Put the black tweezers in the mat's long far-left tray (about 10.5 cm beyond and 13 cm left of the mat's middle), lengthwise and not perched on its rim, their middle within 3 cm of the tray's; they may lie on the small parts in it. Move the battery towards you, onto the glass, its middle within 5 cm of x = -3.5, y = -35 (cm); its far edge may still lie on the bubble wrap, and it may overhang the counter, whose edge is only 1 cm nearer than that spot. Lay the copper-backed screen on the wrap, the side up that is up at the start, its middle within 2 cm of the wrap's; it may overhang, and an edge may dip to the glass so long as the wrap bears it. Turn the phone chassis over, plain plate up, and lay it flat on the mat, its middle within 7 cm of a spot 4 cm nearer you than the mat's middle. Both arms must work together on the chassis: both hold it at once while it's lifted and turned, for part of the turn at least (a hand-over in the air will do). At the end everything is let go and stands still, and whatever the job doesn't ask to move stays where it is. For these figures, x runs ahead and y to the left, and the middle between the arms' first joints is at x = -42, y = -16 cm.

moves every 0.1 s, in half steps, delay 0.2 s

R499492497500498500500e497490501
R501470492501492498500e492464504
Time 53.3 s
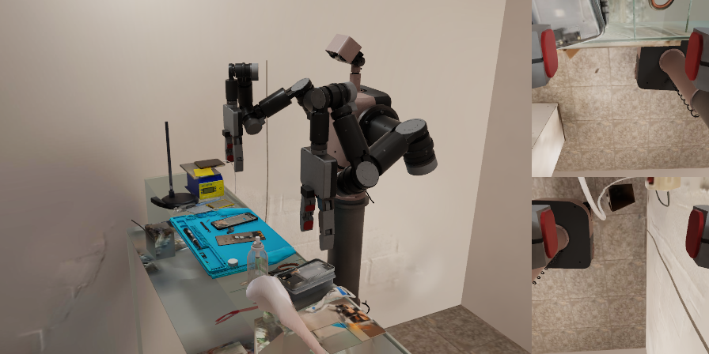C520 R464688798501600503466498594104e478632825 L537676598501600502465499594104e564622583

R501440485498484499500e487432506
R506416483496480499500e489408513
R515400482494480498500e496388518
R528394482492482497500e507382522
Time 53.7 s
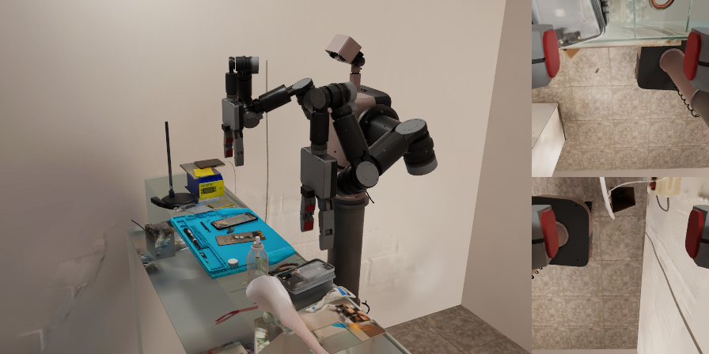C520 R465673794501600501454499589106e477617827 L536676598501600502465498594104e564622583

R539396482491486497500e517388523
R542406484491490497500e523402523
R536428488491492497500e525426520
R522458493494496498500e516458514
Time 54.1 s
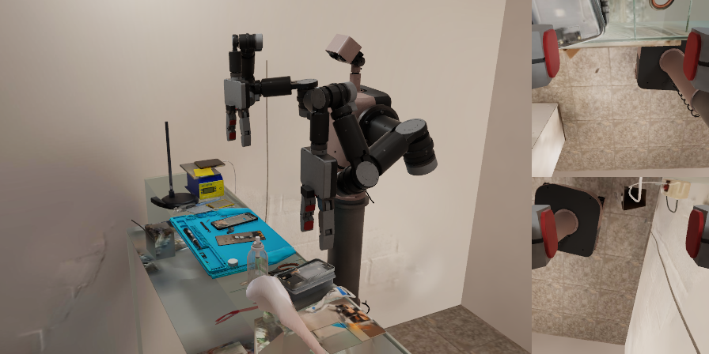C520 R472654791503600496446505584106e479599830 L536676598501600502465498594104e564622583

R510484497e507484505
R504498500
hold
hold
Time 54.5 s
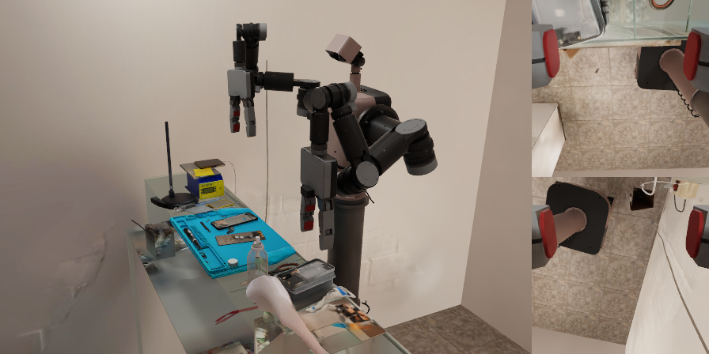C520 R475648790503600493444507583106e481591832 L536676598501600502465498594104e564622583

hold
R500504489e498504495
R494512459497498497500e493508478
R487522421493496495500e486514457
R482536387491496495500e484520434
R477550359491494497500e485526418
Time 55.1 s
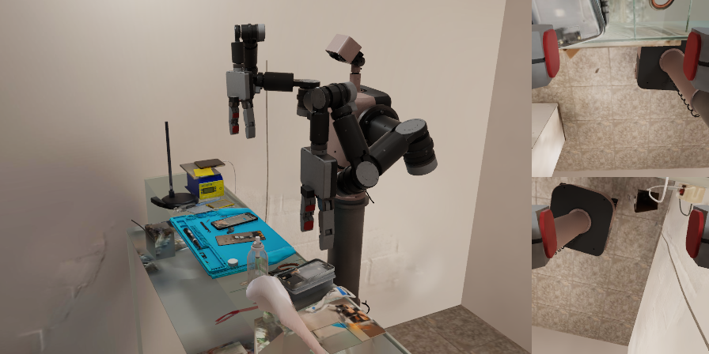C520 R473651781505599490444511582106e480593826 L536676598501600502465498594104e564622583

R473560341491492501500e491530403
R473572330492490505500e499536393
R473580324491488512500e508540390
R475580325492484516500e519542390
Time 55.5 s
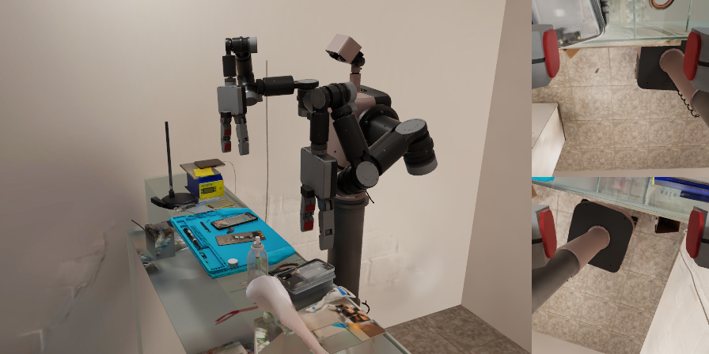C520 R466663746504598483439516578106e479599807 L536676598501600502465498594104e564622583

R481576327491480520500e531542392
R488566336491478524500e538538401
R495550351493476525500e542532413
R505534365491476524500e545526425
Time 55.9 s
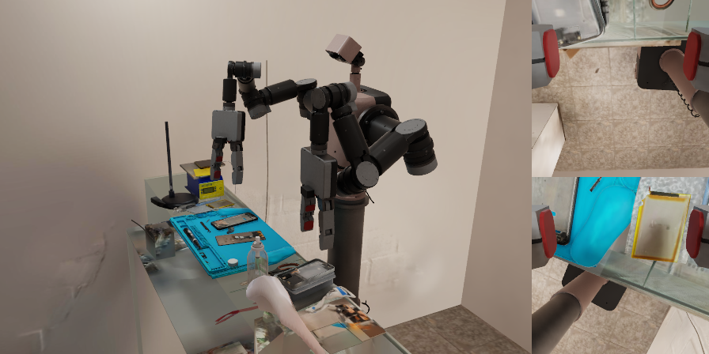C520 R460679704489596474425509565106e485607784 L536676598501600502465498594104e564622583

R511522389492478523500e538522444
R511512419494484517500e532514459
R508506456497490508500e520506475
R506504485e508500490
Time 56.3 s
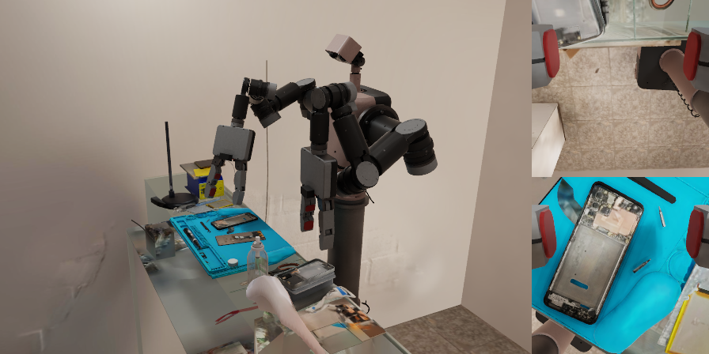C520 R461683682479592467416500554106e491611772 L536676598501600502465498594104e564622583

hold
hold
hold
hold
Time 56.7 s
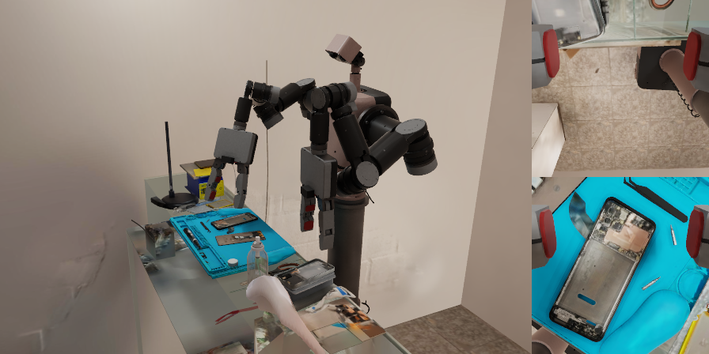C520 R462684681479592466415500553088e493613771 L536676598501600502465498594104e564622583

R505512504500500500460
R513520505500500500460
R516522504502500501460
R511516504502500501460
R511516504e503534497
R513522505e505542498
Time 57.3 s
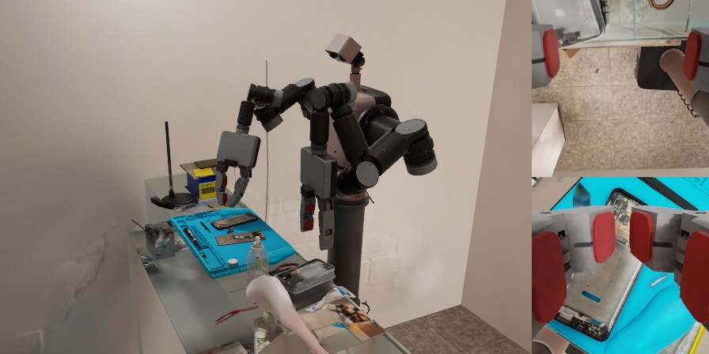C520 R465688682479592467415499553024e492617771 L536676598501600502465498594104e564622583

R518526502
R512518502
R511518504
R513522505
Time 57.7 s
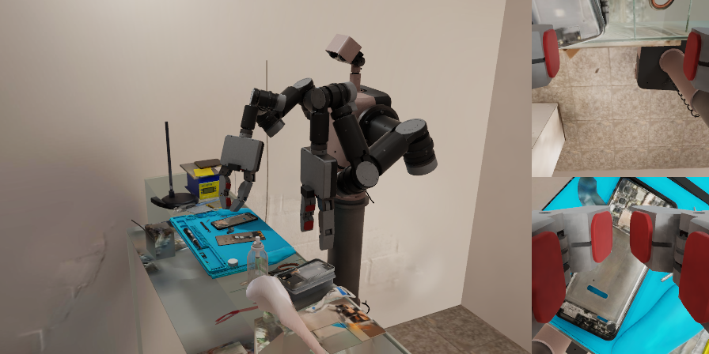C520 R468691682479592467415500552022e493623771 L536676598501600502465498594104e564622583

R513526505e510536497
R508516503e511528493
R506518502
R504524501
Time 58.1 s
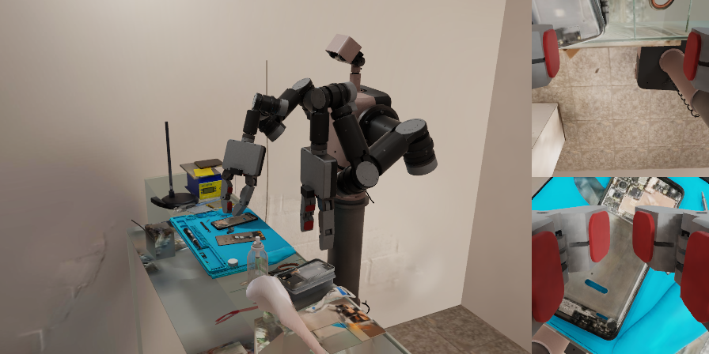C520 R469696684479592468415499553024e493628771 L536676598501600502465498594104e564622583

R502522501
R499514502
R499510502e510516495
R500512500e513518494
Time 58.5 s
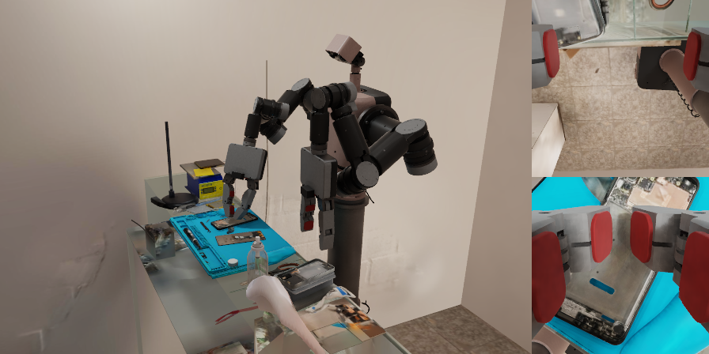C520 R470699684479592467415499552022e494631771 L536676598501600502465498594104e564622583

R512508502
R522502510
R524502511
R524500511
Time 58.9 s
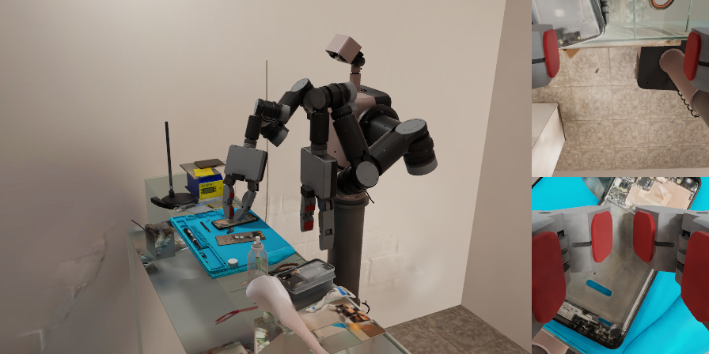C520 R472700684479592466415499552023e495635771 L536676598501600502465498594104e564622583

R524500511
R524500511e512520496
R524502511e515522495
R524502509
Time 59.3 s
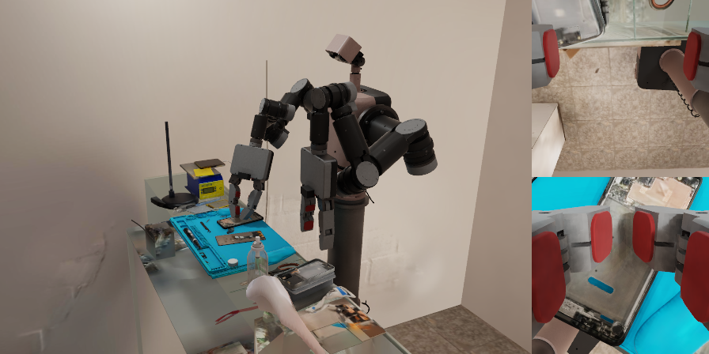C520 R476700687478592467415499553023e496638772 L536676598501600502465498594104e564622583

R524502511
R524502511
R524500509
R524500511
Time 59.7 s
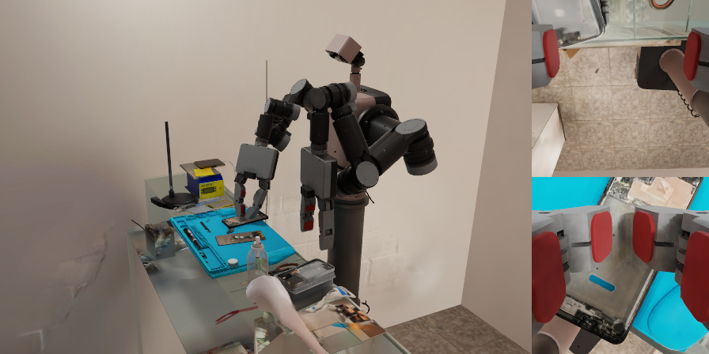C520 R482700689479592466415499552023e498641772 L536676598501600502465498594104e564622583

R524500511
R524502511
R524502511e515516495
R524500511e520518492
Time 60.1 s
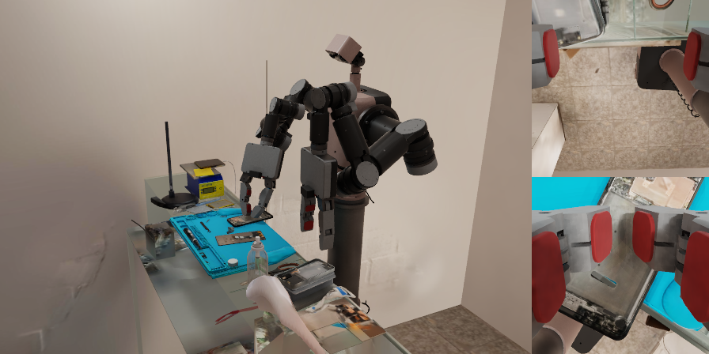C520 R487700692479592466415500553023e500644771 L536676598501600502465498594104e564622583

R517502506
R505500498
R502488501501502498500
R505478504
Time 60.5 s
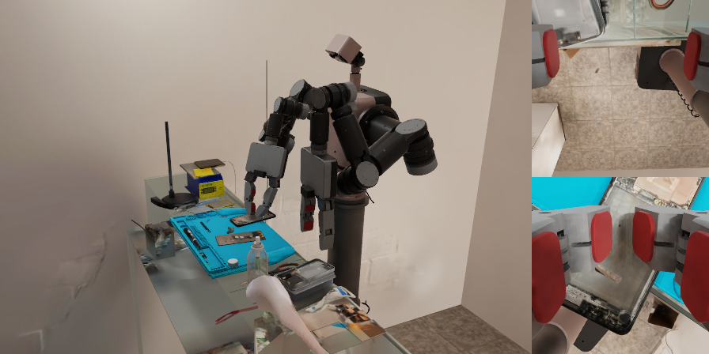C520 R489700693479592466415500553023e502646770 L536676598501600502465498594104e564622583

R506474502
R502484501
R507488505506512489540e494466487
R513488511512524479540e496444477
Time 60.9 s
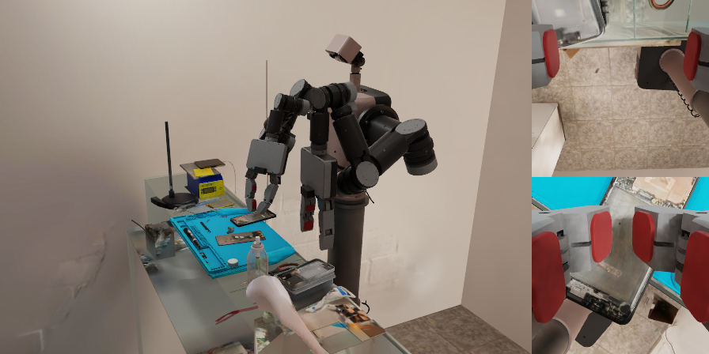C520 R490697694479592468416500554023e502642768 L536676598501600502465498594104e564622583

R506488507507516488540e493462489 Le500500500
R504492506505510491536
R507494509506514489516
R507494509506514489500
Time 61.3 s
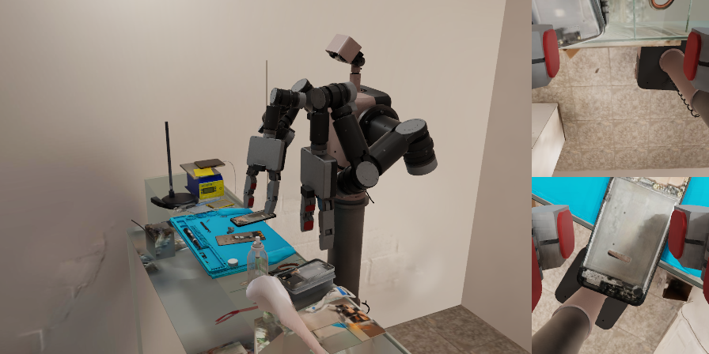C520 R493695696487596476425506565098e501634766 L536676598501600502465498594104e564622583

R509494505506510489500e487464501
R504496501502506494500e478466509 Le500500500
R499494504501506496500
R502496507505510493500
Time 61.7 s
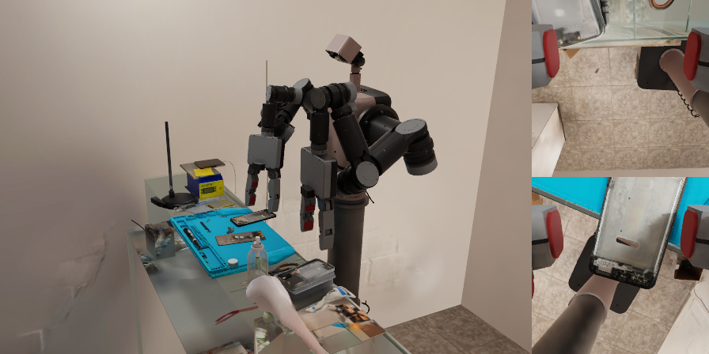C520 R494694697492598480430508571098e500629765 L536676598501600502465498594104e564622583

R506494507505510491500
R507494505505508493500e490470503
R505496504505508493500e486470508
R500496506504508495500
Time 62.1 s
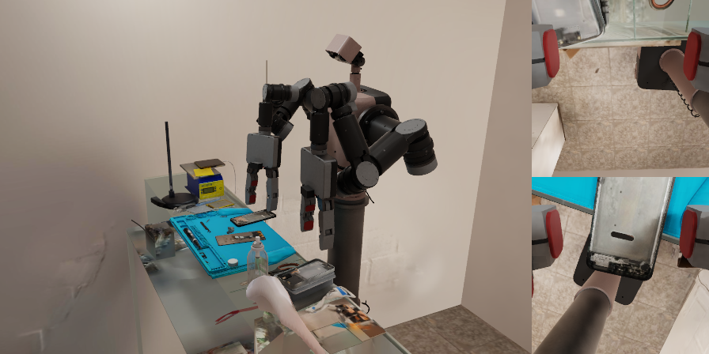C520 R496693698497599484435510575098e499624765 L536676598501600502465498594104e564622583

R502498505501506496500
R503498503501504496500
R503498503502504494500e492478505
R503498503501504496500e491476507
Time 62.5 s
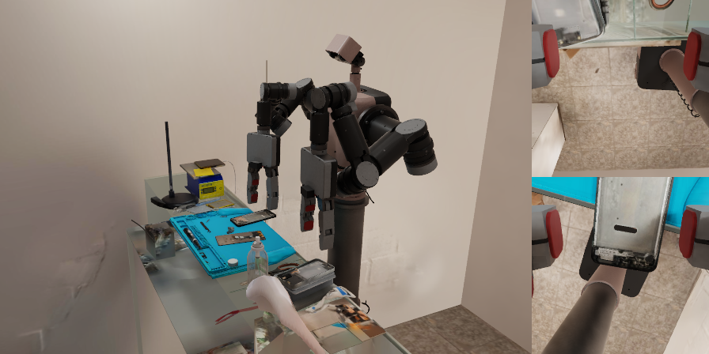C520 R496692699499599486439511578098e498621765 L536676598501600502465498594104e564622583

R499498504503506497500
R501498503503506497500
R503498503501504496500
R503498503501504496500
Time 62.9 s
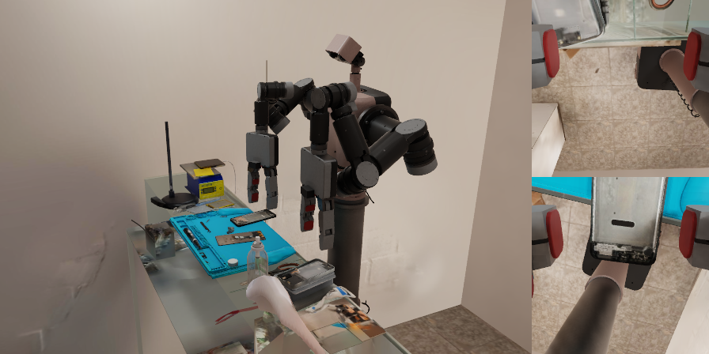C520 R496692700501599488442511581098e498617766 L536676598501600502465498594104e564622583

R503498503503504497500
R503498503501504496500e497478503
R503498503501504496500e493478506
R500498504503506497500
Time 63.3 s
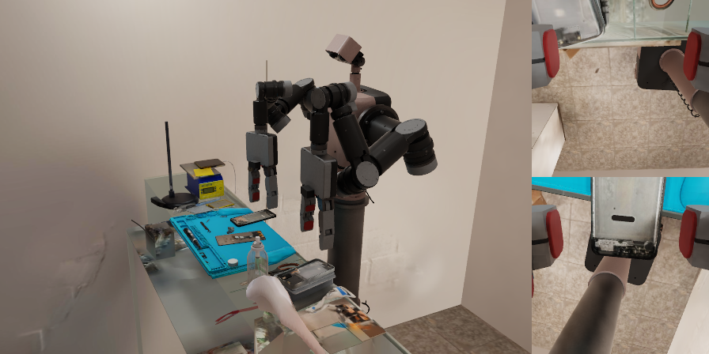C520 R498691700505599489445512583098e498615765 L536676598501600502465498594104e564622583

R503498503501504496500
hold
hold
hold
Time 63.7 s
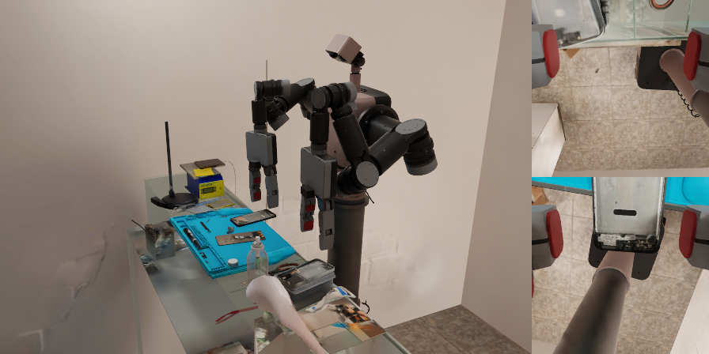C520 R498691701506599489447512584098e497614766 L536676598501600502465498594104e564622583

hold
R503510503502502501494
R508520507502502501494
R509524510
R506518507
R505518504502502501500
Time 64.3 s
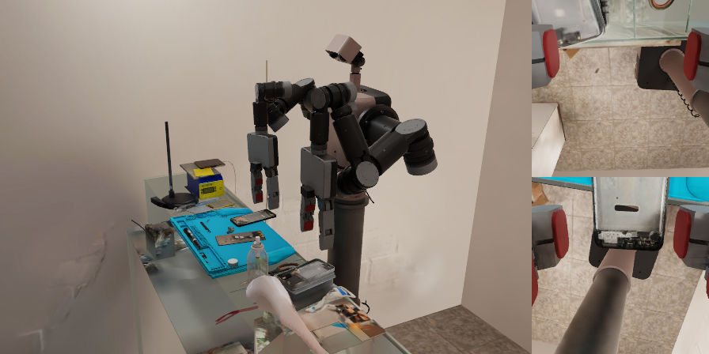C520 R499694701506599490448512584092e497616766 L536676598501600502465498594104e564622583

R507524505
R506524507
R503526503
R502526501
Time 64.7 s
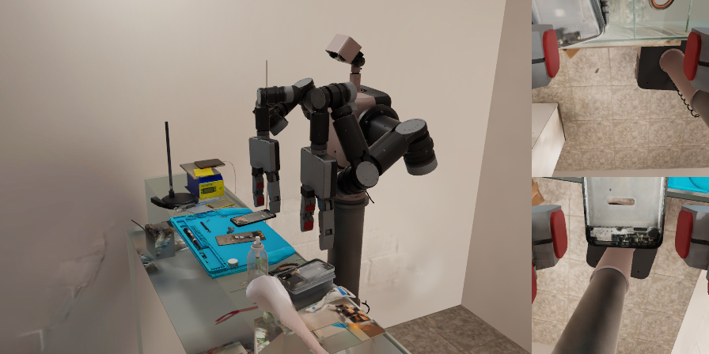C520 R501699703505599491448510585090e496620767 L536676598501600502465498594104e564622583

R504526500
R503526499
R500516500
R500504500e509510493
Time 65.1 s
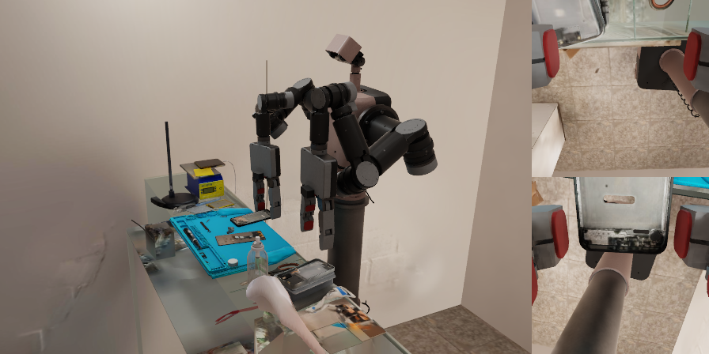C520 R501704703505599491448510585090e496624768 L536676598501600502465498594104e564622583

Re512510491
R504500500501500498489
R502500501500500500490
R500500500500500500480
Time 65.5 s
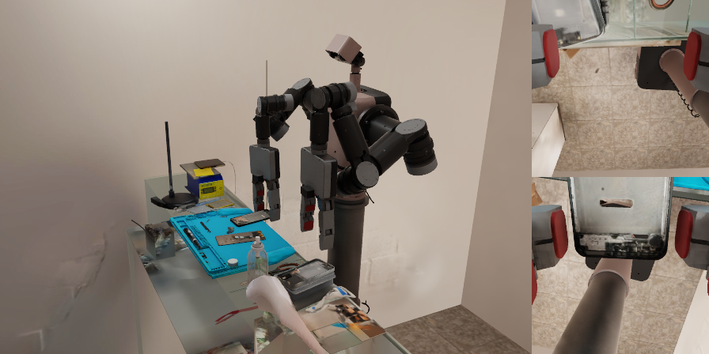C520 R501705702505599491449511585079e497626767 L536676598501600502465498594104e564622583

R500500500500500500482
hold
R500502500500500500506
hold
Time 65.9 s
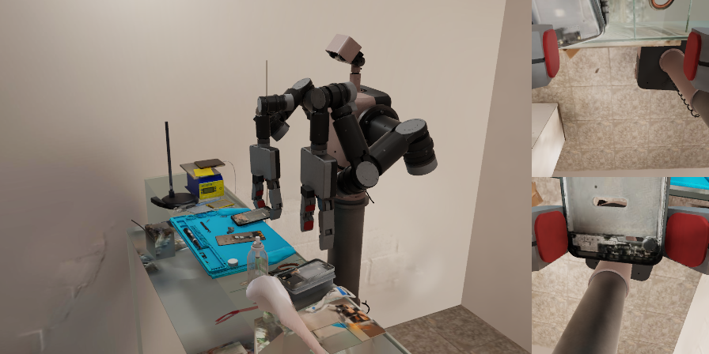C520 R501705702505599491448511585058e497626767 L536676598501600502465498594104e564622583

R500500500500500500509
hold
R500500500500500500507
R500488500
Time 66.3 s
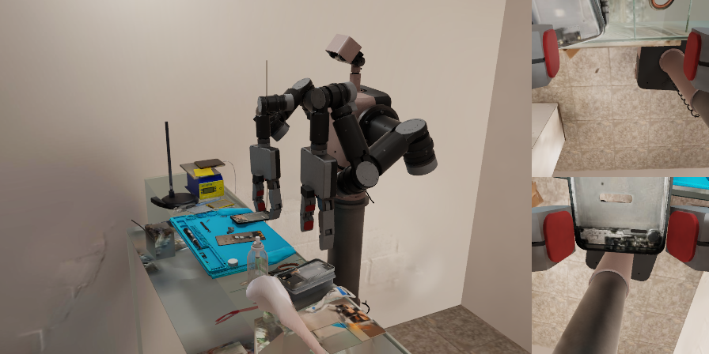C520 R501705702505599491448511585058e497625767 L536676598501600502465498594104e564622583

R500476500500500500505
R501472498500500500506
R500476500
R500476500
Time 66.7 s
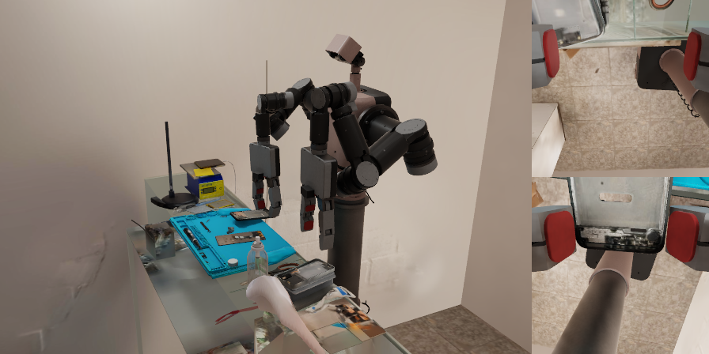C520 R501701703505599491449510585059e497624767 L536676598501600502465498594104e564622583

R500472500
R498472499
R499476497
R501486498
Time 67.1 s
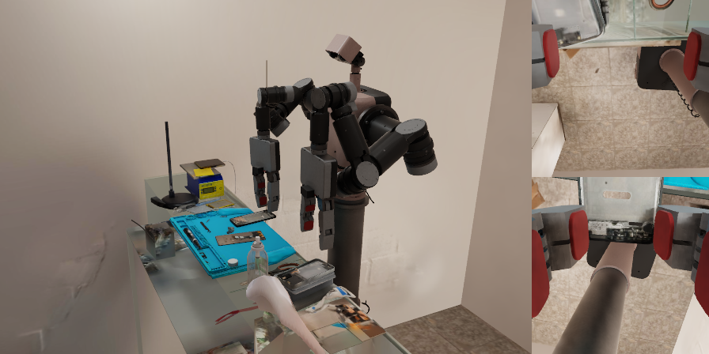C520 R501696703505599491449510585055e498620766 L536676598501600502465498594104e564622583

hold
hold
hold
hold
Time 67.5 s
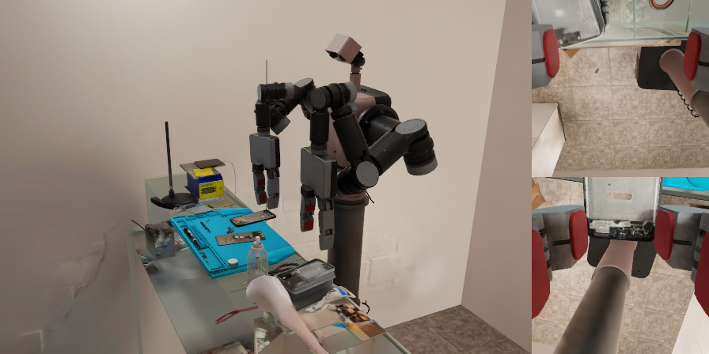C520 R501694702505599491449510585057e498618765 L536676598501600502465498594104e564622583

hold
hold
hold
hold
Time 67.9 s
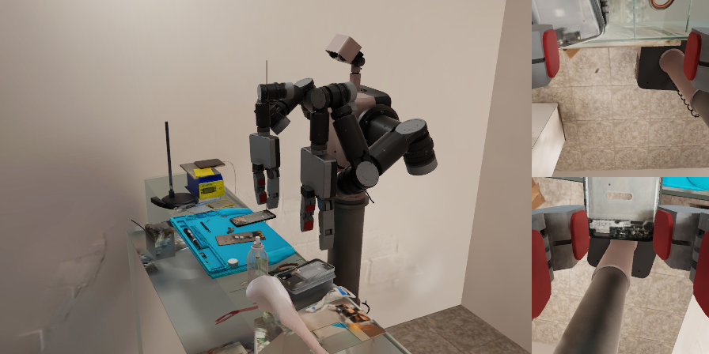C520 R501694702505599491449510585058e498618765 L536676598501600502465498594104e564622583

hold
hold
hold
hold
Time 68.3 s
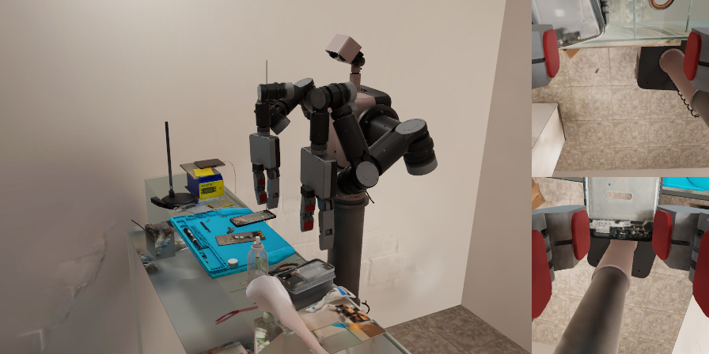C520 R501694702505599491449510585056e498618765 L536676598501600502465498594104e564622583

hold
hold
hold
hold
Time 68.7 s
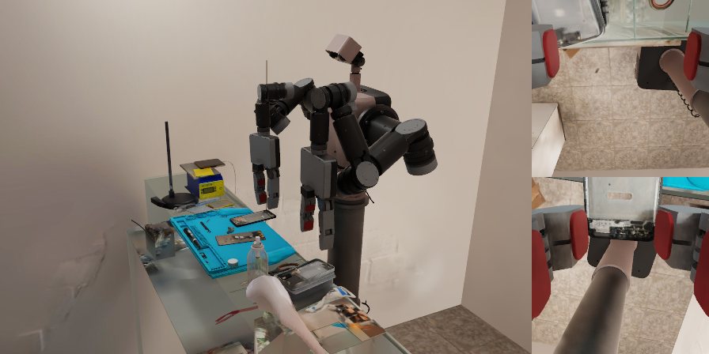C520 R501694702505599491449510585056e498618765 L536676598501600502465498594104e564622583

R498512499500502500535
R499524497500506500536
R499524497500506500510
R501522498
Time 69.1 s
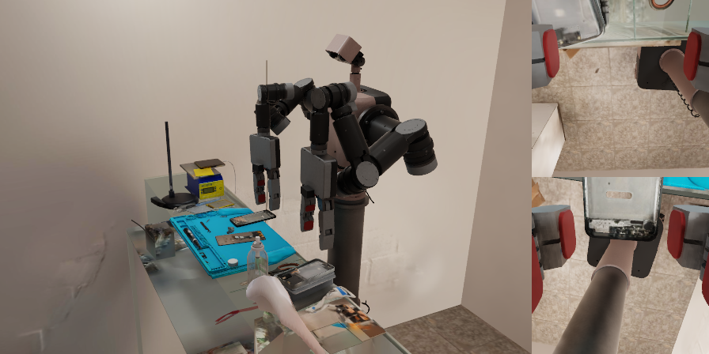C520 R501697702505599491451510586091e498620766 L536676598501600502465498594104e564622583

R501524498
R501524498
R501522498
R501522498
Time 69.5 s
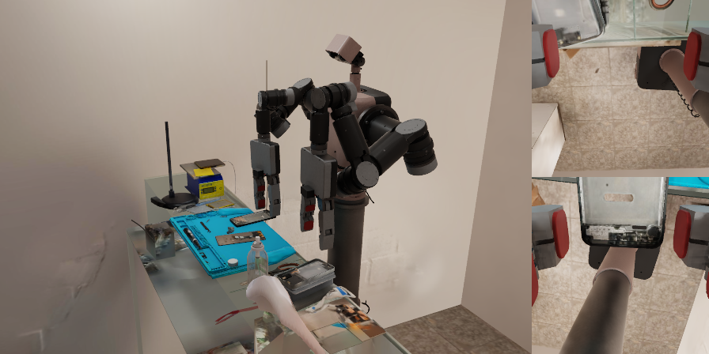C520 R501701702505599491451510587091e498623766 L536676598501600502465498594104e564622583

R503524499
R502514501
hold
R500500500500500500488
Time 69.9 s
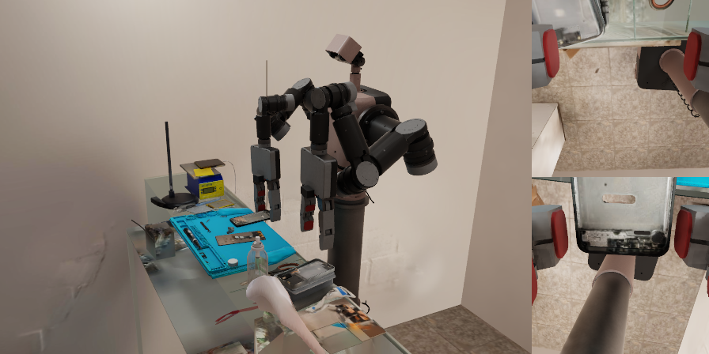C520 R501705701505599491451510587090e498625766 L536676598501600502465498594105e564622583

R500500500500500500490
R500500500500500500481
R498500499500500500483
hold
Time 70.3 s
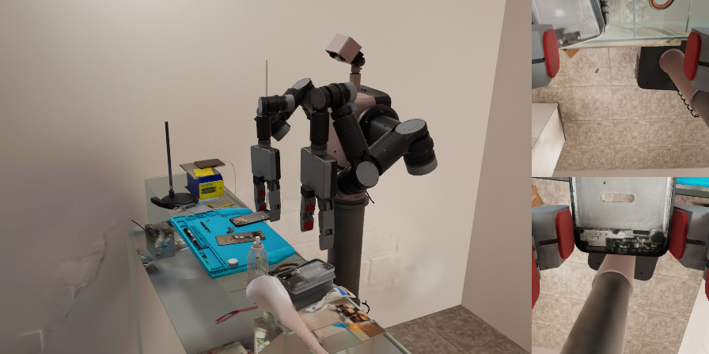C520 R501705701505599491451510587066e498625766 L536676598501600502465498594105e564622583

R500500500500500500509
hold
hold
hold
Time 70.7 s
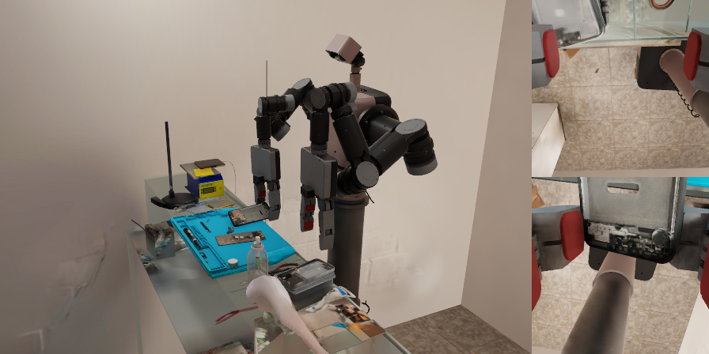C520 R501705701505599491451511587057e498625766 L536676598501600502465498594105e564622583

hold
R500488500
R500476500
R500472500
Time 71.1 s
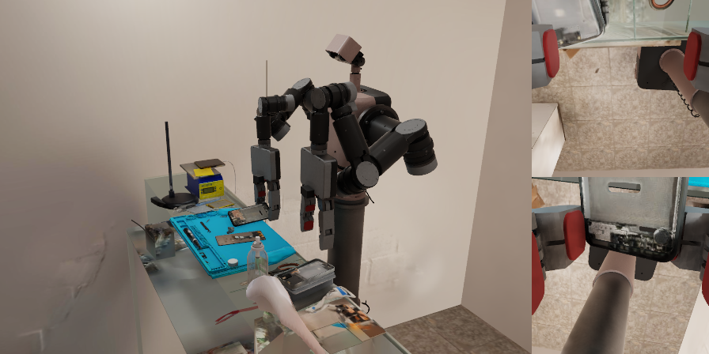C520 R501704701505599491452510587057e498624766 L536676598501600502465498594105e564622583

R500474500
R501474498
R501474498
R500474500
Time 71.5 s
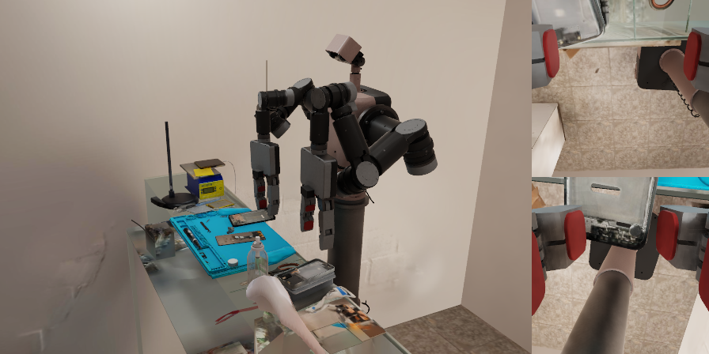C520 R501698701505599491452510587057e498621765 L536676598501600502465498594105e564622583

R500476500
R500486500
hold
hold
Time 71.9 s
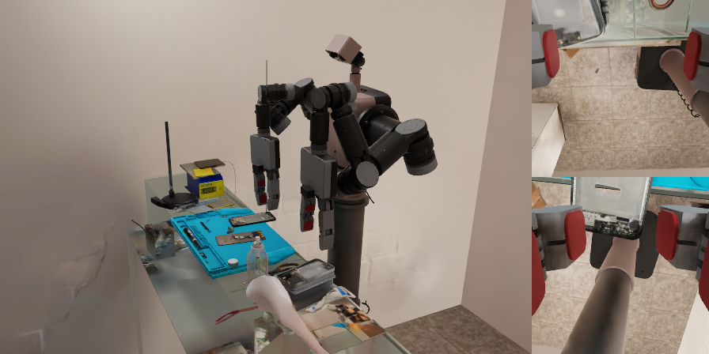C520 R501694701504599491452510587057e499618765 L536676598501600502465498594105e564622583

hold
R500508496500504500540
R501516492497508501540
R501518492497510503516
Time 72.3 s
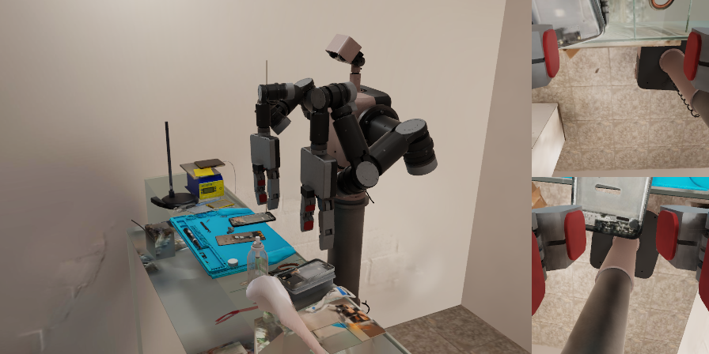C520 R501694701504599491452510587083e498619765 L536676598501600502465498594105e564622583

R501518492496510500500
R500520494496508500500
R500520496497506501500
R501520496
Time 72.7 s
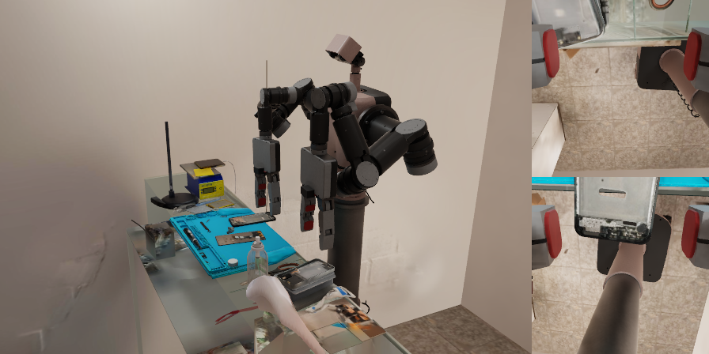C520 R501699699502599487459513590100e498623766 L536676598501600502465498594105e564622583

R501520496
R501520496
R501520498
R501520498
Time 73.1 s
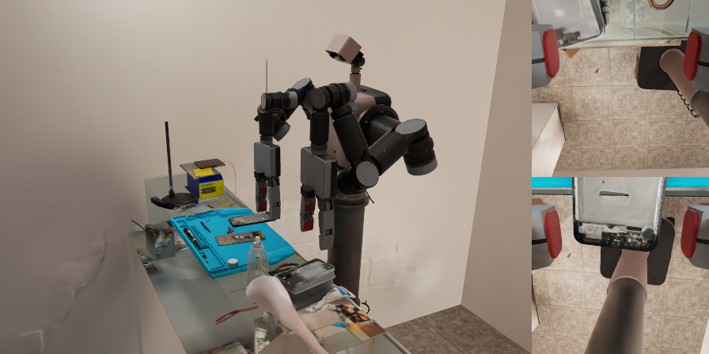C520 R501702698502599486460513591100e498626766 L536676598501600502465498594105e564622583

R501518498
R500512500
R500504500
hold
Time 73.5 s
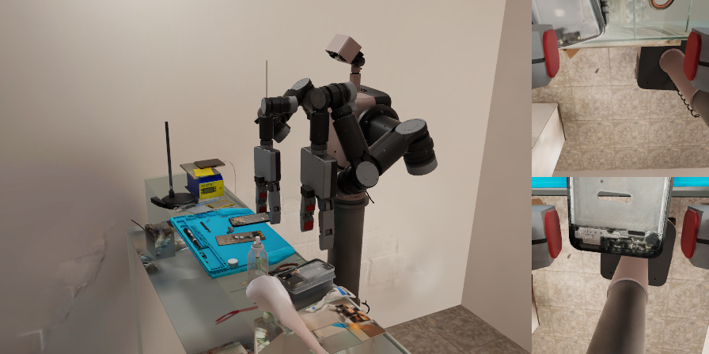C520 R501706698502599487460513591100e498628766 L536676598501600502465498594105e564622583

R500500500500500500487
R500500500500500500487
R500500500500500500490
R502500501500500500493e508508495
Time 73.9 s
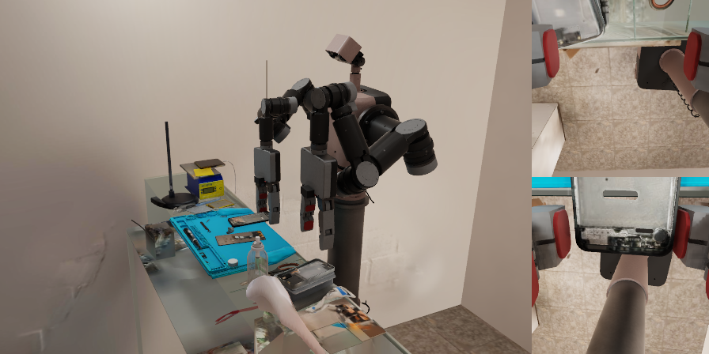C520 R501706698502599487460513591081e498628766 L536676598501600502465498594105e564622583

Re508508495
R503500499500500500496
R498500499500500500494
R499500502
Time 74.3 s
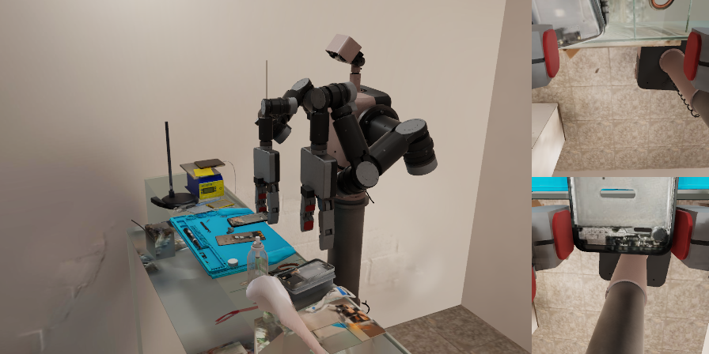C520 R501707698502599487460513591070e498629766 L536676598501600502465498594105e564622583

hold
hold
R500500504502496501500
R502498511502494501500
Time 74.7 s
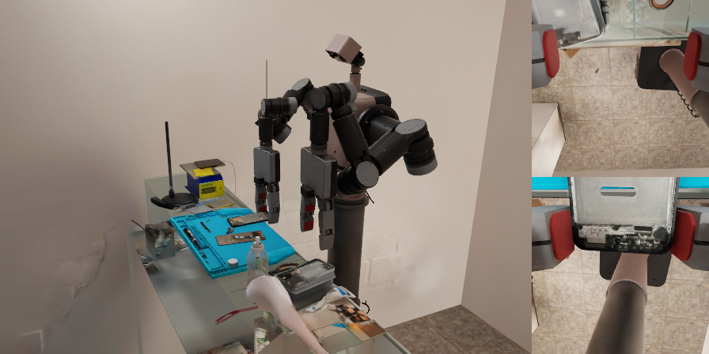C520 R501706698502599487460513591068e499629766 L536676598501600502465498594105e564622583

R502498507
R502500507500496500500
R500500511502494501500
R501500509
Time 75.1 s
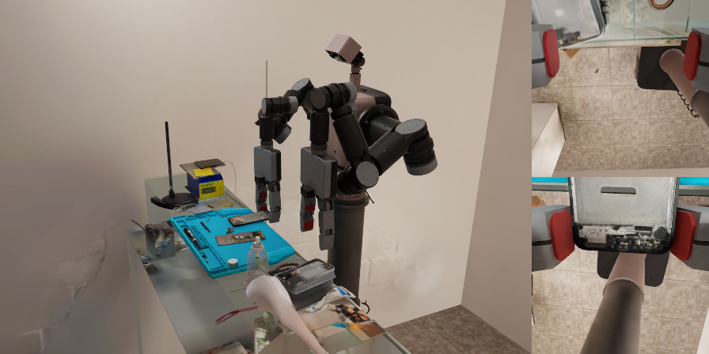C520 R501706699502599487457512589069e498629766 L536676598501600502465498594105e564622583

R502500507503496499500
R502502507503494499500
R502500507
R500500506500496500500
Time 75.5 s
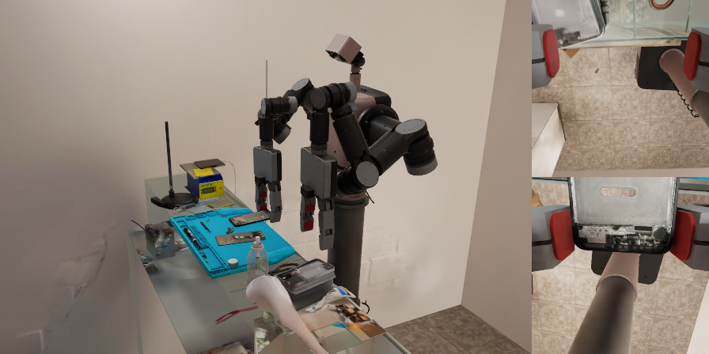C520 R502706701503599489453511588069e498629767 L536676598501600502465498594105e564622583

R500500506
R500500506
R500500504500498500500
R502500505502496501500
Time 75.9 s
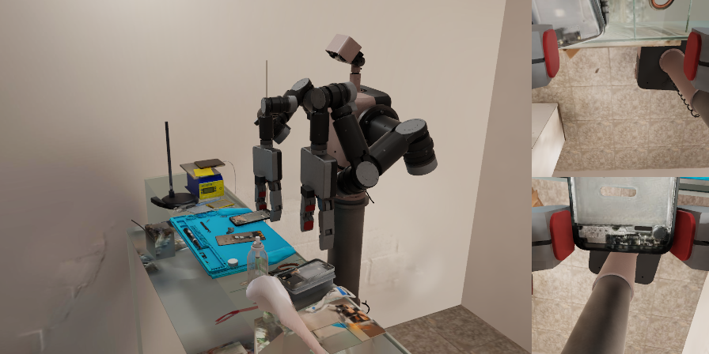C520 R502706702503599489452511587069e498629767 L536676598501600502465498594105e564622583

R500500504
R500500504
R500500504500498500500
R500500504500496500500
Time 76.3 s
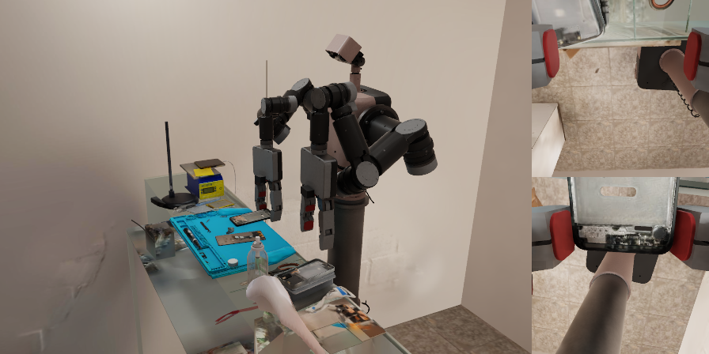C520 R502706703503599490450510586069e497630768 L536676598501600502465498594105e564622583

R500500504
R500500504500498500500
R500500506503496499500
R500500506
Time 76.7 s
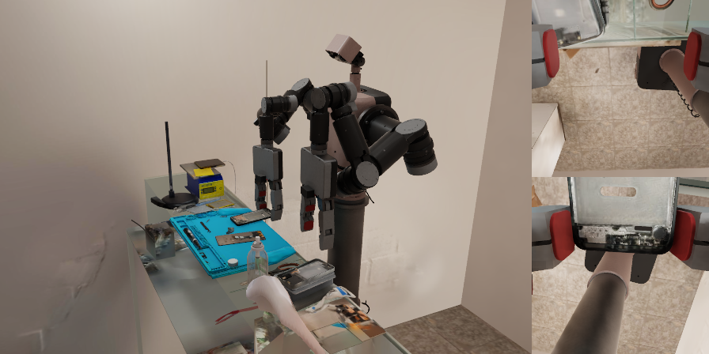C520 R502706704503599490449510585069e497630768 L536676598501600502465498594105e564622583

Re504510500
Re504510500
R503500499498500499523
R500500500500500500523
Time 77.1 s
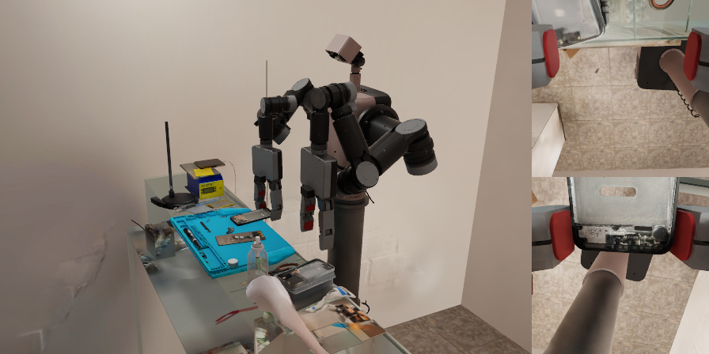C520 R502706705503600492448509585069e498630768 L536676598501600502465498594105e564622583

R500500500500500500506
hold
hold
hold
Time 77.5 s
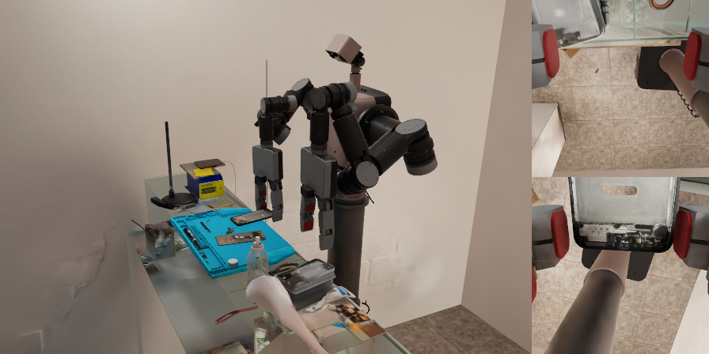C520 R503706705504600491447509584089e498631768 L536676598501600502465498594105e564622583

hold
hold
hold
hold
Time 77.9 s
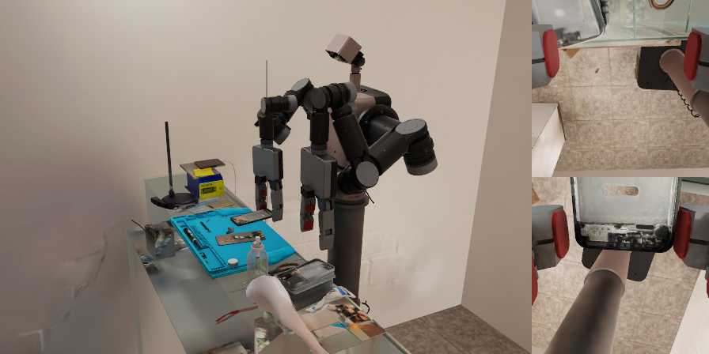C520 R503706705504600491447509584089e498631768 L536676598501600502465498594105e564622583

hold
hold
hold
hold
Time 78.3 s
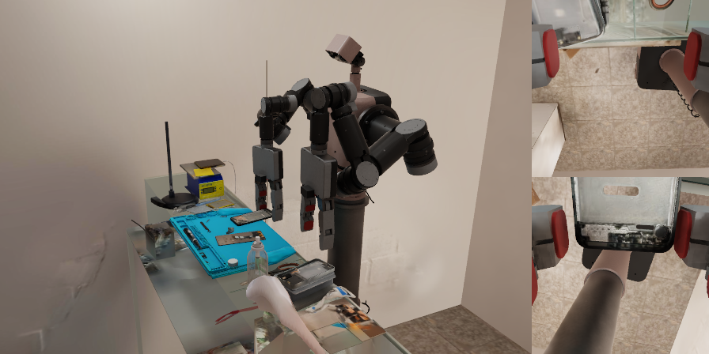C520 R503706705503600491447509584087e498631768 L536676598501600502465498594105e564622583

hold
hold
hold
hold
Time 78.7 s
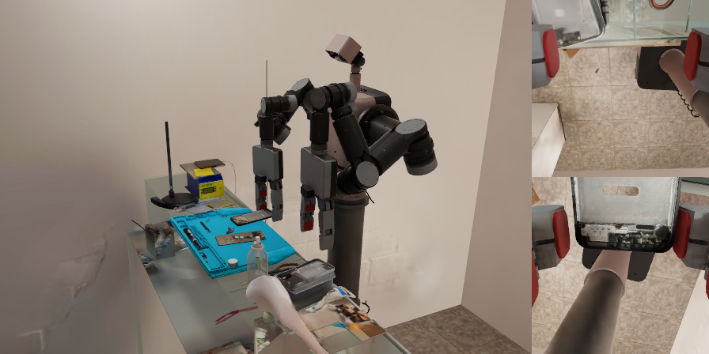C520 R503706705503600491447509584088e498631768 L536676598501600502465498594105e564622583

hold
hold
hold
hold
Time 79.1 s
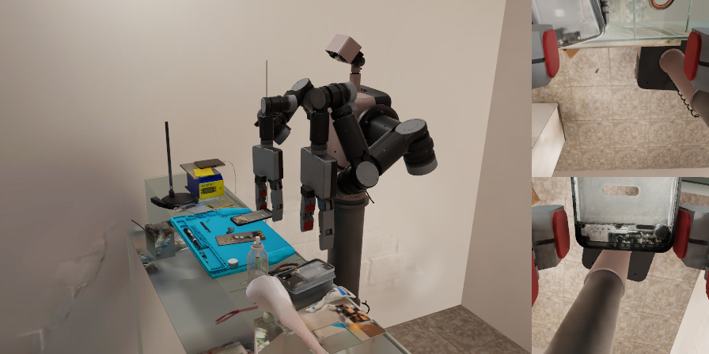C520 R503706705503600491447509584090e498631768 L536676598501600502465498594105e564622583

hold
hold
hold
hold
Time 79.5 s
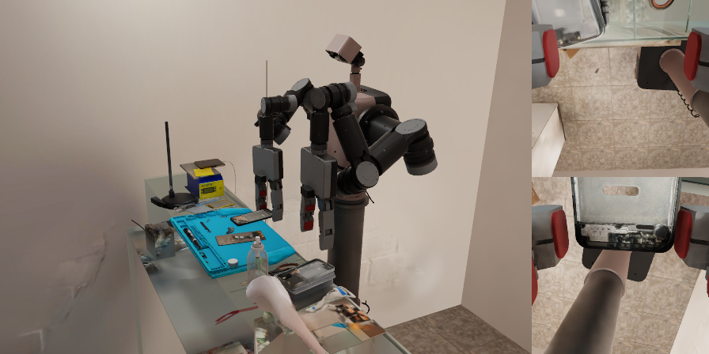C520 R503706705503600491447509584087e498631768 L536676598501600502465498594105e564622583

hold
hold
hold
hold
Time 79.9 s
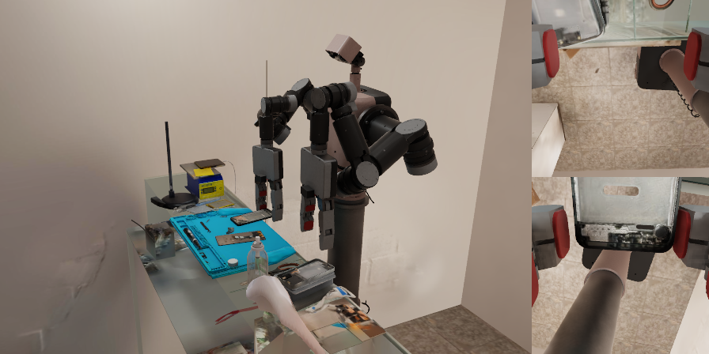C520 R503706705503600491447509584087e498631768 L536676598501600502465498594105e564622583

hold
hold
hold
hold
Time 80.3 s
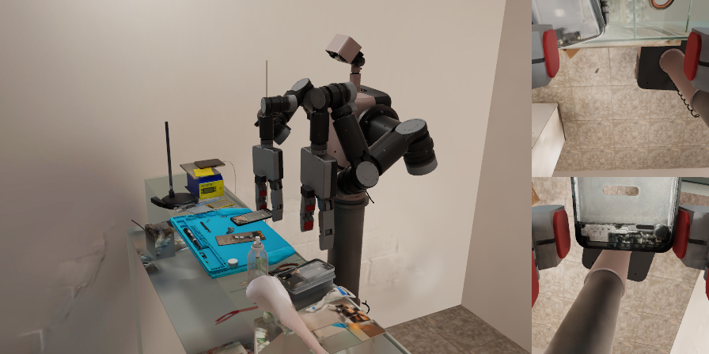C520 R503706705503600491447509584089e498631768 L536676598501600502465498594105e564622583

hold
hold
hold
hold
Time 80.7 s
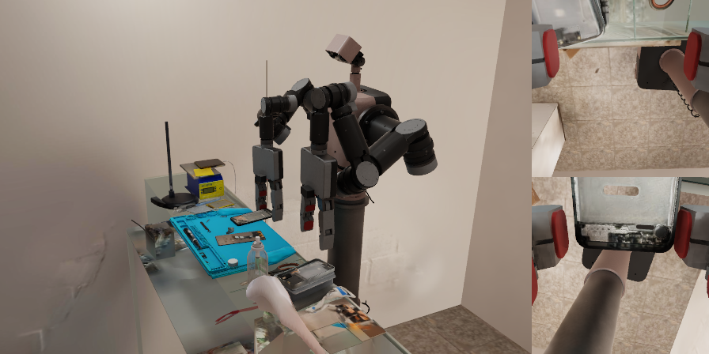C520 R503706705503600491447509584088e498631768 L536676598501600502465498594105e564622583

hold
hold
hold
hold
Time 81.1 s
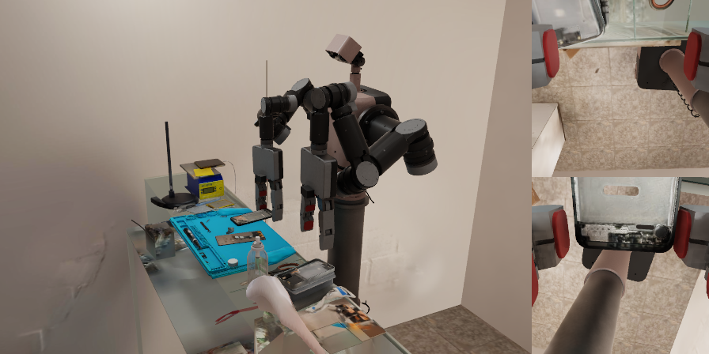C520 R503706705503600491447509584087e498631768 L536676598501600502465498594105e564622583

hold
hold
hold
hold
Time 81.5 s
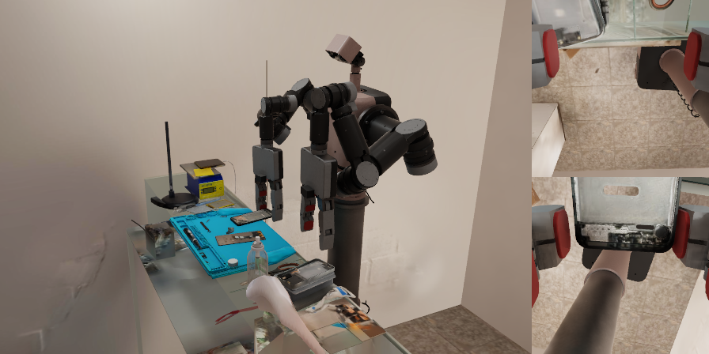C520 R503706705503600491447509584090e498631768 L536676598501600502465498594105e564622583

hold
hold
hold
hold
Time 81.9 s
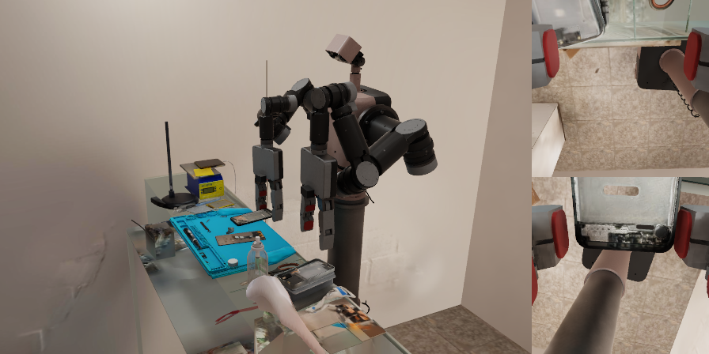C520 R503706705503600491447509584087e498631768 L536676598501600502465498594105e564622583

hold
hold
hold
hold
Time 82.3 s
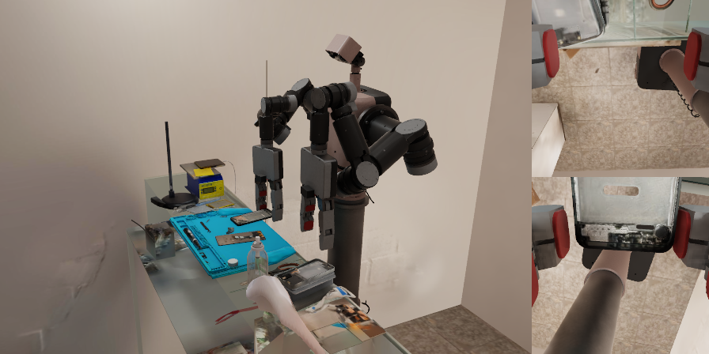C520 R503706705503600491447509584087e498631768 L536676598501600502465498594105e564622583

hold
hold
hold
hold
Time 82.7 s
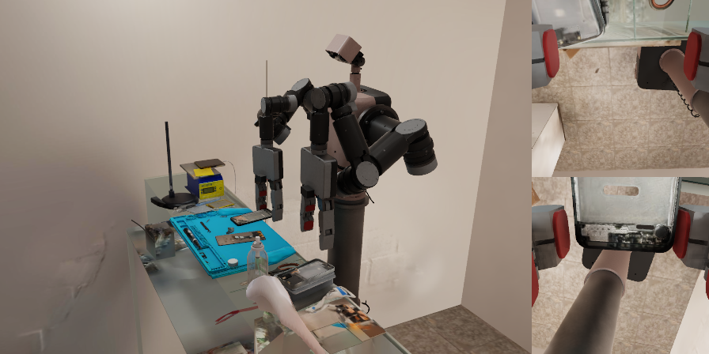C520 R503706705503600491447509584090e498631768 L536676598501600502465498594105e564622583

hold
hold
hold
hold
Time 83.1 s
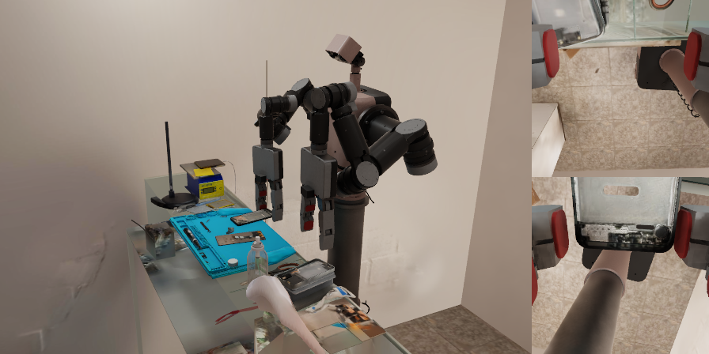C520 R503706705503600491447509584088e498631768 L536676598501600502465498594105e564622583

hold
hold
hold
hold
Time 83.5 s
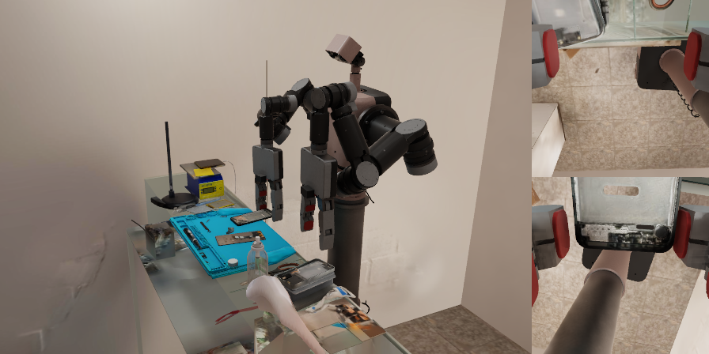C520 R503706705503600491447509584087e498631768 L536676598501600502465498594105e564622583

hold
hold
hold
hold
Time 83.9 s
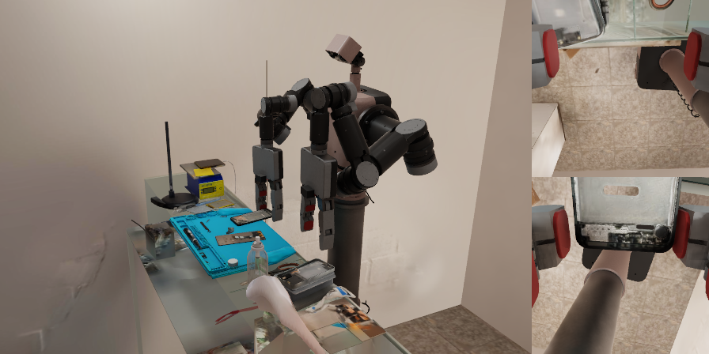C520 R503706705503600491447509584090e498631768 L536676598501600502465498594105e564622583

hold
hold
hold
hold
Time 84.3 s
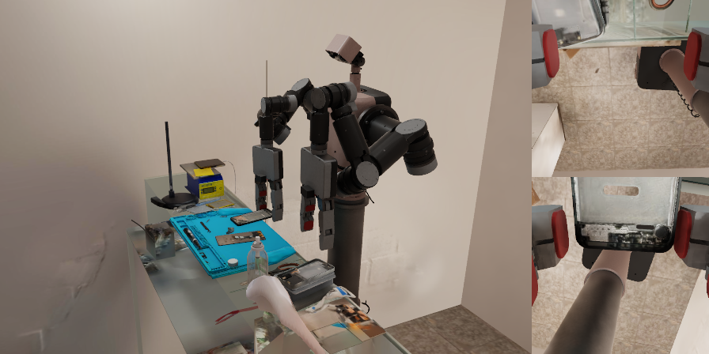C520 R503706705503600491447509584088e498631768 L536676598501600502465498594105e564622583

hold
hold
hold
hold
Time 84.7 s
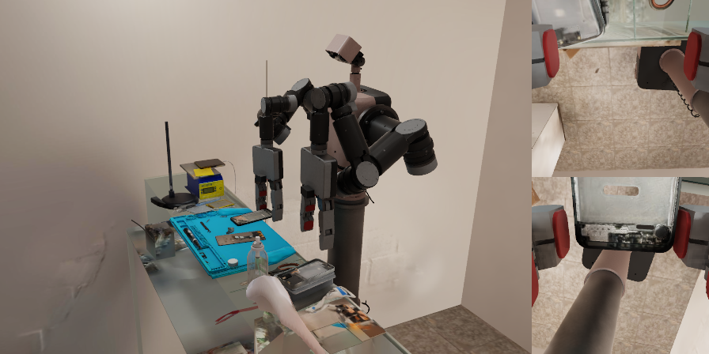C520 R503706705503600491447509584088e498631768 L536676598501600502465498594105e564622583

hold
hold
hold
hold
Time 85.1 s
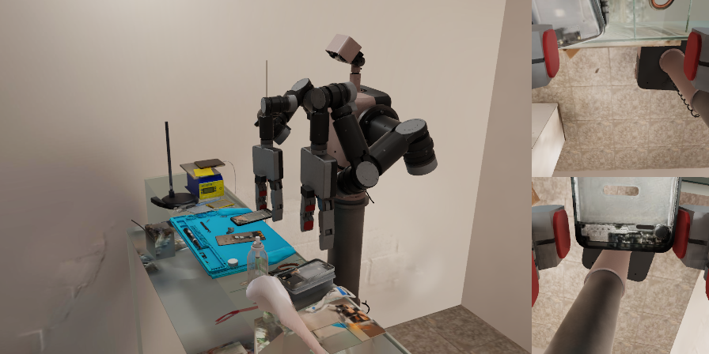C520 R503706705503600491447509584090e498631768 L536676598501600502465498594105e564622583

hold
hold
hold
hold
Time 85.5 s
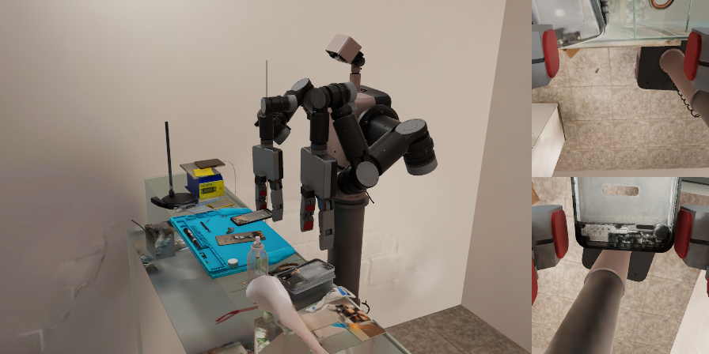C520 R503706705503600491447509584087e498631768 L536676598501600502465498594105e564622583

hold
hold
hold
hold
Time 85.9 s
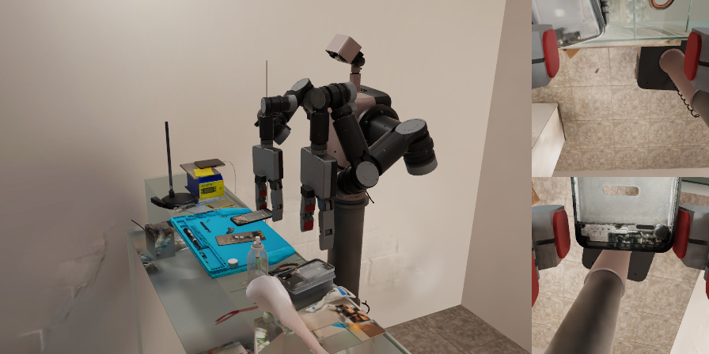C520 R503706705503600491447509584089e498631768 L536676598501600502465498594105e564622583

hold
hold
hold
hold
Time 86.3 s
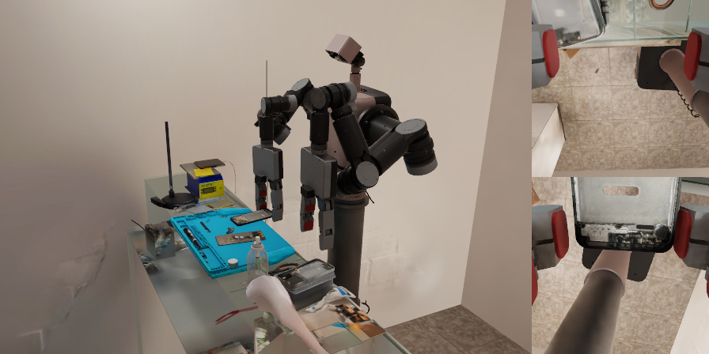C520 R503706705503600491447509584089e498631768 L536676598501600502465498594105e564622583

hold
hold
hold
hold
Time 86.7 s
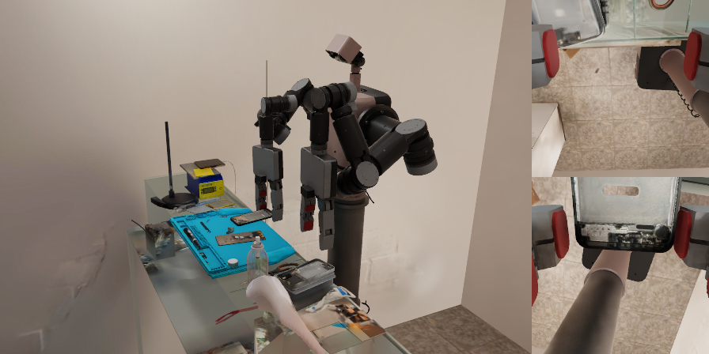C520 R503706705503600491447509584087e498631768 L536676598501600502465498594105e564622583

hold
hold
hold
hold
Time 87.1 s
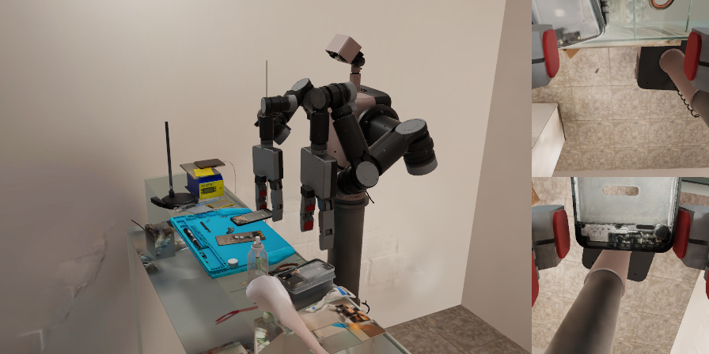C520 R503706705503600491447509584089e498631768 L536676598501600502465498594105e564622583

hold
hold
hold
hold
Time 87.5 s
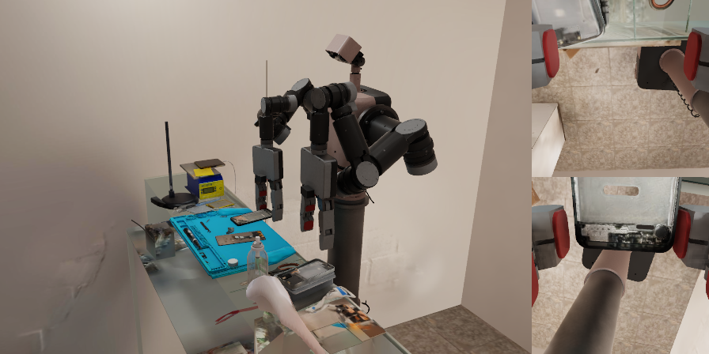C520 R503706705503600491447509584089e498631768 L536676598501600502465498594105e564622583

hold
hold
hold
hold
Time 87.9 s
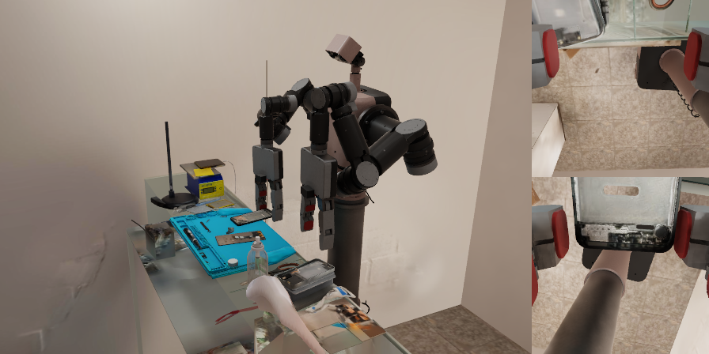C520 R503706705503600491447509584087e498631768 L536676598501600502465498594105e564622583

hold
hold
hold
hold
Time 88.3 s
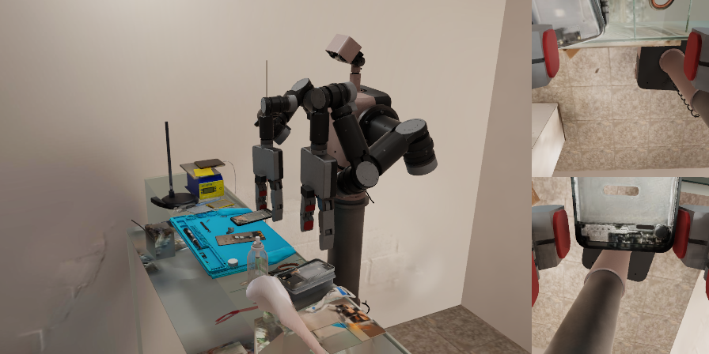C520 R503706705503600491447509584089e498631768 L536676598501600502465498594105e564622583

hold
hold
hold
hold
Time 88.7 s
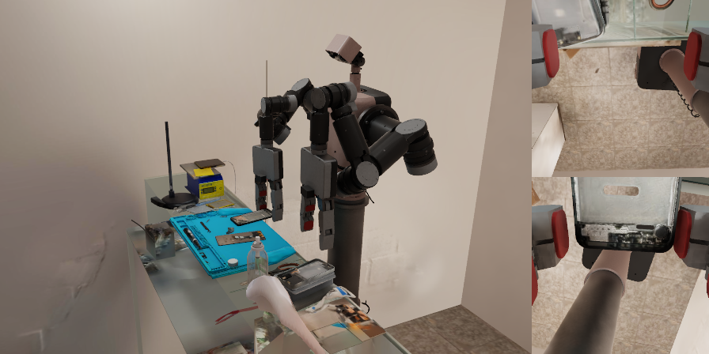C520 R503706705503600491447509584088e498631768 L536676598501600502465498594105e564622583

hold
hold
hold
hold
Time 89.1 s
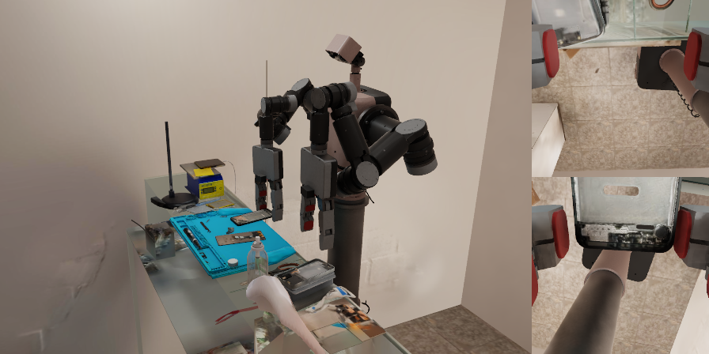C520 R503706705503600491447509584088e498631768 L536676598501600502465498594105e564622583

hold
R498500499
R496498499501500503500
R496498499
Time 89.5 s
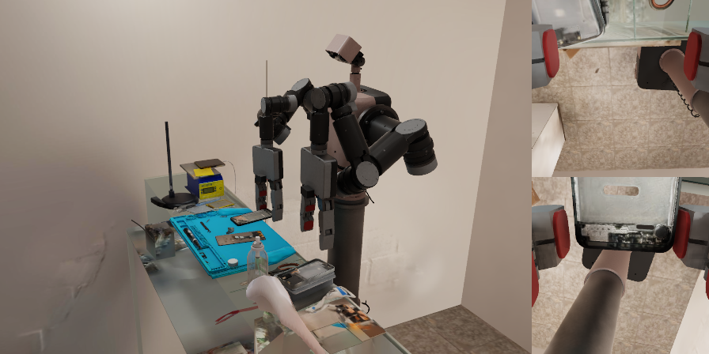C520 R502706705503600491447509584089e498631767 L536676598501600502465498594105e564622583

R498500499501502503500
R494500498
R494500498
R496500500502502501500
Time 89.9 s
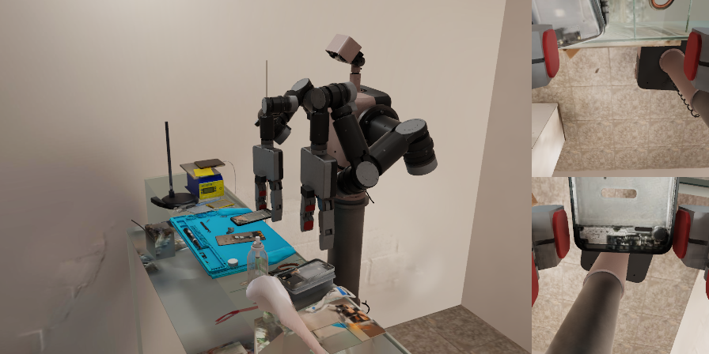C520 R502706705502600492448508585090e498630767 L536676598501600502465498594105e564622583

R496498499503502503500
R497498497
R496500499
R496500500501500503490
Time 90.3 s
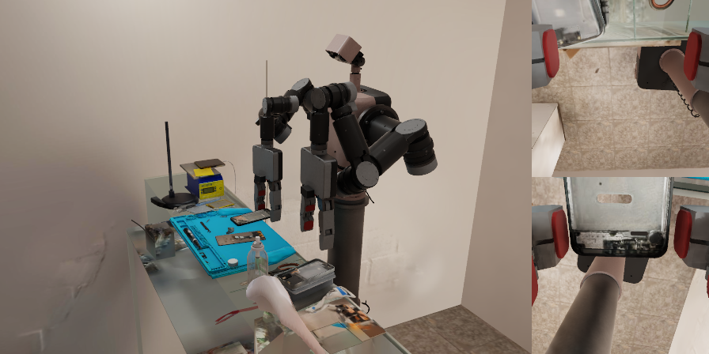C520 R501706705500600494449506586087e499629766 L536676598501600502465498594105e564622583

R498500499502502501492
R500500500500500500496
hold
hold
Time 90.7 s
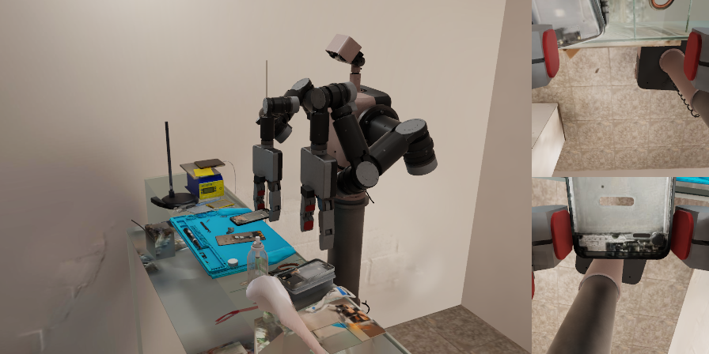C520 R500706704499600494449505586072e499628765 L536676598501600502465498594105e564622583

hold
R500500500500500500496
hold
R500498500500500500509
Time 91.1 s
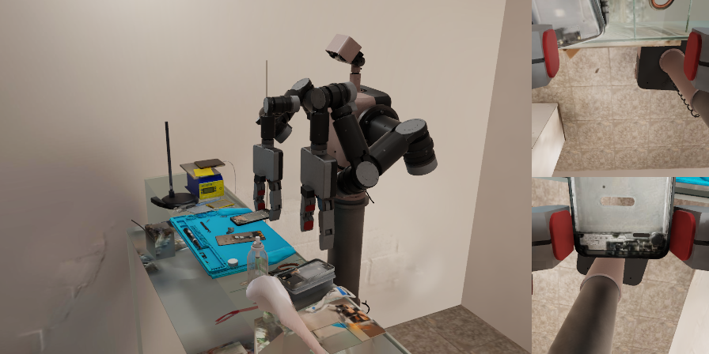C520 R500705704499600493449505586065e499628765 L536676598501600502465498594105e564622583

hold
hold
R500500500500500500506
hold
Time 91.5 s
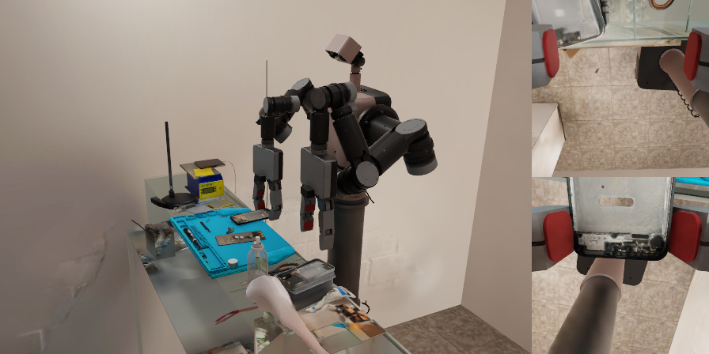C520 R500705704499600493449505586064e499628765 L536676598501600502465498594105e564622583

R500500500500500500506
hold
hold
hold
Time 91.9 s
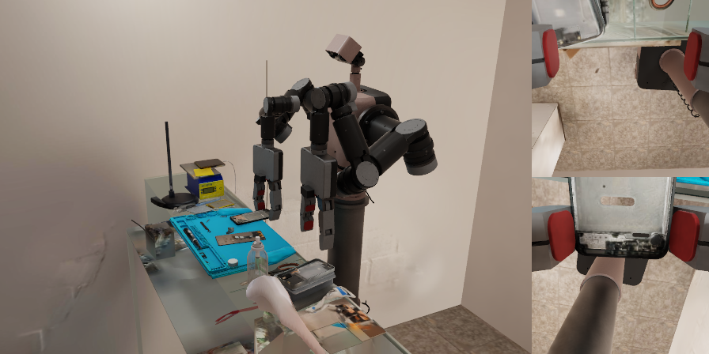C520 R500705704499600493449505586065e499628765 L536676598501600502465498594105e564622583

R500490500
R500480500
R500478500
R500488500e495484502 Le500500500
R500488500
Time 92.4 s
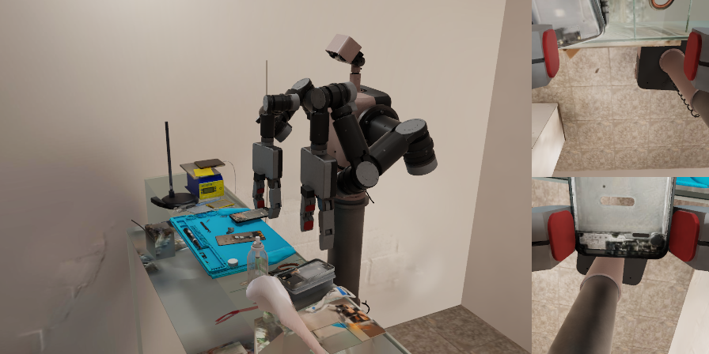C520 R500702704499600493449505586065e499626765 L536676598501600502465498594105e564622583

R497490501
hold
hold
hold
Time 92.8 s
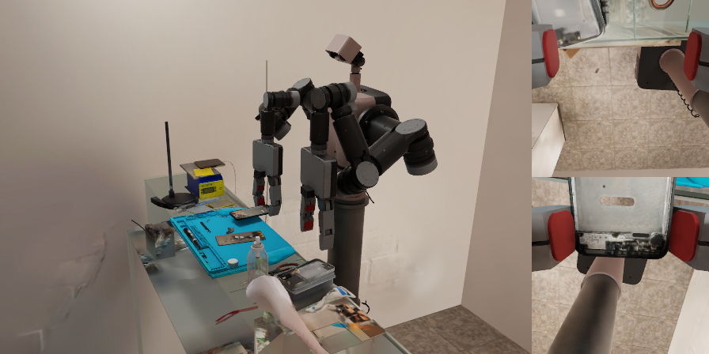C520 R500701704499600493449505586065e499624765 L536676598501600502465498594105e564623584

L488504515506498502500e497504503
L454512551517496506500e492514510
L414518590531492514500e486526520
L378518611540486519500e483540530
L354514613543482522500e480546537
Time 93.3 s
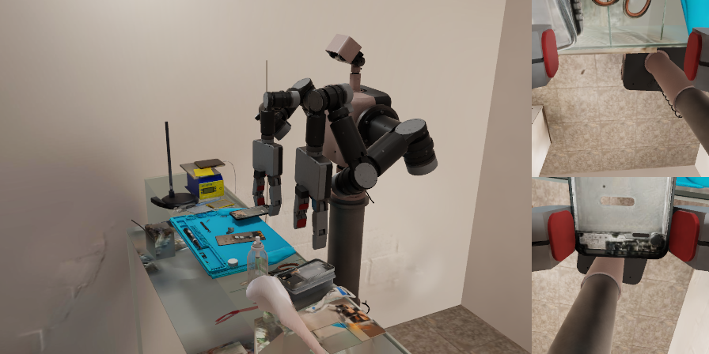C520 R500701704499600493449505586065e499624765 L522678612492598519461479590106e562627587

L345512598542478524500e483550541
L349516575537478522500e485548541
L372518547526480516500e488540538
L403518526517482513500e493530531
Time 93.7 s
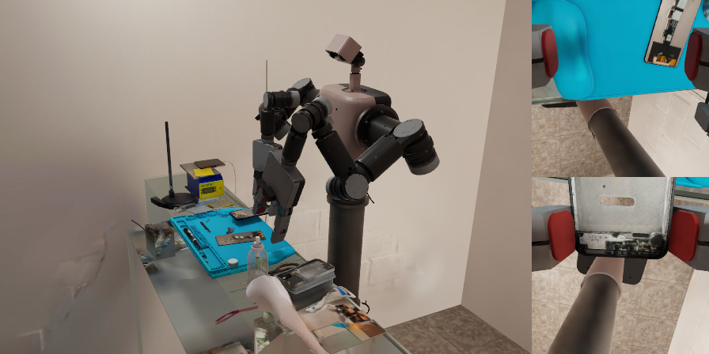C520 R500701704499600493449505586065e499624765 L489681631471585543454448572106e559636594

L445514512510490508500e498522518
L482508504e500508506
hold
hold
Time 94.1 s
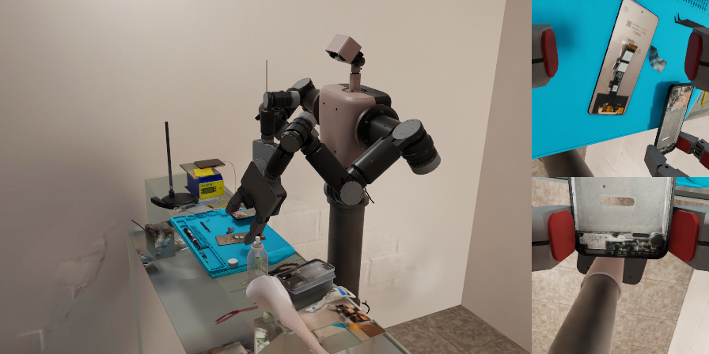C520 R500701704499600493449505586064e499624765 L479683634464581546452441565106e558640598

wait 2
R498488499497502497500 L499500504500500500460
R497476501493502495500 L497502509500502500460
R497474501491502495500 L496504511500502500480
R496474500491502495500 L497504509500502500486
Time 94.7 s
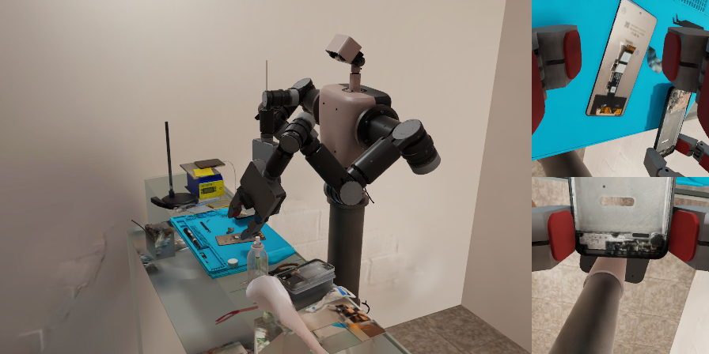C520 R500698704501600491449508586064e498624766 L478683635465581547452441565062e558640599

R495472502493502495500 L498504510500502500508
R497472501493502495500 L498504510
R498474499491502495500 L497506509502502501500
R496478500493502495500e476488525 L497504508
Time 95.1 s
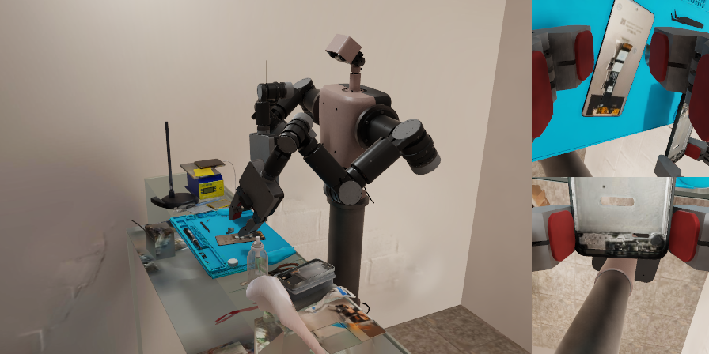C520 R500692705505599485451515586064e494624770 L478684637465581547454441566051e557640599

R495476502493502495500e476484525 L497504508
R492474504491502497500 L497504509
R497474501491502495500 L497504509500502500500
R497474503493502495500 L497504509
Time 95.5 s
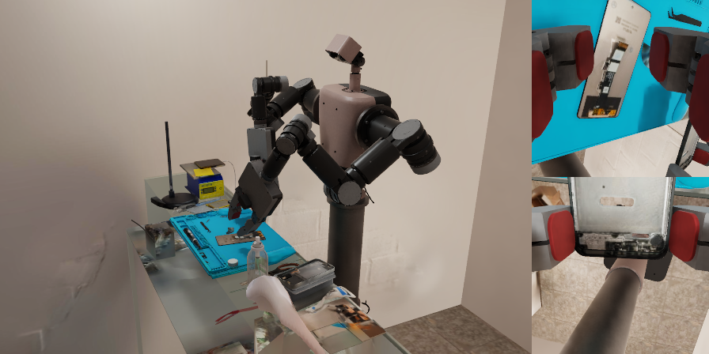C520 R499687705508597479453522585064e490622774 L477685639465580548454440566051e557641600

R495472502493502495500 L497504509500504500500
R496472500491502495500e480486527 L497504509
R496472500491502495500e478486530 L497504509
R492480504493502495500 L497504508
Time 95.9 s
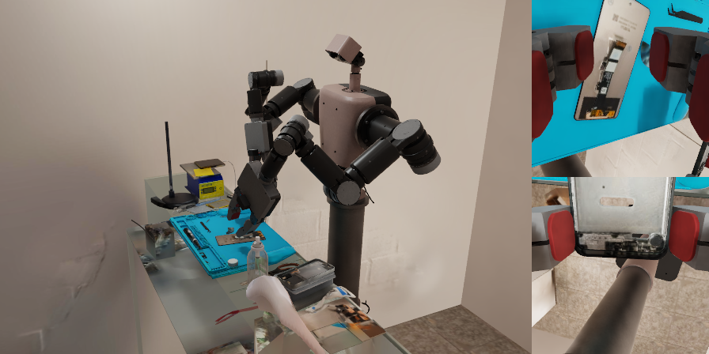C520 R499681705512596473455529585064e487622778 L476686641466580549456440567051e557641601

R497480503493500495500 L498504510500502500500
R496476505489502494500 L495506513
R494474504488502493500 L495506513500502500500
R496474505489502494500 L495506513502504501500
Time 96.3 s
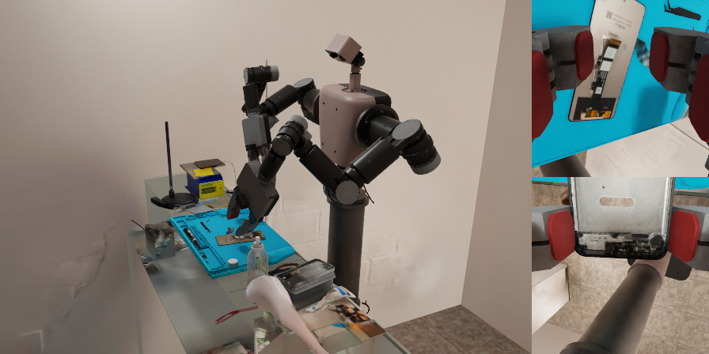C520 R498675706515593467457537583064e484621783 L475687643466580549456440567051e556641602

R496474505489502494500 L495506513
R497478503491502495500 L497504509
R497482503485502494500 L494506515500504500500
R497482503479502492500 L492510523
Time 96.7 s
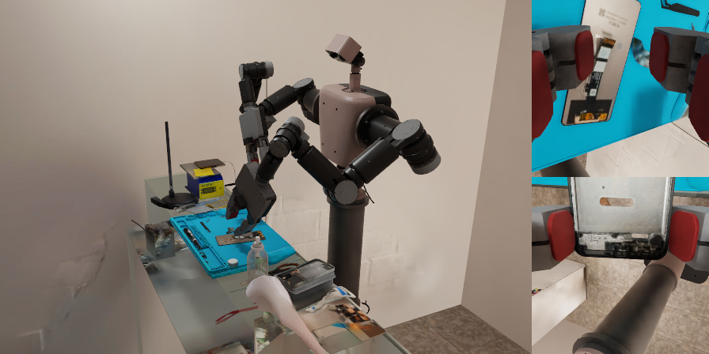C520 R497670707519589459461545580064e482624789 L474688646467580551458440568051e555641603

R495484507480504491500 L493510525500504500500
R499490504487502495500 L496506516
R498492506487502495500 L495506513500504500500
R496486505480504491500 L492508521502504501500
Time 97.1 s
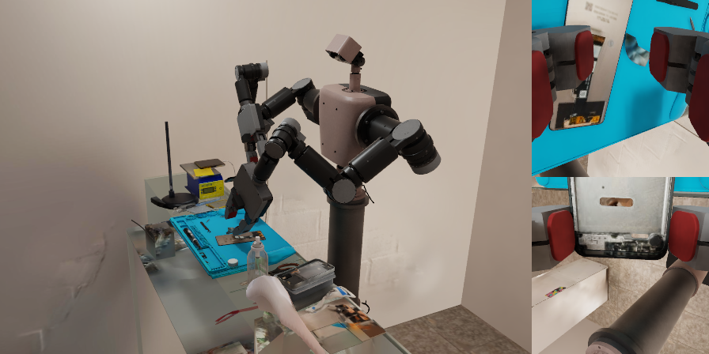C520 R496667708522582448465557575064e481632796 L473690650469580552460439569051e554641605

R495484507478504490500 L491508524502504501500
R499490504487502495500 L494506515
R499492504487502495500 L495508513500504500500
R498486506480502491500 L493510519
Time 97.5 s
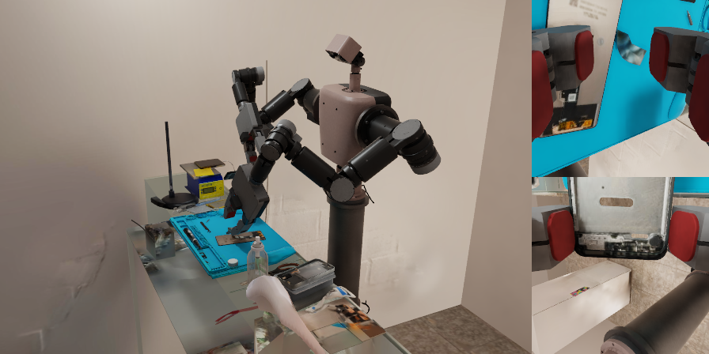C520 R496664709526572436470570565064e482642804 L471692655470579553463439570051e553640607

R495486507478504490500e516546544 L494510523500504500500
R496492505487502495500 L494508515
R497492509483502494500 L498512506
R497480509471504487500 L498520506
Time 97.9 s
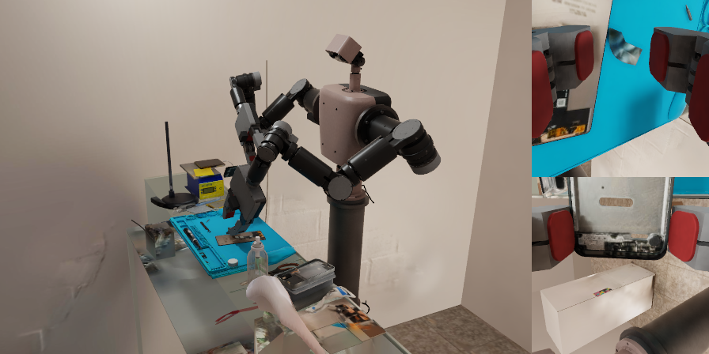C520 R495662710529563428475578558064e485650811 L470693658471579554464439570051e553640609

R496482511468506484500 L500520504
R496480511467506486500 L501514503
R496480511467504486500 L500512500
R496480511468504484500 L500510500
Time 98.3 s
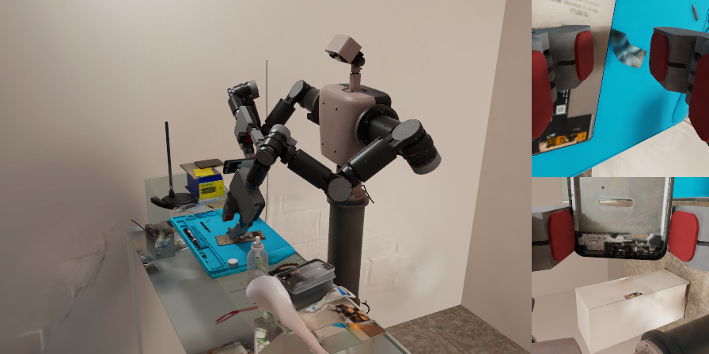C520 R495656712531540414484591537064e494662817 L470697659471579554464439570051e553642609

R495486509475504487500 L511506504
R495490507480504491500 L523504506500496500500
R498488506481504493500 L527504508498494499500
R500490504484502492500 L526500510498494499500
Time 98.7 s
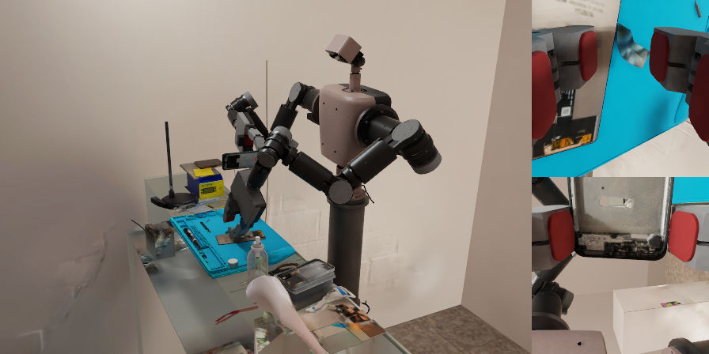C520 R494653714532519407493598518064e504671820 L472698660470579554464438570049e554645610

R499496502491500495500 L526500510501494498500
L526502510501494498500
L526502510498494499500
L526502510498494499500
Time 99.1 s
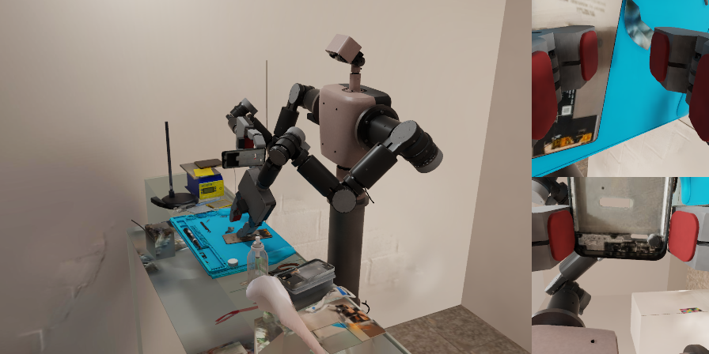C520 R494652714531511406497599511064e509674820 L478698662468580551460440569048e558653612

L526502510498494499500
L526502510498494499500
L526502510500494500500
L526502510501494498500
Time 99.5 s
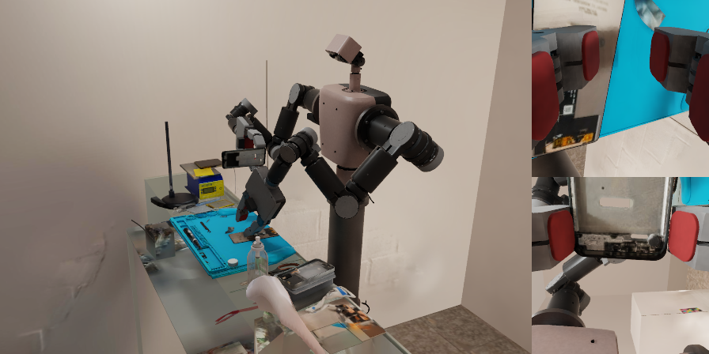C520 R494652714531511406496599511064e509674820 L483698663466580549456441567048e561658614

L526502512499494497500
L525500513498494499500
L525500513498494499500
L525502513498494499500
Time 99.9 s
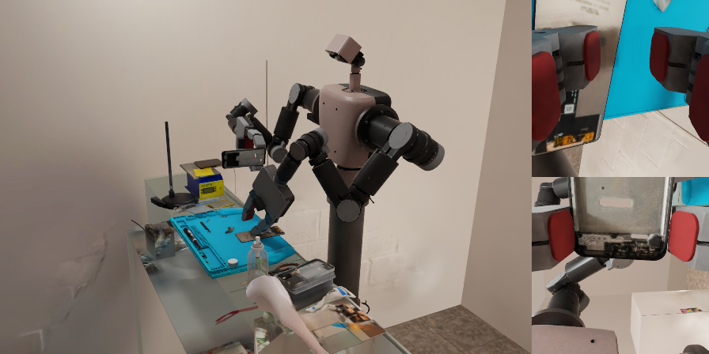C520 R494652714531511406496599511064e509674820 L488698665464581546453442566048e562661616

L514502520500494500500
L503502527500494500500
L500500528500494500500
L503500527502496501500
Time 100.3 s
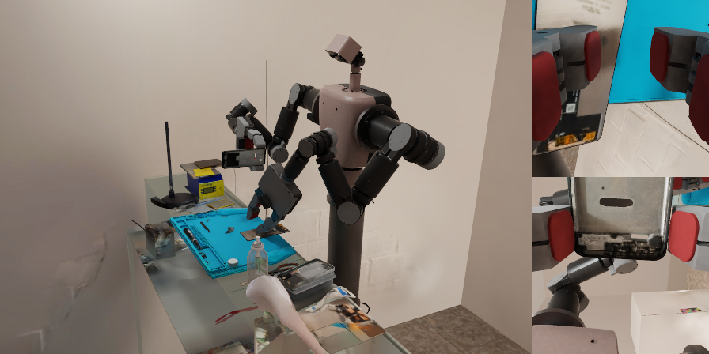C520 R494652714531511406496599511064e509674820 L491698670462581544449442564048e564664620

L497502525502496501500
L491500524
L488500526500496500500
L488500526
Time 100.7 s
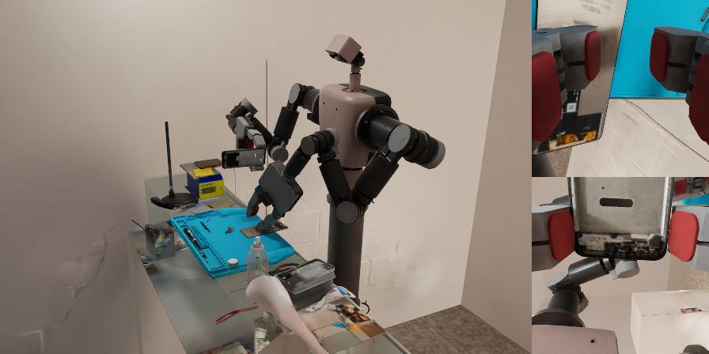C520 R494652714531511406496599511065e509674820 L490698675461581544448441562048e564665624

L490502526502498501500
Re502502490 L489500524502496501500
Re502502488 L489502524
L488502526502496501500
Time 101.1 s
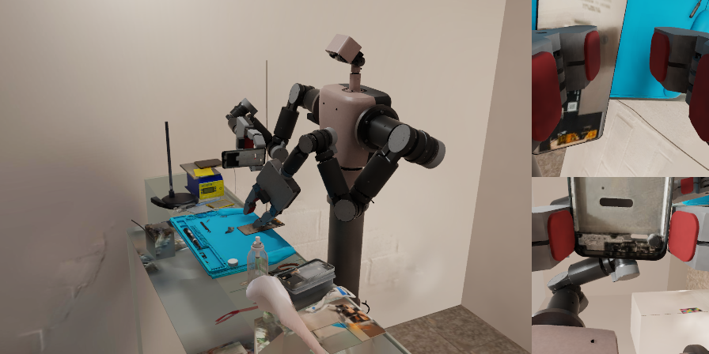C520 R494651714532511406497599510064e509674820 L487698680459580543446441560048e563665627

L489500524
L491500524500496500500
L488500526
L488500526502498501500e495496496
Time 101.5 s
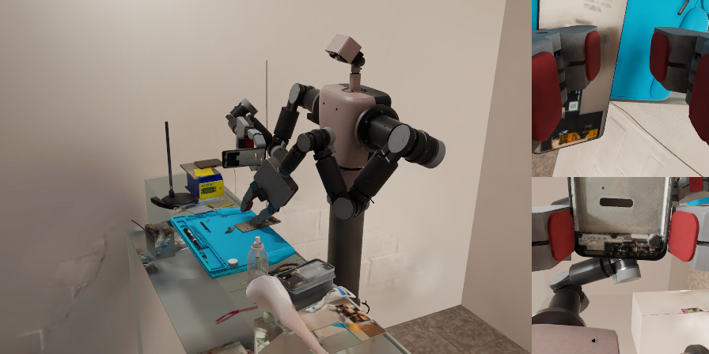C520 R494651714532511406497599510064e509674819 L484698686457580542445440558049e562665630

L489500524502496501500e496498492
L488502521499496502500
L489500524499496502500
L491500524
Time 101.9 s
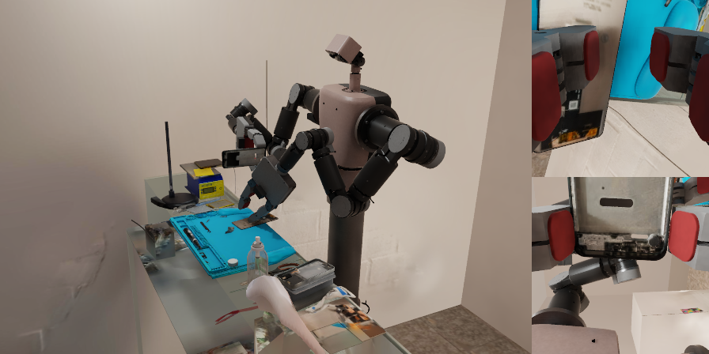C520 R494651714532511406496599510064e509674819 L482698691455579542444439556049e561664631

L494500515
hold
L500488500
L500478500e487486489
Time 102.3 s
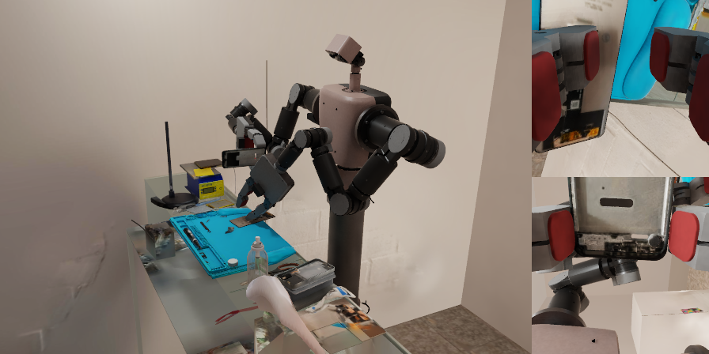C520 R494651714532511406496599510064e509674819 L481698694455579541444439555049e560663633

L500476500e486484486
L499478497
L498480499
L498482499
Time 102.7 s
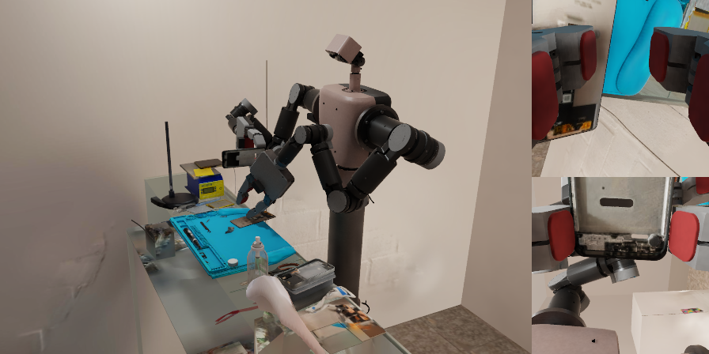C520 R494651714532511406496599510064e509674819 L481693694455579541443439556051e558660632

L500484500
L500484500
L500486500e491488484
L500488500e492488480
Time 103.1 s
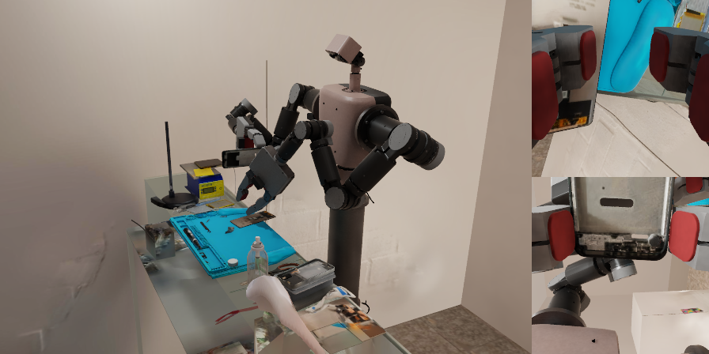C520 R494651714532511406496599510064e509674819 L481690694455579541443439556051e556657632

L499492497
L498492499502498501520
L500490500502498501520
L500490500500500500505
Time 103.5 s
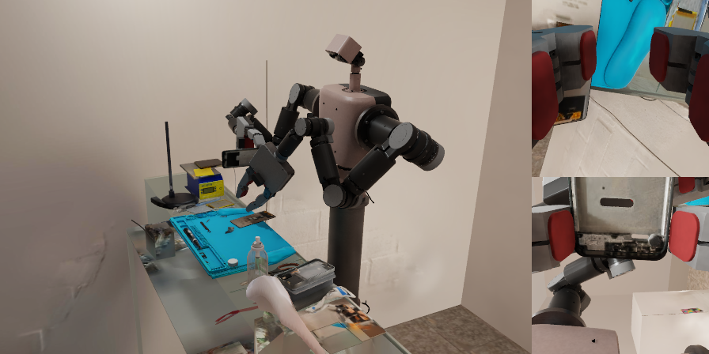C520 R494651714532511406496599510064e509675818 L481688694455579541443439555063e555656630

Re502500488 L500492500e493488489
Re502500488 L500494500e494490487
L499494497
L500494500
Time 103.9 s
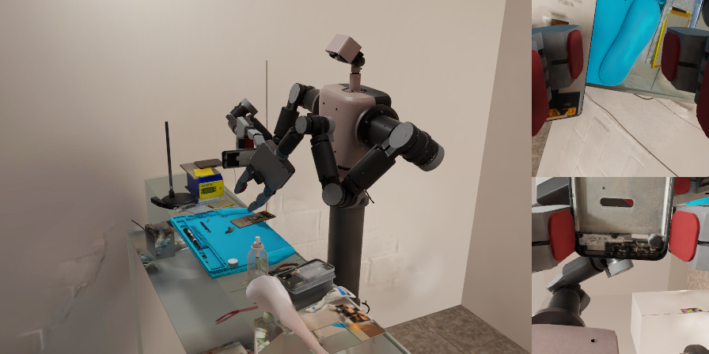C520 R494651714532511406496599510064e510675818 L481686694455579541443439555070e554654630

L500496500
L500496500
L500494500
L500494500
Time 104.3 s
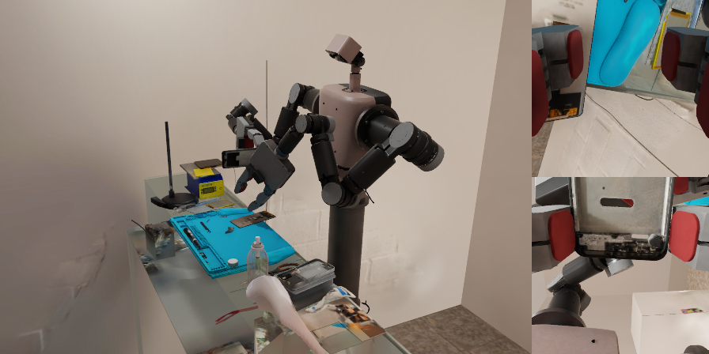C520 R494651714531511406496599510064e510675817 L481685694454579541443439555070e553653629

L500496500e496492488
L500496500e496492488
L499496497
L498496499
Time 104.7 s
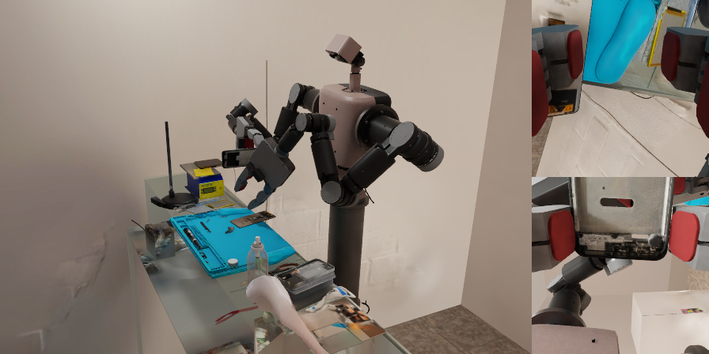C520 R494651714531511406496599510064e510675817 L481684694454579541443439555070e553652628

L500496500
L500494500
hold
hold
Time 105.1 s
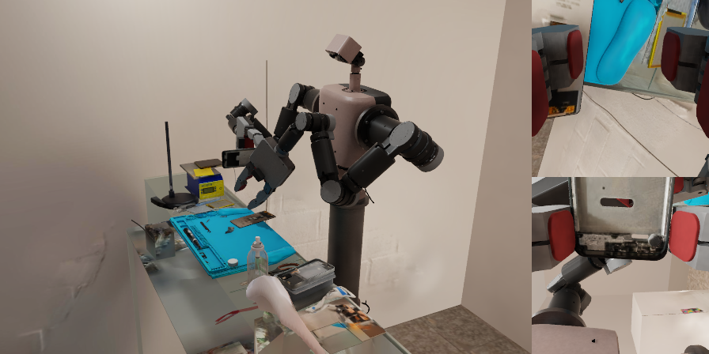C520 R494651714531511406496599510064e510675817 L481683694454579541443439555070e552652628

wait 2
L490504488500492500500e500500500
L464512459499472497500e500502504
L439518429499452497500e501504509
L427514407499440502500e503506510
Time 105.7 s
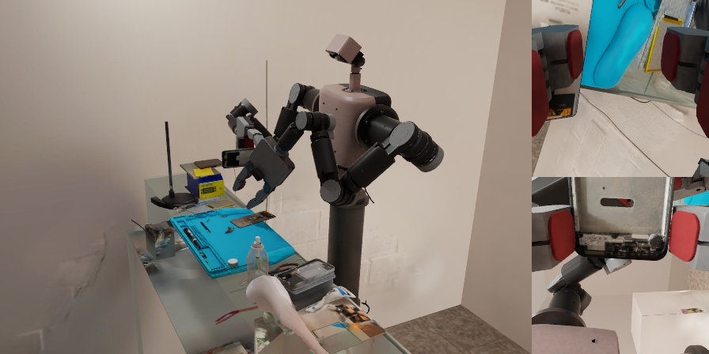C520 R494651714531511406496599510064e510675817 L477684690451579536437439549070e552652628

L433506403500440504500e503508510
L447500417502450507500e504506508
L468498448502468507500e502506505
L490500481499488502500e501502503
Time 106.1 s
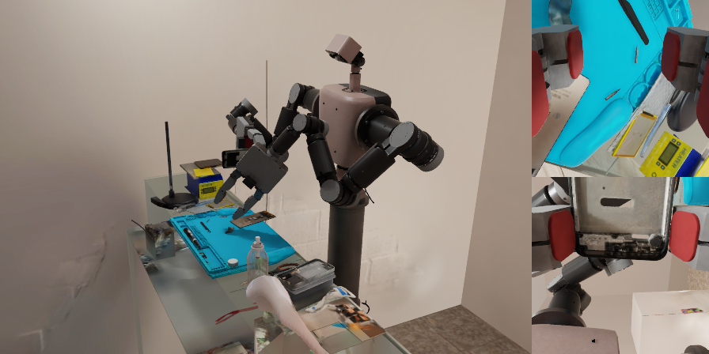C520 R494651714531511406496599510064e510675817 L462685669437577511424437515070e552652630

hold
hold
hold
hold
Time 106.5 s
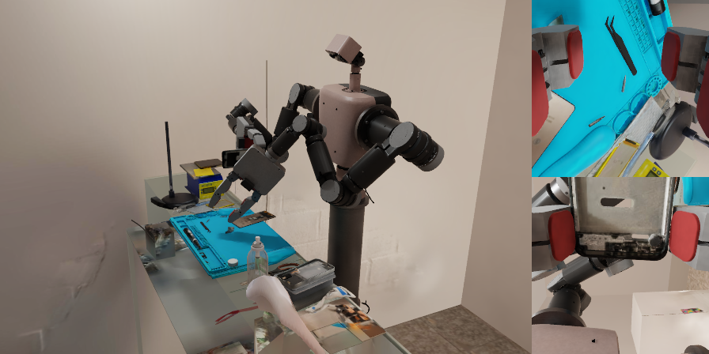C520 R494651714531511406496599510064e510675817 L461685667437577508424436513070e552652631

L490502505500498500481
L478508507500496500481
L476508508500496500500
L483506506
L483506506500496500500
L478508507500494500500
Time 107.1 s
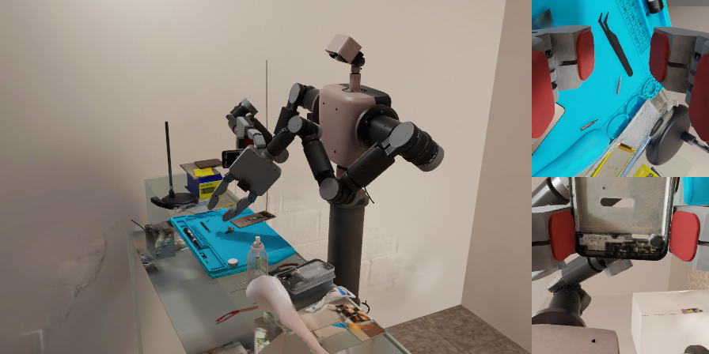C520 R494651714531511406496599510064e510675817 L457687669437577507424436512051e552651633

L476508508500494500500
L483506506
L483506506500498500500
L478508509500496500500
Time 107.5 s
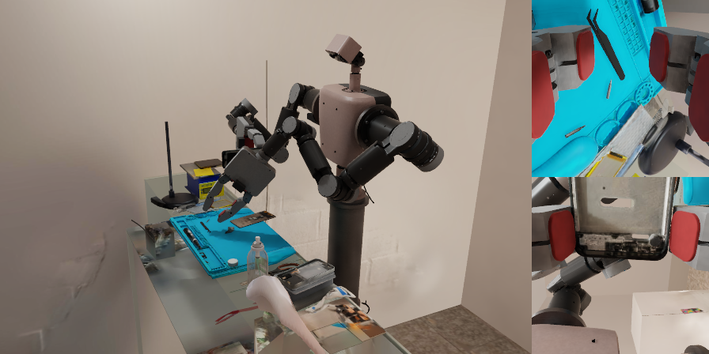C520 R494651714531511406496599510064e510675817 L453689671437577505423436508051e551649635

L476508508500494500500
L483504506
L483506506500496500500
L478508509500494500500
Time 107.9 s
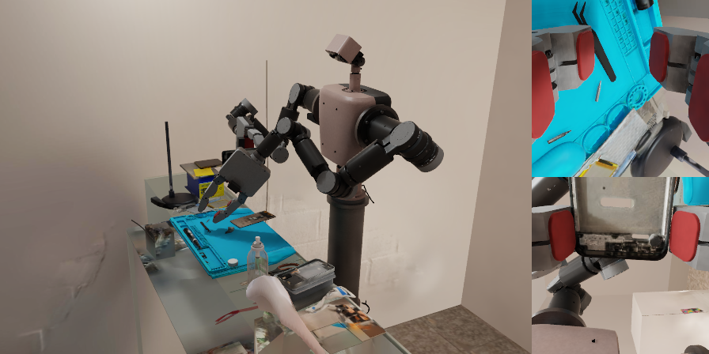C520 R494651714531511406496599510064e510675817 L448690672436577503423436506051e550647638

L478508509500494500500
L483506505
L483506506500496500500
L478508509498494499500
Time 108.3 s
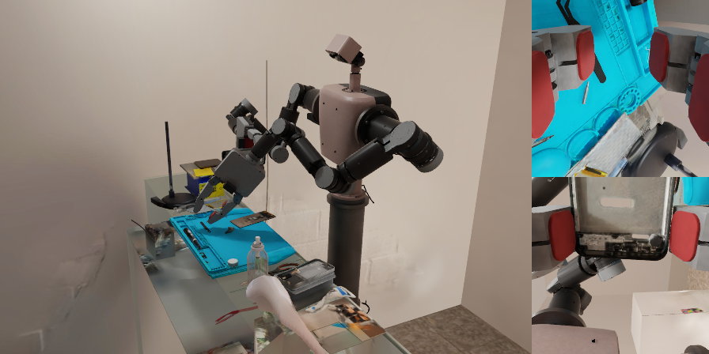C520 R494651714531511406496599510064e510675817 L443692674436577500423436502051e549644641

L478510509498496499500
L486508503e495486502
L493512502
L494518500
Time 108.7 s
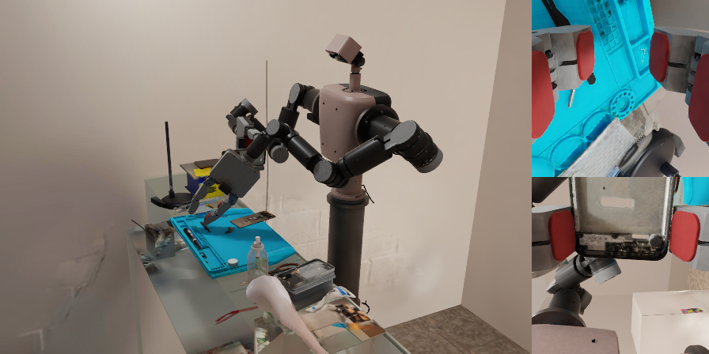C520 R494651714531511406496599510064e510675817 L439694676436577498423436501051e548641643

L498518499
L500512500
L500512500
L500512500
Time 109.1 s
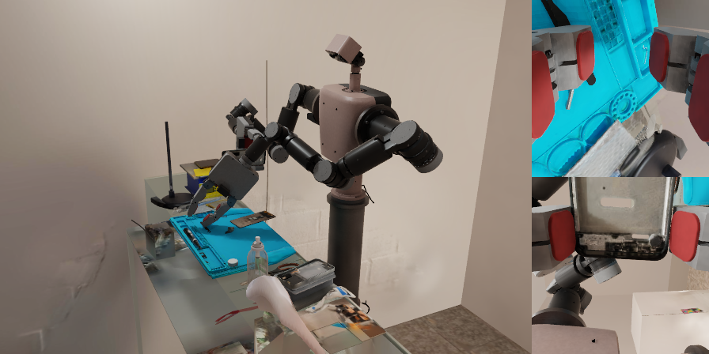C520 R494651714531511406496599510064e510675817 L439697676436577499423436501050e548642643

L506508489
L512504479
L515502476
L515502476
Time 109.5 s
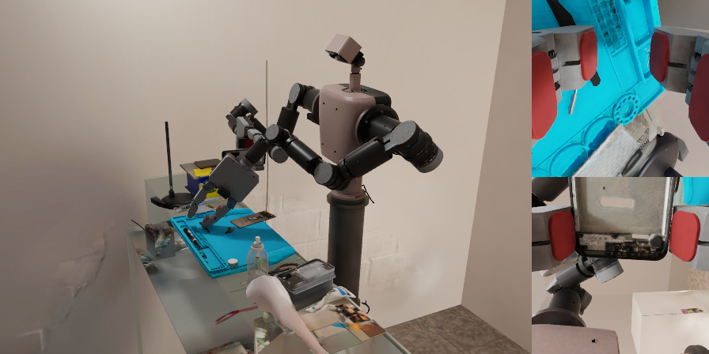C520 R494651714531511406496599510064e510675817 L440698674436577498423436501049e549644641

L513502475
L513502477501502498500
L511502481
L512502479
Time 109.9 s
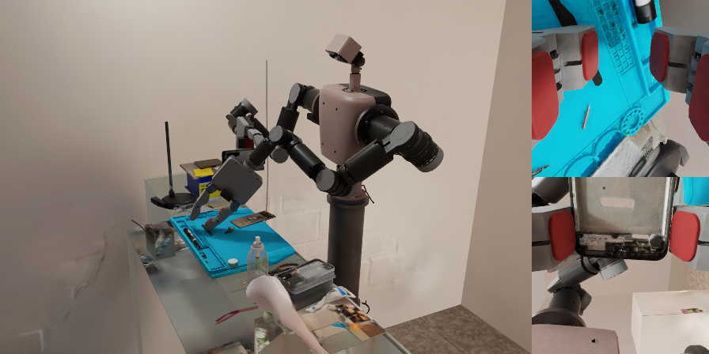C520 R494651714531511406496599510064e510675817 L442698669436577499423436501049e550647637

L515502478
L515502476499502497500
L515502476
L513502475e509516493
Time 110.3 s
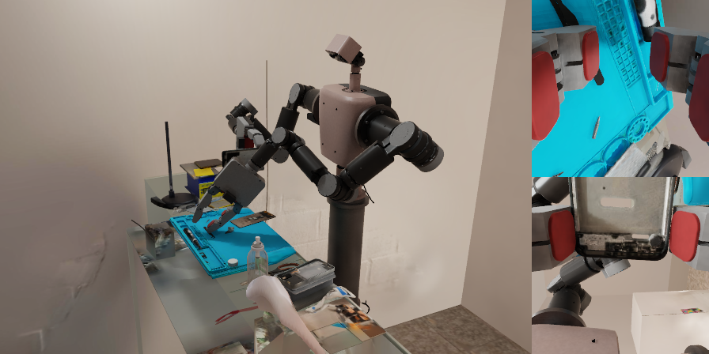C520 R494651714531511406496599510064e510675817 L446698664437578499422437502048e551650633

L513502477e509516493
L513502481501500498500
L514502480501506498500
L515502478501512498500
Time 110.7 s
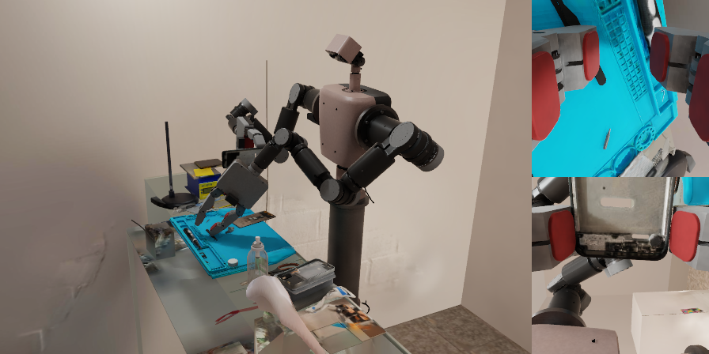C520 R494651714531511406496599510064e510675817 L448698659437578500422437503048e553653629

L515502476501512498500
L517500476501510498500
L512502485499506497500e508510495
L509502486499516497500e510508484
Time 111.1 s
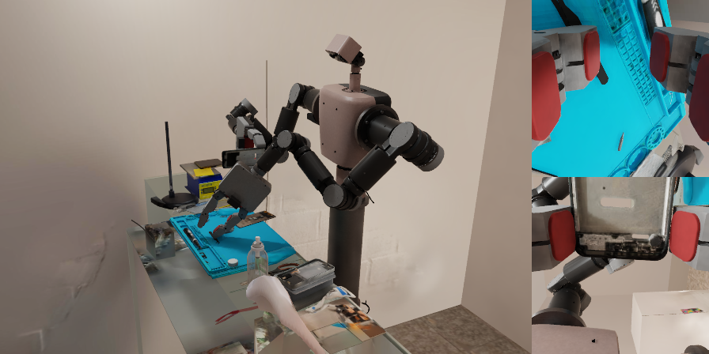C520 R494651714531511406496599510064e510675817 L451698655439579506422438509049e555654624

L514502484501528498500
L515500478500520500500
L516500480501522498500
L518502481501530498500
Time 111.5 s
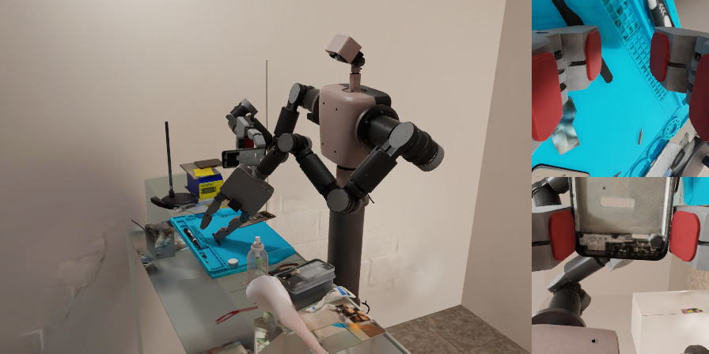C520 R494651714531511406496599510064e510675817 L455698652441579516424439524048e557655616

L513500483501520498500
L516502485499522497500
L522500487499532497500
L516500487501520498500
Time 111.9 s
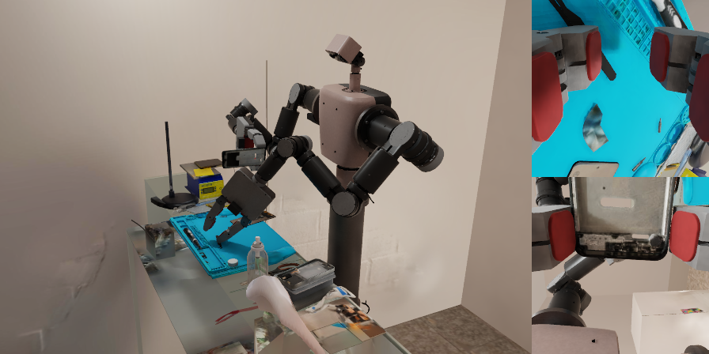C520 R494651714531511406496599510064e510675817 L458698649446580526429440538047e559653609

L516500491500516500500
L525502496498524499500
L522500493499522497500
L523500496499520497500
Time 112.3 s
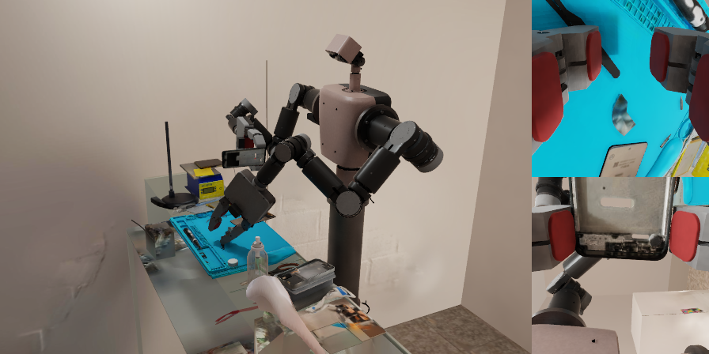C520 R494651714531511406496599510064e510675817 L462698647452581535437441550048e560650603

L525500501498520499500
L527500501498518499500
L523502502499516497500
L520502503497516497500
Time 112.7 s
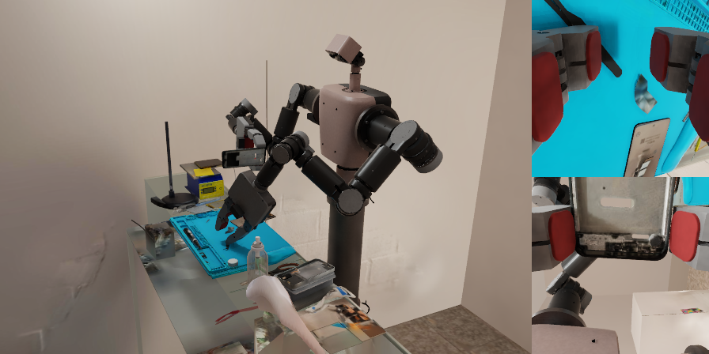C520 R494651714531511406496599510064e510675817 L468698648459582541446442561048e560647599

L524500505496516499500
L525500507498516499500
L527502508499518497500
L516500504499510497500
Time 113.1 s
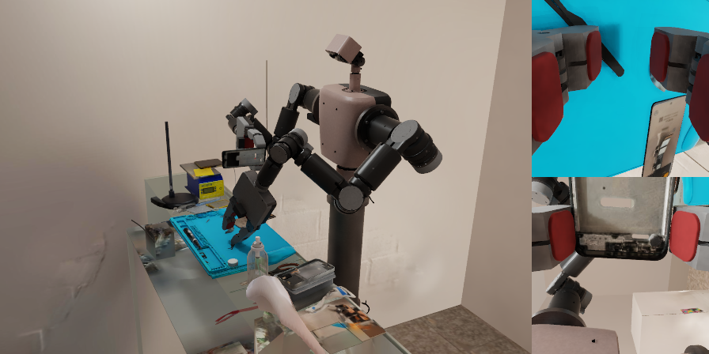C520 R494651714531511406496599510064e510675817 L473698649465583544453444568048e560645598

L516500504498510499500
L525502507498516499500
L528500506499518497500
L526500505499518497500
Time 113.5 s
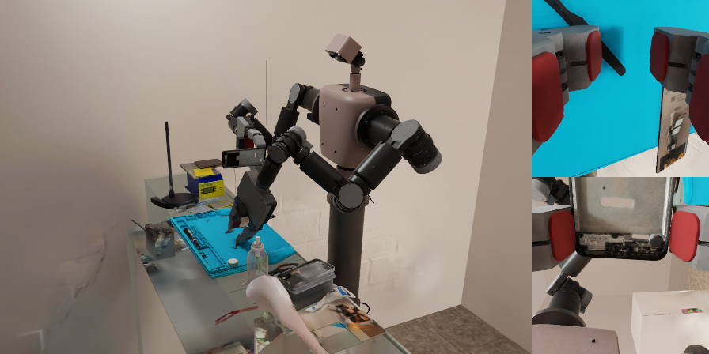C520 R494651714531511406496599510064e510675817 L477699650471584546460445574048e559643597

L516500504498510499500
L515500506498510499500
L525502507498516499500
L527500508498518499500
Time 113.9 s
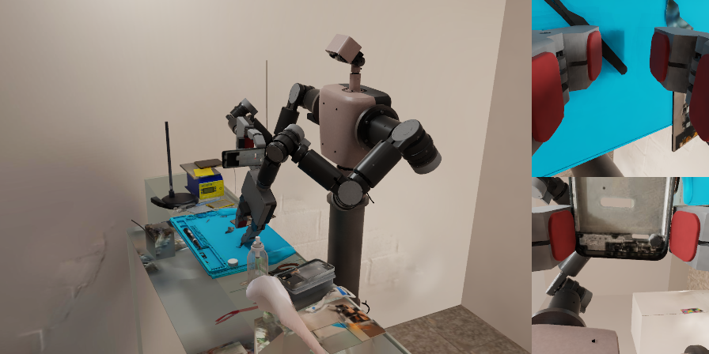C520 R494651714531511406496599510064e510675817 L482699651477585548468447578048e558640597

L525502507499518497500
L516500504499510497500
L518500504498510499500
L525502507498516499500
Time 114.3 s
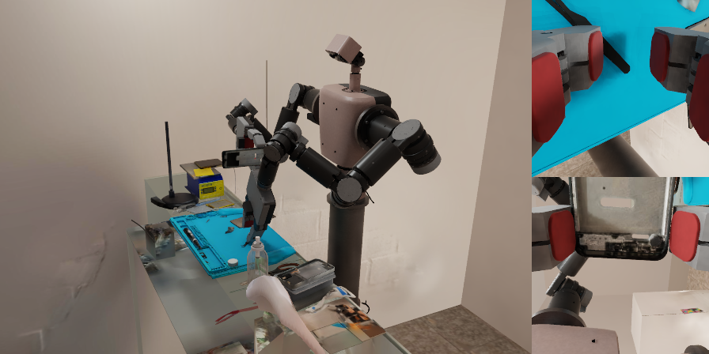C520 R494651714531511406496599510064e510675817 L487699652484586549478448583048e557638597

L525502507499518497500
L525500507499516497500
L517500506498510499500
L506502502
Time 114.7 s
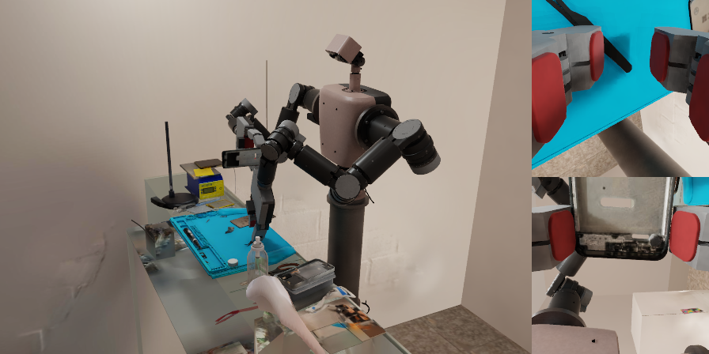C520 R494651714531511406496599510064e510675817 L492699653490586550487449585048e556636598

hold
L501488498
L501476496498496499500
L500472496498494499500
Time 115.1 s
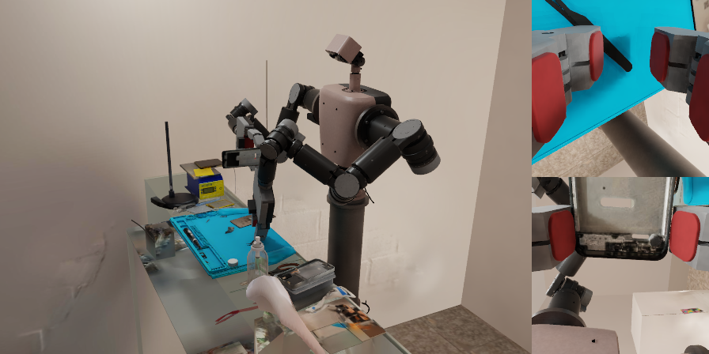C520 R494651714531511406496599510064e510675817 L493699653492587549488450586049e556635598

L499478497
L498486495495484496520
L498490489491472495520
L499494487491470497506
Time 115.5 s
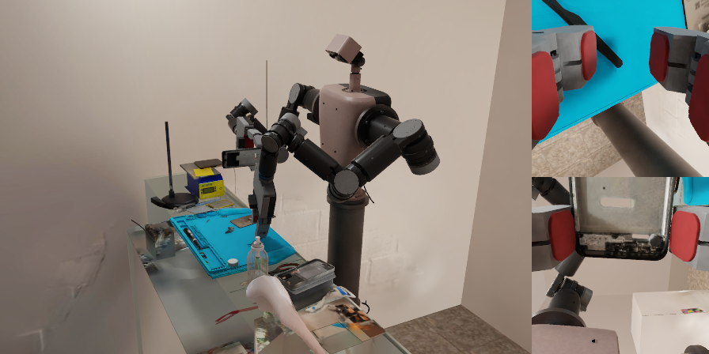C520 R494651714531511406496599510064e510675817 L493694653489588547480452585063e555634598

L499496487489470496500e495514513
L499496487489470494500e491508518
L497494490491472495500
L499498491494484498500
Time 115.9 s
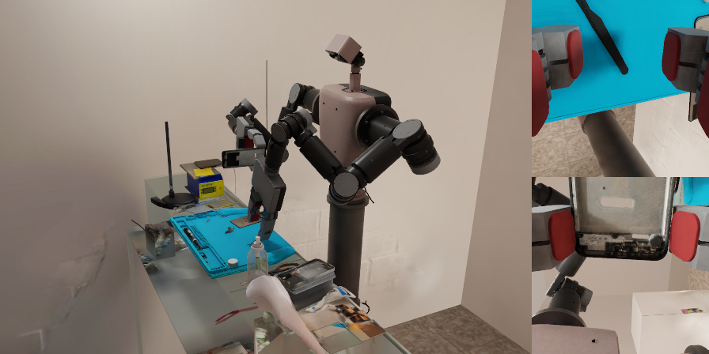C520 R494651714531511406496599510064e510675817 L493693649483592536457460581071e555635599

L498498493494486498500
L499496491493478495500
L498496493494482498500
L498496493494484498500
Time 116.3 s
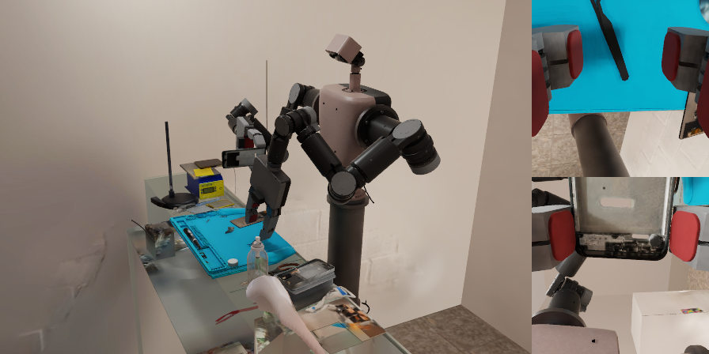C520 R494651714531511406496599510064e510675817 L493692647481594528444466575071e554635601

L499498491495482496500
L498498493495484496500
L500498494494488498500e491500520
L498496495494490498500e491502520
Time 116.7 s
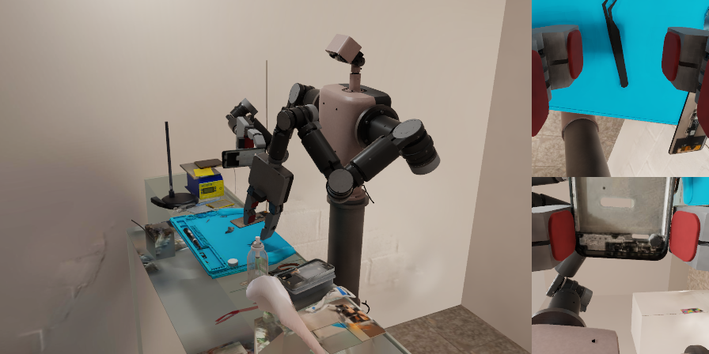C520 R494651714531511406496599510064e510675817 L492692645480595522434470569071e552634603

L499498497497488497500
L500498496496488499500
L500498496496490499500
L499498497498492499500
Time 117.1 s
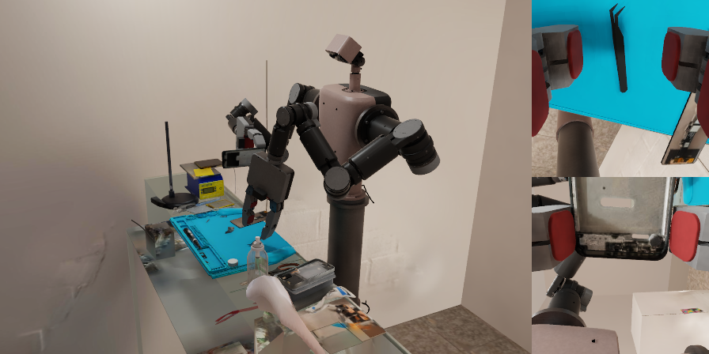C520 R494651714531511406496599510064e510675817 L492691644480597517427474563071e551634606

L499498497498492499500
hold
L499498497498496499500
L500498496496492499500e493502519
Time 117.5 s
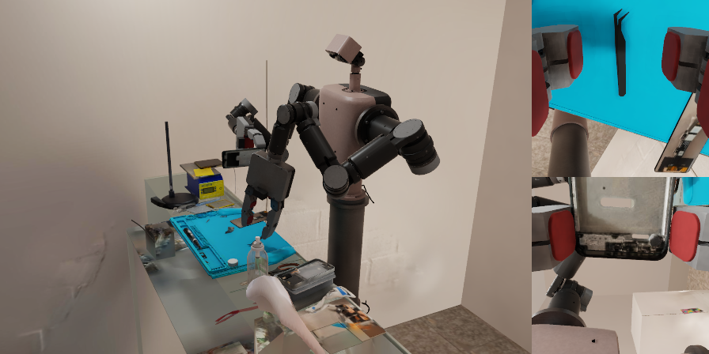C520 R494651714531511406496599510064e510675817 L492691643480597514424475560071e550633608

L500498496496490499500e492502521
L500498500499492497500
L500500496497492497500
L500498496496490499500
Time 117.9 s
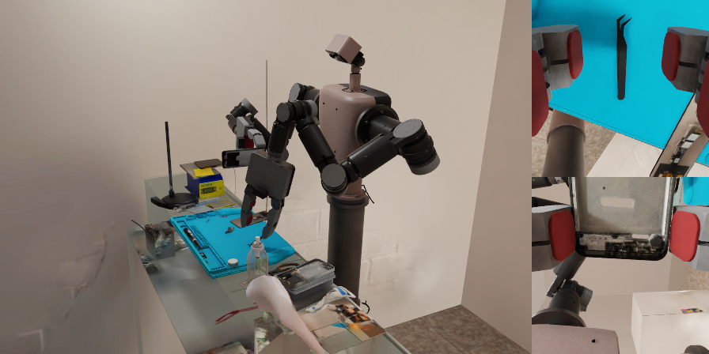C520 R494651714531511406496599510064e510675817 L492691642480597511420478555071e549633610

L499498497498492499500
hold
Le498504512
Le498504512
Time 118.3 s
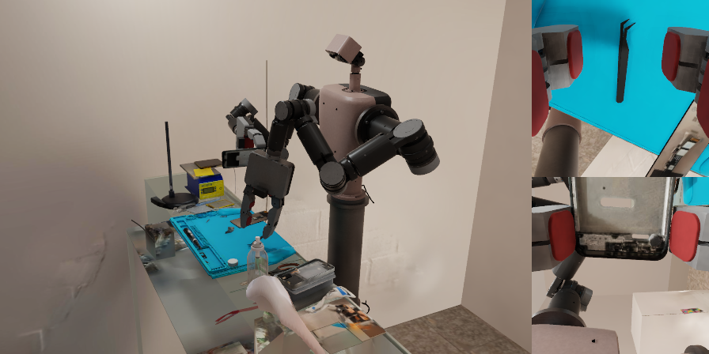C520 R494651714531511406496599510064e510675817 L492690642481598508417479551071e548632612

hold
hold
hold
hold
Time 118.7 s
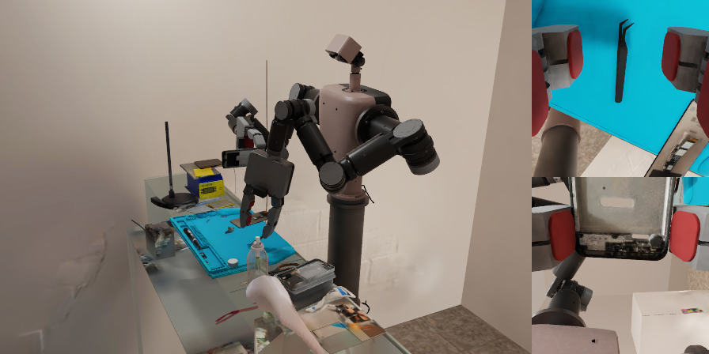C520 R494651714531511406496599510064e510675817 L492690642480598508417479551071e548632613

hold
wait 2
L500510506496502494460
L501518513493502489460
L501518513495502490477
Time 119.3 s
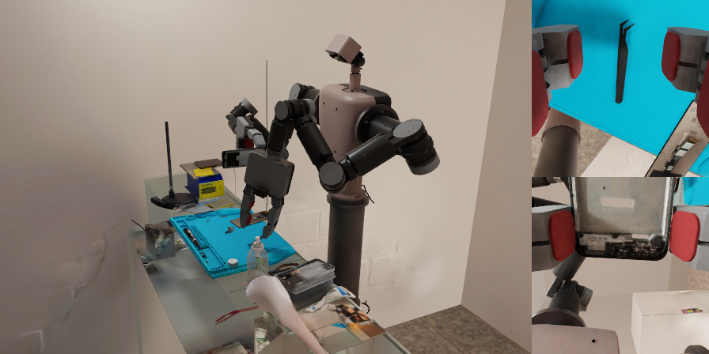C520 R494651714531511406496599510064e510675817 L492692642483598507416482552037e547632614

L499518515495504490484
L500520517493504489500
L500516513495504492500
L500518513493504489500
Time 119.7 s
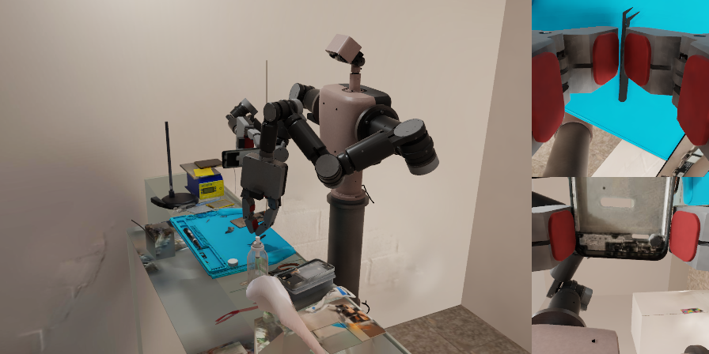C520 R494651714531511406496599510064e510675817 L492696646491600503416491554012e545627620

L500520513492504486500
L500516513495504490500
L499516508
L500518504
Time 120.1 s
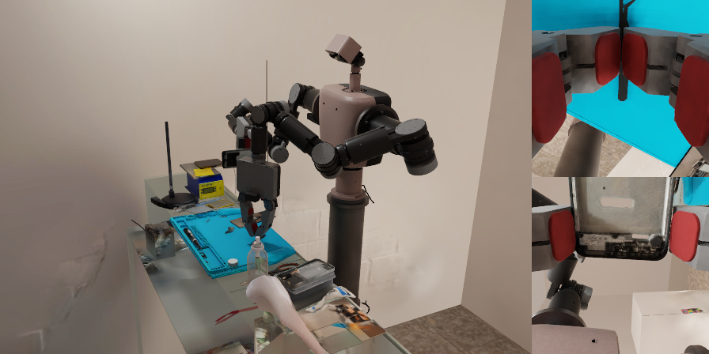C520 R494651714531511406496599510064e510675817 L492700648499600499418500557012e543622626

L502516501
L500512500
L500510500
L500510500
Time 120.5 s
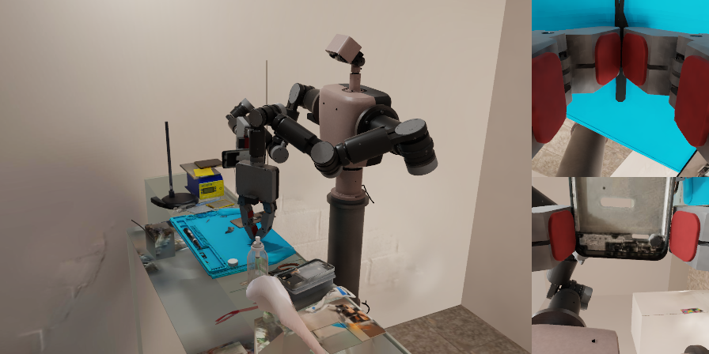C520 R494651714531511406496599510064e510675817 L492703649500600499418500558012e543622628

L500506500
hold
L509500499500506500500
L515500499500512500500
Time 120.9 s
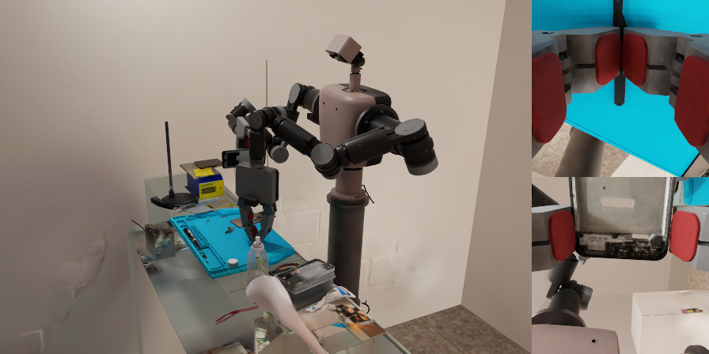C520 R494651714531511406496599510064e510675817 L492704649500600499418500558012e543624627

L522502499500518500500
L526502499500522500500
L525502501500522500500
L526502499500522500500
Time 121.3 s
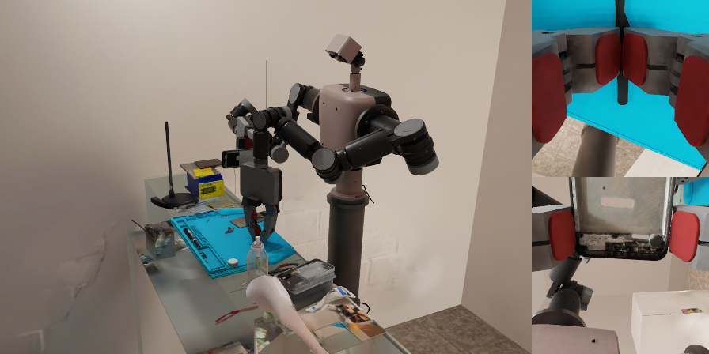C520 R494651714531511406496599510064e510675817 L496704649499600499426500568012e544627625

L528500500500522500500
L526500499500520500500
L526502499500522500500
L528502500500522500500
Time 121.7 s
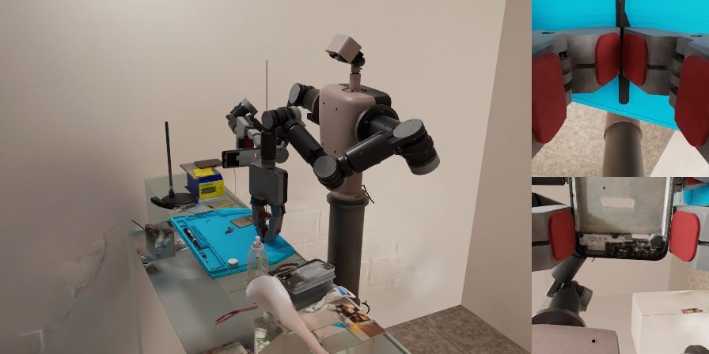C520 R494651714531511406496599510064e510675817 L502704649499600499438500579012e545632621

L526500499500520500500e507524498
L526500499500522500500e506524500
L526502503500522500500
L526502499500520500500
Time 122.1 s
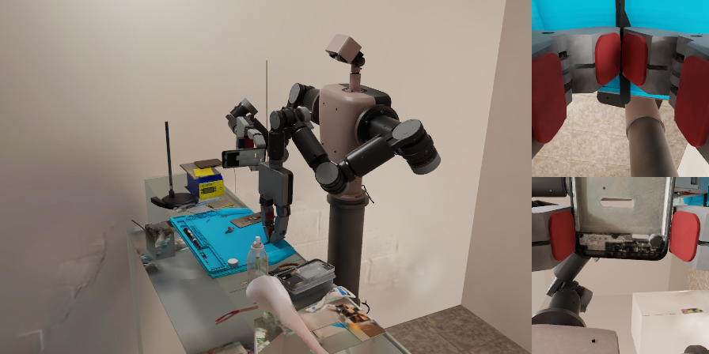C520 R494651714531511406496599510064e510675817 L507704649498600499453500588012e547636619

L513500499500512500500
hold
hold
L502488501
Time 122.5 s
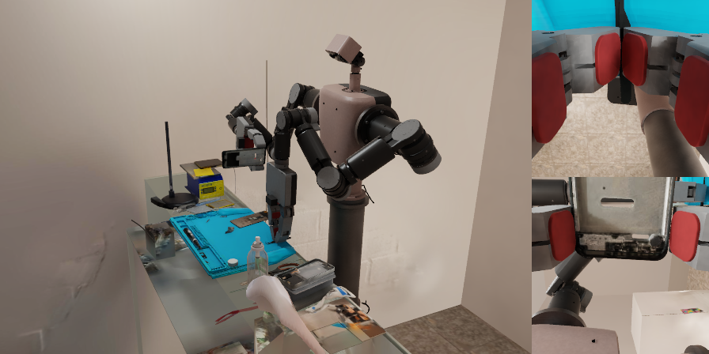C520 R494651714531511406496599510064e510675817 L510704648498600499461500592012e548638619

L502476501
L498480499
L496480499504500501500e498498506
L496476499505498504500e499500502
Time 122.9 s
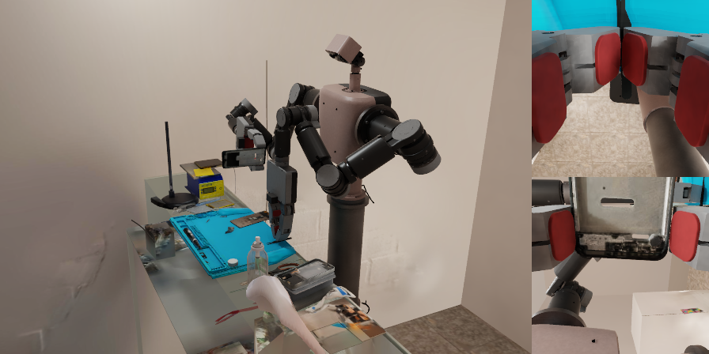C520 R494651714531511406496599510064e510675817 L511700648499600499462500592012e547636619

L497480501505498504500
L496478499506498507540
L495474496509496510540
L495476496509498510515
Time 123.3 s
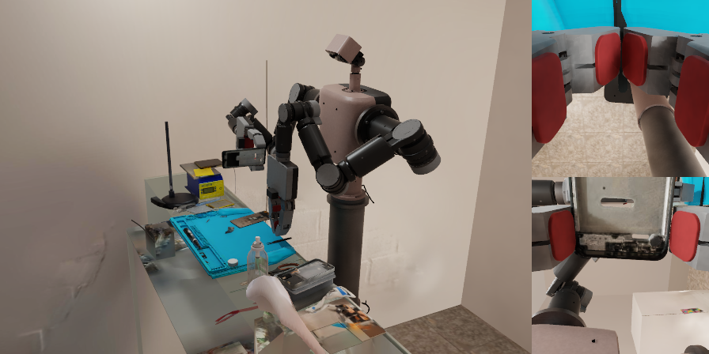C520 R494651714531511406496599510064e510675817 L510696648495600503461495592040e547636619

L496488499505498504500
hold
hold
hold
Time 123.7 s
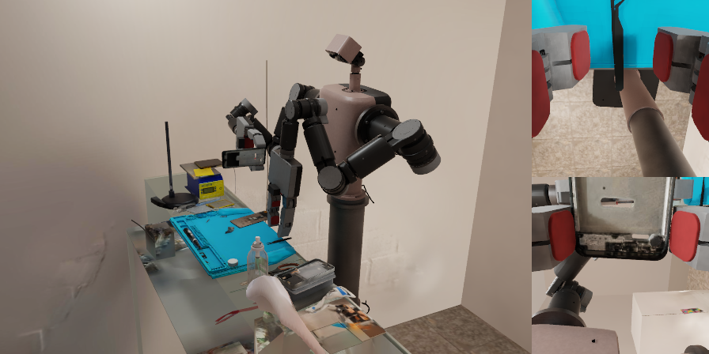C520 R494651714531511406496599510064e510675817 L510693648491599507460490591056e548637616

hold
L501498498504506500500e502502494
L500490494512516502500e508504479
L499484491518522504500e513506471
L497486490514518503500e510504478
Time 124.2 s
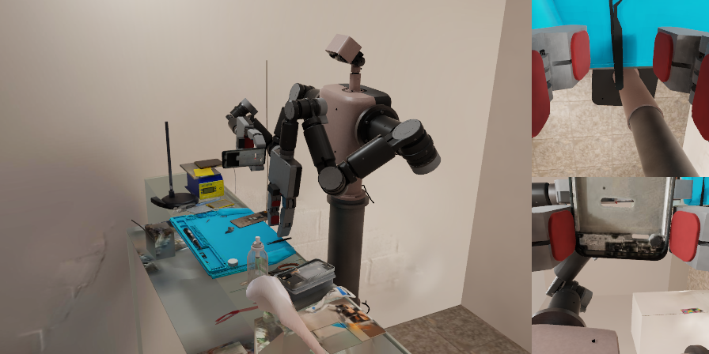C520 R494651714531511406496599510064e510675817 L510692647491599514468484593056e549637614

L498492495506506502500e503500491
hold
hold
hold
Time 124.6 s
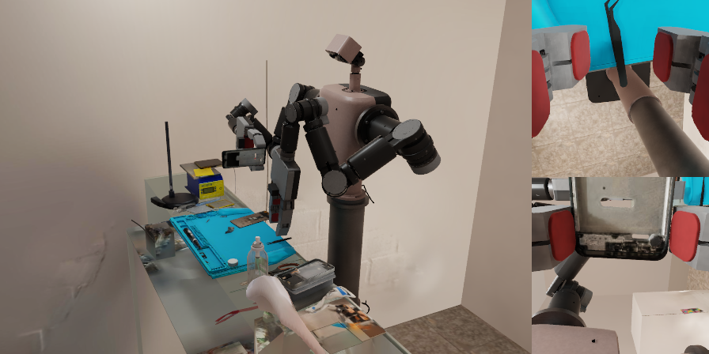C520 R494651714531511406496599510064e510675817 L509690646491598519474480594056e550638612

hold
L509508505501498498479
L517514511499494497479
L521514512499494497500
L512508507
L512510507500496500500
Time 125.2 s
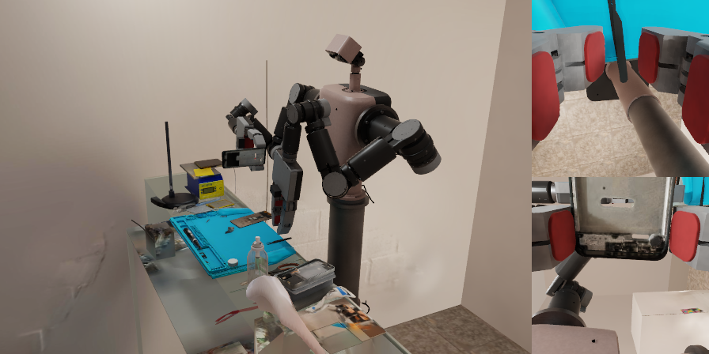C520 R494651714531511406496599510064e510675817 L512692647492598518470480593035e551640613

L520514509499494497500
L521514512499494497500e505510493
L512508507e506502485
L511510504498498499500
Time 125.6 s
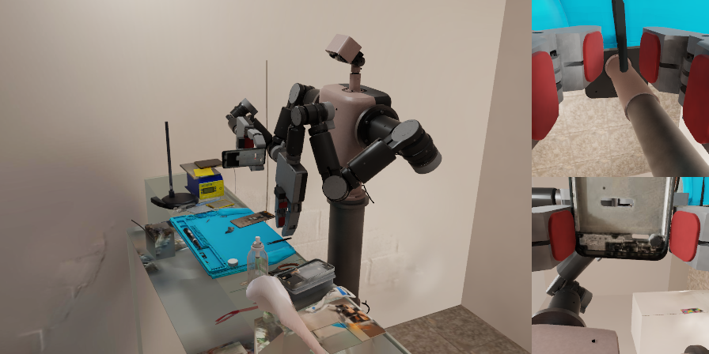C520 R494651714531511406496599510064e510675817 L516694650492598518466481592034e551643614

L517514511499494497500
L521516512501494498500
L512510507
L509514505499496497500e505504487
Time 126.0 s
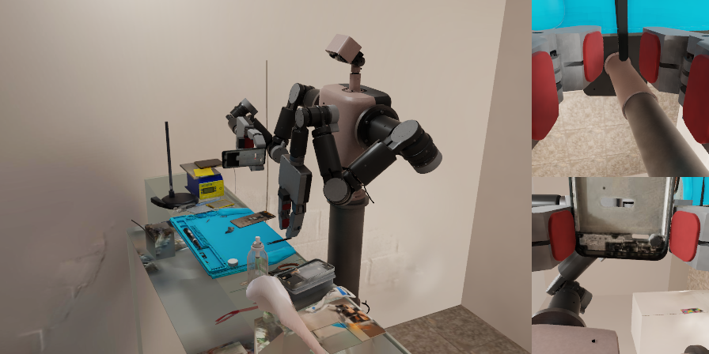C520 R494651714531511406496599510064e510675817 L519697651492598517462482591034e552645613

L510520508e507508486
L509518505
L505522504
L502526505
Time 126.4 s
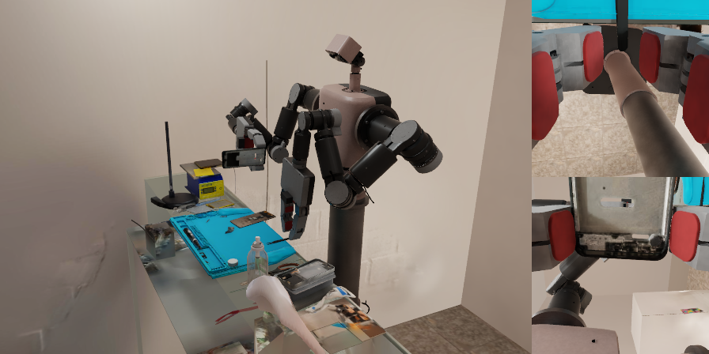C520 R494651714531511406496599510064e510675817 L521701653493598516460483590034e554648612

L503516503
L499518502
L497524503
L501518503
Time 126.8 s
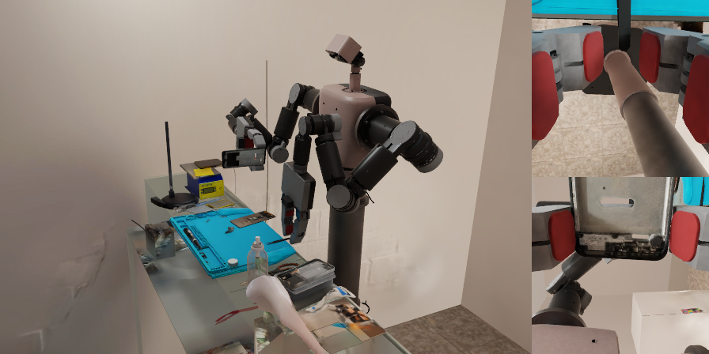C520 R494651714531511406496599510064e510675817 L521705654493598516460482590034e555650612

L502506501500498500492
L500500500500498500492
L500500500500500500493
L500500500500500500495
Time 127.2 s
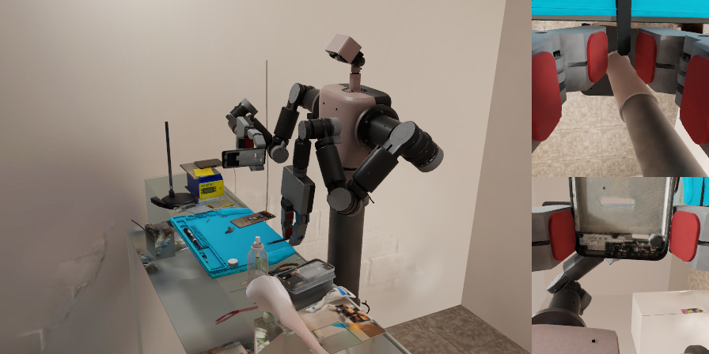C520 R494651714531511406496599510064e510675817 L521707654493598516460482590022e556652612

hold
L500500500500500500495
L500500500500500500493
hold
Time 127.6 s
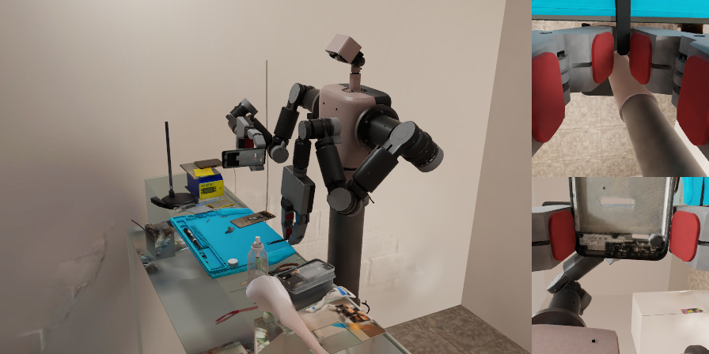C520 R494651714531511406496599510064e510675817 L521707654493598516460482590015e556652612

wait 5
L500498500
L500486500
L500476500
L498472499
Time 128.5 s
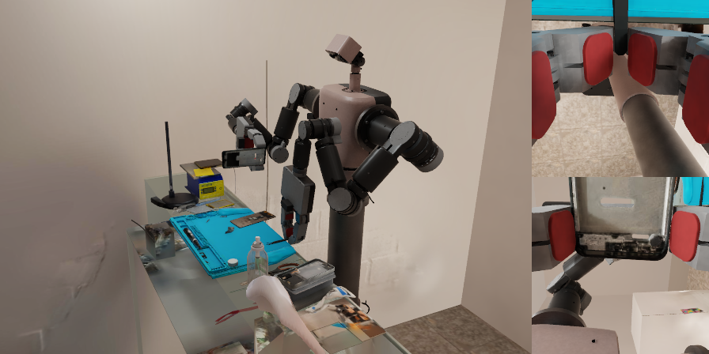C520 R494651714531511406496599510064e510675817 L521705653493599516460483590013e555650612

L500472500
L499478502
L497478501
L500472500
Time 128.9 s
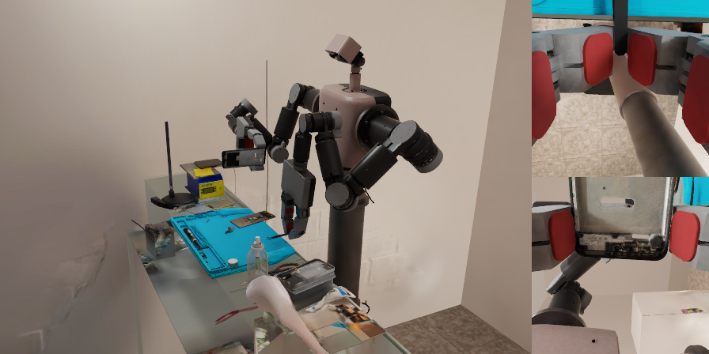C520 R494651714531511406496599510064e510675817 L521701654493599516460483590013e553647613

L500470500
L498472499e491470488
L497478501e494472483
L499490497
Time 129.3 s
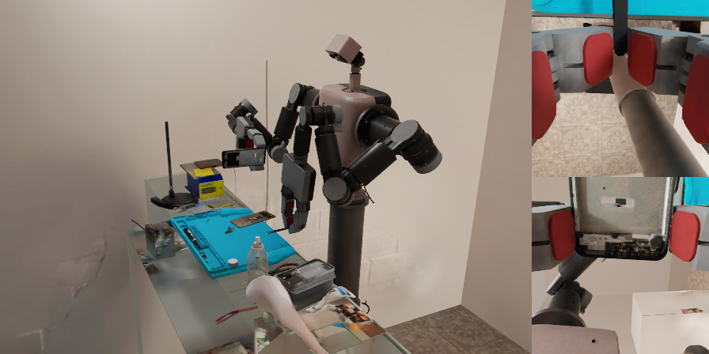C520 R494651714531511406496599510064e510675817 L521694654493598516460482590013e551643613

hold
hold
hold
L492498504502496501500e499500502
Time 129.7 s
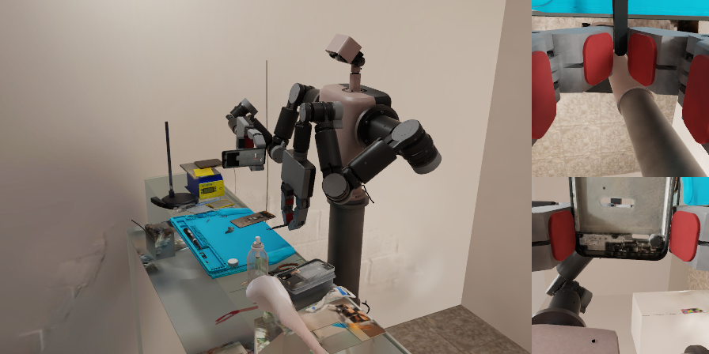C520 R494651714531511406496599510064e510675817 L521693654493598516460482590013e551641612

L472496513508482501500e499500504
L444492520514464503500e499502508
L416486520518448504500e498502512
L393484514522436504500e496502516
L377486499524428505500e498506518
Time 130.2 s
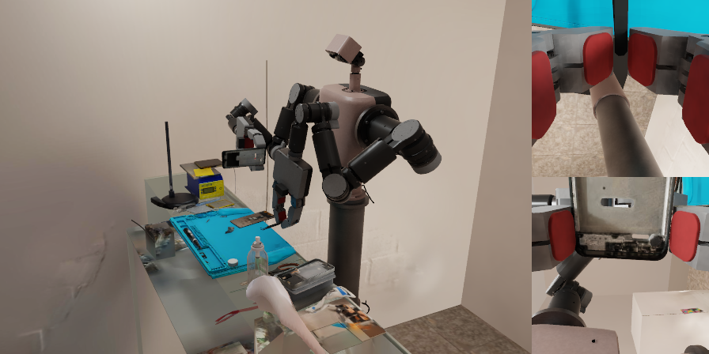C520 R494651714531511406496599510064e510675817 L509692657486596522438474574013e551641613

L369488480523424506500e498506518
L371492457521424506500e499506521
L377498436519424505500e499504521
L390506423515428506500e499504521
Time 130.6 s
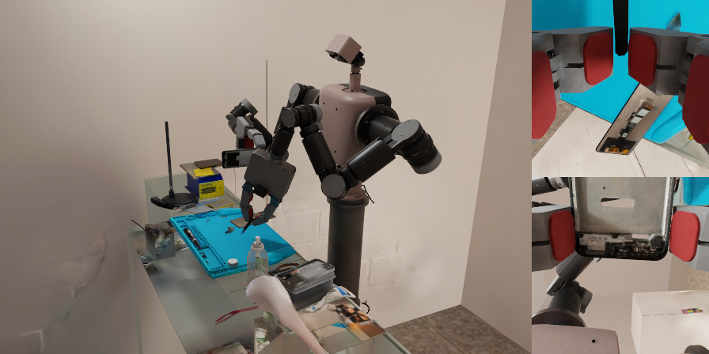C520 R494651714531511406496599510064e510675817 L480689653467591525411461523013e550642617

L410512416511436504500e499504519
L430516419509446503500e500504517
L448516428505456504500e499504515
L467512445504468501500e500502511
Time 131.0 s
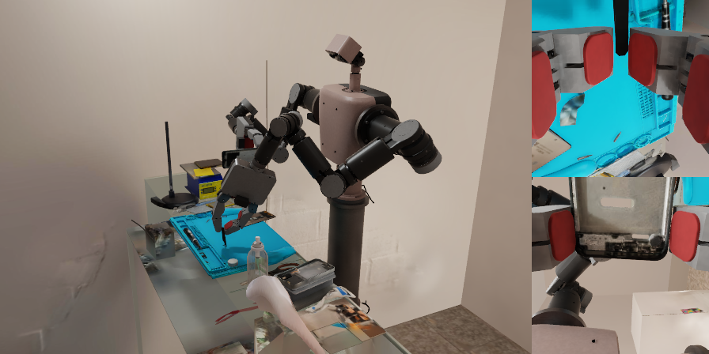C520 R494651714531511406496599510064e510675817 L459691635453587513413458473013e550643621

L484508469502482501500e500500506
L495502490e501502503
hold
hold
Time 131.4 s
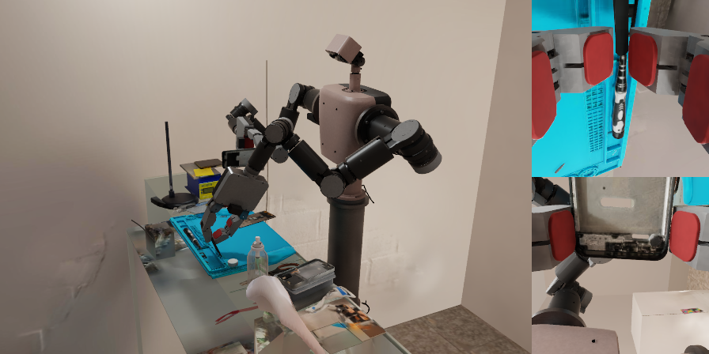C520 R494651714531511406496599510064e510675817 L455693627451587507419458459013e550644622

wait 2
L495508502
L489516502
L489520500
L491520501
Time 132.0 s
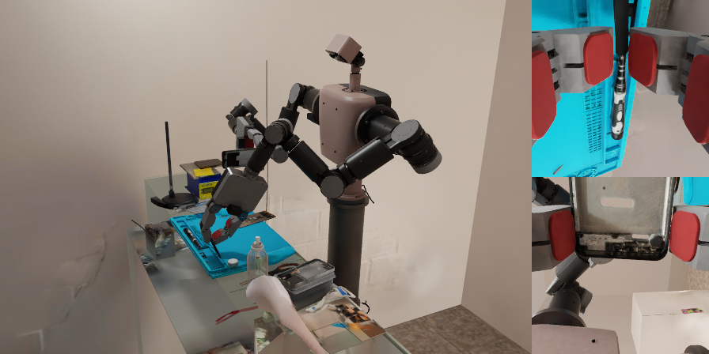C520 R494651714531511406496599510064e510675817 L453694628451587507419457459013e550644623

L490520503
L489520502e501500485
L494512500e502498482
L501504498
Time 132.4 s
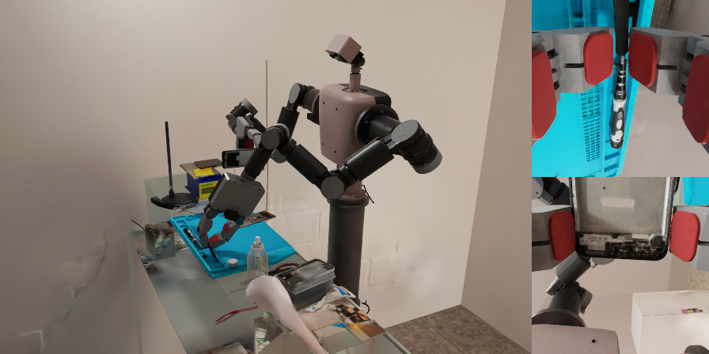C520 R494651714531511406496599510064e510675817 L451698629451587507419457459013e551645622

L501500498500500500511
L500500500500500500511
L500498500
hold
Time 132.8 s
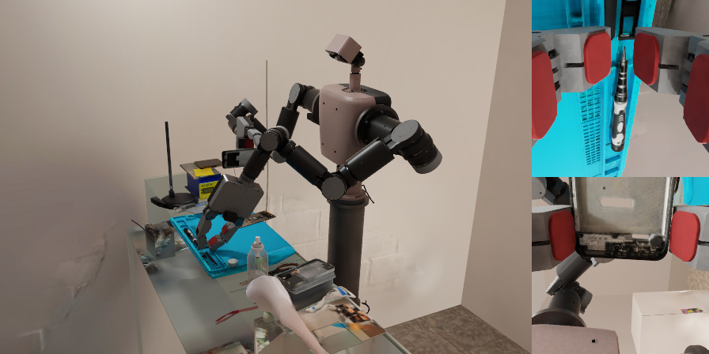C520 R494651714531511406496599510064e510675817 L451699628451587507419457459023e551645621

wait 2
L507488498
L513478499e499492487
L513476499e499492487
L506486496
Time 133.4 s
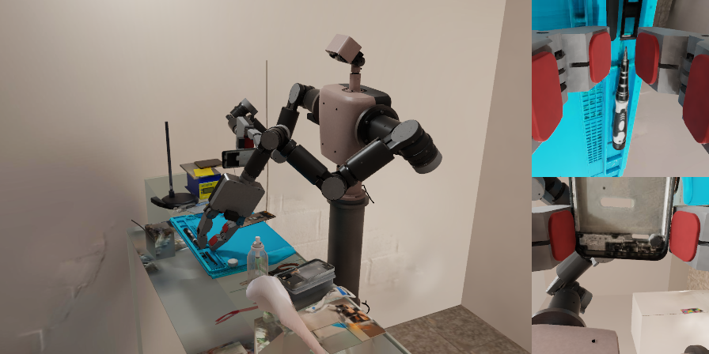C520 R494651714531511406496599510064e510675817 L452697628451587507419458459023e551645620

L508488495498500499500
L514482492496500499500
L514476492496500499500
L508484495
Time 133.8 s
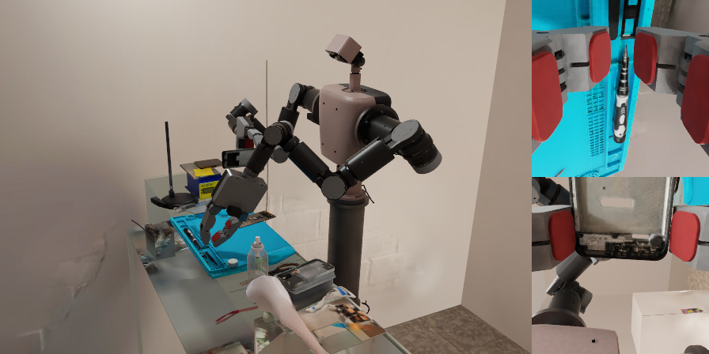C520 R494651714531511406496599510064e510675817 L455693627452587505419458460023e550643619

L510488491494500498527
L516486487492500497527
L514482486492500499507
L510486489494498498500
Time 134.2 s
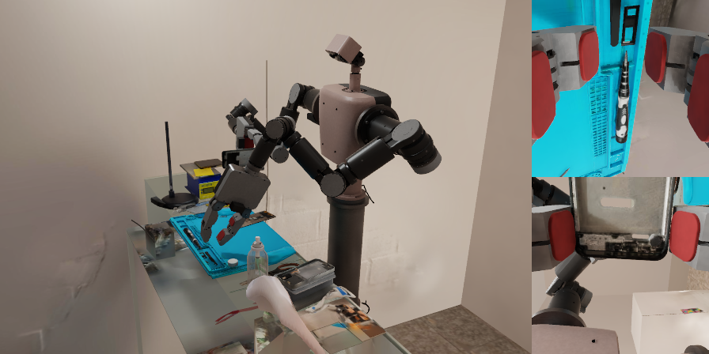C520 R494651714531511406496599510064e510675817 L458691625453588502418458462050e549641619

L510486489494498498540
L514482486492500497540
L514482484491500497517
L511486487492500499505
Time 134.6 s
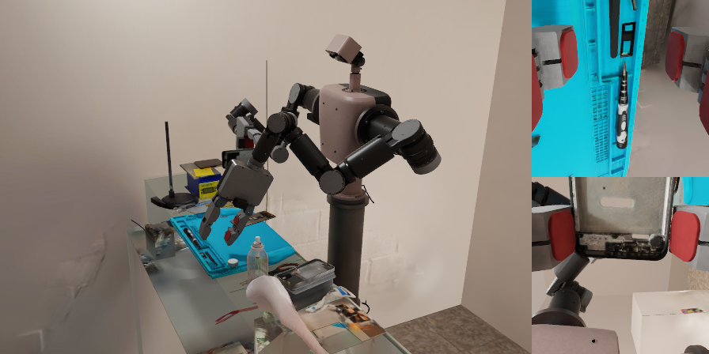C520 R494651714531511406496599510064e510675817 L461687621455589497418457463089e549639619

L504494495
hold
hold
hold
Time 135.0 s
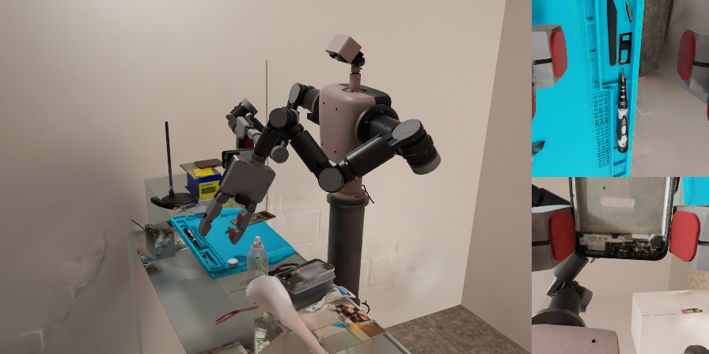C520 R494651714531511406496599510064e510675817 L462685620455589494417456465093e548638619

L497498508502504501500e501500496
L491494531504520506500e505506487
L484488560505540510500e511514476
L486478584505554515500e514516467
L494464602506564524500e521520459
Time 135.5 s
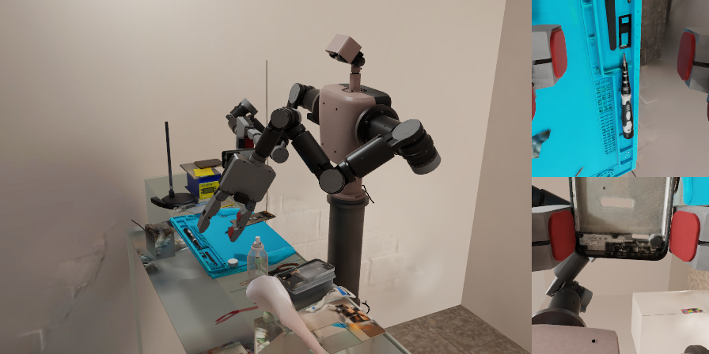C520 R494651714531511406496599510064e510675817 L460684628451587504414453478094e550640616

L509454614504570529500e527526455
L528446621502572530500e527522455
L548440618501570532500e528518457
L561442606500564534500e530518460
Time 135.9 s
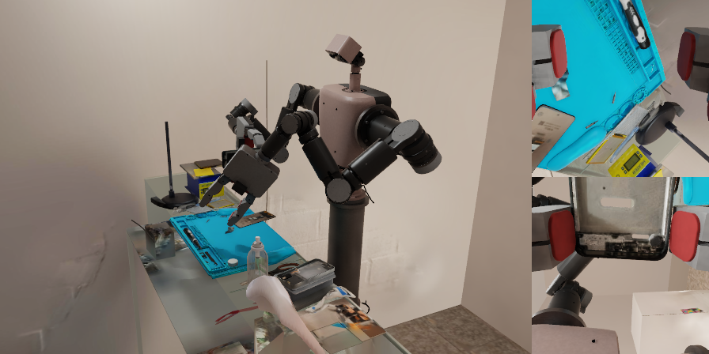C520 R494651714531511406496599510064e510675817 L462673653445575535426436520094e554644607

L565450590500554530500e528516465
L558464568500540523500e520510473
L537478539501524513500e514506484
L515494512500508504500e504500495
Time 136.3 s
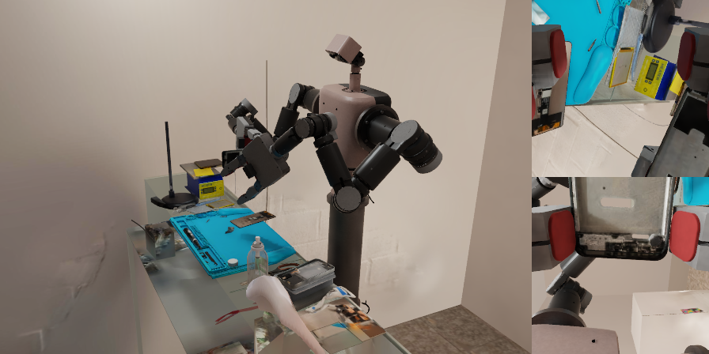C520 R494651714531511406496599510064e510675817 L475662674448562559457422545094e559646600

hold
hold
hold
hold
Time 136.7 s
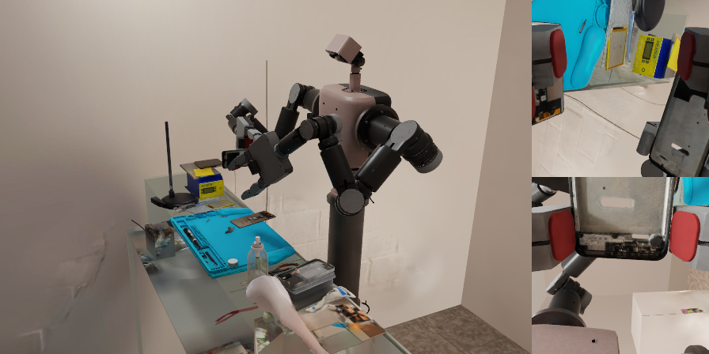C520 R494651714531511406496599510064e510675817 L477661675449561561460421547094e561648599

L500502504500502500500e499500502
L506504517504506501500e501510509
L513504535509512503500e506526517
L520504550516518504500e509538527
L524500558519520507500e515548535
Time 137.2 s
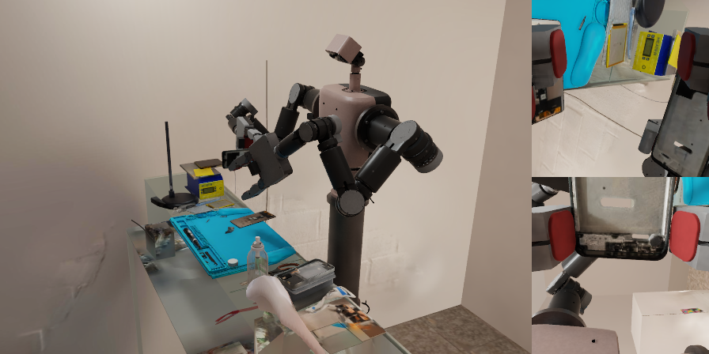C520 R494651714531511406496599510064e510675817 L479662680453557567465418546094e562652602

L525496560524520511500e523554542
L526492563529520513500e529560549
L524486558531518514500e535560555
L519482547533512514500e538556559
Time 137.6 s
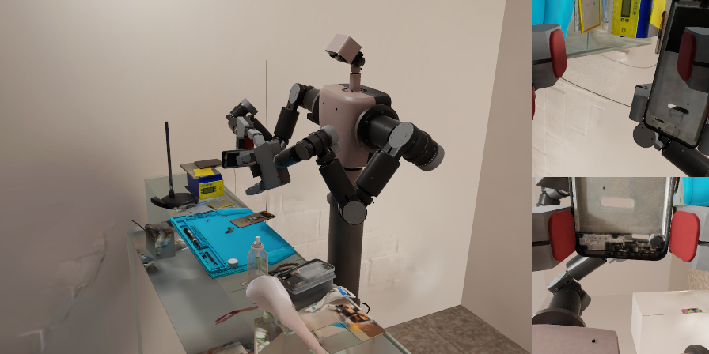C520 R494651714531511406496599510064e510675817 L484661692459542581478409536095e566661610

L514476537536506518500e547556564
L508478524535502519500e549550565
L502480511534496519500e549540563
L498484499531490515500e550534561
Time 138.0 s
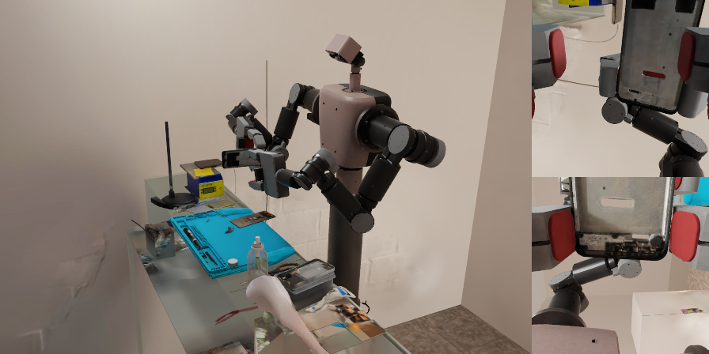C520 R494651714531511406496599510064e510675817 L487656701461514591494401513095e575673623

L495490490526488512500e546526555
L493496485522486510500e538518548
L494498483518486509500e534512540
L495502485512490507500e524508528
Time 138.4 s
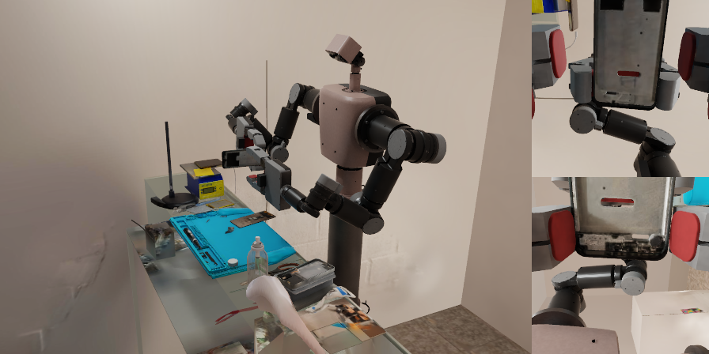C520 R494651714531511406496599510064e510675817 L486653699453491588505400493095e584679634

L497502490505494504500e512502515
L500502496e504500506
L500500500
hold
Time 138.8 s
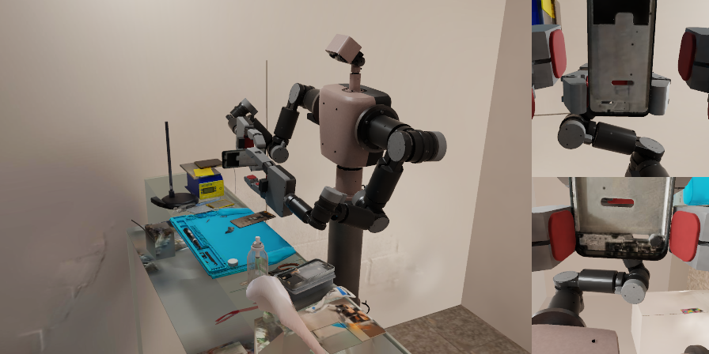C520 R494651714531511406496599510064e510675817 L485653697449484585509401487095e588680639

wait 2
L492498510500500500493
L487498519500502500493
L486496520
L491498514e507506481
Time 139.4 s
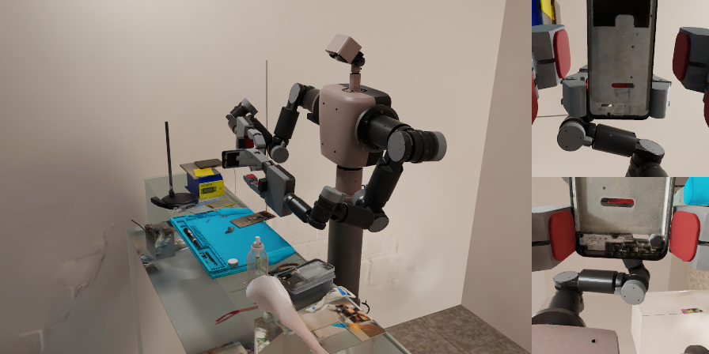C520 R494651714531511406496599510064e510675817 L484653699449484585509401487088e588680639

L493498512e510508474
L494502517
L490500516
L491498514
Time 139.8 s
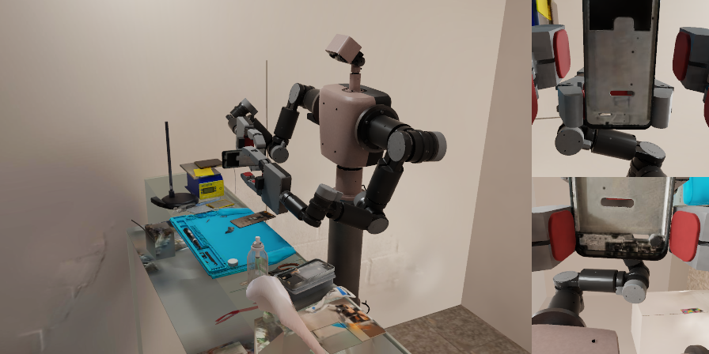C520 R494651714531511406496599510064e510675817 L481652702449484585509401487088e588680637

L494496511e500502483
L494498511e502504477
L496502511
L494498511
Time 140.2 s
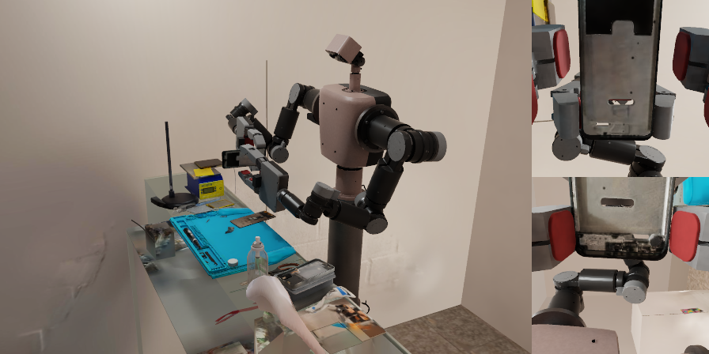C520 R494651714531511406496599510064e510675817 L479651705449484585509401487088e587680636

L495498509
L497498508e499500485
L495498507e501502481
L497502508
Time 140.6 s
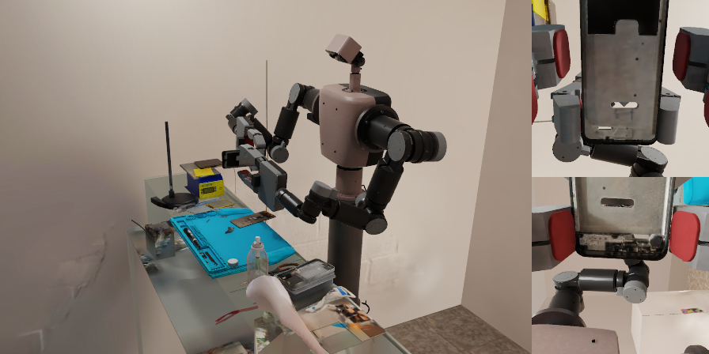C520 R494651714531511406496599510064e510675817 L478651706449484585509401487088e587680635

L499500504
L499498504
L496500505
L496500505
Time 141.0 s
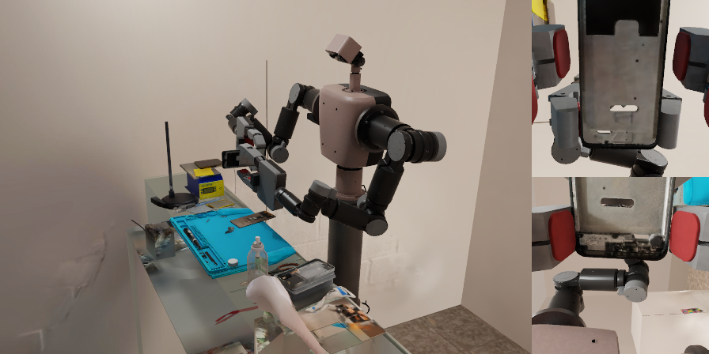C520 R494651714531511406496599510064e510675817 L478652707450485585509401487088e587680633

L499498504e499500485
L499498504e500500483
Re502500488 L498502506
Re502500488 L498500506
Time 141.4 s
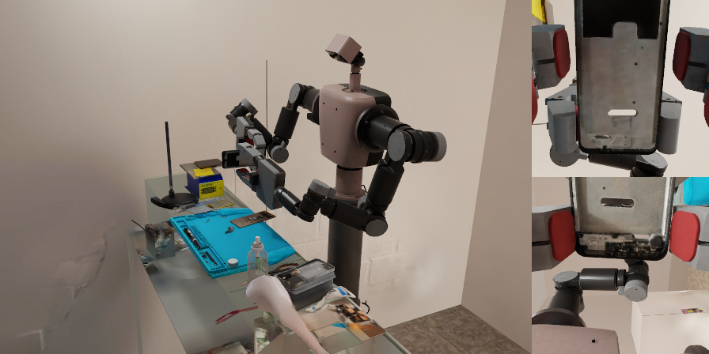C520 R494651714531511406496599510064e510675817 L477651708449484585509401487088e587680633

L499500504
L497500503
L497498503
L499498504
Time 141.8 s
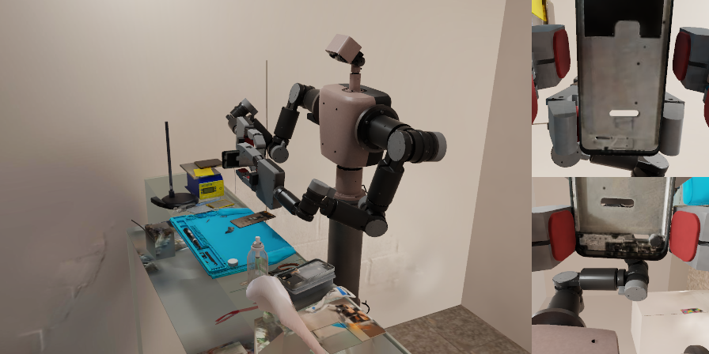C520 R494651714531511406496599510064e510675816 L477651709449485585509401487088e586680632

L499500502501500503490
L500500500501500503490e501500485
L500500500500500500494e500500483
hold
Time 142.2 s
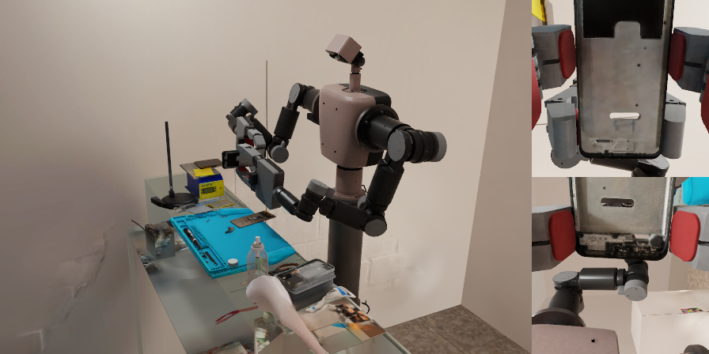C520 R494651714531511406496599510064e510675816 L476651709450483585510401487078e586680632

hold
hold
L500500500500500500491
L500498500500500500493
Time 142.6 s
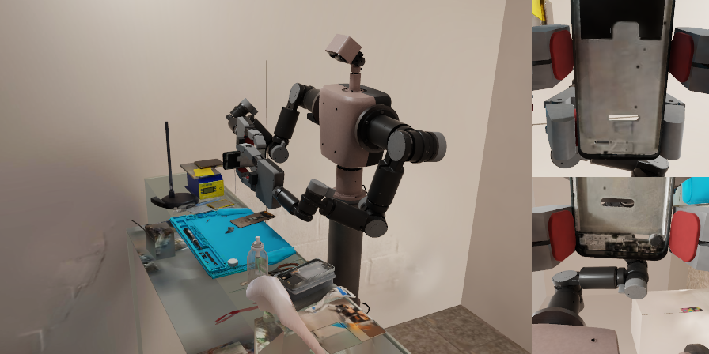C520 R494651714532511406496599510065e510675816 L476651710450484585510401487070e586680631

L500498500500500500505
hold
hold
hold
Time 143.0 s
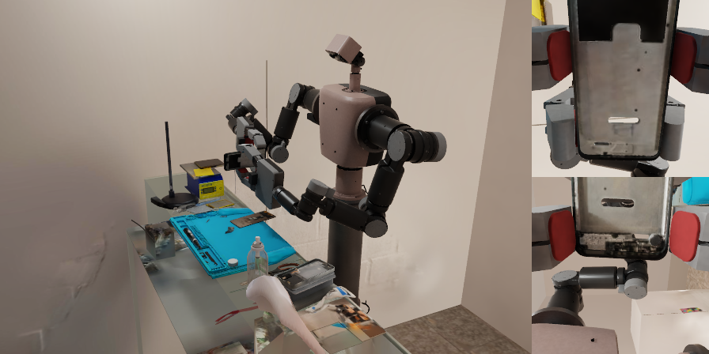C520 R494651714532511406496599510064e510675815 L476651710450484585510401487065e586680631

R500500500494500498500 L500500500494500498500
R500500500489500496500 L500500500489500496500
R500500500489500496500 L500500500487500495500
R500500500489500496500 L502500501487500495500
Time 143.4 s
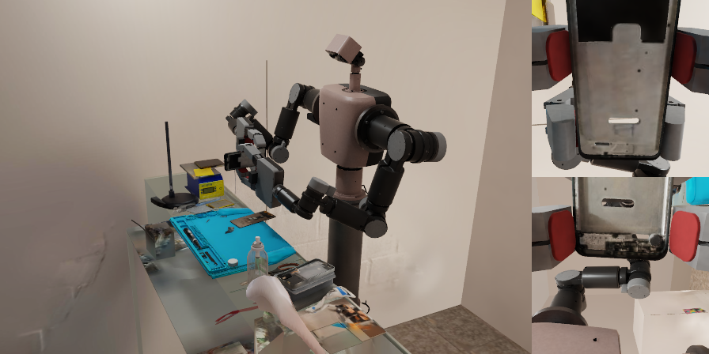C520 R494651714532506405498600505064e512676815 L476651709449489585507401492066e585680629

R500500500487500495500e522510487 L502498501487500495500
R500500500487500495500e521508484 L500498500487500495500
R500500500489500496500 L499498502490500498500
R500500500491500497500 L500500500492500499500
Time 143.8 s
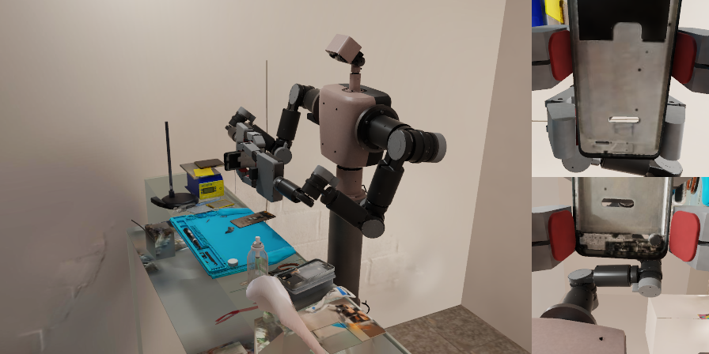C520 R494651714532496405501600496064e515677813 L476651709449500586504400502065e583679627

hold
hold
hold
hold
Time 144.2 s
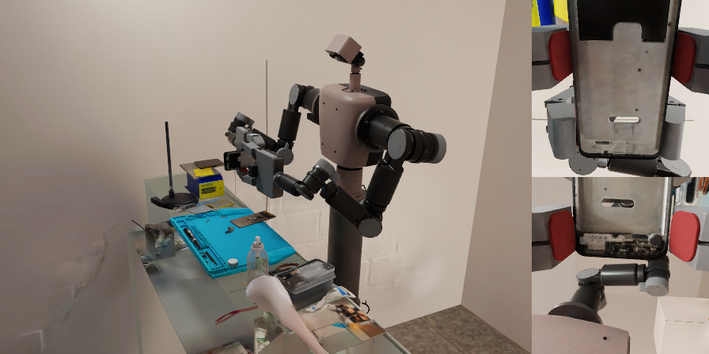C520 R494651714532493406502600493064e517678812 L476651709449502586503400505065e581678626

R499500502500500500507
R499500502500500500507
R499500502500500500507
R499500504500500500510
R499500504500500500513
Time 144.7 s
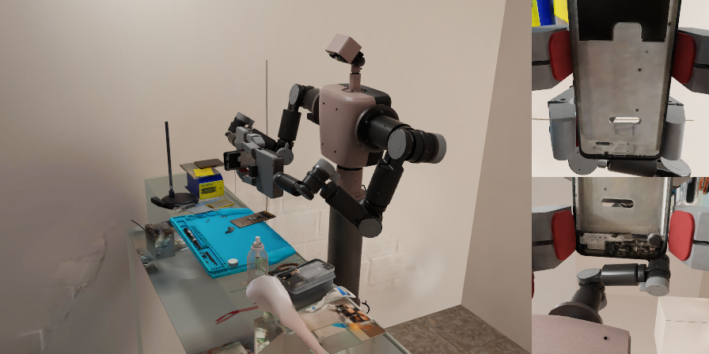C520 R494651714532492406502600493073e517678812 L476651709449502586503400505065e581678626

R499500504500500500516
R499500504500500500519
R499500504500500500515
R495502513
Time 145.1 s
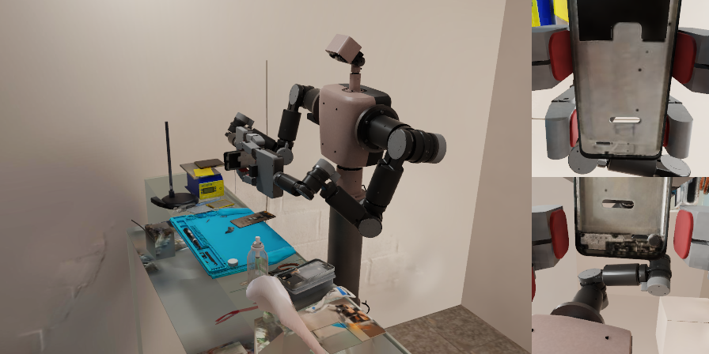C520 R493651715532492405503600493095e517678813 L476651709449502586503400504065e581678626

R492504523
R492504523e495496502
R494504517504500501500e490494498 L504502489
R493504512507500505500 L508502477
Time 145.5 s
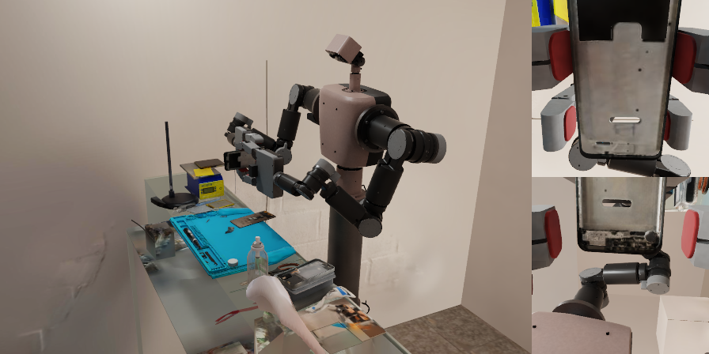C520 R492652719532492405503600493100e516677815 L476651709449502586503400504065e582678626

R494506511507500505500 L507502475
R495506507506500502500 L504500484
R497504503508498503500 L504504484493500495500
R497504503512498507500 L506510479486500491500
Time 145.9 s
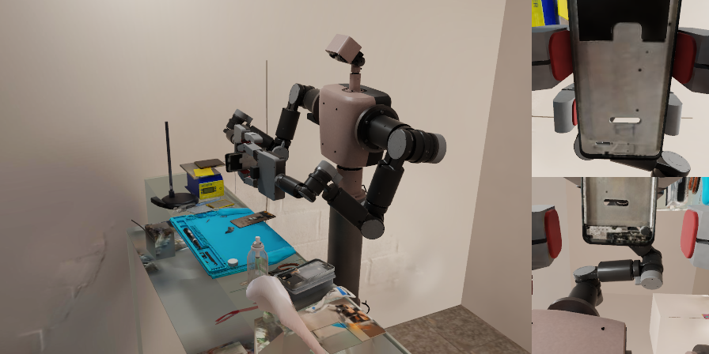C520 R491653721532497405501600497100e513676816 L478651705449502586503400505065e582678623

R497502503514500507500 L505510474486498493500
R497502503512500507500 L506512477486500493500
R499502502507500505500 L505508487491500497500
R499504502509498503500 L503506486491498497500
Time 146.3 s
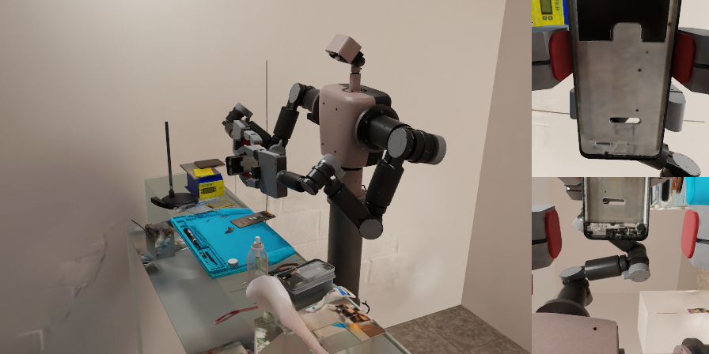C520 R490653721533507406497600507100e509674817 L479654701450515585496401515065e579675618

R497506503513498505500 L505512481486500491500
R495504502512500507500 L505512476484500492500
R497504501512498507500 L505512476486500493500
R497502501507498505500 L503508486491500495500
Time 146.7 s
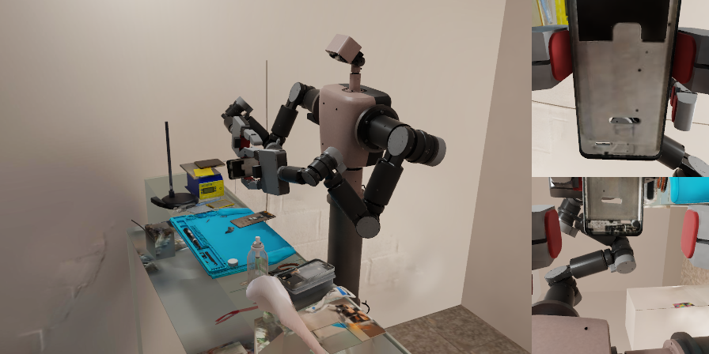C520 R490654722533516407494599515100e505671818 L480656697450525583491403524065e576672614

R497504501509500505500 L501506485491498497500
R497506501513500505500 L505510481486500493500
R497504503512498507500 L506512477484500492500
R497504503512498507500 L505510476486498493500
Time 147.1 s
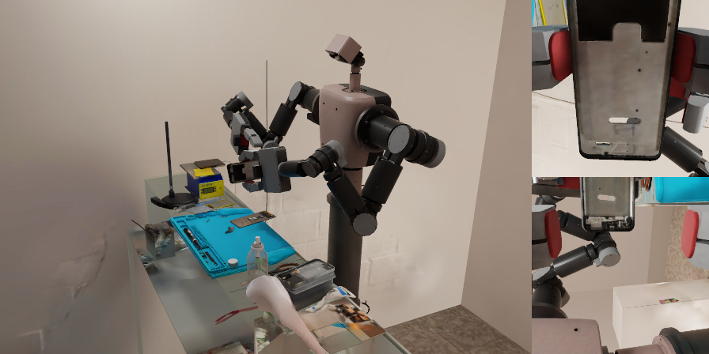C520 R490655722533524409490597522100e501668819 L481659693452535580487407533065e572668609

R497504501509500505500 L503508486491500495500
R497504501509500505500 L501508485489500496500
R497504501511498504500 L503512480486500493500
R497504501512498507500 L504512478486500493500
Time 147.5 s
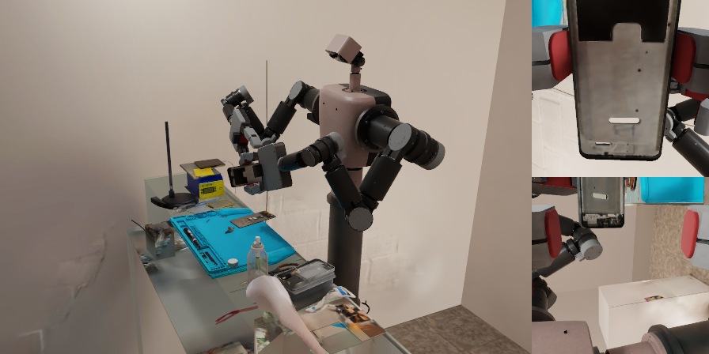C520 R489656722532533411486594530100e497664819 L482661689453545576482411541065e568662606

R497506501512500507500 L504512478486498493500
R497504501509500503500 L503508486491500495500
R497502501509498503500 L503508486491500495500
R496504500511498506500 L503514480486498491500
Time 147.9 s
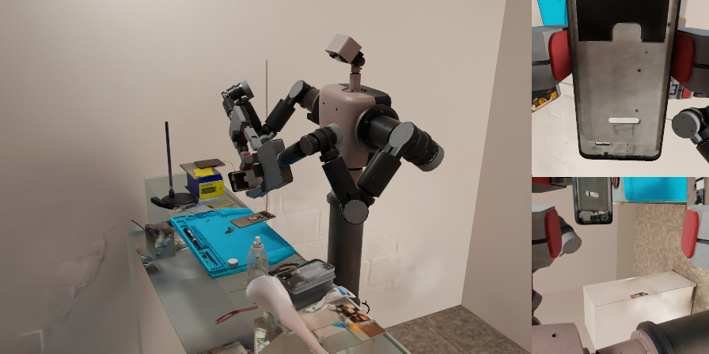C520 R489657722532543415482590539100e492659818 L483664684456555571476417550065e563654603

R496506500512498507500 L503516480484500492500
R497506503512498507500 L503514480486500493500
R497502501507500505500 L501510485491500495500
R496504500509500503500 L501510485489500496500
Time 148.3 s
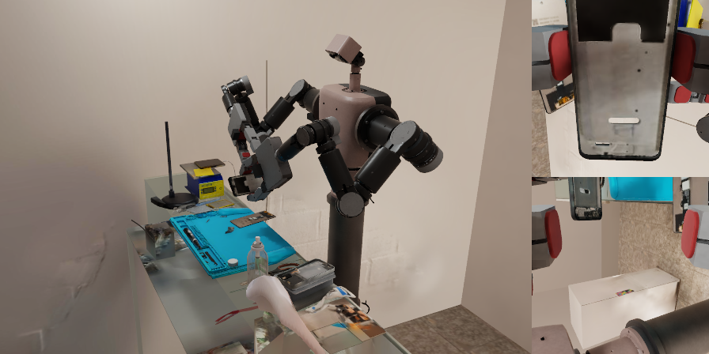C520 R488659722531551420478586546100e488654817 L484668680459565564471424558065e560649601

R494506500513498505500 L502516482486500493500
R493506502512498507500 L502516482486502493500
R495506502512500507500 L503516480485502494500
R496504500509500503500 L502510488489502496500
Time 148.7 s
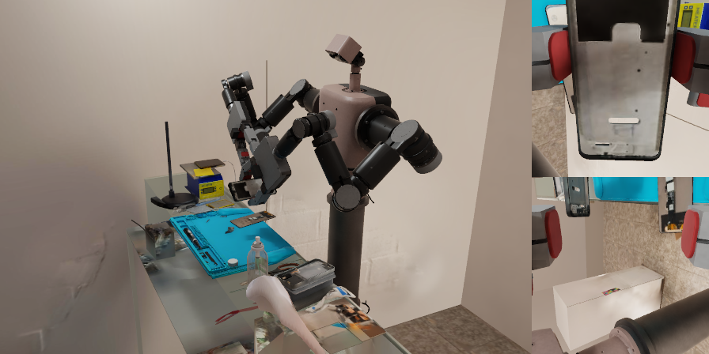C520 R487660723529558424474581553100e485650816 L484671676463573558468431565065e557643601

R496504499509498503500 L500510489489502494500
R494506500511498506500 L502516484488502493500
R494504500512498507500 L502518482485502494500
R494506500513500505500 L501518481485502494500
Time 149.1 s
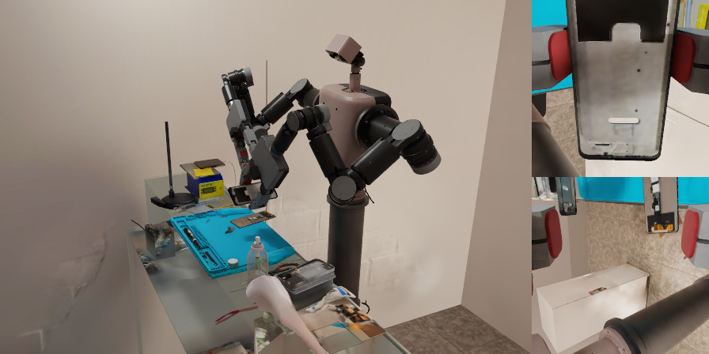C520 R485661723527566430471575560100e482644814 L485675672468580550466441573065e554637602

R496502500507500505500 L500510487491502497500
R494506500509498505500 L502512488489502494500e486488520
R487510500511498506500 L501518485486502493500e484482526
R486510497510498508500 L500518487485502494500
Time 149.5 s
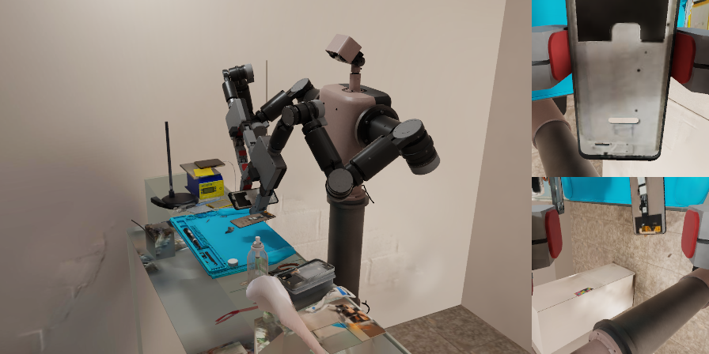C520 R484663723525572435468570565100e480640811 L486678669472586544465449578065e552633604

R486512497512498509500 L502518482485502494500
R492508499509498505500 L500512487489502494500
R487510500506498507460 L500512489491502495500
R479516499508498507460 L501516485489502496500e490494526
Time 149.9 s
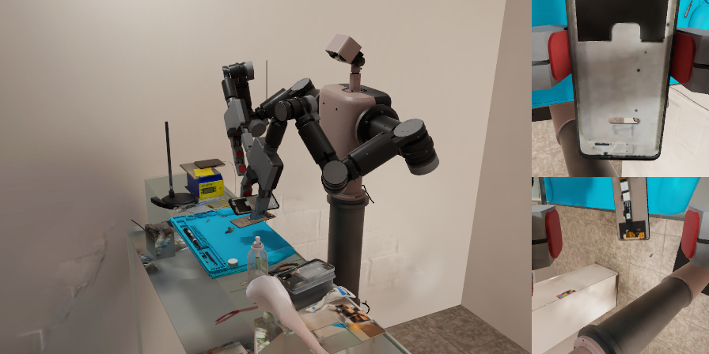C520 R482665722522578441465563569100e479635808 L486682666476591535464458583065e549629608

R480516497508498507483 L501518485487502495500e488494532
R480514497508498507489 L502518488488502493500
R478516496510498508512 L501518485488502493500
R488510498506498507500 L499510491492500497500
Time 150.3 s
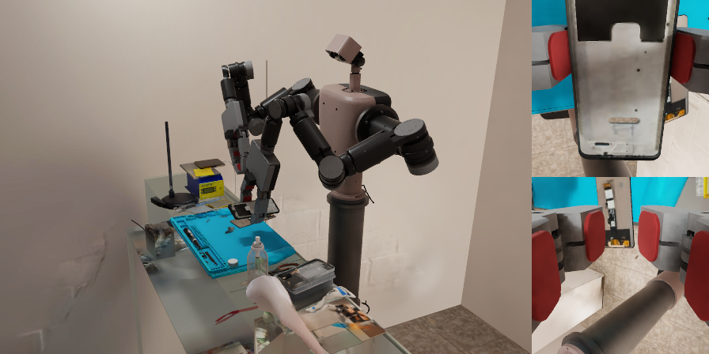C520 R477669722519582446460556572047e478632806 L486685662481594527464467587065e547627612

R488508498504498506500 L500508494492500497500
R480514497506498507500 L502512490489502496500e492496529
R478516496507498505500 L500514487489502496500e492498533
R478514496506498507500 L501514492491502495500
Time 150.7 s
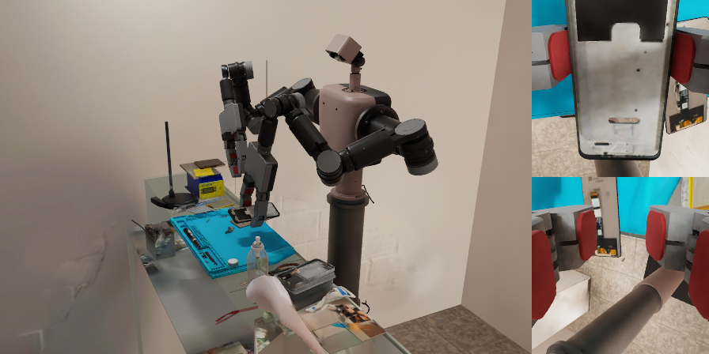C520 R473672721515586451456550575046e478629803 L486688659484597519464477590065e545624617

R478514496508498507500 L502516488489502494500
R480514497508498507500 L500514487489502496500
R480514497506498507500 L501512492491502497500
R479516494506498507500 L500510494492500497500
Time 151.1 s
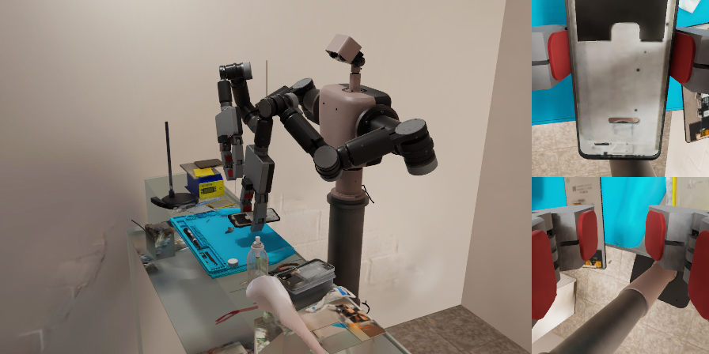C520 R469674720511589456453544576043e478626801 L487692657488598512464484592065e544622621

R478516496508498507500 L500510494492500497500
R480514497508498507500 L500510494493502495500
R478514496508498507500 L500512494493502495500
R480514497507498505500 L500510494492500497500e499500521
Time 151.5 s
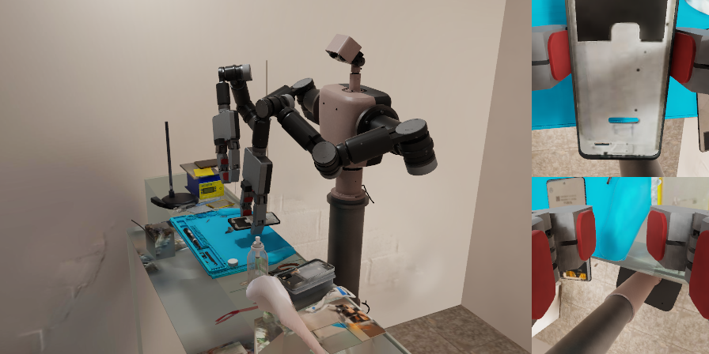C520 R464678719507592461449537578046e479624798 L487694656491599507465490593066e543620624

R480516497507498505500 L500508496e499506515
R479516494508498507500 L500508500
R479514494508498507500 L501508498
R480514497506498507500 L501508498
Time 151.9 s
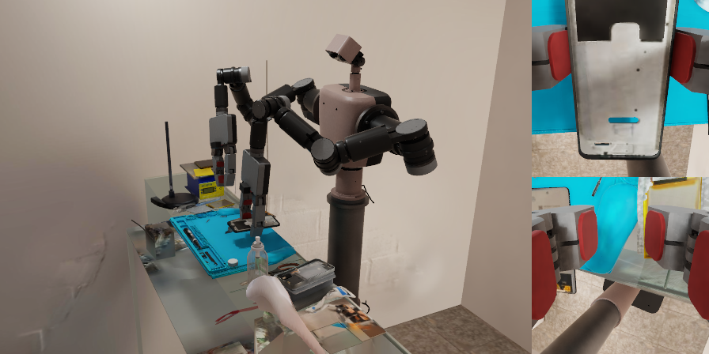C520 R458682718503594467446529579046e480621794 L487696655492600503465494593066e543620627

R480516497506498507500 L501506498498500499500
R480516497508498507500 L501506498
R480514497508498507500 L501506498
R478514496506498507500 L501508498
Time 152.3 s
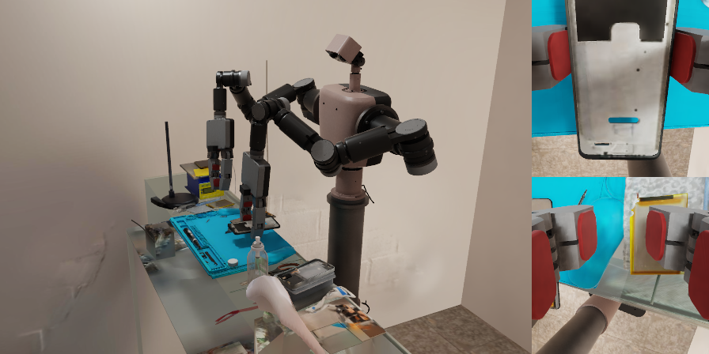C520 R454685717498596472444522579043e481618790 L487697654492600503464495593066e543621627

R478514496508498507500 L501508498498500499500
R478516496508498507500 L500508500
R478514496506498507500 L500508500
R480514497507498505500 L501508498498500499500
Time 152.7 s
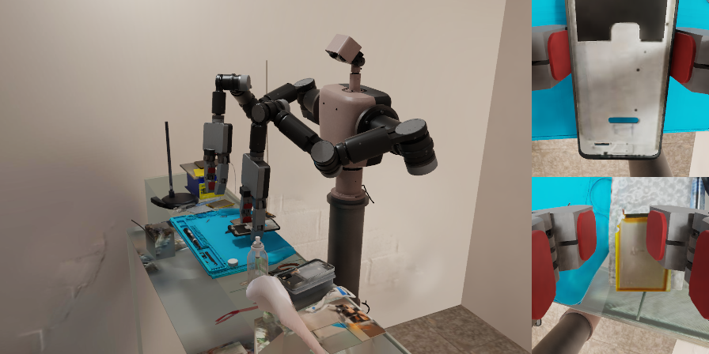C520 R450688716494597476441516580046e483616786 L487699654492600502464496593066e543621627

R482514496509498505500 L501506498
R480516497508500507500 L500506500
R478516496506498507500 L500508500498500499500
R480516497506498507500 L500508500
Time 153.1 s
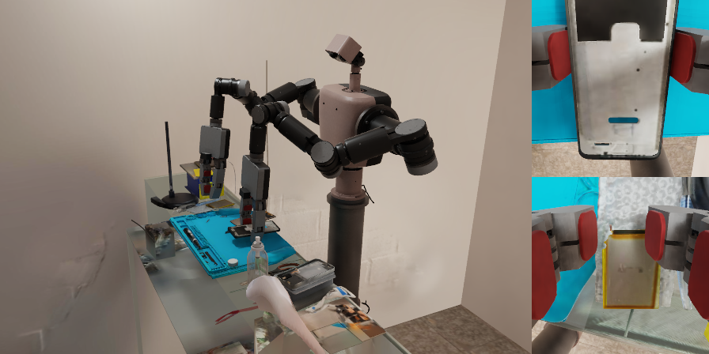C520 R445691715489598482440508580043e485612781 L487700653493600501464496593066e543622628

R482514498508498507500 L500506500
R482512496507498505500e523470472 L501506498498500499500
R491508497505500504500 L500506500
R496502500 L500502500500500500506
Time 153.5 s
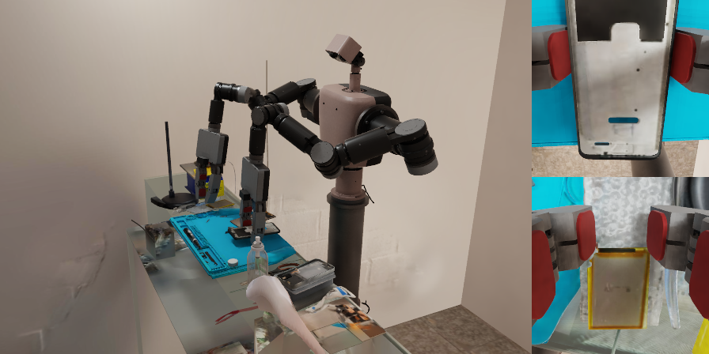C520 R440694714484598487439501579046e489609776 L487702653493600500464498593066e543622628

L500500500500500500506
hold
L500500500500500500506
L500500500500500500511
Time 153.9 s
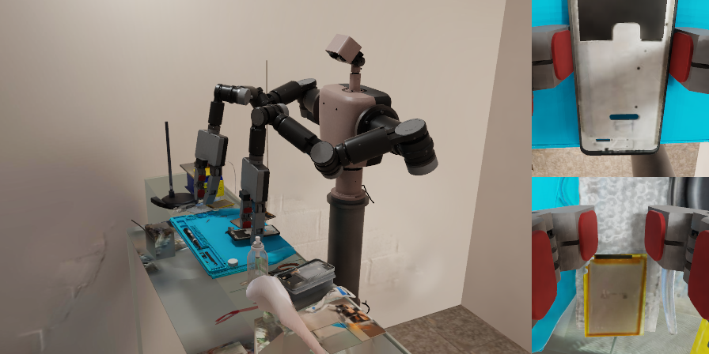C520 R440695714484598488439500579044e490608775 L487702653493600499464498593069e543622629

L500500500500500500507
L500500500500500500512
L500500500500500500509
L502492501499500502500
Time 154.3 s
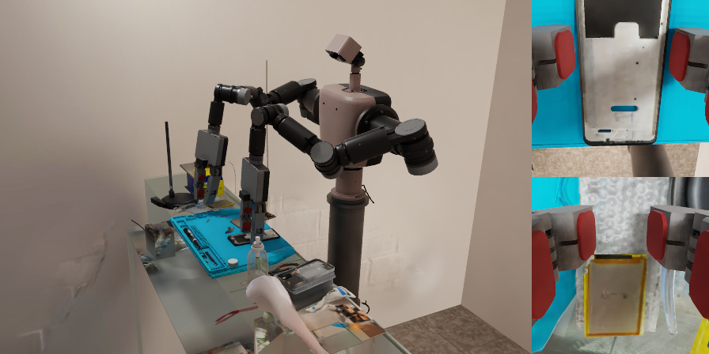C520 R440695714484598488439500579045e490608775 L486702654493600500465498594084e543622629

L502484501499500504500
L502484501500500506500
L502488501
L501488503500500504500
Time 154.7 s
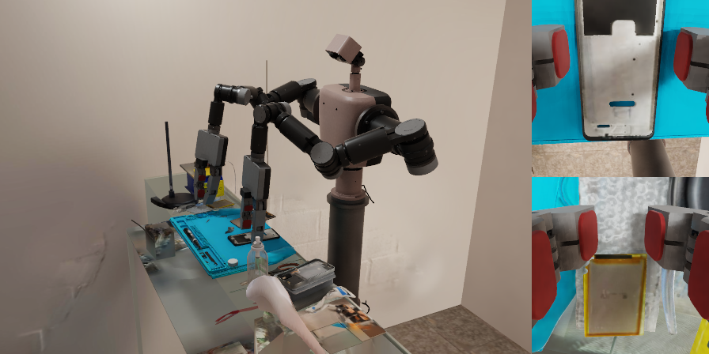C520 R440695714484598488439500579046e490608775 L487699654490600499465497594088e543623628

L504488500
L502490501499500504500
L502492501
L503492499500500504500
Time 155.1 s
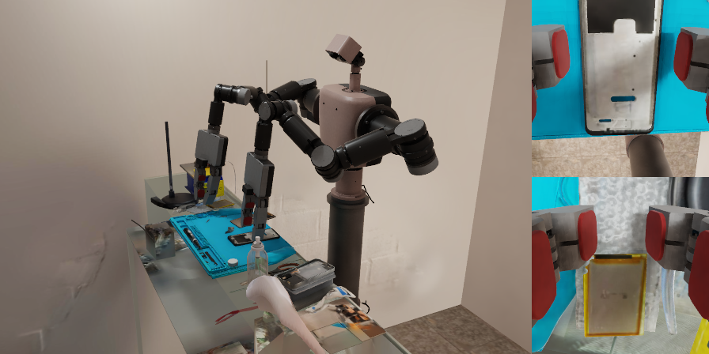C520 R440695714484598488439500579043e490608775 L488697654487599499465497594088e544625626

L500492500
L502496501
L502494501499500502518
L500494500499500502518
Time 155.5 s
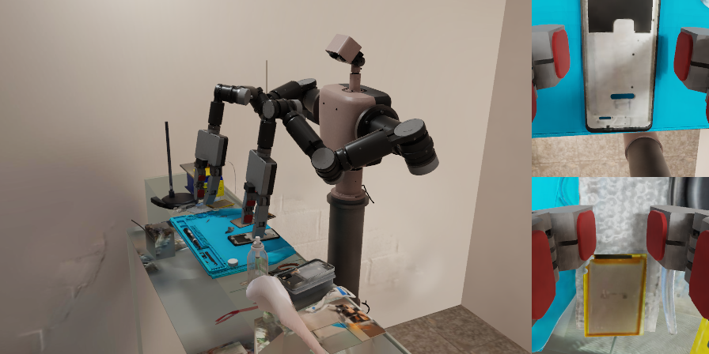C520 R440695714484598488439500579046e490608775 L488695654485599499465496594093e544626626

L500496500499500502506
L502496501e502512507
L502496501e502510507
L501496503501500503500
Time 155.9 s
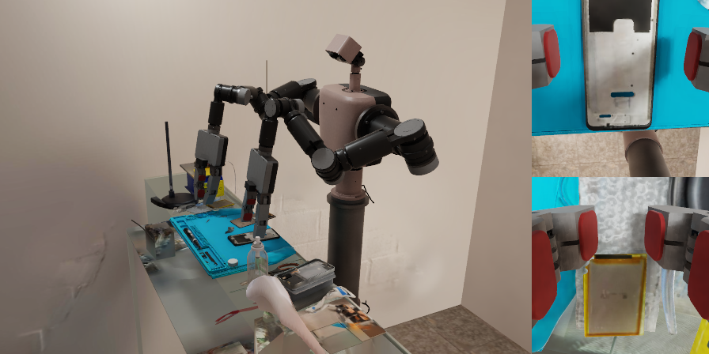C520 R440695714484598488439500579044e490608775 L488694653484599497464497593105e544627626

L500494500
L502496501
L502496501499500502500
L500496500
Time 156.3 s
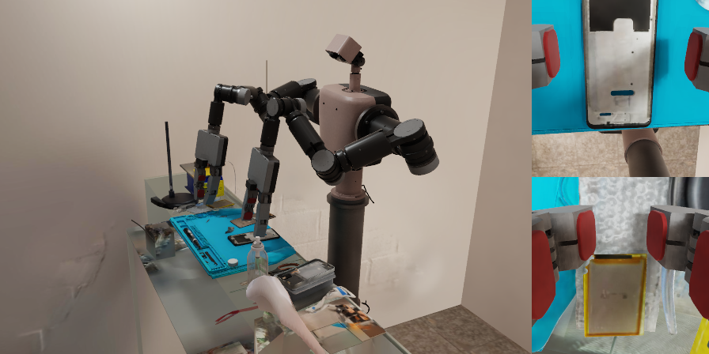C520 R440695714484598488439500579046e490608775 L488693654483599498465496594105e544628626

L500496500
L500496500499498502500
L502496501
hold
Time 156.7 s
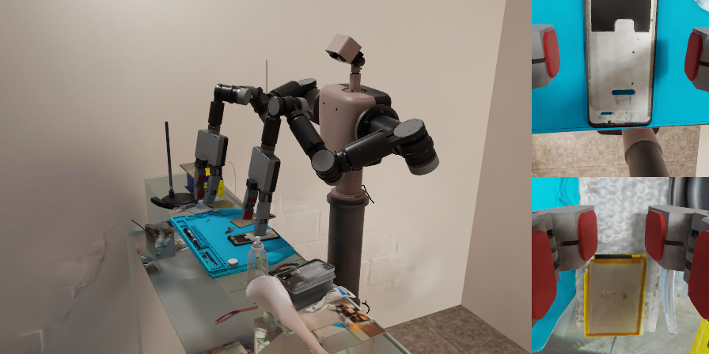C520 R440695714484598488439500579045e490608775 L488692654482598498464495593105e544628626

hold
hold
hold
hold
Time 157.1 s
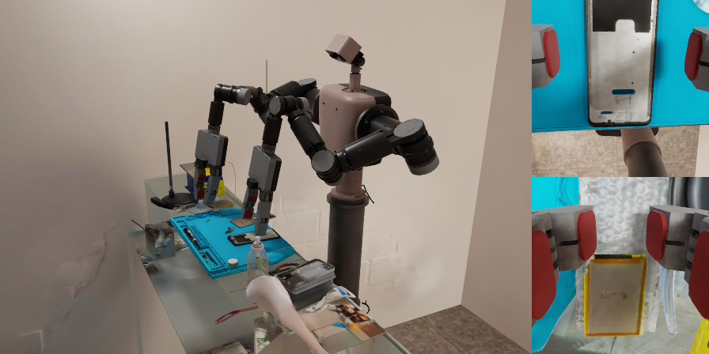C520 R440695714484598488439500579044e490608775 L489692654481598498464495593105e544628626

hold
hold
hold
hold
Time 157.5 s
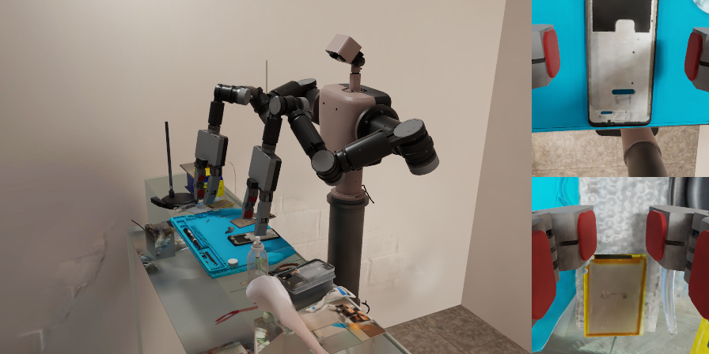C520 R440695714484598488439500579046e490608775 L488692654481598498464495593105e544628626

hold
L512496490503500499500e502502488
L544484467506500489500e504498465
L578468439509502482500e509488441
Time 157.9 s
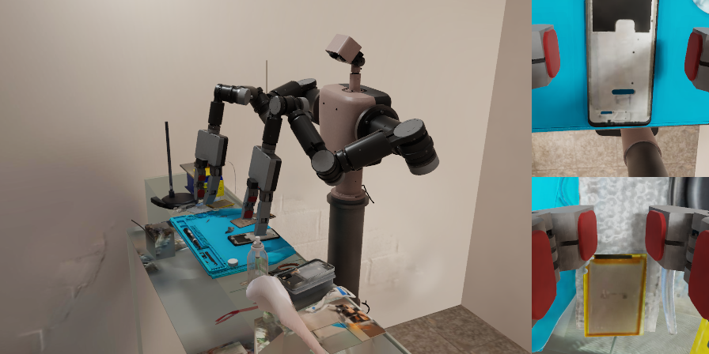C520 R440695714484598488439500579043e490608775 L490692653482598498465495593105e545628623

L594452419510504484500e517486425
L593446410509506488500e521486425
L575450419505506493500e521484437
L543468448e514488461
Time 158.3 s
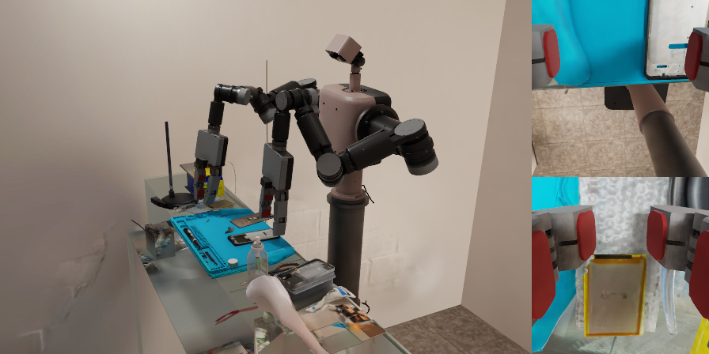C520 R440695714484598488439500579046e490608775 L509683637494600505467493594105e547626613

L515488478e506496483
L501498496
hold
hold
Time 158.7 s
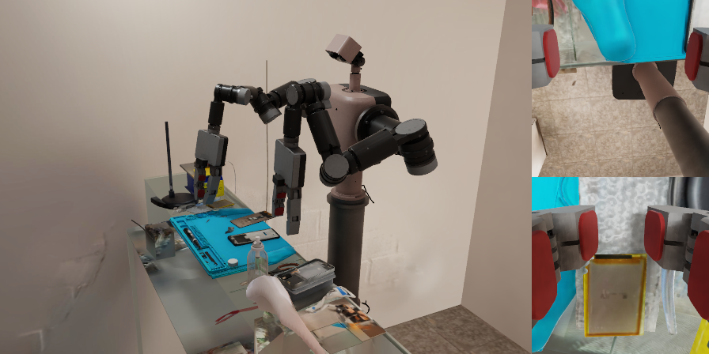C520 R440695714484598488439500579046e490608775 L514679630495600506468493594105e549624606

hold
hold
hold
hold
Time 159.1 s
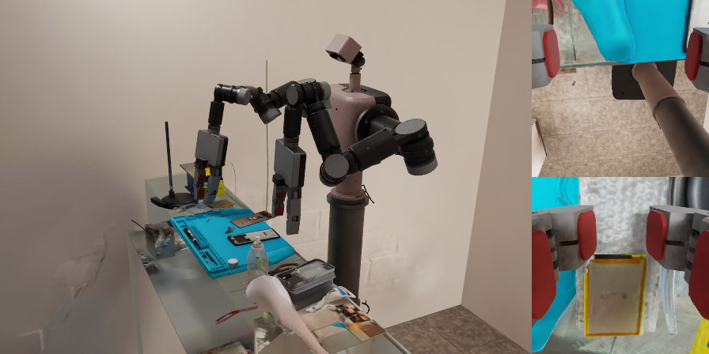C520 R440695714484598488439500579043e490608775 L514679630495600506468493594105e549624606

hold
hold
hold
hold
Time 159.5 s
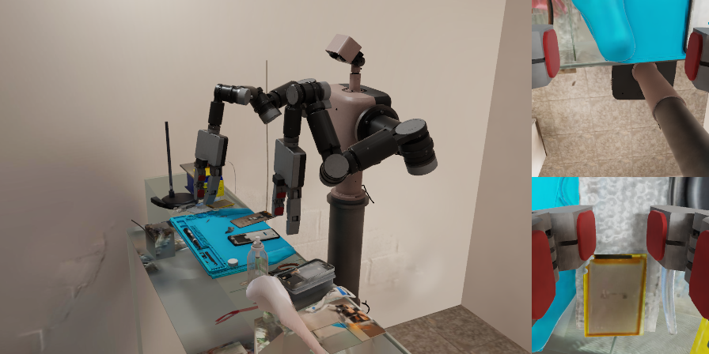C520 R440695714484598488439500579046e490608775 L514679630495600506468493594105e549624606

hold
hold
hold
R500506500498500499471
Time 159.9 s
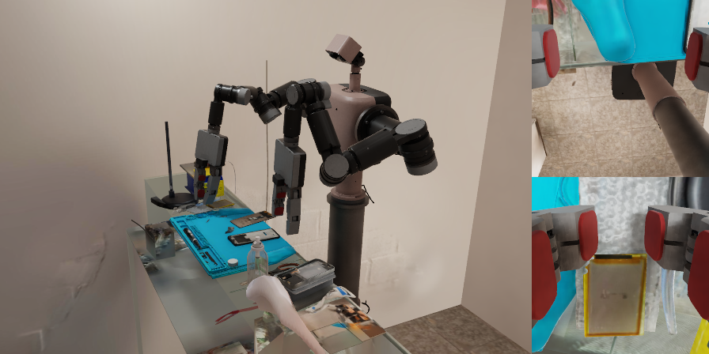C520 R440695714484598488439500579044e490608775 L514679630495600506468493594105e549624606

R498514499498500499470
R499516497e500508500
R500516500
R498516499500502500500
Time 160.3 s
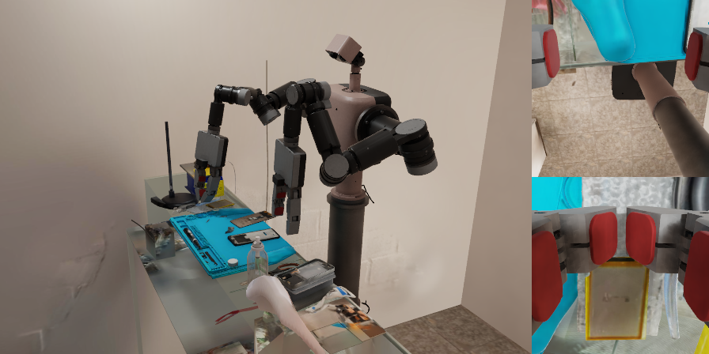C520 R439696713483598486438500578010e489610776 L514679630495600506468493594105e549624606

R498516499
R500514500
R500514500
R500512500
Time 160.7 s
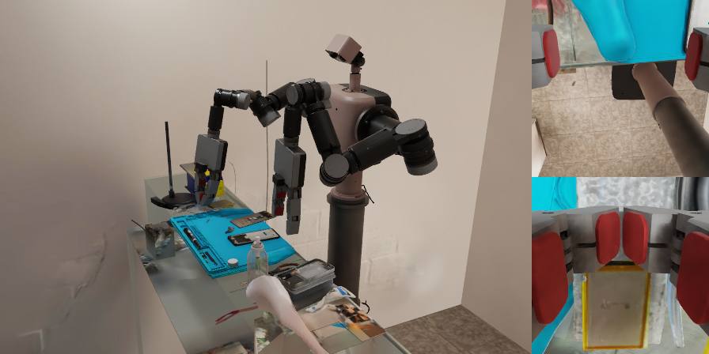C520 R439700713484598487439501579013e489612776 L514679630495600506468493594105e549624606

R500512500
R510506508
R520502516
R512502513
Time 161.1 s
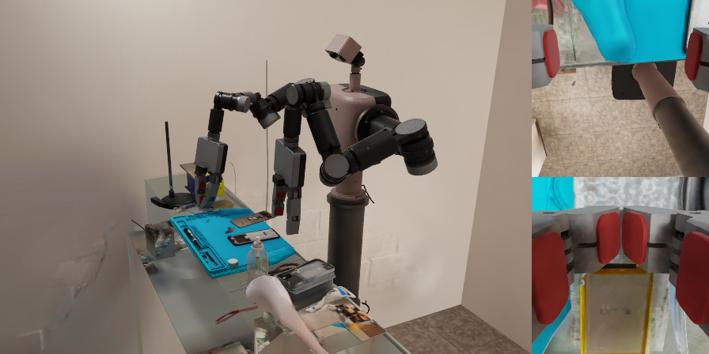C520 R441701714483598486439501579013e487615778 L514679630495600506468493594105e549624606

R510502512501502498500
R517500517503502497500
R519500518e502518501
R518500515503500497500e502520501
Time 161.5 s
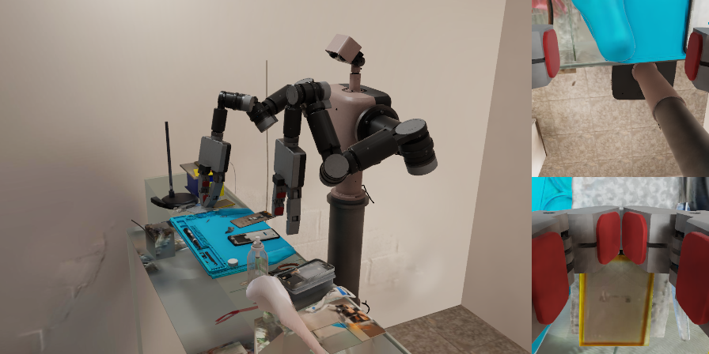C520 R444701717484598488439500580012e485619781 L514679630495600506468493594105e549624606

R520500516502500494500
R519498518501500496500
R519500518503502497500
R518500515
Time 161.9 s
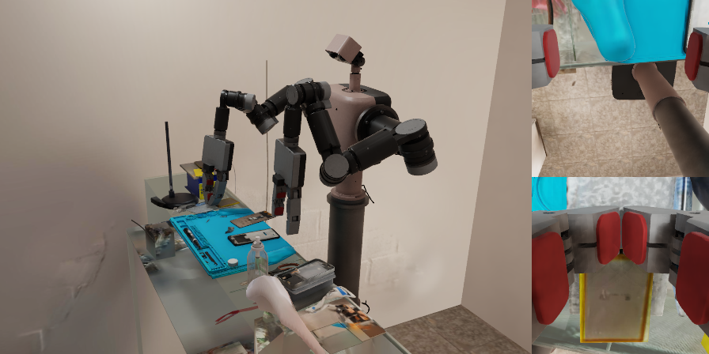C520 R447701721487599490439500580012e485622782 L514679630495600506468493594105e549624606

R518498515501500496500
R517498517504500495500
R517498517
R519500518501500496500
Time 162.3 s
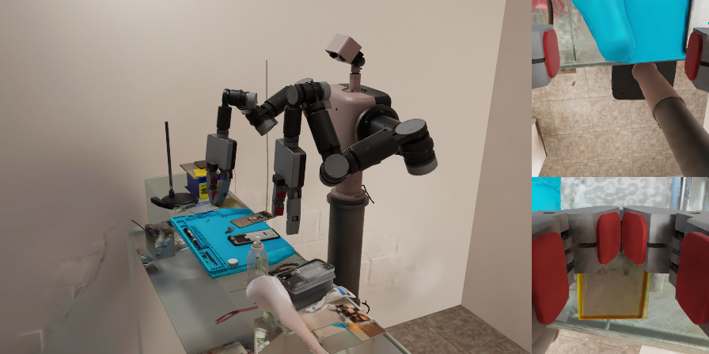C520 R452701725489599492440500580012e484623783 L514679630495600506468493594105e549624606

R522502516502500494500
R520502520
R519502518503502497500
R517504517e504512495
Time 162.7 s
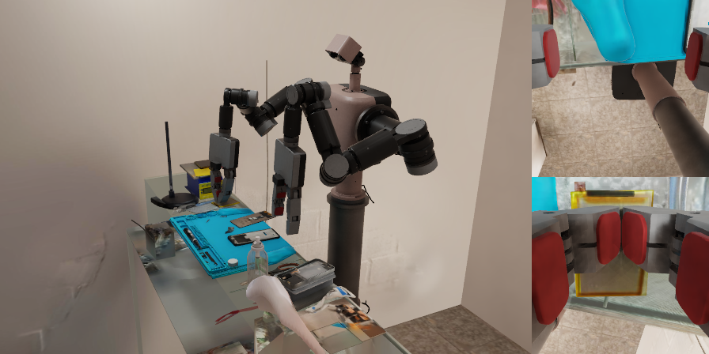C520 R456701729492600494441500580012e484625785 L514679630495600506468493594105e549624606

R510500508e504512495
R504500500
R497490497
R491480495
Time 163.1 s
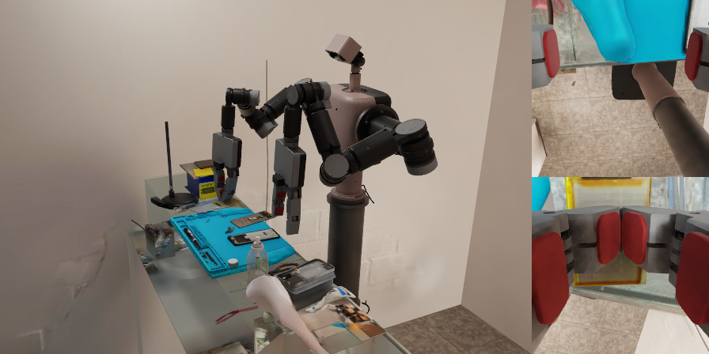C520 R458702731493600495441500581012e484626785 L514679630495600506468493594105e549624606

R490474492
R496482494
R499480497500502500540
R501474498499504502540
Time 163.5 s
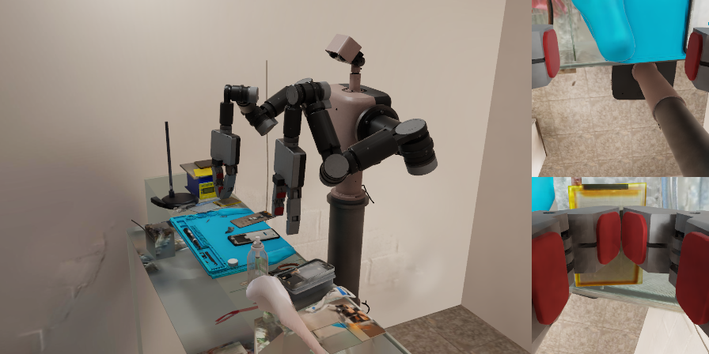C520 R457697730493600495442500581027e484623784 L514679630495600506468493594105e549624606

R501472498497506503520
R499484497497504501508
R499484497499504502500
R501476498499506504500
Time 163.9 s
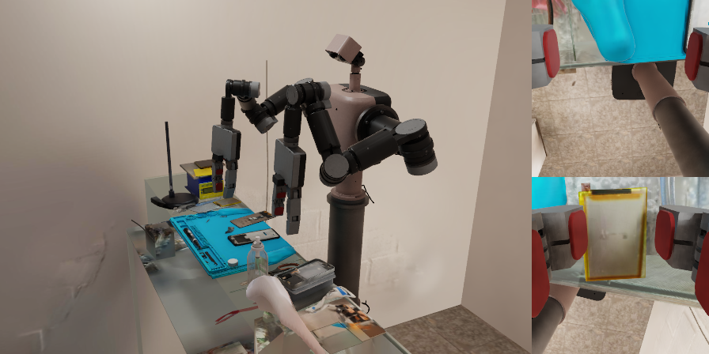C520 R457693729492600494444500583059e484621783 L514679630495600506468493594105e549624606

R501472498496504505500
R501484498
R501496498
Re497490503
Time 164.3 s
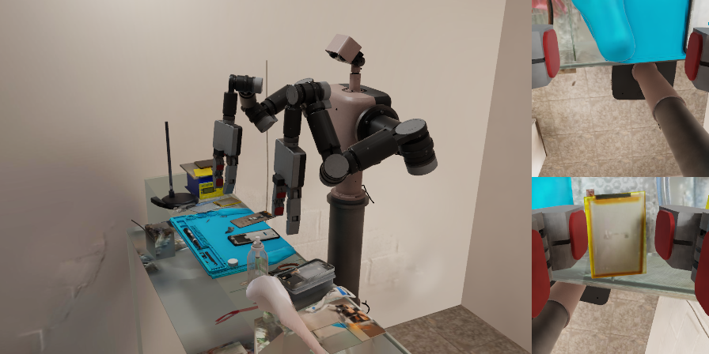C520 R457688729489599493446500584058e484620783 L514679630495600506468493594105e549624606

hold
hold
hold
hold
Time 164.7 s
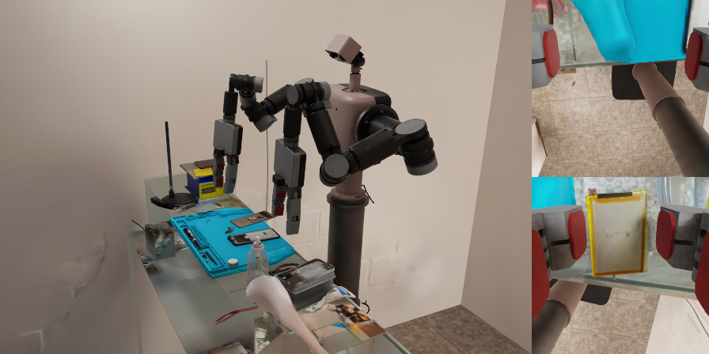C520 R457688729489599493446500584061e484619784 L514679630495600506468493594105e549624606

hold
hold
hold
hold
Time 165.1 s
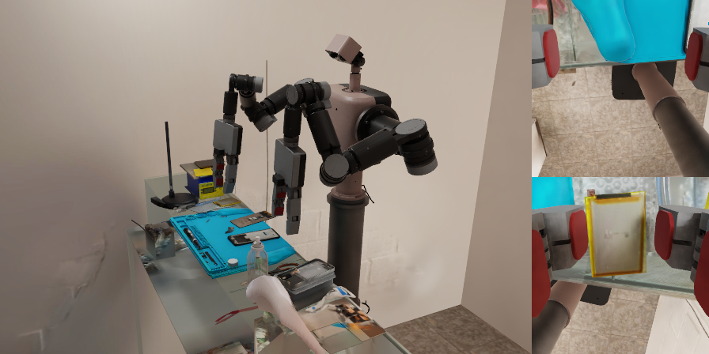C520 R457688729489599493446500584061e484619784 L514679630495600506468493594105e549624606

hold
hold
hold
hold
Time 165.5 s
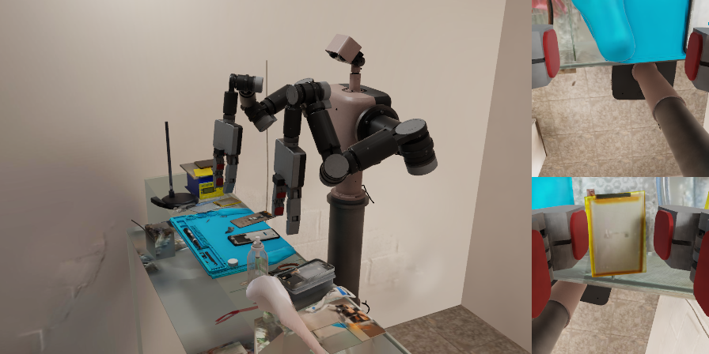C520 R457688729489599493446500584059e484619784 L514679630495600506468493594105e549624606

hold
hold
hold
hold
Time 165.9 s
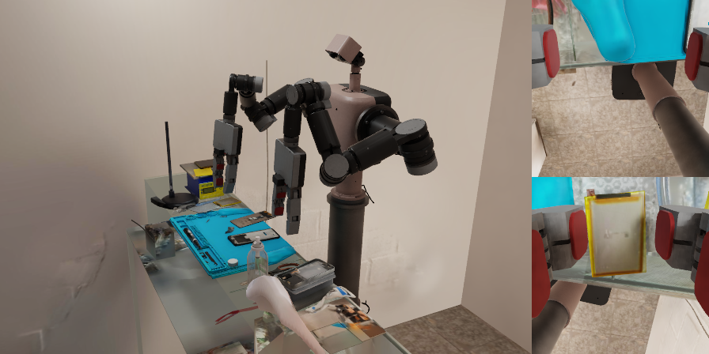C520 R457688729489599493446500584058e484619784 L514679630495600506468493594105e549624606

hold
hold
hold
hold
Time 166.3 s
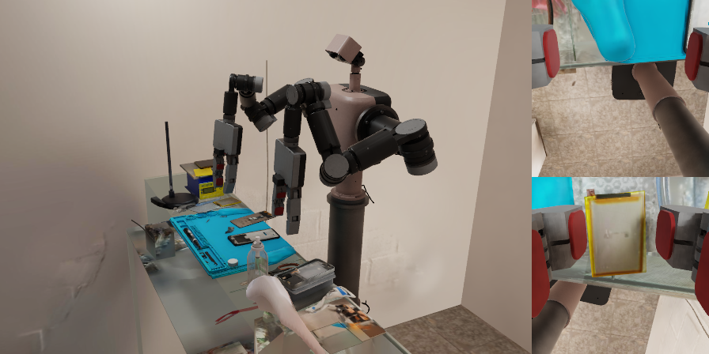C520 R457688729489599493446500584061e484619784 L514679630495600506468493594105e549624606

hold
hold
hold
hold
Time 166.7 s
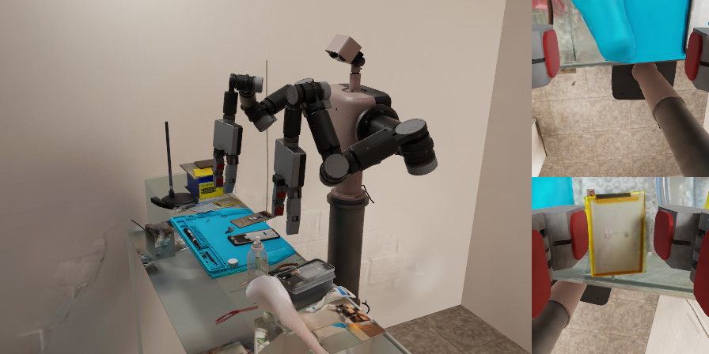C520 R457688729489599493446500584060e484619784 L514679630495600506468493594105e549624606

hold
hold
hold
hold
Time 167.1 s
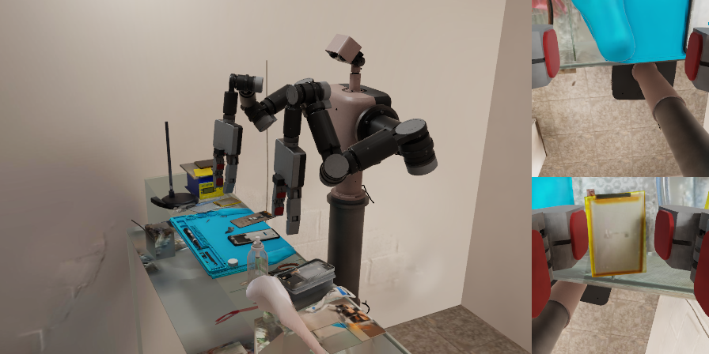C520 R457688729489599493446500584058e484619784 L514679630495600506468493594105e549624606

hold
hold
hold
hold
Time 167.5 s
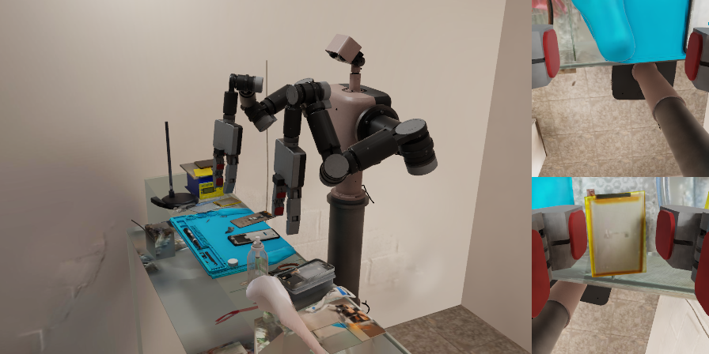C520 R457688729489599493446500584059e484619784 L514679630495600506468493594105e549624606

hold
hold
hold
hold
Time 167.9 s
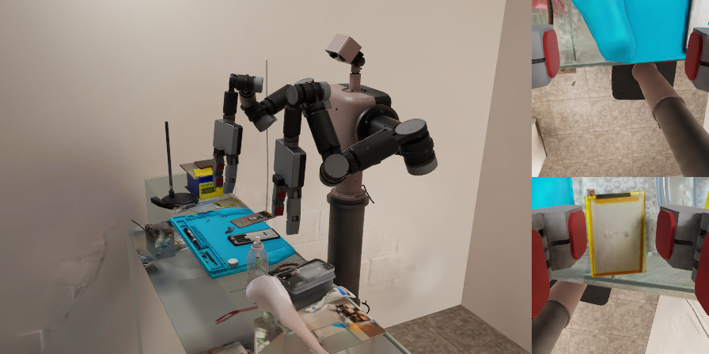C520 R457688729489599493446500584061e484619784 L514679630495600506468493594105e549624606

hold
hold
hold
hold
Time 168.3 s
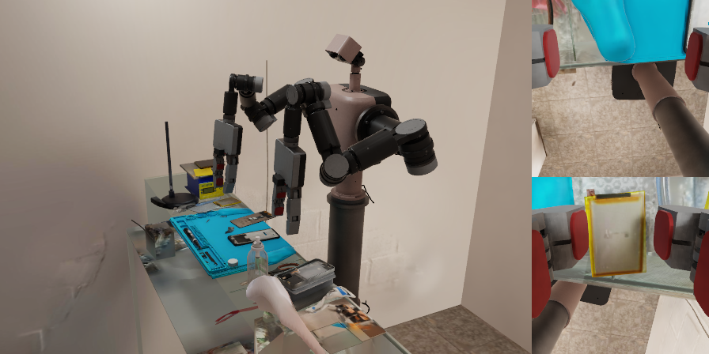C520 R457688729489599493446500584060e484619784 L514679630495600506468493594105e549624606

hold
hold
hold
hold
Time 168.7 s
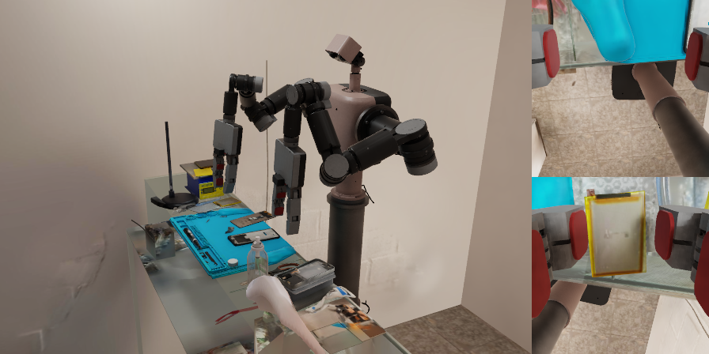C520 R457688729489599493446500584058e484619784 L514679630495600506468493594105e549624606

hold
hold
hold
hold
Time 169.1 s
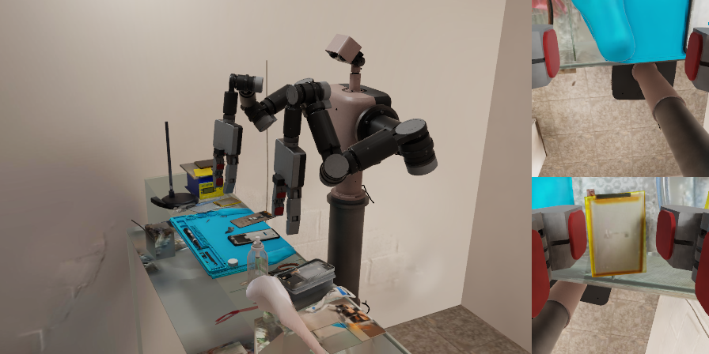C520 R457688729489599493446500584060e484619784 L514679630495600506468493594105e549624606

hold
hold
hold
hold
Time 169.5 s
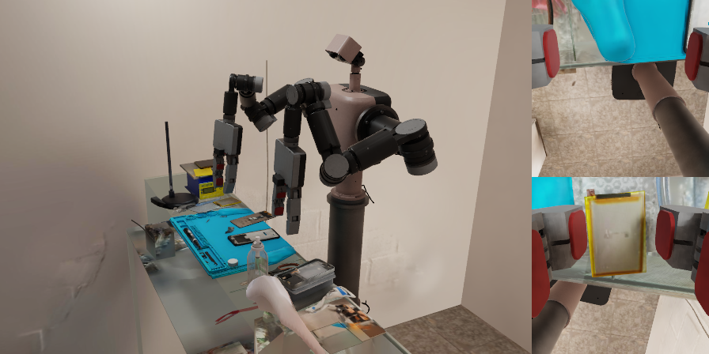C520 R457688729489599493446500584061e484619784 L514679630495600506468493594105e549624606

hold
hold
hold
hold
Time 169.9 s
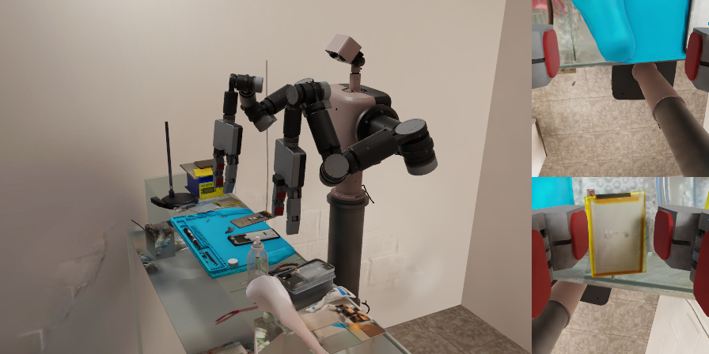C520 R457688729489599493446500584061e484619784 L514679630495600506468493594105e549624606

hold
hold
hold
hold
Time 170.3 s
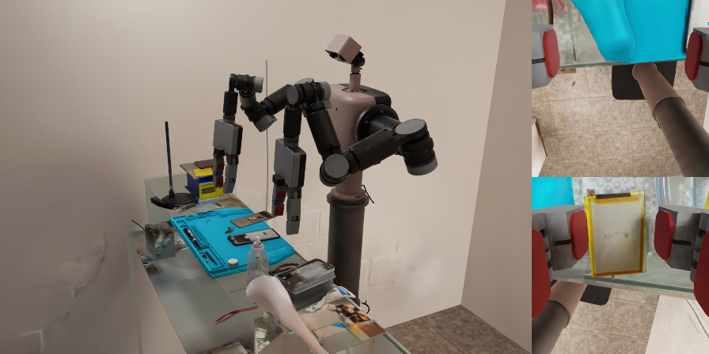C520 R457688729489599493446500584058e484619784 L514679630495600506468493594105e549624606

hold
hold
hold
hold
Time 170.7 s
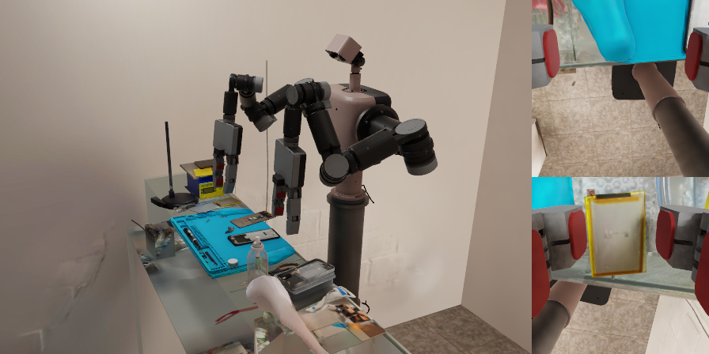C520 R457688729489599493446500584059e484619784 L514679630495600506468493594105e549624606

hold
hold
hold
hold
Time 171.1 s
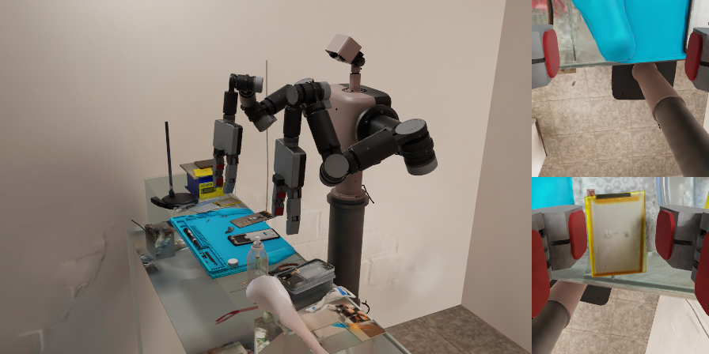C520 R457688729489599493446500584061e484619784 L514679630495600506468493594105e549624606

L497502508502502501500e499502502
L487504529508500501500e498504506
L473508556516498502500e496506511
L458508580522498504500e496510518
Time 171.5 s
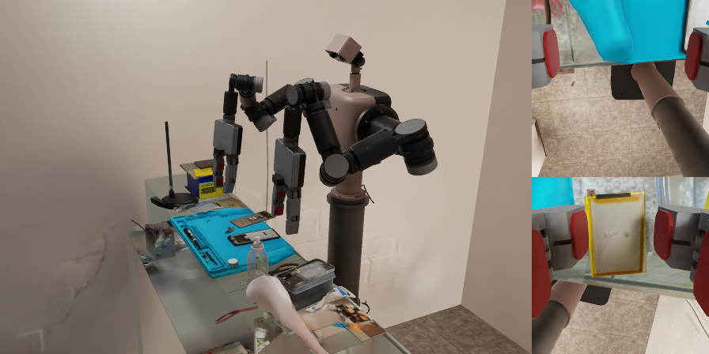C520 R457688729489599493446500584060e484619784 L512679635494599510468488594105e549625607

L444508601528496504500e494512523
L433506614532494505500e492516527
L421502622533494508500e493518531
L409498626535492509500e493518536
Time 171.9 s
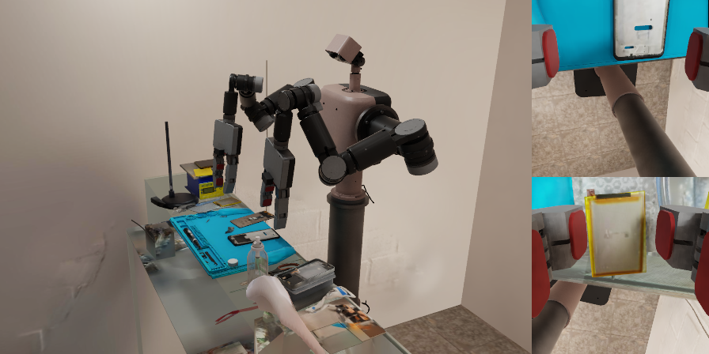C520 R457688729489599493446500584059e484619784 L501680654490595529466469589106e548627611

L401498624537490509500e494520538
L393496616536488511500e496522539
L389498604532486512500e498520540
L390502592527484512500e497520542
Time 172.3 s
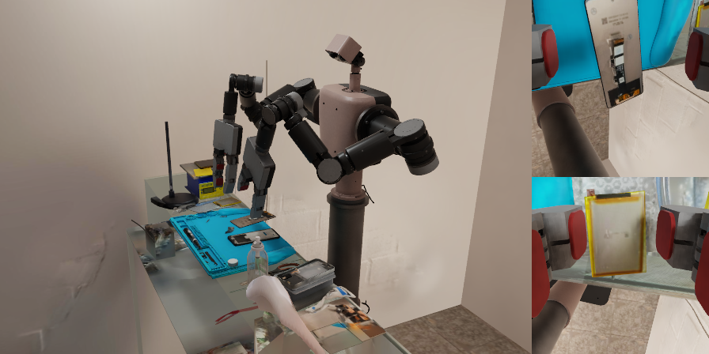C520 R457688729489599493446500584061e484619784 L475679684477581555463441572106e546632620

L392508580525484513500e499520542
L401512568520484514500e502520541
L411518557517486513500e503518539
L418522549514488514500e503512537
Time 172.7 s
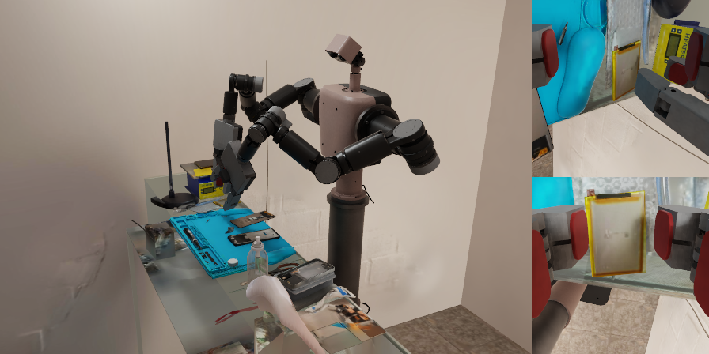C520 R457688729489599493446500584060e484619784 L451681701462566564463425555106e546635629

L432522541510488512500e505514534
L445522535509488510500e503512531
L456522527505492508500e505508527
L468520522504494508500e502504522
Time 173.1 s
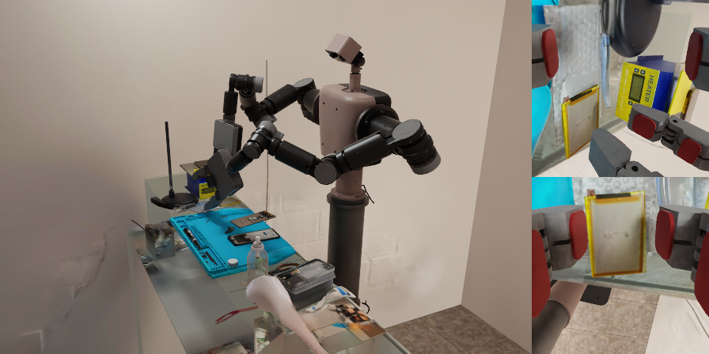C520 R457688729489599493446500584059e484619784 L436686709450557565465418545106e547638636

L477512515502494505500e503506514
L490510509e501500509
L499504504e499498504
hold
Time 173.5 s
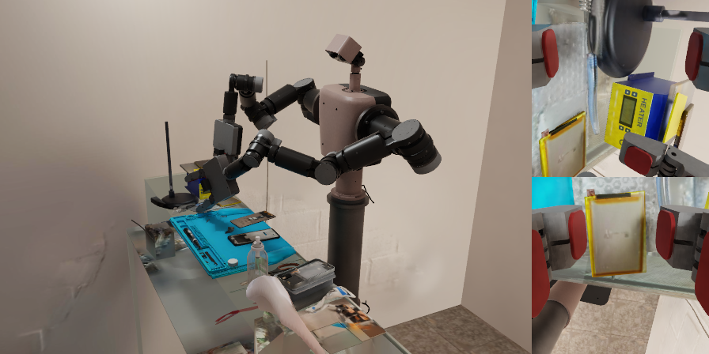C520 R457688729489599493446500584061e484619784 L432688712447555564466416543106e548639639

hold
hold
hold
hold
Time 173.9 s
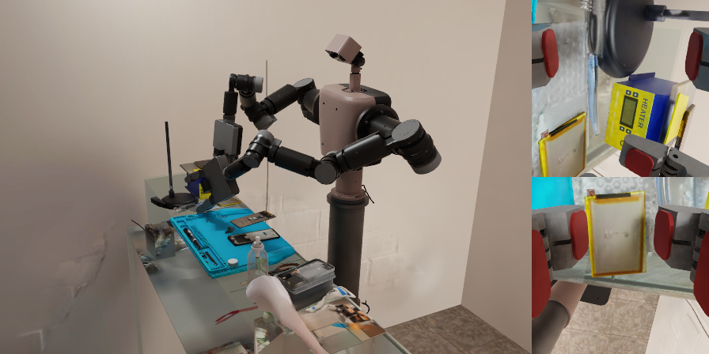C520 R457688729489599493446500584060e484619784 L432688712447555564466416543106e548639639

hold
hold
hold
hold
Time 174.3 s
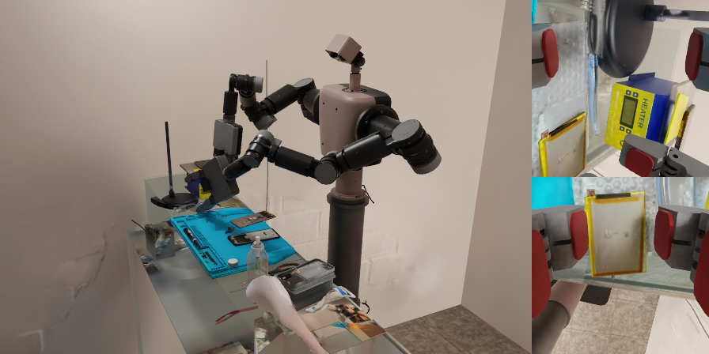C520 R457688729489599493446500584059e484619784 L432688712447555564466416543106e548639639

hold
hold
hold
hold
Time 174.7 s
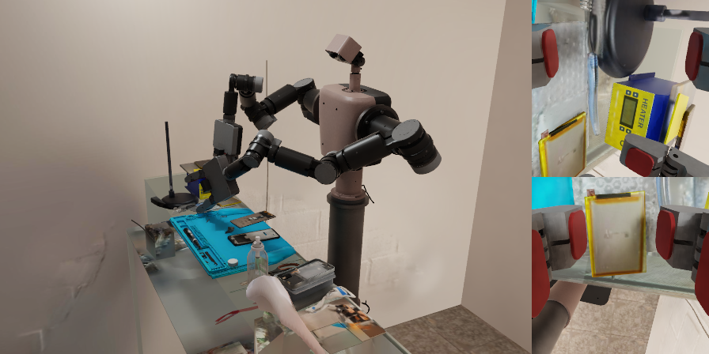C520 R457688729489599493446500584060e484619784 L432688712447555564466416543106e548639639

hold
hold
hold
hold
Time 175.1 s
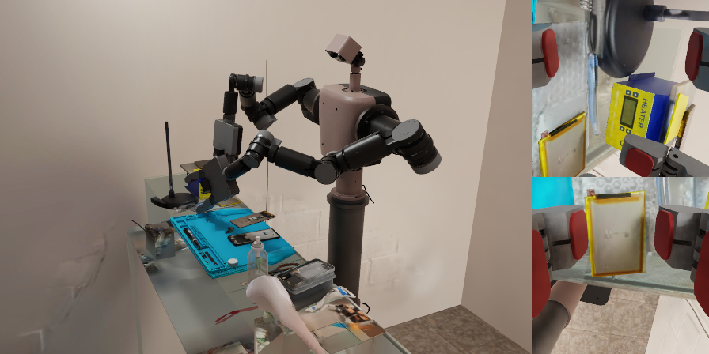C520 R457688729489599493446500584061e484619784 L432688712447555564466416543106e548639639

hold
hold
hold
hold
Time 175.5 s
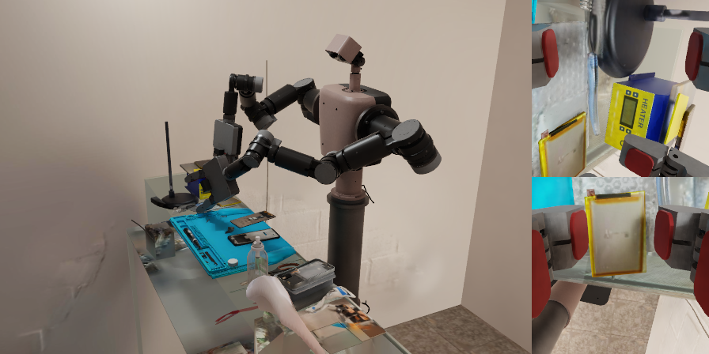C520 R457688729489599493446500584059e484619784 L432688712447555564466416543106e548639639

hold
hold
hold
hold
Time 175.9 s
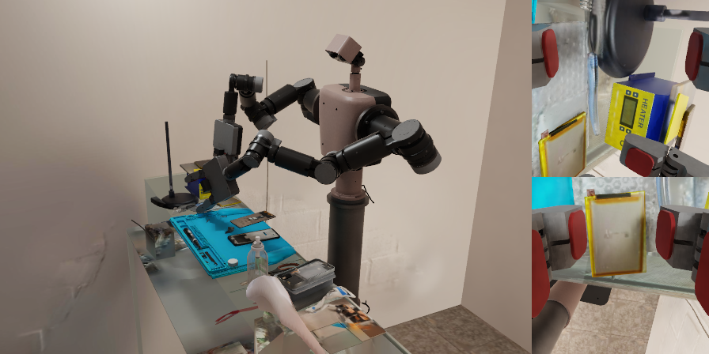C520 R457688729489599493446500584059e484619784 L432688712447555564466416543106e548639639

hold
hold
hold
hold
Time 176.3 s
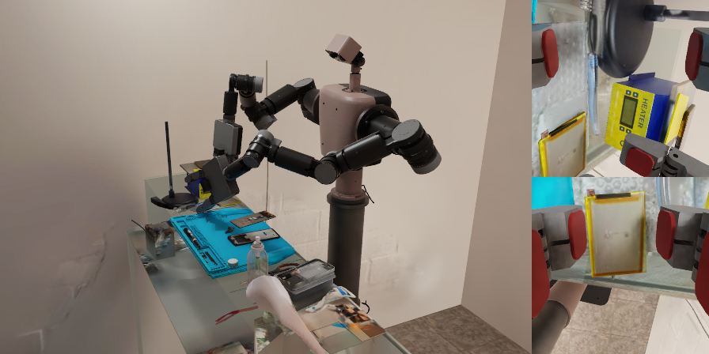C520 R457688729489599493446500584061e484619784 L432688712447555564466416543106e548639639

hold
hold
hold
hold
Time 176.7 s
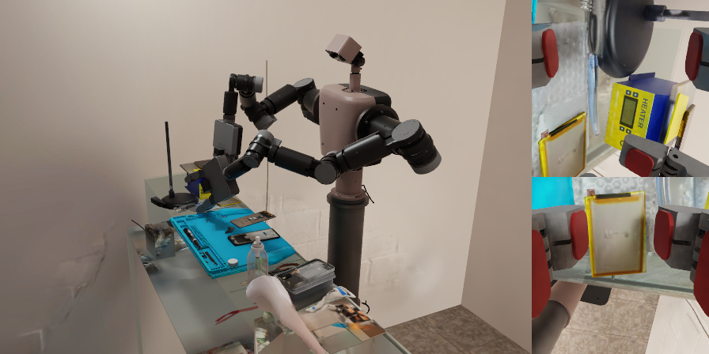C520 R457688729489599493446500584059e484619784 L432688712447555564466416543106e548639639

hold
hold
hold
hold
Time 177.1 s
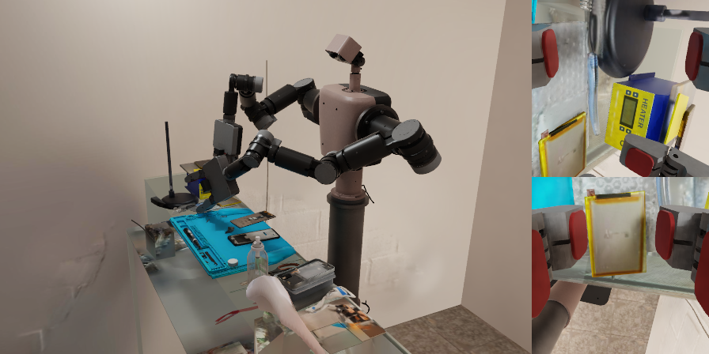C520 R457688729489599493446500584059e484619784 L432688712447555564466416543106e548639639

hold
hold
hold
hold
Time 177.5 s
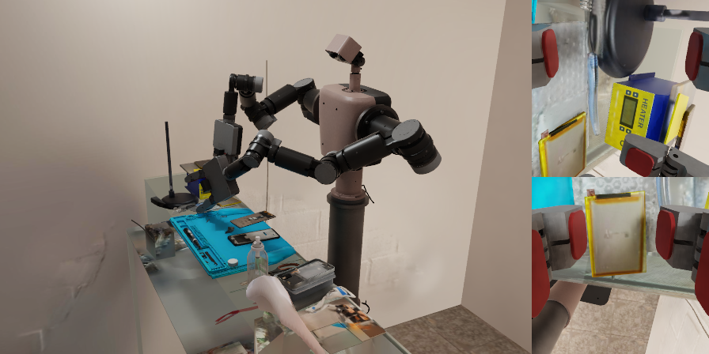C520 R457688729489599493446500584061e484619784 L432688712447555564466416543106e548639639

hold
hold
hold
hold
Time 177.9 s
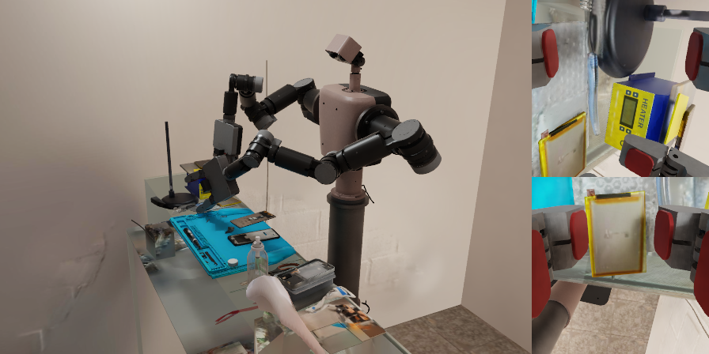C520 R457688729489599493446500584059e484619784 L432688712447555564466416543106e548639639

hold
hold
hold
hold
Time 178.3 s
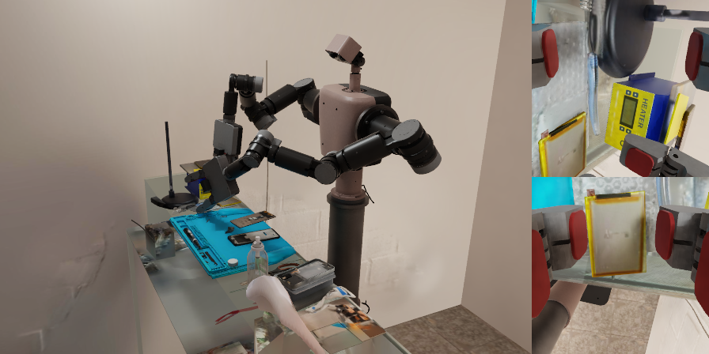C520 R457688729489599493446500584059e484619784 L432688712447555564466416543106e548639639

hold
hold
hold
hold
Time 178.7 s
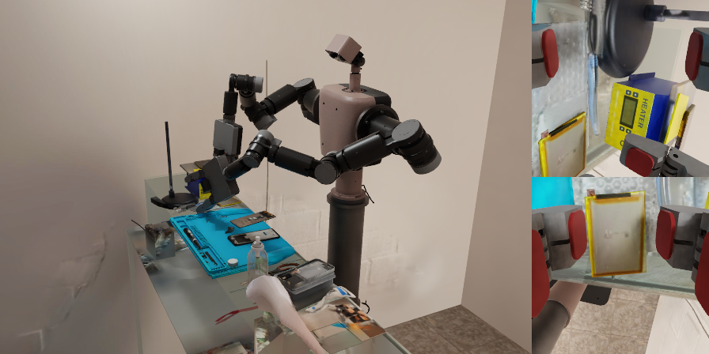C520 R457688729489599493446500584061e484619784 L432688712447555564466416543106e548639639

hold
hold
hold
hold
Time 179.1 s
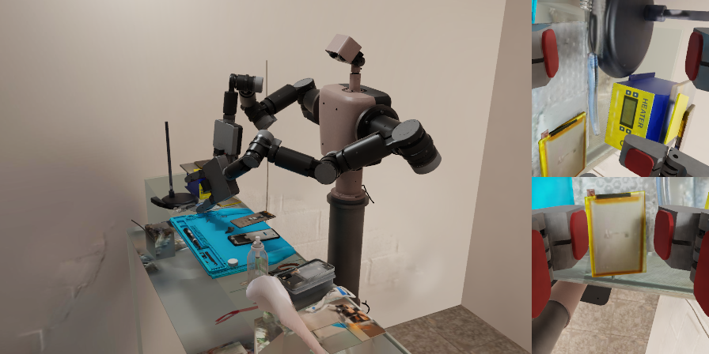C520 R457688729489599493446500584060e484619784 L432688712447555564466416543106e548639639

hold
hold
R492506493499500502460 L496498505503502503500
R485514488499498504460 L495498509505502504500
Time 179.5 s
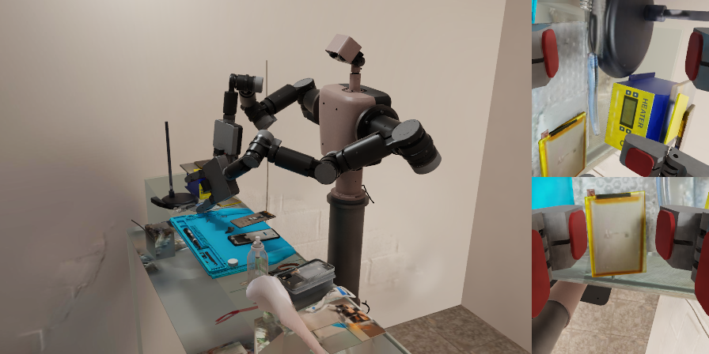C520 R457688729489599493446500584042e484619784 L432688713446554565467416543106e548639639

R483518487499498504490 L497500508505500504500
R492510493499498502495 L498500506e499506480
R492508493497498501500 L498500506502502501500e494496475
R486514486497498503500 L498502506501502503500
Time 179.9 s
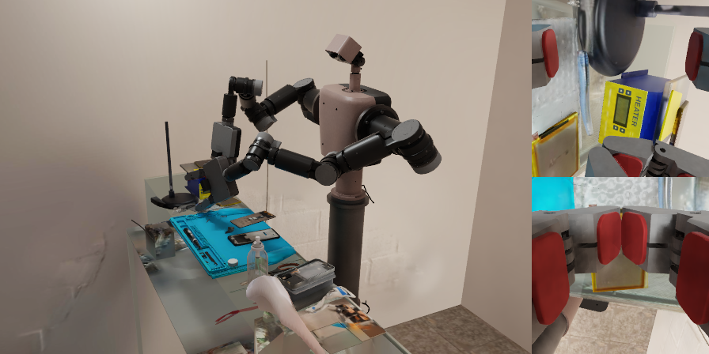C520 R454691726487599491445500584012e484620784 L432687715446551567470414541106e548639638

R483518487499496504500 L495496509505500504500
R492510493 L498500506
R490510492 L500504500e495492483
R485514488497498503500 L500506500e494492481
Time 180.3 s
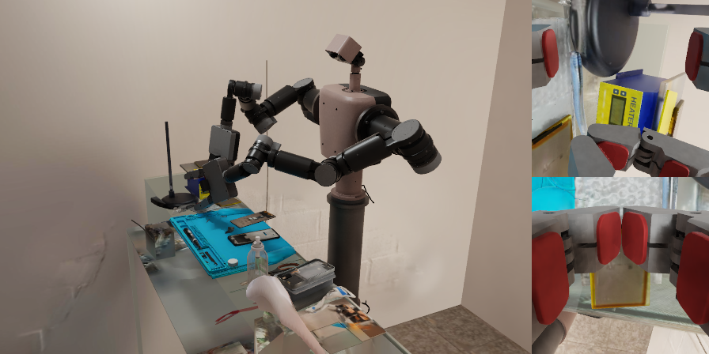C520 R451694724486598490443500582012e484622784 L431687716445548568471412539106e547639635

R483516487496496505500 L501510498
R489512494
R491512495 L500504500
R486516491 L500508500
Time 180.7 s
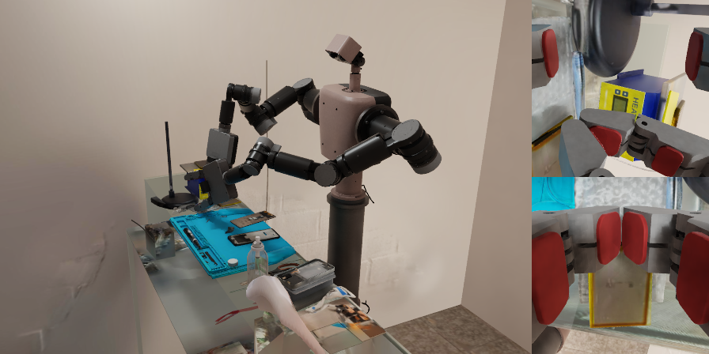C520 R449696721484598487442501581012e484623784 L431688716445548568471412539106e547639634

R489518494 L500510500e496490488
R491518497e507516494 L500510500e494488487
R494516498e506518496 L501508496
R501512498
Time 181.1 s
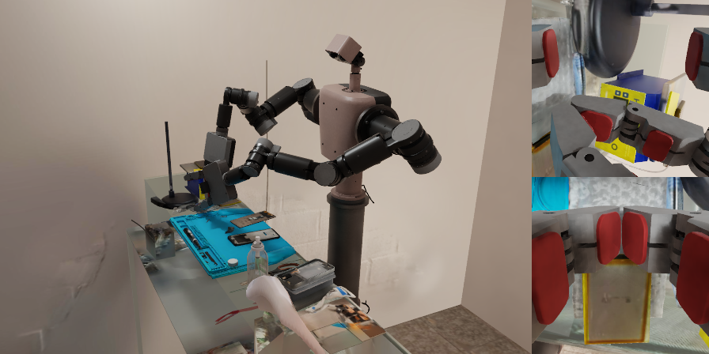C520 R445700721483598488442500581012e484624784 L431689716445548568472412538105e547638632

R500510500
R500510500 Le495488496
R508506507 Le496486494
R515502512
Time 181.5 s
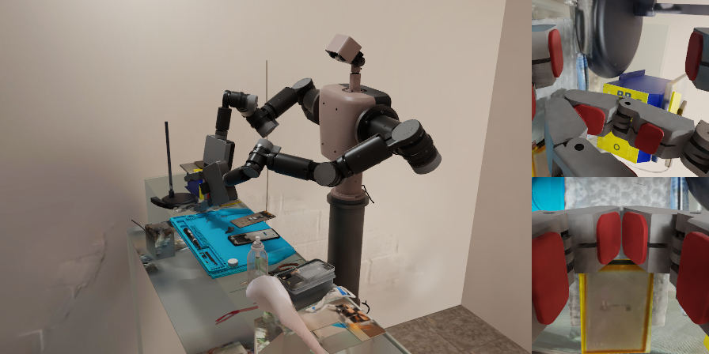C520 R446702720484598488442501581012e485627783 L431689716445548568472412538104e547638632

R519500513
R520500516503500497500
R522502516504500495500
R514500509 Le495486496
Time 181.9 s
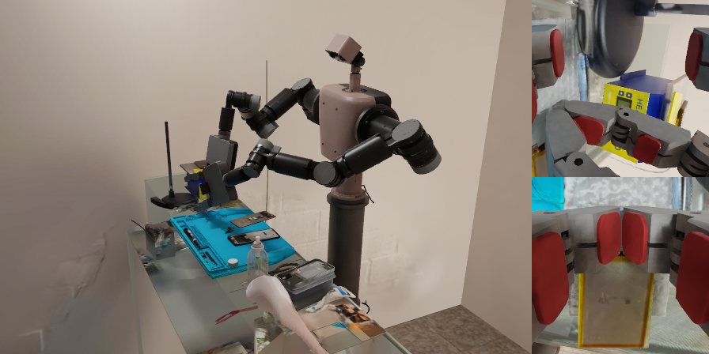C520 R450702724484598489442500581012e484629785 L431689716445548568472412539104e546637630

R512500509501500496500 Le495486496
R519500513504500495500
R522498516504500495500
R514498509
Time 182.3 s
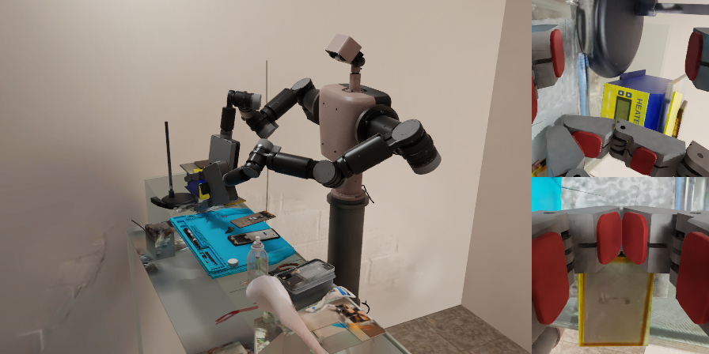C520 R454703726488599491442500581012e484630785 L431689716445548568472412539104e546637630

R514500509503502497500e504508495
R520500514e505508493
R519500511501500496500 Le496488500
R507500505 Le496486500
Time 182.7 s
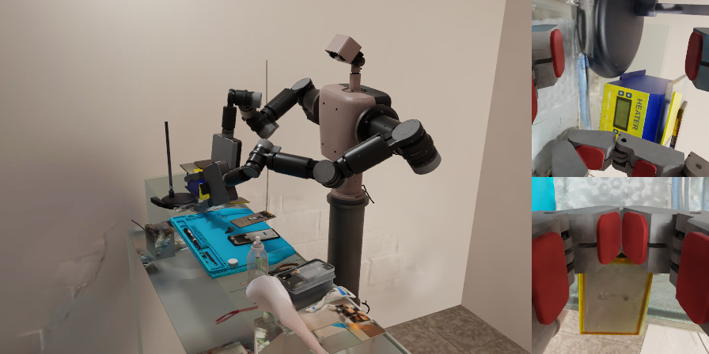C520 R457702728489599493443500582012e485630785 L431689716445548568472412538104e546636629

hold
R497490497
R493480495
R491478495
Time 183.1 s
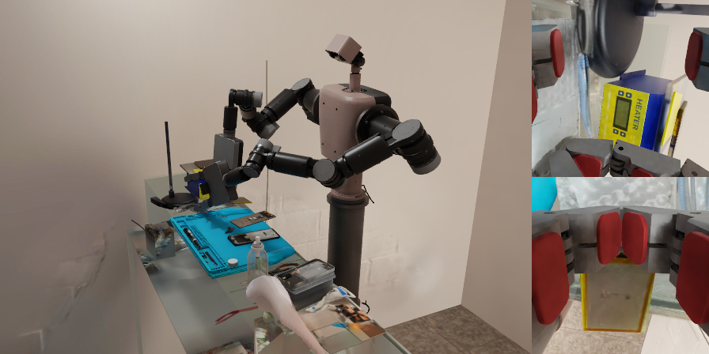C520 R458702730491599494443500582012e485630784 L431689716445548568472412538104e546635629

R493480495
R497490497
R501490498500502500540
R501486498500502500540 Le497490503
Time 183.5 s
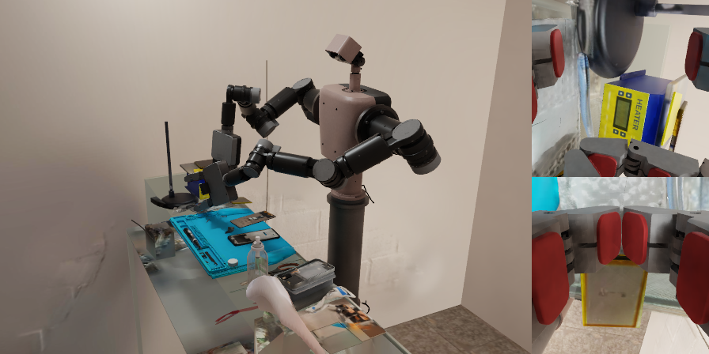C520 R456698729491599494443500582012e485626783 L431689716445548568472412538104e545635628

R499484497499502502520 Le497490503
R500486500499504502509
R501488498
R501488498
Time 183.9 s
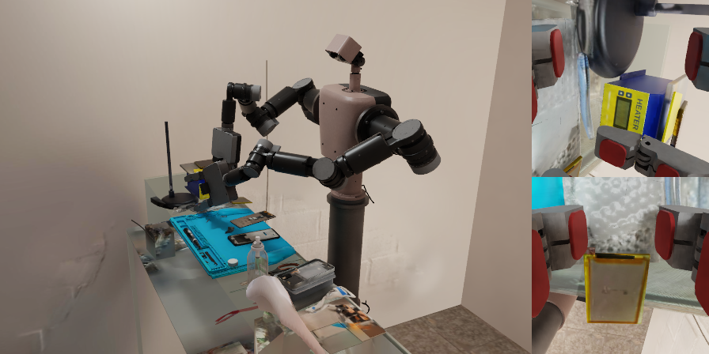C520 R456696729490599494445500583061e485624783 L431689716445548568472412538104e545634628

R501492498e496484505
R500492500500502500500e496486505
R497492501
R501492498
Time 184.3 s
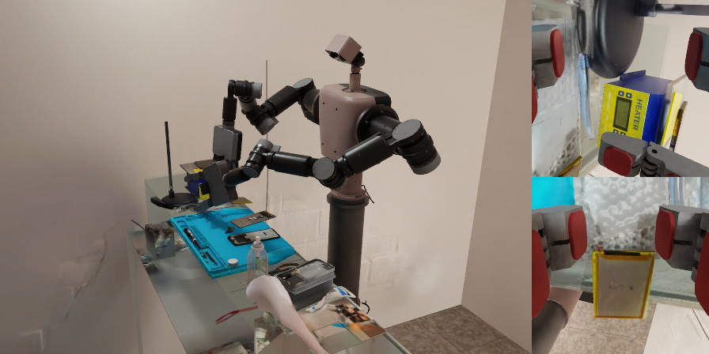C520 R457693728490599493445500583059e485622783 L431689716445548568472412538104e545634628

R500492500500502500500
R500494500
R501496498
R501496498
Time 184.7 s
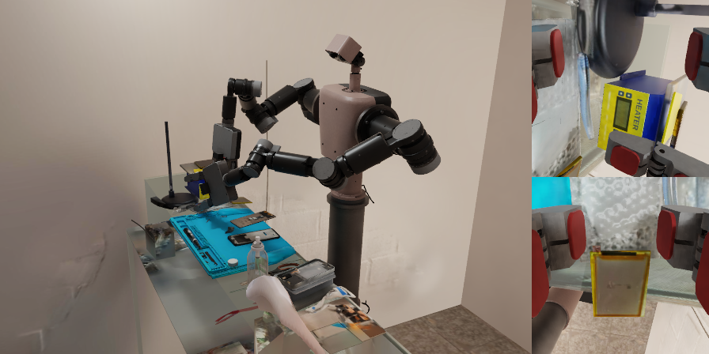C520 R457692728490599494446500584061e484621783 L431689716445548568472412538104e545634628

R500494500499502502500
R500494500
R500496500
R500496500e496488505
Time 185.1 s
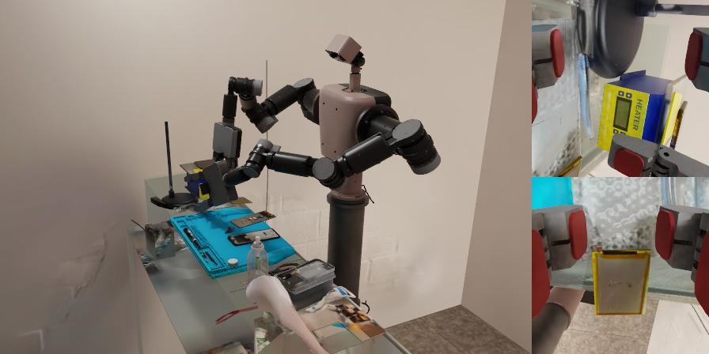C520 R457691728489599494447500585062e484620783 L431689716445548568472412538104e545634628

R500496500e496488505
R498494499500502500500
R500494500
R500496500
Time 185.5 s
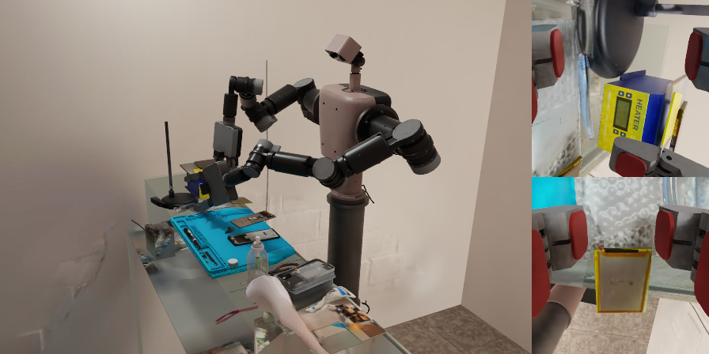C520 R457690728489599494448500585060e484619783 L431689716445548568472412538104e545634628

R500496500
hold
hold
hold
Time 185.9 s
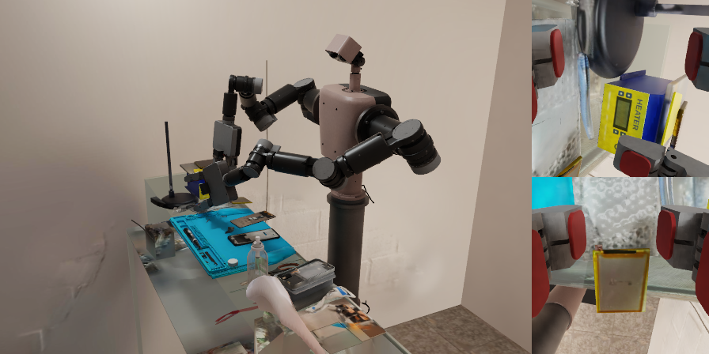C520 R457689728489599494448500585061e484618783 L431689716445548568472412538104e545634628

hold
hold
hold
hold
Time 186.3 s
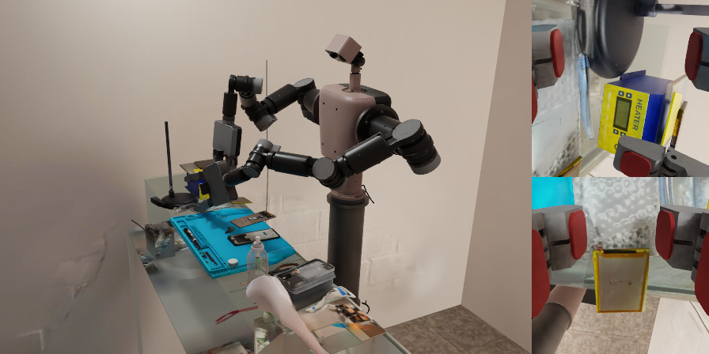C520 R457689728489599494448500585062e484618783 L431689716445548568472412538104e545634628

hold
hold
hold
hold
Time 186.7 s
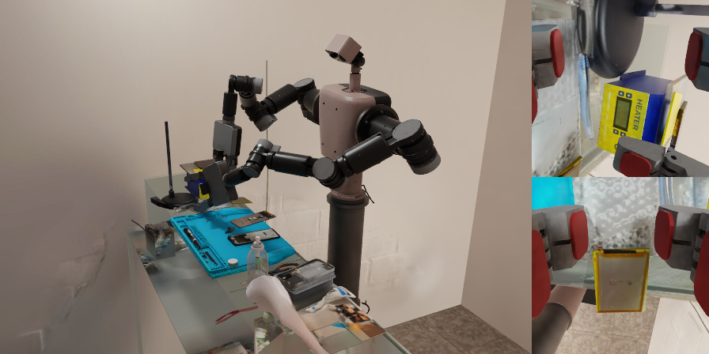C520 R457689728489599494448500585060e484618783 L431689716445548568472412538104e545634628

hold
hold
hold
hold
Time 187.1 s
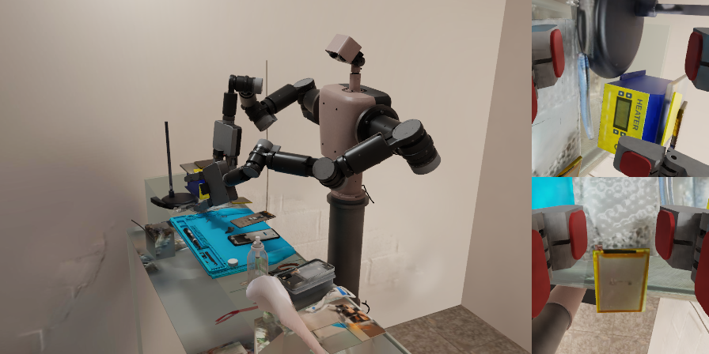C520 R457689728489599494448500585059e484618783 L431689716445548568472412538104e545634628

hold
hold
hold
hold
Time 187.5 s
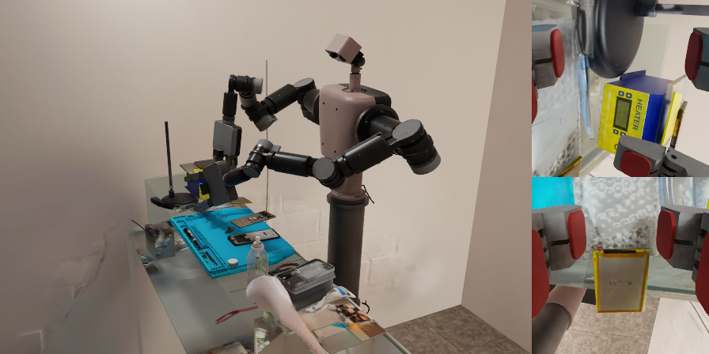C520 R457689728489599494448500585061e484618783 L431689716445548568472412538104e545634628

hold
hold
hold
hold
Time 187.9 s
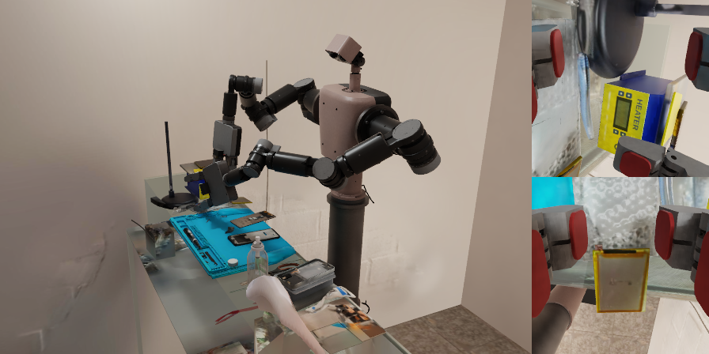C520 R457689728489599494448500585062e484618783 L431689716445548568472412538104e545634628

hold
hold
hold
hold
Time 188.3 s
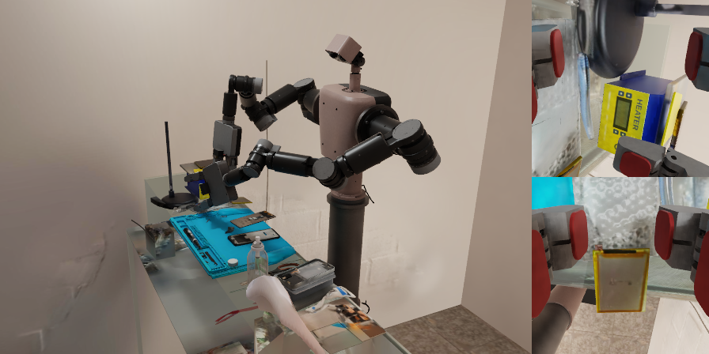C520 R457689728489599494448500585059e484618783 L431689716445548568472412538104e545634628

hold
hold
hold
hold
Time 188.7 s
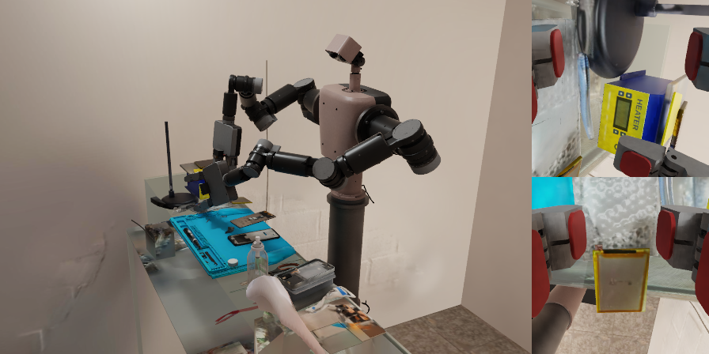C520 R457689728489599494448500585060e484618783 L431689716445548568472412538104e545634628

hold
hold
hold
hold
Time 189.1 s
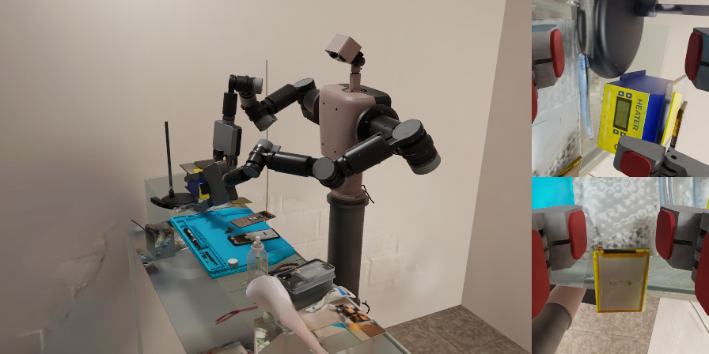C520 R457689728489599494448500585062e484618783 L431689716445548568472412538104e545634628

hold
hold
hold
hold
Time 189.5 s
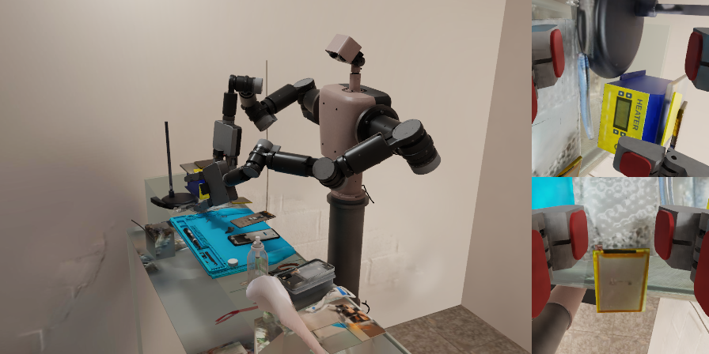C520 R457689728489599494448500585061e484618783 L431689716445548568472412538104e545634628

hold
hold
hold
hold
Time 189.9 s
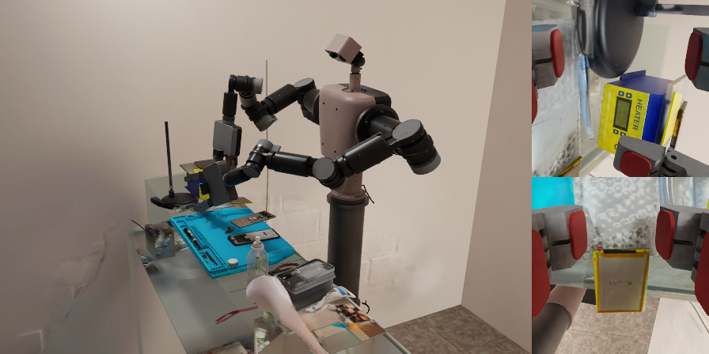C520 R457689728489599494448500585059e484618783 L431689716445548568472412538104e545634628

hold
hold
hold
hold
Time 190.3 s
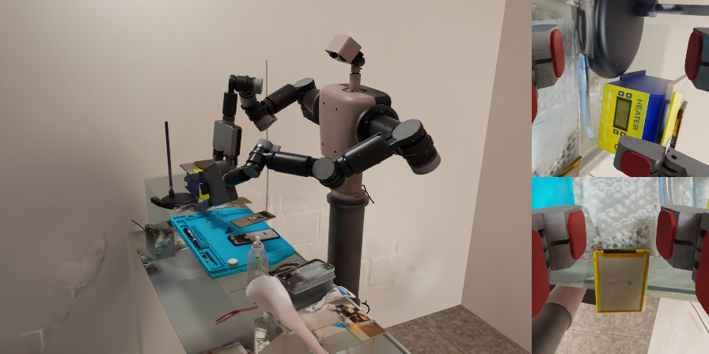C520 R457689728489599494448500585062e484618783 L431689716445548568472412538104e545634628

hold
hold
hold
hold
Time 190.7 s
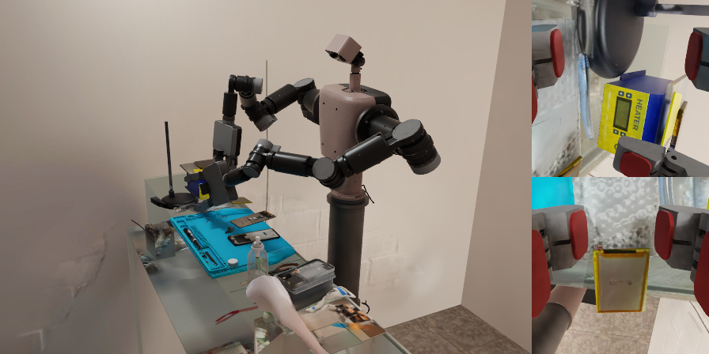C520 R457689728489599494448500585061e484618783 L431689716445548568472412538104e545634628

hold
hold
L500488500
L500476500
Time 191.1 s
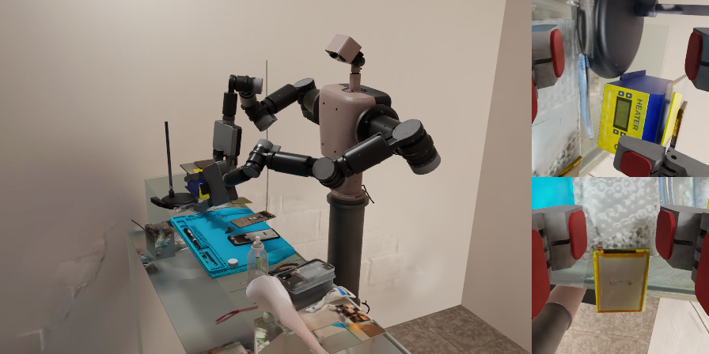C520 R457689728489599494448500585059e484618783 L431689716445548568471412538104e545634628

L500482500
L501482496
L505476493
L505474493
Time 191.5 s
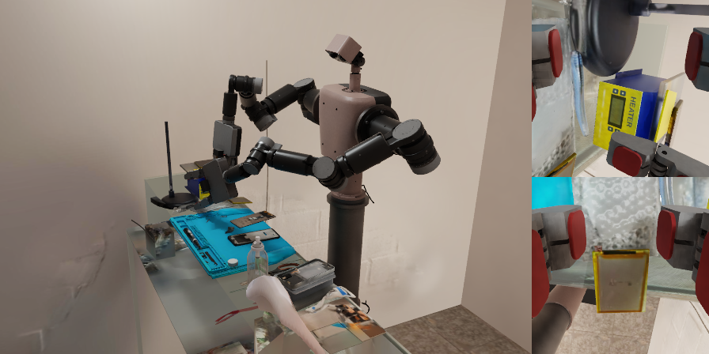C520 R457689728489599494448500585062e484618783 L431686715445548568471412538105e545633626

L505478493
L501488496e501508503
Le501508509
hold
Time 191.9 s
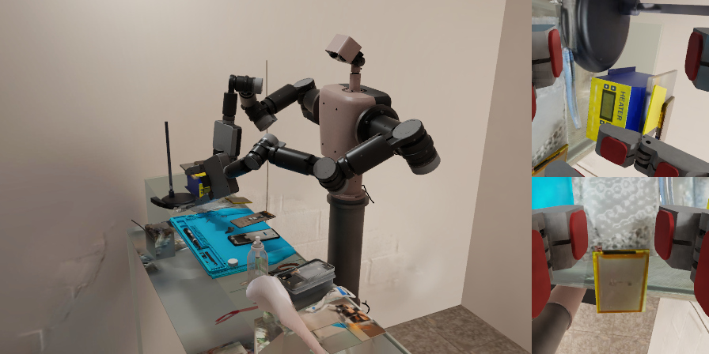C520 R457689728489599494448500585061e484618783 L432682713445549568471413539105e545633623

hold
hold
hold
hold
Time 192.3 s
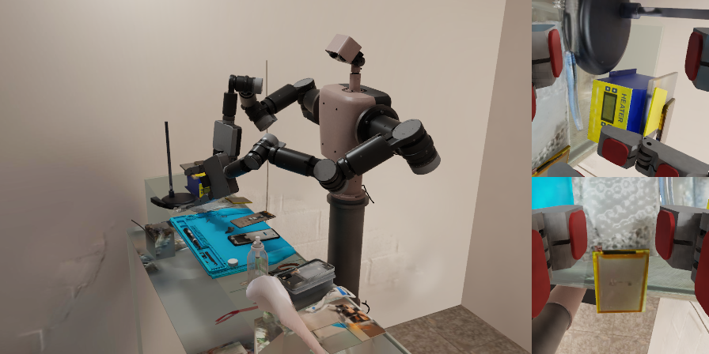C520 R457689728489599494448500585060e484618783 L432682713445549568471413539105e546634623

hold
hold
L504500500498502499500e499496502
L514500497497504497500e499494497
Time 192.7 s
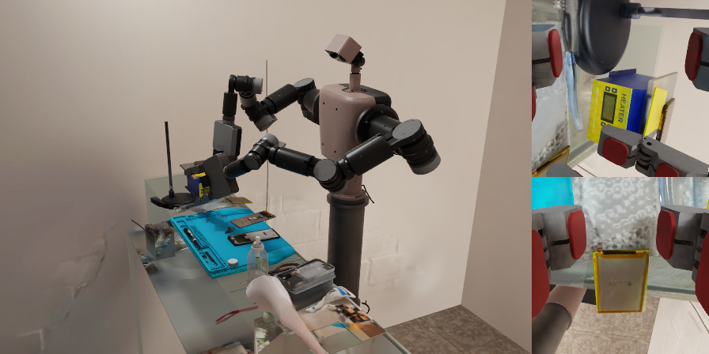C520 R457689728489599494448500585062e484618783 L432682713445548568471413539105e546634623

L526498493496506494500e500492487
L538498488495508492500e501488481
L552498481491510490500e501486475
L563498472487512489500e503482469
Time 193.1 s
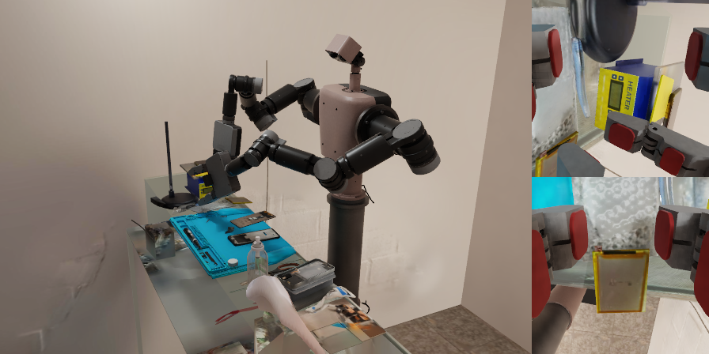C520 R457689728489599494448500585060e484618783 L438682713451553569470415543105e546632621

L575498464484514486500e504478467
L586500453482514485500e504476465
L595502439478514485500e509476459
L601502422473516486500e509472459
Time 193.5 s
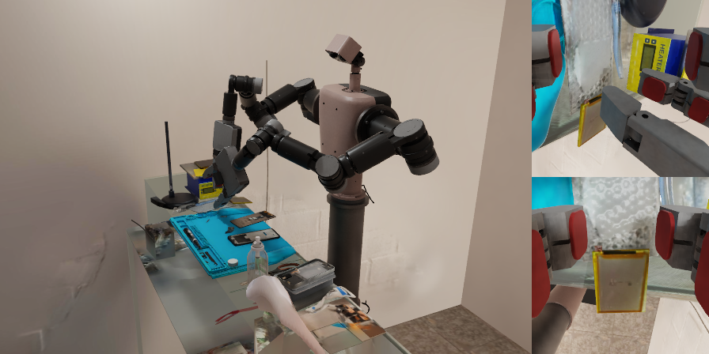C520 R457689728489599494448500585059e484618783 L455682705464565567466424556105e546628614

L603502410471516485500e511470459
L603502399471512487500e513470458
L605502387466510488500e516472457
L599500376466510488500e516470463
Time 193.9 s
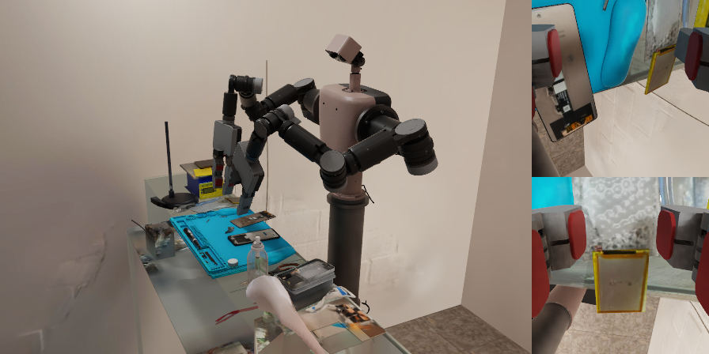C520 R457689728489599494448500585060e484618783 L481683682481584551466446577106e549621605

L592496372466508489500e517470466
L584492371465506491500e518472468
L576488374466506494500e517474470
L566484384470502495500e518476475
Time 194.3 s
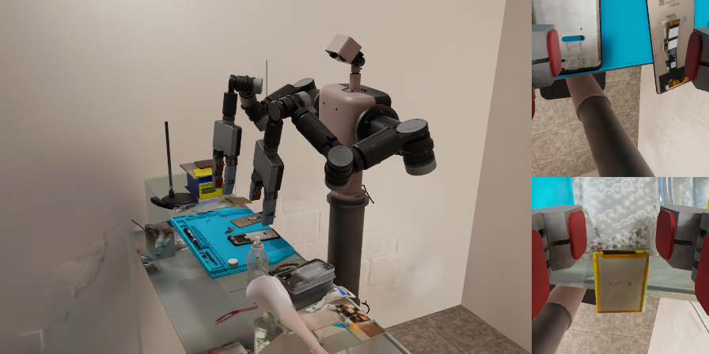C520 R457689728489599494448500585062e484618783 L502683654491596527468472591106e552615597

L555484397474500497500e515480478
L542484415478502496500e512482485
L529486438484502498500e508486490
L517492466489500500500e505494493
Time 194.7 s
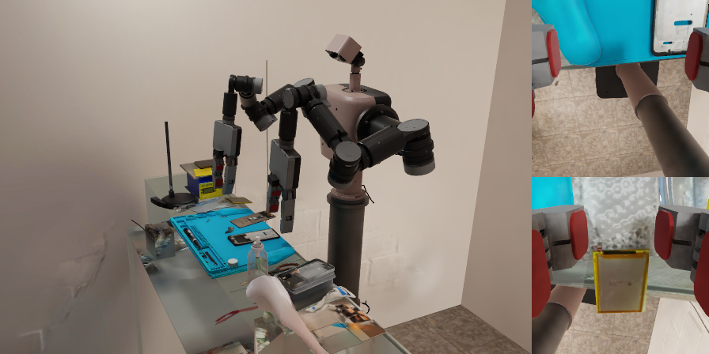C520 R457689728489599494448500585060e484618783 L512680635495599510468489594106e555612593

L507498488e501498498
hold
hold
hold
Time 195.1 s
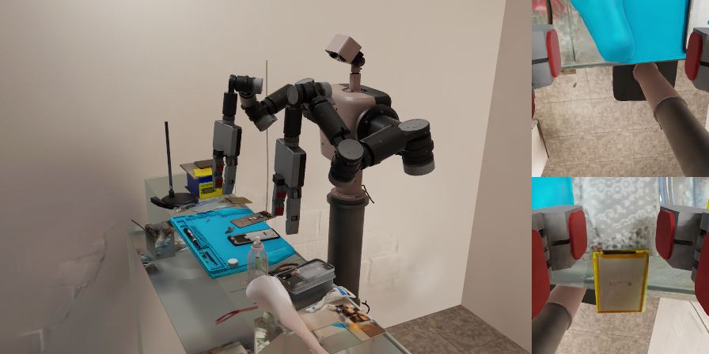C520 R457689728489599494448500585059e484618783 L514679630494600505469493595106e556610592

hold
hold
hold
hold
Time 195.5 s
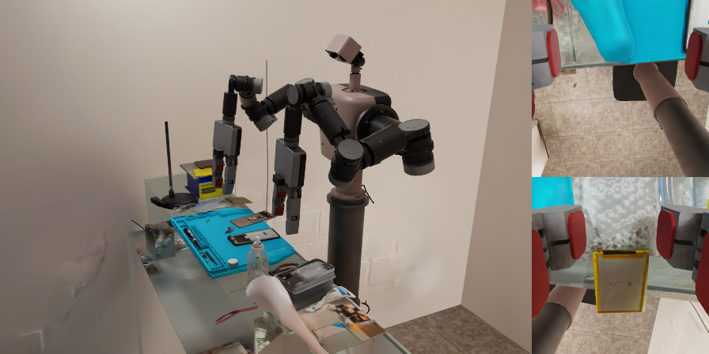C520 R457689728489599494448500585061e484618783 L514679630494600505469493595106e556610592

hold
hold
hold
hold
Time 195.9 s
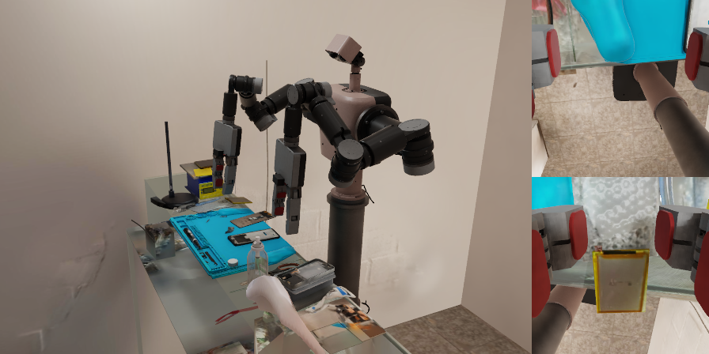C520 R457689728489599494448500585062e484618783 L514679630494600505469493595106e556610592

hold
hold
hold
hold
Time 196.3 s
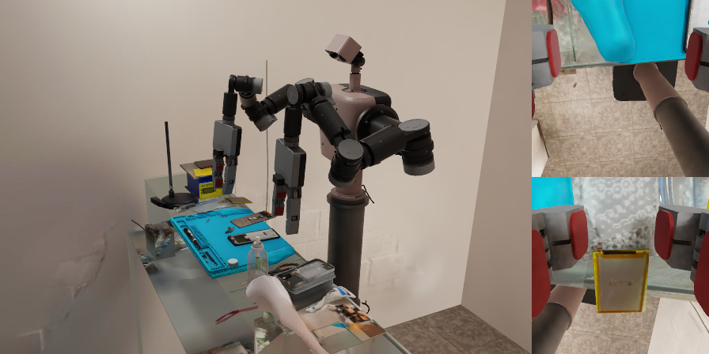C520 R457689728489599494448500585059e484618783 L514679630494600505469493595106e556610592

hold
hold
hold
hold
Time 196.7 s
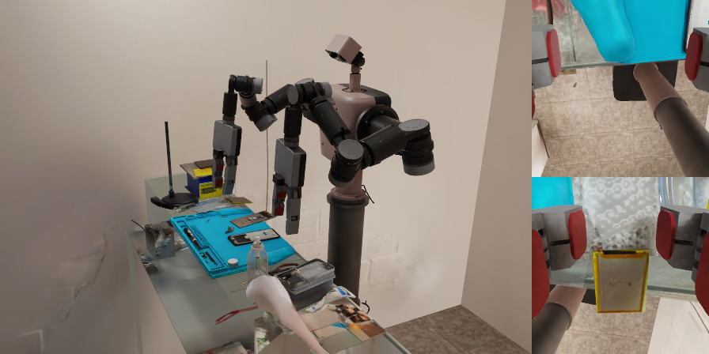C520 R457689728489599494448500585060e484618783 L514679630494600505469493595106e556610592

hold
hold
hold
hold
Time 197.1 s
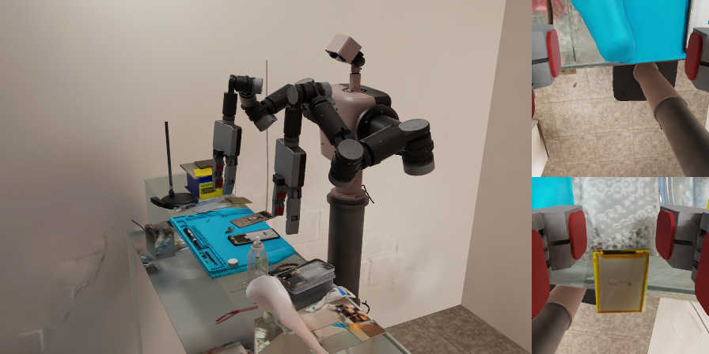C520 R457689728489599494448500585062e484618783 L514679630494600505469493595106e556610592

hold
hold
hold
hold
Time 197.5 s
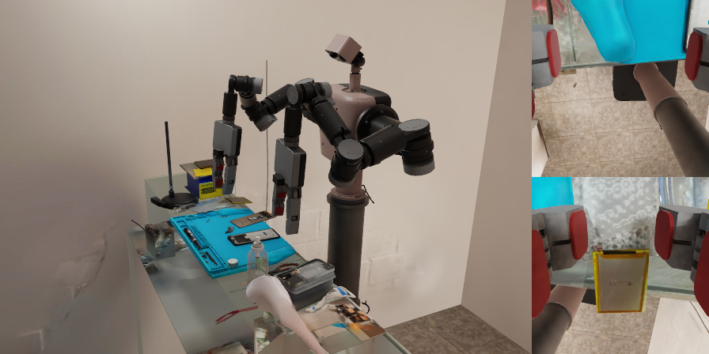C520 R457689728489599494448500585059e484618783 L514679630494600505469493595106e556610592

hold
hold
hold
hold
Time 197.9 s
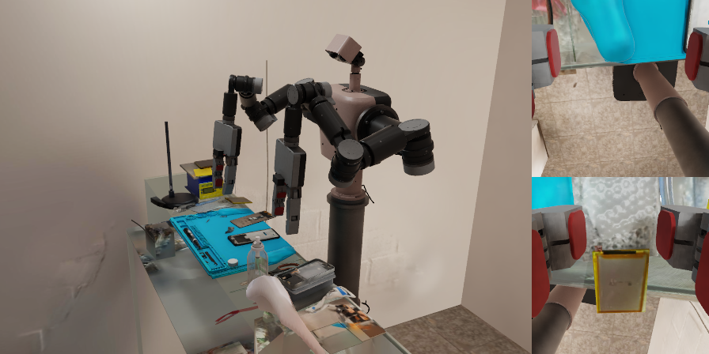C520 R457689728489599494448500585059e484618783 L514679630494600505469493595106e556610592

hold
hold
hold
hold
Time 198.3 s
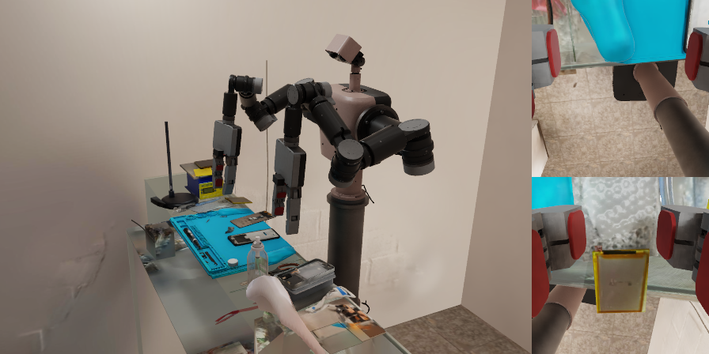C520 R457689728489599494448500585062e484618783 L514679630494600505469493595106e556610592

hold
hold
hold
hold
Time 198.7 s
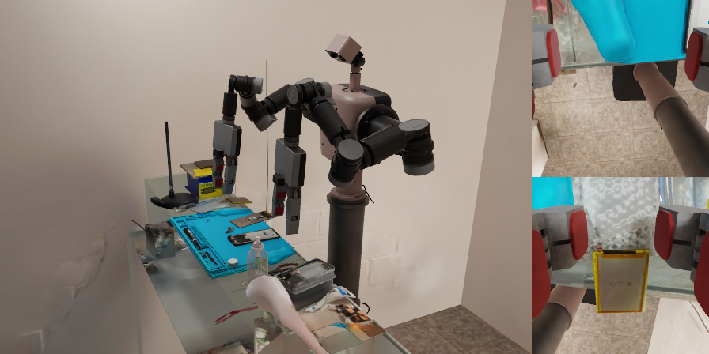C520 R457689728489599494448500585062e484618783 L514679630494600505469493595106e556610592

hold
hold
hold
hold
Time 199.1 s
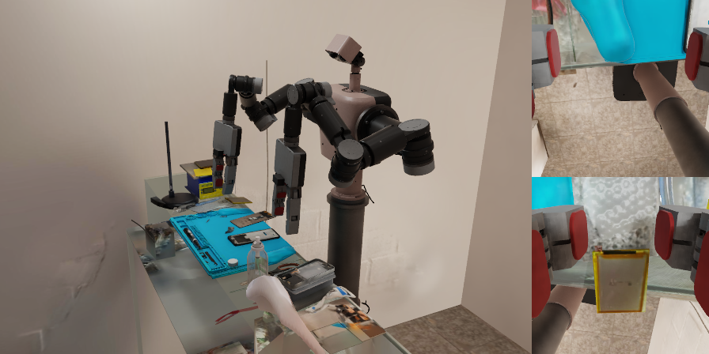C520 R457689728489599494448500585060e484618783 L514679630494600505469493595106e556610592

hold
hold
hold
hold
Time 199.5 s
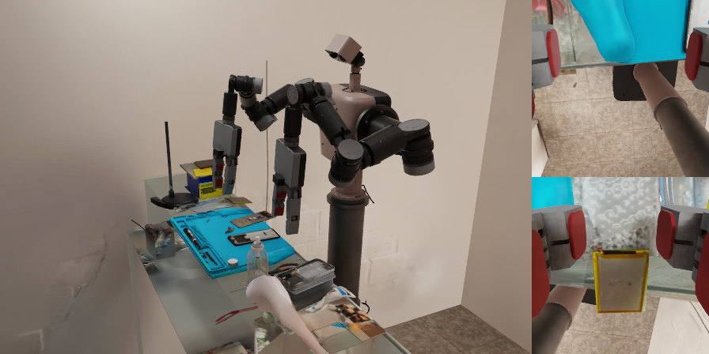C520 R457689728489599494448500585061e484618783 L514679630494600505469493595106e556610592

hold
hold
hold
hold
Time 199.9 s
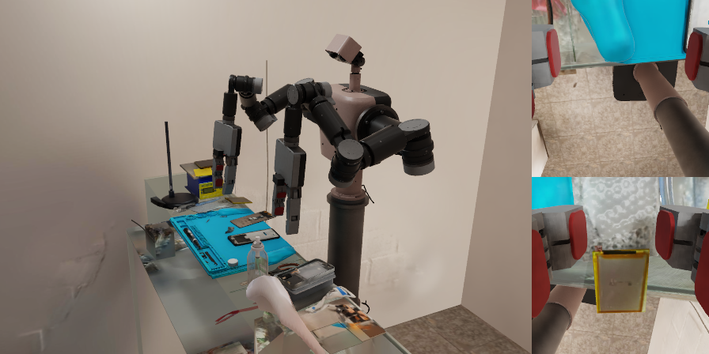C520 R457689728489599494448500585062e484618783 L514679630494600505469493595106e556610592

hold
hold
hold
hold
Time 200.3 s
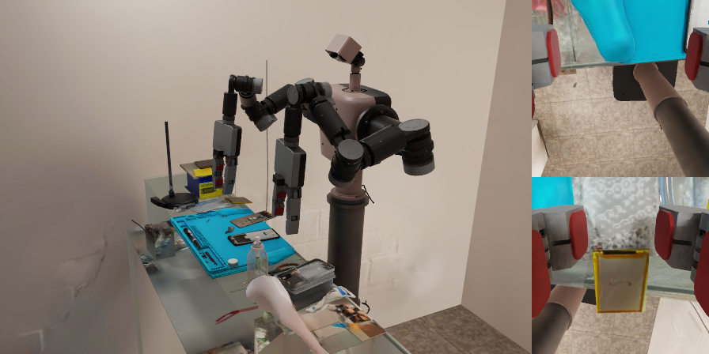C520 R457689728489599494448500585059e484618783 L514679630494600505469493595106e556610592

hold
hold
hold
hold
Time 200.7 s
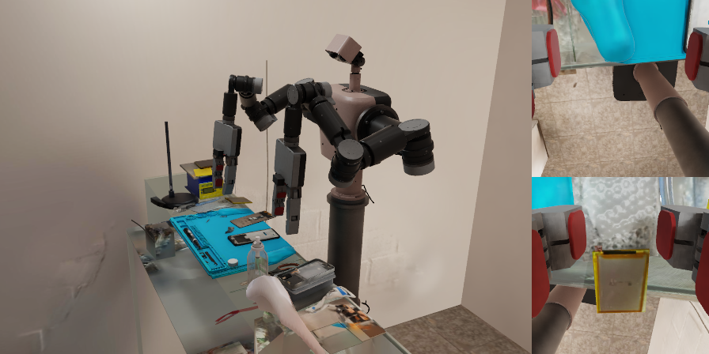C520 R457689728489599494448500585060e484618783 L514679630494600505469493595106e556610592

hold
hold
hold
hold
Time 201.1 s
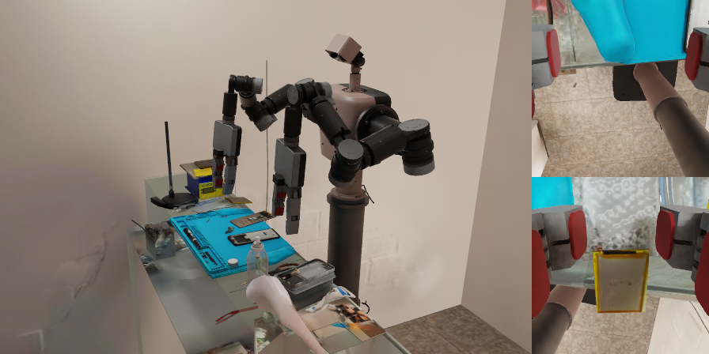C520 R457689728489599494448500585062e484618783 L514679630494600505469493595106e556610592

hold
hold
hold
hold
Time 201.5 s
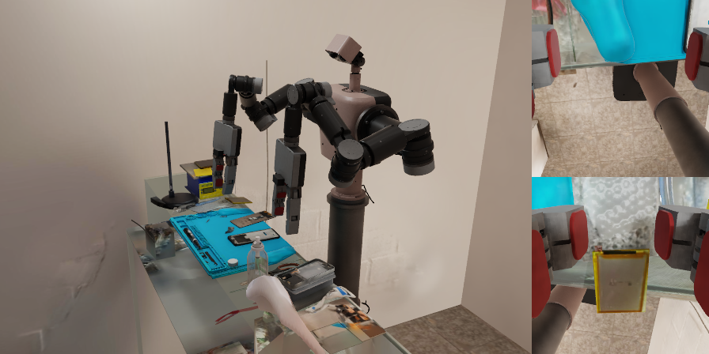C520 R457689728489599494448500585061e484618783 L514679630494600505469493595106e556610592

hold
hold
hold
hold
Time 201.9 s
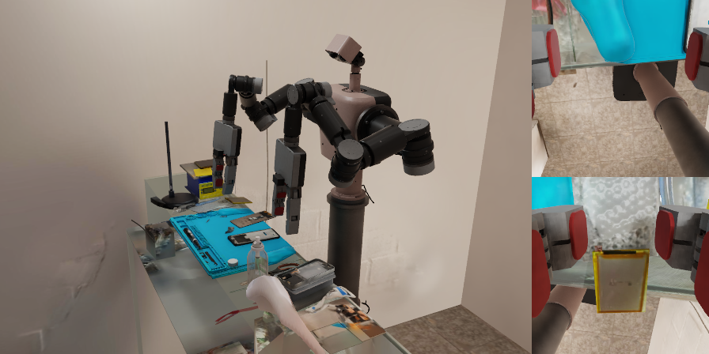C520 R457689728489599494448500585059e484618783 L514679630494600505469493595106e556610592

hold
hold
hold
hold
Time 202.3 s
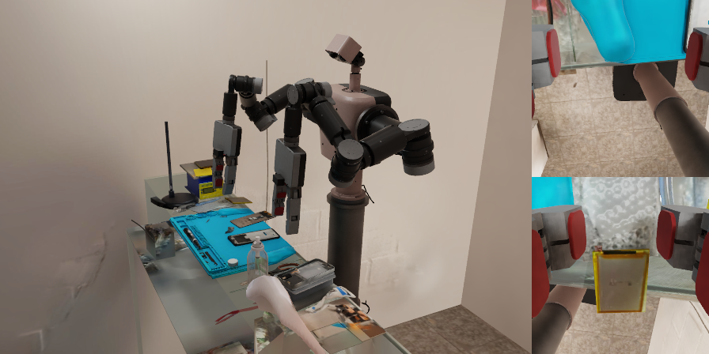C520 R457689728489599494448500585061e484618783 L514679630494600505469493595106e556610592

hold
hold
hold
hold
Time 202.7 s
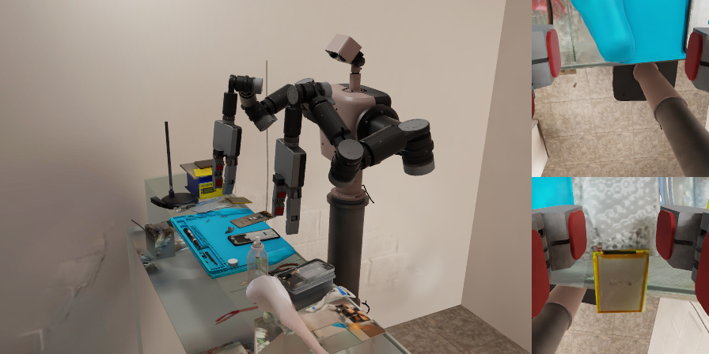C520 R457689728489599494448500585062e484618783 L514679630494600505469493595106e556610592

hold
hold
hold
hold
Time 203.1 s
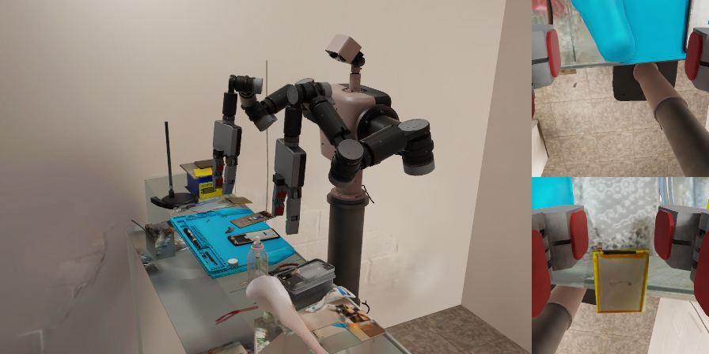C520 R457689728489599494448500585061e484618783 L514679630494600505469493595106e556610592

hold
hold
R514502484498502499500e505502493
R555506443494500498500e515504476
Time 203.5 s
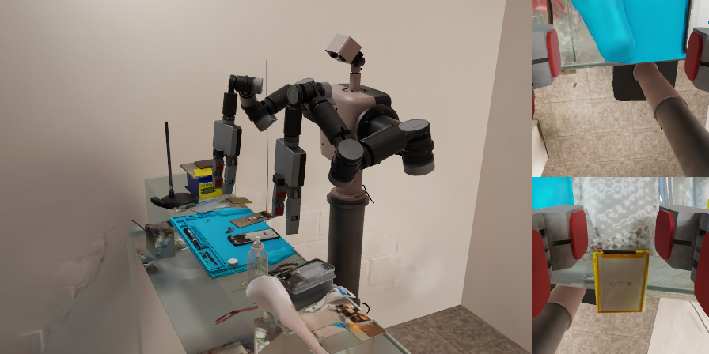C520 R457689728489599494448500585059e485618782 L514679630494600505469493595106e556610592

R607508405491496497500e527504457
R645508389489494494500e536504447
R659506398490494492500e542504445
R645502423492494493500e537502456
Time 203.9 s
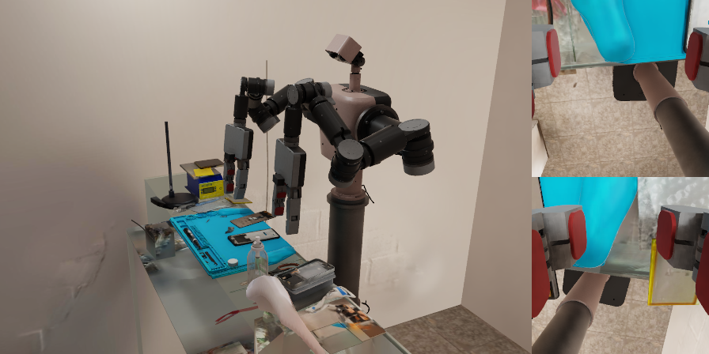C520 R481690708493599486448508585060e490619774 L514679630494600505469493595106e556610592

R597502457495496496500e525502473
R536500483e510502491
R505500498
hold
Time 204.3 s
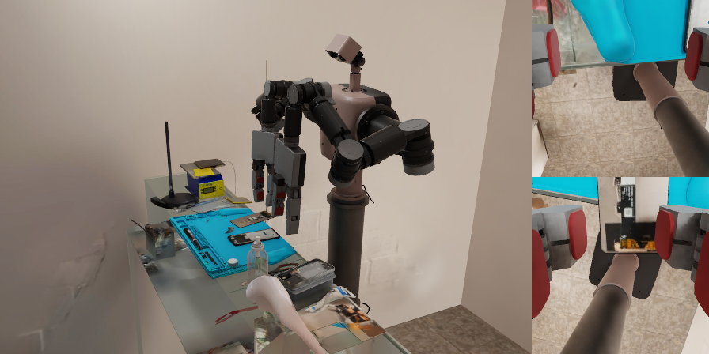C520 R499690699496598483446512583062e495619768 L514679630494600505469493595106e556610592

hold
hold
hold
hold
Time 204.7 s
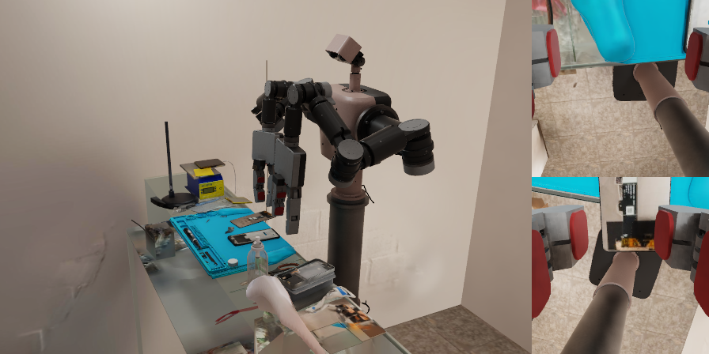C520 R499690699496598483446512583061e495619768 L514679630494600505469493595106e556610592

hold
hold
R504510506502500501531
R507520509501500503532
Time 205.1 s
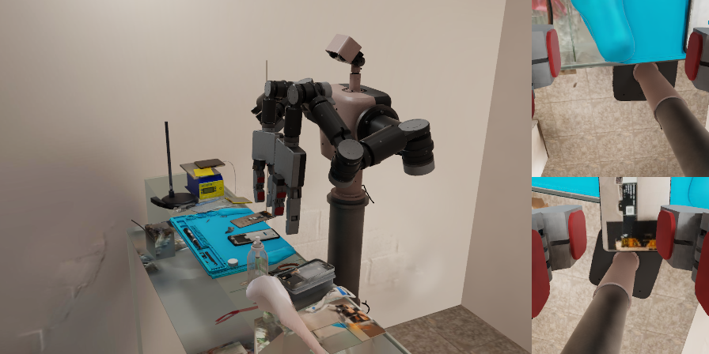C520 R499690699496598483446512583060e495620768 L514679630494600505469493595106e556610592

R509522512501500503509
R507522511503500503500
R505520510
R507518511
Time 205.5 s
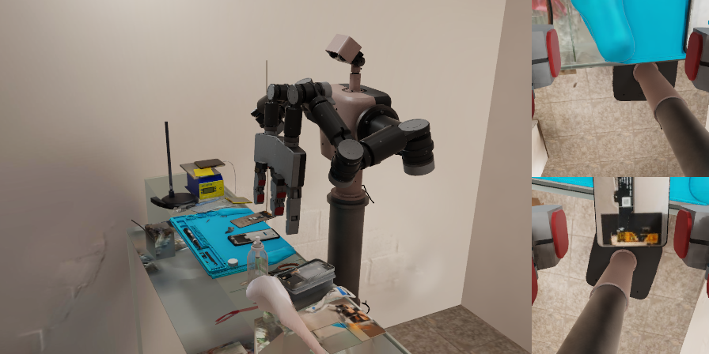C520 R500695701494599484446510583092e495623769 L514679630494600505469493595106e556610592

R505516508501500503500e510526495
R502516505e514524490
R506514500
R504512501
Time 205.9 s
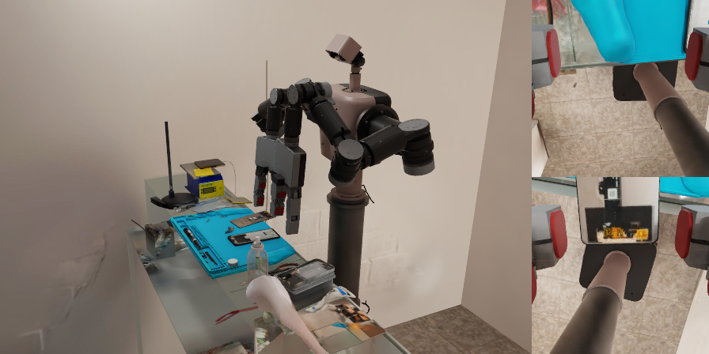C520 R501699703492599485446508583090e495627769 L514679630494600505469493595106e556610592

R501512503502500501500
R501510503
R500508500e510516495
R500508500e510520495
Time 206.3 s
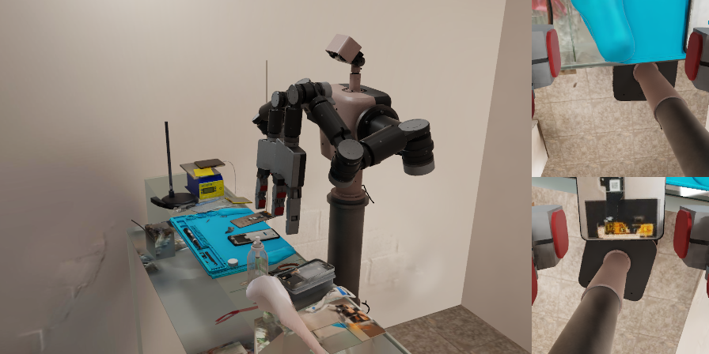C520 R501701704492599486445507583092e496629768 L514679630494600505469493595106e556610592

R503508499
R501508498
R500508500
R500508500
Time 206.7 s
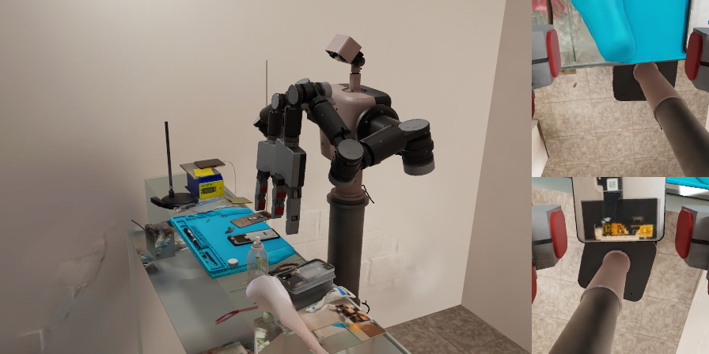C520 R501703703492599486446508584090e497632768 L514679630494600505469493595106e556610592

R500504500
R500504500
R500504500e510514495
R500504500e510514495
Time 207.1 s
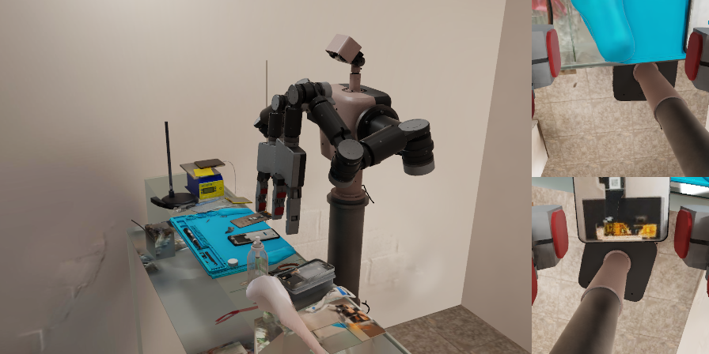C520 R502704703492599486445508583091e498633768 L514679630494600505469493595106e556610592

R503506499
R500504500
R498504499
R499506497
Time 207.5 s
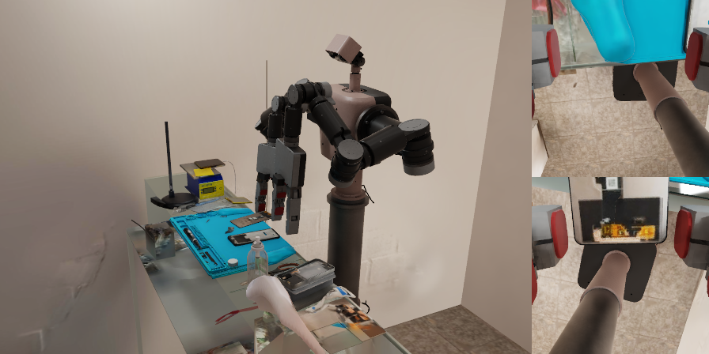C520 R501705703492599486446508584091e498635768 L514679630494600505469493595106e556610592

R500506500
R500504500
R500504500
Re510510497
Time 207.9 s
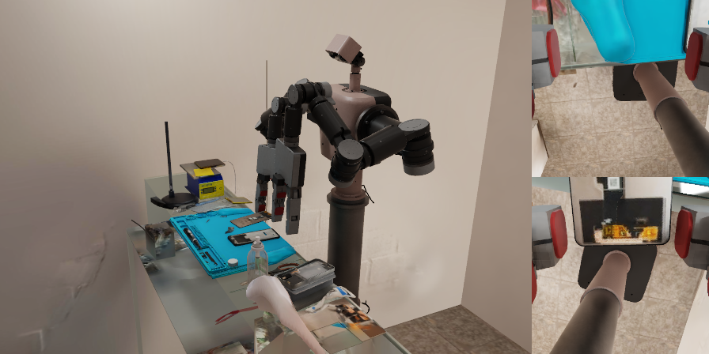C520 R501706703492599486446508583091e499635768 L514679630494600505469493595106e556610592

Re510510495
hold
R501500498500500500491
R500500500500500500490
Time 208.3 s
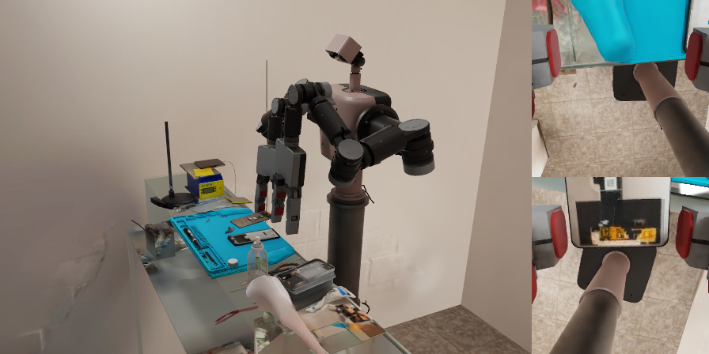C520 R501706703492599486446508584091e500636768 L514679630494600505469493595106e556610592

R500500500500500500494
hold
hold
hold
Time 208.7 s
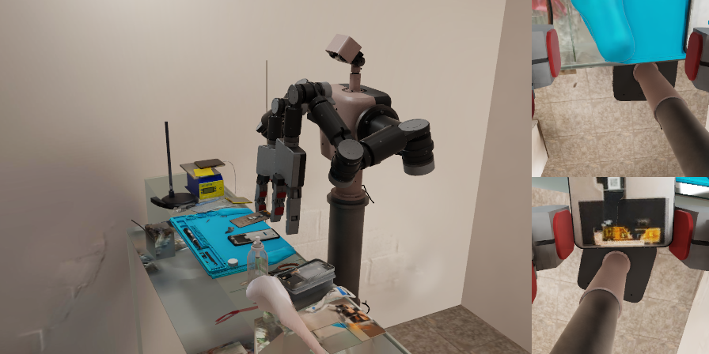C520 R501706703492599486446507584076e500636768 L514679630494600505469493595106e556610592

R500500500500500500495
hold
R500500500500500500508
hold
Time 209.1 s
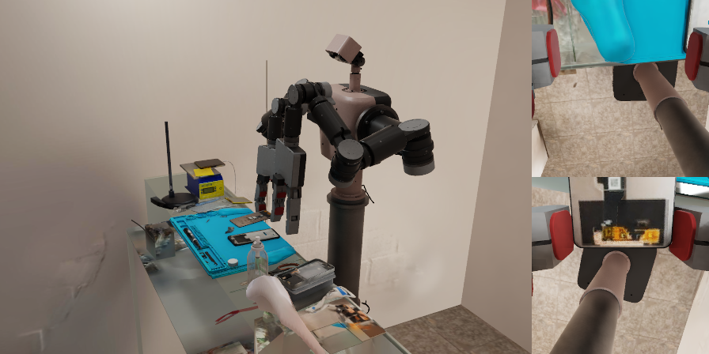C520 R501706703492599486446508584070e500636768 L514679630494600505469493595106e556610592

hold
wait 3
R500488500
R500476500
R498472499
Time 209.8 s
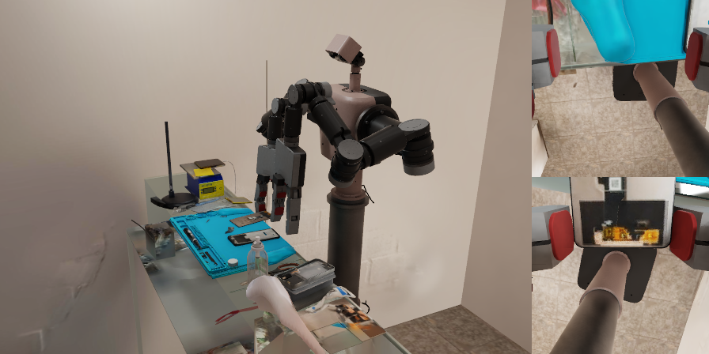C520 R501705703492599486446508584070e500635767 L514679630494600505469493595106e556610592

R498472499
R501472498
R501472498
R500472500
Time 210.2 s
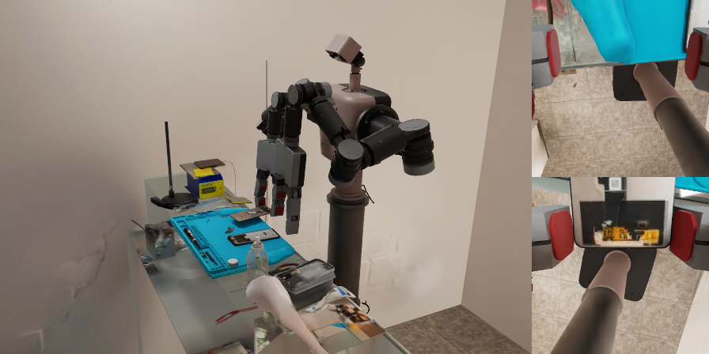C520 R501699703492599486446508584070e500632766 L514679630494600505469493595106e556610592

R500472500
R501472498e489466502
R499474497e488462504
R494484500
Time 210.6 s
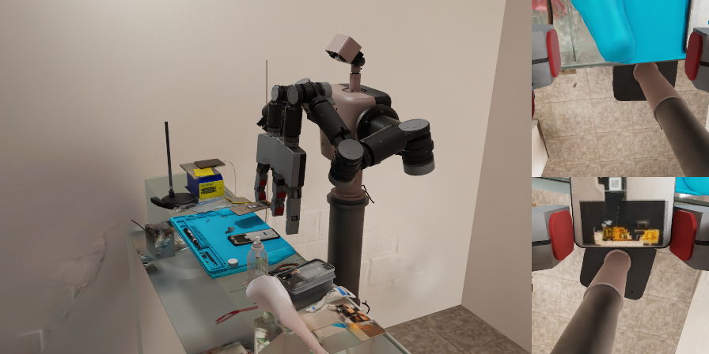C520 R502693703493599486445508583070e500628765 L514679630494600505469493595106e556610592

R497496501
hold
hold
hold
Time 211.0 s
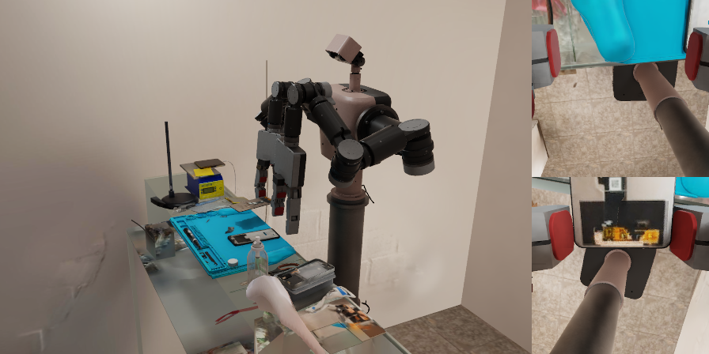C520 R501692703492599486445508583070e498625766 L514679630494600505469493595106e556610592

R488500504e497502503
R457498514e486508516
R420496532498498499500e474516531
R392498552e464522544
R376500572e462522550
R380502584e465522553
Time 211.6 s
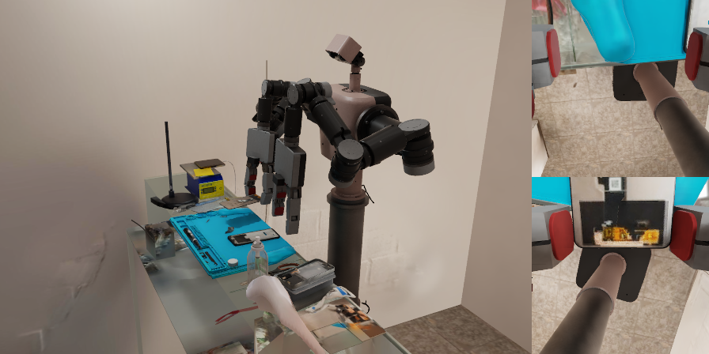C520 R486691709493599485444508582070e494627771 L514679630494600505469493595106e556610592

R394504585e471520551
R417502574e479516541
R452502549498504499500e488510526
R484502520e496506511
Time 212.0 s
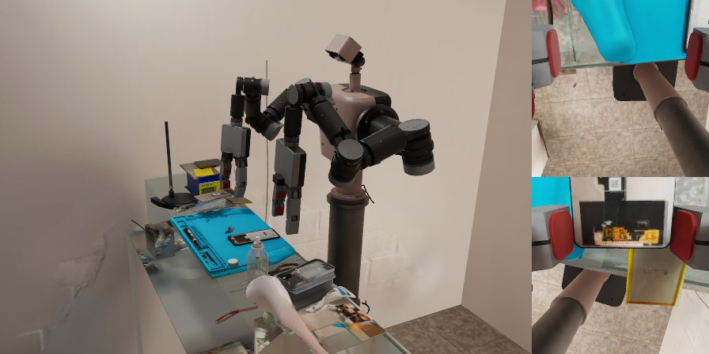C520 R462691727492599485445508583070e488631780 L514679630494600505469493595106e556610592

R499500504
hold
hold
hold
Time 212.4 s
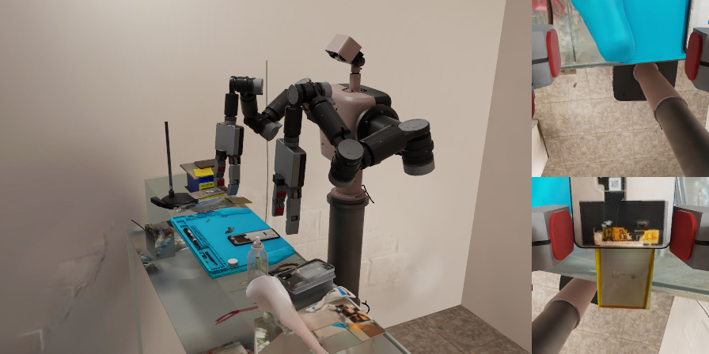C520 R460691730492599485446509584070e486632783 L514679630494600505469493595106e556610592

R498508499503500497500
R498516499
R497518501504500495500
R496516500504498495500
R497518503504498495500
R497518501502500494500
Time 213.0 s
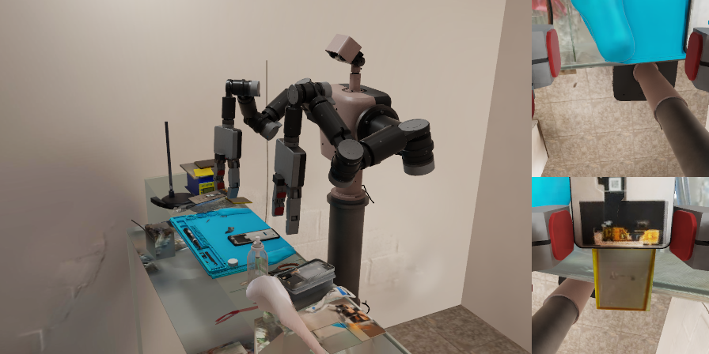C520 R460695730496599488446508584070e486631783 L514679630494600505469493595106e556610592

R497518501502500494500
R497518501503500497500e493486506
R498510499e493490508
R497502501
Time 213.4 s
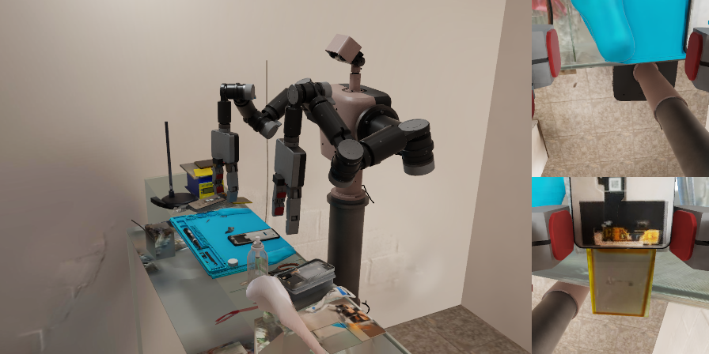C520 R459699730500599490445509583070e486630783 L514679630494600505469493595106e556610592

hold
R500500500500500500508
R499500502501500498508
R499500502500500500507
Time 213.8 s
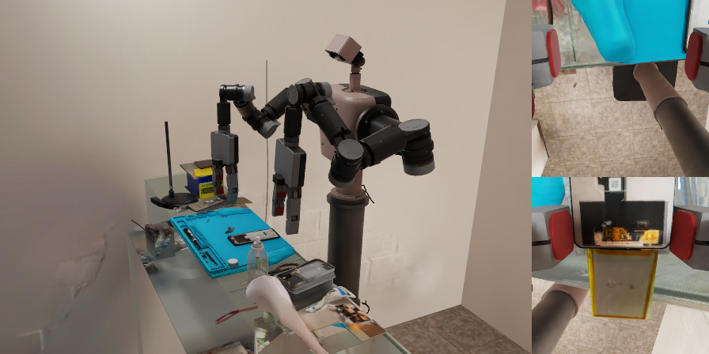C520 R459699730500599490445508583074e485629784 L514679630494600505469493595106e556610592

R500500500500500500508
R501500498500500500507
R500498500500500500508
R503490503499500502500
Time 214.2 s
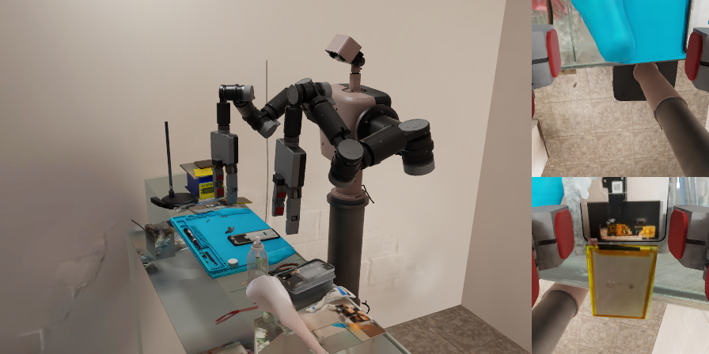C520 R459699730500600490446508583084e485629784 L514679630494600505469493595106e556610592

R506478502
R506474500497500503500e492492510
R506472502497500503523e491496512
R503472503497500503522
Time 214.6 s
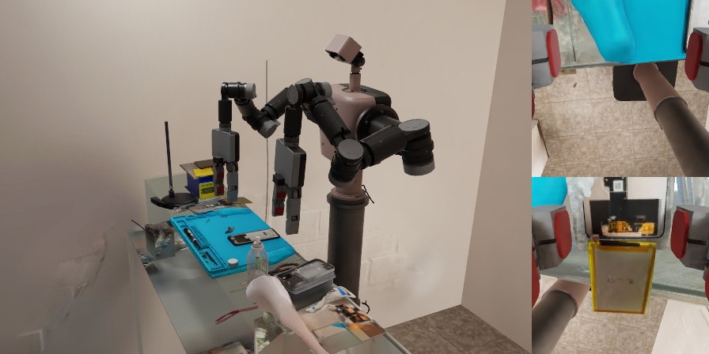C520 R460696730498599488446509583086e485628784 L514679630494600505469493595106e556610592

R504474500496500505506
R503486499
R501496498
hold
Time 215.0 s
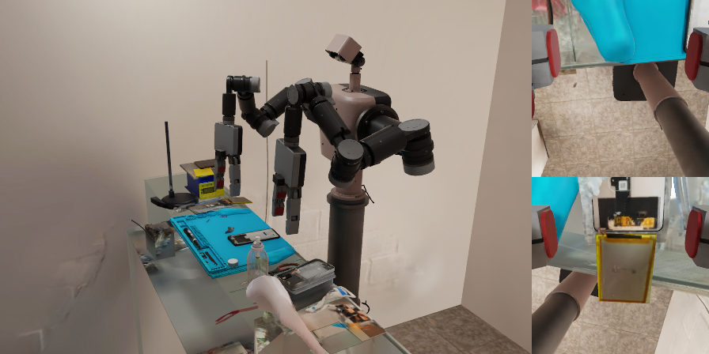C520 R461690730495599486445509583106e484628785 L514679630494600505469493595106e556610592

hold
R511492500501502498500e501494496
R536476496502508494500e502480490
R562456495503514491500e504466482
R575444500505516491500e508458479
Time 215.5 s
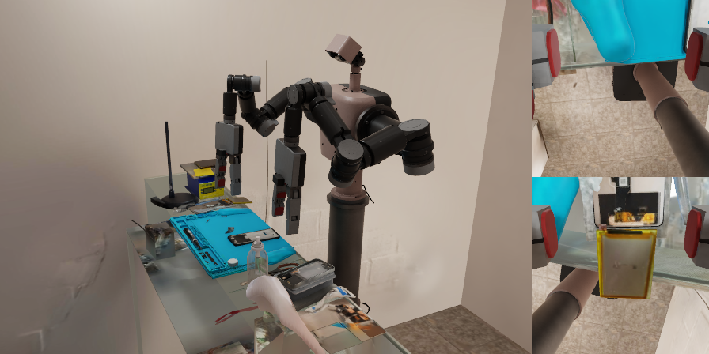C520 R464689730497599488449509585106e484625784 L514679630494600505469493595106e556610592

R572444507507516492500e509458480
R558452511506512496500e509464482
R535470509504506500500e506476489
R512488502e501490496
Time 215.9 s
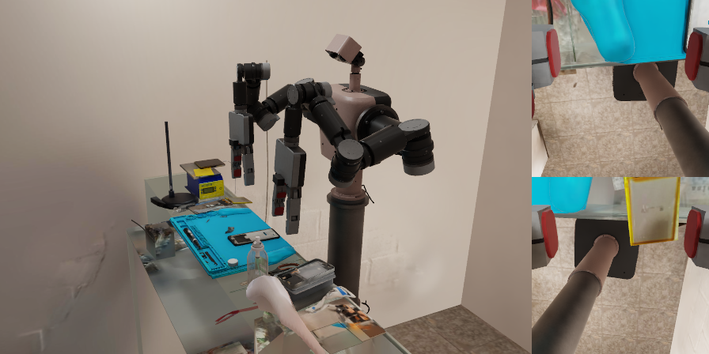C520 R480677732502600493460507592106e486618781 L514679630494600505469493595106e556610592

hold
hold
hold
hold
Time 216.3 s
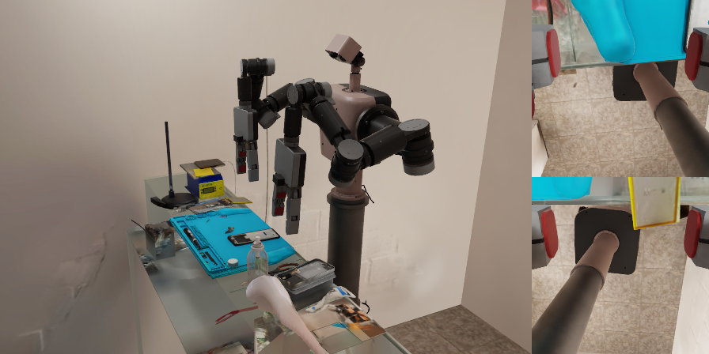C520 R481676732502600493461507592106e486616780 L514679630494600505469493595106e556610592

hold
hold
hold
hold
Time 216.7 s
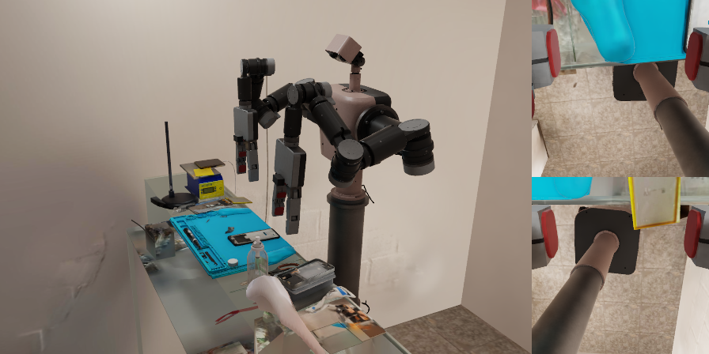C520 R481676732502600493461507592106e486616780 L514679630494600505469493595106e556610592

hold
hold
hold
hold
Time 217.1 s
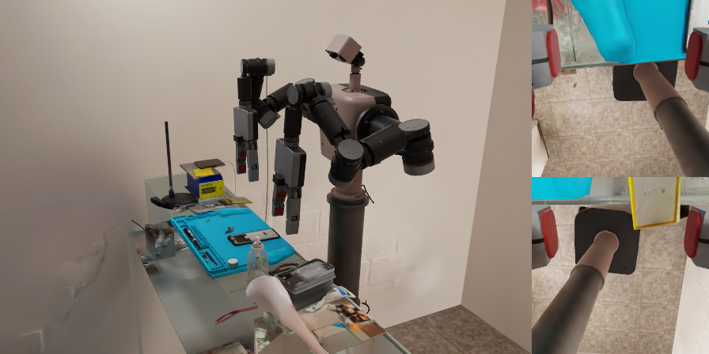C520 R481676732502600493461507592106e486616780 L514679630494600505469493595106e556610592

hold
hold
hold
hold
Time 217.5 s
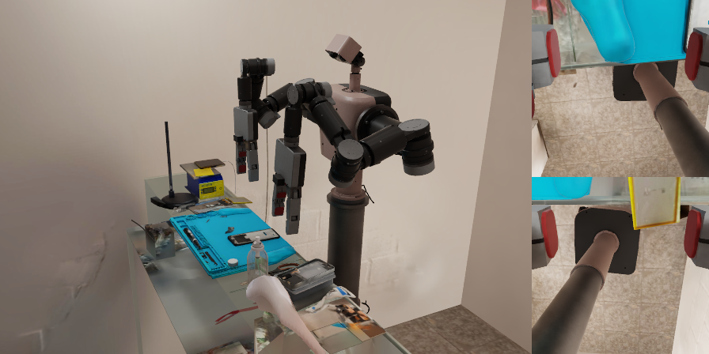C520 R481676732502600493461507592106e486616780 L514679630494600505469493595106e556610592

done
